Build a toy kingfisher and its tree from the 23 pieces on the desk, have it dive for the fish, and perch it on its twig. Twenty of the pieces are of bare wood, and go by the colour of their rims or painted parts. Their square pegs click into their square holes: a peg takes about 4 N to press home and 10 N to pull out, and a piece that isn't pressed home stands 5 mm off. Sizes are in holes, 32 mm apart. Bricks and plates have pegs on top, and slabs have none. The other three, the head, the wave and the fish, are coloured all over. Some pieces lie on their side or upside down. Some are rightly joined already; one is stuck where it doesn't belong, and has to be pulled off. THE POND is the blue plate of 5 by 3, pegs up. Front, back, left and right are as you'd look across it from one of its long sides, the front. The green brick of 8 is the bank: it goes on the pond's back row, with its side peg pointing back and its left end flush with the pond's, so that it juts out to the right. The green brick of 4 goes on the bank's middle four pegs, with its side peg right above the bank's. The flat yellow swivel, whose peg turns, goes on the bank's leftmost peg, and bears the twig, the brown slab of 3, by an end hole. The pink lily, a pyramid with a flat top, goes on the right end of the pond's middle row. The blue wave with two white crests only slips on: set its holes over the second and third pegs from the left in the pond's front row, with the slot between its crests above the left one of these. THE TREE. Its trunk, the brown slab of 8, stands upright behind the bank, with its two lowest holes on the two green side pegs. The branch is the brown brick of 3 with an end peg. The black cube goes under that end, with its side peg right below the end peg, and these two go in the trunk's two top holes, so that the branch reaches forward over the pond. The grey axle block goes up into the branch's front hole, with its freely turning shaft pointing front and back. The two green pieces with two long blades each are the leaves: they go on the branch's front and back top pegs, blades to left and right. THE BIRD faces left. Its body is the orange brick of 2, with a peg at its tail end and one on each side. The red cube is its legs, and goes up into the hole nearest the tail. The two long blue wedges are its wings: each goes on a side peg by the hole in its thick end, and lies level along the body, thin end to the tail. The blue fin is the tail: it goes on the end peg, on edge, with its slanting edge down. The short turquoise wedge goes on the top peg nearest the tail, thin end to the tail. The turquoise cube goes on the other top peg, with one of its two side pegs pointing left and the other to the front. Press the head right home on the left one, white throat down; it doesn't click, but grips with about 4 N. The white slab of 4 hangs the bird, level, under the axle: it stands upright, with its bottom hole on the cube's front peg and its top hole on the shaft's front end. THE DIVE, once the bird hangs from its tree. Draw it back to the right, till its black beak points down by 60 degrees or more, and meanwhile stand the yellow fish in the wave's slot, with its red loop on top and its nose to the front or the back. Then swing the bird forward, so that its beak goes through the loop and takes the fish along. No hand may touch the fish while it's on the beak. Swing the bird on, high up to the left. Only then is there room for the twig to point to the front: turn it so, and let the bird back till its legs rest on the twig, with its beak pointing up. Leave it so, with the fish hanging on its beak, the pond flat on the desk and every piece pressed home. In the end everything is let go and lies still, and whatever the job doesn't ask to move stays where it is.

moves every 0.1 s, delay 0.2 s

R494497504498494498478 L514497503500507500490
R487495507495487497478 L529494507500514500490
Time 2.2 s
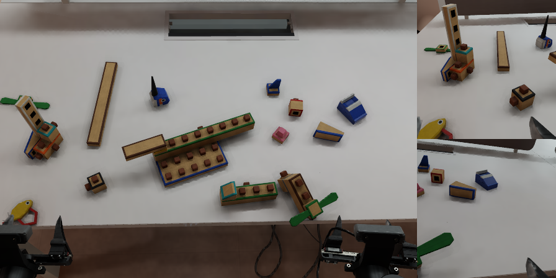C560 R581688315512523597599491490088 L422686313500522598600502500088

R481489510496482496466 L538490509501519500485
R479487511497481495476 L539486510503520500490
R486490507499487496488 L525488507503513500495
R486491507499487497477 L526489507504513500490
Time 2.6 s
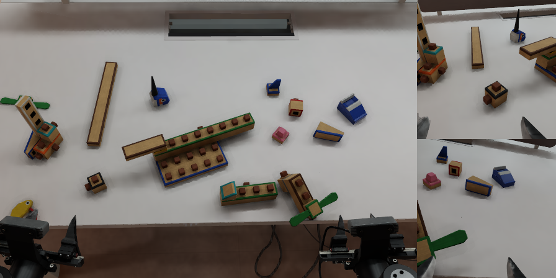C560 R576688317499531595599487505051 L432687315517526595598501482072

R484492509496485496478 L532491509503516500490
R487492507498488497488 L525491507503513500494
R486492507499487497476 L526489507504514499490
R484494508497484496477 L533493509503517499490
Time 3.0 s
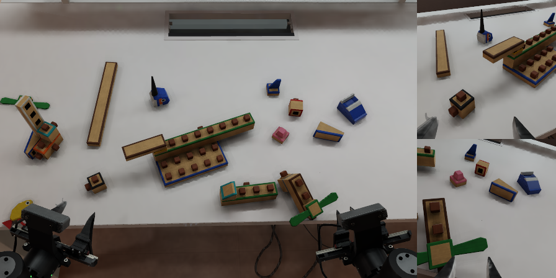C560 R571687320484536592596484523023 L443686318534527590593501464060

R487493507498487497491 L526493506503513499494
R486493507498487497500 L527491507504513499500
R483495508496484496500 L533495508503516500500
R486496505498488497500 L526496506503513500500
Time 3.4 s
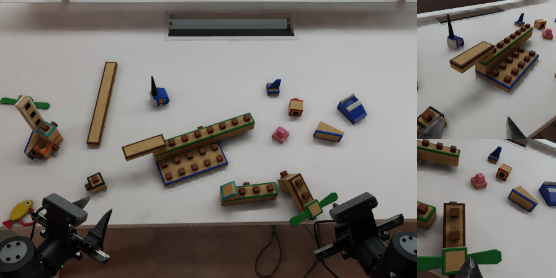C560 R566686322471542586591483539000 L453686321549527583586500449050

R485498504497487497500 L526494506504514499500
R483499506495484496500 L532498508502517499500
R486498505497487497500 L526497505502514499500
R485499504497487498500 L527498504503514499500
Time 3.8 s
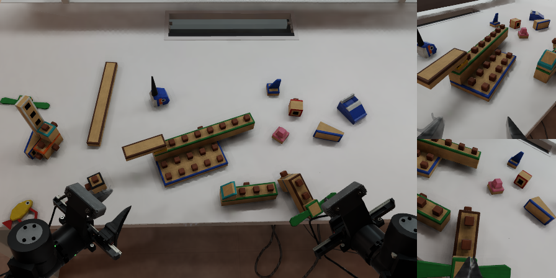C560 R561685324460548578583481553000 L463687324563528573576500434050

R483499506495485497500 L532502506502517500500
R486498504497487498500 L526501505502514499500
R486500503497487498500 L526501504503514499500
R483501505495484497500 L532504506502516499500
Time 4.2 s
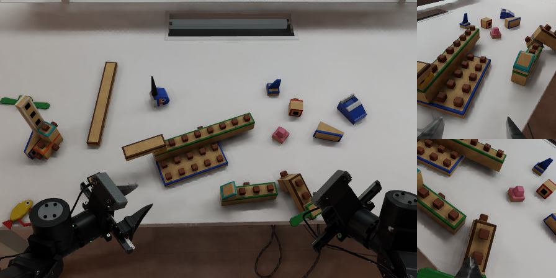C560 R556686327450554568572482567000 L473689326576528559562499421050

R486499503496487498500 L525503504502513499500
R486500502496487498500 L525504503502514499500
R483502504495484498500 L531507505501517499500
R486501503496487498500 L525506503501514500500
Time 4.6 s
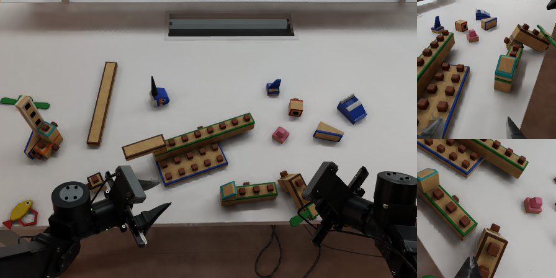C560 R552686329443559557560483578000 L483692329585527546548499412050

R486501501496487498500 L525508501501514500500
R484501503495485498500 L530512503500516500500
R486501502496487499500 L525511501500514500500
R486502500496487499500 L525510500500511500500
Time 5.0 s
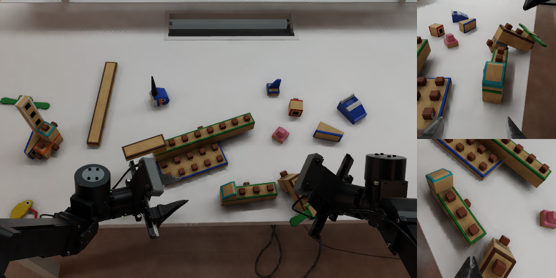C560 R547687331438565544546485588000 L493695332592527530532500405050

R485502501495486498500 L531511502500510499500
R485502501495487499500 L530511502500509499500
R484503501494485498500 L516505499500506500500
R482504503493482498500 L505499498
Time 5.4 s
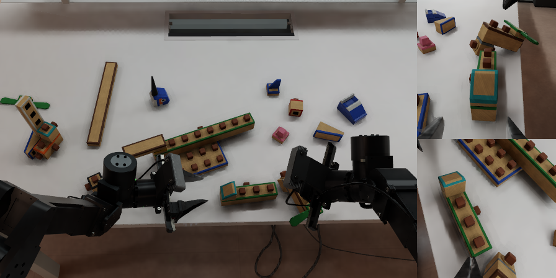C560 R543689333434569530531488594000 L504700334595527517518499402050

R480506503492481498500 L500499499
R481507501492482498500 L500498499
R486504497495488499500 L500497499
R490504496497492500500 L500498499
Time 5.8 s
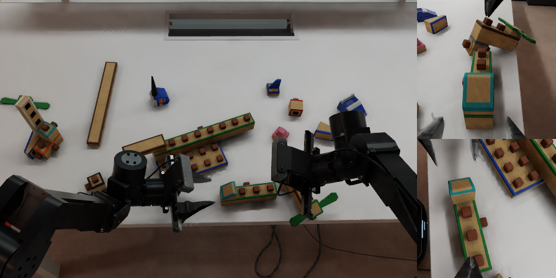C560 R536692337434575508508496600000 L507701334595527514515499401050

R491504497497495500500
R491506498497496500500
R492504498498497500500
R493504498498497500500
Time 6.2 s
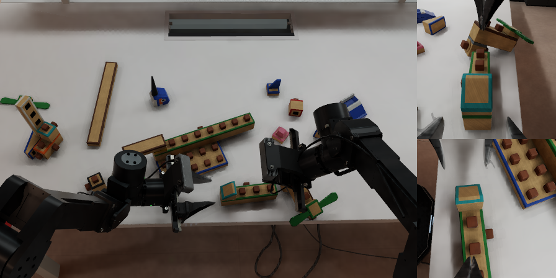C560 R533694337434575502501498600000 L507701334595527513514499401050

R493504499498497500500
R494504499498497500500
R495503498
R497501497
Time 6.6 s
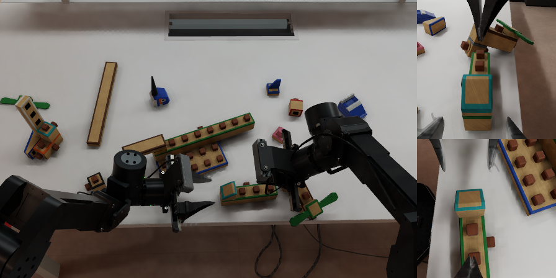C560 R530696337435576498497500600000 L507701334595527513514499401050

R498499497
R499499498
R499499498
R499499498
R499499498
R499499498
R499499498
hold
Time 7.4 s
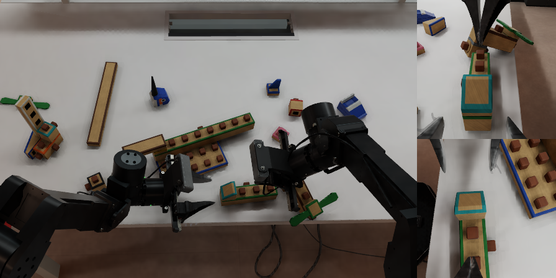C560 R529697337435576497496500600000 L507701334595527513514499401050

hold
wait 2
R494505499
R490510499
R487515499
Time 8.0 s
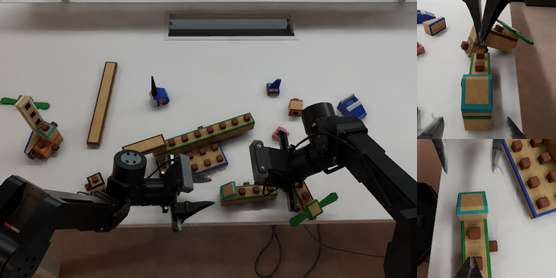C560 R529697336435576496496501600000 L507701334595527513514499401050

R487517501
R488515502
R490513502
R495510502
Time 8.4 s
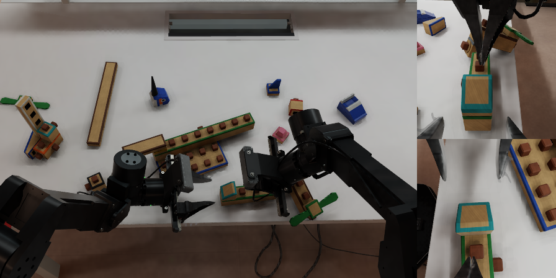C560 R524702335434575496494501600000 L507701334595527513514499401050

R498507502
R500504502 L507501502
R501503501 L514502504
R501503500 L517505504
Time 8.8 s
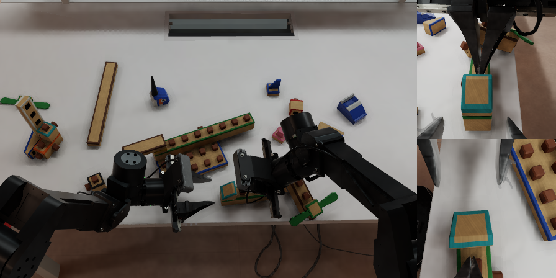C560 R522704335434575496495501600000 L507701334595527513514499401050

R501503500 L515507502
R501502501 L512506503
L509505503
L507504503
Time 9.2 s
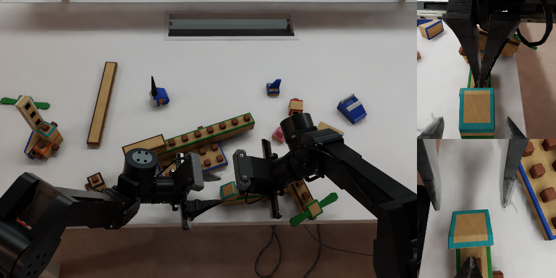C560 R522705335435576496495501600000 L513701335596527512513499401050

L507504503500498499500
L508504503
L507504503
L506503503
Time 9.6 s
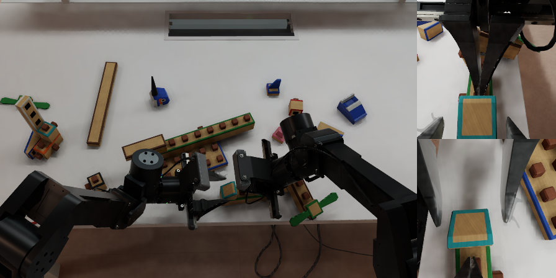C560 R522705336435576496495501600000 L515702335596526513513499401050

L505503502
L503503502500499501460
L501503501500499501460
L500504501499498501464
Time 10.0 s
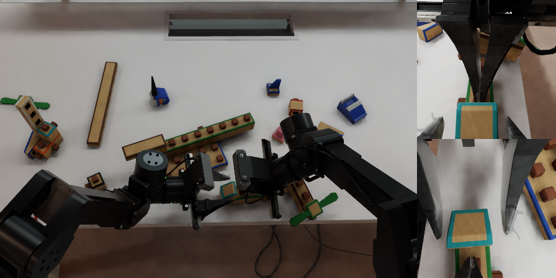C560 R522705336435576496495501600000 L517703336596526513514500401043

L500504502499498501470
L500504502500498501470
L500504501500499501470
L500503501
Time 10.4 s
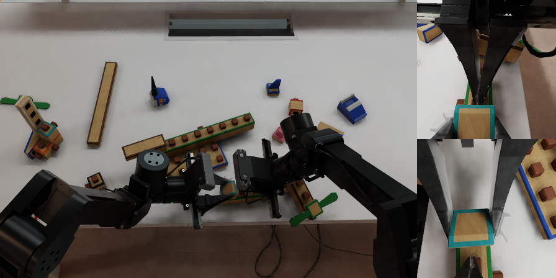C560 R522705336435576497495500600000 L518702336596525513514499401031

L500503501
L500503501
L500503501
L499503501
L499503501
L499503501
L499502500
R501502499499500498500 L499502500
R503505498499500497500 L499503501
R504507497499500496500 L499503501
R505509497498500495500 L499502500
R507512497498501494500 L499502500
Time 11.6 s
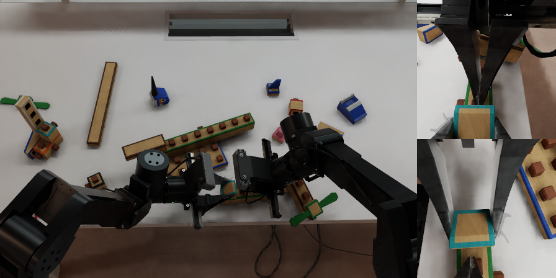C560 R522705336435576496495501600000 L518702336596525513514500401031

R508514496498501493500 L499502501
R509516496497501493500 L499502501
R511518495497501491500 L499502500
R511518495497501491500 L499502500
R511518495497501491500 L499502500
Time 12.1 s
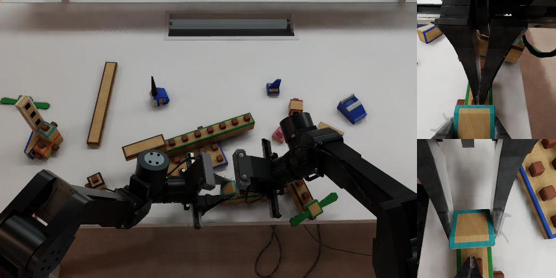C560 R522705336435576496495501600000 L518702336596525513514500401031

R511517495498501491500 L499502500
R511517495498501491500 L499502500
R511518495497501491500 L499502501
R511518495497501491500 L499502501
R511517495497501491500 L499502500
R511517495498501491500 L499502500
R511517495498501491500 L499502501
R511518495497501491500 L499502501
R511518495497501491500 L499502501
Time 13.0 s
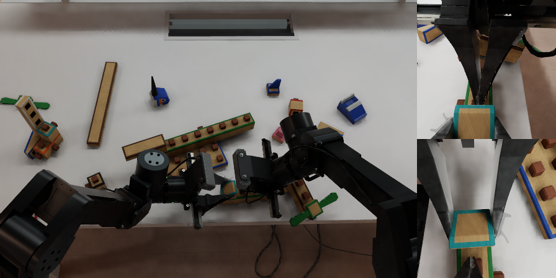C560 R522705336435576496495501600000 L518702336596525513514500401031

R511517495497501491500 L499502500
R514522494497502489500 L501497501501499499490
R517528493496502486500 L502491502502500498490
R521535491494503483500 L503486502503501496490
R526542489493503479500 L505480501503502494490
R527544490493503478500 L506474502504503493490
R527541490494503478500 L506475502505503493490
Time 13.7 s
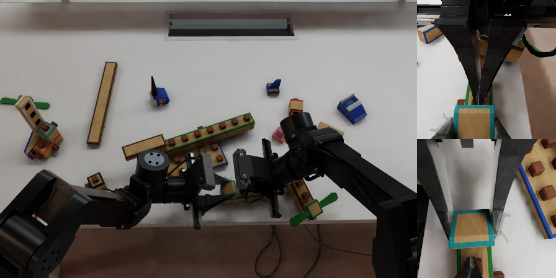C560 R522705336435576496496502600000 L518702336596525513514500401031

R527541490495502479500 L506476502505502493490
R527541490495502479500 L506476502505502493490
R527541490495502478500 L506475502505502493490
R527541490495502478500 L506475501505503493490
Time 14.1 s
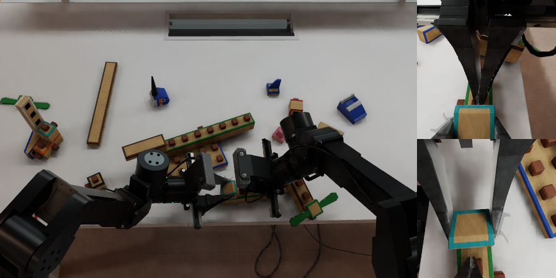C560 R522705336435576496496503600000 L518702336596525513514500401031

R527541490495502478500 L506475501505503493490
R527541490496502478500 L506476502505502493490
R527541490496502478500 L505477502505502493490
R527541491495502478500 L505477501505502494490
R527541490495502478500 L505478501506503494490
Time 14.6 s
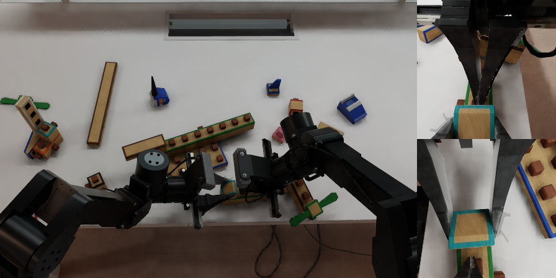C560 R522705336435575496496503600000 L518702336596525513514499401031

R527541490495502478500 L505480500506503494490
R527541490495502478500 L505480500506503494490
R527541490495502478500 L505480500506503494490
R526538491496502479500 L507472502510504492490
R526538491496502479500 L506473502510504493490
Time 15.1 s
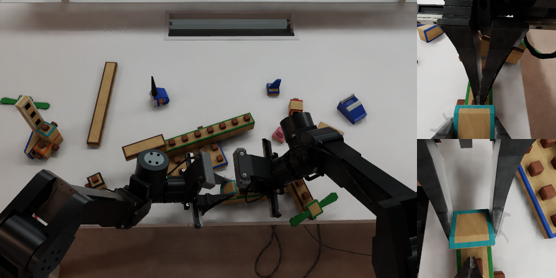C560 R522705336435575496497503600000 L518702336596525513515497401031

R526539490496502479500 L506474501509504493490
R526539490495502479500 L506475501509504493490
R526539490495502479500 L506475501509504493490
R526539490495501479500 L505477501509503494490
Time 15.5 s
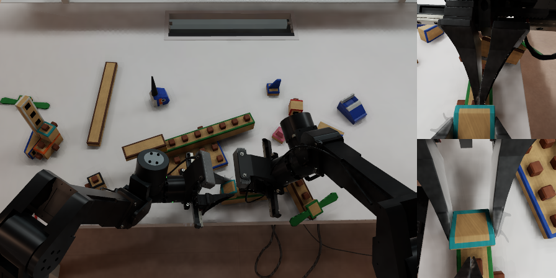C560 R522705336434575496497502600000 L518702336596524513514497401031

R526539490495501479500 L496517496496499505490
R526538490496501479500 L493537496489498509490
R526538490496502479500 L496526500492498507490
R526539490495502479500 L497515501495499504490
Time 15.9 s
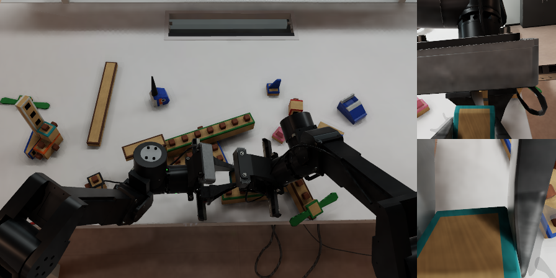C560 R522705336435575496497503600000 L521689337599512511510511401031

R526539490495502479500 L498508500497499502490
R526539490495501479500 L499504500
R526539490496501479500 L500502500
R526538490496502479500
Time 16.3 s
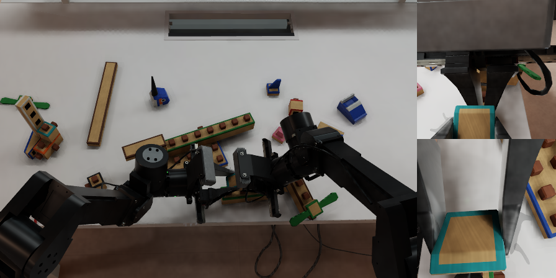C560 R522705336435575496497503600000 L520694337598516512511506401031

R526539490496502479500
R526539490495502479500
R526539490495501479500
R526539490495501479500
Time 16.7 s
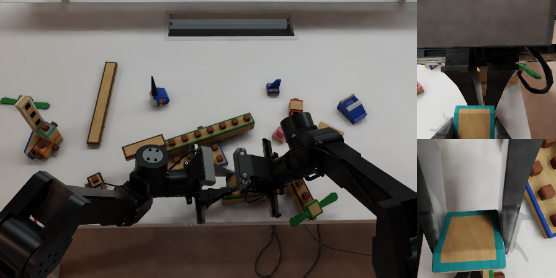C560 R522705336434575496497502600000 L520694337598516512511506401031

R526539490495502479500
R526539490496502479500
R526539490496502479500
R526539490496501479500
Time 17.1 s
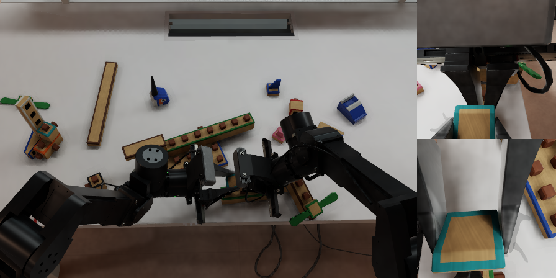C560 R522705336434575496497503600000 L520694337598516512511506401031

R526539490495501479500
R526539490495502479500
R526539490495502479500
R526539490495502479500
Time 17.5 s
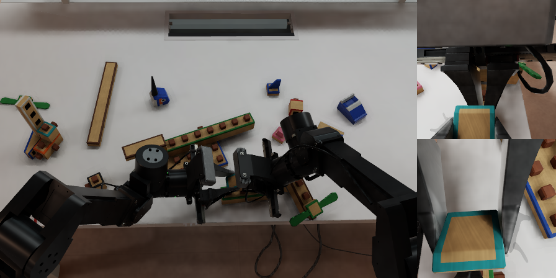C560 R522705336435575496497503600000 L520694337598517512511506401031

R519528493498501484500
R513517496500500489500
R507509498501499494500
R501500499502498498500
R508491500501500498500 L488499501498498502490
R515483502500501497500 L476498502496495503490
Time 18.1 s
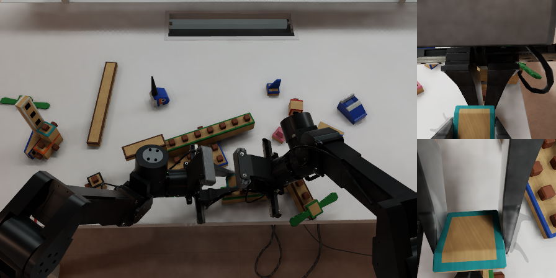C560 R522705336434575496496502600000 L520694337598517512511506401031

R517479509500504496514 L466493506497492502490
R517479516500507495509 L464489509499491500490
R514485514499507495505 L469490508499492500490
R515489516498509495513 L469491508500492500490
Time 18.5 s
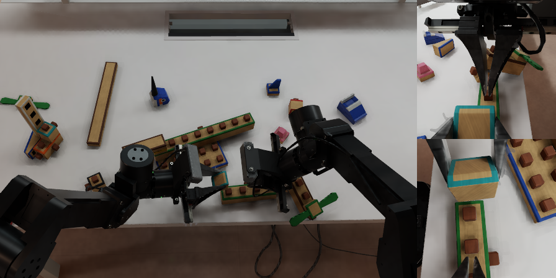C560 R527699339439579498500503600010 L509693338596520520520502402031

R516492519498510494514 L467492509500492500490
R516494520498511494508 L466492509500492500490
R516495521498511493516 L465493509499491500490
R517496522498512493515 L465493507499491499490
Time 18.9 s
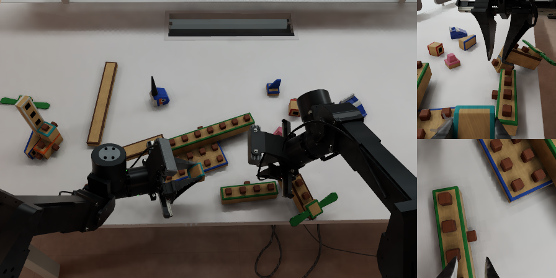C560 R532696346445583503512504599022 L496690342593520531531501405031

R516497521498512493508 L466494507499492499490
R516498521498512493516 L466494508500492500490
R517499522498512493516 L465494508500492500490
R517499521498511494509 L466496507500492500490
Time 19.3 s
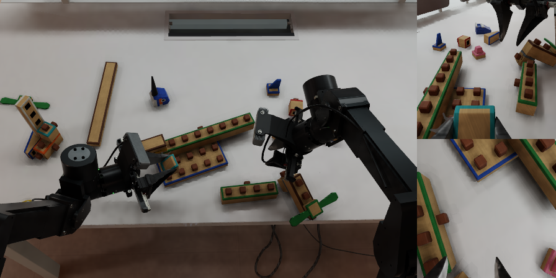C560 R537695353452588508525505597040 L484689345589521541542500409031

R517501521498511494509 L466498506500492500490
R517502521498512493508 L466498506500492500490
R517502521498512493500 L467498507500492500490
R517504521498512493500 L466498507500492500490
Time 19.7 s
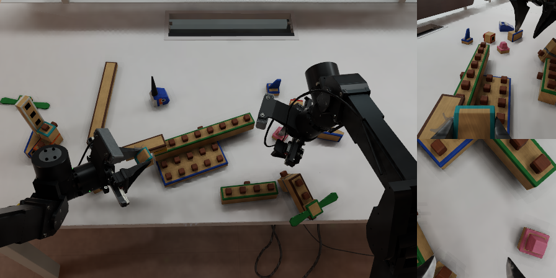C560 R544696362463592511540505592059 L468688349582521554555499416031

R516506521498511493500 L465499507500492500490
R516506520498511493500 L466500507500493500490
R512511518499509494500 L467501507500493500490
R508516516499508495500 L466501507500492500490
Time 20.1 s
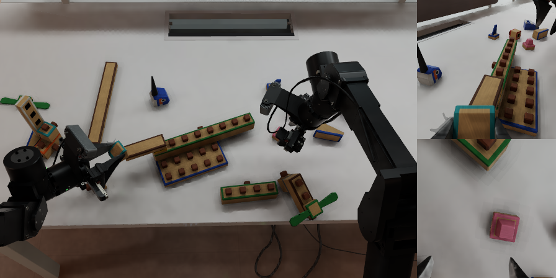C560 R548699369471595513551504586059 L456688352575522562564498423031

R506518516499507496500 L467501507500492500490
R504509512501504498500 L467503507499492500490
R502501506 L466504508499492500490
R501496504 L467504508499493500490
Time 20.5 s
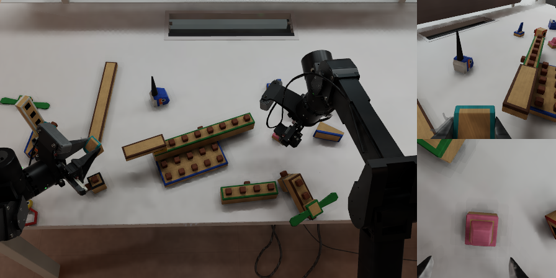C560 R551705374478597512559503581059 L442688355567523571573498432031

R501496504 L466505508500493500490
R501495504 L466506508500492500490
R501495504 L467505508500492501490
R501496503 L467504509501492501490
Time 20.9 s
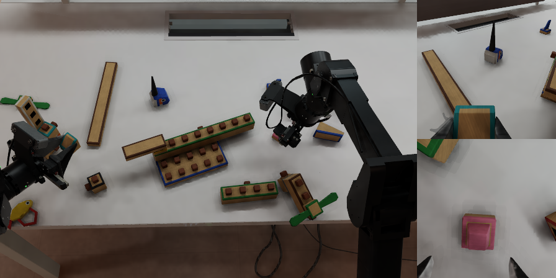C560 R551706374479597512559503580059 L428691358558524578581496441031

R501496502 L467506509500492501490
R500497502 L471507507500492500490
L480504505501495501490
L487507504501497501490
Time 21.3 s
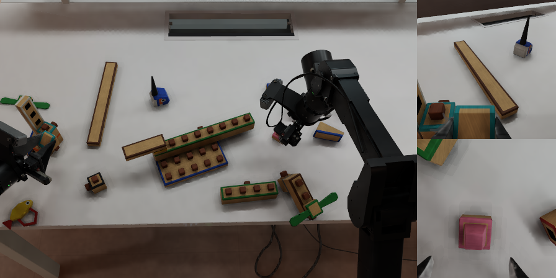C560 R551706375479597514560502580059 L415693361548525584587496451031

L490508504501497501490
L491509503
L492506502
L493505502501499500490
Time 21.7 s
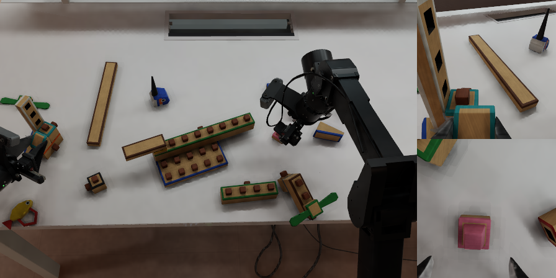C560 R551705375479597514560501580059 L409697362544526586590496456031

L495504501
L496504501501499500490
L496504501
L496505500
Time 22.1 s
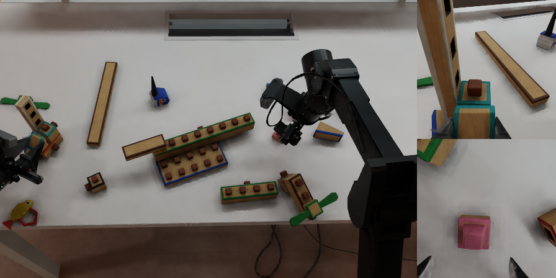C560 R551705376479597514560501580059 L407699363542525587590497457031

L497505499
L498505499
L499505499
L499505498
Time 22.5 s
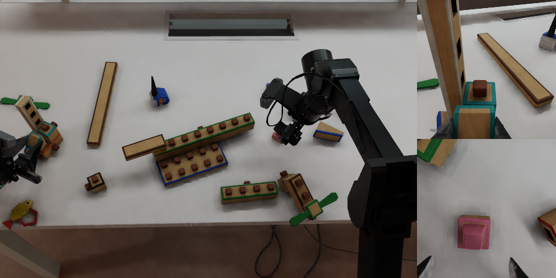C560 R551705376479597514560501580059 L406699363542524587590498457031

L499505498
L499505498
L499505498
L499504498
L499504498
L502503500
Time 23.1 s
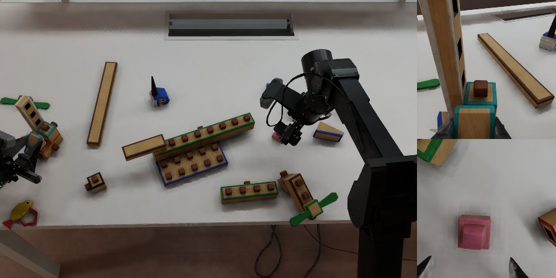C560 R551705375479597514560501580059 L406699363542524587590498457031

L504502502
L506500504499499500490
L505500504
L504499502
L503498501
L503499500
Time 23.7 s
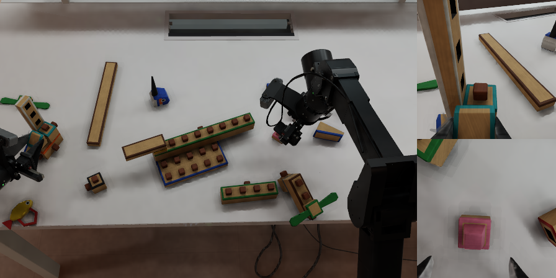C560 R551705375479597514560501580059 L406699364541524588591498458031

L502499500
L502499500
L503499500
L502499500
L502499500
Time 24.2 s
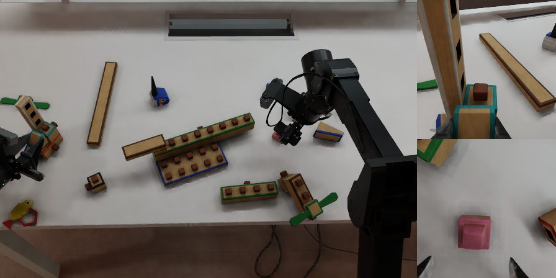C560 R551705375479597514560501580059 L407699364541525588591498459031

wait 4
L501502500
L501505499502501500490
L500506499
L500506499
L500506499
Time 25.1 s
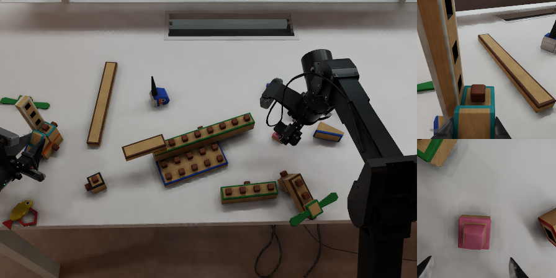C560 R551705375479597514560501580059 L407699365542523588590499457031

L500507499
L500507499
L499508499
L499508499
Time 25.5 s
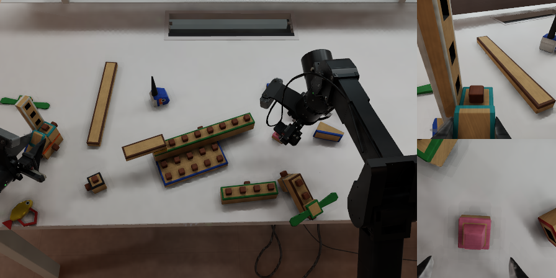C560 R551705375479597514560501580059 L408699365542522588590500457031

L499507499
L499504500
L499504500
L499505500
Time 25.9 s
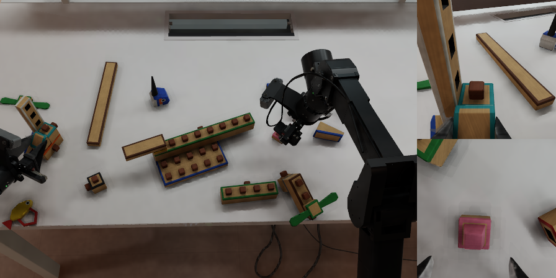C560 R551705375479597514560501580059 L408701364542523588590499457031

L499504500
L499504500
L499503499
L499503499
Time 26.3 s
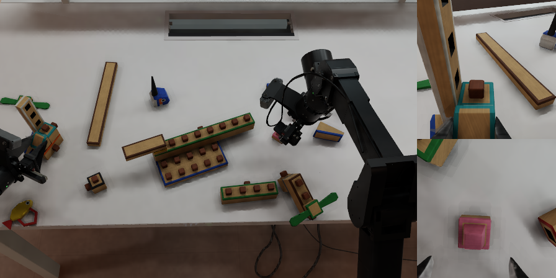C560 R551705375479597514560501580059 L408701364542523588590499457031

L499503500
L499503500
L500500500500500500490
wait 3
L500501500
L500502500
L500507499498499499490
L500511498496499499490
L499517496493498498490
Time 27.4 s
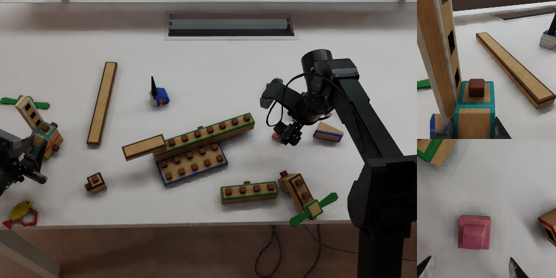C560 R551705375479597514560501580059 L408702364542522588590499457031

L499521495491498497490
L499520495492497497490
L499520495492497497490
L498519496491497497490
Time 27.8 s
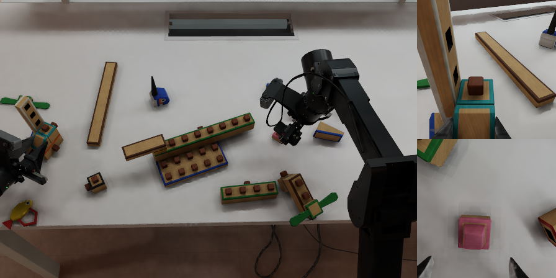C560 R551705375479597514560501580059 L408702364543522588590499456031

L498519496491497498490
L499520495491496498490
L498508498496497499490
L498497501501499501490
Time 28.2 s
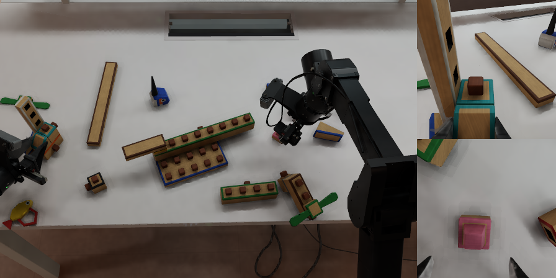C560 R551705375479597514560501580059 L408702364543522588590499456031

L498498501
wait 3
L500501500499499500527
L500501500499499500527
L500499500500500500522
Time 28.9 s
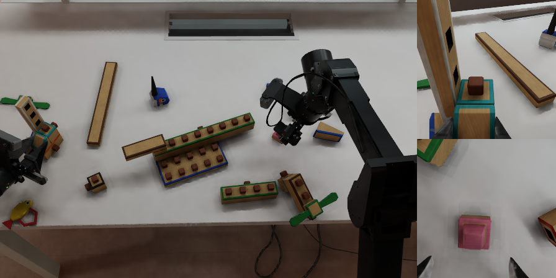C560 R551705375479597514560501580059 L408702364543522588590499456033

L500491503504501501505
L500491503504501501500
L500493502
L501496501
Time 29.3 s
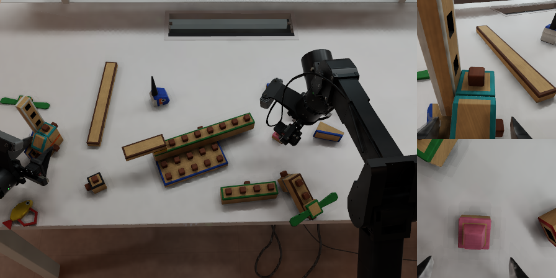C560 R551705375479597514560501580059 L408704364542524588591497458057

R498507501 L501497500
R496514502 L500498500
R495520503
R495522504
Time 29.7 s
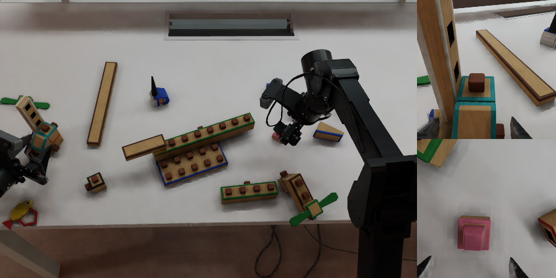C560 R551706376479597514560501580059 L408703364542523588590498457057

R497518505
R497515504
R498510502
R499507502
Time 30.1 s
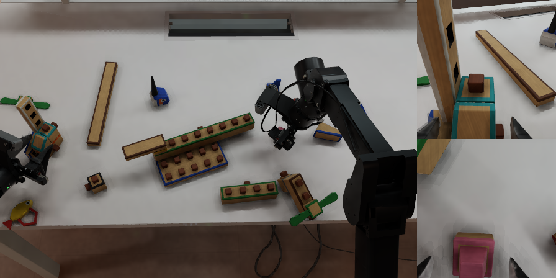C560 R549713377479597514560502580059 L408703364542523588590498457057

R500505501501501500460
R500503501500501500460
R500501501500500500460
R500500500500500500470
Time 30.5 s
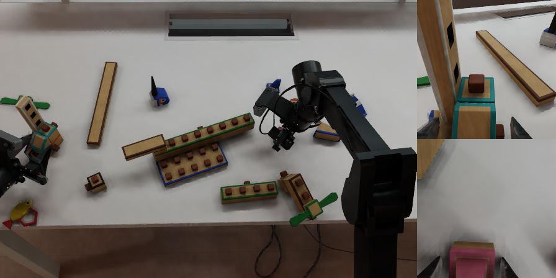C560 R549716377479597514560502580038 L408703364542523588590498457057

R500501499500500500470
R500501499500500500470
R498487500 L495498492
R497474500 L489496484501500501500
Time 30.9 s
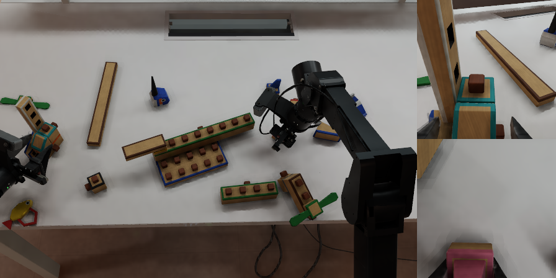C560 R549716377479597514560502580031 L408703364542523588590498457057

R486469496500505500490 L487495479
R477469492500509500490 L490496479
R479478492500508500490 L495498485
R477483492500509500490 L499501493
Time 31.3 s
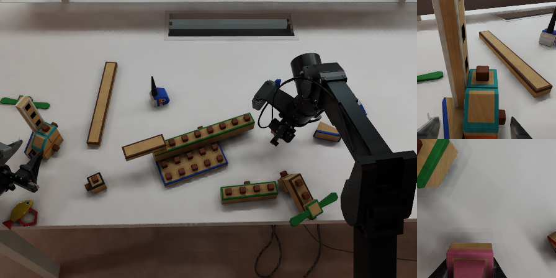C560 R546708376479597515563502578031 L404700358541522588591499458057

R474487492500513500490 L501503498
R471487491500514500490 L501502499
R466489490501514501490 L500502499
R467491491501515500490 L500502499
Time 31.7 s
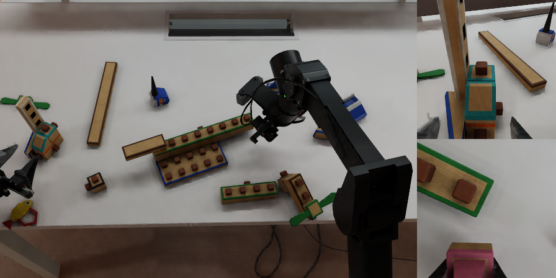C560 R536703373482597517572502570031 L403700356542522588590500457057

R468492492501515500490 L501503499
R468496492501515500490
R470500493500514500490
R474501495501512500490
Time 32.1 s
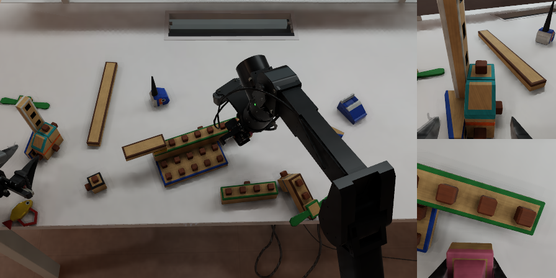C560 R523701368485597519582501557031 L403700356542522588590499457057

R483503495500510500490
R489507498500508500490
R492510500501506500490
R493510500501504500490
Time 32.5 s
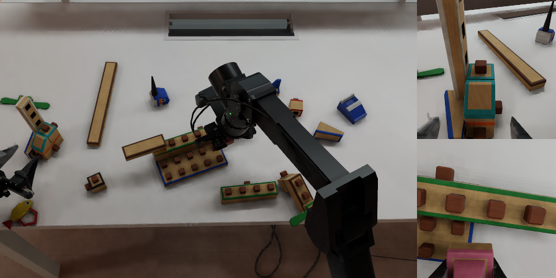C560 R513701365487597521589502546031 L403700356542522588590500457057

R493508500501503499490
R495507501501503499490
R496507501
R496507501501503500490
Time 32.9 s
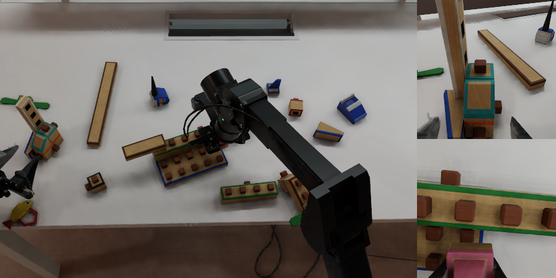C560 R510704364488597522591502542031 L403700355542522588590499457057

R495507500
R496506500
R498504501
R500502501
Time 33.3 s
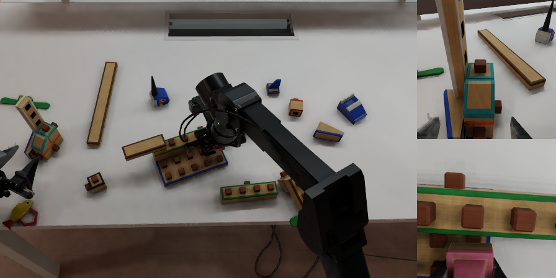C560 R509706364488597522592502540031 L403700355542522588590499457057

R501502501
R501502501
R501501502
hold
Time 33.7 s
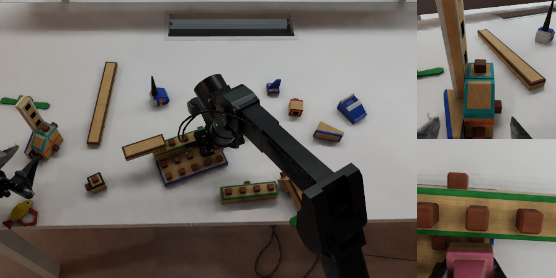C560 R508707364488597522592502540031 L403700355542522588590499457057

hold
hold
hold
hold
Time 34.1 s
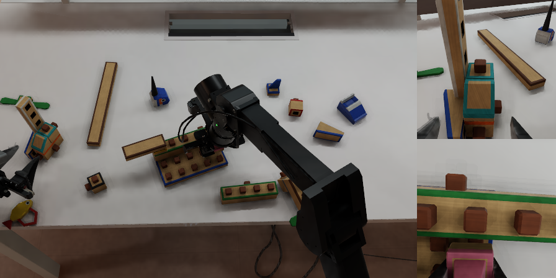C560 R508707364489597523592501539031 L403700355542522588590499457057

R500501503499501499490
R500503505499502499490
R501503504499502498490
R502503502
R502503500
R501502500
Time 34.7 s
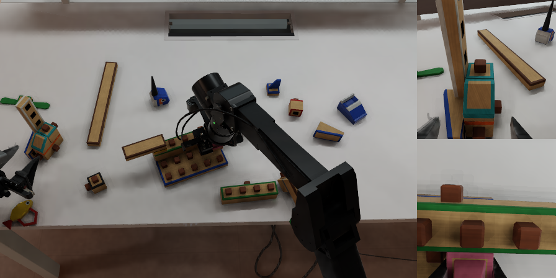C560 R508708366491597522593500538031 L403700355542522588590499457057

hold
R501501500
R501502500
R501502500
hold
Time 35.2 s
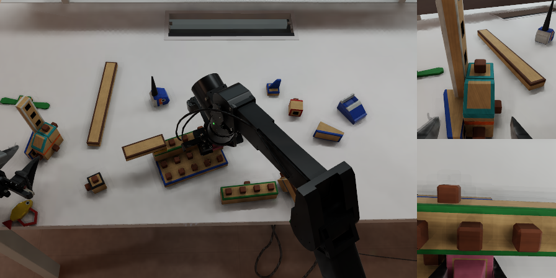C560 R508709366491597522593500538031 L403700355542522588590499457057

R501501500
R501502500
hold
hold
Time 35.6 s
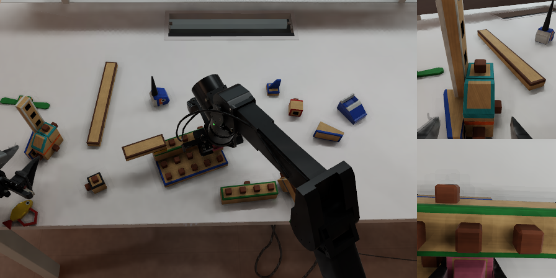C560 R508710366491597522593500538031 L403700355542522588590499457057

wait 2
R500502500
R500504500
R501508498499500500490
R502511496498500499490
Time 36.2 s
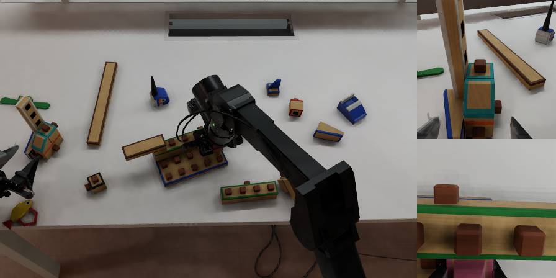C560 R508710366491597522593500538031 L403700355542522588590499457057

R503515494496500498490
R504517492495500498490
R504515492495500498490
R504515492495500497490
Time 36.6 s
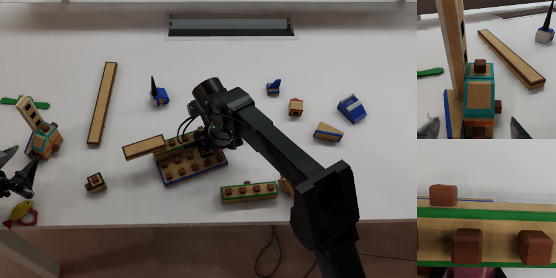C560 R508712366491597522593500538031 L403700355542522588590499457057

R504514492495500497490
R504514492495500497490
R504514492496500498490
R502506497498500499490
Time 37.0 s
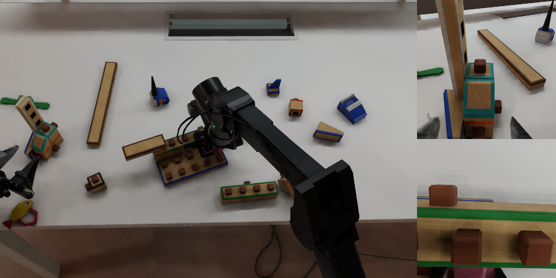C560 R508712366491597522593500538031 L403700355542522588590499457057

R500498501501500500490
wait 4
R500500500500500500514
R500500500500500500508
R500500500500500500506
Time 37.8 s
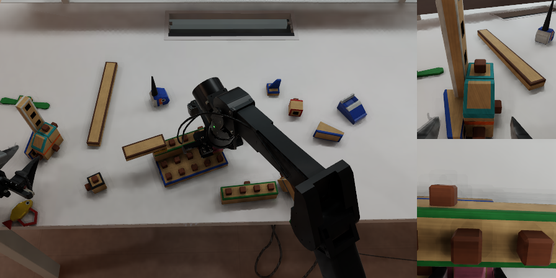C560 R508712366491597522593500538031 L403700355542522588590499457057

hold
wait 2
R500491498 L513493498498503502500
R501482496499501501500 L526486495497506505500
R502476494 L532483494497508506500
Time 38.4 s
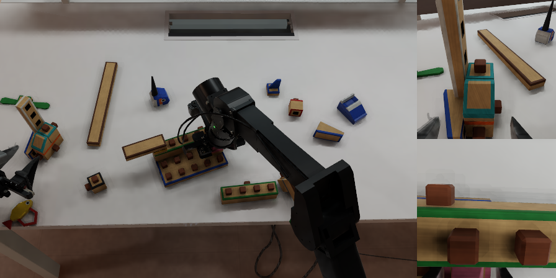C560 R509712366491597522593500537038 L404700355542523588590499457057

R504474496499504503500 L532487493495508506500
R506477498498507505500 L533489492494507506500
R508479499497509505500 L534488492495508507500
R505485499498506503500 L520493496497505505500
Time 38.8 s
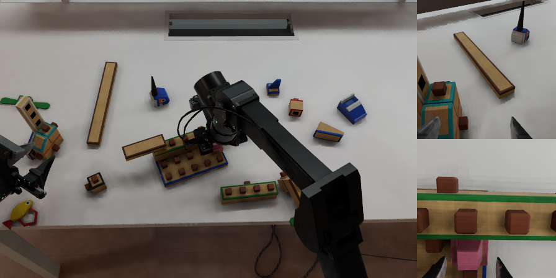C560 R509706365491597521594501535038 L416694354549530582585503448057

R505488500497507504488 L521494495497505505500
R505489500496509506487 L528492494496506506500
R507490502496511508493 L536487493496509507500
R506495500496508505500 L521493495497505505500
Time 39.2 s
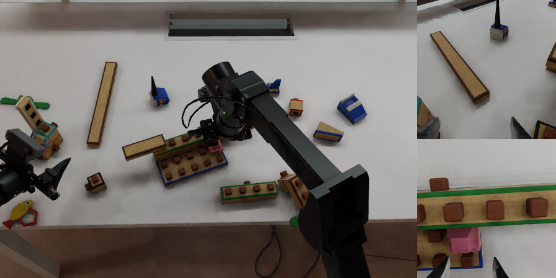C560 R511700365488597520596507526030 L426691352554537576580505440057

R505493501497508505490 L521496495497505505500
R504491501496509506490 L528494494496506506500
R507491502495512507495 L537490493496509507500
R505494501496508505500 L522494495497505505500
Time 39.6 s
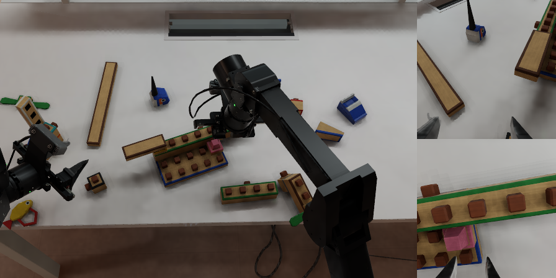C560 R514698367483597518598514514020 L437688350558545569574508433057

R505496500496508505492 L521497494497505505500
R505495500495510506492 L528496494496506506500
R507492501495512507500 L537493493496509507500
R505495500496508505500 L522496495497505505500
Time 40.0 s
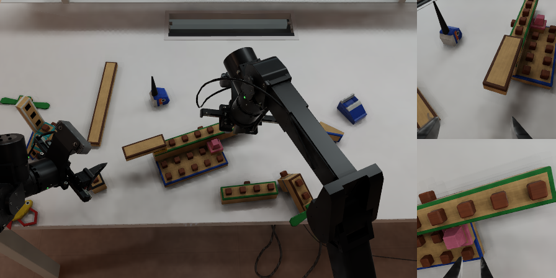C560 R516695368479597516598521501011 L448687348560552561567509426057

R505495500496508505492 L522499494497505505500
R505493501495509506492 L528500494496506506500
R506492502494511507500 L537498493496509507500
R504496500496508505500 L521500495497505505500
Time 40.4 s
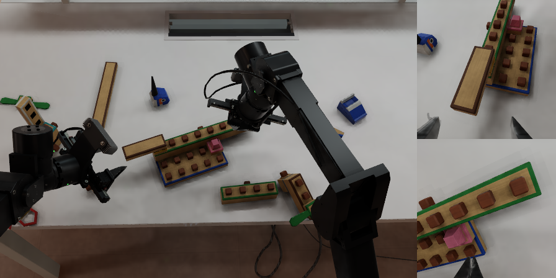C560 R519693369475596515596527489000 L460685346562559552559510420057

R505496499495508505500 L521502495497505505500
R506493500495509506500 L528503494496506506500
R507490501495511508500 L537503492495509507500
R505495500496508505500 L522502495497505505500
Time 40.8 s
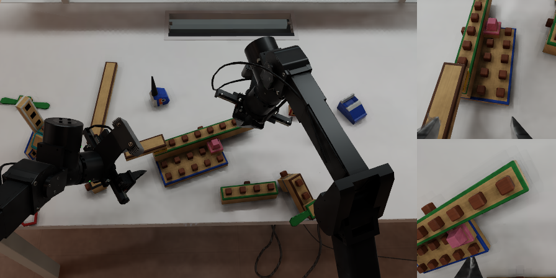C560 R521690370470594513591533475000 L473686344562566542549510413057

R505494500496508505500 L521504495497505505500
R505492500495509506500 L528505495496506506500
R506491500494511508500 L537506491495509507500
R505495499495508505500 L521504494497505505500
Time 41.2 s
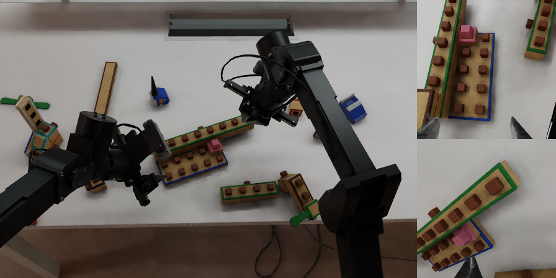C560 R523689371466593512586536464000 L482687342561572535542508410057

R505496500495508505500 L520505495497505505500
R505494500495509506500 L526507495497506506500
R507493500494511508500 L535509491496509507500
R505495500495508506500 L521506493497506505500
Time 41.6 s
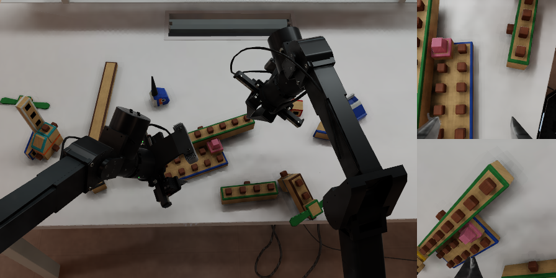C560 R526686372462592512579539453000 L493690341558577526533506406057

R505493500495508506500 L520508495497505505500
R505492499495509507500 L526510495497506505500
R506492499493511508500 L534514492496508506500
R508491500493511508500 L531518492496507506500
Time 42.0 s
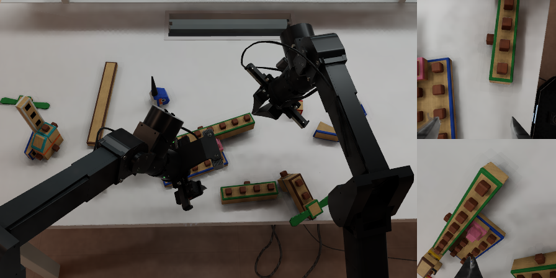C560 R529685373457590512570541442000 L503693339555582517524504403057

R509489501494511508500 L527521495497505505500
R507494500493511507500 L523521496497504504500
R504496499495507506500 L515513498498502503500
R505493499494509508500 L505504499
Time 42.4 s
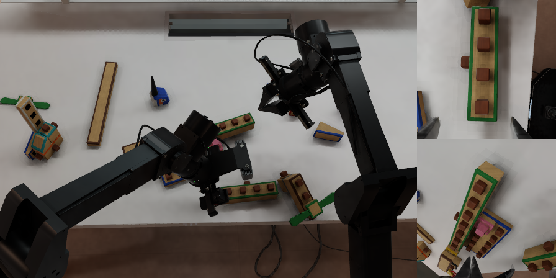C560 R533681375451586512556542428000 L517702337550586507514500401057

R509490500492513510500
R512487501491515511500 L500497501
R511487500492513510500 L500497501
R507489499493510509500 L499498501
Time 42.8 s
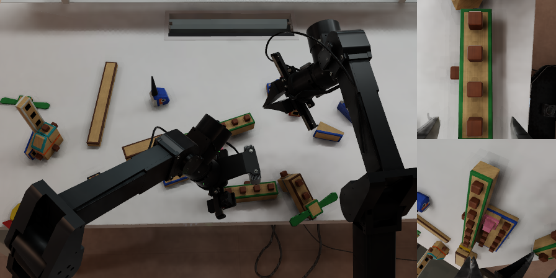C560 R535680375446583512543540419000 L518704336549587506513499401057

R502493498495506506500
R501493498496505505500
R503494498496506505500
R505493498496507506500
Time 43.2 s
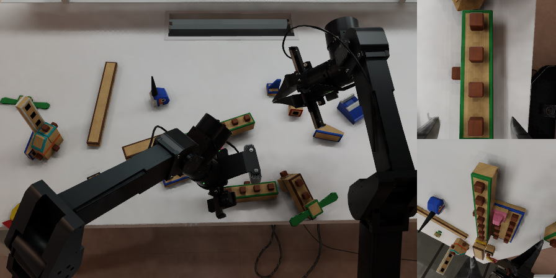C560 R539677376441580514530537412000 L518704336549587506513499401057

R506492500496507507500
R505490501497506506500
R501492499498503504500
R498496498499501503500
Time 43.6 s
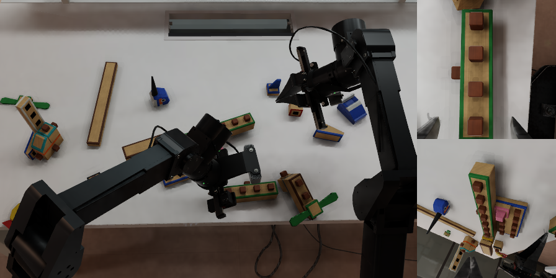C560 R541676376439578514520533408000 L518704336549587506513499401057

R497497497
R497496498
R497493499
R498494499
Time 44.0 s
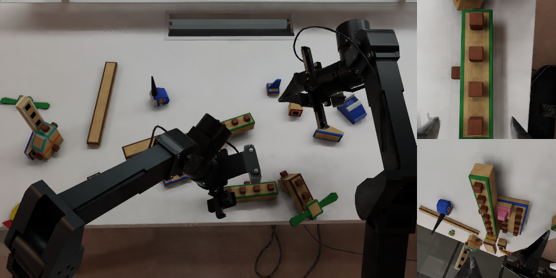C560 R542676376438577514518532407000 L518704336549587506513499401057

R498496498
R499497498
R499499499
R500500500
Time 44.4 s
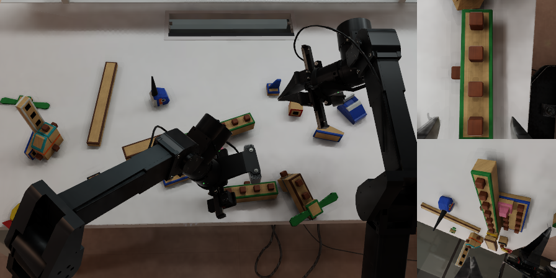C560 R541675376437576515517533407000 L518704336549587506513499401057

hold
hold
R500502500
hold
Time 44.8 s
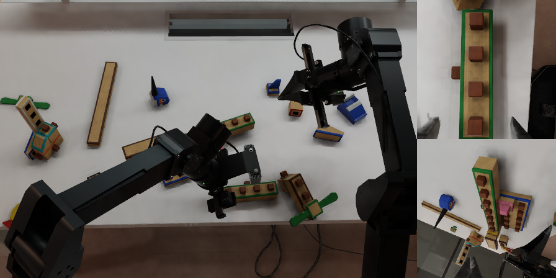C560 R541674376436576515517533407000 L518704336549587506513499401057

L505505501
L509511502
L512518503
L513522501
L512519502
L511515503
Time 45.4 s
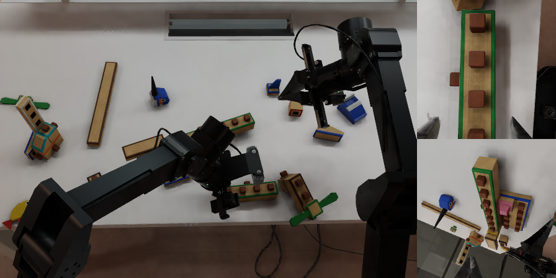C560 R541674376436576515517533407000 L521708337549587506514499401057

L508510503
L506507501
L504504501501500499460
L503503501501500499460
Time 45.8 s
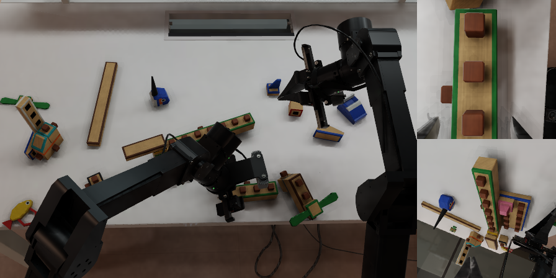C560 R541674376436576515517533407000 L523712337549587506514499401057

L502503501500500500460
L501503500500500500469
L501503500500500500469
L501503500500500500469
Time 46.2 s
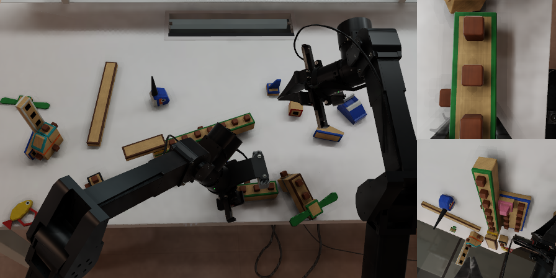C560 R541674376436576515517533407000 L524712338549587507514500401031

R487500500 L499490500
R473500499 L497478501
R463501499 L487470501500498500490
R463500501 L478465501501497499490
R478499504 L481474502
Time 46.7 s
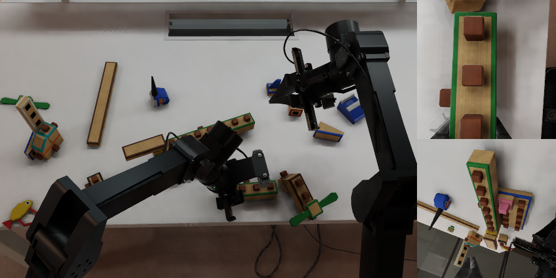C560 R535677375436576512518530406000 L523710337548587506514499401031

R481503504 L477481505500497500490
R478506503 L472483507499496500490
R478507503 L472480507500496499490
R485500503 L474480515501496499490
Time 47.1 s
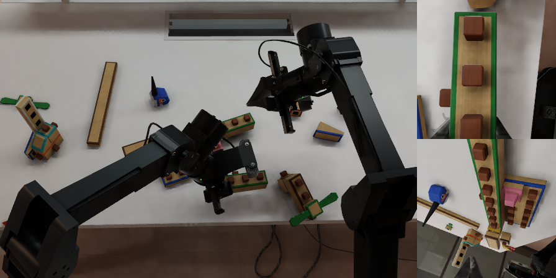C560 R524679374436576512518531406000 L515701338548587509519499402031

R497495504503501499500 L476481520500496499490
R504494504 L479483519500496499490
R504495503 L483485524500496498490
R503495502 L486487529500496499490
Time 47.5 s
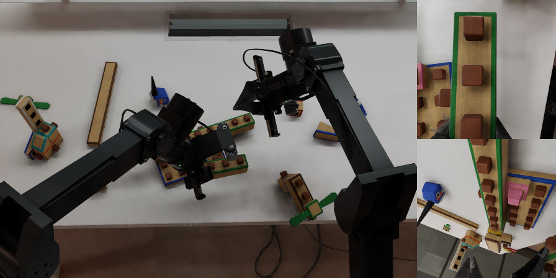C560 R518681374436576512518531407000 L504695345547587513526500404031

R502495502 L491490528499497499490
R501495501 L494496526498497499490
R500496501 L497498525499497499490
R500498501 L499497523
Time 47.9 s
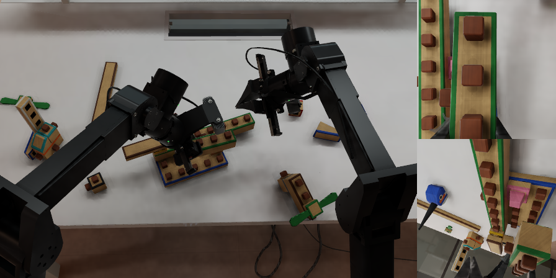C560 R519681374437576514518532407000 L498691358546587517534501406031

L499497518499498499490
L499502512
L500505508
L502506507
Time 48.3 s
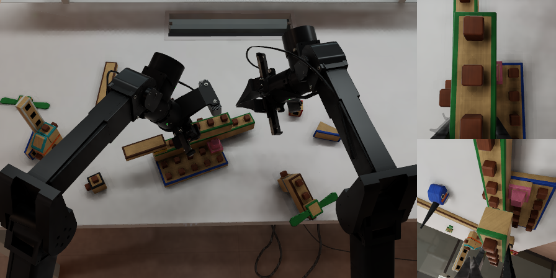C560 R519680375437576514518532407000 L497692366545587519537501407031

L502503506
L502502505500500498490
L502502504
L502502505
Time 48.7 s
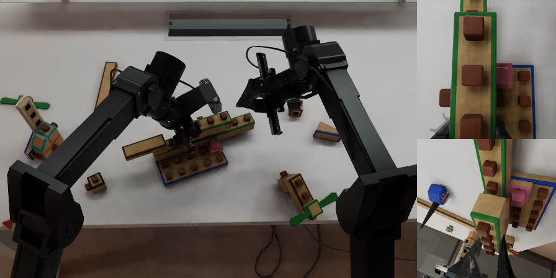C560 R519680375437576514518532407000 L498695368545588518537500407031

L502502506500500499490
L502499504
L501498501
L500497500
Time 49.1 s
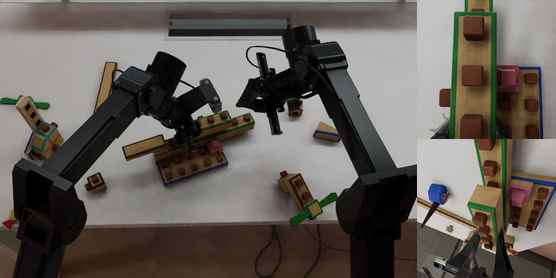C560 R519680375437576515518532407000 L498696370545587519538500407031

L501497500
L501497500
L500498500
hold
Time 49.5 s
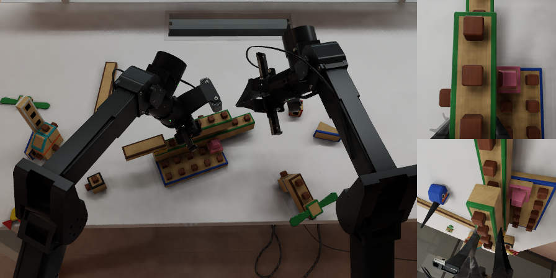C560 R519680375437576515518532407000 L498696370545587519538500407031

hold
hold
hold
hold
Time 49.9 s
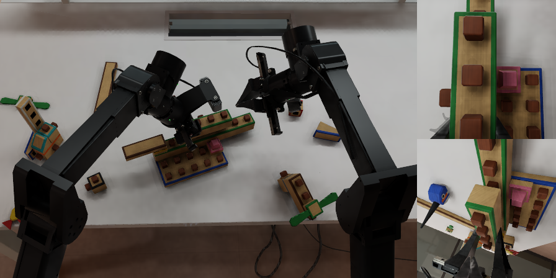C560 R519680375437576515518532407000 L498696370545587519538500407031

hold
L500500500
L500502499500499499490
L500503500
hold
L500498501
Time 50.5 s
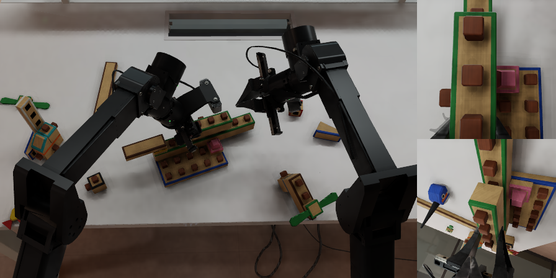C560 R519680375437576515518532407000 L498697370546587518538499407031

hold
L500499500
hold
L500500501
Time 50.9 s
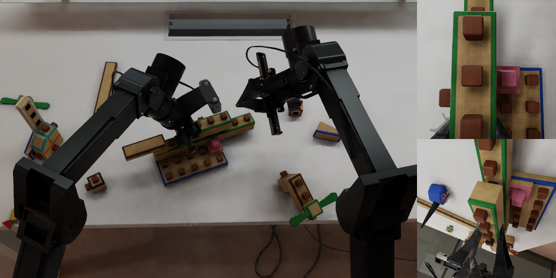C560 R519680375437576515518532407000 L498698370546587518538499408031

hold
L500501501
hold
L500502501
L500502501
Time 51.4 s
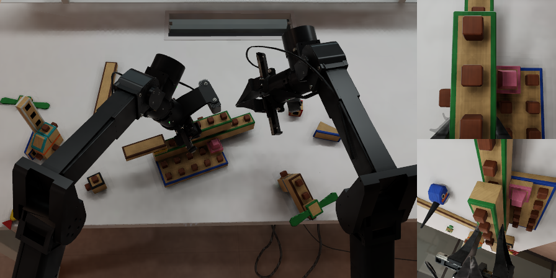C560 R519680375437576515518532407000 L498698370546587518538499408031

L500502501
L500502501
hold
hold
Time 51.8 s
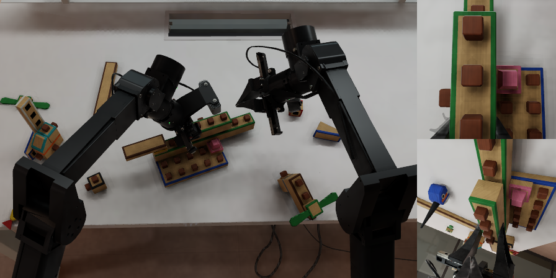C560 R519680375437576515518532407000 L498699370546587518538499408031

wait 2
R496509502500500499500
R491517503499500498500
R488521503
R489521503
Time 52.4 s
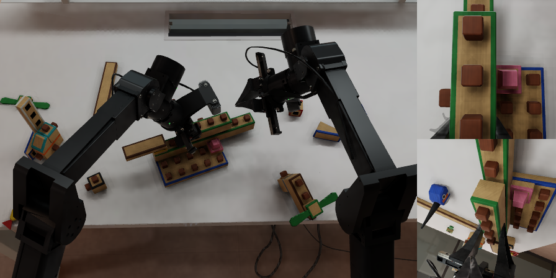C560 R518681375437576515518533407000 L498699370546587518538499408031

R492517504
R494513503
R495512502
R495512501
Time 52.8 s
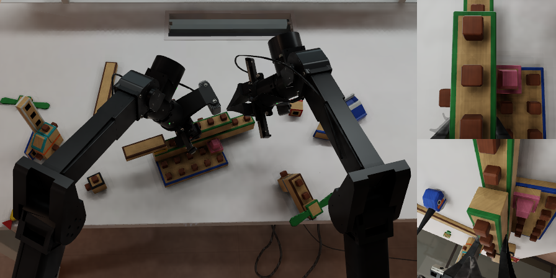C560 R514686376438577515518532407000 L498699370546587518538499408031

R496512501
R496512501
R497510501
R497509501
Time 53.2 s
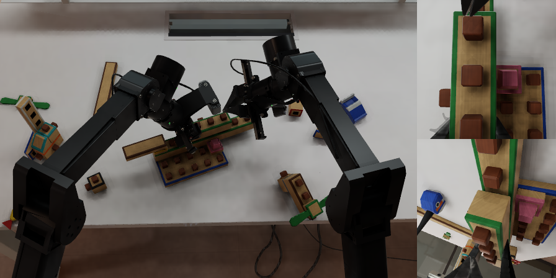C560 R512688376438577515518533407000 L498699370546587519539499408031

R497509501
R498508500
R499506500
R501505500
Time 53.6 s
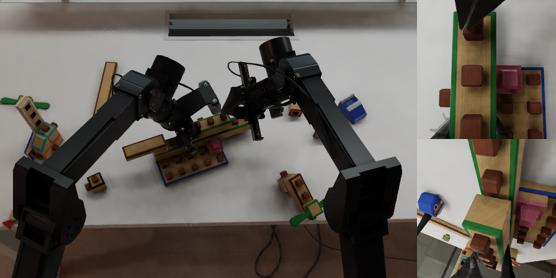C560 R511690377438577514518532407000 L498699370546587519539499408031

R501505500
R501505500
R501505500
R501504500
R501502500
hold
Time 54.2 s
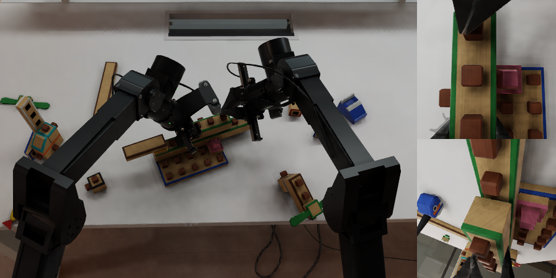C560 R511691377438577514518532407000 L498699370546587519539499408031

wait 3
R501507499 L499507498
R502513498499500499500 L497512497498500501490
R505519497497501495500 L494520495496500504490
R508527496495502492500 L491528492493499507490
R511535494492503489500 L487537489491499509490
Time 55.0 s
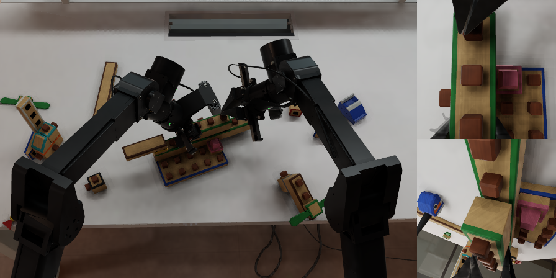C560 R511691377436575514518533407000 L498699370546586520539500408031

R514542492491504487500 L484545486489498511490
R514539492492503487500 L484542486489498511490
R514536493492503487500 L484538486490498511490
R514535493492503487500 L484538486490498510490
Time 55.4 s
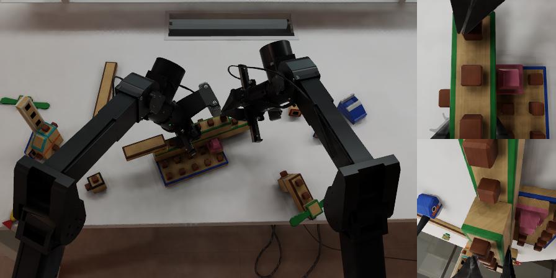C560 R511692377436576513518532407000 L498700370546587519538500408031

R514535492493503487500 L485538486491498510490
R511526494496502490500 L489526490493499507490
R507516496498502493500 L493515494496499505490
R503507498499501495500 L497506496498500502490
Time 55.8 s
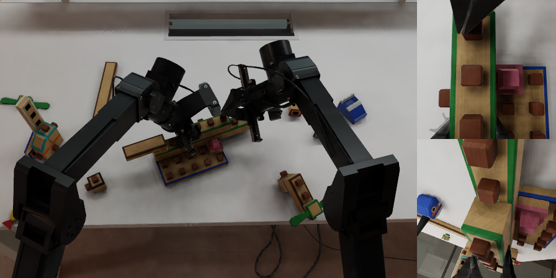C560 R511692377436576513518531407000 L498700370546587519538500408031

R500498500501500498500 L501496499501500499490
L501498499
hold
hold
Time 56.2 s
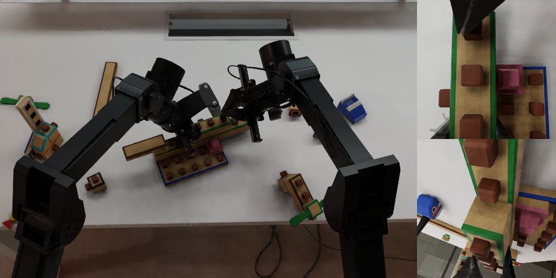C560 R511692377436576514518532407000 L498700370546587519538500408031

hold
L499500499499500500527
L499500499499500500527
L500500499499500500522
L500500499499500500505
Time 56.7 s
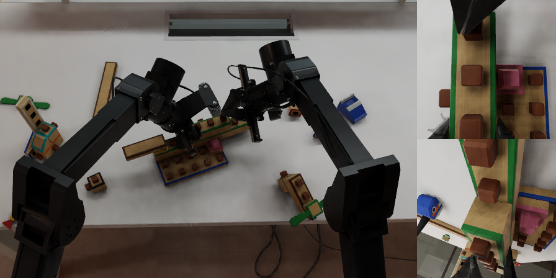C560 R511692377437576514518532407000 L498700370546586519538500408052

hold
L499502498
L500502498
R508491500 L492490496
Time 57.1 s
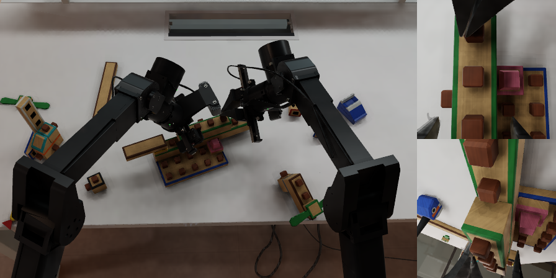C560 R511692377437576514518532407000 L498700371546586520538500408057

R515482500 L484478494501500499500
R519481502502499498514 L473474493503497497500
R522485506505499495511 L469477493505495495500
R519490507505499494507 L472484496505495495500
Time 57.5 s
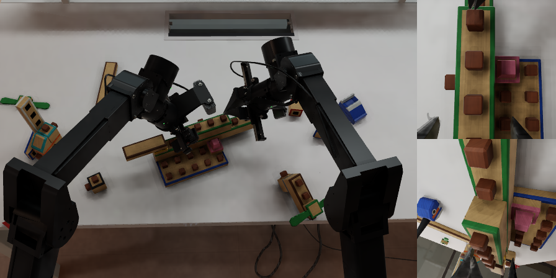C560 R514690377440579514519531407002 L494696369546586520540500408057

R518494508505499493522 L472489497506495493500
R520498509505499492522 L469493497507494492500
R523500510505499491512 L466494497507493492500
R514498507504498495500 L479494501506495494500
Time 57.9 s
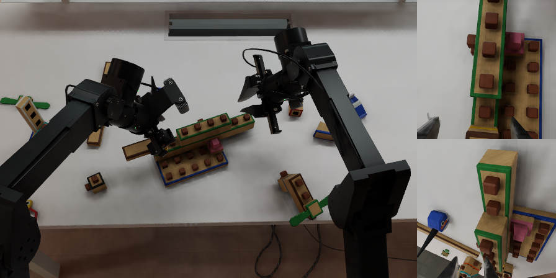C560 R523688380450584519522534409026 L481690365549582528547502412057

R515498506504498495522 L480495500506495494500
R519500508504498493522 L474497496506495493500
R523500509505499491512 L465496496507493492500
R515499506503499494500 L476495500506495494500
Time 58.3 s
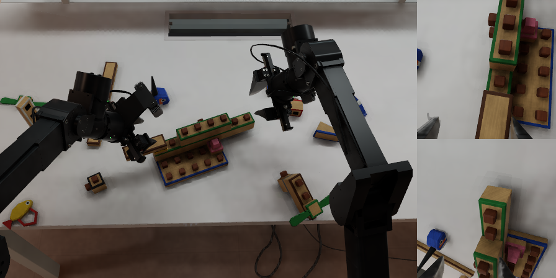C560 R530689383460589523527535410047 L470689363552576538554504416057

R516499506503498494522 L479497499506495494500
R520500507504498493522 L474499496507495493500
R524502508504498490512 L465500496507493492500
R516499507503498494500 L477498500506495494500
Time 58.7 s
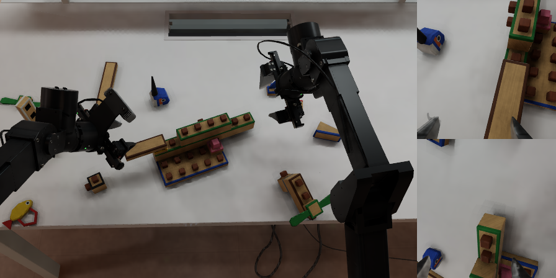C560 R538690385470592526532535412069 L459689361554570547562506422057

R517499506503498494512 L479498499506496494500
R521501505502498492512 L473500496507495493500
R525502506503498490506 L464502496507492493500
R517500505503499494500 L477500499506495495500
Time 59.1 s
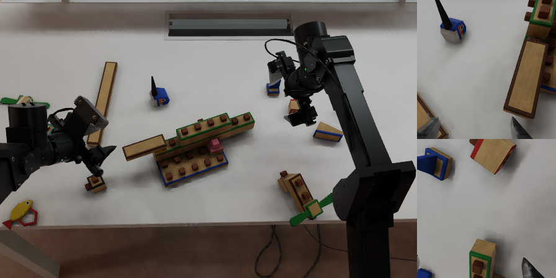C560 R546692387482594528537533413083 L447689359554562557569506428057

R517500505502498494500 L479500499506496495500
R521496507503498492500 L473503496507495493500
R526499507503498489500 L464505495507493493500
R518502504502498493500 L477502498506496495500
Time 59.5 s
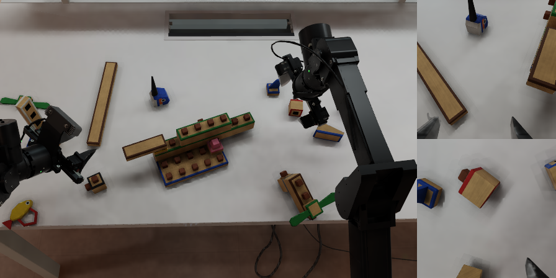C560 R554694388493595530542530414087 L436691357553554565575506434057

R518502504501498493500 L479501498507496495500
R522499505502498492500 L474505496507495494500
R526500505502498489500 L465509495507493493500
R517500504502498493500 L478505498505496495500
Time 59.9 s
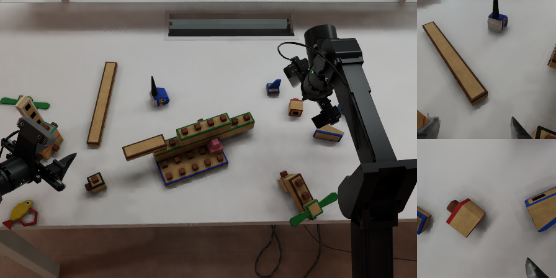C560 R563696389506595530547524415087 L425692355550546573581505442057

R518497505502499493500 L479505498506496495500
R522497505502498492500 L473508496507495494500
R527499504501498489500 L465513495506493493500
R532503503500498487500 L473512503507494494500
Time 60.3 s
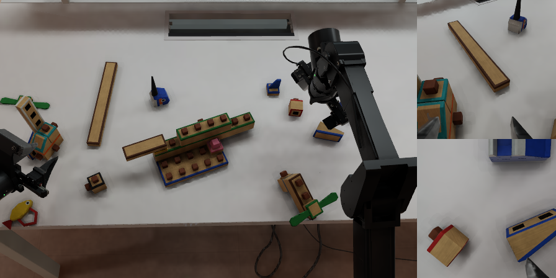C560 R570698390517594529551517416087 L414695353547537580586502449057

R531502503500498487500 L482511508506496495500
R526501503500498489500 L488509509505497496500
R515497505502499495500 L493504506504498498500
R510500506502499498500 L498500503
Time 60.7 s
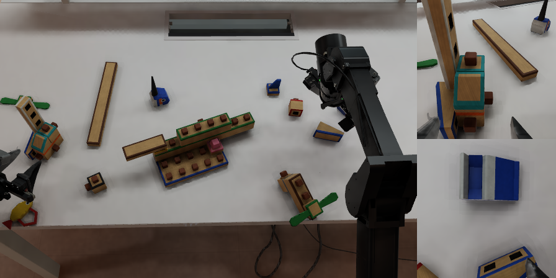C560 R582701389533590527555505416087 L404701353542529586590499456057

R510503506502499498500
R510505505501499498500
R509504505501500498500 L501502499
R508504505
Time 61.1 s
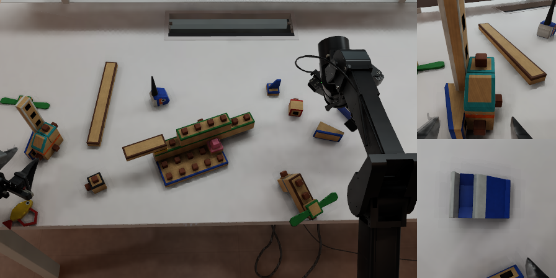C560 R586702390538588527556502417087 L402701355541526587591499458057

R507504505501500499500
R506503505
R507503504501499499500
R506502505
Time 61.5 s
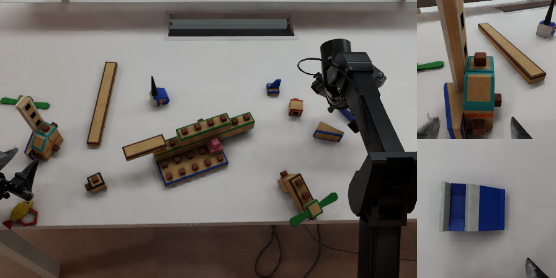C560 R589705391541587526556499417087 L403701354541526587591499458057

R503500504
R501499504
R501499504
R500498504
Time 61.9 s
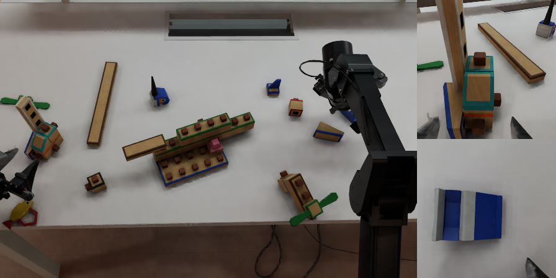C560 R591706391542587526556498417087 L403701354541526587591499458057

R500498504
R500498503
R500498502
R499499501
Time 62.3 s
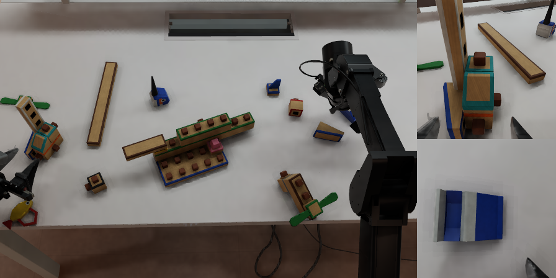C560 R591706391542587527556498417087 L403701354541526587591499458057

hold
hold
hold
hold
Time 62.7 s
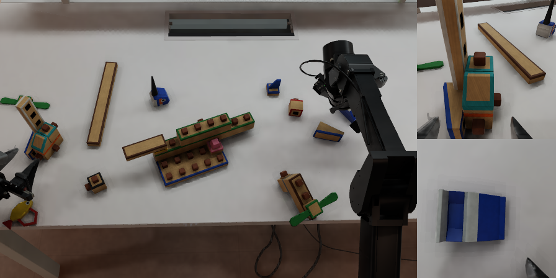C560 R591706392541587527557499418087 L403701354541526587591499458057

hold
R502506502
R505513504
R507518505
R509523504
R507521504
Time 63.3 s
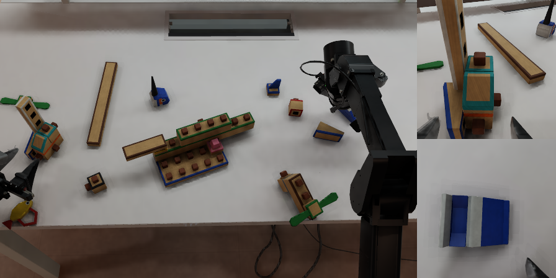C560 R591707393541587529557501418087 L403701354541526587591499458057

R506517504
R504511502
R502507502
R500505501500500500460
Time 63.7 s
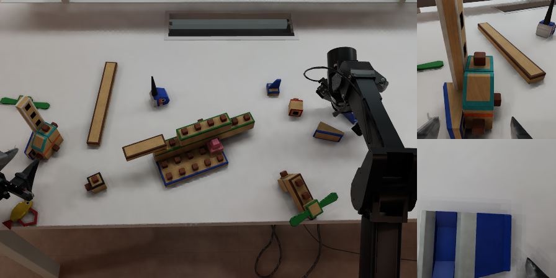C560 R595713394541587528556500417087 L403701354541526587591499458057

R500505500500500500460
R500505500500500500460
R500505499499500500460
R499505498499500500460
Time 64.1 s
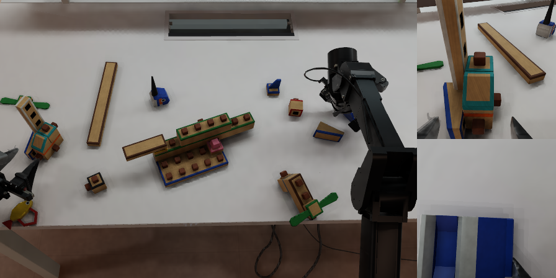C560 R595714395541586529556501417063 L403701354541526587591499458057

R499504498499500500460
R497491498499499501490
R494477497499498501490
R483466492499494500490
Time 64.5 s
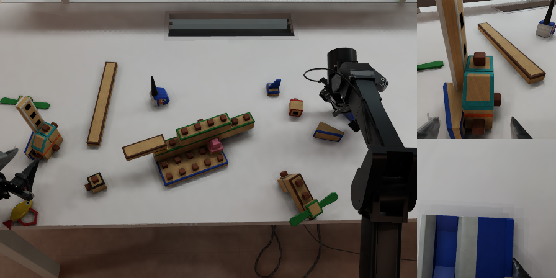C560 R595714395541586529557500418063 L403701354541526587591499458057

R473460489501490499490
R466464488502487499490
R466473489502486499490
R468479489501487499490
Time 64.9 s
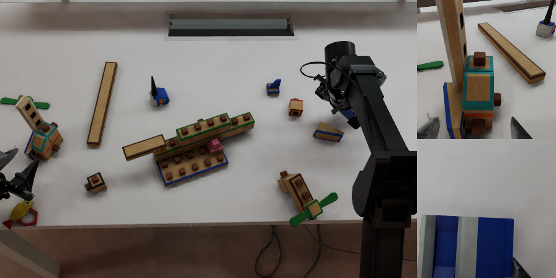C560 R588704391538588530563499423063 L403701354541526587591499458057

R468480489502487499490
R467479489502487499490
R466480489503486499490
R466482489502486500490
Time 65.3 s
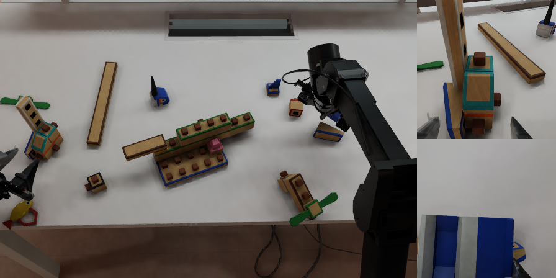C560 R575698385532588536576499435063 L403701354541526587591499458057

R466483489502486500490
R466484488502486500490
R465486488503486499490
R464488488503486500490
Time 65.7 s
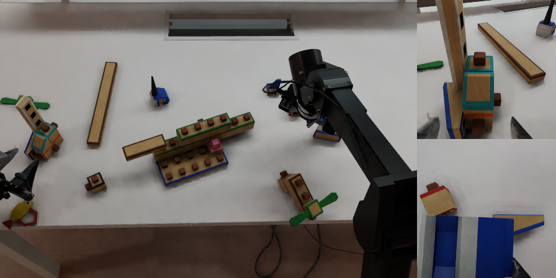C560 R562694379525588541586499449063 L403701354541526587591499458057

R464489488502486500490
R465490488502486500490
R464491488502486500490
R464492488502486500490
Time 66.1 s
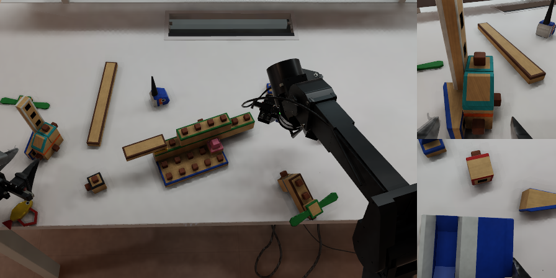C560 R549691373517588545594500466063 L403701354541526587591499458057

R464494488503486500490
R464496487503486500490
R464496488502486500490
R463497488502486501490
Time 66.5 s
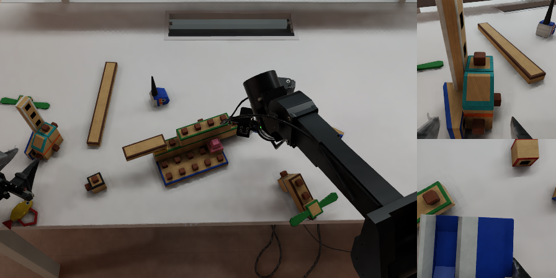C560 R536691366508588547599499484063 L403701354541526587591499458057

R464499488502486501490
R464500488503486501490
R464502488503486501490
R463503488503486501490
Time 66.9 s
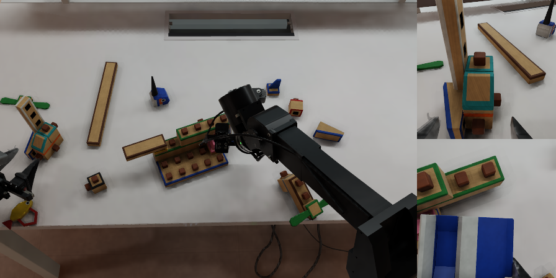C560 R521693359498588548600500504063 L403701354541526587591499458057

R463503488502486501490
R476500494502492501490
R478505494502492500490
R474510492502490500490
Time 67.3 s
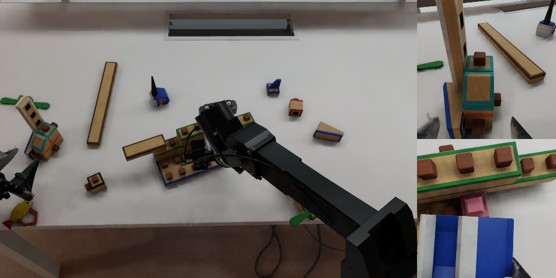C560 R508695353489587548598501521063 L403701354541526587591499458057

R471511491501489500490
R476507493501491501490
R484507497502495501490
R488509499502496501490
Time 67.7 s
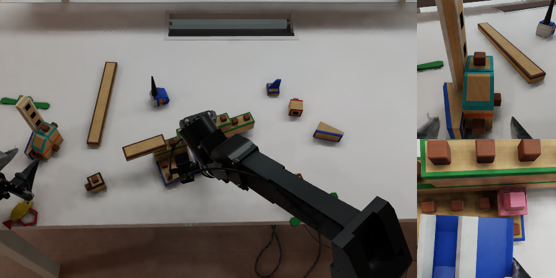C560 R501699350485588546595500531063 L403701354541526587591499458057

R489511499501496500490
R490508500501497500490
R491505500502498501490
R492504500
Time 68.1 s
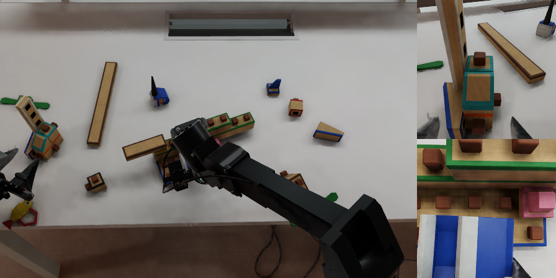C560 R498703348483588545594500535063 L403701354541526587591499458057

R493504500501498501490
R493504500
R493504500501498501490
R494502500
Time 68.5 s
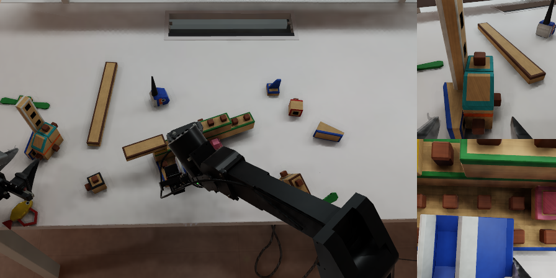C560 R496706348482587545593500537063 L403701354541526587591499458057

R496500501
R497499502
R497499501
R497499501
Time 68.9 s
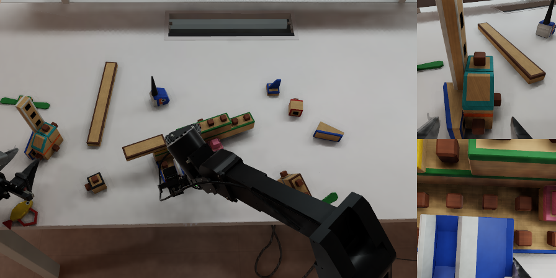C560 R495707347481587545592501538063 L403701354541526587591499458057

R497499501
R498499501
R498499501
hold
hold
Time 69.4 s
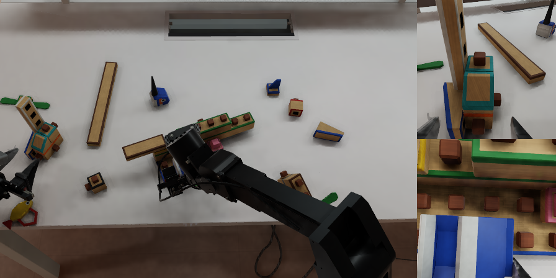C560 R494707347480587545592501538063 L403701354541526587591499458057

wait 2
R499498502503500500490
R499498503506500500490
R501499503505500499490
R501498502503500499490
R501498501
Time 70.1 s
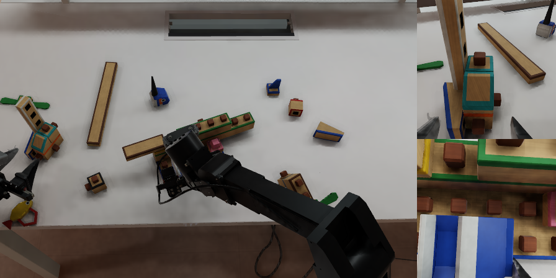C560 R494708348480585548592499539063 L403701354541526587591499458057

R501499501
R502499501
R500500500500500500490
hold
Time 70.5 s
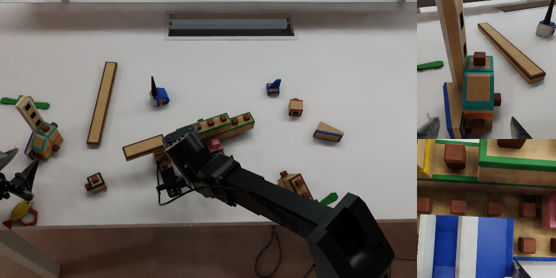C560 R494708348480585549592499539063 L403701354541526587591499458057

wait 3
R501500500
R502500500
R503500500
R503501500
R504501500
R503501500
R502502499
R503502500
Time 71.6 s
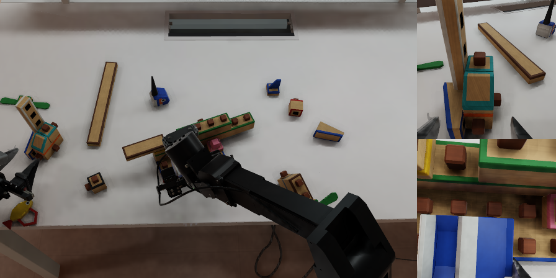C560 R494708348480585549592499540063 L403701354541526587591499458057

R503502500
R503502500
R503502500
R502502499
R502501499
R502501499
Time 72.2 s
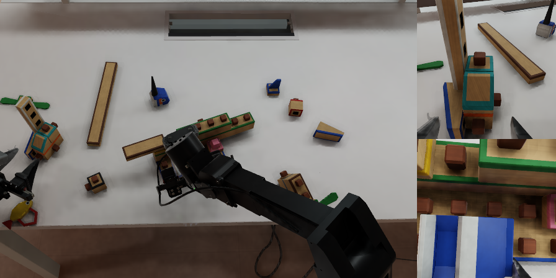C560 R494708348480585549592499540063 L403701354541526587591499458057

R502502499
hold
R501500499
R502499499
R502499500
R502498501
R501498501
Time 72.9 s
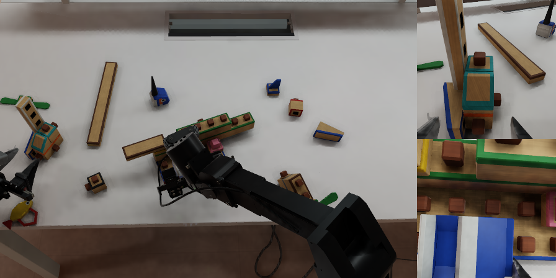C560 R494708348480585549592499540063 L403701354541526587591499458057

R501498500
R500498499
R499498498
R500498500
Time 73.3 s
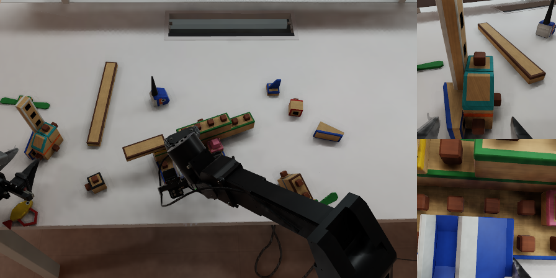C560 R494708348480585549592499540063 L403701354541526587591499458057

R501498501
R501498501
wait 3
R500501500
R500503500
R501505500
R501506500
R501507499499500499490
R502508498
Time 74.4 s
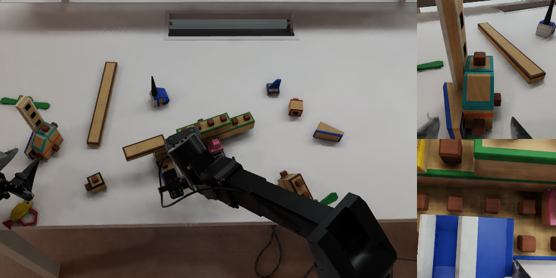C560 R495709348480585549592499540063 L403701354541526587591499458057

R502507498
R502506498
R501504499
R500502501500500500490
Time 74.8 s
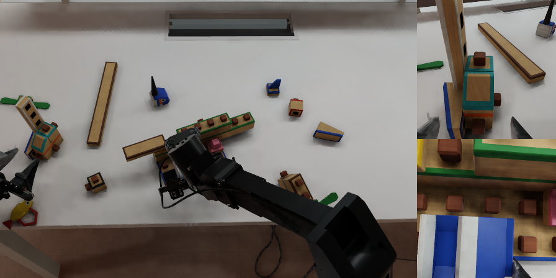C560 R495709348480585549592499540063 L403701354541526587591499458057

hold
hold
R499502500
R499502500
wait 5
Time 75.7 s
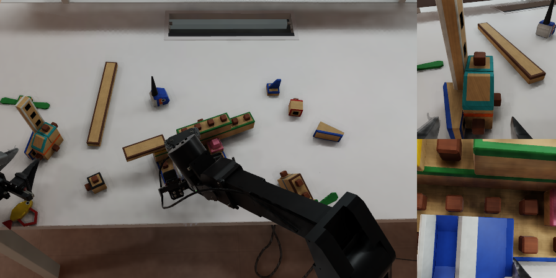C560 R495710348480585549592499540063 L403701354541526587591499458057

hold
R500500500500500500525
R500500500500500500525
R500500500500500500521
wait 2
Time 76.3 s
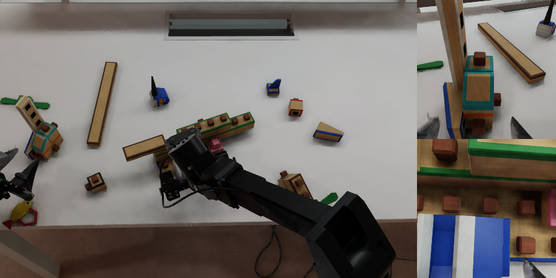C560 R495710348480585549592499539085 L403701354541526587591499458057

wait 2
L504501506
L508502513500501501500
L509503518
L509504519
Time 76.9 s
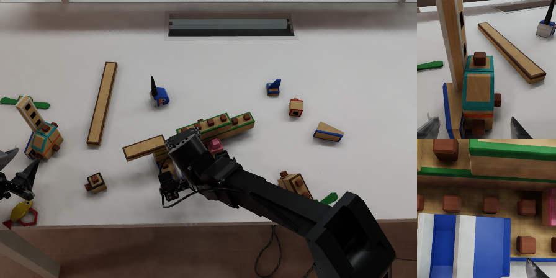C560 R495710348480585549592499539087 L403702355542526587590499457057

L507504517
L506503515
L503501510
L501501507
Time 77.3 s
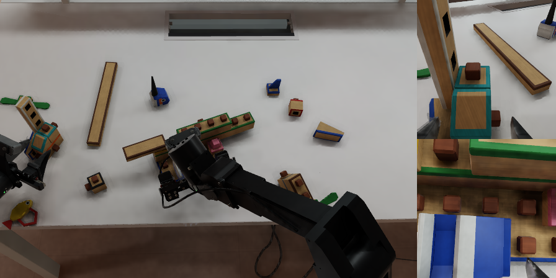C560 R495710348480585549592499540087 L407704362543527586590500456057

L500500504500499500460
L500500502500499500460
L500499502500500500460
L500499501500500500469
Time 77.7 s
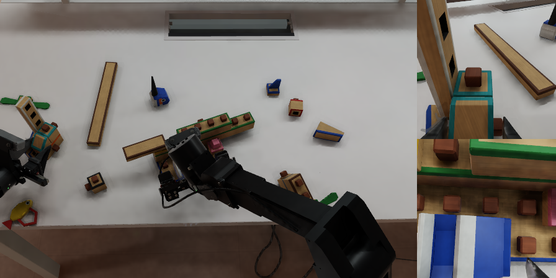C560 R495710348480585549592499540087 L408704364542527587590500456037

L500500501500500500470
L500500501500500500470
R504488494 L500492501
R509476488500502500500 L500485501
R522468492502506501500 L500476501
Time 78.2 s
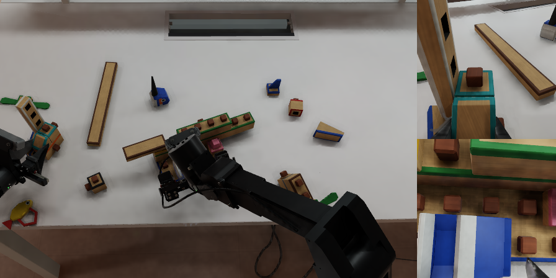C560 R495710348480585549592499540087 L408704364542527587590499456031

R534468500504511500500 L500470501
R541479507504514499500 L500479501
R542485511504515499500 L500491501
R540488512503514500500 L500498500
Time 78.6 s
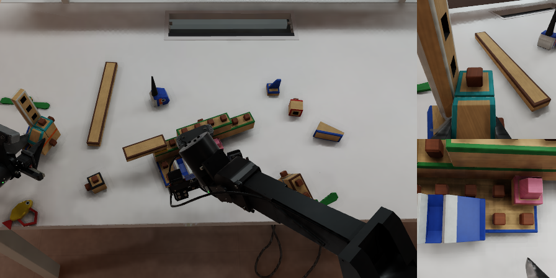C560 R503700345483584552594498534087 L408697364542527587590499456031

R539489512504514500500 L500496501
R539490512505514500500 L500496501
R539491513505514500500 L500496501
R525492510504510500500 L500496501
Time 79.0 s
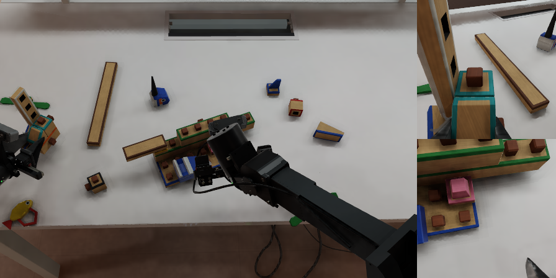C560 R518697350493582556598497517087 L408696364542528586590498456031

R525493510504510500500 L500496501
R531495511504512500500 L500497501
R540494514505515500500
R527494510505510500500
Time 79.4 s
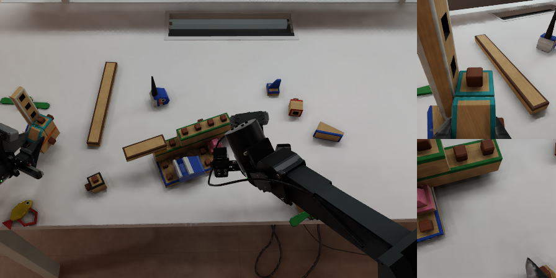C560 R528696353500581559600496505087 L408696364542527586590499456031

R525495509505509500500
R530497511505511500500
R540497514505515500500
R527496510504510500500
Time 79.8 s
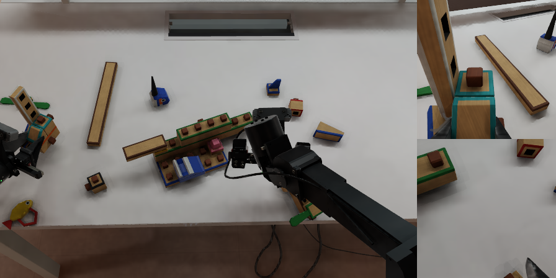C560 R539696357508578561600496492087 L408695364542527586590499456031

R526498509504510500500
R531501510505511500500
R540503513505514499500
R527501509504510499500
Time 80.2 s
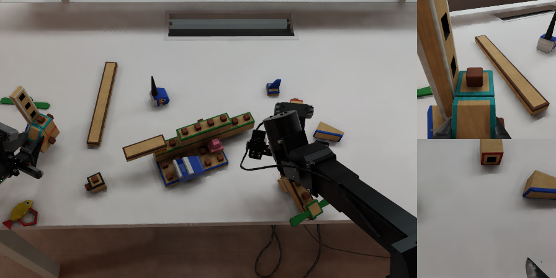C560 R550696361516576563598497479087 L408695364542527587590499456031

R525503509504510499500
R529505511504511500500
R536507511504513499500
R527503508504510499500
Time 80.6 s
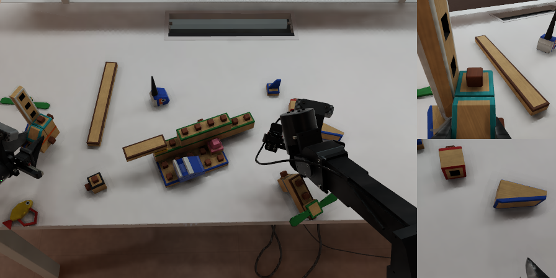C560 R562699365525574563594498465087 L408695364542527587590499456031

R519504509503507500500
R516506510503505500500
R515506509502504500500
R512503509503504500500
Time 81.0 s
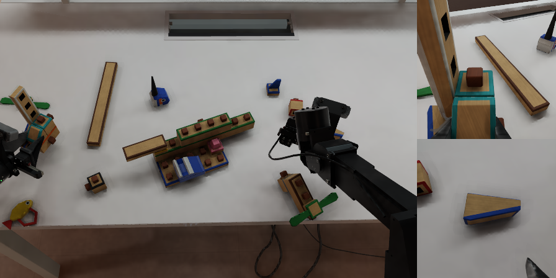C560 R569702368531573561590498457087 L408695364542527587590499456031

R509502507502503500500
R507501507502503499500
R508500507502503499500
R509500506502503499500
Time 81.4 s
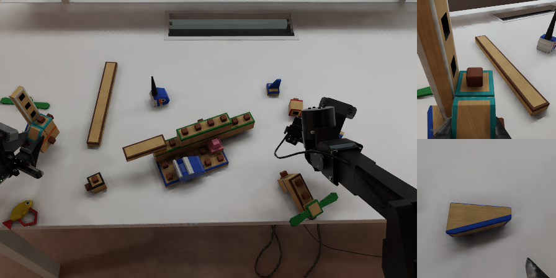C560 R574704370533572561588499453087 L408695364542527587590499456031

R509500506503503500500
R508499506503503499500
R506499504
R504498502
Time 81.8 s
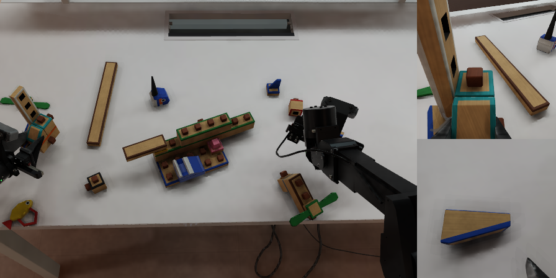C560 R576706372534571561587499451087 L408695364542527587590499456031

R503496502
R503497502
R503497502
R503497502
R503497501
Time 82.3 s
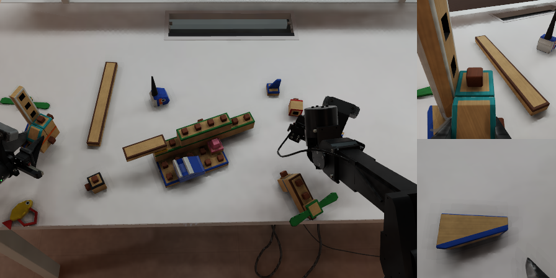C560 R576706372535571561587499451087 L408695364542527587590499456031

R502498501
hold
hold
hold
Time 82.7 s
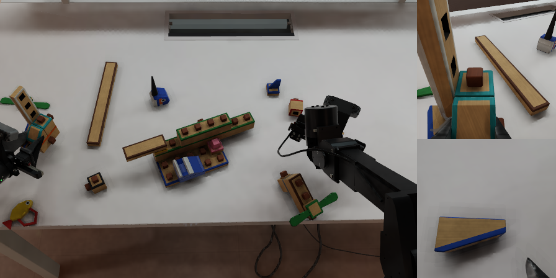C560 R577705372536570561587499450087 L408695364542527587590499456031

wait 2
R502504505
R504510510
R505514512
R506516512
R505513511
R503511510
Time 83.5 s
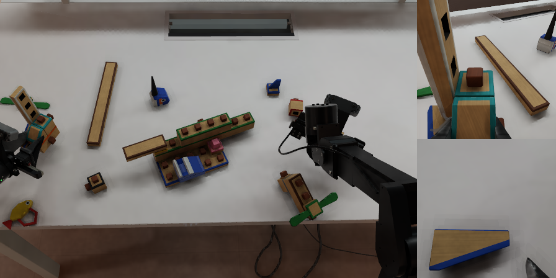C560 R578709376537570561586499449087 L408695364542527587590499456031

R501507507
R499505504
R498504502499498501460
R498503501499498501460
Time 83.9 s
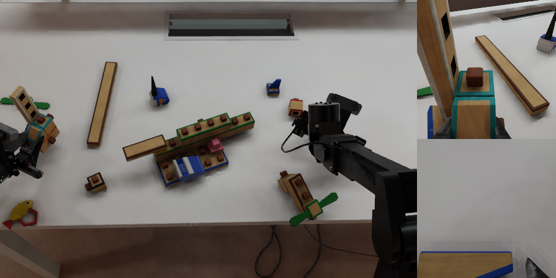C560 R581712379537570561585500448087 L408695364542527587590499456031

R498502500499498501460
R497502500499498501460
R497502500499498501460
R497502500499498501460
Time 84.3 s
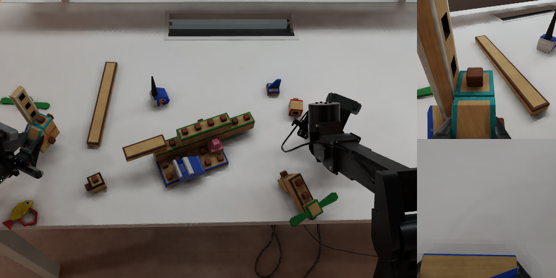C560 R581712379537570561586500449063 L408695364542527587590499456031

R495490499499499502490 L509494489499498494490
R494478498 L517488479497497488490
R495477497 L515488482497498489490
R489474495498503505490 L517489483497497488490
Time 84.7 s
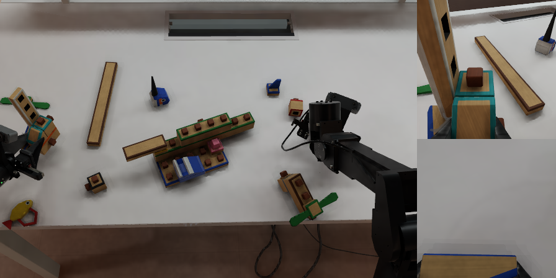C560 R580711379535571561587500450063 L410694362542526587591495458031

R482474489495505508490 L520490479495496485490
R483477489496505508490 L518492483496497487490
R481480487494506509490 L517491485497496487490
R477482484492508511490 L519492483496495485490
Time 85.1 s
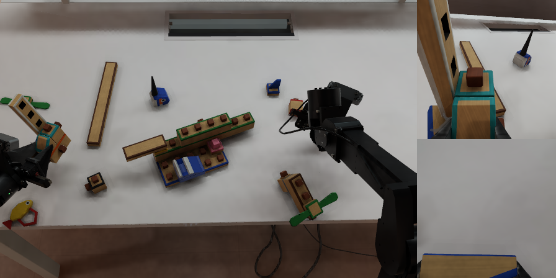C560 R575701378532575558585504448063 L418689354543522587590479461031

R478483484493507510490 L517492485496496487490
R476484482492508511490 L518492486496496487490
R475482481491509512490 L520492485495495485490
R478485485493508510490 L517494487496496487490
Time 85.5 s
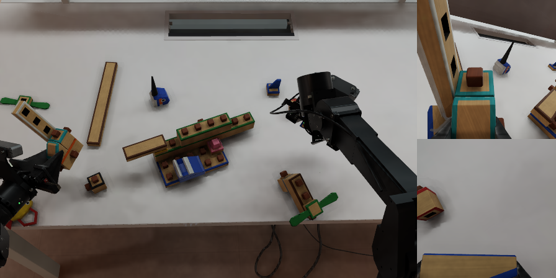C560 R566693373526584548579510440063 L426685348542518589586462467031

R477490482491508511490 L517493488496495486490
R475488481490509512490 L520494487496494485490
R478488483492507510490 L517495489497496487490
R477488482492507510490 L517495490496495486490
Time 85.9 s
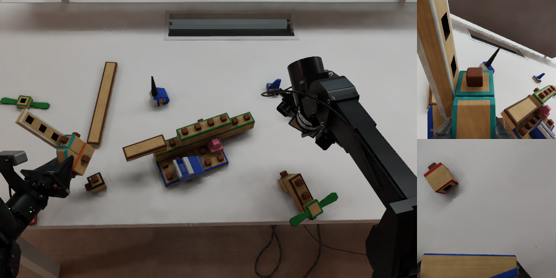C560 R558687369518590539572515432063 L433683343541515590580447472031

R474487481490509512490 L520494489495494485490
R478489484492507510490 L517495491496496487490
R477490482491507510490 L517498492495495487490
R474488481490509512490 L520498491495494485490
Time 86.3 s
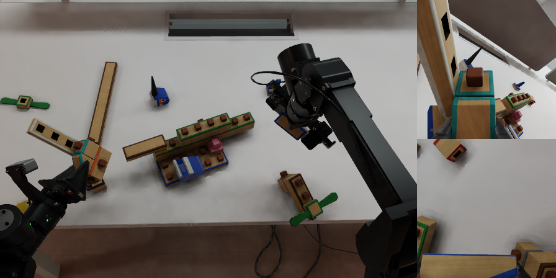C560 R547680363506596529562519424063 L443679338541510591569432477031

R477490483491507510490 L517498493496495487490
R477490482491507510490 L516497495496494486490
R474489481490509511490 L521497494496493484490
R478491483492507509490 L517498495497495488490
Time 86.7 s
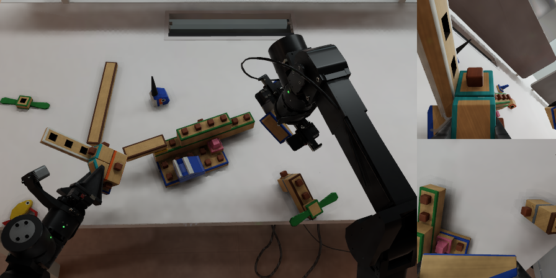C560 R539676359496598521554519418063 L450678336538509592559421483031

R476492482491507510490 L516498496496494487490
R473490482490509512490 L521498496495493485490
R478492484491507510490 L518498498497495488490
R476492482491507510490 L517498499497495486490
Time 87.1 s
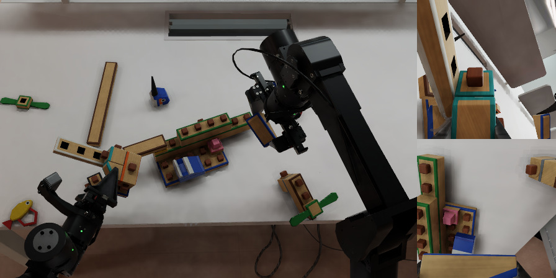C560 R529671354483598512542518411063 L461677333534506594543410490031

R473490482490508512490 L522498499496494484490
R477492485491506510490 L519498499497495487490
R476492484491507511490 L519500500496494487490
R473492482490509512490 L523501501495493484490
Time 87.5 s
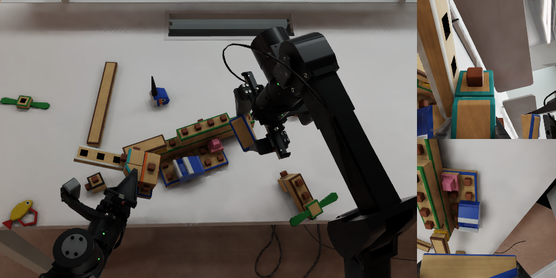C560 R520668349471596505533515407063 L469677332532505595530405494031

R477492485492507510490 L518502500497496488490
R475489485493507511490 L518502501497495487490
R472488484491508513490 L523502503496494485490
R476490486493506511490 L520502502496496488490
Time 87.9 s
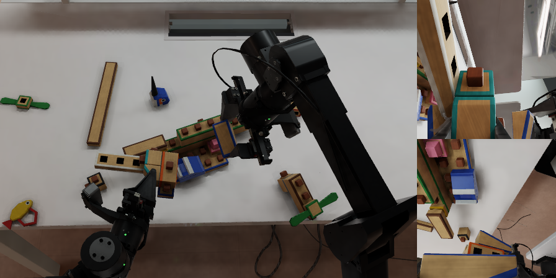C560 R512666344460592498523508403063 L477677333528503596514401499031

R478491487494506510490 L514501503497496490490
R480493488494507510490 L513501504497495491490
R479492488494506510490 L515502504496496492490
R483493491495504508490 L511503503497498495490
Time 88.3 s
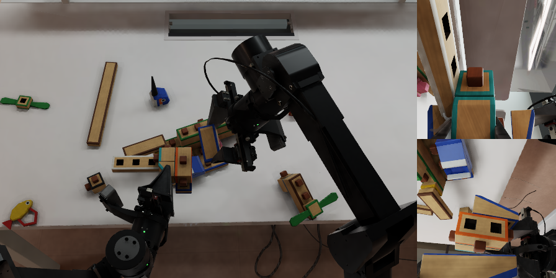C560 R503664339449586495514502401063 L485676334523502597497400502031

R488498493496503506490 L503506502497498499490
R491502493497503505490 L499506500
R492502494498502504490 L499505500
R493501495498502504490 L499504500
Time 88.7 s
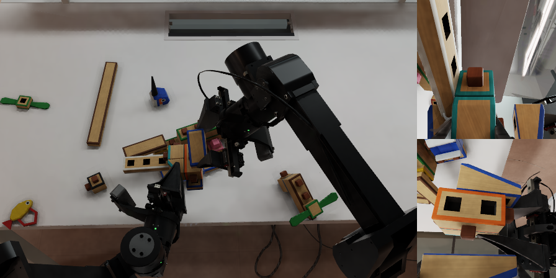C560 R498664337441581493508497400063 L489676335522502598490401505031

R494501494498501504490 L499503500
R493501494498501504490 L499503500
R493501494498501504490 L499503500
R495499495498501503490
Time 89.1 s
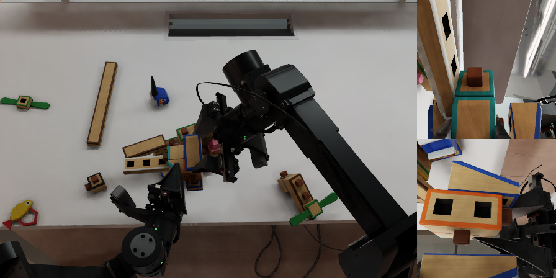C560 R496666336439579493506496400063 L489676335521503598490401505031

R497497496
R498496496
R499497496
R499497496
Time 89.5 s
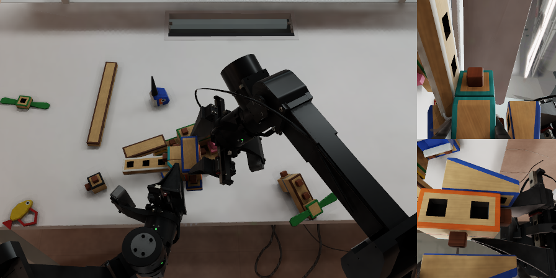C560 R495667335437578493505495400063 L489676335521503598491401505031

R499497496
R499497496
R500499497
hold
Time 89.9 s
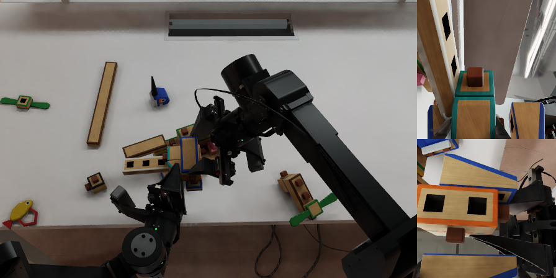C560 R495666335437577493505495400063 L489676335521503598491401505031

hold
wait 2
R501501499499499498490
R501502499497498497490
R501506500498498497490
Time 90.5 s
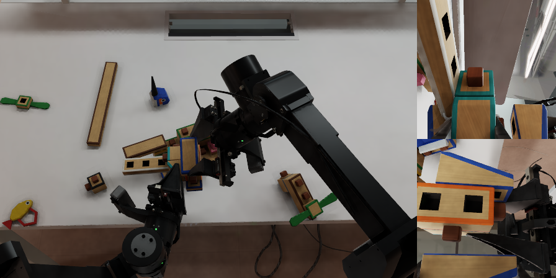C560 R495665334437577492505494400063 L489676335521503598491401505031

R502511500
R502508501
R501505502
R500503503
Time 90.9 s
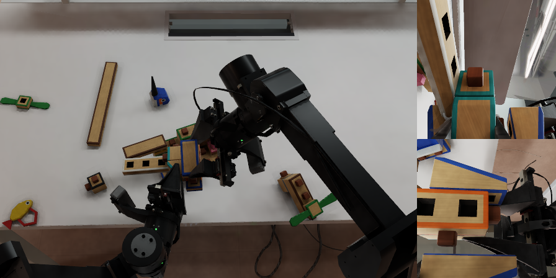C560 R495667333438578489506491401063 L489677335521503598491401505031

R501503503
R501502502
R501503502
R501502502
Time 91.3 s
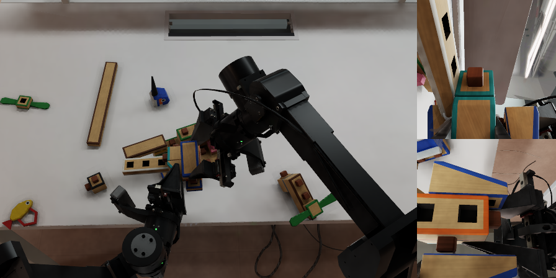C560 R495668333439578489507491401063 L489677335521504598491401505031

R501502502
R501502502
R501502502
R502502502
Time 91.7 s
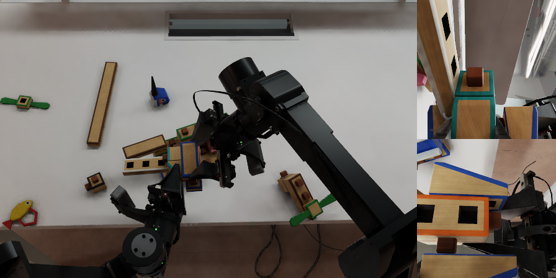C560 R495668333439578489507491401063 L489677335521504598491401506031

R502502502
R502501502
R501501501
hold
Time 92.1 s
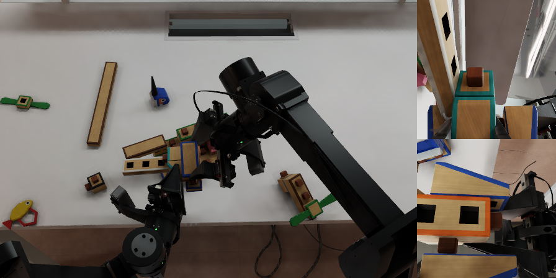C560 R495668333438578489507491401063 L489677335521504598492401506031

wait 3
R501503500
R501506500
R503511499499501498490 L500493501502500497490
R505515499498502496490 L500487502503500494490
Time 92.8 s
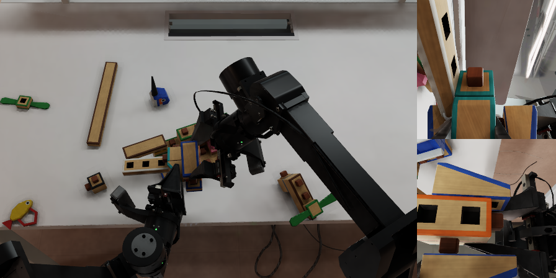C560 R495669334438578489507492401063 L489677335521504598492401506031

R508520498496502494490 L500478502505499491490
R510523497494502492490 L501472503507499488490
R509519497495502492490 L500473503506499489490
R508518498496502493490 L500475502506499489490
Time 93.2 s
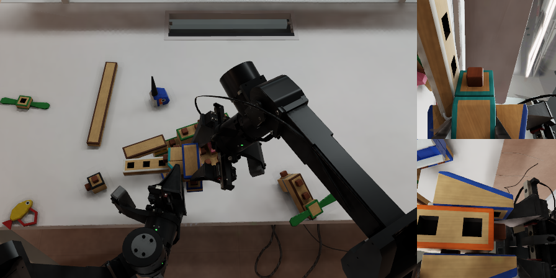C560 R496671334439578490507493400063 L489677335521504598491401506031

R508518498496502492490 L500476502506499490490
R508517498496502492490 L500475502506499490490
R508518497496502492490 L500475502506499490490
R507514498497502494490 L500481502504499492490
R505511498497501495490 L501487501503500494490
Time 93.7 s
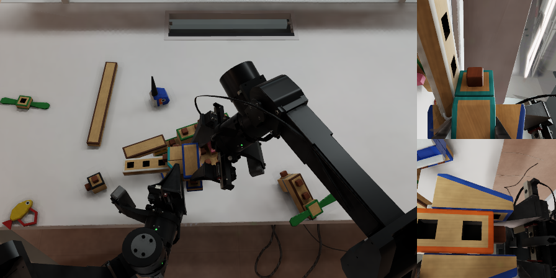C560 R495671334439578490507493400063 L489677335521503598491401505031

R504510498497501496490 L501492500502500496490
R503509497498500497490 L501495500501501498490
R503508497498500498490 L500499499
R502506497 L501502499500501500490
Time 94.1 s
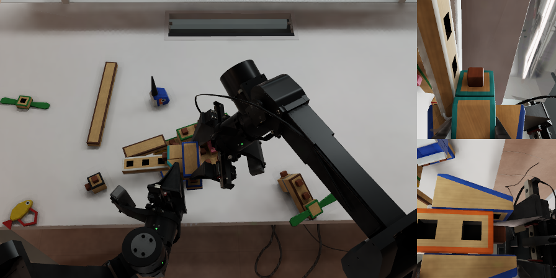C560 R495670334438578491506493400063 L489676335520502598490401504031

R501504498498500499490 L501504499499501501490
R500504498 L501506499498501502490
R500505498 L501506499
R501505498 L501507498498501502490
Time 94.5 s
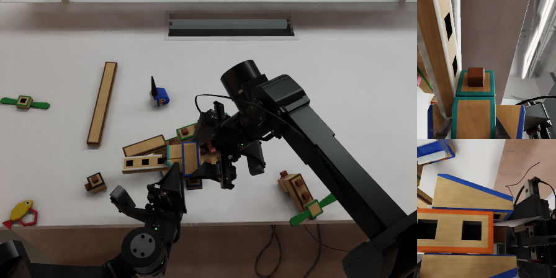C560 R495670334438578491507494400063 L489675335520502598490401504031

R500505498 L501507498498501502490
R500505498 L501507499
R500505498 L500507499
R501505498 L500507499
R501504498 L500505499
R500503498 L500504499
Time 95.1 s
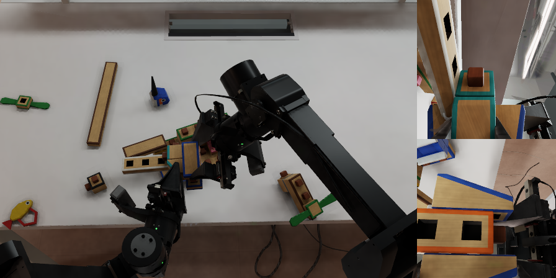C560 R495670334438578491506493400063 L489676335520502598490401504031

R500502498 L500503499
L500502500
hold
hold
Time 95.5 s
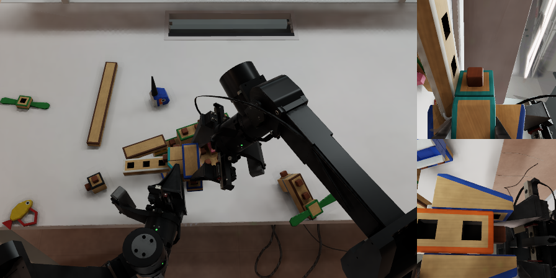C560 R496671334439579490506492400063 L489677335521503598490401505031

hold
R500499500500500501525
R500499500500500501525
R500499500500500500520
R501499504 L502499499
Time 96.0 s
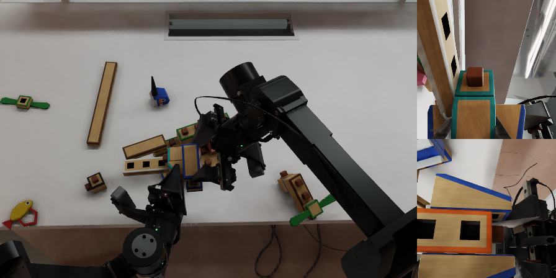C560 R495671332438578488507490401083 L488677335520504598491401506031

R502499504 L502499499
R501499504
R500499502
R507491503 L485498500501501506490
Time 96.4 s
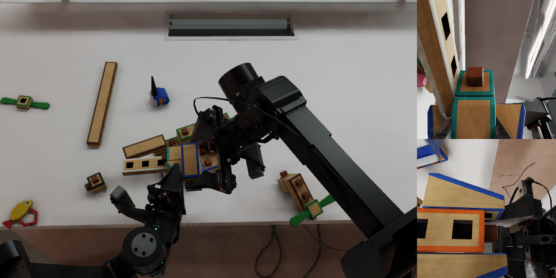C560 R495671333439578488507491401086 L489677335520504598491401506031

R515483504502499500500 L470497500502501512490
R515483502 L470500501501500512490
R513487499502496500500 L469507501499500516490
R511487499505492500500 L467513499498502520490
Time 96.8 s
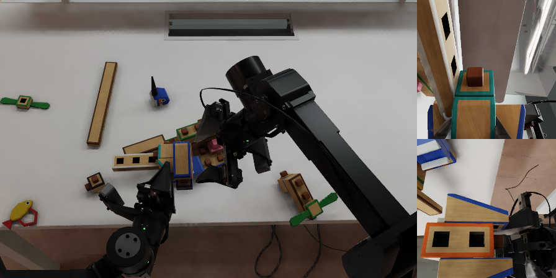C560 R501668336441580492505493400086 L481672335521500598496400501031

R510489500505493500500 L469515500498501519490
R510495499507490499492 L469516500498502519490
R510499500509488499492 L467516499498503521490
R507499500508489499495 L470515499497501519490
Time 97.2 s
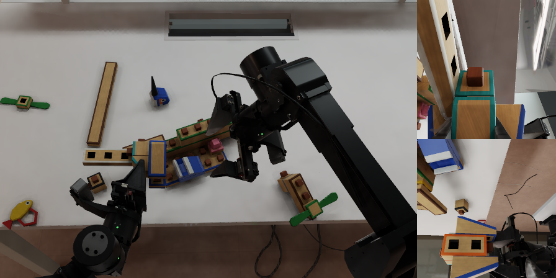C560 R505665336443582492511498401085 L471672335522502597511401500031

R508499500509488499492 L470517499497502519490
R509500499510486499493 L466519499497502520490
R508499500509488499500 L469519499496501518490
R508498500509488499493 L470519498496502518490
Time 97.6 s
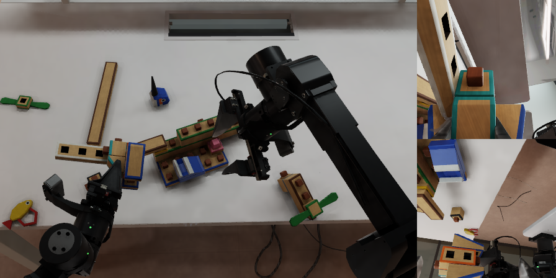C560 R509667337448585494524508403074 L458672334523504597530405497031

R509498499509486498493 L467520498496503520490
R508499498508487499500 L470520498496502518490
R509500498508487499494 L471521498496503517490
R509500499509486498494 L467522498496503518490
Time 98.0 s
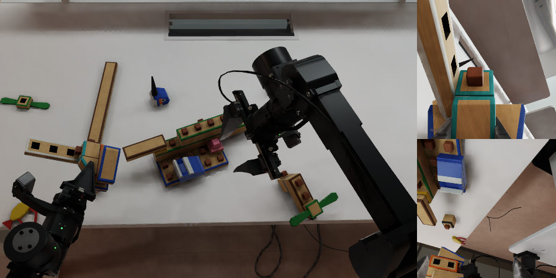C560 R514669338453588495538516409066 L445673334523507597548412496031

R508498500508487499500 L471520498496502516490
R508499499508487499500 L472520497496503516490
R510501498508485498500 L468521497496503517490
R508500499507487498500 L471520498496502515490
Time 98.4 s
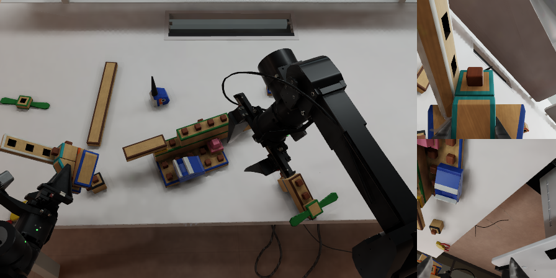C560 R519671339458591496553522418060 L432676334523511597565424494031

R508500499507486498500 L472520498496503514490
R509501498507485498500 L468519498497503515490
R508501498506486498500 L471518498497502514490
R509501498506486498500 L472517498498503514490
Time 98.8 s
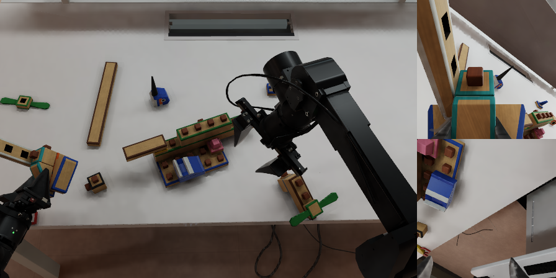C560 R523673339463593497565524428060 L421679333522516596577436493031

R510502497506485498500 L469517498499503515490
R508501498506486499500 L471517498499502513490
R508501499506486499500 L472517498499503513490
R509502499507485498500 L469517498498503514490
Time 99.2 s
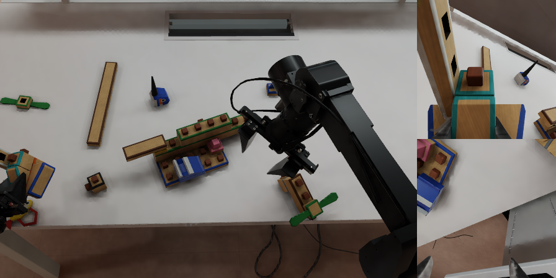C560 R529676339469595497579524443060 L407683333519520596588454492031

R508501498506486498500 L472517497498503512490
R508501499505486499500 L473520496498503512490
R509502499505485498500 L471523496498503512490
R508503498505486498500 L472520497498503511490
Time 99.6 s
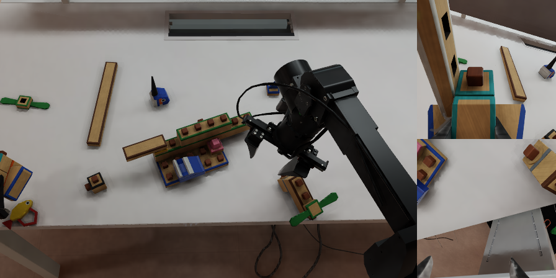C560 R533678338474597498587523456060 L396686333517521596595470489031

R508502498505485498500 L473520497499503511490
R508503498505484499500 L473524496498503511490
R507503499504485499500 L477524495498502509490
R508503498504485498500 L483529495498503507490
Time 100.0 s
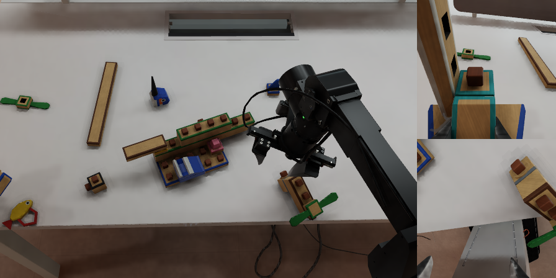C560 R538682338480598498595519475060 L382691333515524596599490487031

R510504498504483498500 L488537496498503505490
R508503498503486499500 L492534496498502503490
R508504498503484498500 L498519496
R511506496503481497500 L503509496499502498490
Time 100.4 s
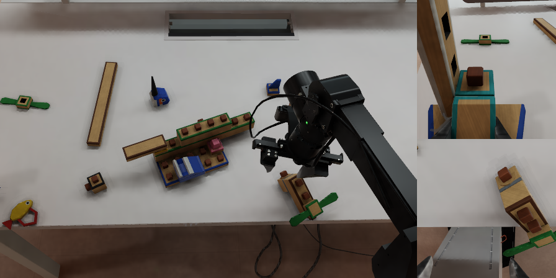C560 R543685337486599498599514493060 L375701332513526596599501486031

R513508495503478497500 L505507496498501496490
R514508496502478497500 L505508495497501495490
R514509496502478497500 L505509495497501494490
R514510495501478497500 L505509495497501494490
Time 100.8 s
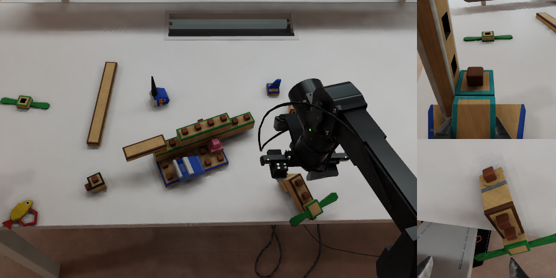C560 R548688335492600497599508513060 L374701333513525596599505485031

R513510495501478497500 L505507497497500496490
R512510496501479497500 L503505498498500497490
R506505498501486499500 L502503499
R502506499501491501500
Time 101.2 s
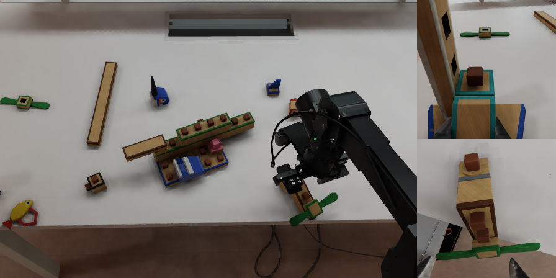C560 R556694333501600495593501538060 L375703332515527595599500485031

R499508499501493502500
R499509499500494502500
R498506501501495502500
R498506500501496502500
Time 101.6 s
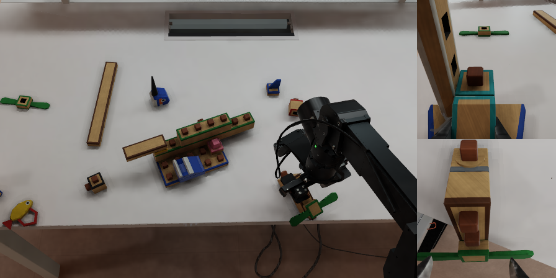C560 R558697332504600495588499548060 L375703332515527595599500485031

R498506500500497502500
R498505500500497502500
R497503500501498502500 L500502500
R496501500 L500504500
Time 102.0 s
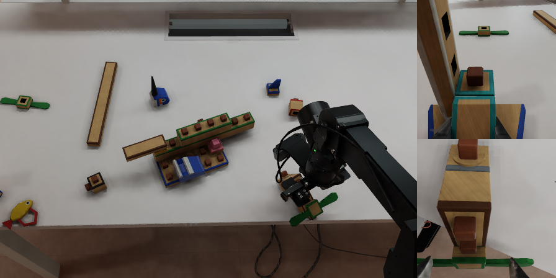C560 R559700332505600495586499552060 L375703331515527595599500485031

R496499501 L500503500
R495498501500499503500
R495498501500499503500
R495498500
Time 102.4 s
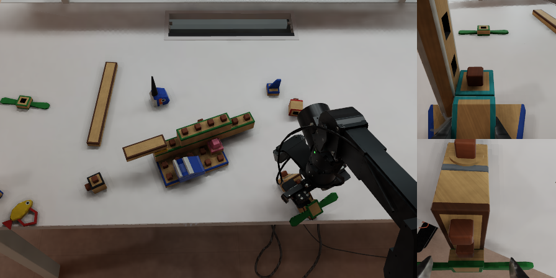C560 R560701332505600495585498552060 L375704331515527595599500484031

R496499500
R497499500
R498499500
hold
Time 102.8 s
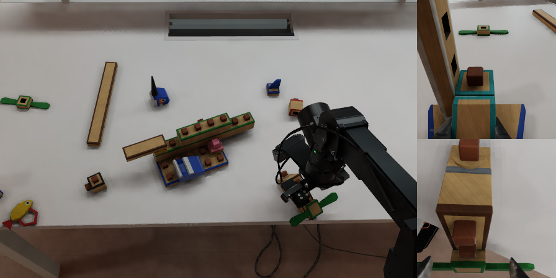C560 R559701332504600495585499553060 L375704331515527595599500484031

hold
hold
L499501500499500500527
L499501500499500500527
L500501500500500500522
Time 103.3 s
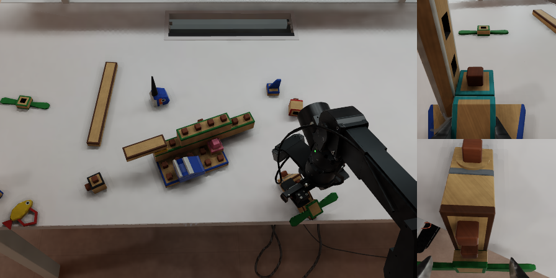C560 R559701332503600495585500553060 L375704332515527595599500484033

L499499500501500501505
hold
hold
hold
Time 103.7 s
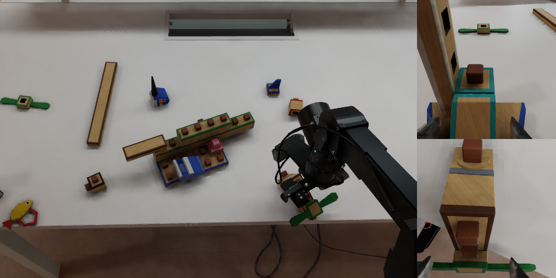C560 R559701332503600495585500553060 L375705331515527595599499484056

R499507499
R498514499
R498520500
R499523501
R501521501
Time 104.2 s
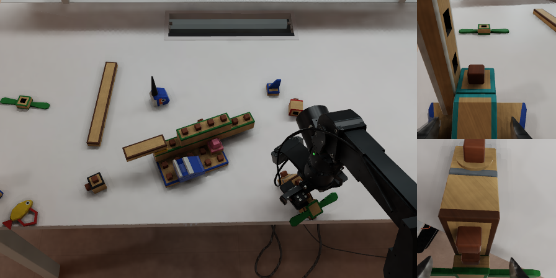C560 R558704331503600495585500553060 L375705331515527595599500485056

R501518501
R500512501
R500509500
R500505500500500500460
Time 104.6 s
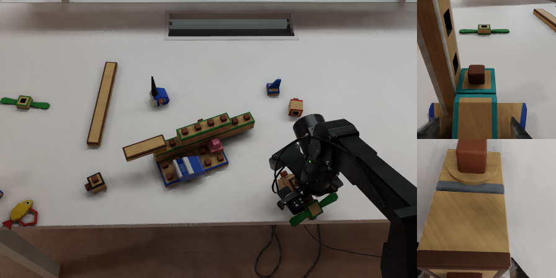C560 R558710331503600495585500553060 L375704331515527595599500485056

R500504500500500500460
R500503500500500500460
R501503500500500500470
R501503500500500500470
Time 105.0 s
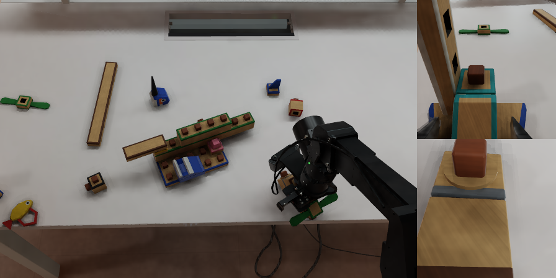C560 R558711331503600496585500553031 L375704331515527595599500484056

R500503500500500500470
R500495500 L499495489
R500488500 L498491477500501500500
R501479499 L508485477498506501500
R500472500 L520482483497510501500
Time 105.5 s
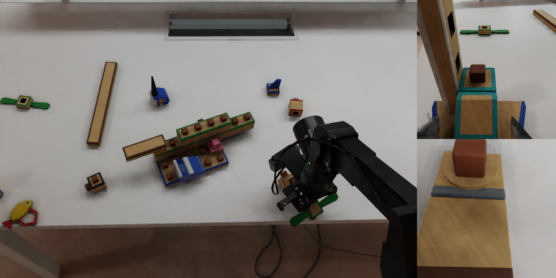C560 R558710331503600495585500553031 L374702328514526595599501485056

R500480499 L531482494496514501500
R501491498 L536485500495516500500
R501497498 L531490502495513500500
R500497500 L533492503495514500500
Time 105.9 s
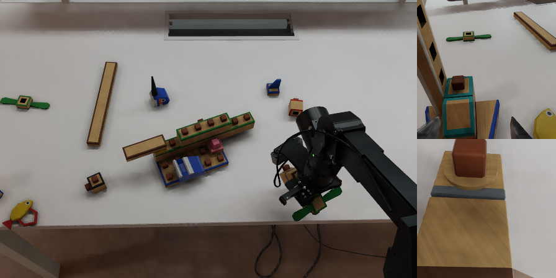C560 R558704332503600496585500553031 L381695325525529592596503473056

R500497500 L536493505495515501500
R500497500 L528495503496512501500
R500498500 L529499502495512502500
L534501504494515503500
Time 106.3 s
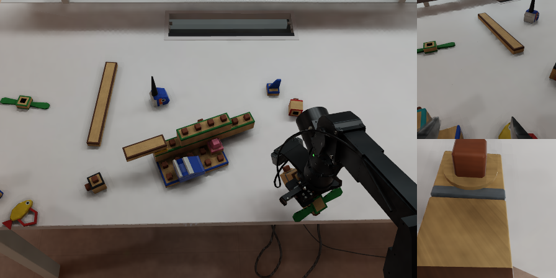C560 R558704331503600495585500553031 L393691327542534584589503455056

L527501503496512502500
L526506502495511502500
L532510504494514502500
L527508503495511502500
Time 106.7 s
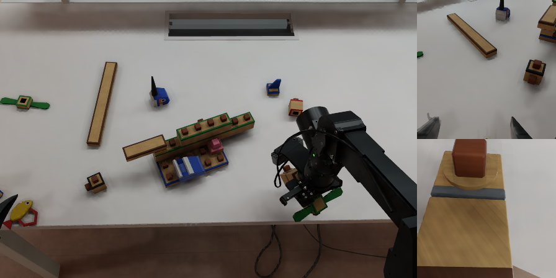C560 R558703331503600495585500553031 L403690330553538575581503441056

L526511502495511502500
L529515504495513503500
L526514503495512502500
L525517502496511502500
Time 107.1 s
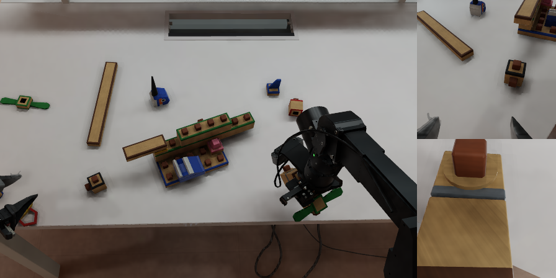C560 R558703331503600495585500553031 L413693332564543564570503429056

L526519503496512502500
L527520503496512502500
L515511502497507502500
L511510502498504502500
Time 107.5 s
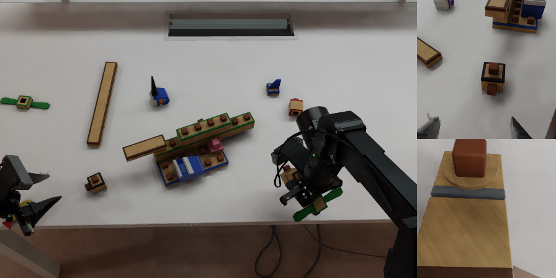C560 R558703331503600495585500553031 L425700335573547549556500417056

L511511502498503501500
L513513502497503501500
L511511501497502501500
L509509501
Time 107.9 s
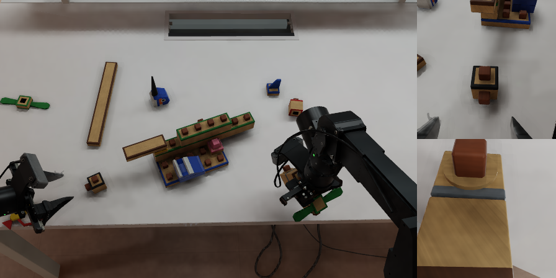C560 R558703331503600495585500553031 L429703336575549545552501414056

L507508500498501500500
L506507500
L507507500497502500500
L507507500497502500500
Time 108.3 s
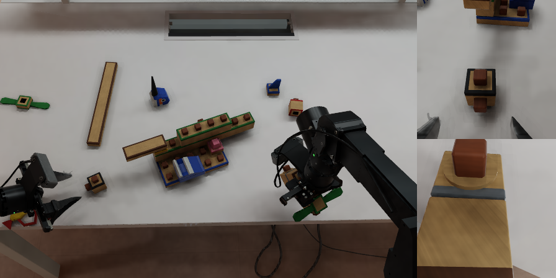C560 R558703331503600495585500553031 L432706337575549544550501413056

L506506500
L503504499
L501502498
L501503497
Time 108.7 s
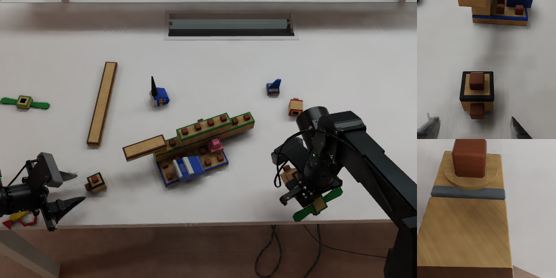C560 R558703331503600495585500553031 L434707338576550542548500412056

L501503497
L501502498
L501502498
L500501498
hold
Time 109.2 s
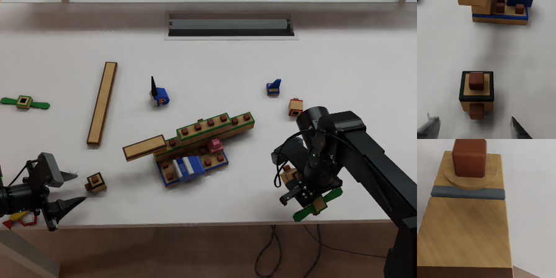C560 R558703331503600495585500553031 L434708338576550541548499412056

hold
hold
hold
L505504504
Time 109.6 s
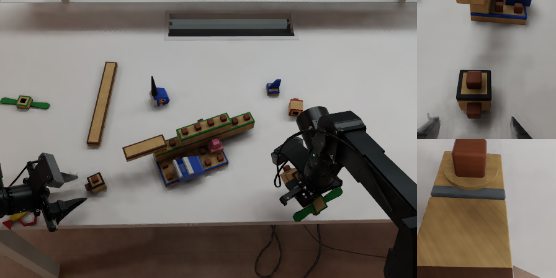C560 R558703331503600495585500553031 L434708338576550541548498412056

L510507507
L515509509
L516510510
L514509510
L511507509
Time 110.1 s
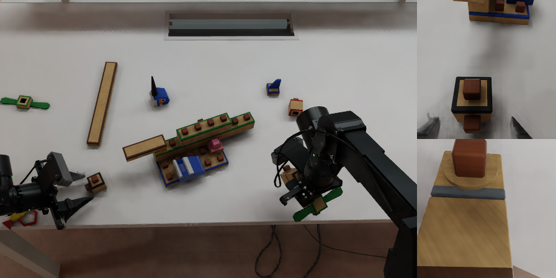C560 R558703331503600495585500553031 L438711340576551540548498412056

L507504506
L505502504
L502500502501500501460
L501500501501500501460
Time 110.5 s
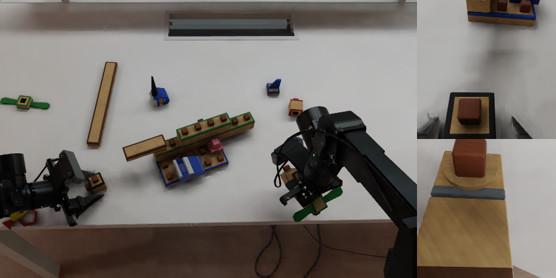C560 R558703331503600495585500553031 L442714342576551540548498412056

L500500501501500500460
L501499501501500500469
L501499501501500500469
L500499501501500500470
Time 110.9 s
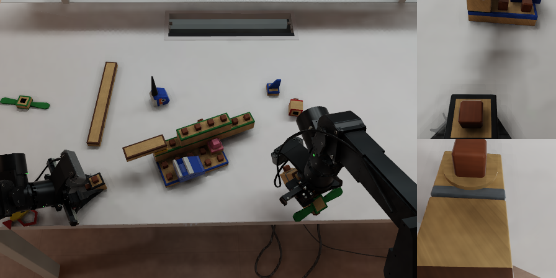C560 R558703331503600495585500553031 L442714342576551541548498412031

R491483504501504503490 L501487499
R481465509502509505490 L502475498501499500490
R471456511502513508490 L508468492504496501490
R468457508500515510490 L514469485506492501490
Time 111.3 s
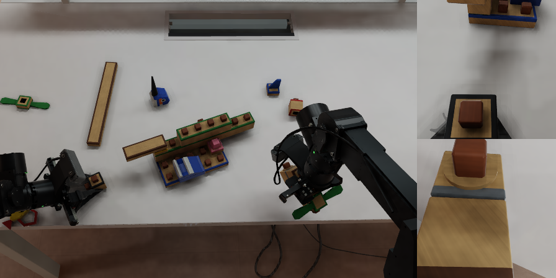C560 R557699333501600497586500551031 L442711342576551541548499413031

R470465505498515510490 L519476486508490501490
R472472504497514509490 L519480491509489501490
R475478504497512508490 L517484494509489502490
R472480504496513509490 L519484496510488502490
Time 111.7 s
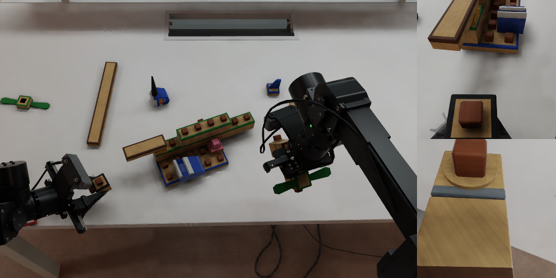C560 R545682337490600501593509537031 L449702336571549551555507417031

R469481504496514509490 L523485498511486501490
R473485503496512508490 L519486500510488501490
R471488503496512509490 L522486504511487501490
R468490504495514511490 L528486505512485501490
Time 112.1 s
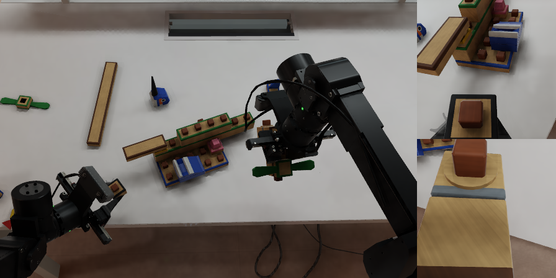C560 R535674339481598501596518522031 L458698332562546564564517426031

R474494502496511509490 L520488505510488500490
R474498501495511509490 L519489509510487500490
R470501503494512509490 L527491511511486501490
R471502504495510509490 L525489510510488500490
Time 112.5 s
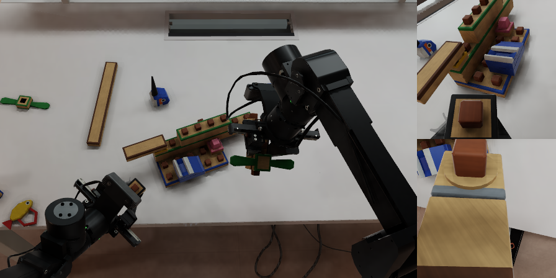C560 R525670340471596500596529505031 L468695333549539578574529439031

R472506502495510509490 L524487513511488499490
R472509502494511510490 L527490515511487500490
R471510501494510510490 L528492514510488500490
R472514502495509509490 L526491516510488499490
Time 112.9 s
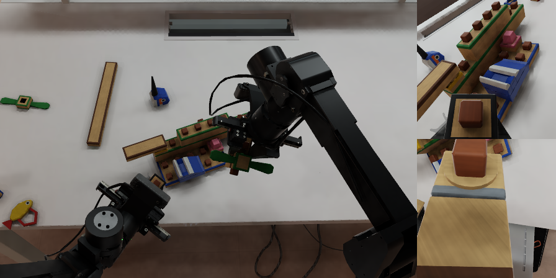C560 R515672340462593498592538490031 L481695336539532586579538451031

R475518503495508508490 L524493516510489499490
R478517504496506507490 L521494513509490499490
R481513504497505506490 L516493511507492500490
R488508503498503504490 L512490507505494499490
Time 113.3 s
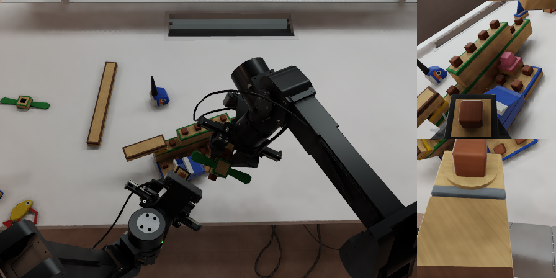C560 R508677339456590496588543479031 L490695341529525592582543463031

R493503502499501503490 L510490504504495499490
R496501501 L508492503503496500490
R496501501 L506493503503497500490
R497501501 L505494502502497500490
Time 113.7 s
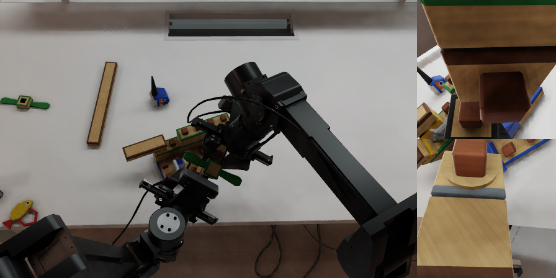C560 R505680340453588496586545475031 L496693343524520595584545470031

R497501501 L505494502502497500490
R498501501 L505494502502497500490
L505495502502497500490
L503496501
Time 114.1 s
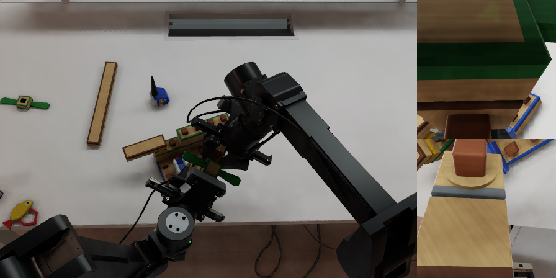C560 R504680340452588496586546475031 L499691344522518596585545472031

L500497501
L498498501
L498498501
L499497501
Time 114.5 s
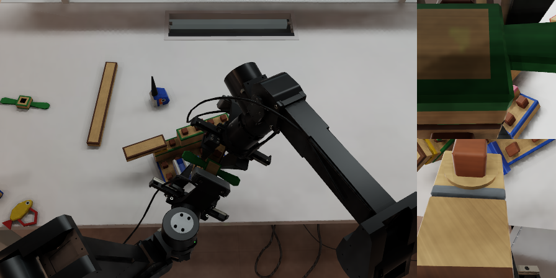C560 R504680340452587496585546475031 L500691344521517596585546474031

L500497501
L500498501
hold
hold
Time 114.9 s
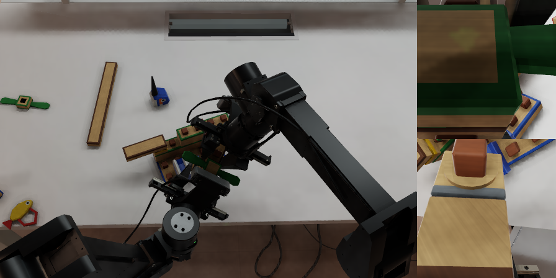C560 R504680340452587496585546475031 L500690344520517597585546475031

hold
hold
L497502495
L495503491
L495503489
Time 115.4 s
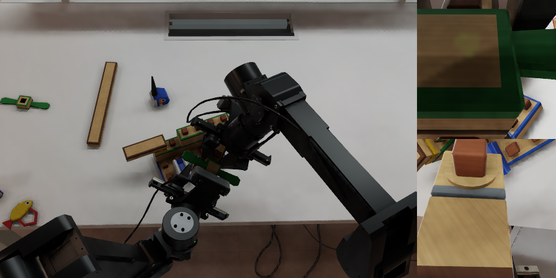C560 R504680340452587496585546475031 L499690344520517597585546475031

L497500493
L497499495
L496499494
L497500493
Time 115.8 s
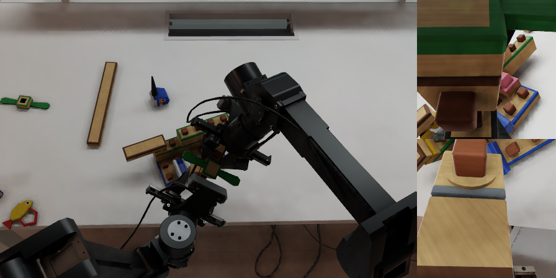C560 R504680340452587496585546475031 L498692341520517597585547475031

L497500493
L496500493
L497499495
L499498498
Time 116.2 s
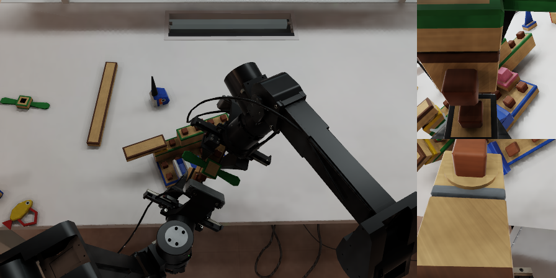C560 R504680340452587496585546475031 L497693339520517597585547475031

hold
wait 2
L502497504499500499490
L504497508
L505498509498500500490
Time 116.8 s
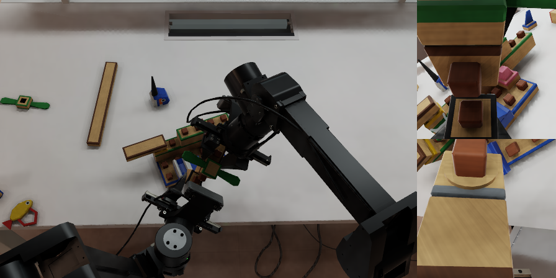C560 R504680340452587496585546475031 L497692338520517597585546475031

L502500506
L503501504
L504500505498501501490
L505499506
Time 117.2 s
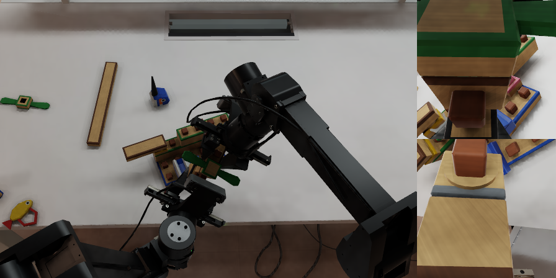C560 R504680340452587496585546475031 L498691341519518597586545475031

L504499507498500500490
L503499506
L502500503
L501502500
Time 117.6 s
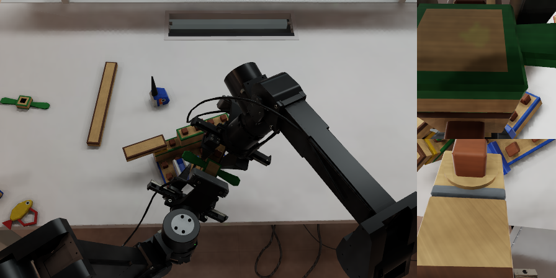C560 R504680340452587496585546475031 L499690343518519597586545475031

hold
hold
hold
L502500500498501500490
L502499499
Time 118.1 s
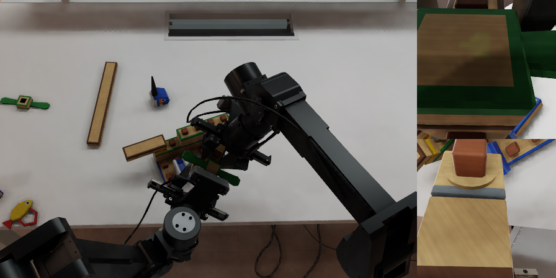C560 R504680340452587496585546475031 L499690343518519596586545475031

L502498499
hold
L500498499
L500498499
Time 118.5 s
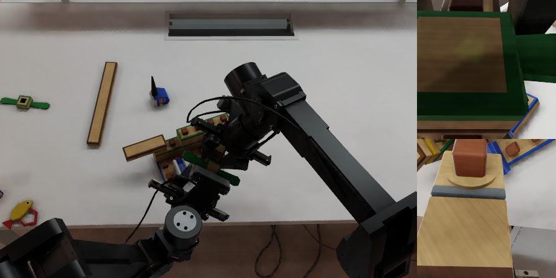C560 R504680340452587496585546475031 L500690343519521596586544473031

L500498499
L500498499
L500498499
L500498499
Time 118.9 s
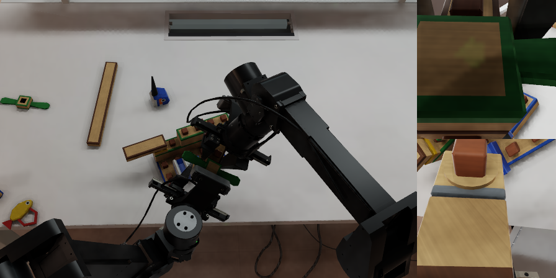C560 R504680340452587496585546475031 L500690343519521596586544473031

L500498500
L500497500
L500498500
hold
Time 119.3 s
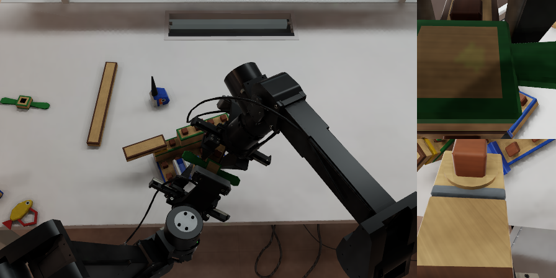C560 R504680340452587496585546475031 L500689343519521596586544473031

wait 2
L501497499
L501496498
R500502502 L504491497501501498490
R501504503501500499490 L507488497502502497490
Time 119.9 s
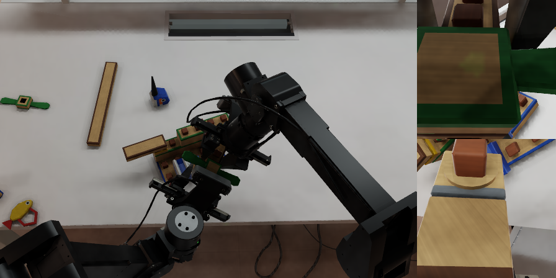C560 R504680340452587496585546475031 L500688342519521596586544474031

R502507506502501497490 L512482496503504494490
R503509509503501496490 L515477496504505492490
R503509509503501496490 L515478497504505492490
R503508508503501496490 L513480498504505493490
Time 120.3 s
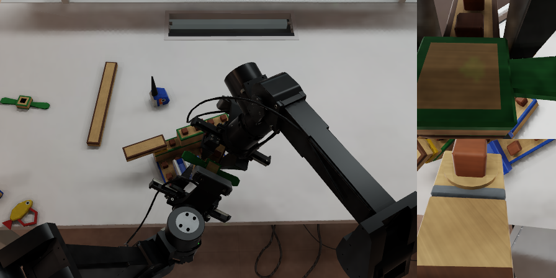C560 R504680340451587495585546475031 L500688342518521596586545474031

R503507508503501496490 L513480498504505492490
R503507508503501496490 L513480498504505492490
R503507508503501496490 L514480498504505492490
R503505507503501497490 L511483499504504493490
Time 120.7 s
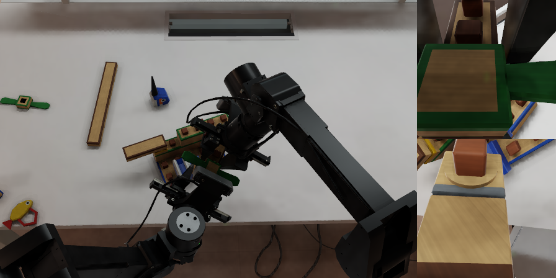C560 R503680340451587495585546475031 L500688342519522596585545473031

R502504505502501498490 L508488499503503495490
R501503504 L506491499502502496490
R501502503 L504494500501502496490
R501501502502500499490 L503496500501501497490
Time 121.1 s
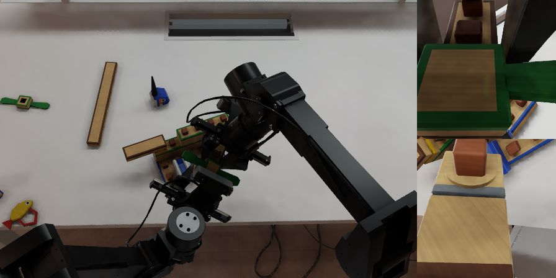C560 R504680340451587495585546475031 L500687342519521596585546473031

R501500501 L501499500500500498490
R500500501501500500490 L499501501500500499490
R500500501 L498502501
L499502501
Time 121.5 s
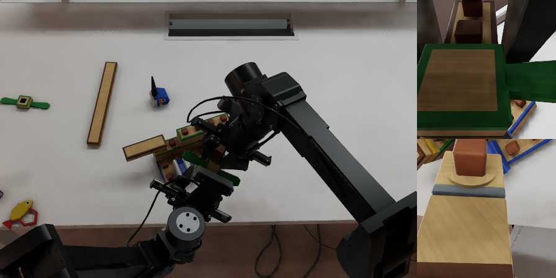C560 R504680340451587495585546474031 L501687342519521596585545473031

L499501501
L499501501
L499501501
L499501501
L498502501
L499501501
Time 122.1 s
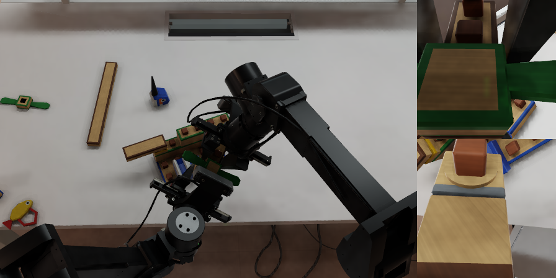C560 R504680340451587495585546475031 L501687342520521596585545473031

L499501500
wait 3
R501503502501500498490 L503495499501500499490
R502505505 L507489498502502497490
R503509508502501496490 L512482497503503494490
R504512511503501495490 L517475497505505491490
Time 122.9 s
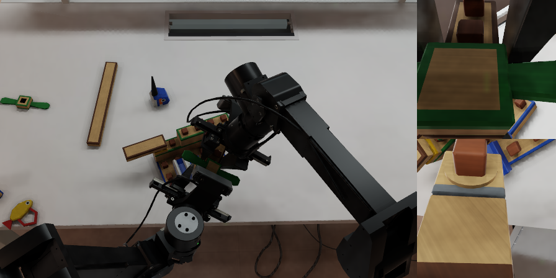C560 R504680340451587496585546475031 L501687342520520596585544473031

R504512511503501495490 L517475496505505491490
R503512511503501496490 L517476496505505491490
R504512511503501496490 L517476497505505491490
R504512511503501496490 L517476496505505491490
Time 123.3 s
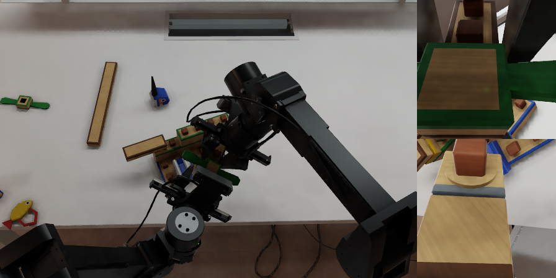C560 R504680340451587495585546475031 L501687342519520596586544473031

R503512511504501496490 L517476496505505491490
R503512510503501496490 L516476496505505491490
R503511511504501496490 L516475497505505491490
R503510511504501496490 L516475497505506491490
R503511511504501496490 L516476497505505491490
R502508508503501497490 L512482497503504493490
R502506507502501498490 L509486498502503495490
R501505506 L506489499502502496490
R500504505502500499490 L504492499501502497490
R500503504 L503494500501501498490
R500501503501500499490 L502496500500501499490
R499500502 L500498500500500500490
R499500501500500500490 L498501500500500501490
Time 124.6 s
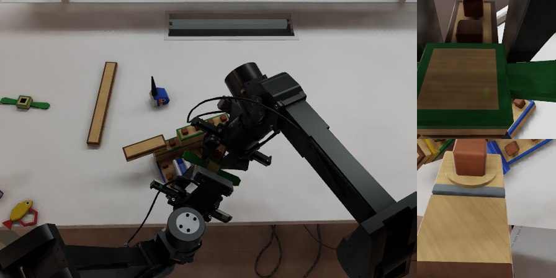C560 R504680340452587495585546475031 L501687342519520596586544473031

R499501500 L497503500499499502490
L497503500
L497503500
L497503500
L497503500
L497503500
L497502500
L497502500
L498502500
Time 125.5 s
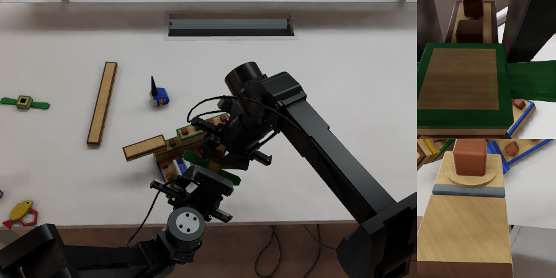C560 R504680340452588496585546475031 L501687342519520596586544473031

L498502501
L498502501
L498502501
L499502501500500501527
L499502501500500501527
L498502500500500501522
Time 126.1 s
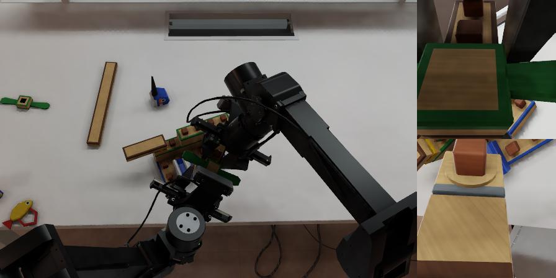C560 R504680340452588496585546475031 L501687342519521596586544474033

R501496497 L495511499498499504505
R500496497 L495511500498499504500
R500496498 L496508500498499503500
R500496498 L497507500499499503500
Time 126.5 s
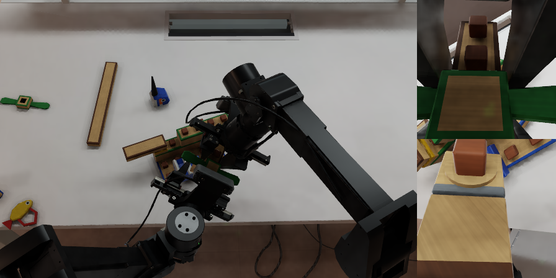C560 R504681340453588496586545475031 L502685342521519596586542473057

R500496499 L495502486498499501500
R500497500 L493496474
R504499495506498499490 L487490467495499497500
R508501491512495496490 L481490469492497495500
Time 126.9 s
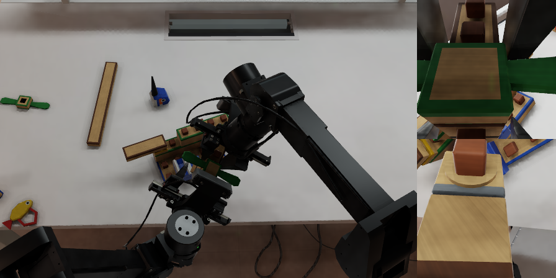C560 R504681340452588495586545475031 L500687339519522596585544473057

R506501495512496496490 L485495480493497496500
R505503498514496495490 L483499484490496495500
R508505497517495494490 L479498483485496493500
R508504496520494493490 L476495482482495492500
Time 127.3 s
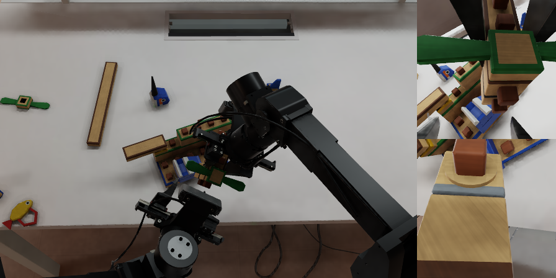C560 R506680336454589503588545484031 L495683328519528594588537472057

R507503498521493493490 L478497483481495492500
R506504500521494493490 L480498485481495491500
R506504501521494493490 L481498486481495491500
R505503503521494493490 L483497488481495491500
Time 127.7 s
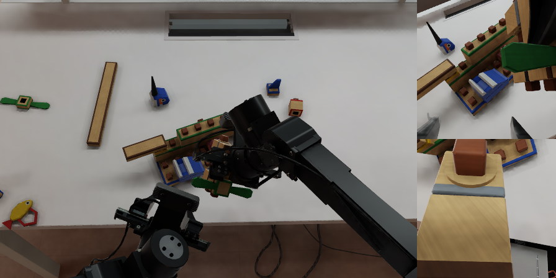C560 R509682333460590519591541501031 L487680322517544588593521471057

R505502504521494493490 L485496489480495491500
R504502505522494493490 L486496491480495491500
R504502505522495493490 L487495492481495491500
R503501506522495494490 L489495493481496491500
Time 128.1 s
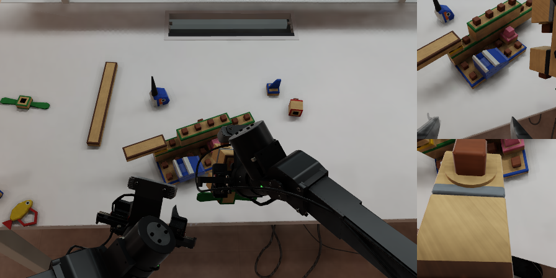C560 R512684331463585538593531520031 L480677318519563575597500476057

R502500507522495494490 L491495494481496491500
R501499509522495493490 L493495496481496491500
R500498510522495493490 L495495498481495491500
R500498510522495494490 L497495500481495491500
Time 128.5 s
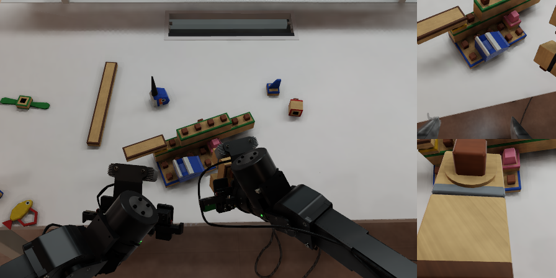C560 R512686330464576554592518535031 L477674317523576561597483484057

R500497510523495494490 L498495501481496491500
R499497511523495494490 L500494503481496491500
R498496512523496494490 L501494504481496491500
R497495513523496494490 L503494506481496491500
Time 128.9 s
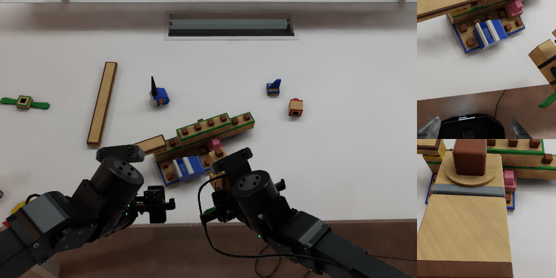C560 R512687331464566566589504545031 L476672319529583547595470495057

R497495513523496495490 L504494507480496491500
R496496514522496495490 L506494509480496490500
R496496514522496494490 L507494510480496490500
R495494514522496495490 L510493512481496490500
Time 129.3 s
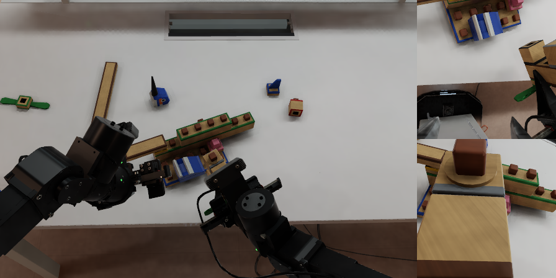C560 R511688334461550577585486551031 L477669323537588530591459509057

R495494514522496495490 L511492513481496490500
R495494515523496495490 L512492514481496490500
R495494516523495495490 L513492515480496490500
R493493516521495496490 L515493516481497491500
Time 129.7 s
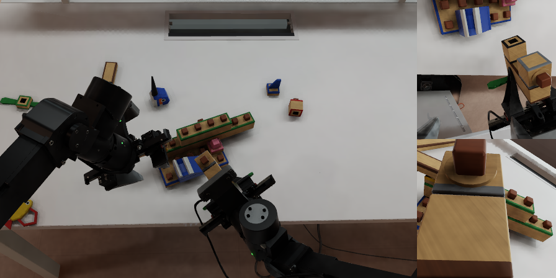C560 R509689337457534584578468553031 L480667331547587513584451525057

R492491514519496497490 L514494513483497492500
R494492511516497498490 L512495509486497493500
R497491507511499500490 L511498504490498495500
R500492503506500502490 L511501502493499496500
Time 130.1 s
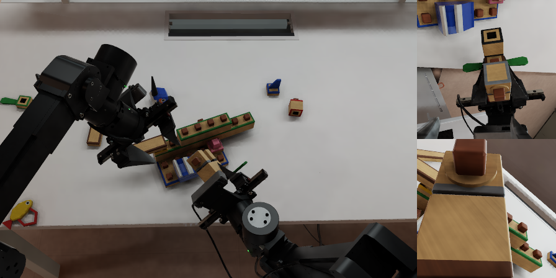C560 R506690342452518586571451550031 L485665339556583499577449539057

R501494502503501502490 L509502501494500497500
R502496502 L508501500495500497500
R502497502 L508501499495500498500
R502498502 L508501499496500498500
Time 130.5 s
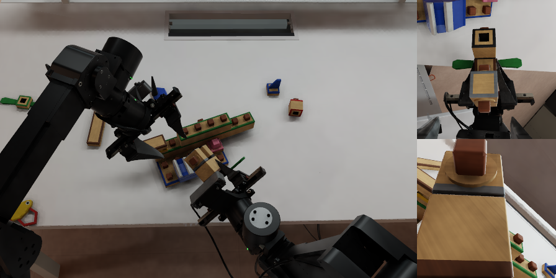C560 R505689343451513586570448548031 L488666342559580495574449544057

R502498501 L508501499496500498500
R501498501 L507500499496500497500
L505499498497500498500
L503499496497500498500
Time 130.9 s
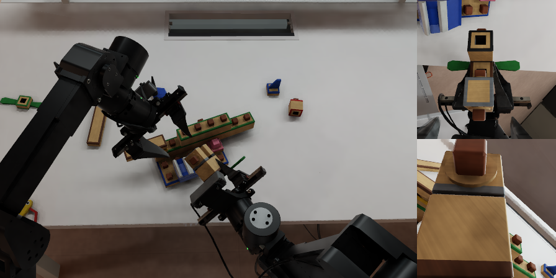C560 R505688343451512586571448547031 L490667343560580493573449546057

L502498496
L502498496
L502497497
L501497497
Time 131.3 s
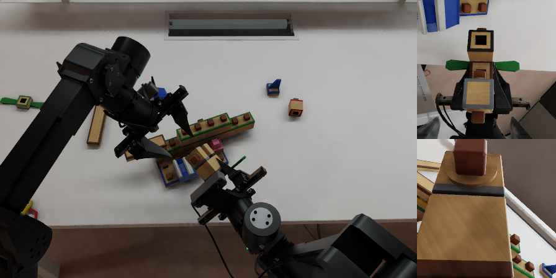C560 R505688343452511587571448547031 L491668344561579492572449547057

L501498497
L500499498
hold
hold
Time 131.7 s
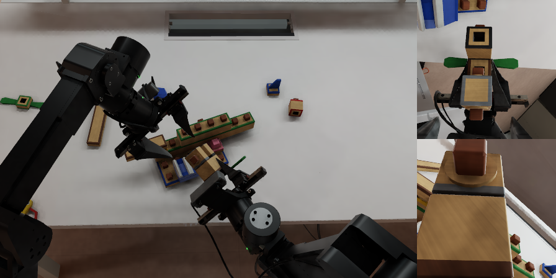C560 R505688343452511587571448547031 L491667343562578491572449547057

hold
hold
L504506500501501500500
L508512500
L512516500
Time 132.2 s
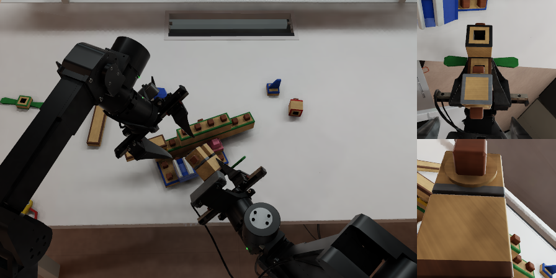C560 R505688343452511587571448547031 L491668343562578490572449548057

L514516500
L512513501
L510509501
L505505502
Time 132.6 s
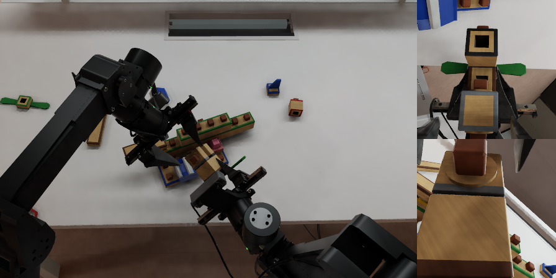C560 R505688343452511587571448547031 L496674342562578489572450547057

L503502502
L501500502502499500460
L500499501502500500460
L499498501502500500460
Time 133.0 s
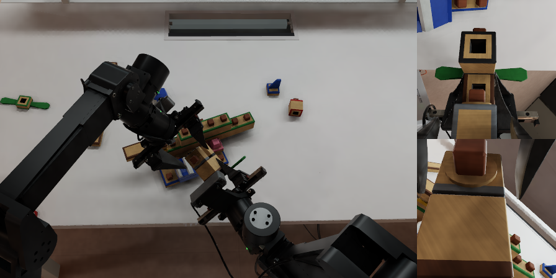C560 R505688343452511587571448547031 L498677342562578489572449547050

L499498501502500500469
L499498501502499500469
L499498501502499500469
R501500500500501500527 L499498502
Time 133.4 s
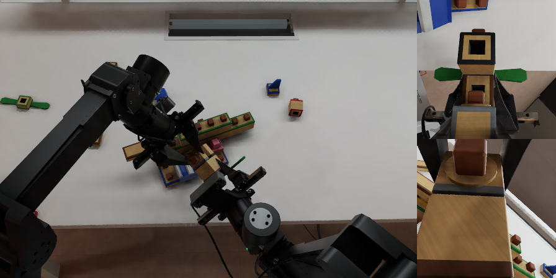C560 R505688343451511587571448547031 L498677342562578490572449547031

R501501500500501500527
R501501500500500500522
R499502499499499500505 L501498500
R500503499 L501498500
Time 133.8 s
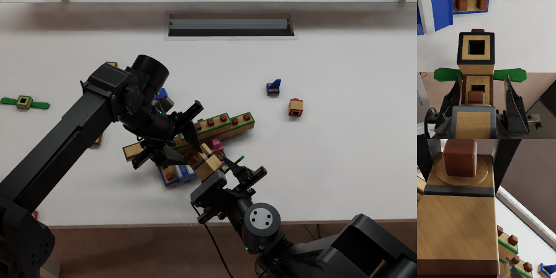C560 R505687344452510587572448545054 L498677342562578491572449547031

R500503499
R499503499
R504502491
R508500483
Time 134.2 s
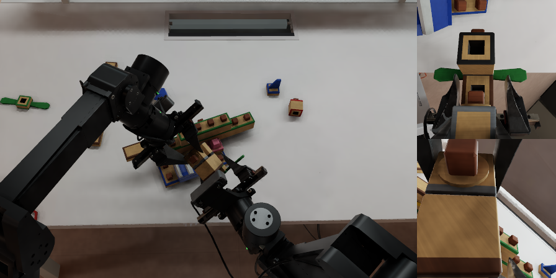C560 R505687344452510587572448546057 L498677342562578491572448547031

R509495479 L494487501504502503490
R510493481 L486474503508503506490
R509494486 L485476503509502506490
R505495493 L479481504509502508490
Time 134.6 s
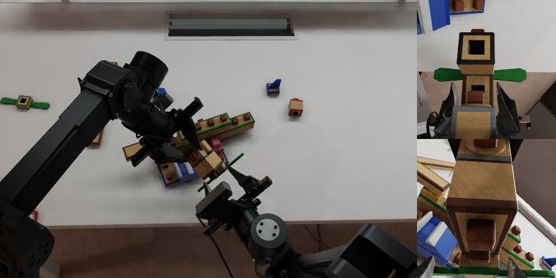C560 R508688337451512586571448548057 L497673343561579493573448544031

R501496499 L473481508510503510490
R501497500 L474483509510503509490
R501497500 L472491509509503510490
R501497500 L469493512510503511490
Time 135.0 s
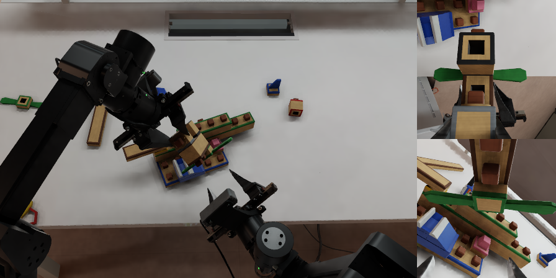C560 R510688335451512586571448547057 L489661346554584505578448534031

R501497501 L472493512510504509490
R501498501 L469496514510503509490
R500498500 L466498516510504510490
L466496516511503510490
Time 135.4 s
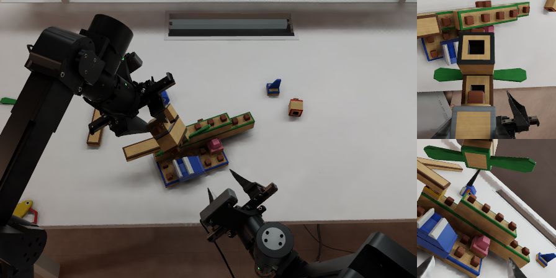C560 R510687335451511587571448547057 L480657349547588512584452526031

L466498517511503509490
L465501518511503509490
L466501520511504508490
L465503522511503508490
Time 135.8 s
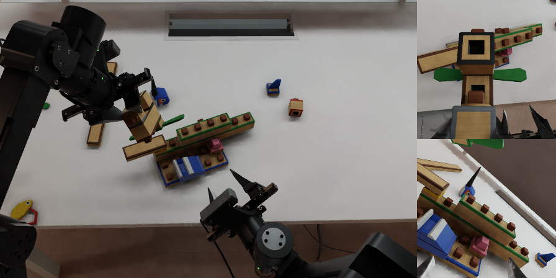C560 R510687335452511587572448547057 L467656354538590522589458518031

L465505522511503508490
L466506521511503508490
L466506522511503508490
L466508523510503508490
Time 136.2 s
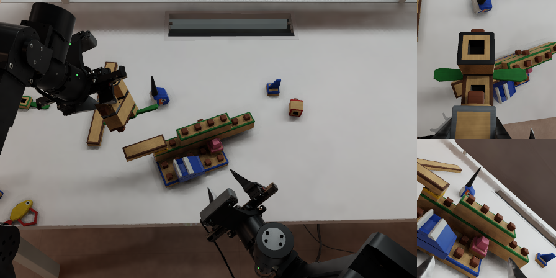C560 R510687335452511587572448547057 L454657360532590531593464510031

L466509522510503508490
L466510522510503507490
L467509523510503507490
L468509523509502506490
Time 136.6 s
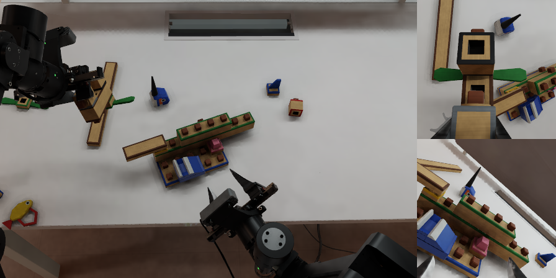C560 R510687335452511587572448547057 L442660367526588539595470504031

L469511522509502506490
L468514522508503506490
L470513522508503506490
L470514523508503506490
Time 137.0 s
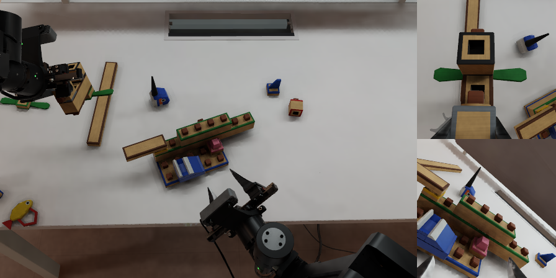C560 R510687335452511587572448547057 L429664373521585547597476499031

L470517523508503506490
L470517522507502505490
L469516523507502505490
L470517523507502505490
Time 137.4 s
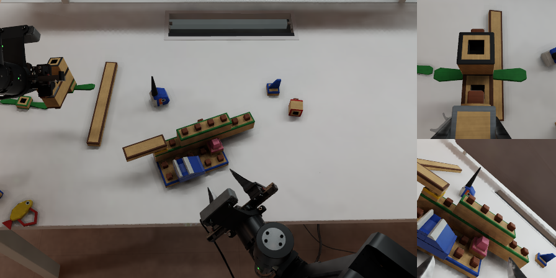C560 R510687335452511587572448547057 L418669380518582554598482495031

L471518522507502505490
L471519522507502505490
L470518522507503505490
L470518521507503505490
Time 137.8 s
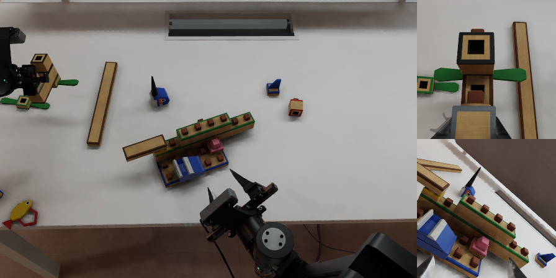C560 R510687335452511587572448547057 L405676387514578561599488492031

L471519521507502505490
L473517522507502505490
L476517519506502504490
L483512514504501503490
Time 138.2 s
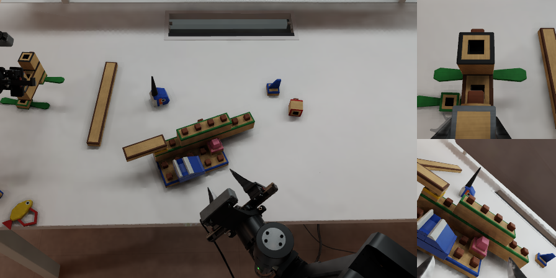C560 R510687335452511587572448547057 L395683393512575565599493489031

L488510511504501502490
L491510510503501502490
L492512509503501502490
L492513507
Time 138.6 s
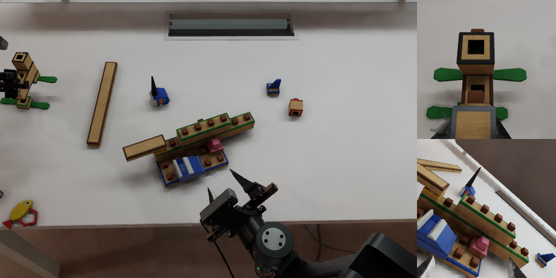C560 R510687335452511587572448547057 L390688396511573567599496488031

L494509506
L495508506
L495509505
L494509505502501501490
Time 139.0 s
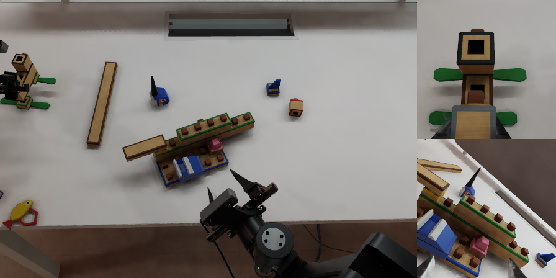C560 R510687335452511587572448547057 L388691398511572568599497488031

L494508506503501502490
L495506505
L497504503
L498502503
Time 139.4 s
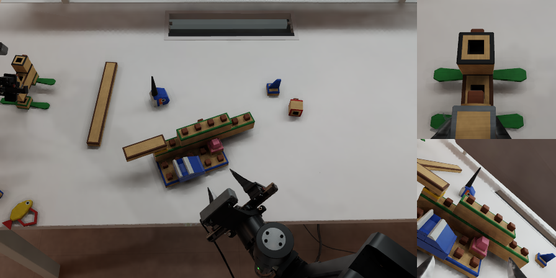C560 R510687335452511587572448547057 L386694399511571569599498487031

L498502503
L498502503
L498502503
L498501502
hold
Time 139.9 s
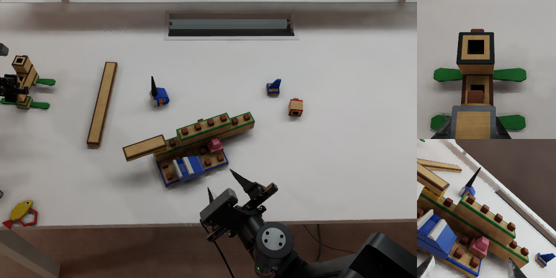C560 R510687335452511587572448547057 L386694399511571569599498487031

hold
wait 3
L501501501499499501490
L502503501497498501490
L502505500497498501490
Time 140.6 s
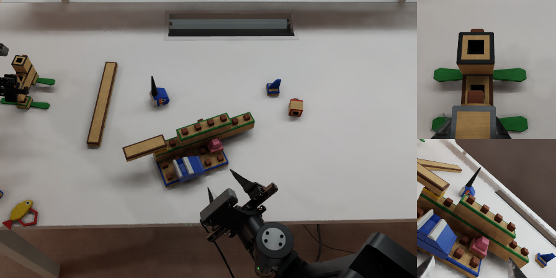C560 R510687335452511587572448547057 L386694399510571570599499487031

L501507499
L501506498
L501505498
L500504499
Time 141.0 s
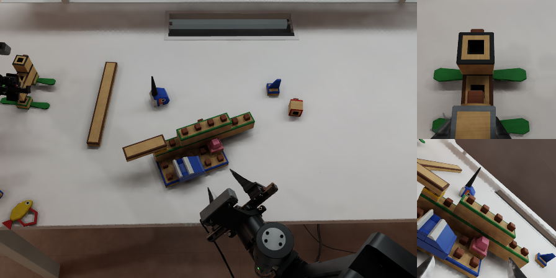C560 R510687335452511587572448547057 L386696400509572569599500487031

L500503499
L500503499
L500504499
L500504499
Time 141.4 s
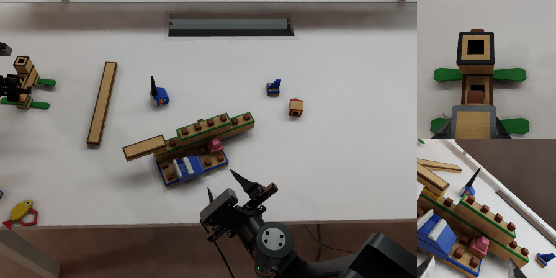C560 R510687335452511587572448547057 L386696400509572569599500487031

L500505499
L500503499
L501504498
L501503498
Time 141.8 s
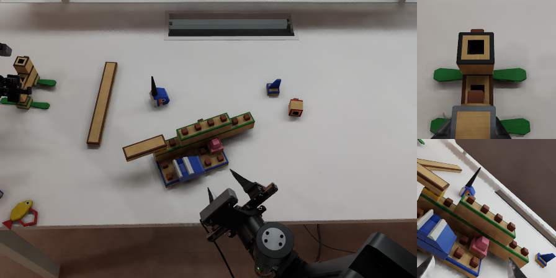C560 R510687335452511587572448547057 L386696400509572569599500488031

L501504498
L501503497
L500503497
L500500500500500500490
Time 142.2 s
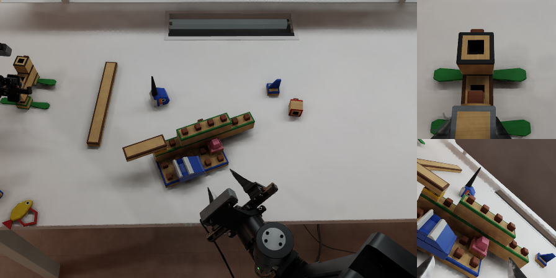C560 R510687335452511587572448547057 L386696400508572569599500488031

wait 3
L499498497
L498495495498500500490
L498495496
L498495497
L497494500
L497494501
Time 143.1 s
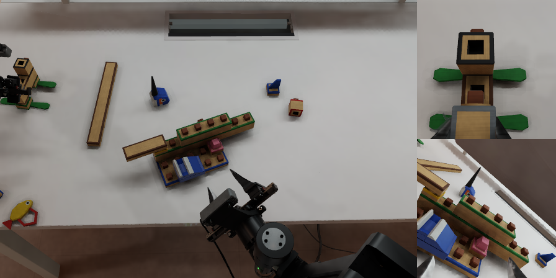C560 R510687335452511587572448547057 L386696399509574567599499488031

L498494501
L498494501
L498494502
L498494502
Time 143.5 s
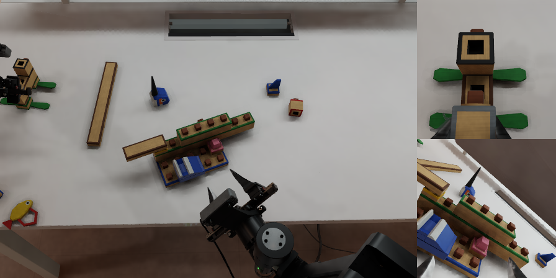C560 R510687335452511587572448547057 L386696399509574567599499488031

L499495502
L500497502
L500497502
L500497501
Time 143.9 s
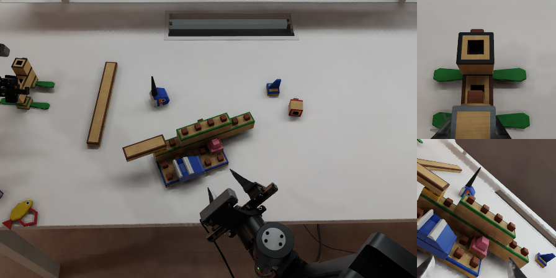C560 R510687335452511587572448547057 L385696399508574567599499488031

L500498501
L501498501
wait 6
L502502501
L503504501
L503504501
L501504500
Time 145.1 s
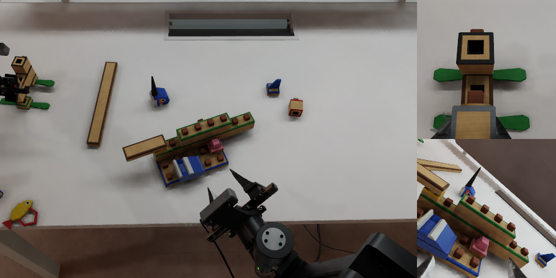C560 R510687335452511587572448547057 L386695399508573568599500488031

L500503500
L499504499
L499504499
L499503499
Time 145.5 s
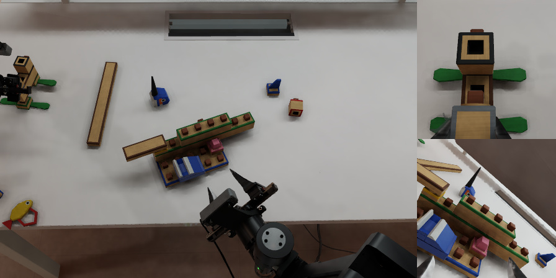C560 R510687335452511587572448547057 L387696400509573568599500487031

L499502500
L499502500
L499502500
L499502500
L499502500
L499502500
L499502500
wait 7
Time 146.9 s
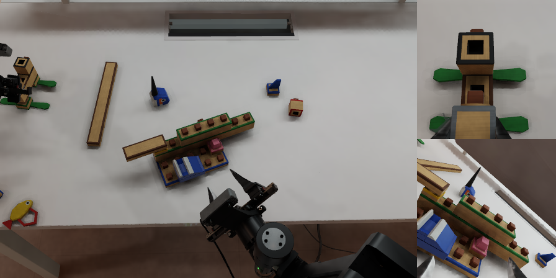C560 R510687335452511587572448547057 L386696399509573568599500488031

L499501499501500501490
L499501499
L499501499
L500498500
L500498500
hold
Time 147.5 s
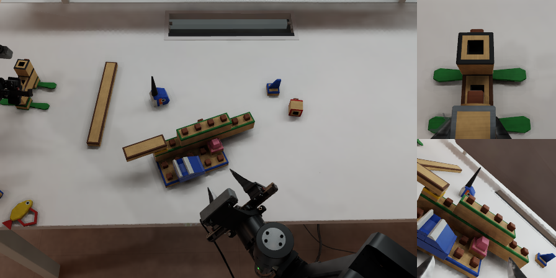C560 R510687335452511587572448547057 L386698399508573568599500488031

L500499499
L500500499
hold
hold
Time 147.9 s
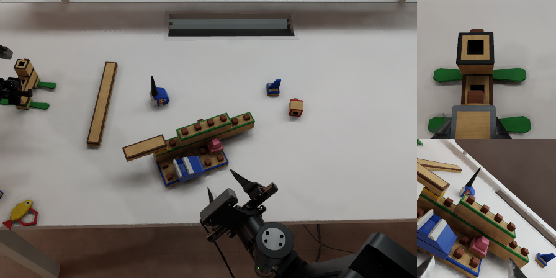C560 R510687335452511587572448547057 L386698399508573568599500488031

hold
hold
L500502499
L500503500
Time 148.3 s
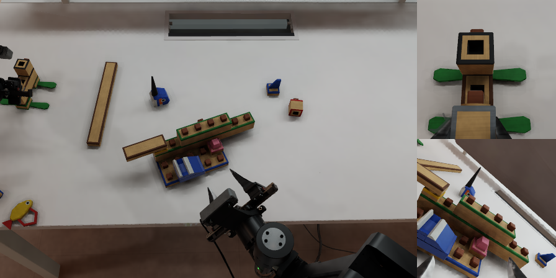C560 R510687335452511587572448547057 L386698399508572569599501488031

L500511497497500500490
L500519494495499500490
L501527490492499499490
L501534487490499499490
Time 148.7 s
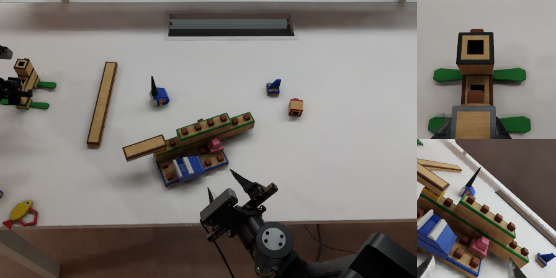C560 R510687335452511587572448547057 L386698399508572569599501488031

L501533486489499499490
L501530487490499499490
L501529487490499499490
L501529487490499499490
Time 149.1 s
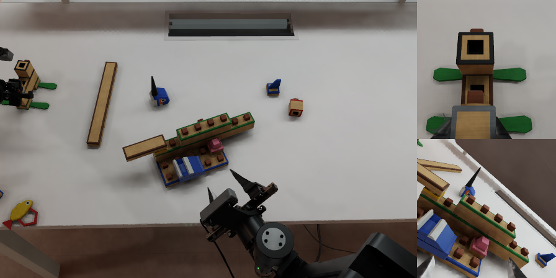C560 R510687335452511587572448547057 L386699399508572569599500488031

L501529487490499499490
L501513494495499500490
L501498501501500501490
hold
L501502499
L501502499
L501502499
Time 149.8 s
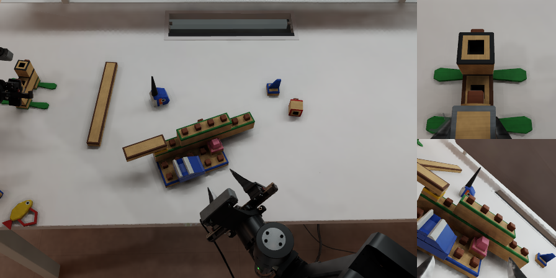C560 R510687335452511587572448547057 L386699399508572569599501488031

L501502499
L501502499
L501502499
L500502499
L500502499
L501502499
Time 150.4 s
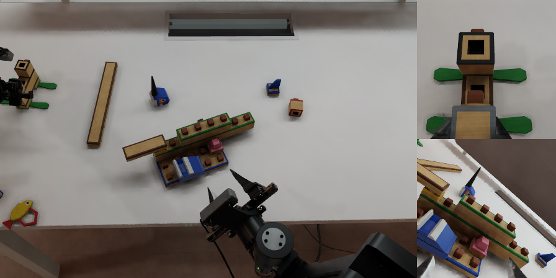C560 R510687335452511587572448547057 L386699399508572569599501488031

L500502499
L500502499
L500502499
L501502499
L501502499
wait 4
L500502499
L500510495496500499490
L500519492494499499490
L500530487490498499490
L500539483487498498490
L500539483487498498490
L500537484488498498490
L500537484488498499490
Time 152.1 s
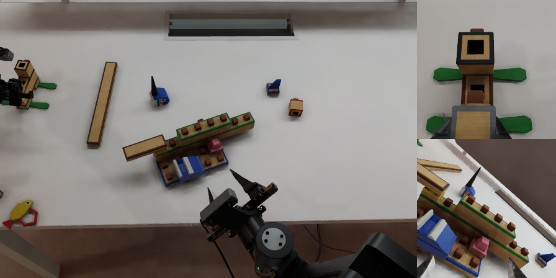C560 R510687335452511587572448547057 L386699399508572569599501488031

L500537484488498499490
L500536484488498499490
L500536484488498499490
L499536484488498499490
L499537484488498499490
L500537484488498499490
L500515493495499500490
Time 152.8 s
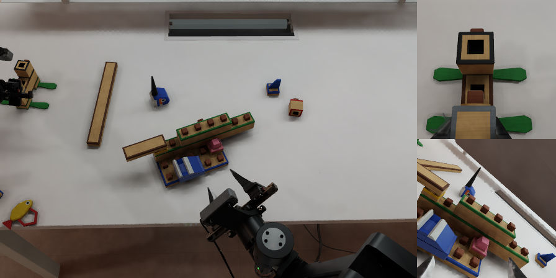C560 R510687335452511587572448547057 L386699399508572569599500488031

L500495502502500501490
L500498501
hold
hold
hold
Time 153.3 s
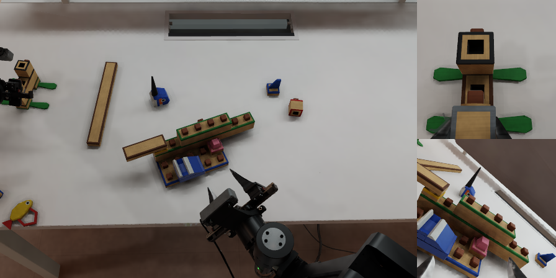C560 R510687335452511587572448547057 L386699399508572569599501488031

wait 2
R499498499497501507500 L502488499
R498496498495502514500 L503474497500500499490
R498495498494502518500 L511466492500499495490
R498495499494502518500 L519458491503500491490
R498496499495502514500 L518460496505500492490
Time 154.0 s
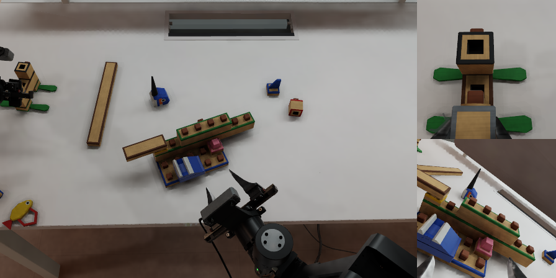C560 R509686334451510587577458548057 L387698397508575565599499489031

R498497499495502513500 L523466494505500489490
R498497499495502514500 L528472489503500487490
R499496499495502515500 L531470488504500486490
R499496499495502515500 L532468489505500486490
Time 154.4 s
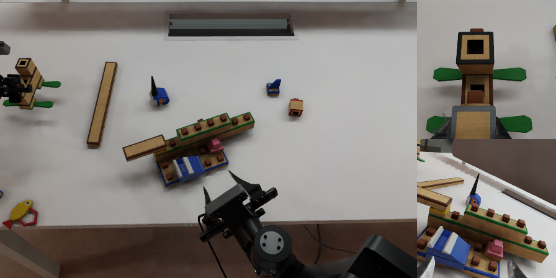C560 R508685333452508587584476549057 L393689392514575565599489491031

R498497498495503515500 L533469489505499485490
R498497498495503514500 L533470489505499485490
R499497499495502514500 L533471489505499484490
R499497499495502515500 L533471489505499484490
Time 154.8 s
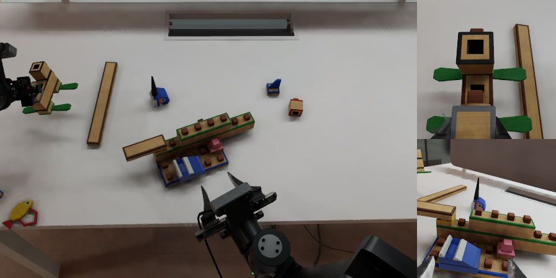C560 R507684332453506588588494548057 L406683385525572564596473493031

R498496499495502515500 L532472489505500485490
R498496499495502515500 L533473489505500484490
R499497499495502515500 L534474488505500484490
R499497499495502514500 L533475488505499484490
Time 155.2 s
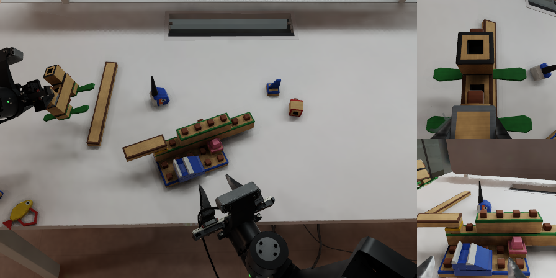C560 R506682332454504588588513546057 L417678378535568565590457497031

R498497498495502514500 L533475488505499484490
R498498498495502515500 L534476488505500483490
R499498499495502514500 L532477489505500484490
R499497499495503514500 L533478488505500484490
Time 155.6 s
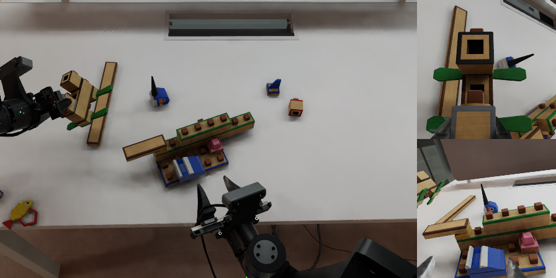C560 R505681331455502589584533542057 L431675370545560566580440500031

R498497499494503515500 L534479487505499483490
R499498499495502514500 L532479488505500484490
R499499499495502514500 L533480488506500484490
R499498498494502515500 L535481487506500483490
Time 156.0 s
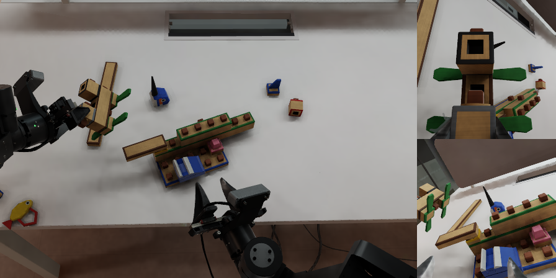C560 R504680330457501590579548537057 L441673364552553567570428503031

R498498498495502514500 L531482489505499484490
R499499499495502513500 L531482489505499484490
R499499499495502514500 L532483487505498484490
R499499499495502514500 L530484488505498484490
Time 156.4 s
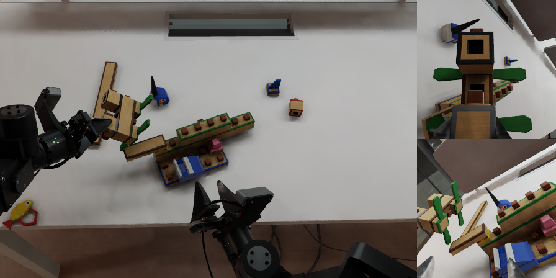C560 R504679330459500591570564532057 L453673357560544567556417504031

R498499499495502514500 L531484488505499484490
R498499499494502514500 L531485488506498483490
R499499498495502513500 L529485488506498483490
R499500498495502513500 L533488484504501482490
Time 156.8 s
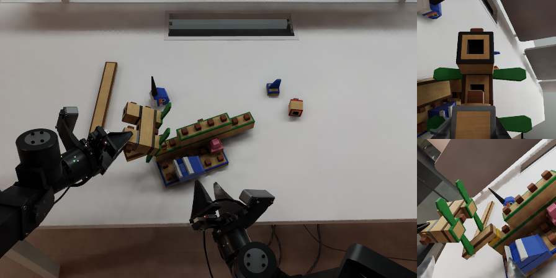C560 R503679329461499592558577526057 L464675351563534570542409506031

R499499499495502514500 L533491484503500483490
R498499499495502514500 L531491487504498483490
R498500499494502513500 L529490488505498483490
R499501499495502512500 L525489490505498484490
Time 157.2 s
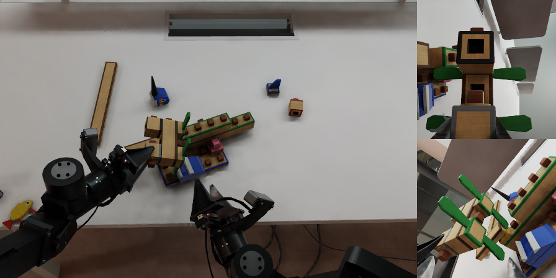C560 R502678328463499593544588519057 L477678344567524570526404508031

R500501499495502510500 L522489492505498485490
R500500499496501508500 L518487494506498487490
R500501499498501505500 L512485497506499490490
R499500499496502510500 L506482501506499492490
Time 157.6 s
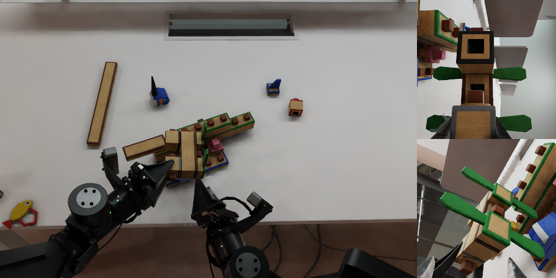C560 R501678328465500594531594512057 L486681339568515572512401509031

R497499498494502516500 L503483502505500494490
R497500499493502519500 L501484503505500496490
R497500499492503519500 L502485502505501496490
R498500503494502514500 L502485502505501496490
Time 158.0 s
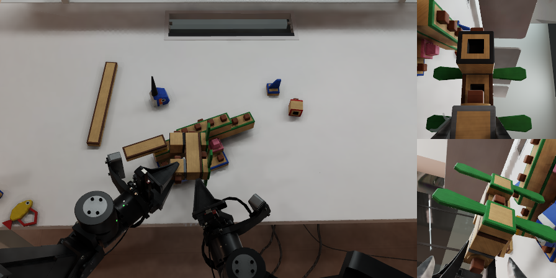C560 R500677327466500594514599505057 L488681338568511573507401508031

R498501506496502508500 L502485502505501496490
R498501508498501505500 L502488501503501497490
R498503508498501503500 L502493501
R498504508498501503500 L501496500
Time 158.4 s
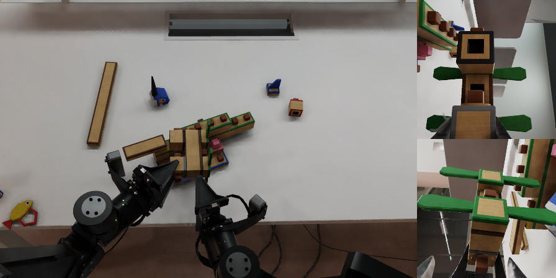C560 R499676328468501595500600499057 L488679338568507573505400505031

R497503507498500503500 L500497500
R498503504 L500498500
R498503502
R499503501
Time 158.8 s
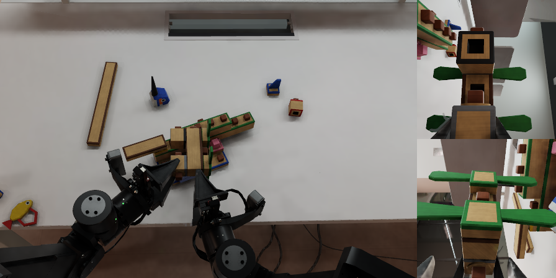C560 R499676331470501595495600497057 L489678338569506572505400504031

R499503501
R499503501
R499503500
hold
hold
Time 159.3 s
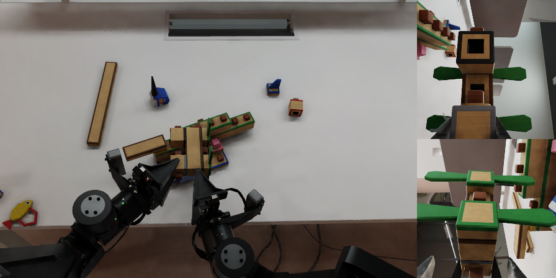C560 R498677331470501595495600497057 L489678338569506572504400504031

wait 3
R498501507
R495502514499499499500
R493501518
R494501519
R494501517
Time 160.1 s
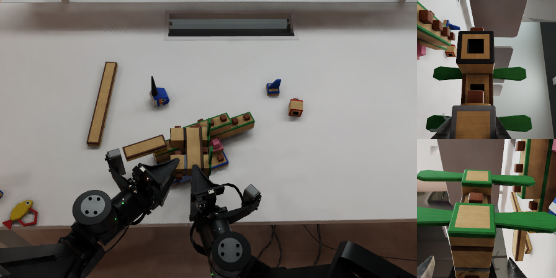C560 R497677334469502595496600496057 L489678338569506572504400504031

R495500514
R497500509
R498499506
R499499503500500501460
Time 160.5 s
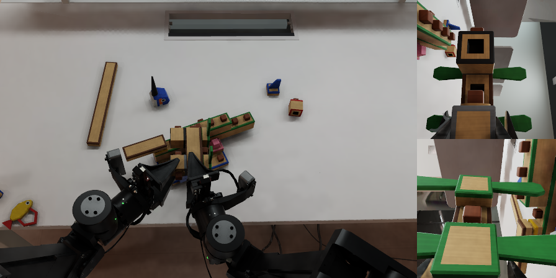C560 R495678341469503595497600496057 L489678338569506572504400504031

R499499501501500501460
R500499500501500501460
R500499500500500501470
R500499500500500500470
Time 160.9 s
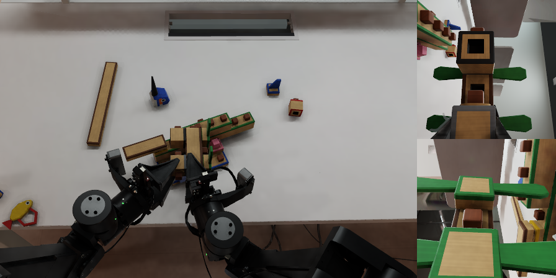C560 R494678342469503595496600496031 L489678338569506573505400504031

R500499500500500500470
L500499500501500500527
L500499500501500500527
L500500500500500500522
R500497500 L500505500498500501505
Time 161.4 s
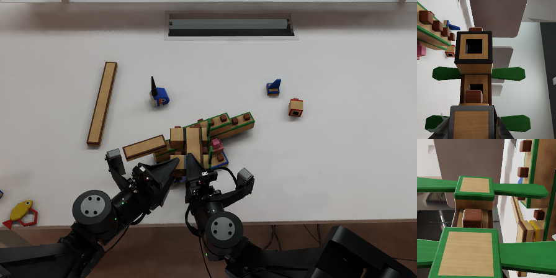C560 R494678342469503595497600495031 L489677339569505573504400503043

R500497500 L500507500
R500497500 L500506500
R500497500 L500505500
R500497500 L490503492499500502500
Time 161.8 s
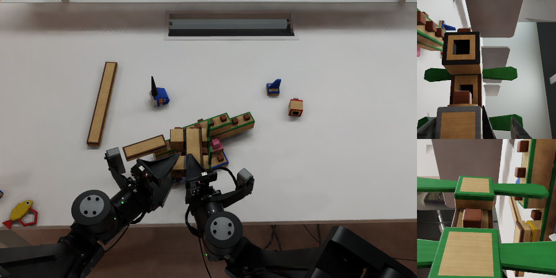C560 R494679342469504595497600495031 L489676339569504573503400502057

L480501484
L475499493501500507500
L476499505501501511500
L478503519500501516500
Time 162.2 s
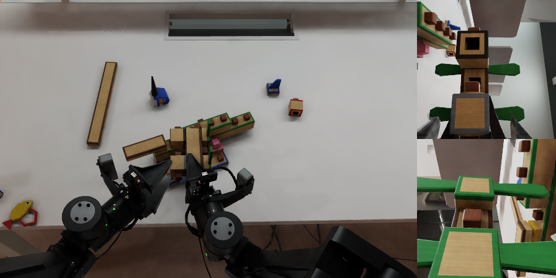C560 R494678342469503595497600496031 L484676335568506573505400504057

L482506527500502519500
L489506519500502514500
L489507520500502515500
L486508527500502517500
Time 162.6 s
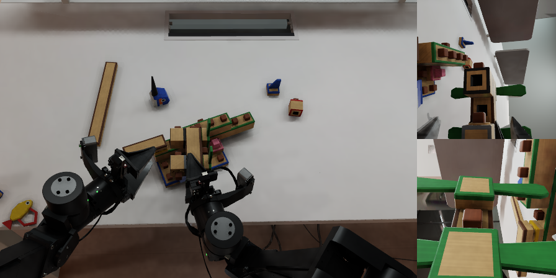C560 R494678342469503595497600496031 L476676343566517573522403503057

L487506523501501514500
L488509521501501515500
L486509527501502517500
L487506523501501514500
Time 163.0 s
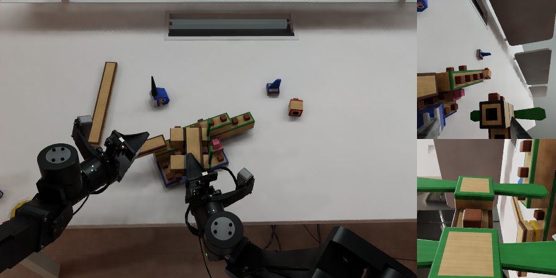C560 R494678342469503595496600496031 L471677351563529572539408503057

L487508522500501514500
L485510527500501517500
L486508523501501514500
L485510523501501515500
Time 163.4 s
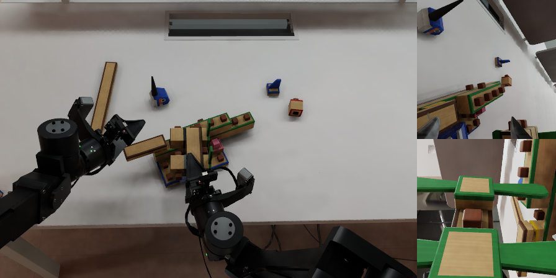C560 R494678342469503595496600496031 L466679361558540571555417502057

L484511528501501517500
L485509523501500514500
L485510522500500515500
L484511528500501517500
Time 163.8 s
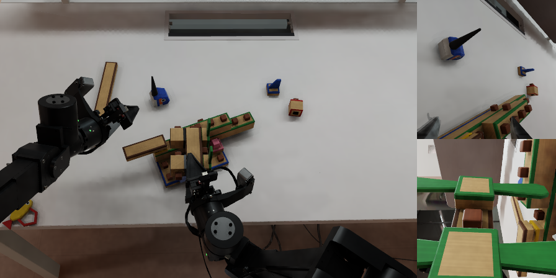C560 R494678342469503595496600496031 L460682371551549571569428500057

L485510523501501514500
L484513522501500515500
L484513527501501517500
L485510524501500515500
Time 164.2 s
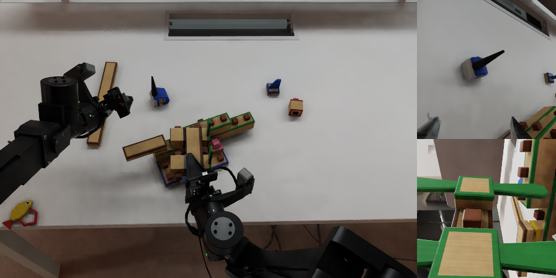C560 R494678342469503595496600496031 L455686381541558570582443499057

L483512523500500515500
L483514527500501516500
L484512523500500514500
L484514522500500515500
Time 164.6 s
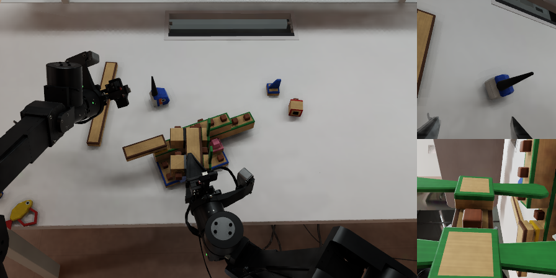C560 R494678342469503595496600496031 L450689390532564570590457498057

L483514527501501517500
L484513523501501515500
L483515522500500515500
L484514525501500514500
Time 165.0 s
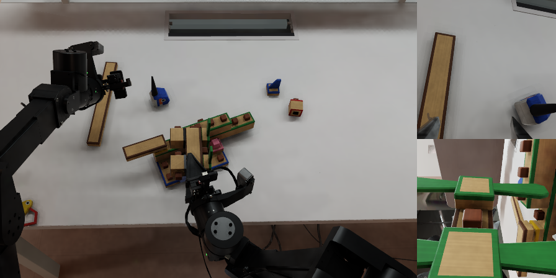C560 R494678342469503595496600496031 L445694400521568570596474497057

L485515523500500514500
L487514518500500511500
L491512514500500508500
L494509512500500505500
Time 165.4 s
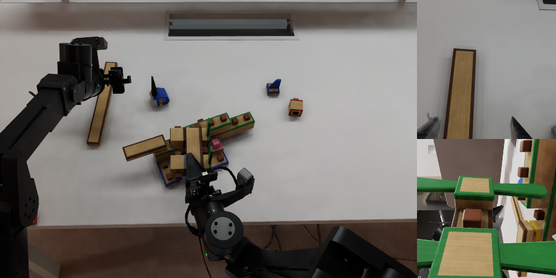C560 R494678342469503595496600496031 L440700409510571570599489496057

L495507510500500504500
L494506508500499504500
L494505506500499503500
L495505506500499503500
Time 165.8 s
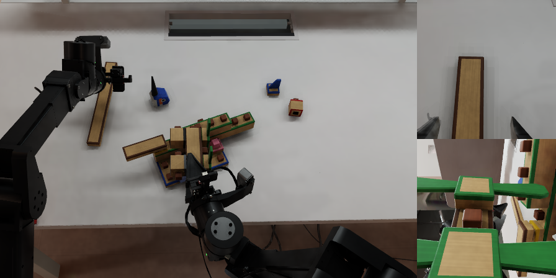C560 R494678342469503595496600496031 L439703413507571570600495495057

L495504506
L495504506500500503500
L496503504
L496502502
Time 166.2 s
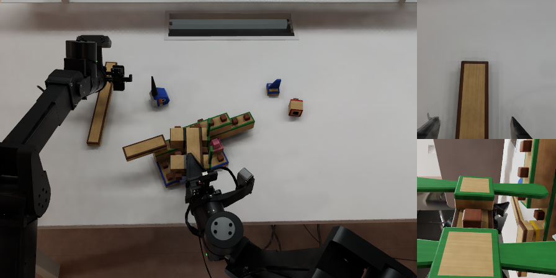C560 R494678342469503595496600496031 L438705416505571570600497495057

L497500501
L497499500
L497499500
L497500500
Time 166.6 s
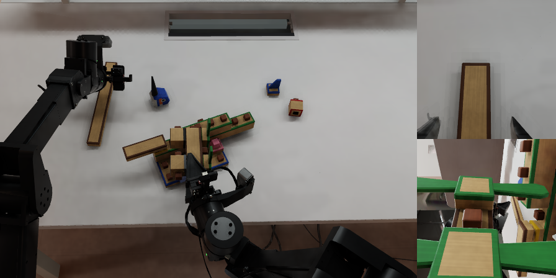C560 R494678342469503595496600496031 L438706417505571570600498495057

L498500500
hold
hold
hold
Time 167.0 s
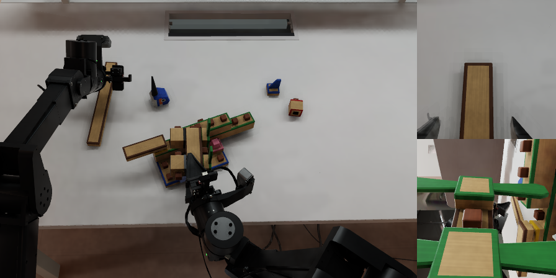C560 R494678342469503595496600496031 L437706417504571570600499495057

L501504505
L501509511
L502515514
L501517513
L501515511
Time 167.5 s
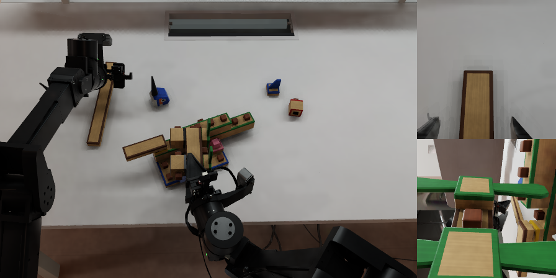C560 R494678342469503595496600496031 L437708420504571571600499495057

L501511509
L500507506
L500505503
L500502501500500500460
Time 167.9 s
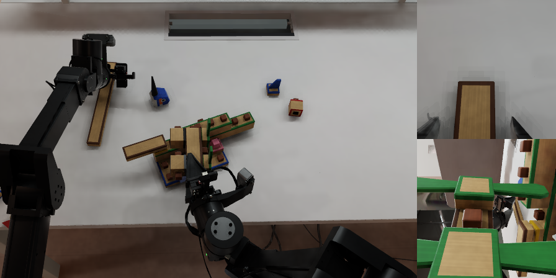C560 R494678342469503595496600496031 L437713424504571570600499495057

L501501501500500500460
L501501501500500500460
L501501500500500500469
L501501500500500500469
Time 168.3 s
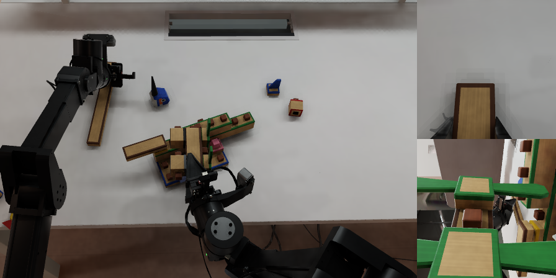C560 R494678342469503595496600496031 L437714425504571570600499495031

L501501500500500500469
R511494492503494498490 L502487498500500499490
R522488484506489496490 L503474497500501498490
R517488488506491497490 L502475497
R514487490507490496490 L508467493501503494490
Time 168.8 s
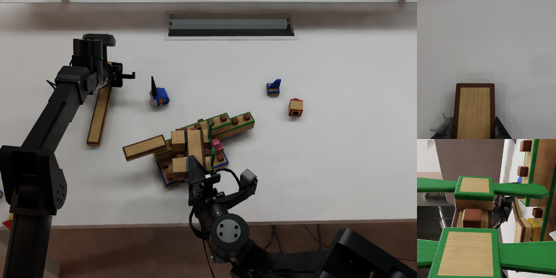C560 R497677339464502593498600497031 L437713424504572569600499495031

R515489487507486494490 L513463486501505491490
R515488489507488495490 L513465487501505490490
R512489491507488496490 L516465486501506488490
R512490491507486495490 L519468481500507486490
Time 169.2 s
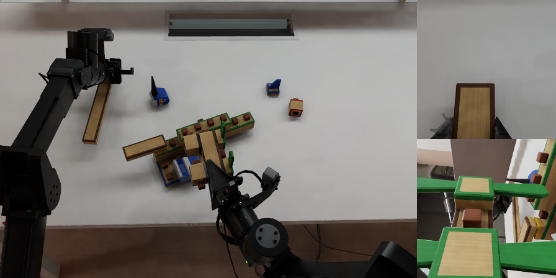C560 R505672336452497588503600505031 L440704420510573568599493492031

R512490492507487495490 L518471481500507487490
R511490493507486495490 L519468481502507486490
R510492494507485494490 L520468479501508485490
R508494495506487494490 L519470481501508486490
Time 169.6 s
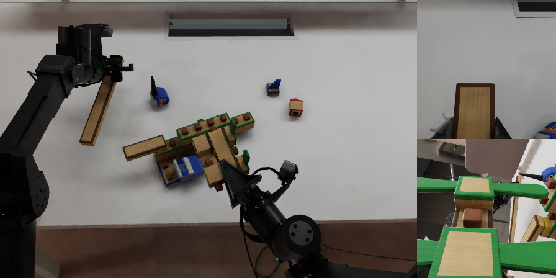C560 R511667334440492579505599514031 L446695413526571566597479485031

R507495497506487494490 L520470481501508485490
R507494498506485494490 L521470478501508484490
R505494500506487495490 L519473480501508486490
R503493502506486495490 L520471480501508486490
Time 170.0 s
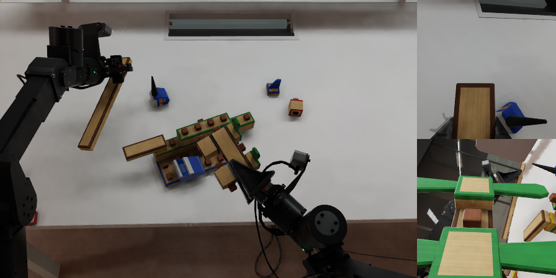C560 R515664333427490567508597524031 L453687405543565562590463477031

R503494504507485494490 L522471477500509484490
R504496504506487495490 L521474479500508486490
R502497507506487495490 L521473478501508485490
R501496510507486494490 L522472475501509484490
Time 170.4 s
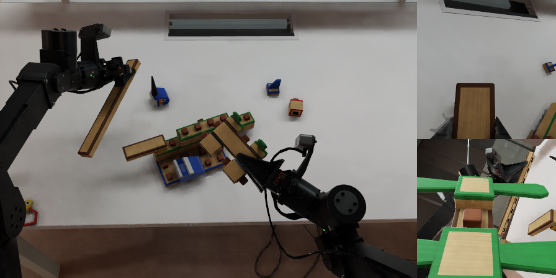C560 R517660335416488553508594534031 L459679398558557557580449470031

R501496508506488495490 L520474478501509486490
R497498512505489495490 L521473478501509485490
R493498517505488495490 L522474474500509483490
R494499515503491496490 L519477478500508486490
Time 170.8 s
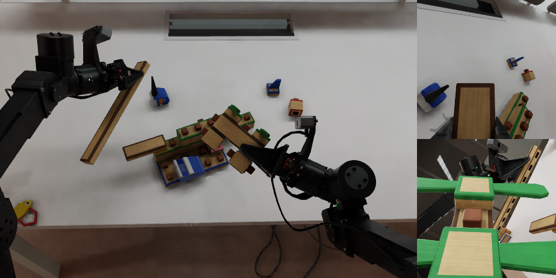C560 R518658339408489538507590543031 L466673390571547552568436464031

R497502507501495498490 L520474477501509486490
R499504502 L521474473500510484490
R500504501 L518478478500509486490
R501503501 L520477477501509485490
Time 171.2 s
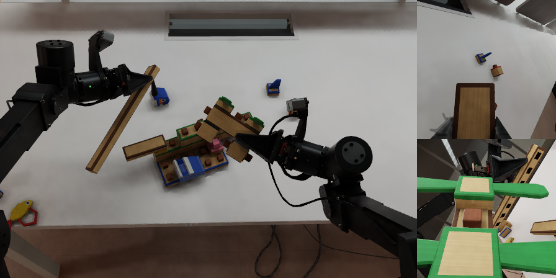C560 R516656343405490528505588548031 L472667382582534545553426460031

R501502502 L521477472500510484490
R501503502 L517478477500509487490
R500502501 L518477476501509486490
L520478472500510483490
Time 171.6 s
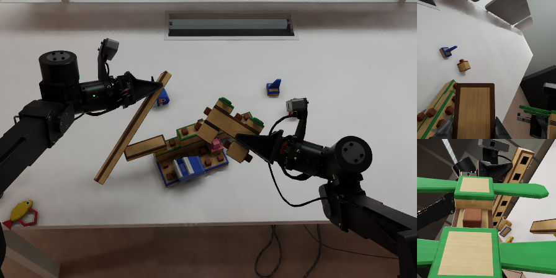C560 R516657343404491528505588548031 L480662374591520537535417456031

L515481478501508486490
L516480477501508487490
L516482476501508487490
L514483477501508488490
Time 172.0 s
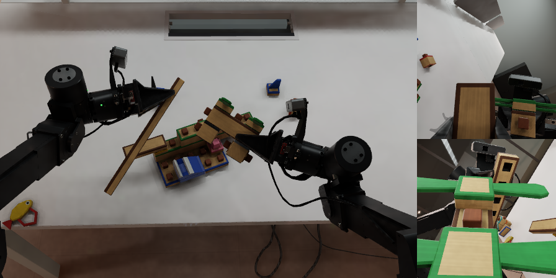C560 R516657343404491528505588547031 L487657366596502528515412454031

L514487481501506491490
L512494486500504494490
L510498489499503495490
L509498491500502496490
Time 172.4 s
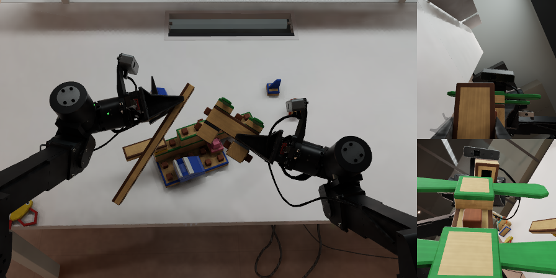C560 R516657343404491528505588548031 L492653359597491521502412453031

L507498493500501497490
L506498494
L506498495500501498490
L506498495500501497490
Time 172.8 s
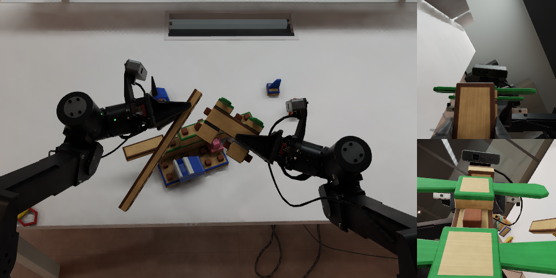C560 R516657343404491528505588548031 L495653356597488518498412453031

L505497495500501497490
L503499497
L501499499
hold
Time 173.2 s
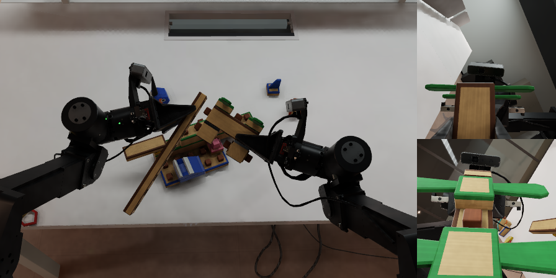C560 R516657343404491528505588548031 L497652355597485517495411454031

hold
L500501497501500499490
L499503495501501498490
L499503495
L501501496
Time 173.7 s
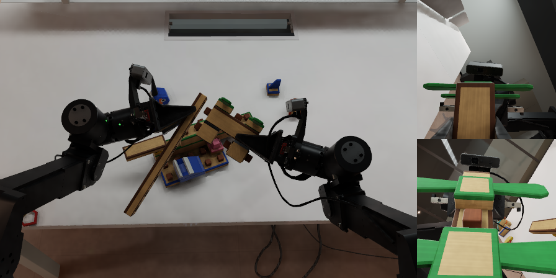C560 R516657343404491528506588548031 L497653354597484517494412453031

L503500496
L503500497
L502499498
L501499499
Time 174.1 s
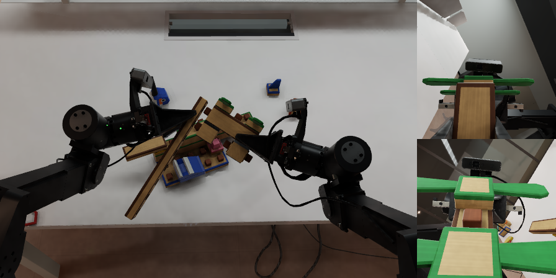C560 R516657343404491528506588548031 L498654353597483516493412454031

L502499499
L502499499
L501499499
L501499499
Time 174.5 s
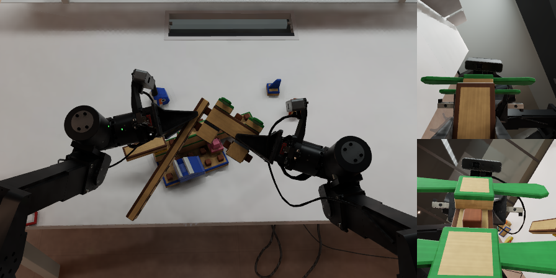C560 R516657343404491528506588548031 L499654352597483516492412454031

L502499498
L502500498
L501499499
hold
hold
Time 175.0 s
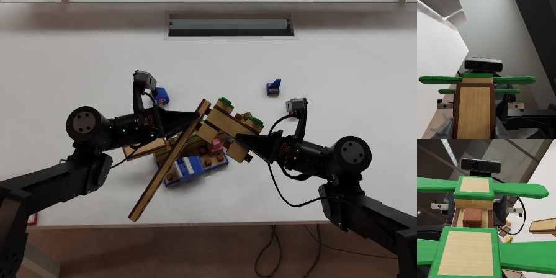C560 R516657343404491528506588547031 L499654352597483516493412454031

L501499498
L503500497
R499498501 L509503490500504501490
R498497502501501501490 L513506482500508502490
R497495503502502501490 L520509472499514503490
R496493504502503501490 L525512462499519504490
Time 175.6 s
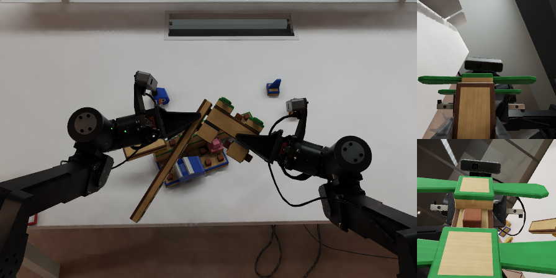C560 R516657343405491528506588547031 L500654352597483517493412453031

R496492505502503501490 L525512462499519505490
R496493505501503502490 L521511465499518504490
R496493504502503502490 L521511465499518504490
R496492504502503502490 L520510464499518504490
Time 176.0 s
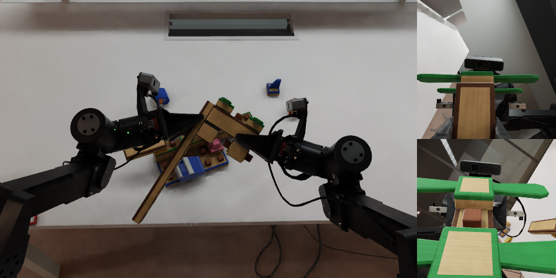C560 R516657343405491528506588548031 L501654351597483517493412453031

R496493504502503502490 L520511464499518504490
R497494503501502501490 L516508472499514503490
R497495502 L512506478499511502490
R498497502 L509504482500509502490
R498496502 L509504482500509502490
R498497501501501501490 L508503486500507501490
R498497501 L506502489500506501490
R499498501500501501490 L504501491500505501490
R499499500 L503501493500503501490
R499499500500500500490 L502500495500502500490
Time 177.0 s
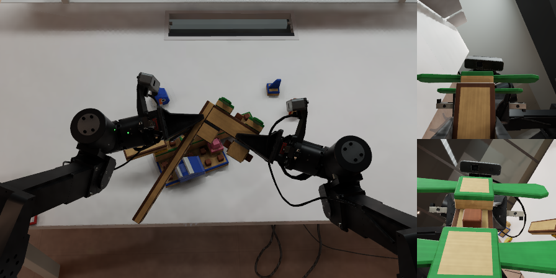C560 R516657343405491528506588548031 L501654351597483517493412453031

R500499500 L500499498500501500490
R500500500 L499499500500500500490
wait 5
L500499499500501500527
L500499499500501500527
L500499499500500500522
L500500500500500500505
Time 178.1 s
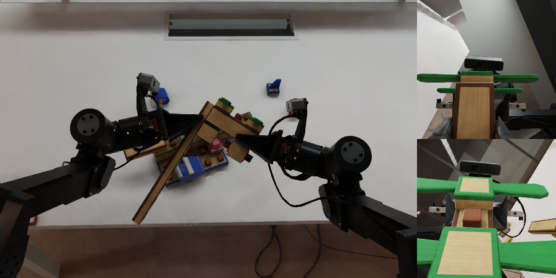C560 R516657343405491528506588548031 L501654351597483516493412453043

hold
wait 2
R513493496501501497490 L491503500
R526486493502502494490 L481505499500499501500
R528486492502502493490 L478505498
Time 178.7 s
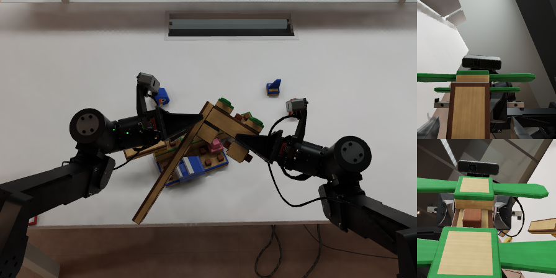C560 R516657343405492528506588548031 L501654350597483516493412453057

R527489492501501491490 L482501496503499503500
R528487490501501489490 L485501493505499506500
R526487490501501489490 L488502493505499507500
R525487490501502487490 L491506493506498510495
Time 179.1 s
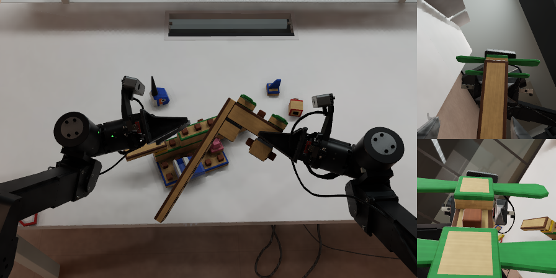C560 R527650341405499532516585551031 L493656350597486518496412452057

R526486488501502485490 L494508492508497514495
R518491488501500489490 L497507494506498511500
R512493489501500488490 L498509494507498513495
R510490490501501486490 L498509493508497516495
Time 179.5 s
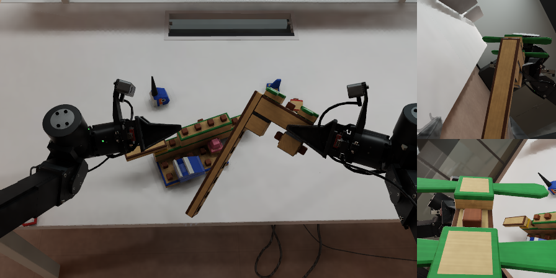C560 R539642339409514539535577554031 L490656346598498519509417445053

R504486492503502483490 L497508490510497518492
R497490494502502483490 L496511490510497519494
R485493497502502483490 L496514490509497519492
R478495500503503484490 L496513490510497519494
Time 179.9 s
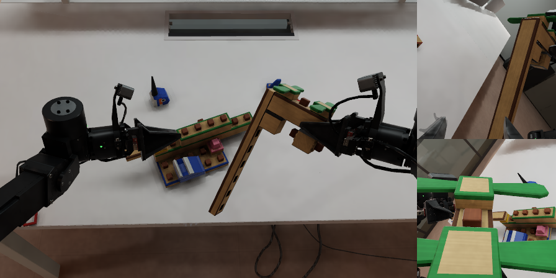C560 R541637338415529544551567555031 L489658344596514524526425439045

R470498504503504485490 L496512491510497518500
R466498506503504486490 L495511492509497517500
R474499506502503490490 L496508494506498512500
R474502507501503492490 L497508495506499511500
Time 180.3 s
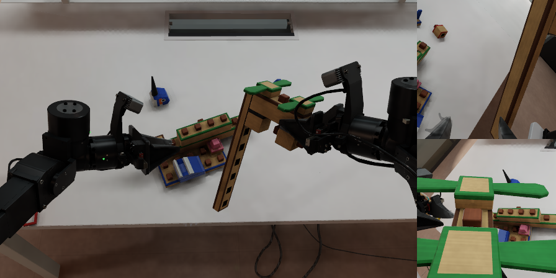C560 R532635338425544550567549556031 L488662340590533530544441433038

R471503508501503492490 L498508495506498511500
R468502508501502493490 L498507495506498511500
R481501506501502496490 L499504497504499507500
R485501505501502497490 L501507499502500505500
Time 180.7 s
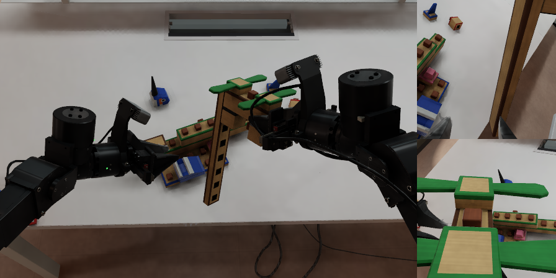C560 R521636341434552554574538555031 L487664337583544535554453430038

R484500505501501498490 L504507501502500504500
R483500505501500498490 L505507501502499504500
R486499504 L505507501501499503500
R488498504501501499490 L504505502501500502500
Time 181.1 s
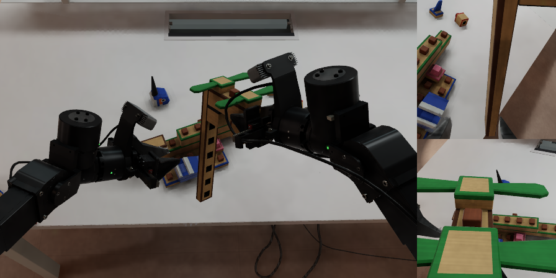C560 R514638342439556556578532554031 L488666337579548537558459429038

R489498503 L503505502501500502500
R490499503 L503504502
R491499503500500500490 L503504502501500502500
R490498503 L503504502
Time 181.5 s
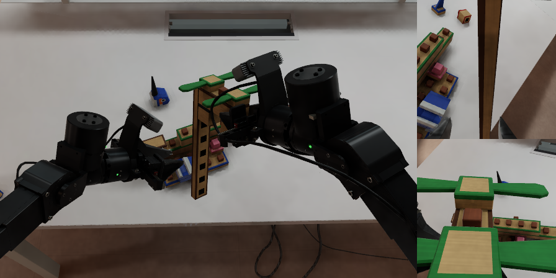C560 R511638343441557557579530553031 L489668337578550538559461429038

R492498502501500500490 L503503501502500502500
R495499501 L502501501
R497498501
R498498501
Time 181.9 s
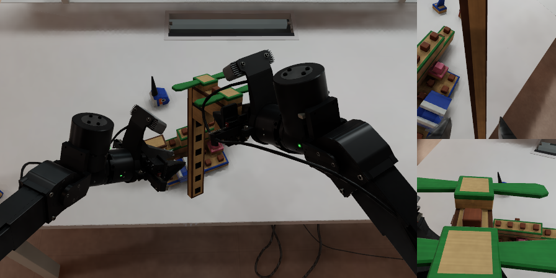C560 R508638343442558557580528553031 L490669337577551538560463429038

R497498501
R497498500
R498498500
R498498500
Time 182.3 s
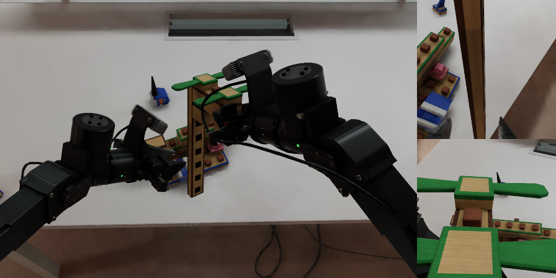C560 R508638344442558558580528553031 L490669337577551539560464429038

hold
hold
hold
hold
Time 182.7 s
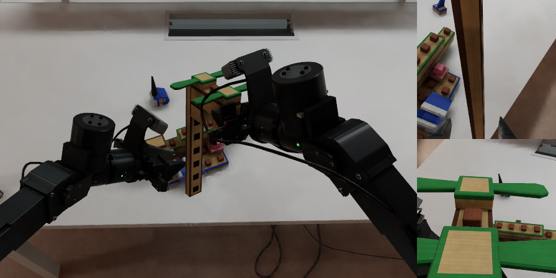C560 R507638344441557558580529553031 L490669338577551539560464429038

L505503504
L511507507500500499500
L515509509
L517508509
L515506508
L513505506
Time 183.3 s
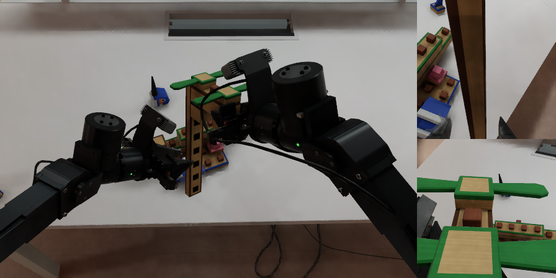C560 R507638344441557558580529553031 L495673341577551538560464428038

L508503504
L505501503
L503499502500500499462
L502498501500500499462
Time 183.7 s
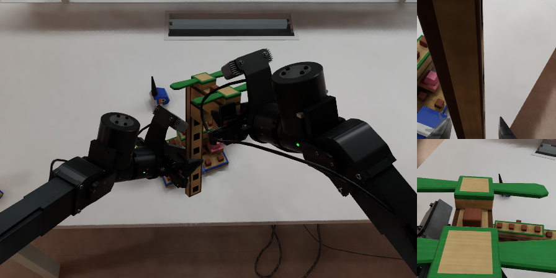C560 R507638344441557557580529553031 L498675342577551538560464428038

L501498500499500500477
L500499500499500500485
L500499500499500500485
L500500500499500500485
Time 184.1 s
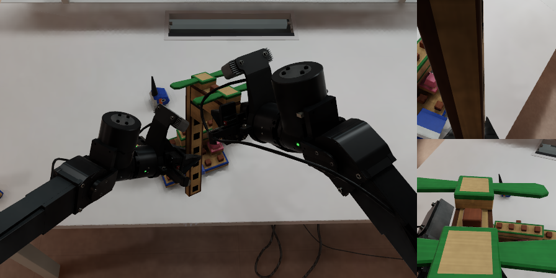C560 R507638344441557558580529553031 L499675343577551538560464428016

R500501499500500500527
R500501499500499500527
R500501499499499500522
R503504499498500498505 L501496501
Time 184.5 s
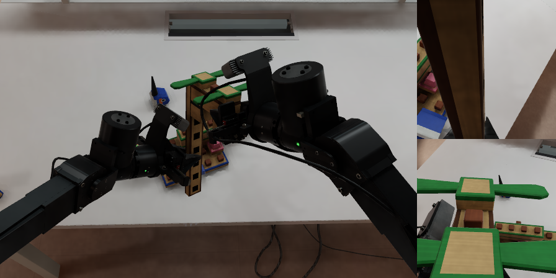C560 R507637344441556558579529554044 L499675342577552538560463429016

R503505499 L501495501
R502505500 L501495501
R502504501 L501495501
R507500496 L499485511503501498490
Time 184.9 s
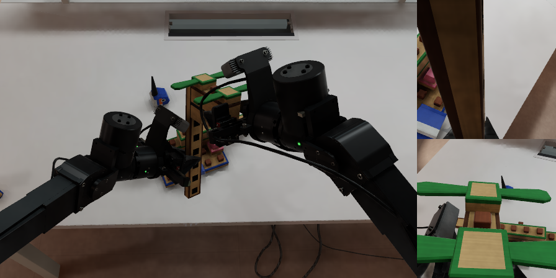C560 R507637344440556557579529554057 L499676342576552537560463429016

R512495490 L496476521504501499490
R514492487501501499500 L495474524503502499490
R511501490502501499500 L494481523502502501490
R509514494502502498500 L495483522501503501490
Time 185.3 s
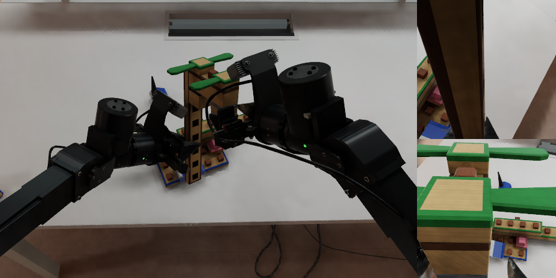C560 R510636342441557557580529553057 L498668348578548540559465427016

R508518497503502497500 L495482523502503501490
R505522501505503497491 L495482524502504500490
R502527505506503497491 L496483525503504500490
R501532507506503497494 L496484525503504500490
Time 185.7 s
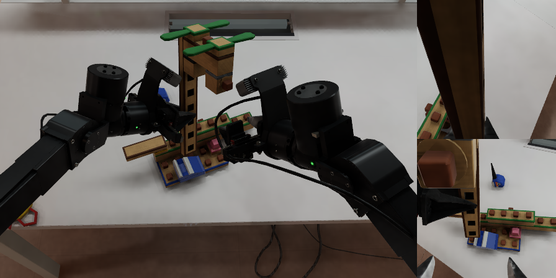C560 R514642339445558560582526551055 L496659359578546541558469425016

R501532508506503498491 L496487526504505500490
R500530508507503498492 L497490527504505500490
R500530508507503498500 L497492528504505500490
R500516506506502499500 L498497516502504500490
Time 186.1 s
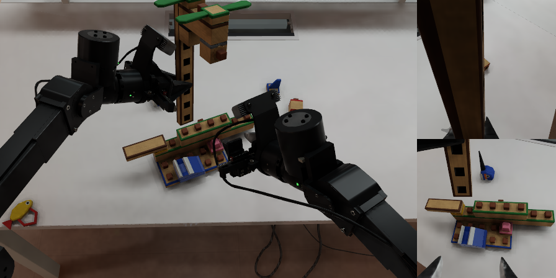C560 R515657340449558564585520549043 L494651371580543542555474421016

R500517506506502499492 L499504515503505499490
R499525507506502498492 L501509520505506499490
R500534506505503496495 L502512526508506498490
R500520506504502498500 L501509517505504499490
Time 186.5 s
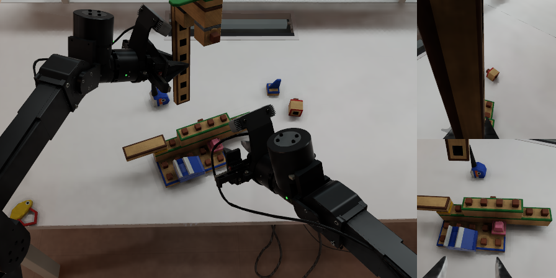C560 R515667342453555568587515547036 L493649380582540541551479417016

R500518506505502499493 L502514511506504499490
R500525507506502498494 L504521509507505498490
R501536507505503497500 L507530510508506498490
R500520505504502498500 L504524507504504499490
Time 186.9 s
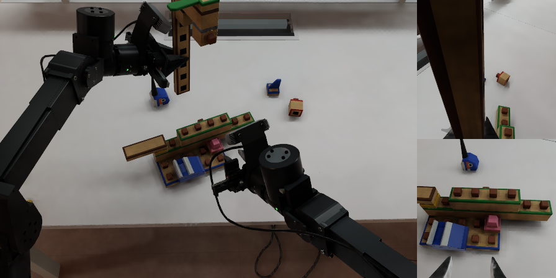C560 R515678343457554572588511545029 L492654387584535541548486413016

R500517507505502499500 L505523502504503499490
R499524508506503498500 L506526499505504498490
R501535507505503497500 L507535499505504499490
R500519505504502498500 L505525499503503499490
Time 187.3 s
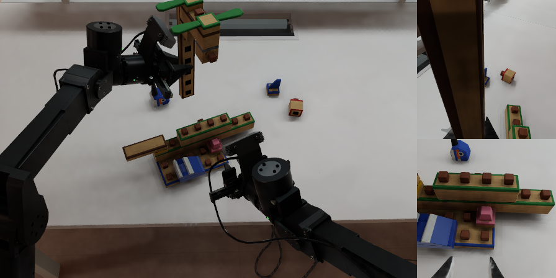C560 R516690345460553575590506543027 L494665390586531540544492411016

R498514511505502500500 L505524497503503499490
R496518515505502500500 L506525494504503499490
R497522515503502499500 L507530493503503499490
R498514512503502499500 L506526494
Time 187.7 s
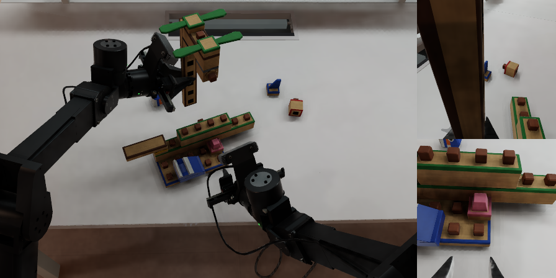C560 R515702348464551578591502541027 L496676390588528539542498409016

R499503508503501500500 L506517492501502499490
R499498504 L506511489
R500497503 L506510488
R500498502 L504507490
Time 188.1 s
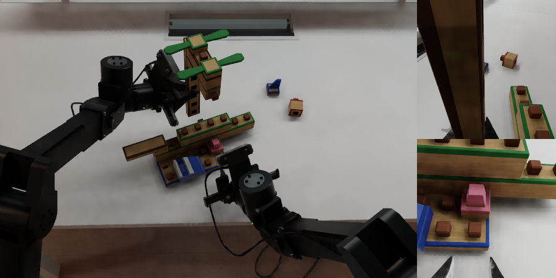C560 R515706351466551579592501540027 L497684388588527539540499409016

R500498501 L502503493501500499490
R499498501 L502501494
L503501494
L503502494
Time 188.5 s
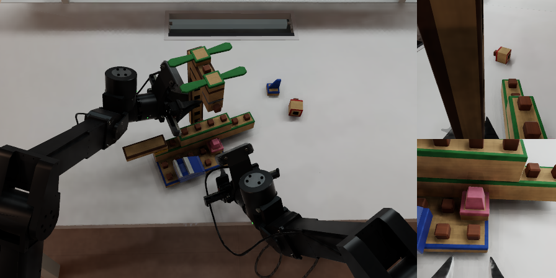C560 R515706351466550579592501540027 L499688385589527538539500408016

L502502494
L500501496
L499498498
L499498499
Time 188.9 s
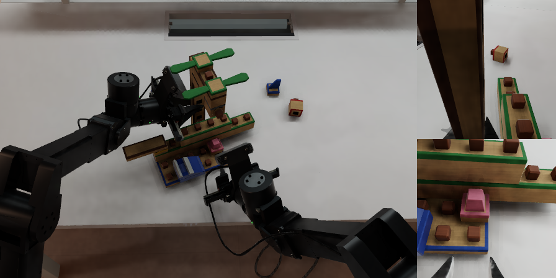C560 R515705351466550580592500539027 L500689383589526538539500408016

L500498499
hold
hold
hold
hold
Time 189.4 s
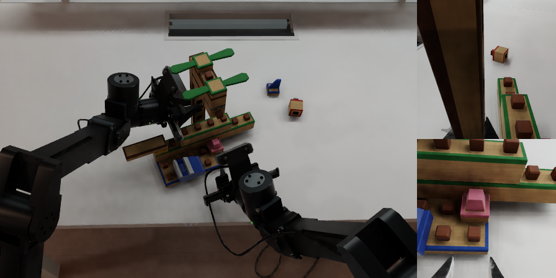C560 R515705351466550580592500539027 L500689383589526538539500408016

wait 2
R498504506
R496507512
R496508514
R495506512
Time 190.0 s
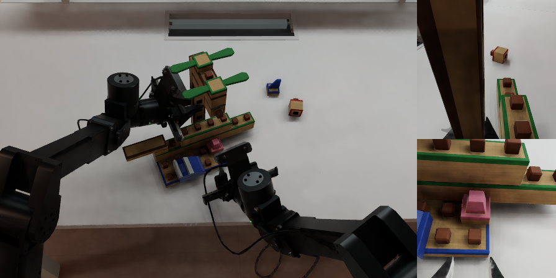C560 R514706353466550580592500539027 L500688383589526538539500408016

R496504507
R497504505
R498504506
R497504506
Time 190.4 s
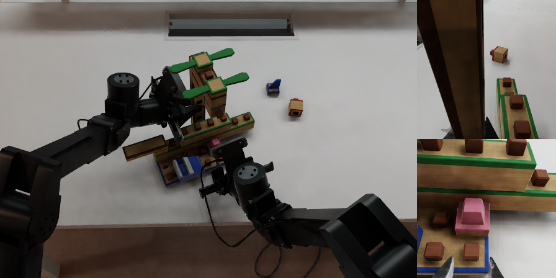C560 R513709357467550580592500539027 L500688383589526538539500408016

R498502504
R498502504
R497503506
R497504505
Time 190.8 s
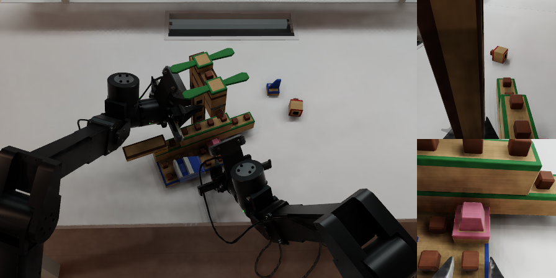C560 R512710359467549580592500539027 L500688383589526538539499408016

R499502502
hold
hold
hold
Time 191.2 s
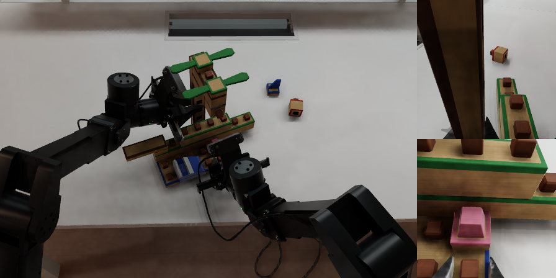C560 R511711360467550580592500539027 L500688383589526538539499408016

R499500500500498500473
R500500500500499500473
R500500500500499500487
R500500500500500500488
R500500499500500500488
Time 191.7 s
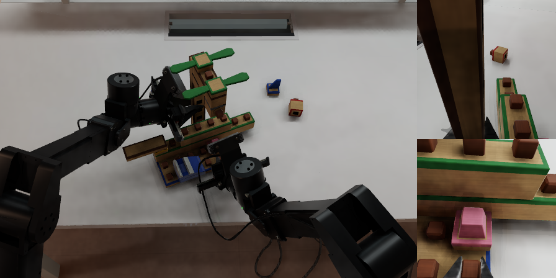C560 R511711360465550580592500540013 L500688383589526538539499408016

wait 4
L500501499
L500501497501499500490
L500501497
L501498497
L501497499
L501498500
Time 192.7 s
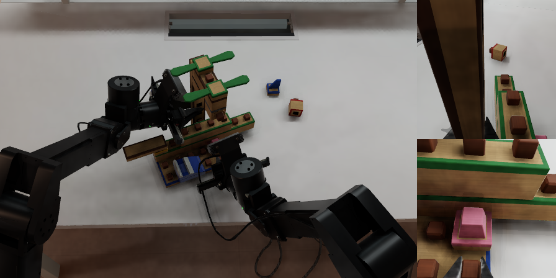C560 R511711360465549580592500540013 L500689381588527538540499408016

hold
hold
hold
hold
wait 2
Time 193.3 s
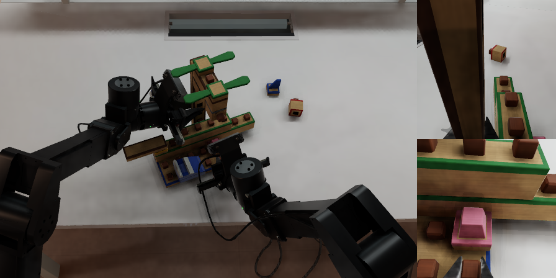C560 R511711360465549580592500540013 L500689381588526539540500408016

hold
L500500499500501500490
L500500499500502500490
L501500499
L501499498
L501500498
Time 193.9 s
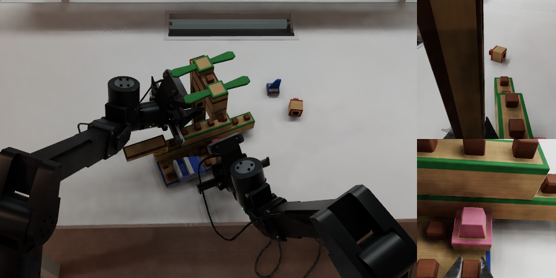C560 R511711360465549580592500540013 L501689381588526539540500408016

L501501498
L501501498
L501500497
L501500497
hold
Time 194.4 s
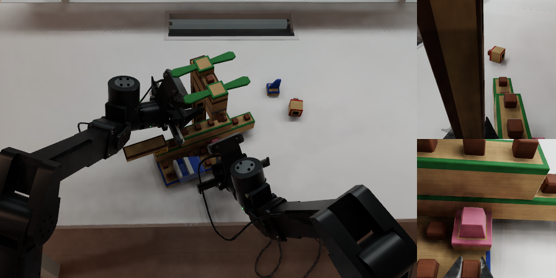C560 R511711360465550580592500540013 L501689381589526538539500408016

hold
hold
hold
hold
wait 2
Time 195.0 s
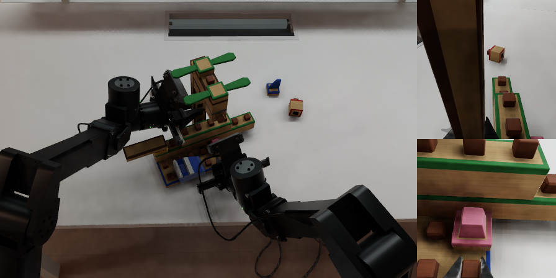C560 R511711360465550580592500540013 L501689380589526538539500408016

hold
L501500498
L502500496
R500496503501500501490 L509504484495504499490
R500492506503501501490 L516507474490509497490
R499488509504501502490 L523509464486514496490
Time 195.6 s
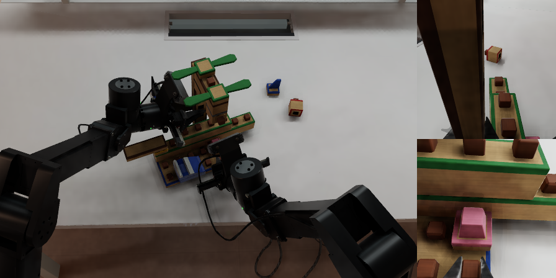C560 R511711360465550580592500540013 L501688379589526538539501408016

R499485511506502503490 L530510454483519494490
R499485510506502503490 L529510454484519495490
R499485510506502503490 L528509455485519495490
R499485511506502503490 L528509456486519495490
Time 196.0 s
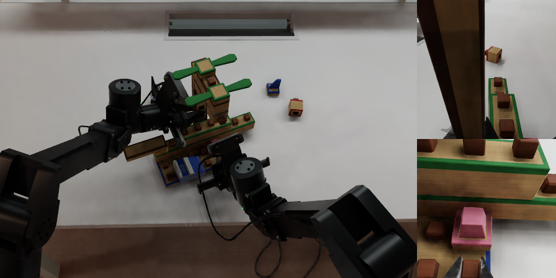C560 R511711360466550580592500540013 L501688379589526538540498408016

R499485511506501503490 L527509456486519495490
R499485510506501503490 L527509456486519495490
R498488508505501502490 L521507466489515497490
R498491506504500502490 L516506473491512498490
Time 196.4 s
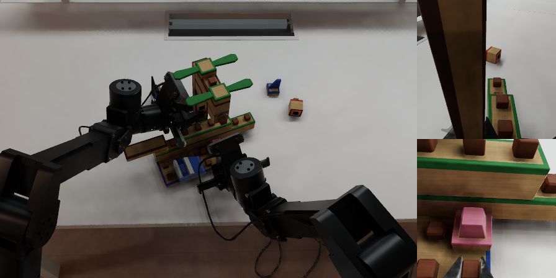C560 R511711360466550580592500540013 L502688379589526538540497408016

R499491506503500502490 L515506475492512498490
R498493505503500502490 L512506480494509498490
R498495504502500501490 L509505484495507499490
R499496503 L507504487496506499490
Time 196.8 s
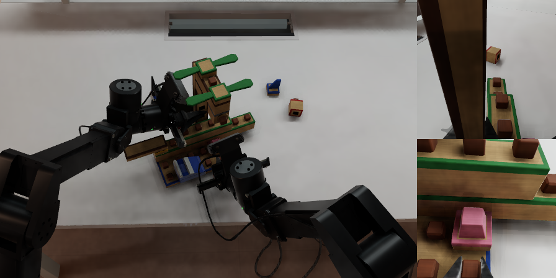C560 R511711360466550580592500540013 L502688379589526537539498408016

R500497503 L506504488496506499490
R500497503501500500490 L505504490496504499490
R499498502 L504503492497503500490
R500499501 L502503495498502500490
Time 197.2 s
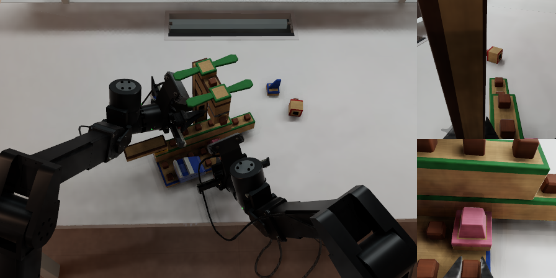C560 R511711360466550580592500540013 L501688379589526538540499408016

R500500501 L500502497
L500502498498501500490
L500503497
L500503497
L500502497
L500502497
L500502498
L500502498
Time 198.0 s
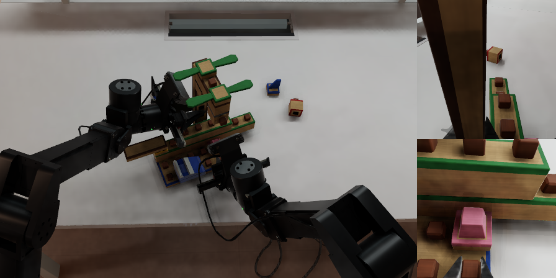C560 R511711360466550580592500540013 L501688379589526538540499408016

L501502497
L501502497
L501502498
L501502498
L501502498
L501502498
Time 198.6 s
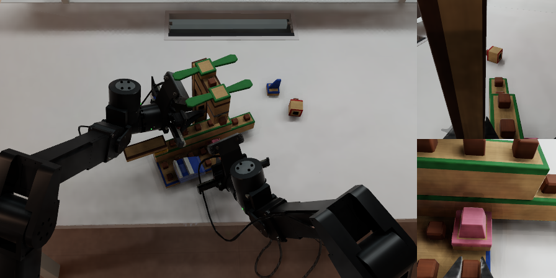C560 R511711360465549580592500540013 L501688379589526538540499408016

L501502498
L501501498
L501501498
L501501497
L502501496
R500495503501500501490 L510504483494506499490
R500491506502501502490 L518508471489511497490
R499491506503501502490 L519508470489512497490
R498488508504501502490 L524509461487515495490
R499484510505502503490 L531510452485520495490
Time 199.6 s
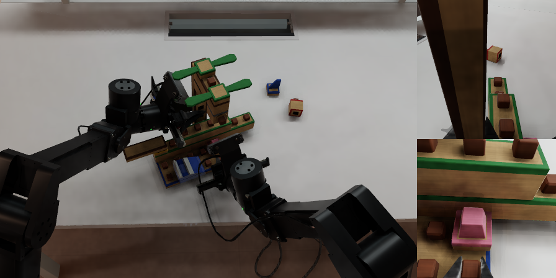C560 R511711360465549580592500540013 L501688379589526538540497408016

R499485510505502503490 L530510455486519495490
R498485509505501503490 L527509458488518496490
R498485509505501503490 L527509458489518496490
R498485509505501503490 L527509458489518496490
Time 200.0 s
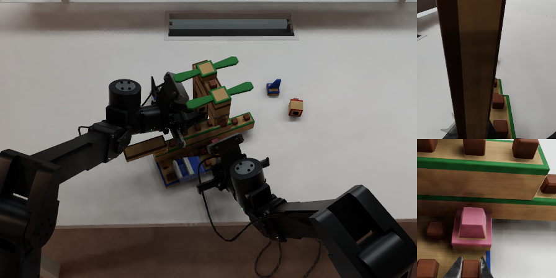C560 R511711360465549580592500540013 L502688378590526536539494408016

R498485509505501503490 L527509458489518496490
R498485509505501503490 L527509458489518496490
R498485509505501503490 L527509458489518496490
R498485509505501503490 L527509458489518496490
R498488508504501503490 L523508465491515497490
R498490506503501502490 L518506473493512498490
R498492505502500502490 L514506479495510498490
R499494504 L511505483497508499490
R498495503501500501490 L509505486498506500490
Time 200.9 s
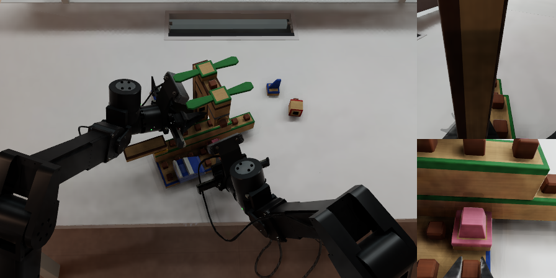C560 R511711360465549580592500540013 L502688378590526536539494408016

R499496502 L507505489498505500490
R499497501 L506505491499504500490
R499497501500500500490 L504504493500503501490
R500498501 L503504496501502501490
R500500501 L501504498501501501490
R500500500 L500503500502500502490
L500503500
L500503500
L500503500
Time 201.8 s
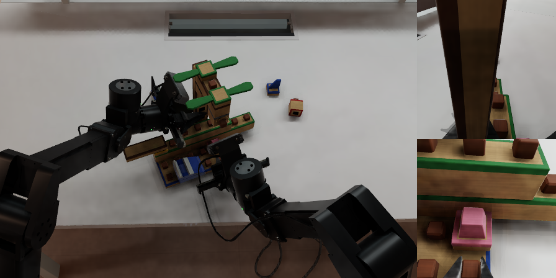C560 R511711360465549580592500540013 L502688378590526536539494408016

L500503500
L500503500
L500503500
L500503500
L500502500
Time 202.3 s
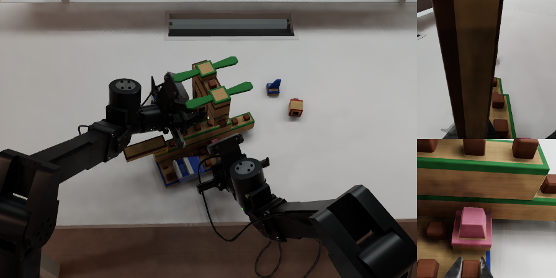C560 R511711360465549580592500540013 L502688378590527536538495408016

L500502500
R500500500499500500519 L500502500500499500526
R500500500499500500519 L500503500500499500526
R501500500499500500515 L500502502501499501520
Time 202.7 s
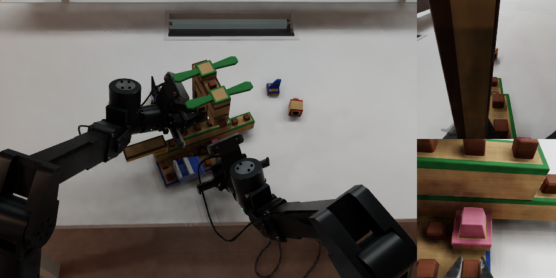C560 R511711360465549580592500540016 L502689377590527535538495407021

R501502499 L496498509502496501500
L495498510503496501500
L495499509503496501500
L497498507502497500500
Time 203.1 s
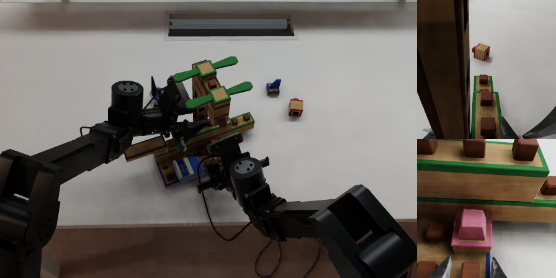C560 R511711360465549580592500540031 L503690376591527532535493407041

R505494489 L485494501
R510487478 L472490495
R518481478498503500500 L467487492499495500500
R525481483495505499500 L470487490498493499500
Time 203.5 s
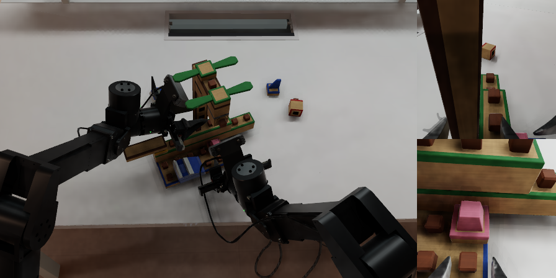C560 R513709356466550579592499540031 L498689376589528536539495408041

R524487488494505499500 L479492492498493499500
R528491495492507499511 L481494495498490500507
R533492500490508499511 L479494496497487500507
R531491502490508499506 L479493497497487499500
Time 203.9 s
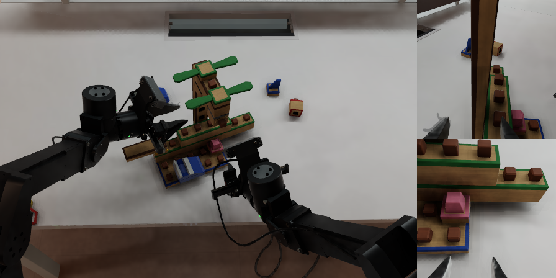C560 R521703352470554579594500535034 L489685373586528543546493412042

R531493507489508499508 L479493497497487499506
R532495511488509499507 L478495496496486499505
R530495511489508499500 L479495496496486500500
R528497514489508499508 L479495497496486500505
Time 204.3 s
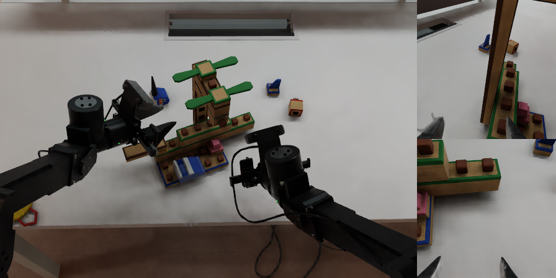C560 R533699355480564574597502524046 L481683371578530555560489420051

R526500518489508500508 L478496496496486499505
R526502520489508500500 L478498496496486499500
R524504522489508499500 L478498496496486499500
R523505525489508499500 L478497496496486500500
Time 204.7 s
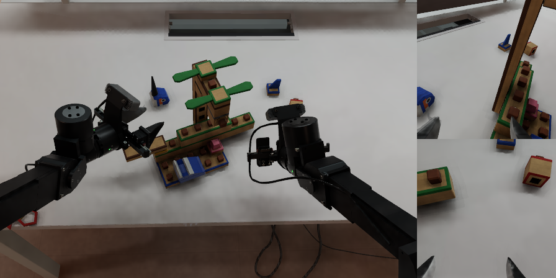C560 R544697364490573568599503512055 L474681369568532566572486432056

R521505525490507499500 L478497496496486500500
R520506526491507500500 L478499495495485500500
R518507527491507500500 L477501495494485499500
R516508526491506500500 L478501495495486499500
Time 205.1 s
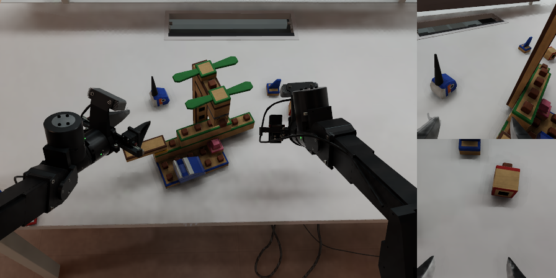C560 R553697375498580560600501502056 L466679367556535575583484446056

R513514526492505500500 L476501494495485500500
R510519526493504500500 L475501494494484500500
R508519521494503500500 L478501495495486500500
R504511510497502500500 L475503493494484499500
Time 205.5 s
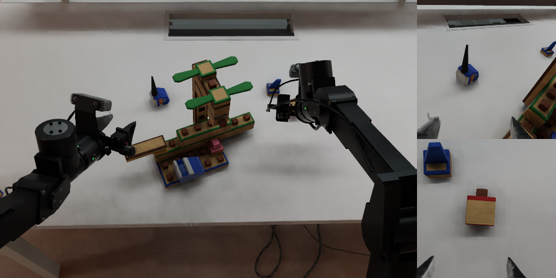C560 R559701387503585552600501494056 L458678364541539582591481463056

R501503502 L470503491493482499500
L466502491493479500500
L466503491493479500500
L466505490493479500500
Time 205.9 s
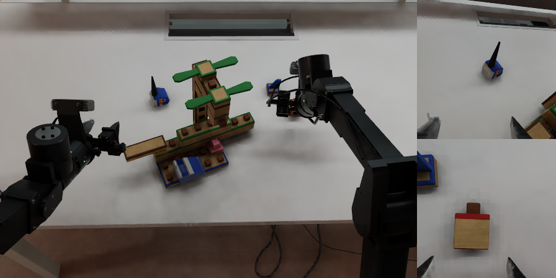C560 R560705391504587549600500492056 L449677362525543587596479483057

L465505489493479500500
L465505489493478500500
L466505489493478499500
L466504490493479499500
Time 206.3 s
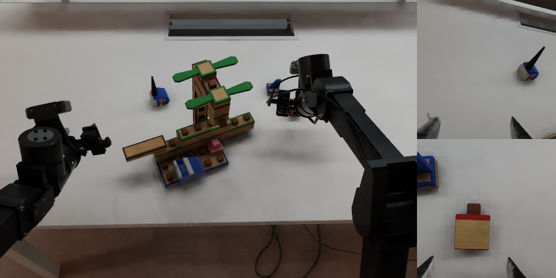C560 R560705391504587549600500491056 L437677358502550587597478510057

L466503490493479500500
L466504489493478500500
L465505488493478500500
L465506488493478500500
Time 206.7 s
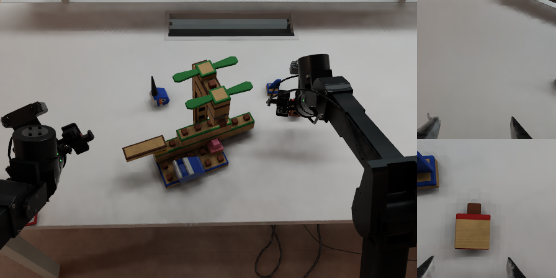C560 R560705391504587549600500491056 L425678354481556580591479536057

L465507488493478500500
L466507487493478500500
L466507486493478501500
L466507486493479501500
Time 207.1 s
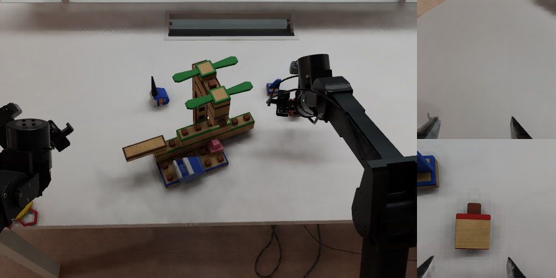C560 R560705391504587549600500491056 L413678350462562569578482560057

L466508486493479501500
L466508486493478501500
L467508485493478501500
L466508484492478501500
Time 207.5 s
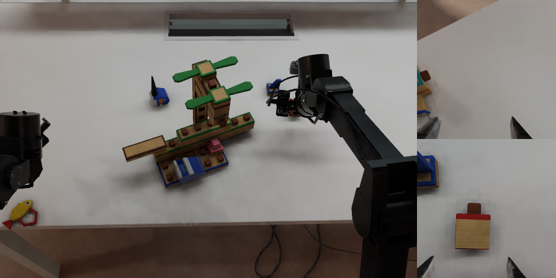C560 R560705391504587549600500491056 L400680346445567550557487581057

L467507484492478501500
L468508485493479501500
L472508485493482502500
L478507487494486502500
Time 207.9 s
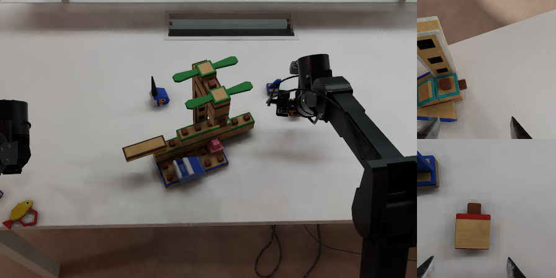C560 R560705391504587549600500491056 L390682342436570531536492593057

L482507490496491502500
L485508493497494502500
L487507495497495502500
L489507496497496502500
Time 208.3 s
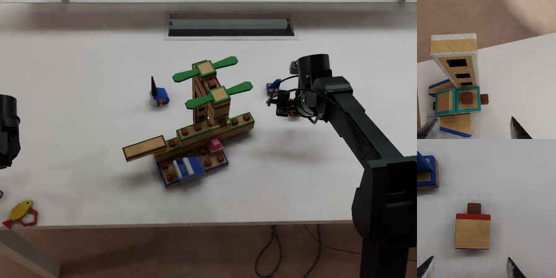C560 R560705391504587549600500491056 L383685340433572518522496597057

L490505496497496502500
L490504496498496502500
L490504495498496502500
L490504495498496502500
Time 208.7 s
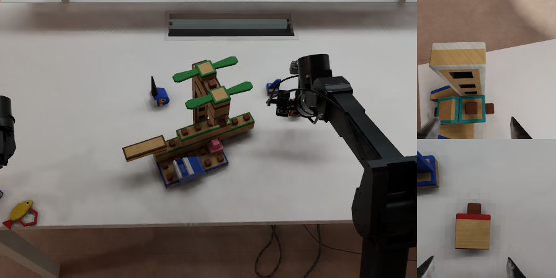C560 R560705391504587549600500491056 L379687339432572514518498598057

L493503496498497502500
L495501497498498502500
L497500497498499502500
L497501496498499502500
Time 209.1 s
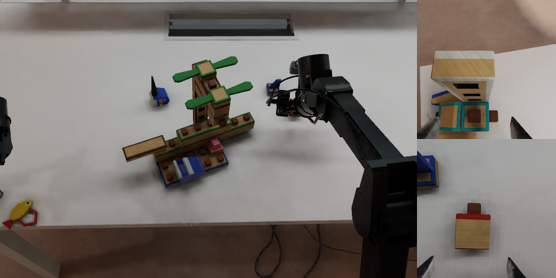C560 R560705391504587549600500491056 L377688339432572512516498599057

L497501496498499502500
L497501496498499502500
L498501496
L499501497
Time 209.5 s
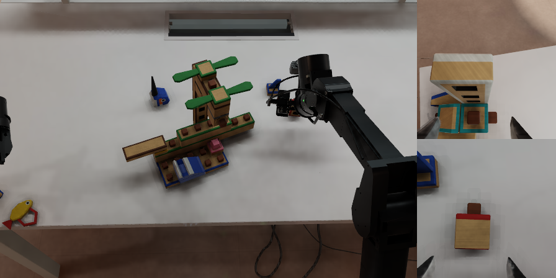C560 R560705391504587549600500491056 L377688339431572512515498599057

L499501497
hold
hold
hold
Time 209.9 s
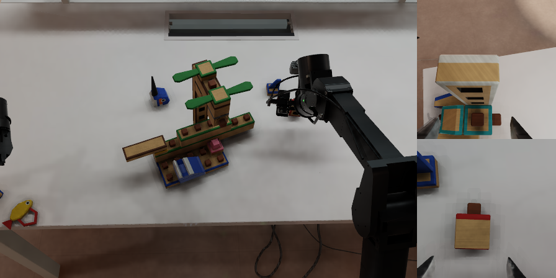C560 R560705391504587549600500491056 L377689338431571511515499599057

hold
L495504502
L490510503
L487514505
L487515506
L489513506
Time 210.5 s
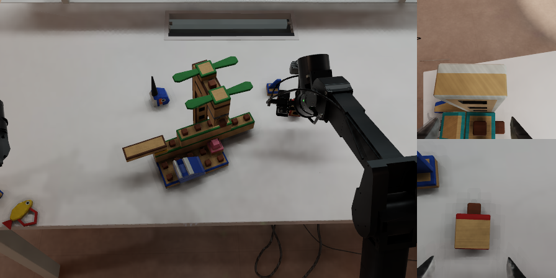C560 R560705391504587549600500491056 L374691338430571509514500599057

L491512506
L495508505
L498506504
L500503504501502499460
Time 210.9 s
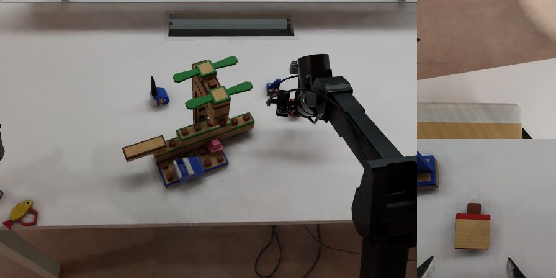C560 R560705391504587549600500491056 L369695338430570509513501599057

L501503503501501499460
L501502503501501499460
L502502502501501498469
L502502502501501498469
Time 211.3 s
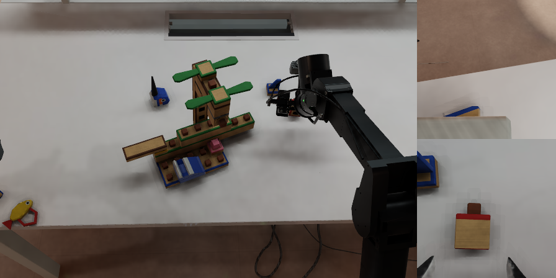C560 R560705391504587549600500491056 L368696339429570510514500599031

L502502502501501498469
R500506503 L502502502
R500513506 L502502502
R501516508 L502502502
R501512509 L502502502
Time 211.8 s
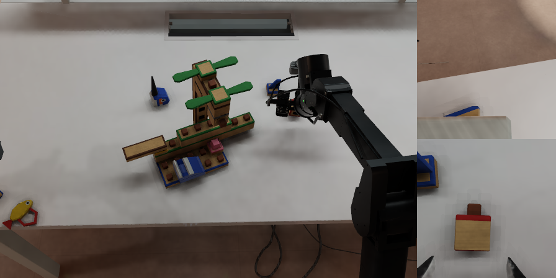C560 R560706392504587549600500491056 L368696339430570510514500599031

R501508509 L501501502
R501505507 L501501502
R501505505 L502501502
R502504505 L502501501
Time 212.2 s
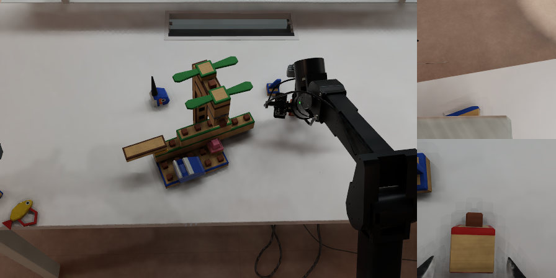C560 R560712394504587548600500491056 L368696339430570510515500599031

R502505506 L502501501
R501504505 L501501501
R501503504
R501502504
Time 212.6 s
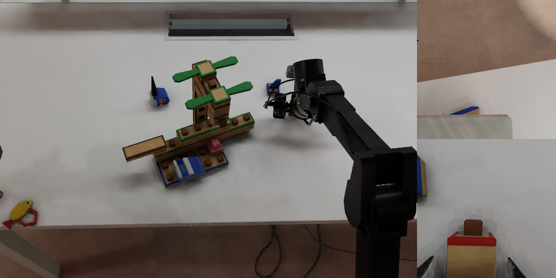C560 R560714395505587549600500491056 L368696339430571510515500599031

R501501503500499500460 L501501501
R501500502500499500460 L501501501
R500499500500500500460 L502501501
R500500500500500501470 L502501501
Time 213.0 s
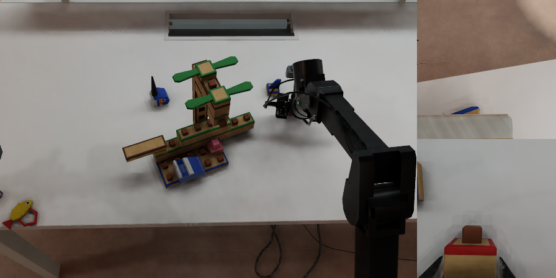C560 R560715396505587549600500491036 L368696339430571510514500599031

R501500500500500500470
R500500500500499500470
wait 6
R499487499 L503489501
R499474497501499501490 L506476501500502499490
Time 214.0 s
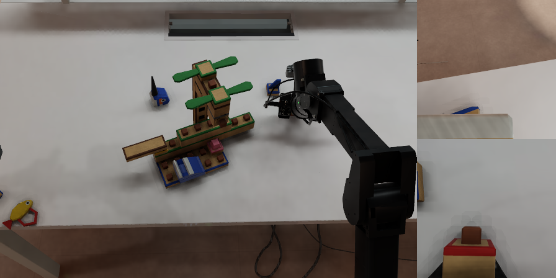C560 R560715397504587549600500491031 L368696339430571510514500599031

R492467491503494502490 L515467500501505498490
R485464487505490504490 L519461496502507499490
R479473482506487504490 L524467496503509498490
R477481480506485505490 L528474496502511498490
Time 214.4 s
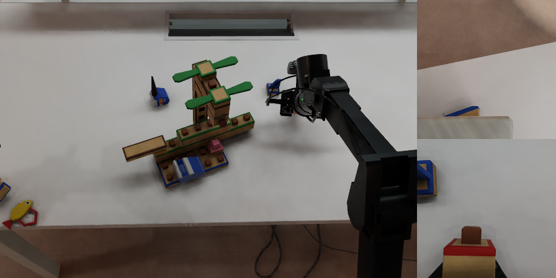C560 R559707394501587550600502495031 L375690341438576517521495598031

R481486485505488504490 L521481496501508500490
R482485486506487504490 L520483496502508499490
R480485483507486504490 L523482496503509498490
R481486486506488504490 L520483497503508499490
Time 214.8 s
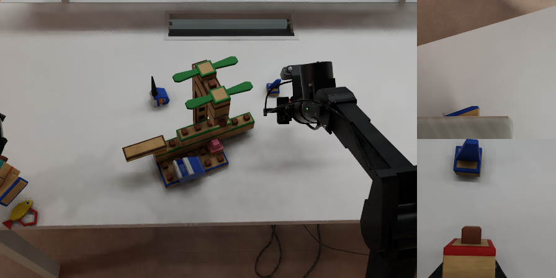C560 R553702386488584553599507511031 L387684342449580530534487593031

R480486486506487505490 L521484498503508499490
R479487482507486505490 L524484497503509498490
R481489484506487504490 L519485497503508499490
R479488485506487504490 L521486498503509499490
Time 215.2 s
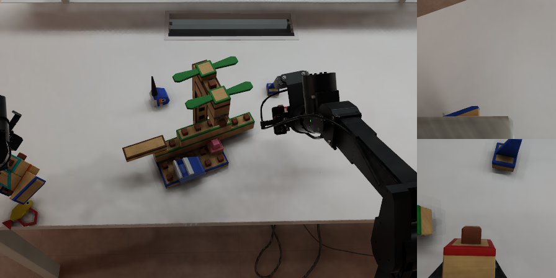C560 R547698379475580554596511527031 L398680343461583541545479587031

R478488482506485505490 L524486499504509498490
R481490484506487505490 L520486499504508499490
R480490484506487505490 L520486500504508498490
R478491481507486505490 L523487500505509497490
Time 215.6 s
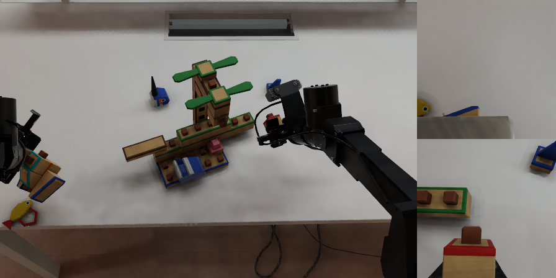C560 R540696371462575553589515543031 L411676343476583549555470578031

R480491484506487505490 L520488500505508498490
R480491484506487505490 L521487502505508498490
R479492480506485505490 L524486503506509497490
R481493482505487505490 L520487503506507498490
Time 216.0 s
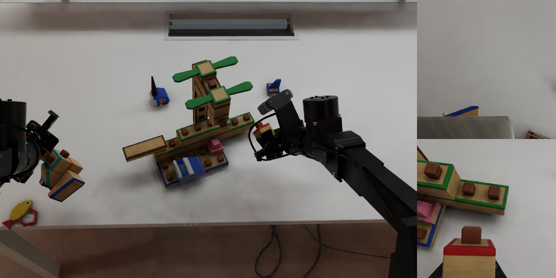C560 R534694364450570551580517557031 L422674344491583555562462568031

R480493482506487505490 L522487504507508497490
R478494480507485505490 L525489504507509496490
R480494483506487505490 L520489504506507497490
R480495482506486505490 L522488504507508497490
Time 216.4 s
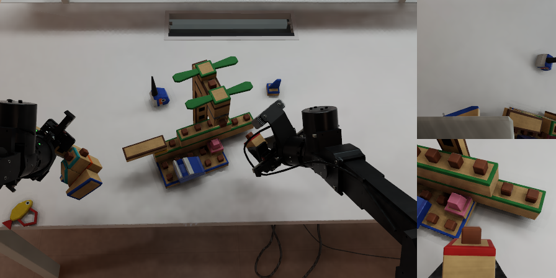C560 R528693357438564545569517570031 L433672344506580559567453557031

R479496479506485506490 L526488505507509496490
R481496481505487505490 L521489505507507496490
R481496481506487505490 L523490505507508496490
R479497478507485506490 L526492506507509495490
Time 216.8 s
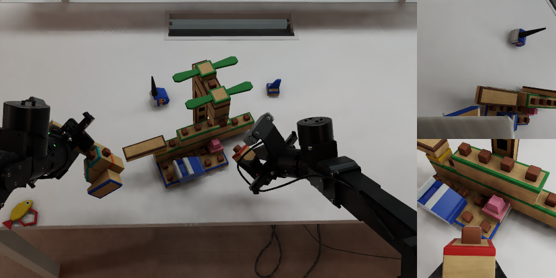C560 R520693348427558537554517582031 L447669345525575561569442543031

R481497481505487505490 L522491506507508496490
R481497482505487505490 L524492506507508496490
R478499479506485506490 L528492507508509495490
R481499481505487505490 L523492507507507495490
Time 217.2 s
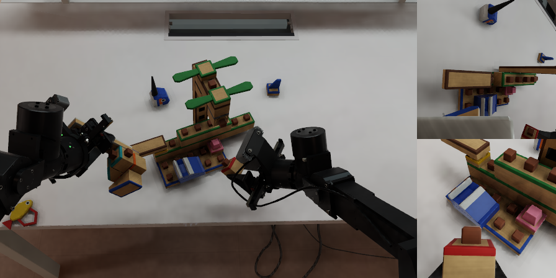C560 R515693342420553529542514590031 L456669345537570561569435532031

R478495487504489505490 L525492507508508495490
R474492491503490504490 L529492507508509494490
R477493492502492504490 L524493507507508495490
R488495496502496503490 L524492507508507494490
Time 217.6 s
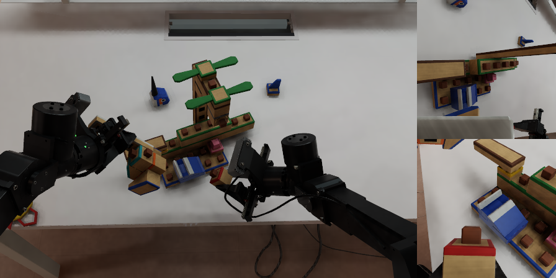C560 R508693336414547520528511595031 L467668346551563558566428520031

R496497499 L524493507508507495490
R498499498 L525493507508507495490
R498500498 L513492507506503497490
R498500498 L510493507506501498490
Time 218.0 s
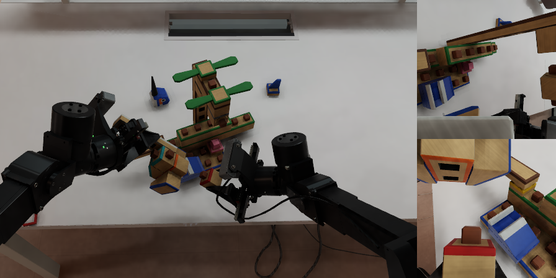C560 R504691335412545517524509597031 L479668347564555553561421508031

R498499498 L510496506505501498490
R498499498 L511496506505501498490
L509496506505501498490
L506495507505500498490
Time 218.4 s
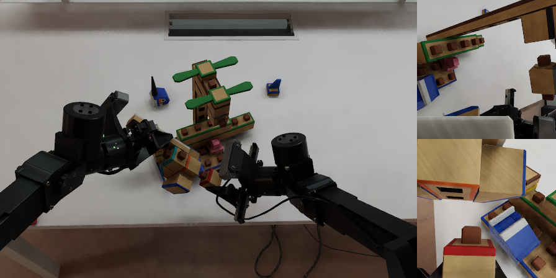C560 R504691335412544517523509597031 L484669347570551550558419502031

L505494506505499499490
L505494506504499499490
L506495506504499499490
L505495507504499499490
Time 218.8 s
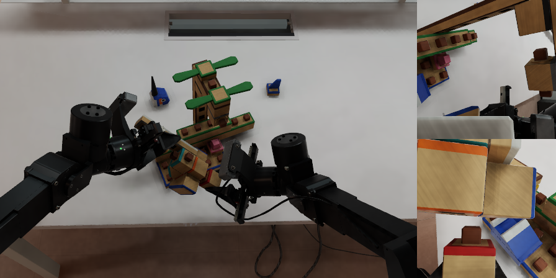C560 R504691334412544517523509597031 L488669347573549548556417498031

L502494507504498499490
L499493506504498500490
L498493506503498500490
L498494505503498500490
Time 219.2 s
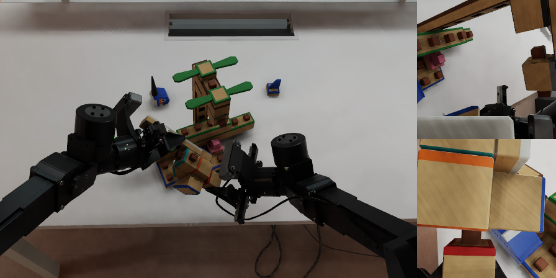C560 R504691334412544516523510597031 L490670347574547547555417496031

L499494505503498500490
L499494506503497500490
L498495505503497501490
L498495505503498501490
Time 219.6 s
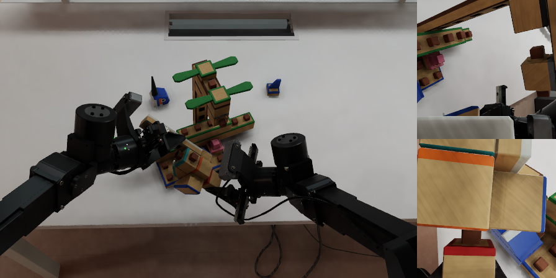C560 R504691334412544516523510597031 L490669347575547547555416496031

L498496503
L499497502
hold
hold
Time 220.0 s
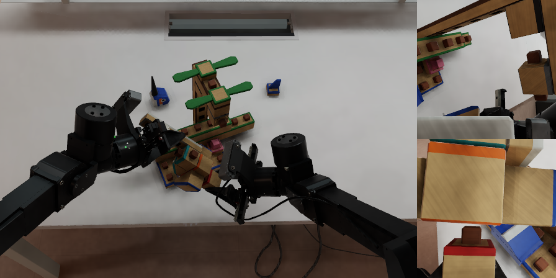C560 R504691334412544516523510597031 L490669348574546549555417496031

hold
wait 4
R499500500499500499490
R498500500498501498490
R498502499498501498490
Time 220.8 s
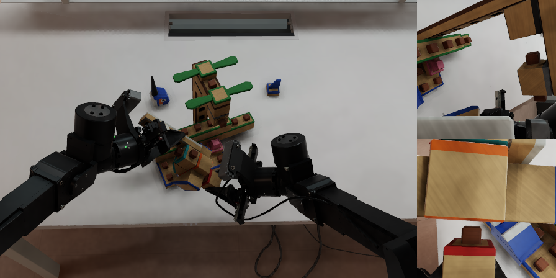C560 R504691334412544516523510597031 L489668349573546550556417495031

R500503500
R501501501
R500501502
R500501502
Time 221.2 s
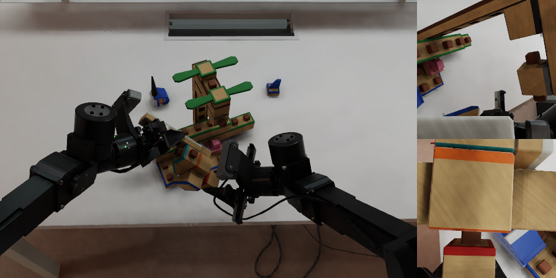C560 R503691334412545515522511597031 L489668349573546550556417495031

hold
R500501501
R499501501
R499500501
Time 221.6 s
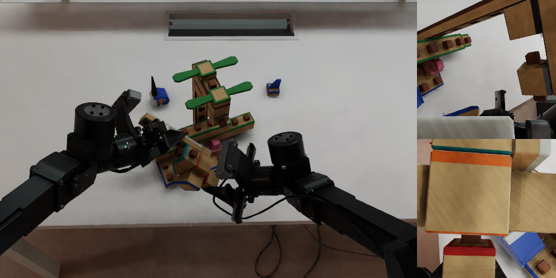C560 R503691334412545516523511597031 L489668349573546550556417495031

hold
hold
hold
hold
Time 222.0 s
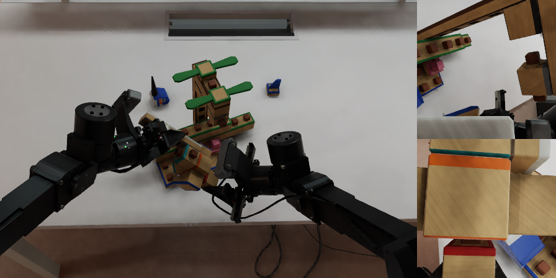C560 R502691334412546516523511597031 L489668349573546550556417495031

hold
R498499501
R496498501
R494493502502499501490 L502503496498501499490
R493490502503498502490 L505505493497502499490
R490485502504497504490 L508508489495504499490
R488482501506496505490 L511511485493506499490
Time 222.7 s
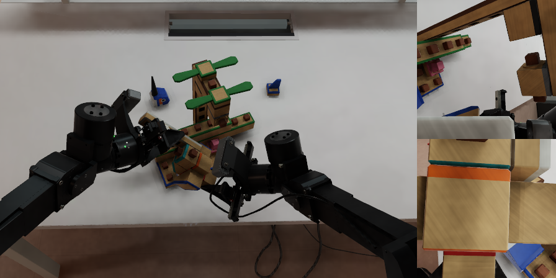C560 R501690335413546516524510597031 L489668349573546550556417495031

R489482500506496505490 L511512484492507499490
R491483500506496505490 L510511485493506499490
R491484500505496505490 L510511485493506498490
R491484500506496505490 L510511485493506498490
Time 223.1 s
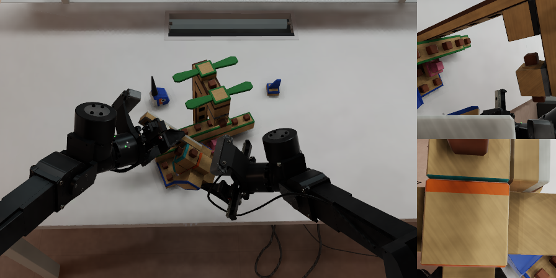C560 R500689335412545516524511597031 L489668349573546550556417495031

R491484500506496505490 L510511485493506498490
R493488500505497503490 L508508488495505499490
R495491500503497502490 L506506490496504499490
R496493500503498502490 L504506492496503499490
R498496499502499501490 L503504494497502500490
R499498499501499501490 L502503496498502500490
R500501499500500500490 L500502498499501500490
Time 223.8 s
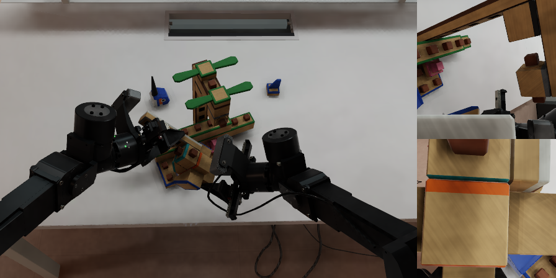C560 R500689335413546516524511597031 L489668349573546550555417495031

R501502499 L499501499500500500490
R501502499 L500501499
hold
hold
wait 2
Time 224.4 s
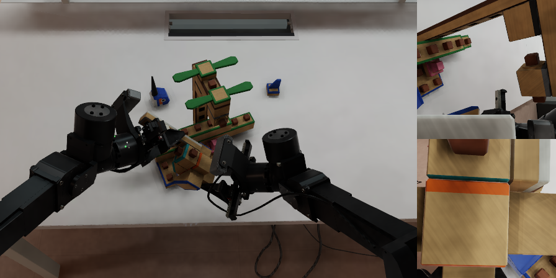C560 R500689335413546516524511597031 L489668349573546550556417495031

hold
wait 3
R500500500500500499527
R500500500500500499527
R501500501500500500523
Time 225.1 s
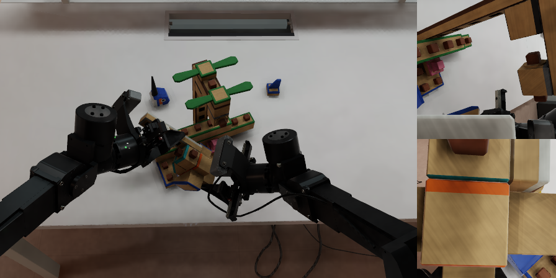C560 R500690335413546516524511597035 L489668349573546550556417495031

R500498501500500500505
R499498501
R499498500
hold
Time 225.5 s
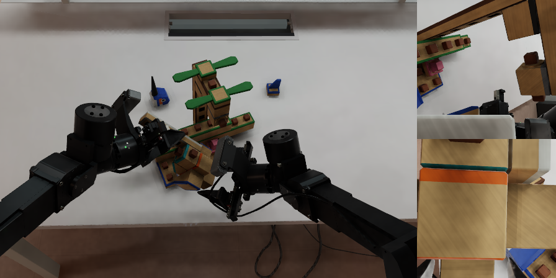C560 R501690335413546516524511596057 L489668348573546550556417495031

R511494497
R523488495500501500500
R531486497500505500500
R533489499498508499500
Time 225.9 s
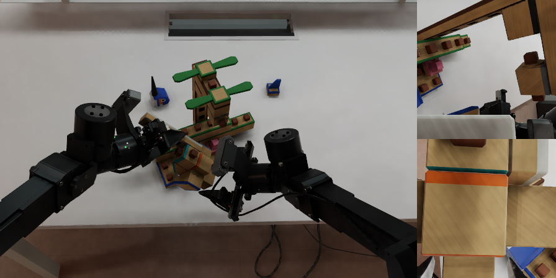C560 R503688335413547517524511596057 L490668348573546550555417495031

R531494505497513498500
R529497511496516496500
R528500518496519496500
R528501521496520496500
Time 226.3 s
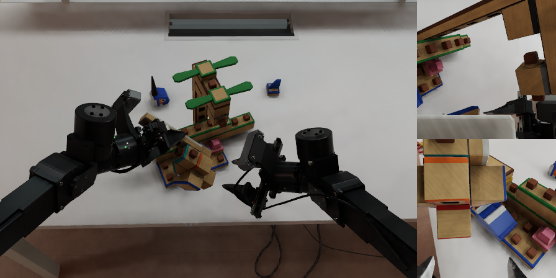C560 R515684337417548527536510593057 L490668348573546550555417495031

R526502525496521496500
R526504527496521496500
R525504530497521496500
R525507532497521496500
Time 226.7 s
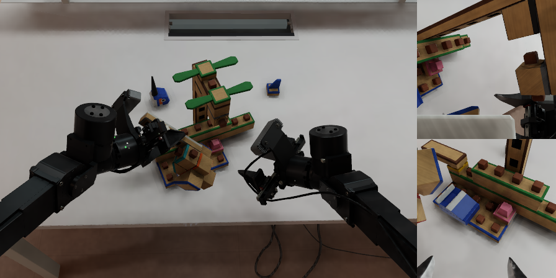C560 R524684345429554544558511581057 L490668348573546550555417495031

R524507535497521497500
R523507536497520497500
R515504525499514498500
R514506524499513498500
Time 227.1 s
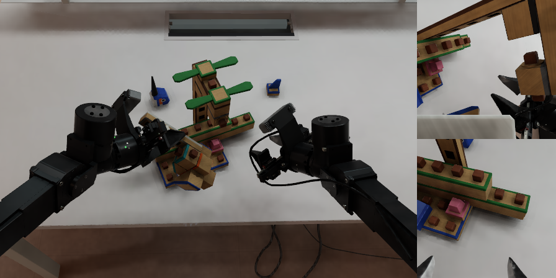C560 R534688359447561559579510561057 L490668348573546550555417495031

R515507531498515497500
R514506527499514498500
R514508527499514498500
R514510532498515498500
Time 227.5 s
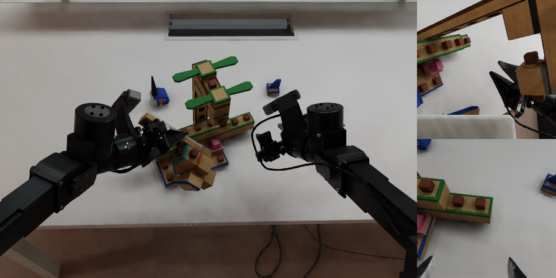C560 R537690367457564564587509549057 L490668348573546550555417495031

R514509530499514497500
R513509529498514497500
R513511532498514497500
R512512531498514498500
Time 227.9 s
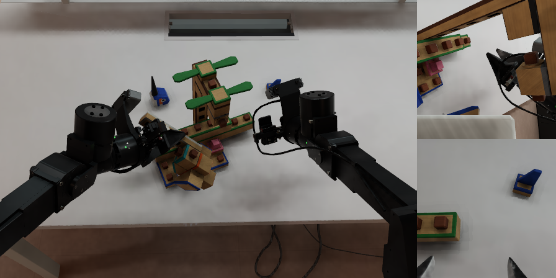C560 R541694378470566569594506534057 L490668348573546550555417495031

R512513530498514498500
R511512532498514498500
R511512530498513498500
R508509518499509498500
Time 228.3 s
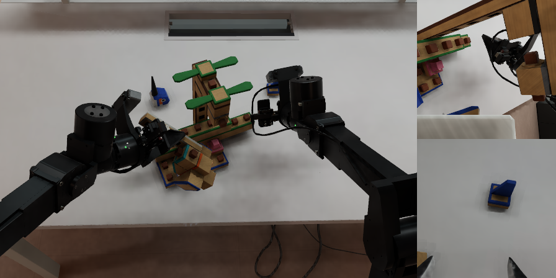C560 R544698391484568571598504519057 L490668348573546550555417495031

R506508514499506499500
R504507515500505499500
R504508514500504499500
R505508511499504499500
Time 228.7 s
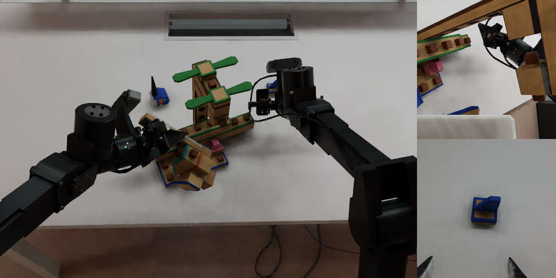C560 R546702399492570571599502510057 L490668348573546550555417495031

R505506509500504499500
R505504508500504499500
R505504508500503499500
R505503508500503500500
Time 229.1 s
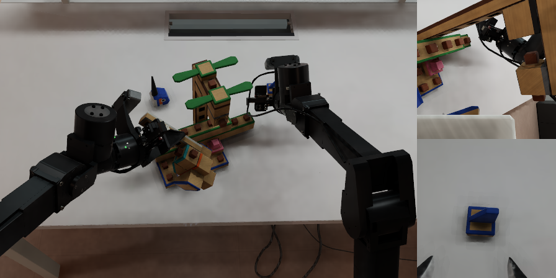C560 R546705402494570571600501507057 L490668348573546550555417495031

R505504507500503500500
R505503506500503499500
R504502503
R503500502
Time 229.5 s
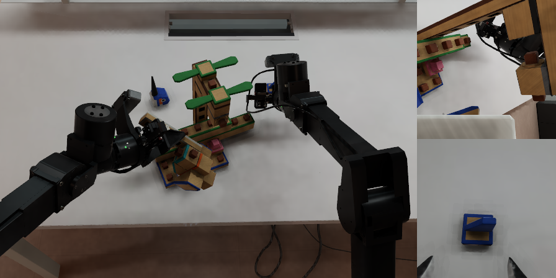C560 R547706405495570571600501505057 L490668348573546550555417495031

R503499501
R503499501
R503500501
R503500501
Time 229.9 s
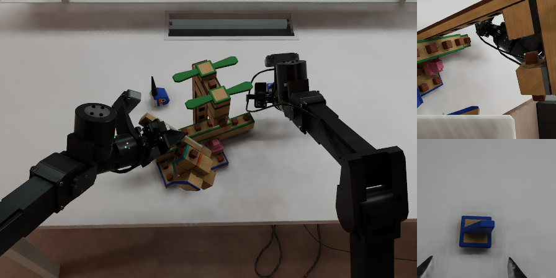C560 R547707406496571571600501505057 L490668348573546550555417495031

R502500501
hold
hold
hold
R500505505
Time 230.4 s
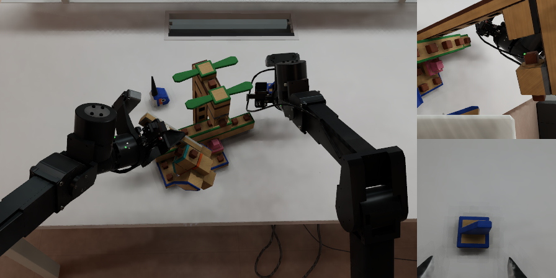C560 R547707406497570571600500504057 L490668348573546550555417495031

R500510510
R500514512
R500515514
R500512513
R500510510
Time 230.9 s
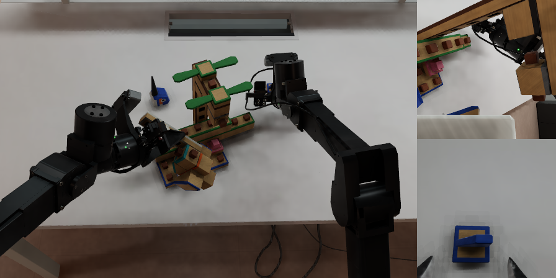C560 R547711410498570571600500503057 L490668348573546550555417495031

R499506506
R499503504
R498501502500499501460
R499501500500499501460
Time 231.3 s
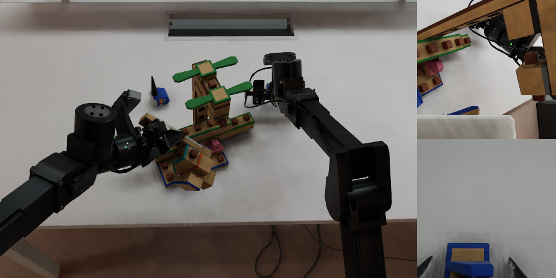C560 R548714413498570571600500502057 L490668348573546550555417495031

R499500499500499501460
R498500499500499500470
R498500500500499500470
R498500499500498500470
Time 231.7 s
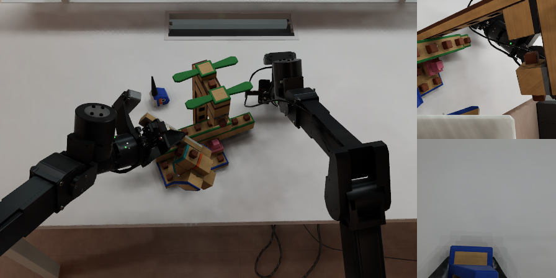C560 R548715414498570571600500502031 L490668348573546550555417495031

R498487498500499501490 L499498495498497494490
R498473497500500503490 L499496490496494488490
R499464491498502507490 L500492489495491483490
R500459488499504511490 L503487491496490481490
R500465481497505516490 L503488493495489481490
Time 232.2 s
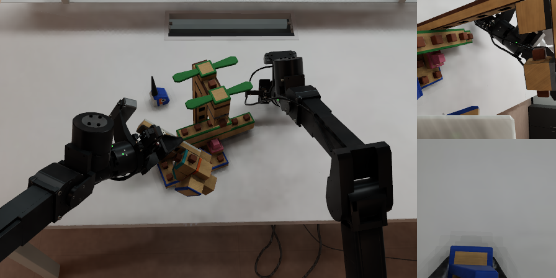C560 R547711412496572570600502503031 L489670345574543552549413502031

R499473476495506519490 L503489494495489481490
R500477474494507520490 L503489495495489481490
R499477475495507520490 L503489496495489481490
R499476475495507520490 L504489498495488481490
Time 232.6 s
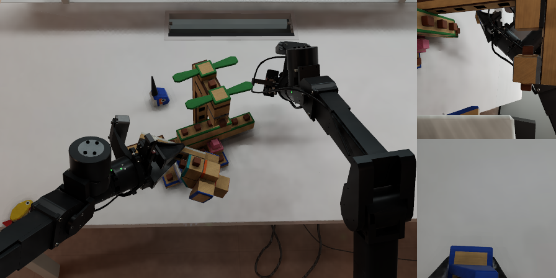C560 R547699405487573567598521496031 L491669341576530558528405513031

R497477475495507520490 L504490498495488481490
R498477475495507520490 L504491499495488480490
R498478475495507521490 L504492500495488480490
R498479475495507521490 L505492501494488480490
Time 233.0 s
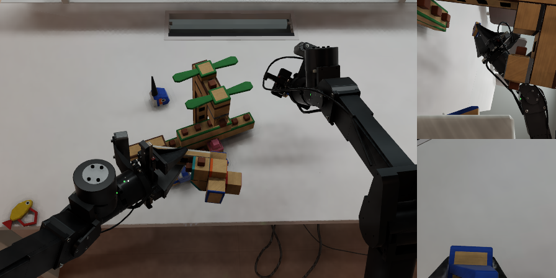C560 R548691396475574563589544484031 L493668338573519565505403523031

R498479475495507521490 L506491501494488480490
R498479476496507520490 L506492502495488480490
R497479477496506520490 L506493503495488480490
R497480477496506521490 L507494503494487480490
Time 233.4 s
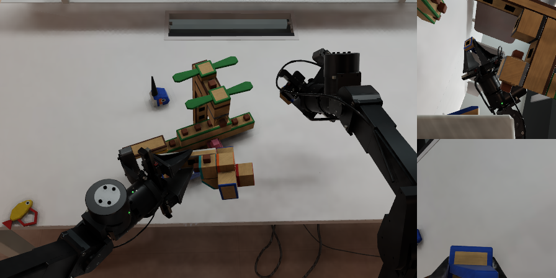C560 R548684386463571560572563471031 L497668337568509573480407530031

R497481477496506521490 L507494504494487480490
R498481477496506521490 L508494505494488480490
R498481477496507521490 L508492506495488479490
R498482477496507520490 L509492506495487479490
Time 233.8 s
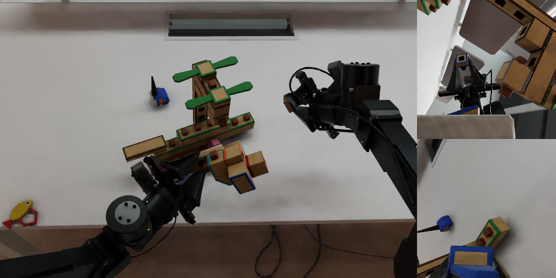C560 R547678376451564559552576461031 L501670337559502581457416534031

R498482478496506520490 L509494507495487479490
R497483478496506521490 L510495507494488479490
R497484477496506521490 L510496508494488479490
R498484477496506521490 L512497508494488479490
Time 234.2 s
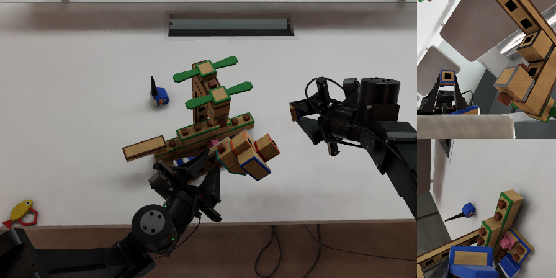C560 R548672367442555560528583451031 L507670339547496588435431532031

R499484478496506521490 L512498509494488480490
R498485478496506521490 L513499509494488480490
R498486478496506520490 L513500510493488480490
R498487480497506518490 L515502509494490483490
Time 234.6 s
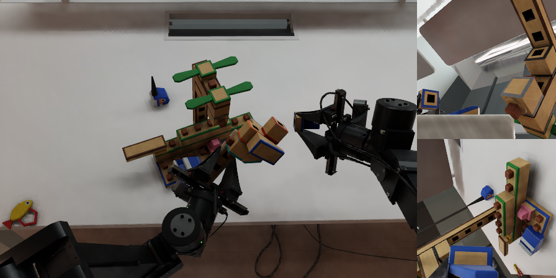C560 R548668358435544562502582443031 L513671342534494594418450526031

R498489484497505515490 L514503507495492487490
R498491488498503513490 L512504505496493490490
R499493492499502509490 L507502504497495493490
R495493496500501506490 L501500502499497496490
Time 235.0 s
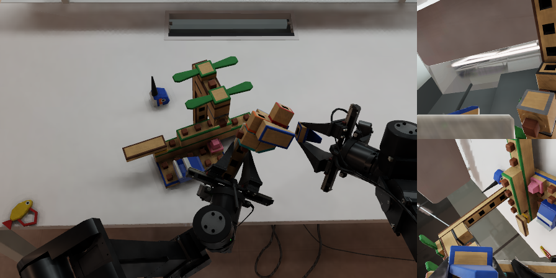C560 R548665350432534565480577439031 L520672345523494597407468520031

R493494497500501505490 L497499502500498498490
R492495498500501504490 L497498501
R493495499500502503490 L497497501
R494495499500502503490 L497497501
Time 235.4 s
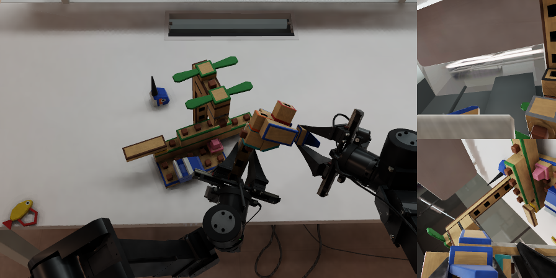C560 R546663348430529566473574438031 L522673346521495598406471518031

R494495498500502503490 L497497501500498498490
R496496499 L497498501
R498497501 L498498500
R500498501 L499498500
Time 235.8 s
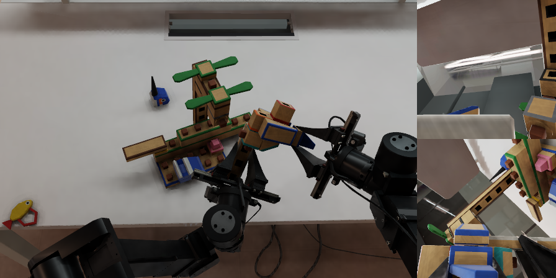C560 R544662347430527566469572438031 L522673346520495598406472518031

hold
hold
hold
hold
hold
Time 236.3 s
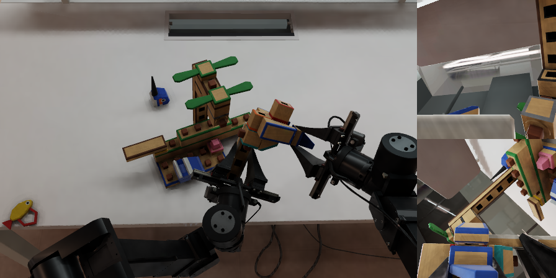C560 R543661347431527567468572438031 L521673346519495598405472517031

hold
R501502502500499501490
R502503503501498501490
R500503502
R498501501
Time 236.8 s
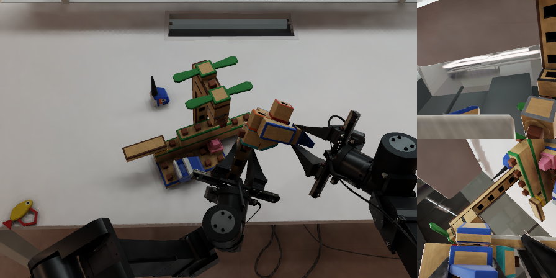C560 R543661347431526567468573439031 L521673346519495598405472517031

R498500500
R498500500
hold
hold
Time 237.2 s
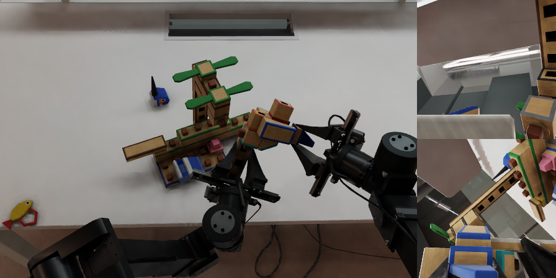C560 R544662348430526567468573439031 L521672346519495598405472517031

hold
hold
hold
hold
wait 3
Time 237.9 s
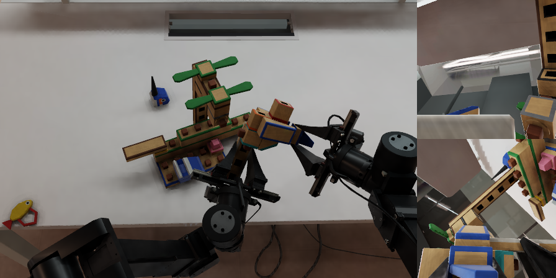C560 R543662348430526566469573439031 L521672346519495598405472517031

R499499500
R498499500
R497499500
R497499501
R499499502
R500500501
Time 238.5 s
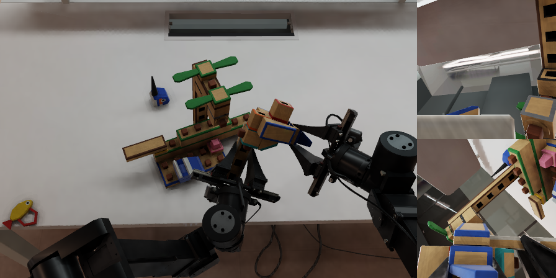C560 R542661348429525566469573439031 L521672346519495598405473517031

R500500501
hold
R500500501
R499500501
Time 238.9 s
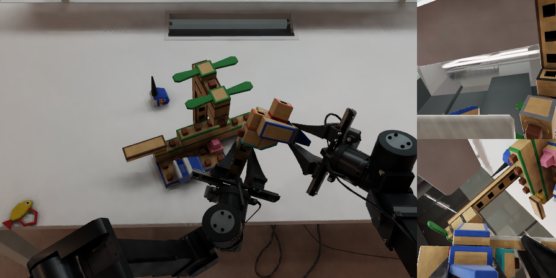C560 R542661348429525566469573439031 L521672346519495598405473517031

hold
R499500501
R499500501
R498500500
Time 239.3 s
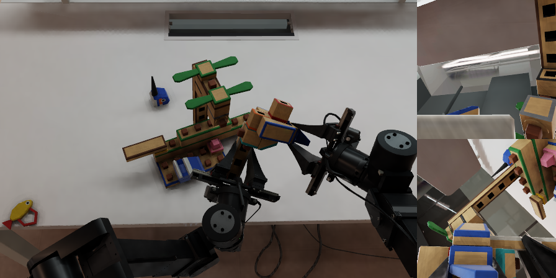C560 R541661348429526566469573439031 L521672346519495598405473517031

R498500501
hold
R498499500
R497499500
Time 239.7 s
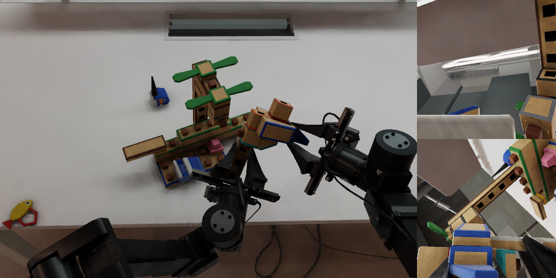C560 R541661348430526566469573439031 L521672346519495598405473517031

R498500500
hold
hold
hold
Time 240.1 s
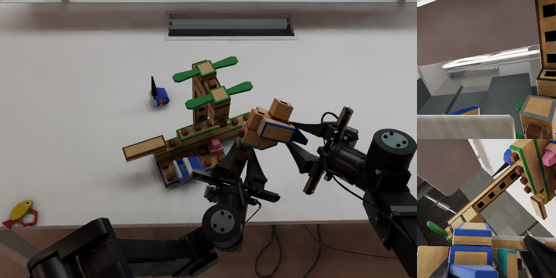C560 R540661348430526566469573439031 L521672346519495598405473517031

R497499500500499500490 L503501499500501500490
R494498500 L505502498500502501490
R492496498501497501490 L509504496500504503490
R489495496501495501490 L514506493500507504490
R486492494502493502490 L522508490500511506490
R483490492503491502490 L528511486500514508490
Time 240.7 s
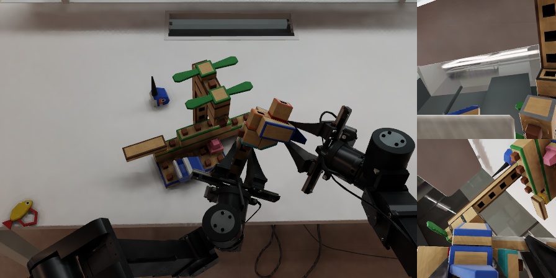C560 R539660349430526566469573439031 L521672346518495598405473516031

R485491492503491502490 L528511487500514508490
R486492492503492502490 L526510487500513508490
R486491492503492502490 L526510487500513508490
R486491492503492502490 L525510487500513508490
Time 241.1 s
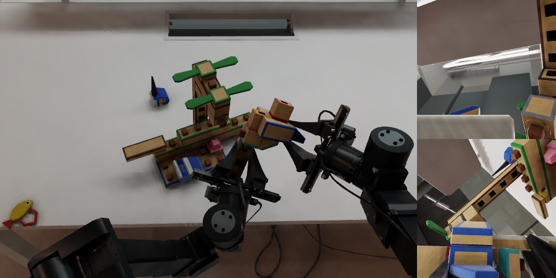C560 R539660349429526566469572438031 L522672346519495598405473517031

R489494494502493502490 L520508490500511506490
R491495495502495501490 L515506492500508505490
R493496495501496501490 L512505494500507504490
R494497496501496501490 L509504495500505503490
R495498497501497501490 L507503496500504502490
R497499497501498500490 L505502497500503501490
R498500498500499500490 L502501498500501500490
R499501499 L500500500
R500501499 L499500500500500499490
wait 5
R499500499500500500528
R499500499500500500528
R500500500500500500523
R501501500500501499505
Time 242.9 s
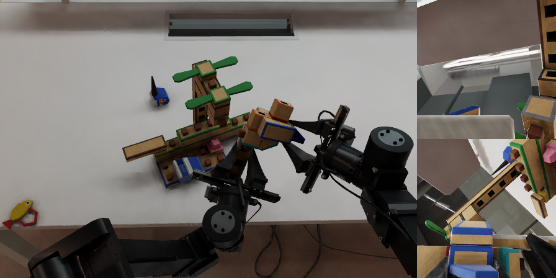C560 R539660349429526565469572438044 L522673346519495598405473517031

hold
hold
hold
L492487498501500507490
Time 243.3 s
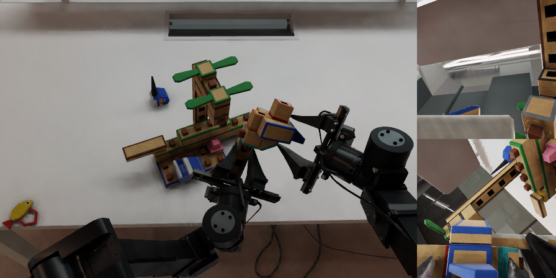C560 R539660348429526565470573438057 L522673346519495598405473517031

L485474495503501513490
L486471495503501513490
R509496492 L486473495504501516490
R518492484 L484476494503502522490
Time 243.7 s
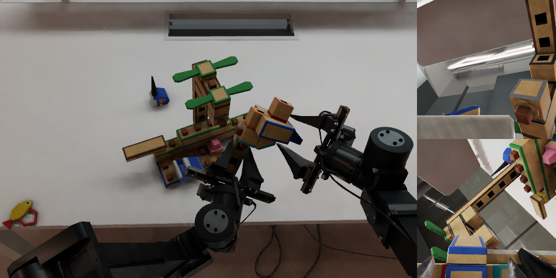C560 R539660349429526566469572438057 L518666344521494598408466517031

R514494487 L490484496502501516490
R505494491503495496500 L490483497503501516490
R502491493506493492500 L487483496503502521490
R497485498510492489500 L484474495505502523490
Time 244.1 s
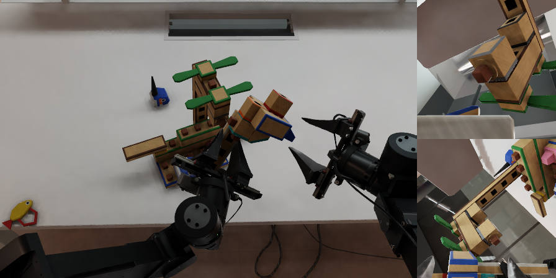C560 R544658345430526566470573439057 L513656342523494597416449517031

R491484504512491486500 L483473496505502523490
R487487506512490485500 L484480496505502524490
R488490507512490485500 L485483496505503524490
R493495505508494490500 L491491498503502517490
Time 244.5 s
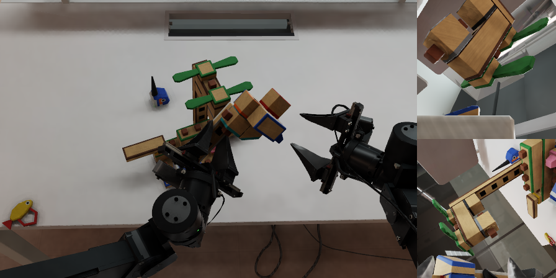C560 R542653345428528563486584447057 L506645340527495596431429516031

R494495504508495491500 L493492498502502515490
R493494504508495491500 L493492498502502515490
R492493505508494491500 L492489499503501514490
R495496503505496494500 L495491500503500510490
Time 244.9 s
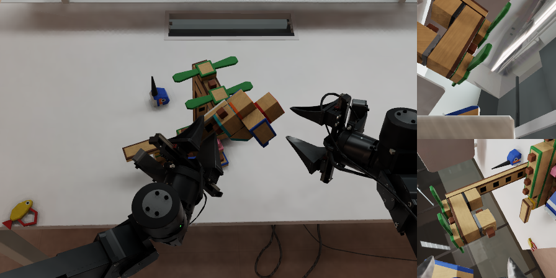C560 R539650346426530560502590457057 L502640339531498595448416515031

R496497503504497495500 L496495499502501509490
R496496503504497495500 L496495499502501509490
R496496503505497495500 L495493500502501508490
R496497502505497495500 L496494500502501508490
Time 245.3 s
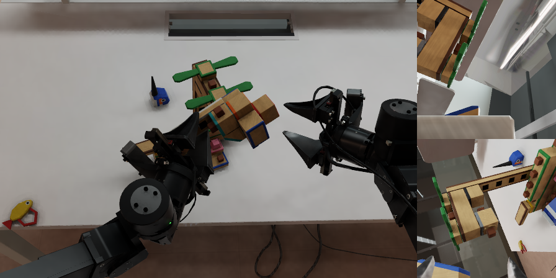C560 R537648347425532558511592464057 L500637338532499595459410513031

R496497503504497495500 L496493500502501508490
R496496503504496495500 L496493500502501507490
R498498502503497497500 L497495500502500506490
R499499501 L499497500501500503490
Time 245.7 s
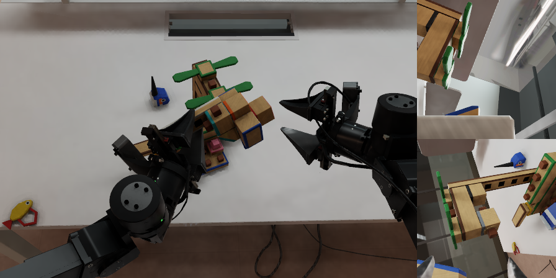C560 R535647348425533557518594470057 L498635338533500594467406511031

hold
hold
hold
R494495503505496495500 L494492500503501509490
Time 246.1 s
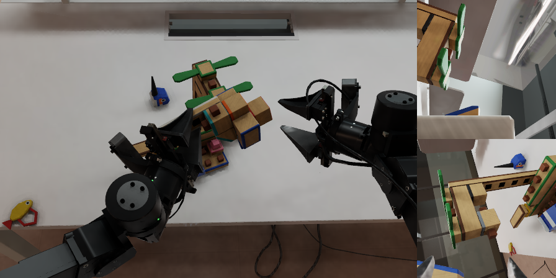C560 R535647348425534557520594472057 L497634338534500594470405511031

R488491504511492490500 L488486498505502517490
R486490504514490486500 L485482498506502520490
R487492505514490485500 L486484498507503521490
R488493504513490486500 L487489498507504523490
R488494503513489486500 L487491498507504523490
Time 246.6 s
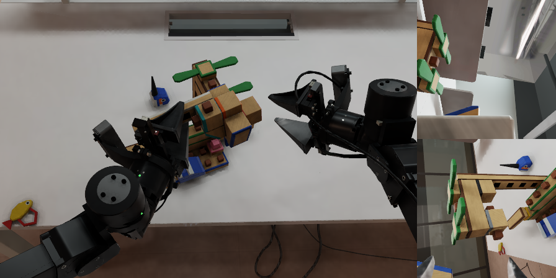C560 R530643350423535553533593487057 L492628337536500593487401505031

R487494503514489486500 L488491498507504522490
R487495502514489486500 L488492498507504522490
R487495502514489487500 L489493499507504522490
R487495502514489487500 L489494499507504522490
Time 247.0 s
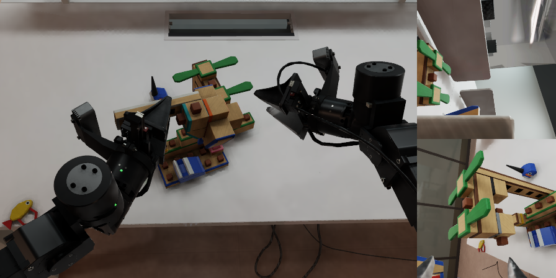C560 R525640351421538549548587509057 L487623336540503591514401497031

R487495501514489487500 L489495499508504522490
R487496500514489487500 L489497499508505522490
R487496500514489487500 L490498500508505521490
R487497500514488488500 L491498500508505521490
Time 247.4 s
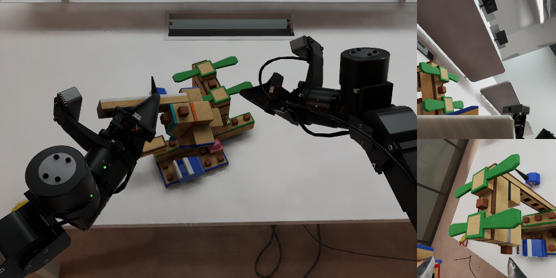C560 R519637351421542544557575533057 L482620336544506590539409488031

R487497499514488488500 L492500500509505521490
R487498499514488488500 L492501500509505521490
R486498498515488488500 L492502501509506521490
R487498498515487488500 L492503501510506521490
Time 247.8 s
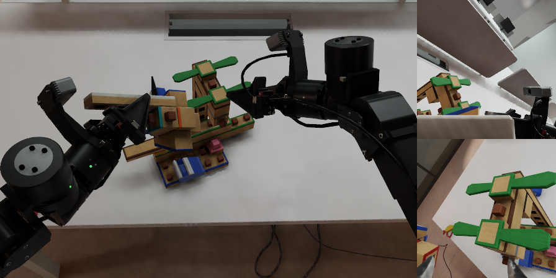C560 R514635351420545540560559554057 L478618335548510587559423476031

R487498498514487489500 L493505501510506521490
R487499497514487489500 L494506502510506520490
R487500496514487489500 L494509502510506520490
R487500496514487489500 L494509502510507520490
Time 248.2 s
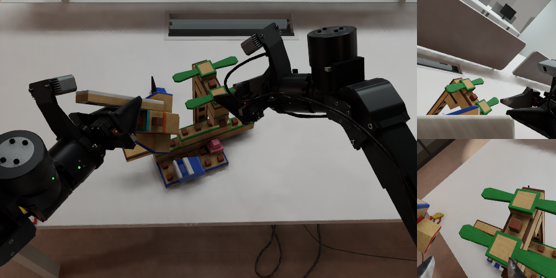C560 R508634350420548535555538574057 L475619336551512585574443464031

R487500496514487490500 L496512502510507520490
R487501495514487490500 L496514503510507520490
R488501495514487490500 L497515504511507520490
R488501495514486490500 L497516504511507520490
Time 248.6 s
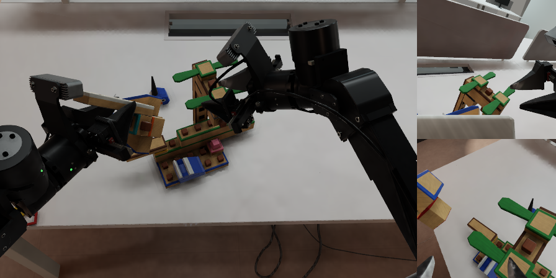C560 R502633348420552530543514589057 L472622336555516582581470451031

R488502494514486490500 L498517504512508519490
R488503493513486491500 L499517504512508519490
R488502493514486491500 L500518505512508518490
R488502493514486491500 L501518506513508518490
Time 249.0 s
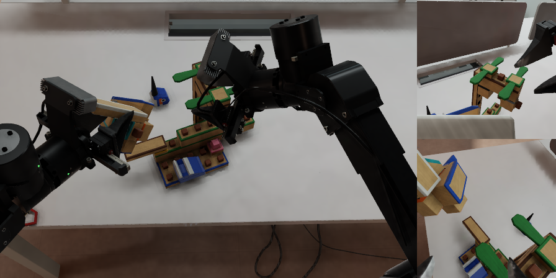C560 R498633346421555526528495596057 L471627337558519579581493442031

R488503492514485491500 L501520506513508518490
R489504492513485492500 L501521506514508518490
R490505492513485492500 L502523507514509517490
R489504491513485492500 L503524508514509517490
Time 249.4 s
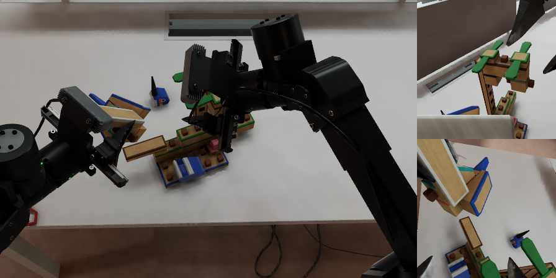C560 R493633343421558522508475597057 L471634338562522576574518435031

R489504490514485492500 L505527508514509517490
R490505490514485492500 L506528508515509516490
R491505491513486493500 L507530510514509515490
R492505492511487494500 L507528511513508513490
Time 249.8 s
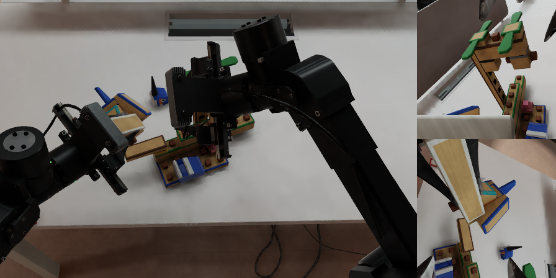C560 R488634340423561517487458590057 L472645341565524572560542432031

R494504494508490495500 L506523509511506510490
R493506493509489495500 L504511505508504506490
R491507491511487494500 L502502502504502502490
R493506493507491495500
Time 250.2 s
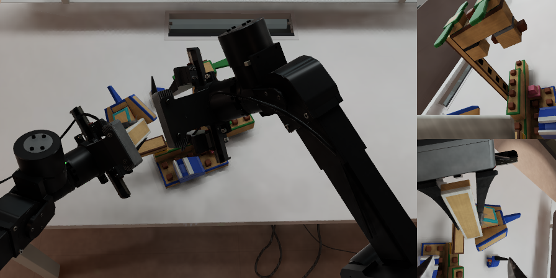C560 R485635337424563514470446579057 L474655344567526569546558433031

R494507496504495497500
R495508499502497498500
R493507499502497499500
R493505499502498499500
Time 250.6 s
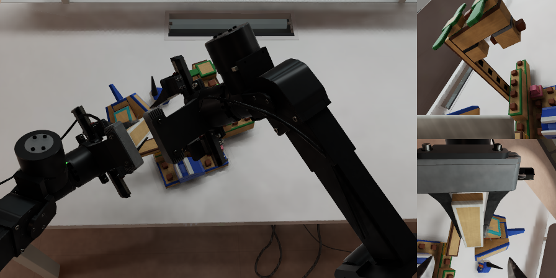C560 R482637335426566512459441570057 L474655344568525569545560434031

R494506500501498499500
R494507500501498499500
R494507500502498499500
R495504500
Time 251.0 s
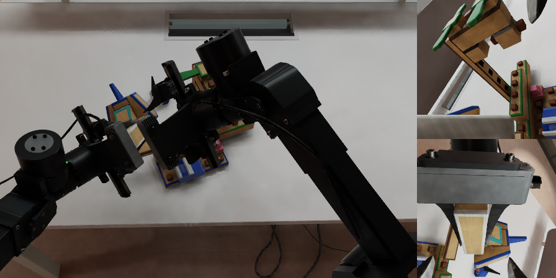C560 R480639334426566511456440566057 L474655344568525569545561434031

R498502500
hold
hold
hold
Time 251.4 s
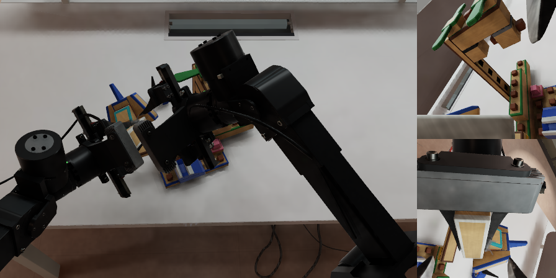C560 R479640334426566511454439565057 L474655344568525569545561434031

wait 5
R494504501
R489509502499500500500
R485513502
R484516504
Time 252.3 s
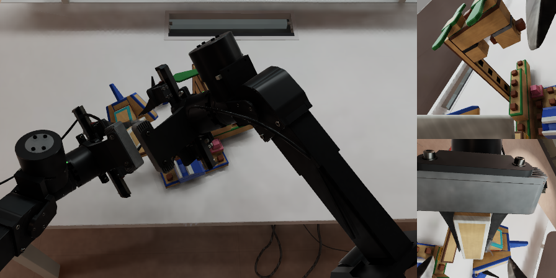C560 R478641334426566511455439565057 L474655344568525569545561434031

R485514504
R487511503
R492507502
R495505502
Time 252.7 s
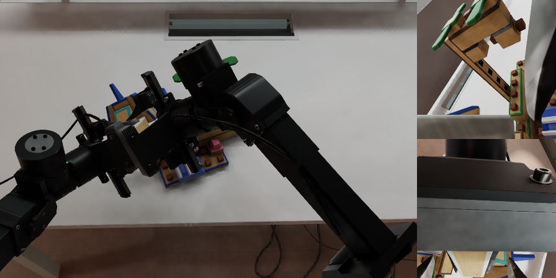C560 R472646335426567510454440565057 L474655344568525569545561434031

R497504502499501500460
R498503501499500500460
R499502500500500499460
R499501501500500500470
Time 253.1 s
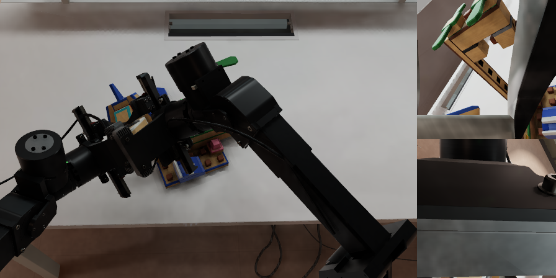C560 R471648335426567510455440566037 L474655344568525569545561434031

R499501501500500500470
R499501501500500500470
L500500500500500501527
L500500500500500501527
L500500500500500500522
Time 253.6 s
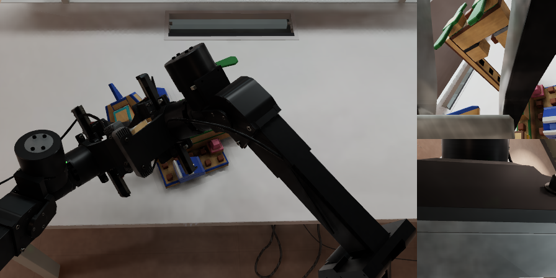C560 R470648335426567510455440566031 L474655344568525569545561435033

R500496499 L500503500499500500505
R500495499 L500503500
R500495499 L500503499
R499495500 L499504499
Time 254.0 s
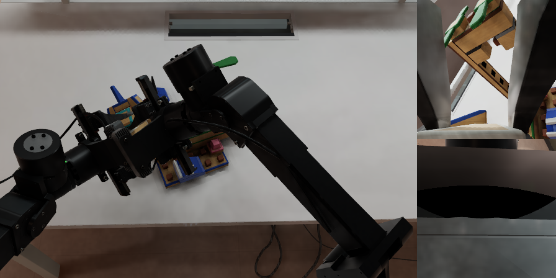C560 R470650335428568510454442567031 L474654345568523569544562435057

R499495499 L489500490
R500497499 L479495480
R500497499 L481493482
R499497491 L481496481
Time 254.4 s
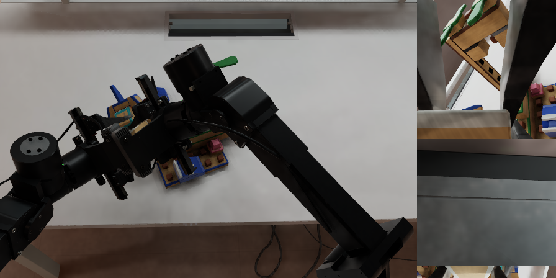C560 R470649335427568510454441567031 L472654342568524569545561435057

R499498484 L476497478
R499497482 L476494478498501501500
R500500477 L473497487494502500500
R502505472 L468500494490503500500
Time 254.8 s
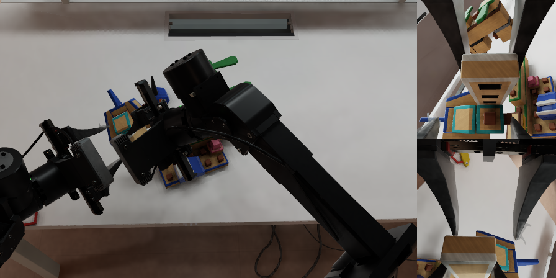C560 R470648331426567509454441566031 L463650334568523570545562435057

R501504481 L472505509488504499505
R499500496 L481512520486505498505
R500501505 L487514520487505499500
R502503505 L491514522489504499500
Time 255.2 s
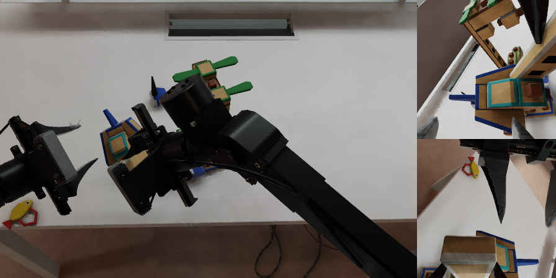C560 R470648321426567508453440565031 L452650335570530565545552428060

R501503504 L494516525490504498500
R501503503 L495519527490503498500
R501503503 L498520527490504498500
R500502502 L500520528491504498500
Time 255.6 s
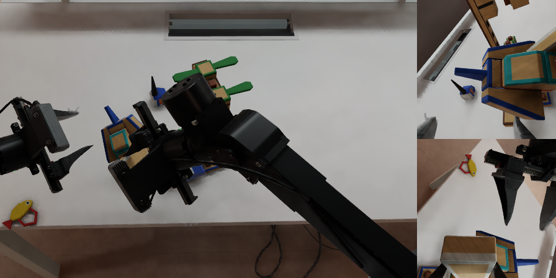C560 R471648322426567509454440566031 L448656345573538557543539419061

R500502501 L501521526491503499500
L502520526492503499500
L504521527493503498500
L505522526493503498500
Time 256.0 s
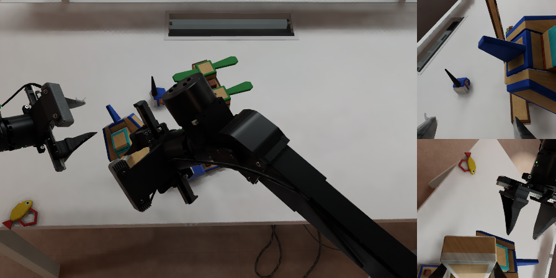C560 R471648323426567510455440566031 L447664357575543550542528413061

L506522525493503498500
L507521526493503498500
L507521525493502498500
L508522524493502498500
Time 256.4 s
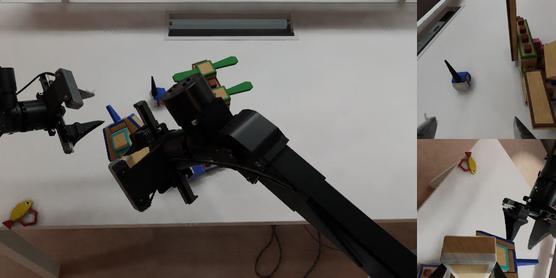C560 R471648323427567510455440566031 L447673369577546544540520410061

L508523524493502498500
L508523524493502498500
L508523524493502498500
L509523524493502498500
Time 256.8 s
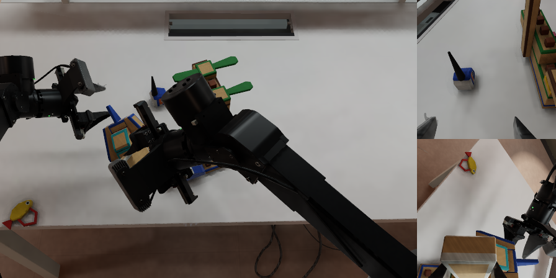C560 R471648323427567510455440566031 L450684381578549538538511408061

L510522522493502498500
L513523520494502498500
L515522520494502498500
L515520518495501499500
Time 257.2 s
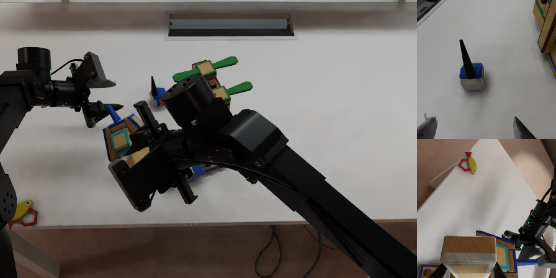C560 R471648323427567510455440566031 L452692390580550534537505407061

L509513509496501499500
L510509505
L512507504
L511508505
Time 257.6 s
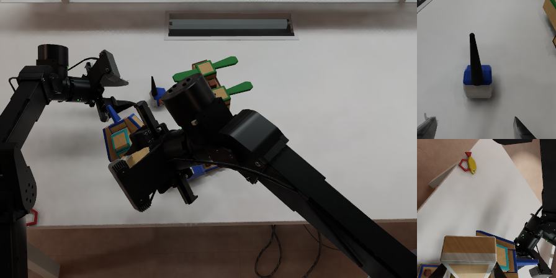C560 R471648323427567510455440566031 L457699396581550531535501406061

L511508505
L508506505
L506504504
L505504503
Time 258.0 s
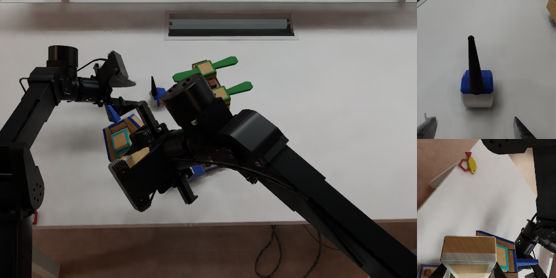C560 R471648323427567510455440566031 L461702398581550530535500406061

L505504503
L506504503
L505504503
L502502502
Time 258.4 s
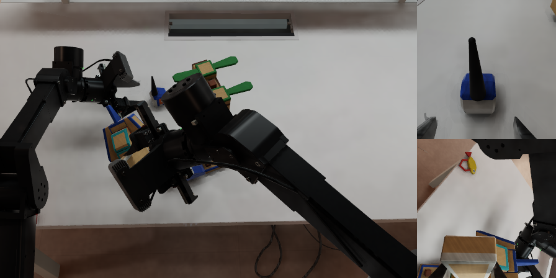C560 R471648323427567510455440566031 L463704400581550530535500406061

hold
hold
hold
hold
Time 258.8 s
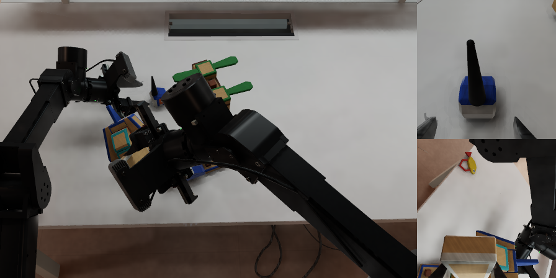C560 R471648323427567510455440566031 L465705400581550530535500406061

hold
L506504501
L512508503499499500500
L516510505
L519510506
L515508506
L512506505
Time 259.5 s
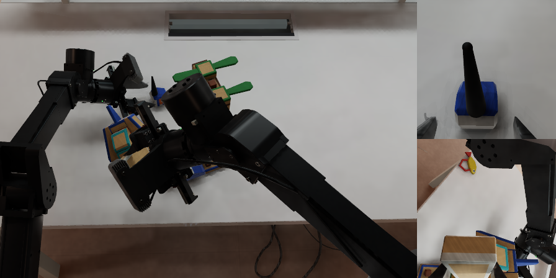C560 R471648323427567510455440566031 L469708402581551530536499407061

L508503504
L504501503
L502500502500500500460
L501500501500500500460
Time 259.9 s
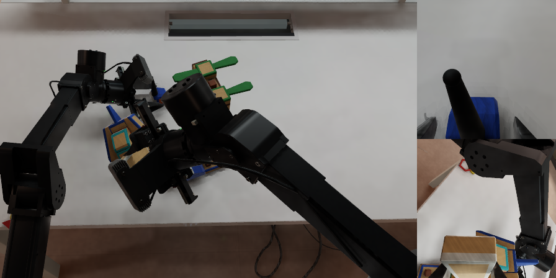C560 R471648323427567510455440566031 L473710403581551530536499407061

L500500499500500500460
L500500499500500500465
L500501499499500500465
L500501499499500500465
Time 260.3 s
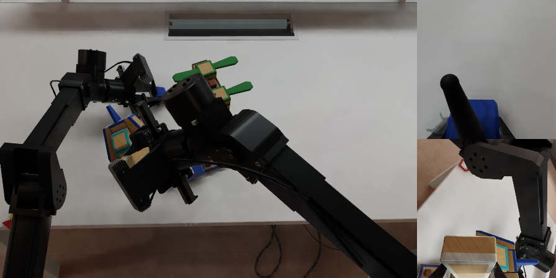C560 R471648323427567510455440566031 L473710404581550531536499407036

R511500498494504502490
R522499497488508504490
R528496495484509506490
R527493496484510507490
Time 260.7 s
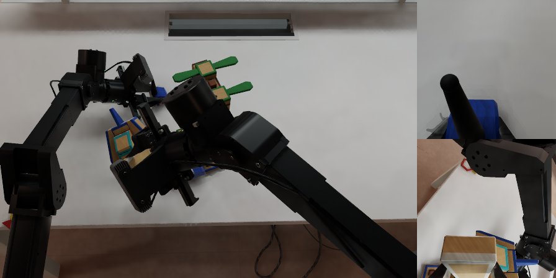C560 R473650322427568509457443570031 L473710404581550531536499407036

R525496496483510507490
R524498495482509507490
R524498496482509508490
R523498497483509508490
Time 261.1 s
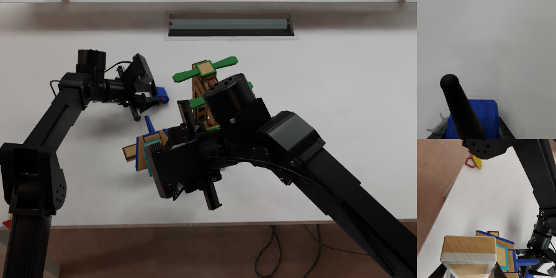C560 R484650323424565507471457586031 L473710404581550531536499407036

R521498498483509508490
R521499498482509507490
R521500498482509507490 L500487497
R521500498482509508490 L500473495
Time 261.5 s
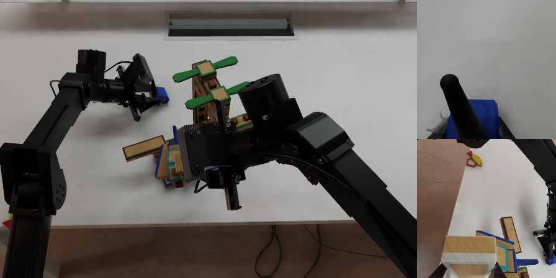C560 R493651324421561505487475596031 L473710404581550531536499407036

R518500498482508508490 L501465486501498498490
R515500499484508507490 L502460480505497497490
R511499498487505506490 L503464486508497497490
R510499498488505506490 L504468485508496496490
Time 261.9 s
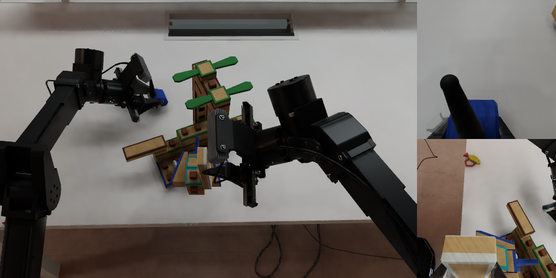C560 R502652326418557504502495600031 L473705398581551529537494407036

R510499498488505507490 L503473478506494495490
R511500499487505506490 L504471477507494495490
R511499500487505506490 L505467478508494495490
R510501500486505507490 L506467476508494494490
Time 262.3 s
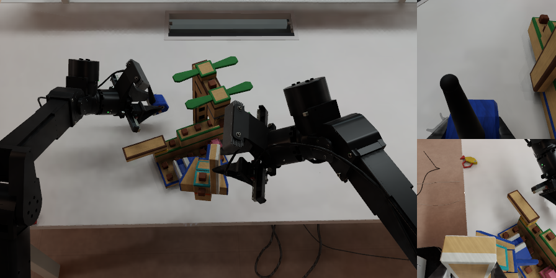C560 R506654328416554505512509599031 L475697388581547535542495409036

R510504499485505507490 L506469476507493494490
R509503501486505507490 L507470476507493494490
R509502502486505507490 L507470476508493494490
R508502502486505507490 L507470476508493493490
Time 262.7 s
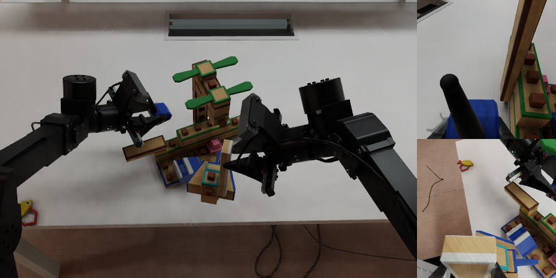C560 R511655330414551506520523595031 L477689376581541542548495412036

R508503502486505507490 L508470476507492493490
R508503502486505507490 L510470476507491493490
R508503502486505507490 L510471476507491493490
R507503503486505507490 L511472476508491492490
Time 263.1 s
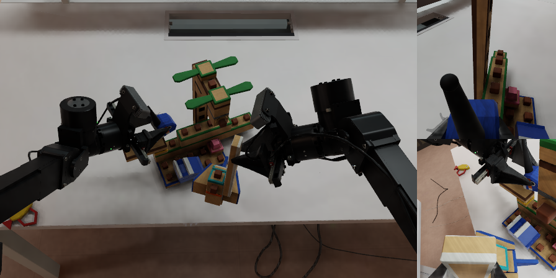C560 R515657333413548507528537589031 L481682364580533550555495416036

R507504503486505507490 L512472476508491492490
R507504503486506508490 L513471477507490491490
R507504504486506508490 L515471477507490491490
R506503505486505508490 L516473477507489490490
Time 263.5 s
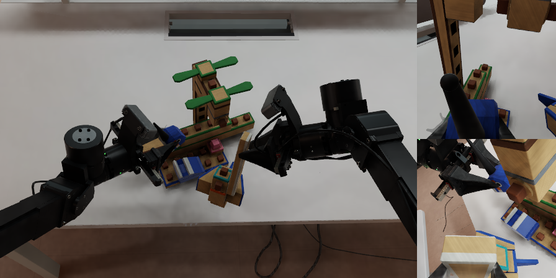C560 R519660337412546509534550580031 L486675352577525559562494421036

R506503505486505508490 L516474478507489490490
R506504505485505508490 L519475480508488489490
R505503506485506508490 L521476482508487489490
R504503505486505508490 L519478484507488489490
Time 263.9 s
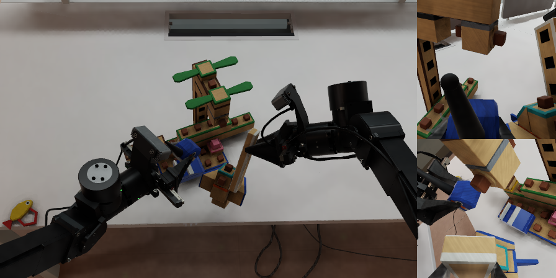C560 R522663341411544511539562568031 L495670341572516567569492428036

R501500501490502507490 L509482493505491492490
R501501501491502507490 L508490499504492493490
R502501501490503507490 L510495501504493494490
R502501502490503507490 L513496499504495494490
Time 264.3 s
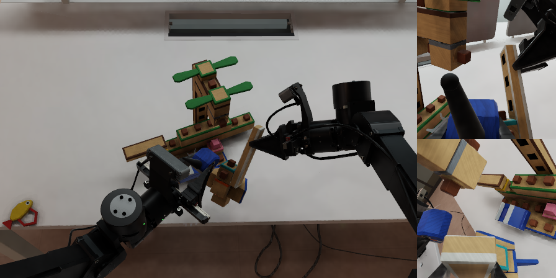C560 R524666345410542513541571557031 L502666335566507575575490435036

R501500501491502506490 L510491501505495493490
R500499500492501506490 L507490501505495494490
R499499498493500506490 L505490501504496495490
R499498499493501506490 L502489502503497496490
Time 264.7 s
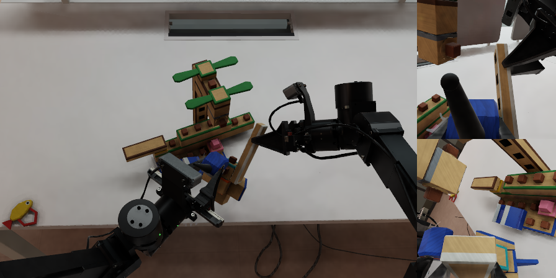C560 R526668347410541516543576549031 L507669334563504578578489438036

R499498501491501506490 L499489503503497496490
R499498502490502506490 L498490503503498496490
R499497502490503507490 L498490502503498497490
R499495500493501506490 L499490502503498497490
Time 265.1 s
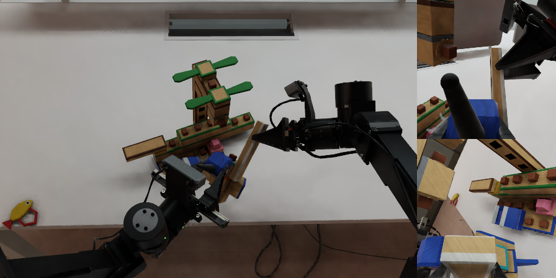C560 R526669349410540516543581540031 L508668334561502579579488439036

R498496497495499505490 L498491502502498497490
R498497494496498504490 L499492502502499498490
R498495494497498504490 L499495501
R498495494497498504490 L500496500
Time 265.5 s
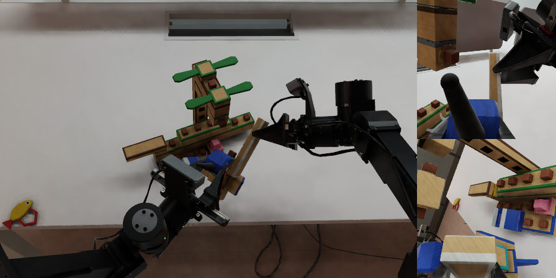C560 R527669351410539518543583537031 L508667335560500580579488440036

R498495494497498504490 L500498500
R498496495498498503490
R499498497
hold
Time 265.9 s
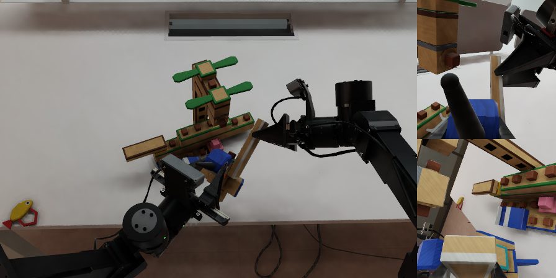C560 R526669350409537516541584535031 L508666335560499580579487440036

hold
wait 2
L500501499502499498490
L500503499504498497490
L501505500503498498490
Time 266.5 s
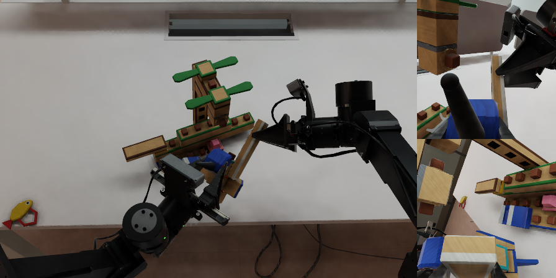C560 R526668349408536515539585535031 L508666335560497580579487440036

L501506501
L501504500
L501504500
L501504500
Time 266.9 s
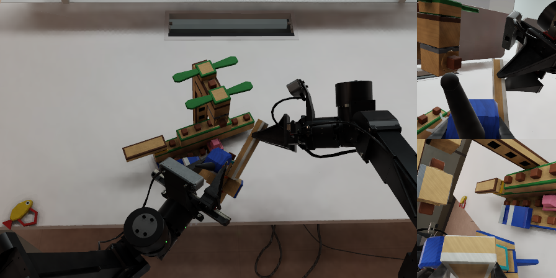C560 R526668349408536515539585535031 L508667335558494581580487442036

L501505500
L501505501
L501505501
L501504501
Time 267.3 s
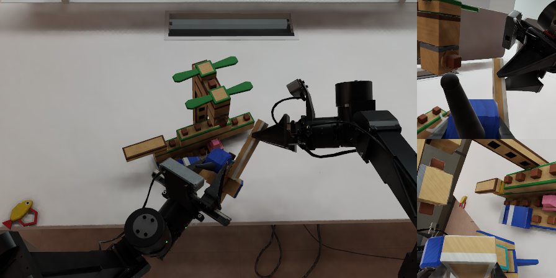C560 R526668349408536515539585535031 L508667335558493581580487442036

L502504500
L502504500
L501504500
L501504500
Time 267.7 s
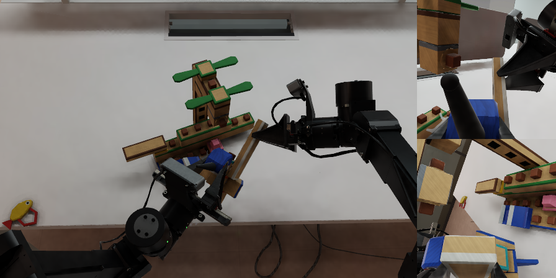C560 R526668349408536515539585535031 L509667335558493581580487442036

L501504500
L501503500
L500503499
L501503499
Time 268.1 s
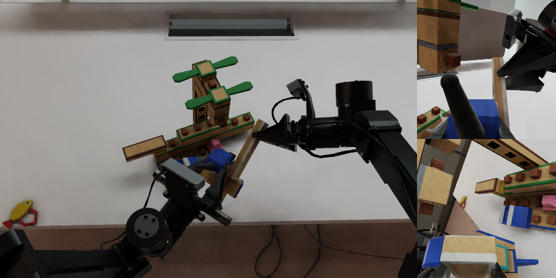C560 R526668349408536515539585535031 L509667335558493581580487442036

L500503500
L500503500
L501502499
L501502499
L500502500
hold
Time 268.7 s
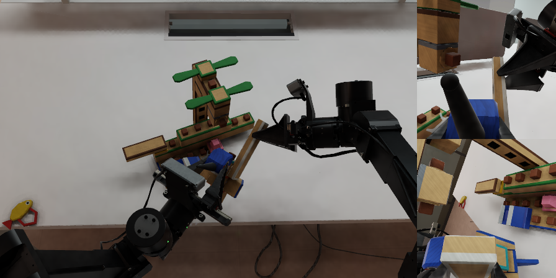C560 R526668349408537515540585535031 L509668335558493581580487442036

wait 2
L500501499
L500502498
L499502498
L499501498
L499498499
L499498500
L500498501
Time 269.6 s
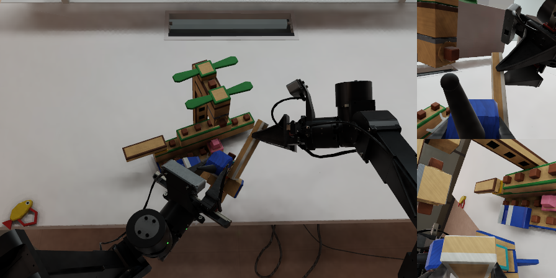C560 R526669349408537515540585535031 L509669335559495581580488441036

L500498501
hold
L499498500
L499498500
L499498500
L499498500
L499498501
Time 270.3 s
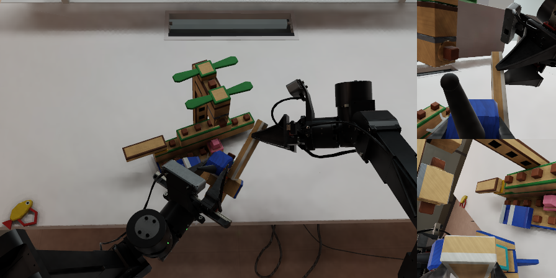C560 R526668349408536515539585535031 L509669335559495581580488441036

L499498501
L499498500
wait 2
L501500501
L502502502
R498496499500499502490 L502508502499500501490
R495492496499498504490 L503513502497500503490
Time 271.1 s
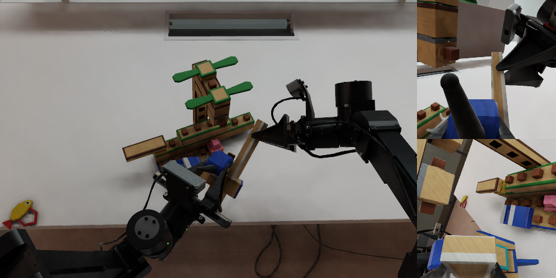C560 R526668349408536515539585535031 L509669335558494581580488441036

R491487492498496507490 L503519501496501505490
R488482488498494510490 L503525500494501507490
R488481487498493511490 L504526499494502507490
R489481487498493510490 L503525498494502507490
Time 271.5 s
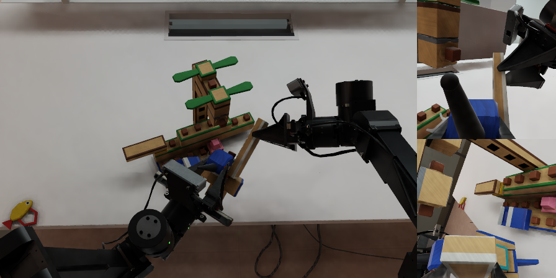C560 R526668350408536516540585535031 L509669336557493582581487442036

R489481486498493510490 L503524498495502507490
R488481486498493510490 L503523498495502507490
R488481486498493510490 L503523498494502507490
R491485488498494508490 L503518498495502506490
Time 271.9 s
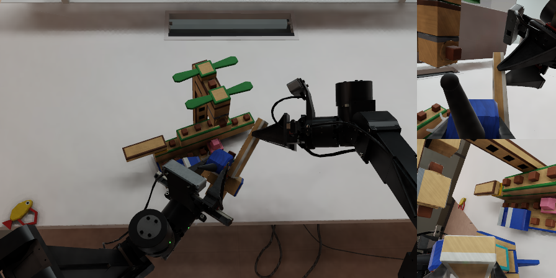C560 R526668350408536516540585535031 L509670336557493582581487442036

R493489490498495506490 L503515498496502505490
R495492492499496505490 L502514498497502504490
R496495493499497504490 L502512498497502504490
R498498495499498503490 L502509499497501503490
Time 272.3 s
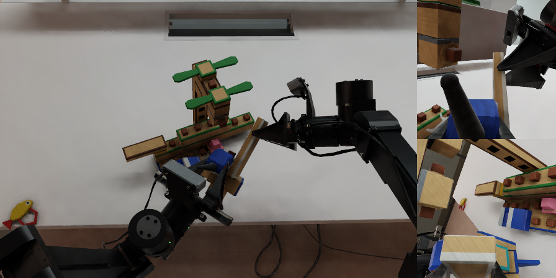C560 R526668350408536516540585535031 L509669336557492582581487442036

R499500497500498501490 L503507499498501502490
R500502498500499500490 L502505499
R501503498 L502504499
R501503499 L502505500
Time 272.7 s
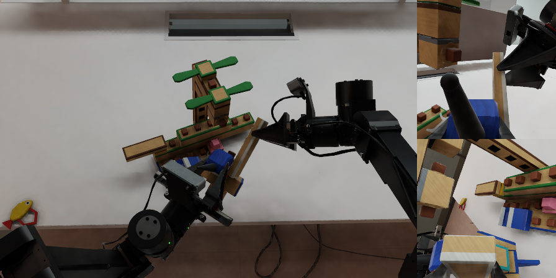C560 R526668350408536516540585535031 L509669336557492582581487442036

R500503499 L502505500
R501503499 L502505500
R501503499 L502505500
R501503499 L502505500
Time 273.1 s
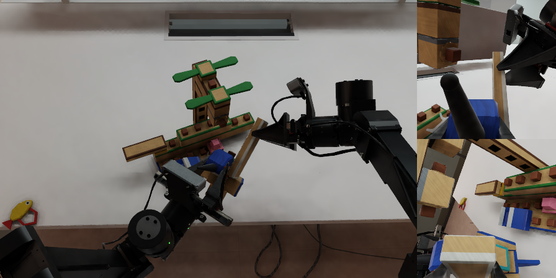C560 R526668350408536516540585535031 L509669336557493582581487442036

R500502498 L501504499
R500502498 L501504499
R500502499 L501503500
L500503500
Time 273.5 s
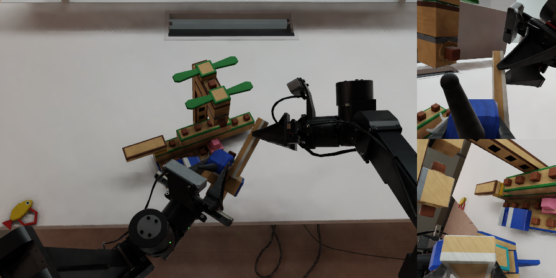C560 R526668350408536516540584536031 L509669336558494581581487442036

L500502500
L501501499
hold
L501501500
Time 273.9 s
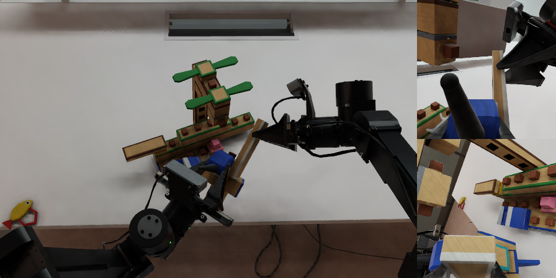C560 R526668350408537516540585535031 L509670336558494581580487442036

L501502501
R496493496499498504490 L502509501499501501490
R492488492499496507490 L502515500498501503490
R488480489499494510490 L503522499496501506490
R484472484498491514490 L504529499494502508490
R484471483497491515490 L503529499494502509490
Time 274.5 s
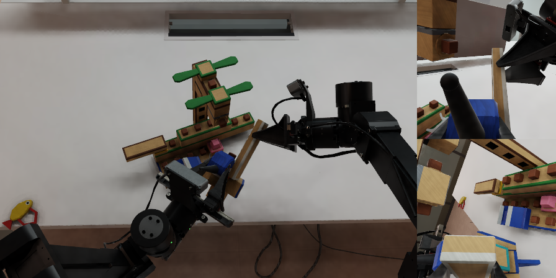C560 R526669350408536516540585535031 L510671336558494581580487442036

R484472483497491514490 L502525498494502508490
R484472482497490514490 L502525497495502509490
R485472481498490514490 L502525497495502509490
R485472481498490514490 L502525497495502509490
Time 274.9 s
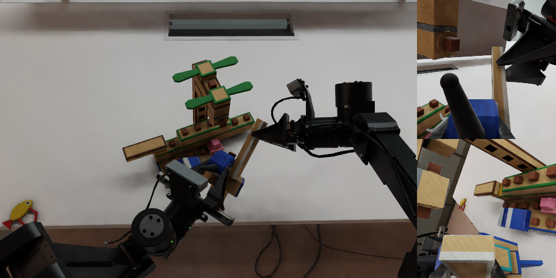C560 R526669350408536516539585534031 L510672336558494581580486442036

R485472482498490514490 L503525497495502509490
R485472482498490514490 L503525497495502508490
R485472481498490514490 L502525497495502508490
R485472481498490514490 L502525497495502509490
R488477485498492511490 L502518497496501507490
R491482488499493508490 L502513498497501505490
R493485489499494507490 L501510498498501504490
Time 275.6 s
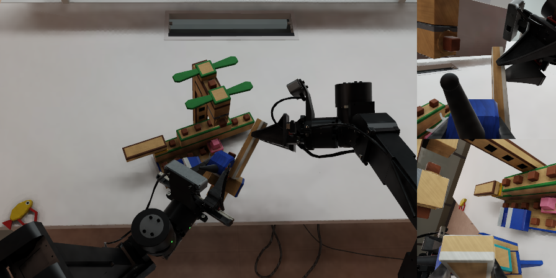C560 R526669350408536516539585534031 L510672336558494581580486442036

R494488491499495505490 L501507499499501503490
R495490493499496504490 L500506499499501503490
R496493495500497503490 L500504499500500502490
R497496497500498502490 L500502500
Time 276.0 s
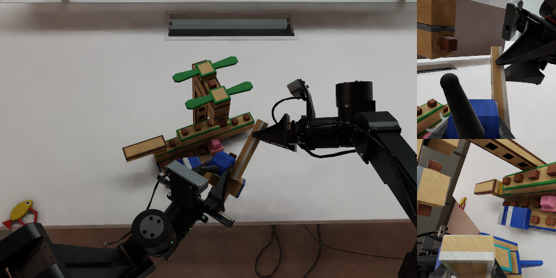C560 R526669350408536516540585534031 L510672336559494581580486441036

R498498499500499501490 L500499500501500501490
R499500500501500500490 L499498500
L500498500
hold
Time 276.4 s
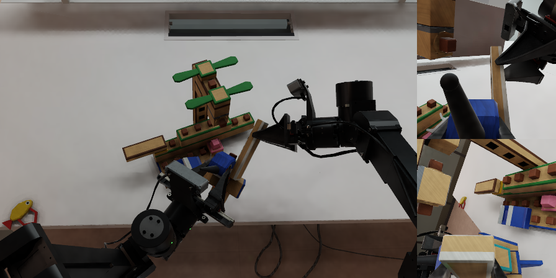C560 R526669350408536515539585534031 L510672336559495581580486441036

L500498500
L500498500
L500498500
L500498500
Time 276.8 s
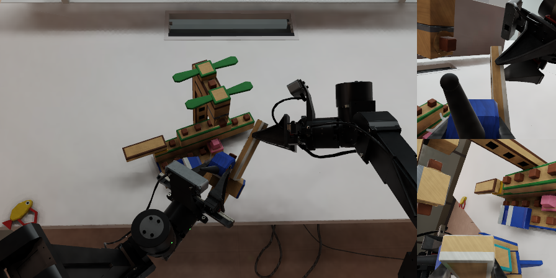C560 R526669350408536515539585534031 L510672336559495581580487441036

hold
hold
hold
hold
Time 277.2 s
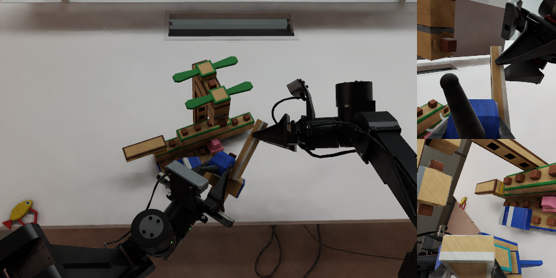C560 R526668350408536515539585535031 L510671336559494581580488441036

R496494496499498503490 L501507500499500501490
R492487492498495507490 L502515500497500504490
R488480488497493511490 L502523500495500506490
R484474483497491514490 L502531501493501508490
R484475483496491514490 L502530500493501508490
R485476482496491514490 L502528499493501508490
R485475481496490514490 L502528498493501508490
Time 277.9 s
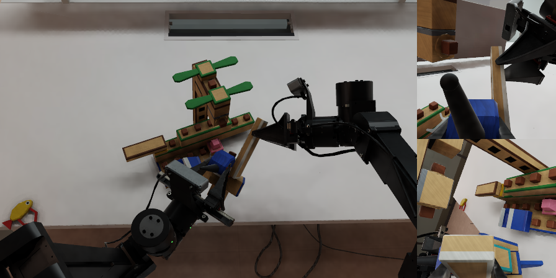C560 R526668350408535516539585536031 L510671336558493581580488442036

R485475481496490513490 L502528498493501508490
R485476480496490513490 L502528498493501508490
R489481484497492510490 L501521498495501506490
R491486487497493508490 L501516498496501505490
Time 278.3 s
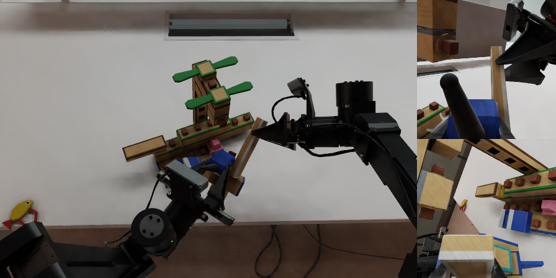C560 R526668350408535517539585535031 L510671336558493581580488442036

R493489489497494506490 L500512498497501504490
R495492491498495505490 L500510499497500503490
R495494492498496504490 L500510499497500503490
R496496494498497504490 L500508499498500502490
R498498496498498502490 L499505500
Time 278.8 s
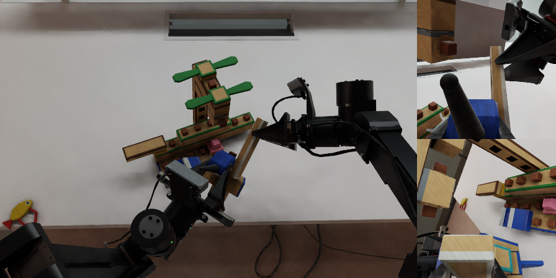C560 R526668350408536516539585535031 L510671336559494581580488441036

R499500498499499501490 L498502500499500500490
R500502499499499500490 L498499500
R501503500
R501503500
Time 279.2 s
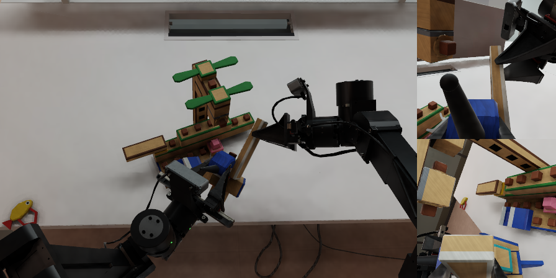C560 R526668350408536516539585535031 L510671336559494581580488441036

R501503500
R501503500
R501503500
R501503500
R501502500
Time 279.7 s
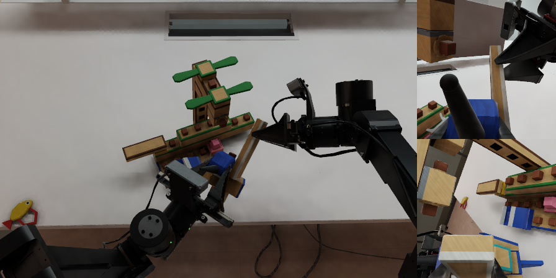C560 R526668349408536515539585535031 L510671335559495581580488441036

hold
L499498500
L500498500
hold
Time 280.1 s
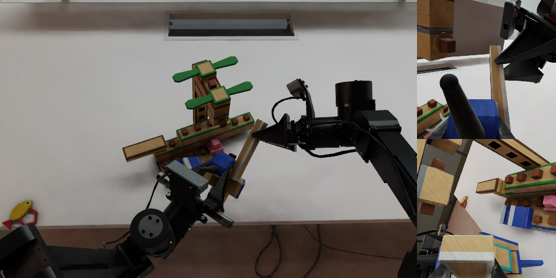C560 R526668349408536514539585535031 L510671335559495580580487441036

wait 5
L499499500501499499527
L499499500501499499527
L500499500501500499522
R503504505501503497490 L500500500500500500505
R504504505501503496490
R504504505501503496490
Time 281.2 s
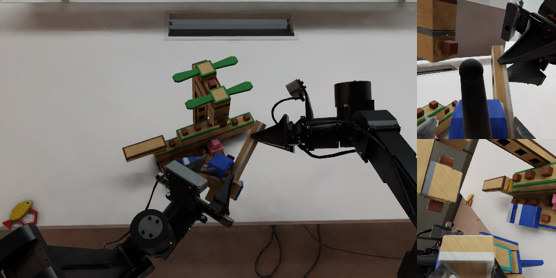C560 R525667348406533512535587535031 L510671336558494581580487442061

R503503503501502498490
R501501502 L492501489
L484502478498501500500
L478498476495499496500
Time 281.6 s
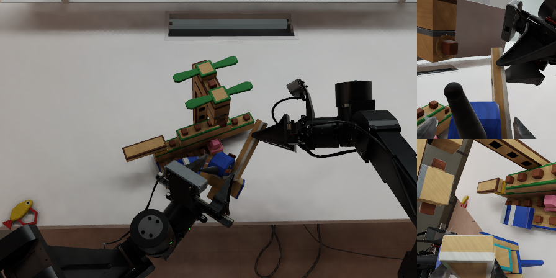C560 R526668349408535515538586535031 L509672334558495581580487442061

L476495478492498493500
R497498497504502495490 L476496485487496491493
R494496495508505491490 L478498490484496489493
R492494496512506488490 L481501494482495489491
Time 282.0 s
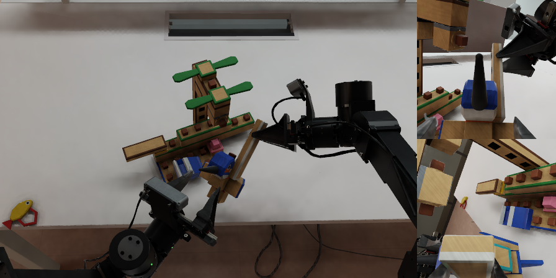C560 R526668349408536515540585535031 L502670326558497582580479443060

R492495499514508487490 L482502495482495489495
R494497500514509486490 L483502496482495489493
R494496501514509486490 L483503498481495489495
R495496501515509486490 L484504499481495489495
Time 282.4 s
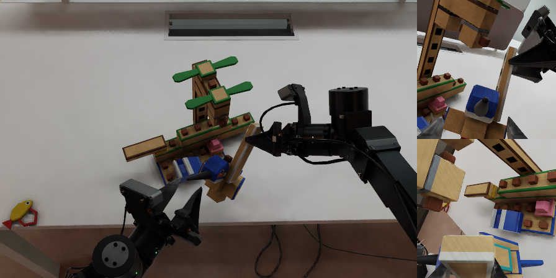C560 R523667346416546527554572544031 L495668323553504584577457453050

R495496501515510485490 L486503499481495488500
R495496502516510485490 L486502500482495488500
R495496504516510485490 L486501501482495488500
R496496504516510485490 L488501502482496489500
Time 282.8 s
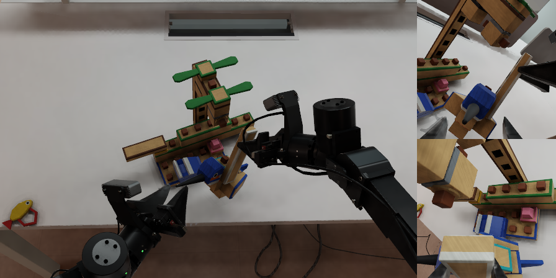C560 R519666343429554545571551549031 L488667322550516585569434472044

R497495504517511485490 L490502502482496489500
R498494504518511485490 L490503502481496488500
R498494505518511485490 L490502503481496488500
R498493506518511486490 L492501504482496488500
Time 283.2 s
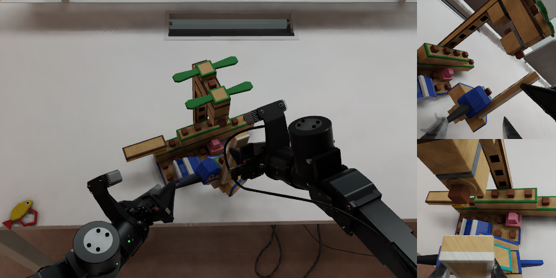C560 R517666341442557558581532549031 L484666323548524584560421488044

R497493507518511486490 L492501505482496488500
R495492517516511488490 L493502506482496488500
R494491526514510490490 L494502506482496488500
R498491523510507494490 L495502507482496488500
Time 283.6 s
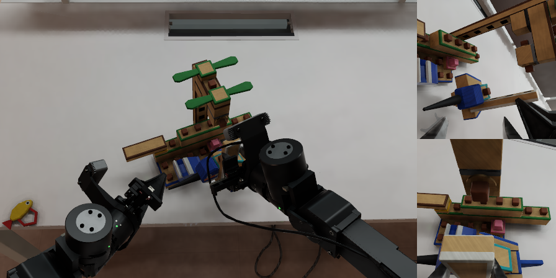C560 R513667340456554572588509546031 L481666325548534580547412510044

R502489514508505498490 L495502508482496488500
R503489509506504499490 L497502509482496488500
R504490508505504499490 L498502510482496488500
R504491508505504499490 L498502511482496488500
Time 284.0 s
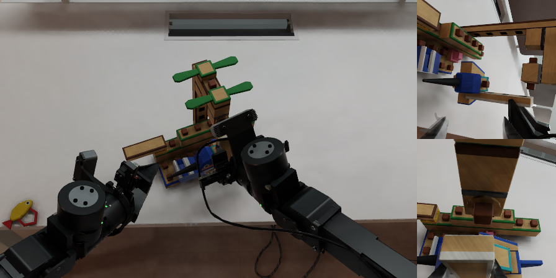C560 R511667345462551577590501543031 L479666328550543575531410531044

R504492508504504499490 L498502512482496488500
R503493506504503500490 L500502512482497488500
R501496503 L501502513482497488500
R501499502 L502502514482496488500
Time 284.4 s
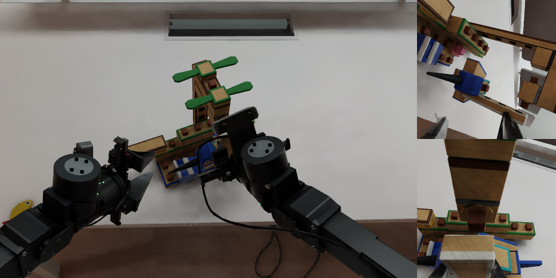C560 R512665346464549579591499541031 L478666333554550568514415551044

L502502514482496488500
L503502515482496487500
L503502516482496487500
L504502517482496487500
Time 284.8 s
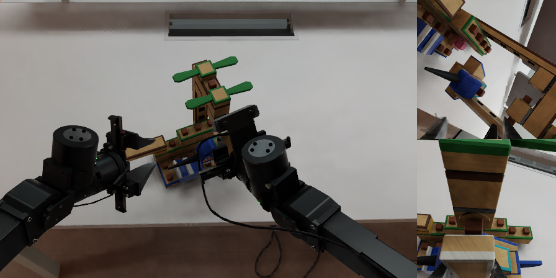C560 R512664347465548581591499540031 L478666340559554560498426568044

L505501518482496488500
L506501519481496488500
L506502519481496487500
L507503520481496487500
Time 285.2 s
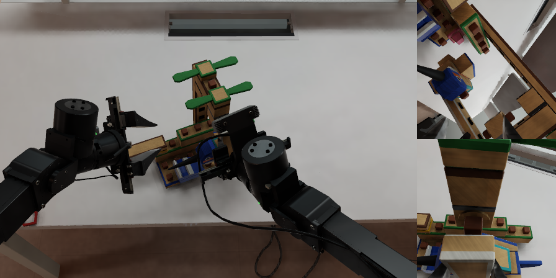C560 R512664347465548581591499540031 L479667348564556552483443581044

L508503521482496487500
L509502522482496487500
L509502522481497487500
L511502523482497488500
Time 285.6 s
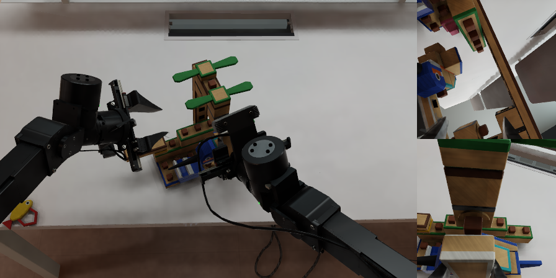C560 R512665347465548581591499540031 L482668357571555545471465589044

L511502521483497489500
L509502514487498492500
L509503509491499494500
L510504507494499496500
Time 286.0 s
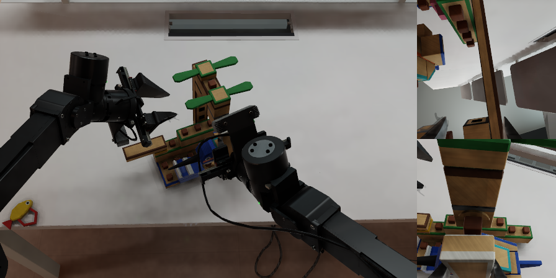C560 R512665347465548581592499540031 L485668367577552538463487592044

L510504506495499497500
L509502505496500497500
L507501504497500498500
L507501503497500498500
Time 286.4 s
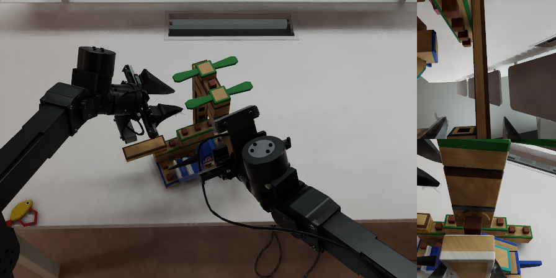C560 R512665347465548581592499540031 L488670371578551536461495592044

L507501503497500498500
L507501503497500498500
L505501503498500498500
L504500501
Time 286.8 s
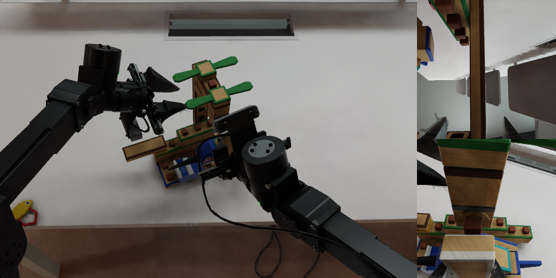C560 R512665347465548581592499540031 L490671373579551535460498592044

L503499499
L502498498
L502499498
L501499498
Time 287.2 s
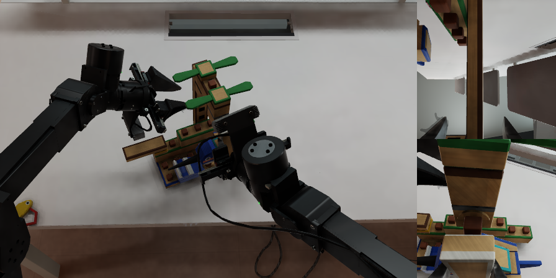C560 R512665347465548581592499540031 L491672373579550535460499592044

L501498498
L501499499
hold
hold
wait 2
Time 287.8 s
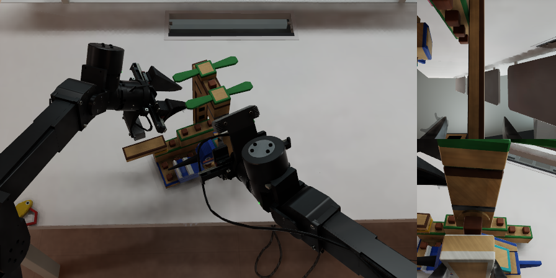C560 R512665347465548581592499540031 L491671373580550535460499592044

L506504502
L512508504
L514510506
L511508507
L508505508
L505504506
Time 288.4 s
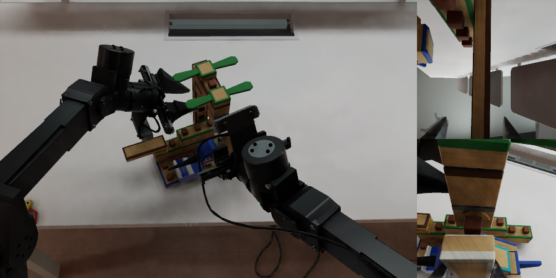C560 R512665347465548581592499540031 L496674374580550533462501592044

L505504505
L505504505
L505504506
L504503505
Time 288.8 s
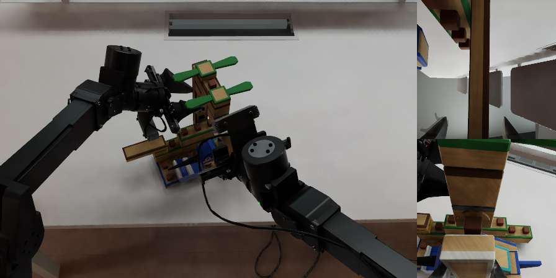C560 R512665347465548581592499540031 L498676375580550533461501592044

L503503505
L503502505
L501502504500499500460
L500501503500499500460
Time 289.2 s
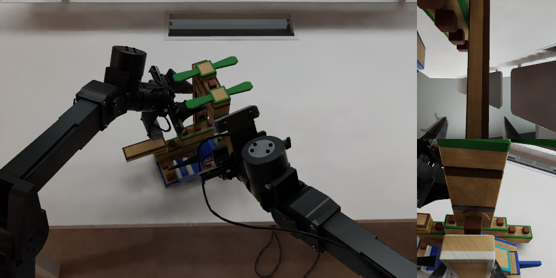C560 R512665347465548581592499540031 L500677376580550533461501592044

L499500503501499501470
L500500501500499500485
L500500500500499500485
L500500500500499500485
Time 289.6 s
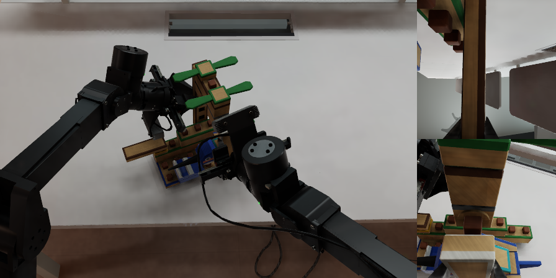C560 R512665347465548581592499540031 L500677377580550534461500592016

hold
hold
hold
hold
R499499501501501501490
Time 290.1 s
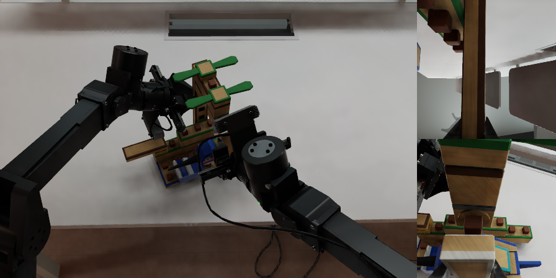C560 R512665347465548581592499540031 L500677377580550534460500592016

R499499503502501502490
R499499504
R499499504
R499499503
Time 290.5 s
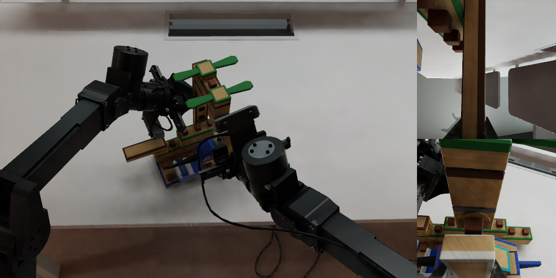C560 R512664347465546582592499540031 L500677377580550535460500592016

R498498502
R498496501
R499496501
R499497501
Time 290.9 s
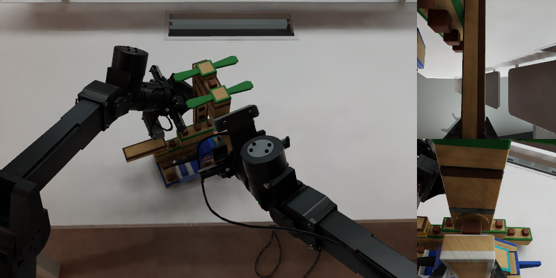C560 R512665348466546582592499539031 L500677377580550535460500592016

R499497501
R499497500
hold
hold
hold
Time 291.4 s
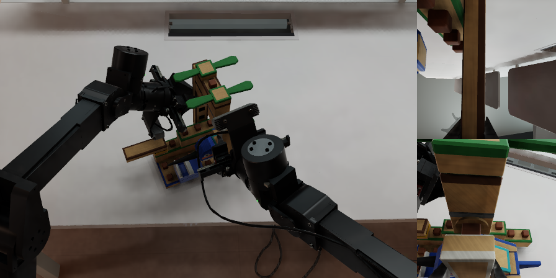C560 R512664348465546582592499539031 L500677377579550535460500592016

hold
hold
R500499500
R500499501500501501490
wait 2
R500500502
R500500502
R500500502
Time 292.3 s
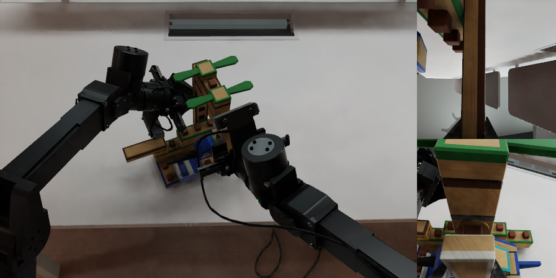C560 R511664348465545582592500539031 L500677377579550535460500592016

R500500502
R500500502
R500500502
R500500500
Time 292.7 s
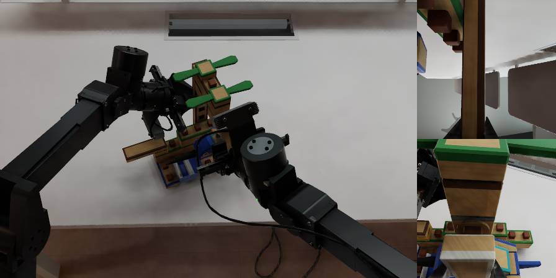C560 R511664349465546582592500539031 L500677377579550535460500592016

R500500500
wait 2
R499500502
R498500504
R498499506 L502500497500502500490
R498497507 L505499494500503499490
R498495507501500501490 L508499491499505499490
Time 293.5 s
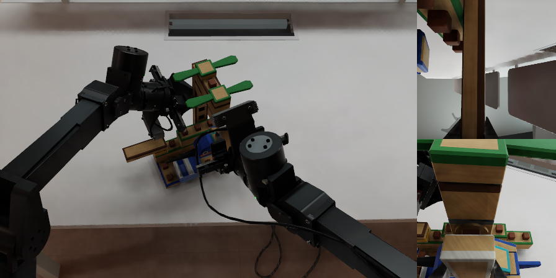C560 R511664350466546582592500539031 L500677377579550535460500592016

R497494506503500502490 L511498488499507498490
R497494505503499502490 L511498487499507498490
R498494504503500502490 L511498488499507497490
R498493504502500502490 L511498488499506497490
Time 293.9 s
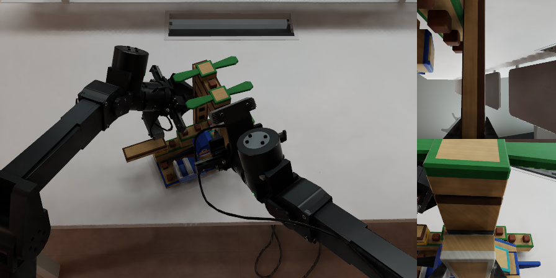C560 R510664351466546582592500539031 L500677377579550535460500592016

R498493504502500502490 L511498488499506497490
R498494504503500502490 L511498488499506497490
R498495502502499501490 L508499491499505498490
R498496501 L506499493499504498490
R499497501 L505499495499503499490
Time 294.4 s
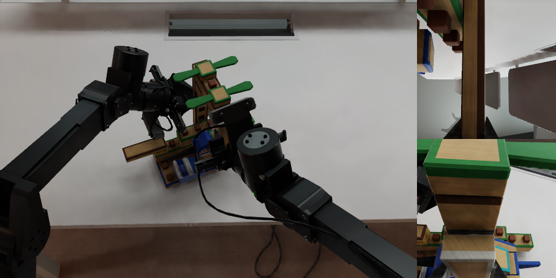C560 R510664351466546582592500539031 L500677377579550535460500592016

R499498500501499501490 L503500497499502499490
R499499499 L501500499499501499490
R499500498500499501490 L499500501500500499490
hold
hold
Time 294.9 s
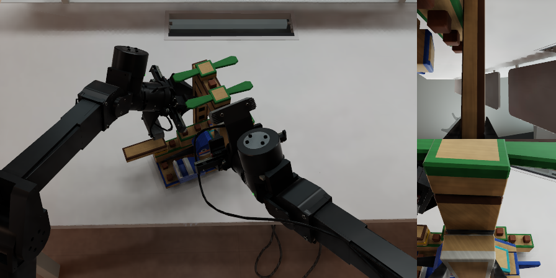C560 R510664351466546582592500539031 L500677377579550535460500592016

hold
hold
hold
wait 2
L501500500500500500527
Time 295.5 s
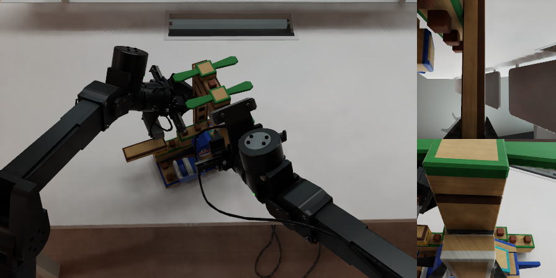C560 R510664351465545582592500539031 L500677377579550535460500592016

L501500500500500500527
L500500501500500500521
hold
hold
hold
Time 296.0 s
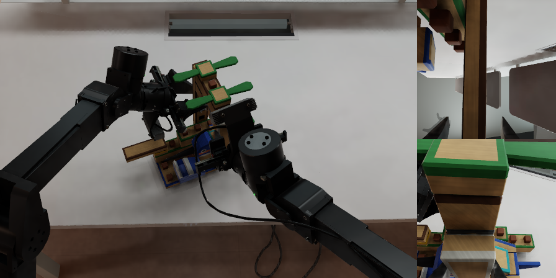C560 R510664351465545582592500539031 L500677377580550534460501592041

hold
R500500500501500496490 L488493496501500501500
R500500500502500493490 L476487491501500502500
R501500500505500487490 L468485486501501506500
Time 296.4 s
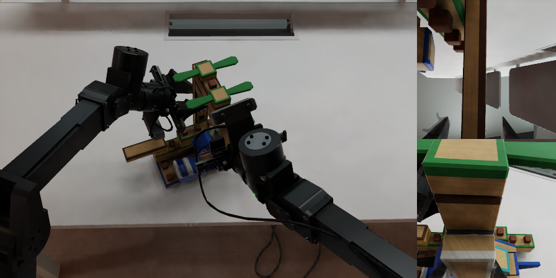C560 R510664351465545582592500539031 L500677376580550534460501592041

R502500501507501482490 L468485484503503510500
R502500502507501480490 L471496480503505516506
R502500502507500480490 L473502480503505519506
R502500502507500480490 L473504480503506521508
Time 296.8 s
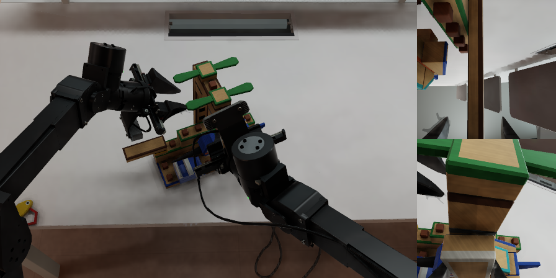C560 R511664351472545585591483538031 L489673372576556533462496592043

R502500502508500480490 L473505480503506521505
R502500502508501479490 L473506479504506522507
R502499501508501479490 L473506479504506522505
R502499501508501480490 L472507480504506522505
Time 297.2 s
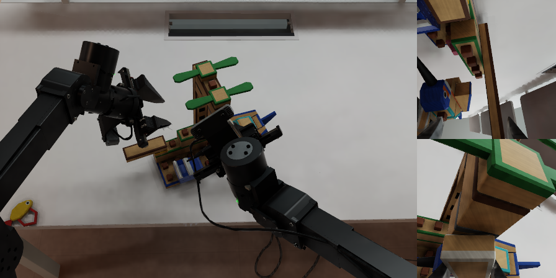C560 R512664351482541589584459536031 L480674364562573529472486595052

R502499501507500480490 L472509479503506522500
R502499501507500479490 L472510479503506522500
R502499501508501479490 L472509480503506522500
R501499501508501479490 L471510480503506522500
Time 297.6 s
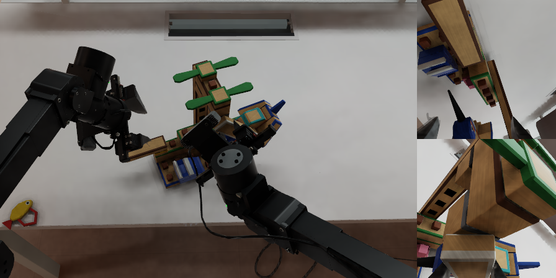C560 R513663352491535593572437531031 L471676357543586528484477596058

R501498501508501479490 L471510480503506522500
R501498501507500479490 L471510480503506522500
R501498501507500480490 L471510481503506523500
R500499500506501483490 L470511482503506523500
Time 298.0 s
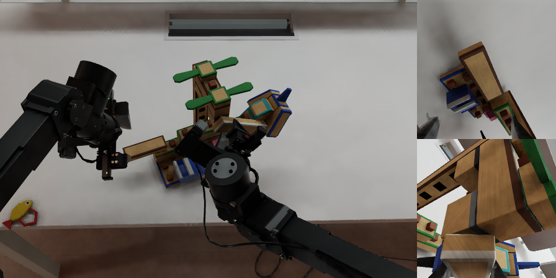C560 R513662352498526597554419523031 L462680349523593528498472596058

R500499500505501486490 L470511482504506522500
R500500500503501491490 L469511482504506522500
R500500500501500496490 L470510484504505522500
L471510484504505523500
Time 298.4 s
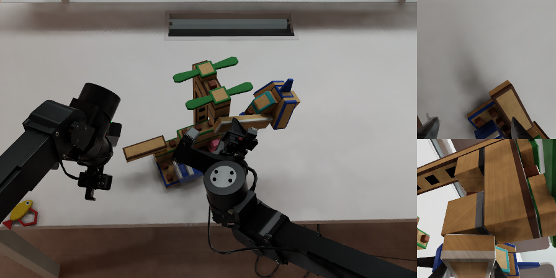C560 R514662352502519598539409516031 L452684341500596529513471595058

L471511484504506523500
L470511484505506523500
L470511484505506523500
L470511485505505523500
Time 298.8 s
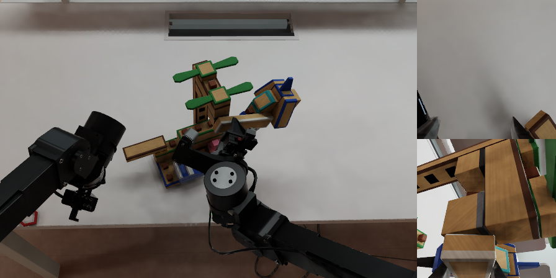C560 R514662352502518598538409516031 L443689334478592532528474593058

L471511485505505523500
L470511485505506523500
L470511485505506523500
L471511485505506523500
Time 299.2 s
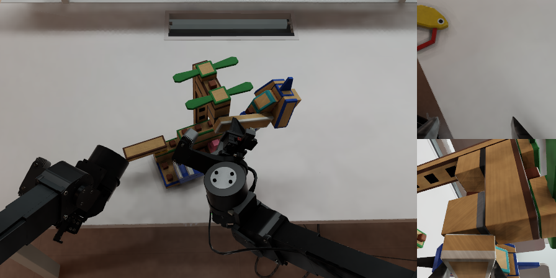C560 R514662352503518598537408516031 L434695326458582538541480589058

L471511485505505523500
L473511487505505522500
L476509490504505520500
L481505493504504516500
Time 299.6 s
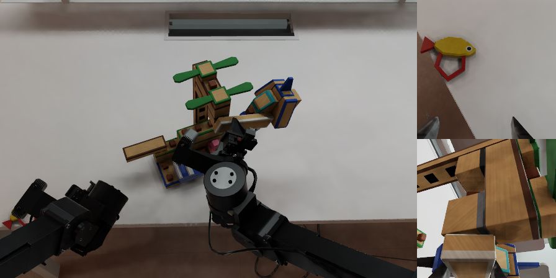C560 R514662352503518598537408515031 L423702318440566545553491585058

L484503498503502512500
L485503500503501509500
L486503501502501508500
L488502501501501507500
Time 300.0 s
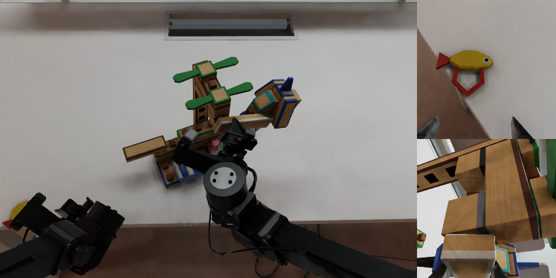C560 R514662352503518598537408515031 L419705316434558548557496582058

L489501501501500506500
L490501500501500506500
L490501499501500507500
L489501499501500507500
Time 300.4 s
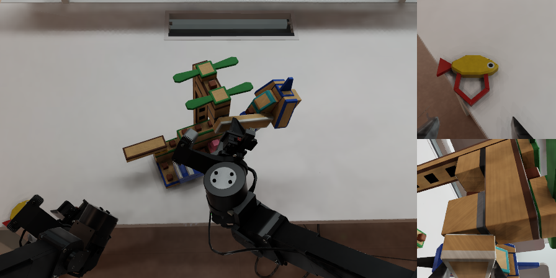C560 R514662352503518598537408515031 L415708317433555550558497581058

L491500499501500506500
L494498500501500505500
L495497499501499504500
L495497498501499504500
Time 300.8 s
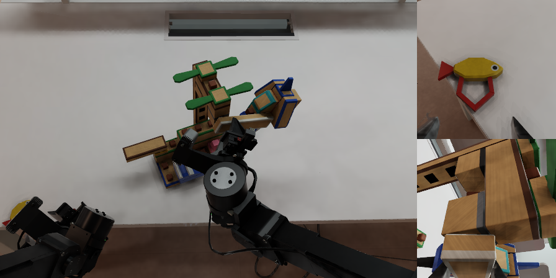C560 R514662352503518598537408515031 L414709317432553551559498581058

L494497498500499504500
L495497498500499504500
L496497498
L498499499
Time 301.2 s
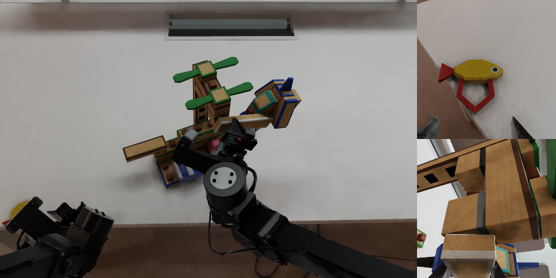C560 R514662352503518598537408515031 L413709317431552551559499581058

L499499499
hold
hold
hold
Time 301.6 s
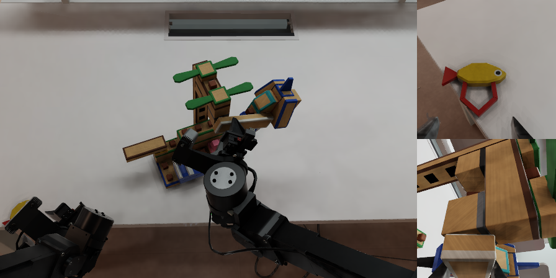C560 R514662352503518598537408515031 L413708317430550550558500581058

hold
L495503504
L491507509
L488510513
L489512514
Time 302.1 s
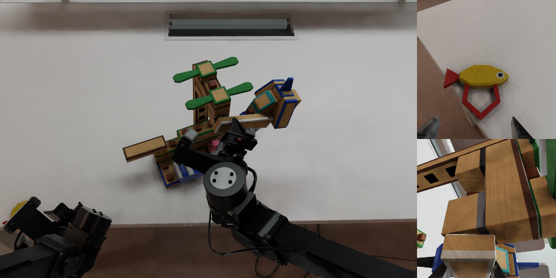C560 R514662352503518598537408515031 L410709317428549550558501582058

L491511513
L493509512
L496506509
L499504506
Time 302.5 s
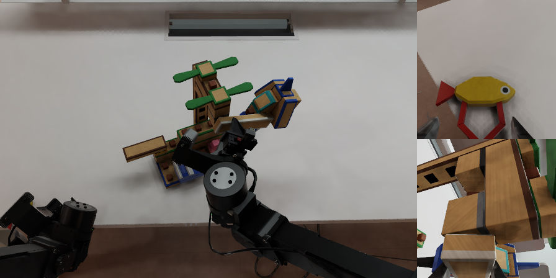C560 R514662352503518598537408515031 L406712320428549549557502582058

L501503504500501498460
L501503502500501498460
L502503502500501498460
L502503502500501498461
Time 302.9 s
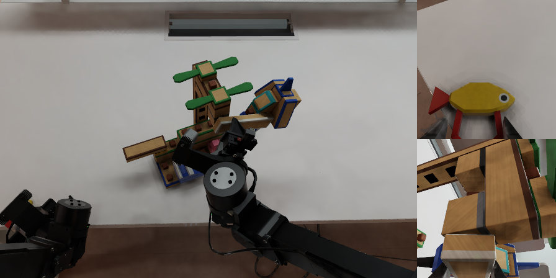C560 R514662352503518598537408515031 L404713322428549550558501582039

L502503502500501498461
L502503501500501498461
L507493500500500496490
L512483500500500494490
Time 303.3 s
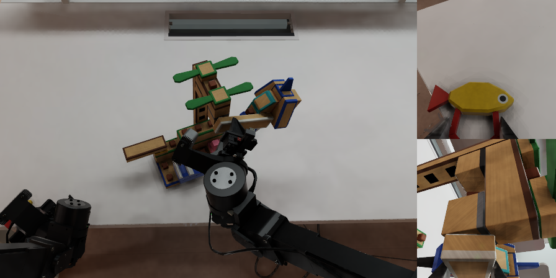C560 R514662352503518598537408515031 L404713322428549550558501582039

L522481497499496490490
L529485494497493487490
L533491492496491484490
L534492491496489483490
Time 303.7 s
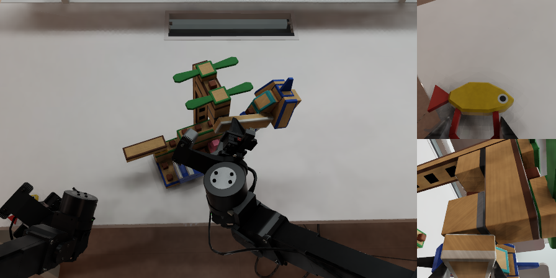C560 R514662352503518598537408515031 L411707324433556549557495582039

L521496493497491489490
L521496494497491489490
L528494496497491486490
L522494498499494489490
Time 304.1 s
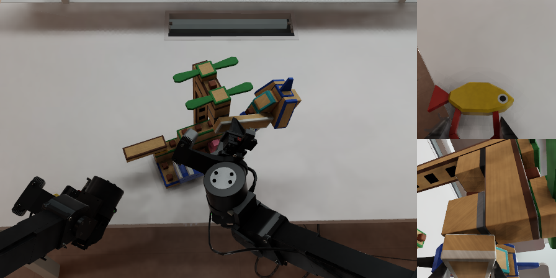C560 R514662352503518598537408515031 L423705323441570540546489588039

L521495497498493489490
L528493499497491486490
L536491502497490482490
L535492501496489481490
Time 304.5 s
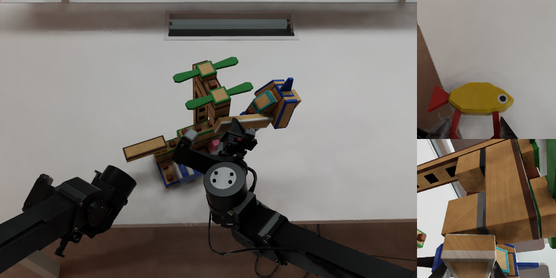C560 R514662352503518598537408515031 L433703323450580534536483592039

L534492502496489481490
L534492503497490482490
L533492504497490482490
L533492505496490482490
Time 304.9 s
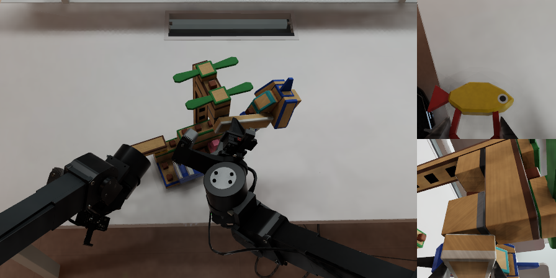C560 R514662352503518598537408515031 L447699326468591527519478596039

L532492507496489481490
L532492508496489481490
L531492510496490481490
L531492511496490481490
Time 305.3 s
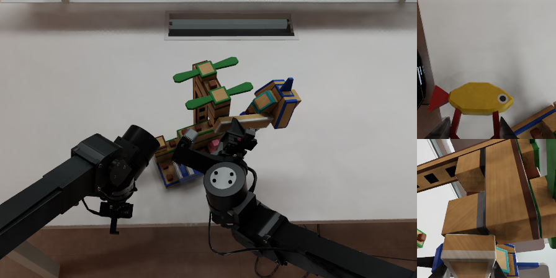C560 R514662352503518598537408515031 L461696330491597521500479598039

L531491512497490481490
L531491514497490481490
L531491516497490480490
L530492517497490480490
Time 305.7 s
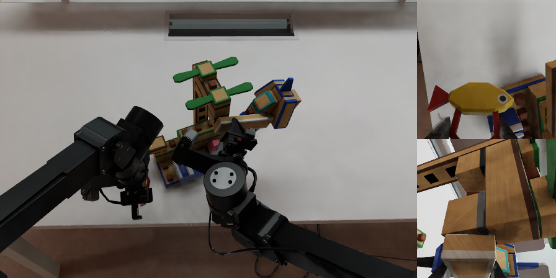C560 R514662352503518598537408515031 L473694336513598518484484597039

L520493511498493487490
L517494510498494489490
L516494511498494489490
L517494512499494488490
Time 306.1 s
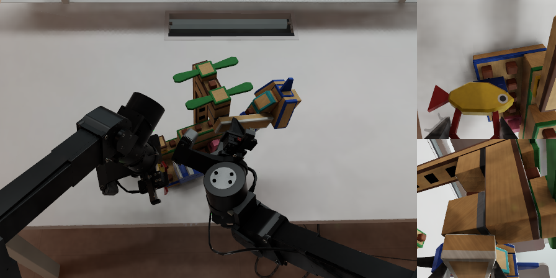C560 R514662352503518598537408515031 L480692340527595517473490596039

L513494508499495491490
L511496507499496492490
L509498507499497493490
L509499508500497494490
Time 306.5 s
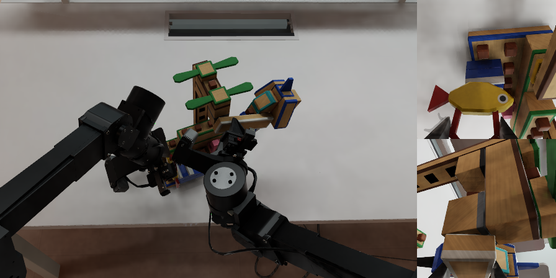C560 R514662352503518598537408515031 L485692344537591518466495594039

L508498507500497494490
L509497506500498494490
L508498506499498494490
L507499505499498495490
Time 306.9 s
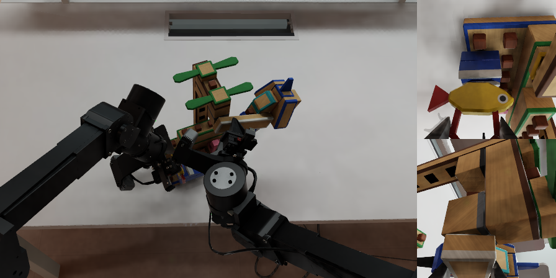C560 R514662352503518598537408515031 L487692346542589519463497593039

L505497504500498496490
L504496502
L503497501
L502497500
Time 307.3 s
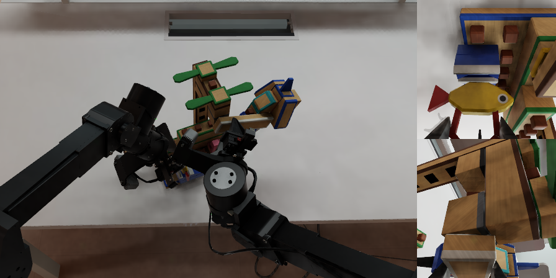C560 R514662352503518598537408515031 L489693348545587520461500592039

L502497500
L502497500
L501498500
L501498500
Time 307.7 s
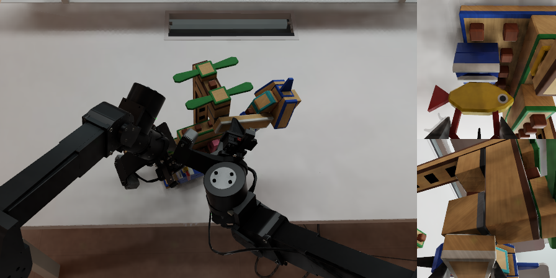C560 R514662352503518598537408515031 L489693348545587520460500592039

hold
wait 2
L499500499498500499490
L499502499496500499490
L499505499496500499490
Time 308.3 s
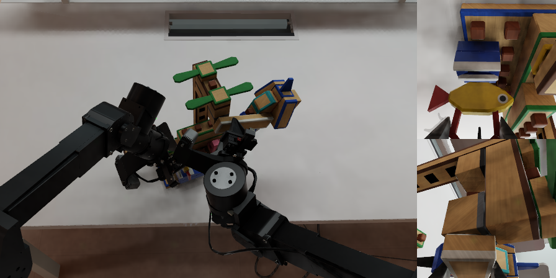C560 R514662352503518598537408515031 L489692348546586519460501592039

L499509499
L499511498
L499511499
L500508500
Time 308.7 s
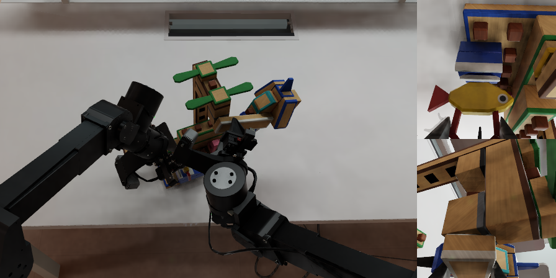C560 R514662352503518598537408515031 L489693348548586517460504592039

L500507500
L500508500
L499508500
L500507500
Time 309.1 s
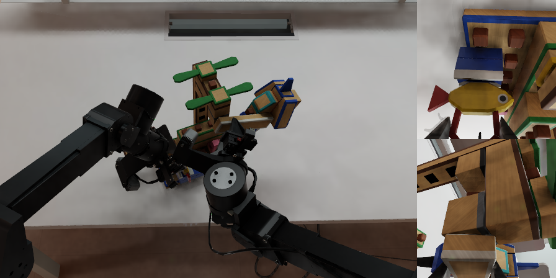C560 R514662352503518598537408515031 L489695348548586517460504592039

L499505500
L500504499
L500504499
L500504499
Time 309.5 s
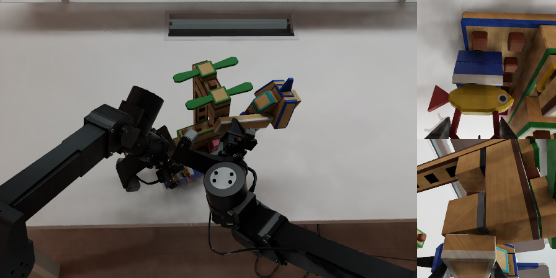C560 R514662352503518598537408516031 L489696348548586517460504592039

L499504499
L500503499
hold
hold
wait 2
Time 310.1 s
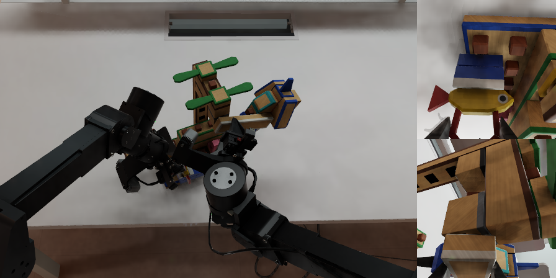C560 R514662352503518598537408516031 L489697348547587517460504592039

L500500500500500500527
L499501500500500500527
L500500500500500500522
L500500500500500500505
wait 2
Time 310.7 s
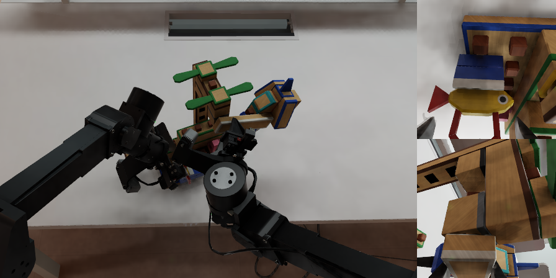C560 R514662352503518598537408516031 L489697348547586517460504592064

hold
L489493497
L479486493500501500500
L473482496501504496500
L474482500502507493500
L479488505502510489480
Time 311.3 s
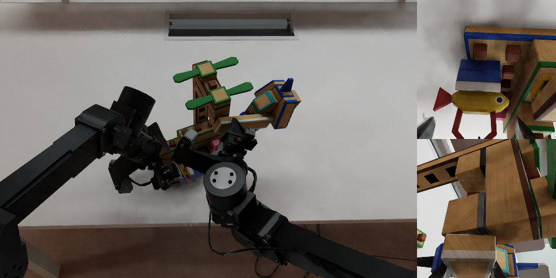C560 R514662352503518598537408516031 L484694347548586516460505592064

L483491509503512487480
L486493512504514485472
L487495513504515485482
L487497512503515484475
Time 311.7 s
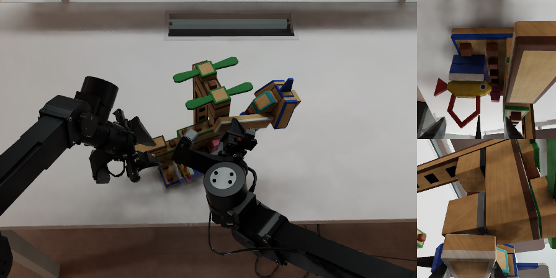C560 R514662352503518598537408516031 L476690350562578513471506596042

L487498511503515484482
L487500510503514484478
L487500510503514484486
L487502510503514484500
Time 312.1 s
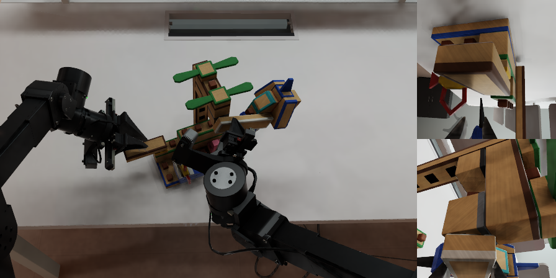C560 R514662352503518598537408516031 L470690356577564505489506599008

L488504508503513485500
L493503502502509490500
L497504498501506493500
L499504499501504495500
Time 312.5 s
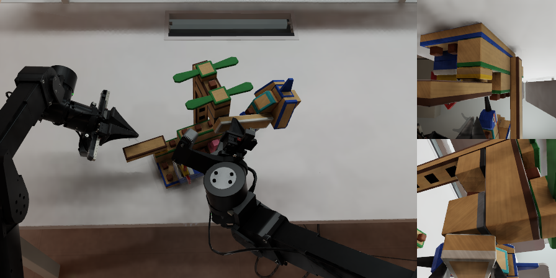C560 R514662352503518598537408516031 L464693362587549496504501600000

L499507500500503496500
L499506500499502497500
L499504500499501497500
L499504500
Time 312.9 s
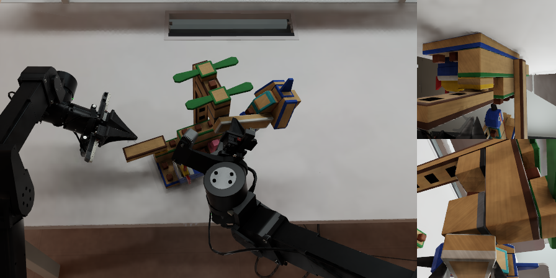C560 R514662352503518598537408516031 L463696362589545492510499600000

L499504500499501497500
L499503500
hold
L500498498
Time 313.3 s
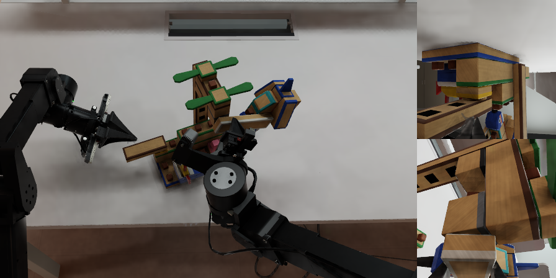C560 R514662352503518598537408516031 L463699363590543491511498599000

L501497498
L500497499
L500497499
L501497499
L500498499
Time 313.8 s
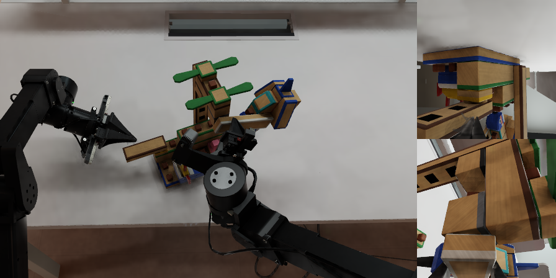C560 R514662352503518598537408516031 L463699363590543490512498599000

hold
hold
hold
hold
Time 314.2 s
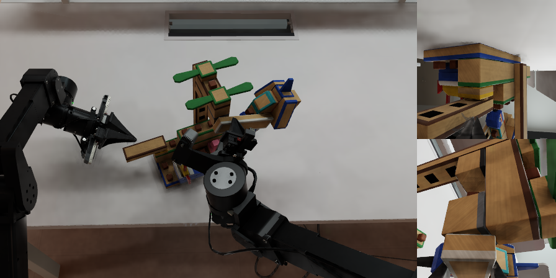C560 R514662352503518598537408516031 L463699363590542490511499599000

R500501500499500503490
R499501500498500506490
R499502499496500512490
R499503499494500517490
R499503500493499519490
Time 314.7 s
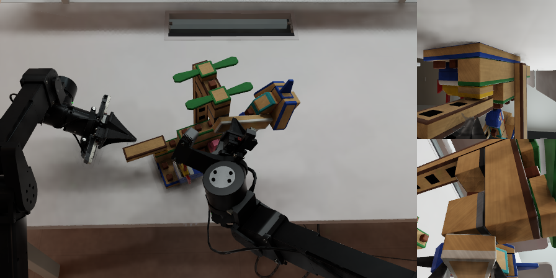C560 R514662352503519598541410517031 L463699363590542490511499599000

R499503499492499520490
R498503499492500520490
R498503499492500520490
R498503499492500520490
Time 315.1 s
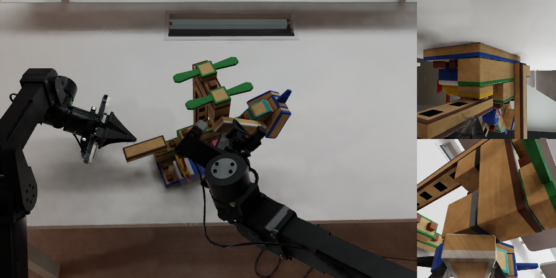C560 R513663352496530595562426526031 L463699363590542490511499599000

R498503499492499520490
R498502499492499520490
R498502499492500520490
R498502499492500520490
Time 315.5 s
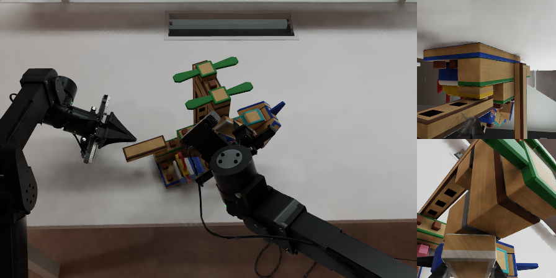C560 R512663351489537592575443532031 L463699363590542490511499599000

R498502499492500520490
R498502499492500520490
R498502498492500520490
R498502498492500520490
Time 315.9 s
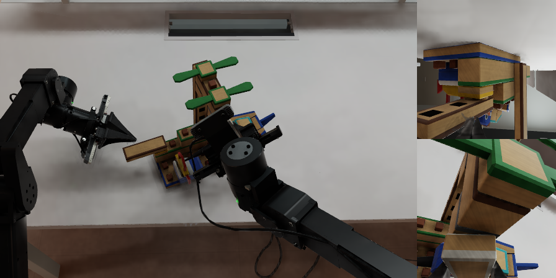C560 R512664351479542588586466537031 L463699363590542490511499599000

R498502498492500520490
R497501498492500520490
R497501499492500520490
R497501498492500520490
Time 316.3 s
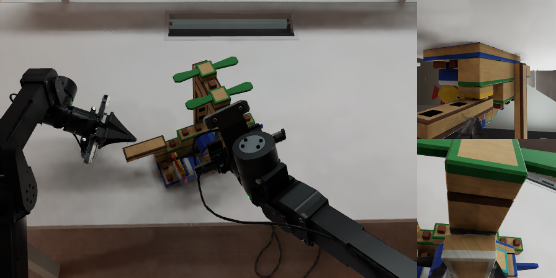C560 R511664351468545584592491539031 L463699363590542490511499599000

R497501498492500520490
R497500498492500520490
R497500499492500521490
R497500498492500521490
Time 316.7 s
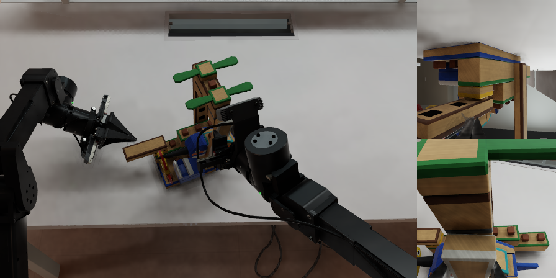C560 R510664350458545579591516539031 L463699363590542490511499599000

R498500498492500521490
R498500499492500520490
R497499499491500520490
R497499499491500521490
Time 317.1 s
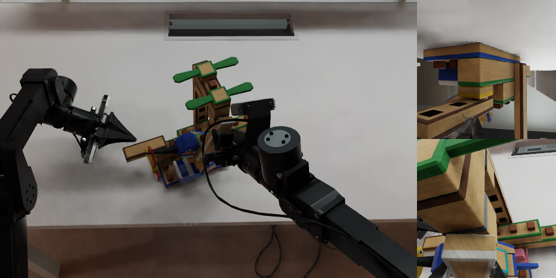C560 R509664350448541575584541536031 L463699363590542490511499599000

R498499499491500521490
R498499498491500521490
R498499498491500521490
R498499499491500521490
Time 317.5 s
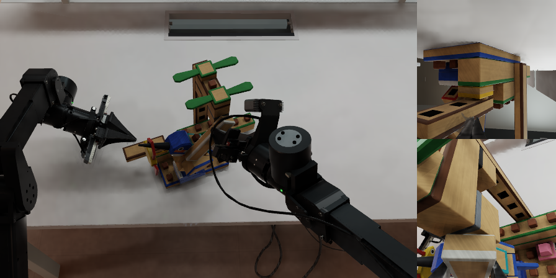C560 R508663350437534570569566530031 L463699363590542490511499599000

R498499499491500521490
R498499499491500521490
R498498499491499521490
R499498499491499521490
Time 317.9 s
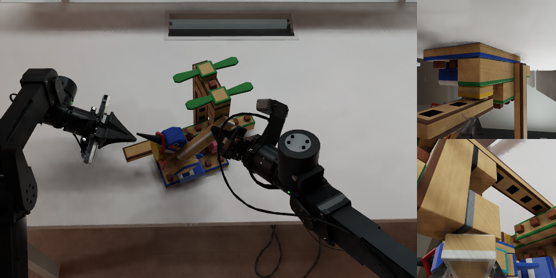C560 R507663349431526568554581523031 L463699363590542490511499599000

R499498499491499521490
R499499500492500517490
R499499500494500514490
R500500500496500508490
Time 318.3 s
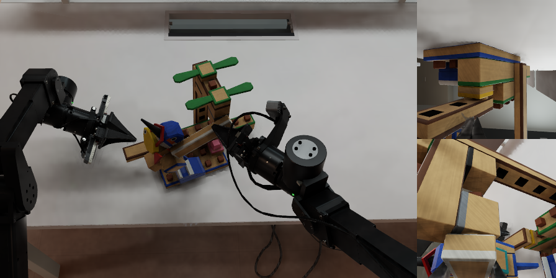C560 R507662349426516565533593515031 L463699363590542490511499599000

R500500499497500504490
hold
hold
hold
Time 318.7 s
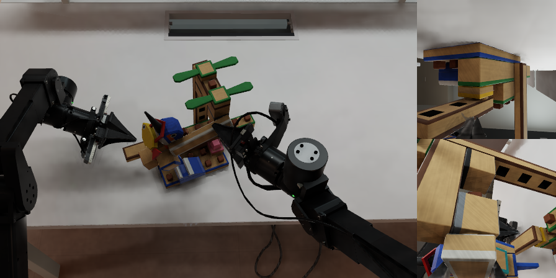C560 R507661349425512565525596511031 L463699363590542490511499599000

hold
hold
hold
hold
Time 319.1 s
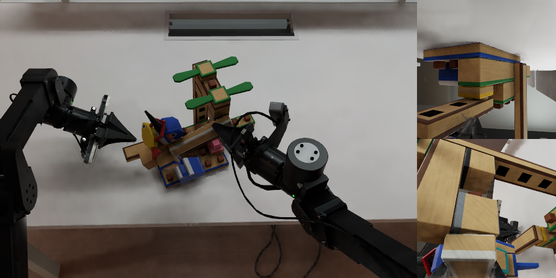C560 R507661349425512565525596510031 L463699363590542490511499599000

hold
hold
L501500491
L502500483500501501500
L505498481
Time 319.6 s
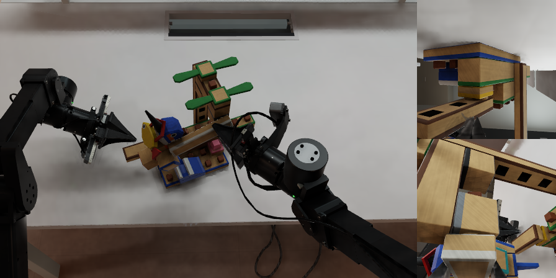C560 R507661349425512565524597510031 L463699362590542490511500599000

L506496482
L510498482
L513498484
L515498486
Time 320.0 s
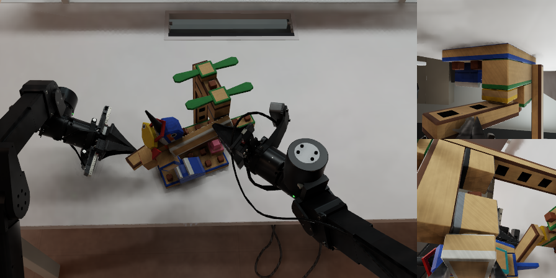C560 R507661349425512565524597510031 L464699354590542489512500599000

L515498487
L509498493
L509498495
L510498494
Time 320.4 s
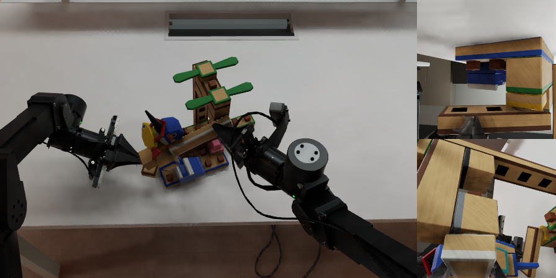C560 R507661349425512565524597510031 L470699349590542489512500599000

L510497494
L510497496
L509497499
L508497500500500499500
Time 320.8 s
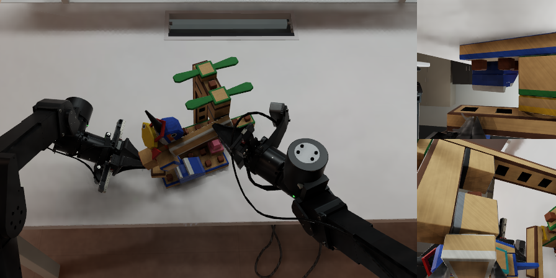C560 R507661349425512565524597510031 L473699346590543489512500599000

L509497500
L509497500
L508498501
L504497501
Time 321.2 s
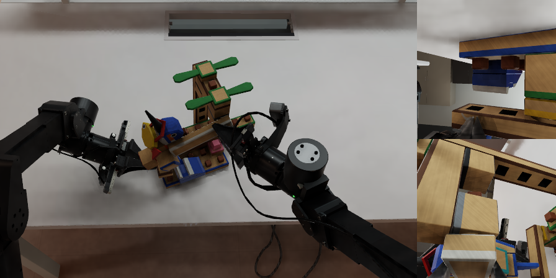C560 R507661349425512565524597510031 L476699346590542488512501599000

L501497501
L501497501
L501497500
L501497500
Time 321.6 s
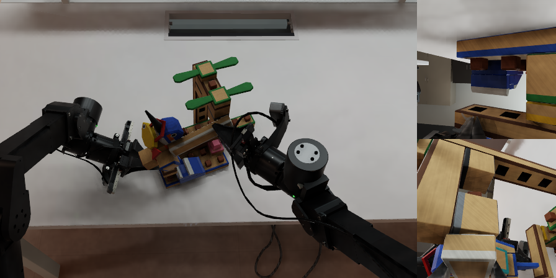C560 R507661349425512565524597510031 L477700346590542488512501599000

L500497501
L500498501
hold
hold
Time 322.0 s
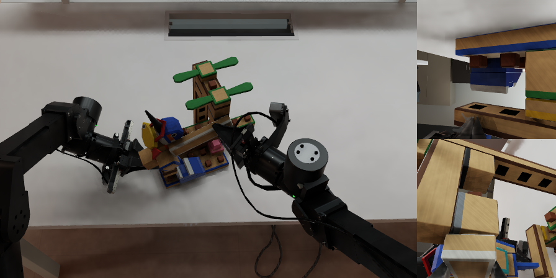C560 R507661349425512565524597510031 L477699346590542489512500599000

hold
L489499496
L477499493
L467494493
L467491494
L476492495
R500501500501500499490 L481495497
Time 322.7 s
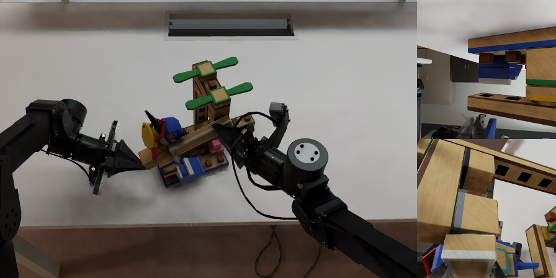C560 R507661349425512565524597510031 L469697345590541490511500599000

L482497499
R500500501 L484500499
R500500501501500498490 L485503498498501502500
L488503497498501502500
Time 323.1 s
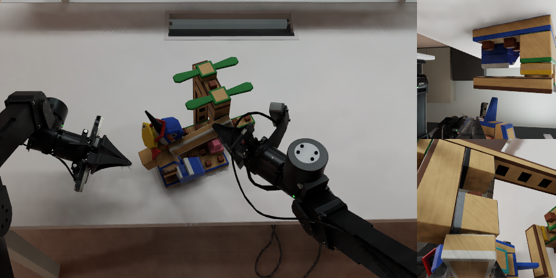C560 R507661349425512565524596510031 L462693345591540490511498599000

L490504497498501502500
R501500500500500498490 L491504498498501502500
R501500500 L491504499499501502500
R500501501 L493504498
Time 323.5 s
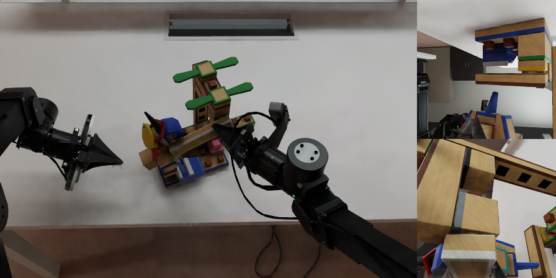C560 R507661349425513565526596511031 L458692345591541490511498599000

R500501500502501495490 L495505497498501502500
R500501500504501491490 L497506497498502502500
R501502500504501489490 L498506498498502502500
R501502500505500488490 L498506497
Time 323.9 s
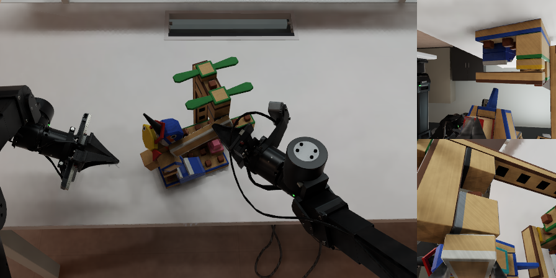C560 R507662349425515565530595512031 L456691345591541490511498599000

R501502501505500488490 L498505497
R501502501505500488490 L499504498
R501502500504500488490 L499503499
R501502500504501488490
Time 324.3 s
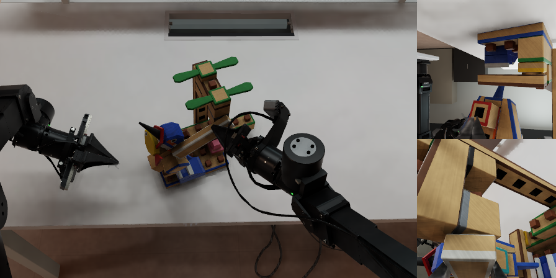C560 R507662349428521566542589518031 L456692345590542489513499599000

R501502500504501490490
R501501500503500492490
R501501500502500495490
hold
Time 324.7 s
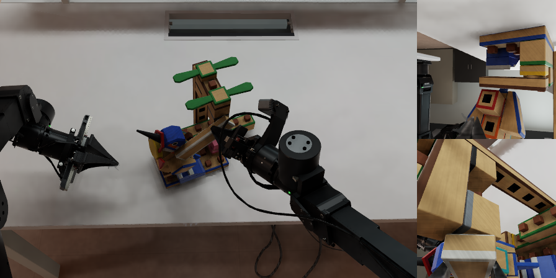C560 R507663349431526567553582522031 L456693344590542488513500599000

hold
hold
hold
R500500500500500499528
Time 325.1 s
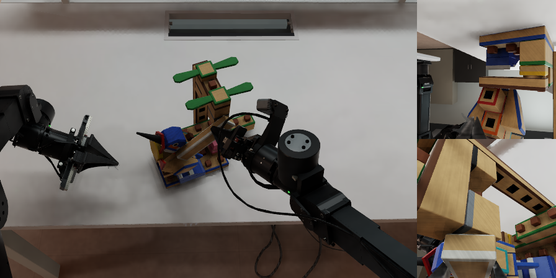C560 R507663349432527568555580524031 L456693344590542488513500599000

R500500500500500500528
R500499501500500500523
R500495502502500501505
R500495502
R500495502
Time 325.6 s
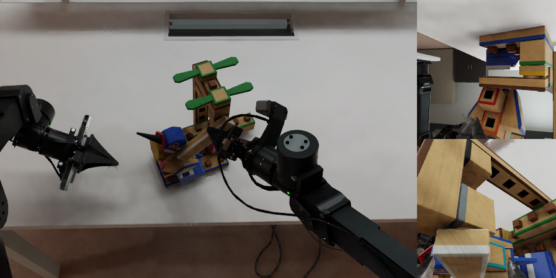C560 R507664349432530567556580522057 L456693344590542488513500599000

R500496502
R508494492
R517492483
R522488475
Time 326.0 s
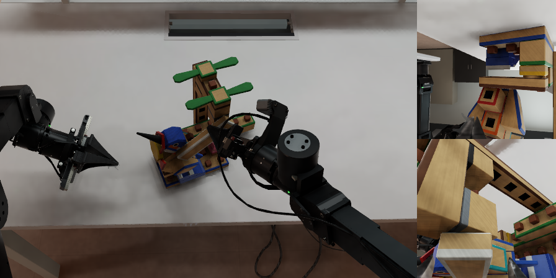C560 R508663349432528568556580522057 L456693344590542488513500599000

R522490475
R519493478
R515498482
R513502485
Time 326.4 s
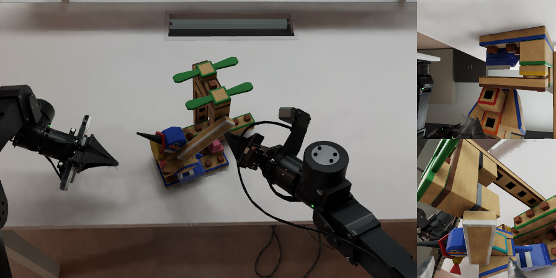C560 R516657341432526568555580524057 L456693344590542488513500599000

R510503487
R508503489
R507503491
R506503492
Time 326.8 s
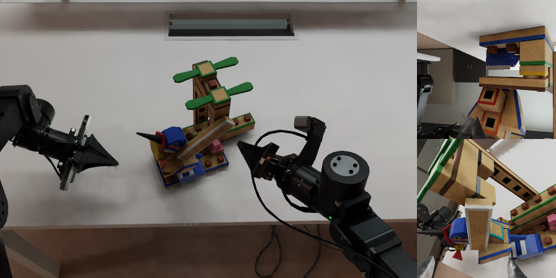C560 R521656336432527568555580524057 L456693344590542488513500599000

R505503492
R505502492
R505503492
R504503494
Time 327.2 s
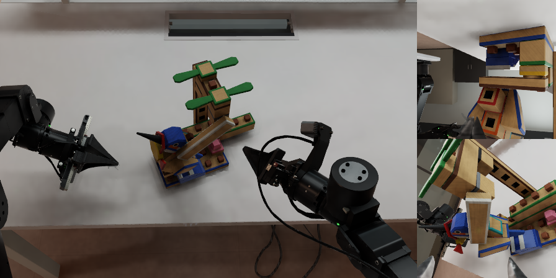C560 R523655334431527568555580524057 L456693344590542488513500599000

R502504497
R500504498
R500503498
R500503499
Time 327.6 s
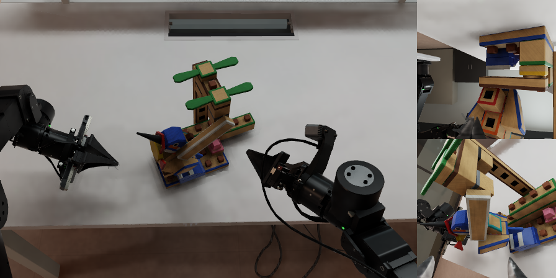C560 R524655333431527568555580524057 L456693344590542488513500599000

R500503499
R500502499
R500502499
hold
hold
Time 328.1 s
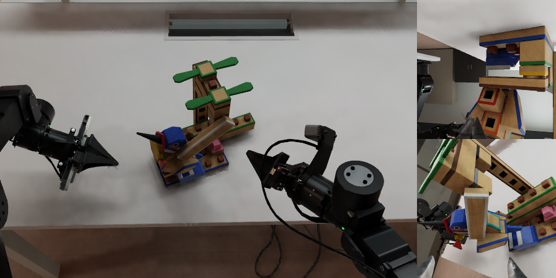C560 R524656332431527567555580523057 L456693344590542488513500599000

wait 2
L500500500500499500540
L500500500500500500540
L500499500501500500540
L500499500501500500529
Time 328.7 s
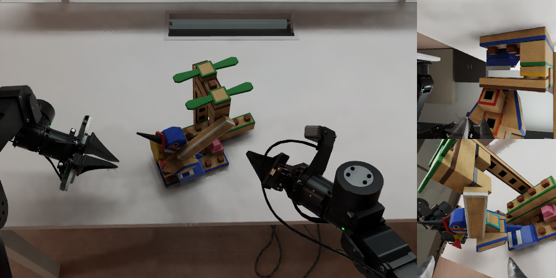C560 R524656332431528567555580523057 L456693344590542488513500599020

L500500500500500500516
L500499500501500500506
hold
hold
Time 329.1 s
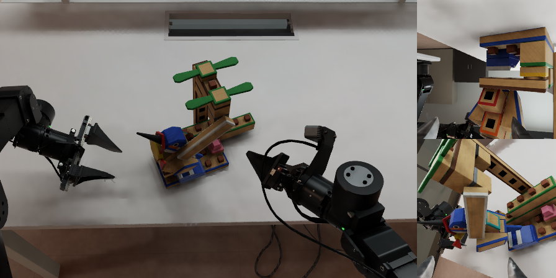C560 R524656332431528567555580523057 L456693344590542488513500599059

hold
hold
hold
hold
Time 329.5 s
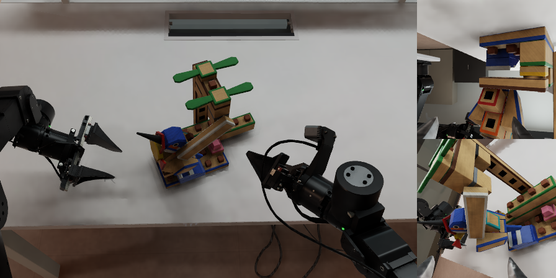C560 R524656332431528567555580523057 L456693344590542488513500599059

hold
hold
hold
hold
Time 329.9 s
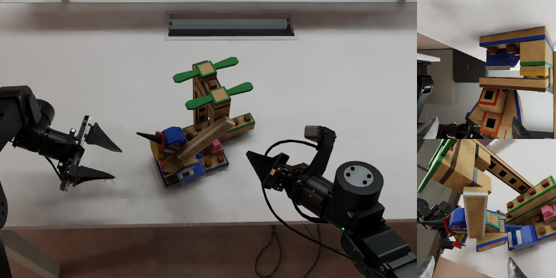C560 R524656332431528567555580523057 L456693344590542488513500599059

hold
hold
hold
hold
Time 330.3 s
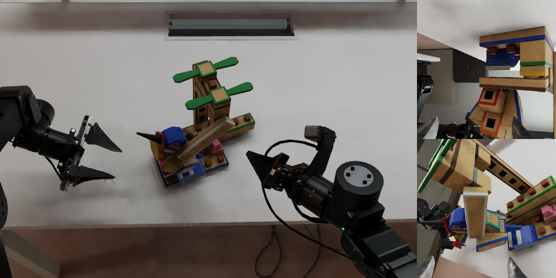C560 R524656332431528567555580523057 L456693344590542488513500599059

hold
hold
hold
hold
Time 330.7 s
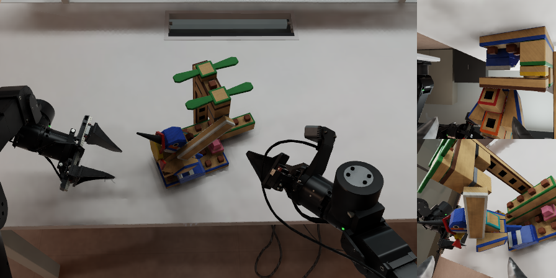C560 R524656332431528567555580523057 L456693344590542488513500599059

done
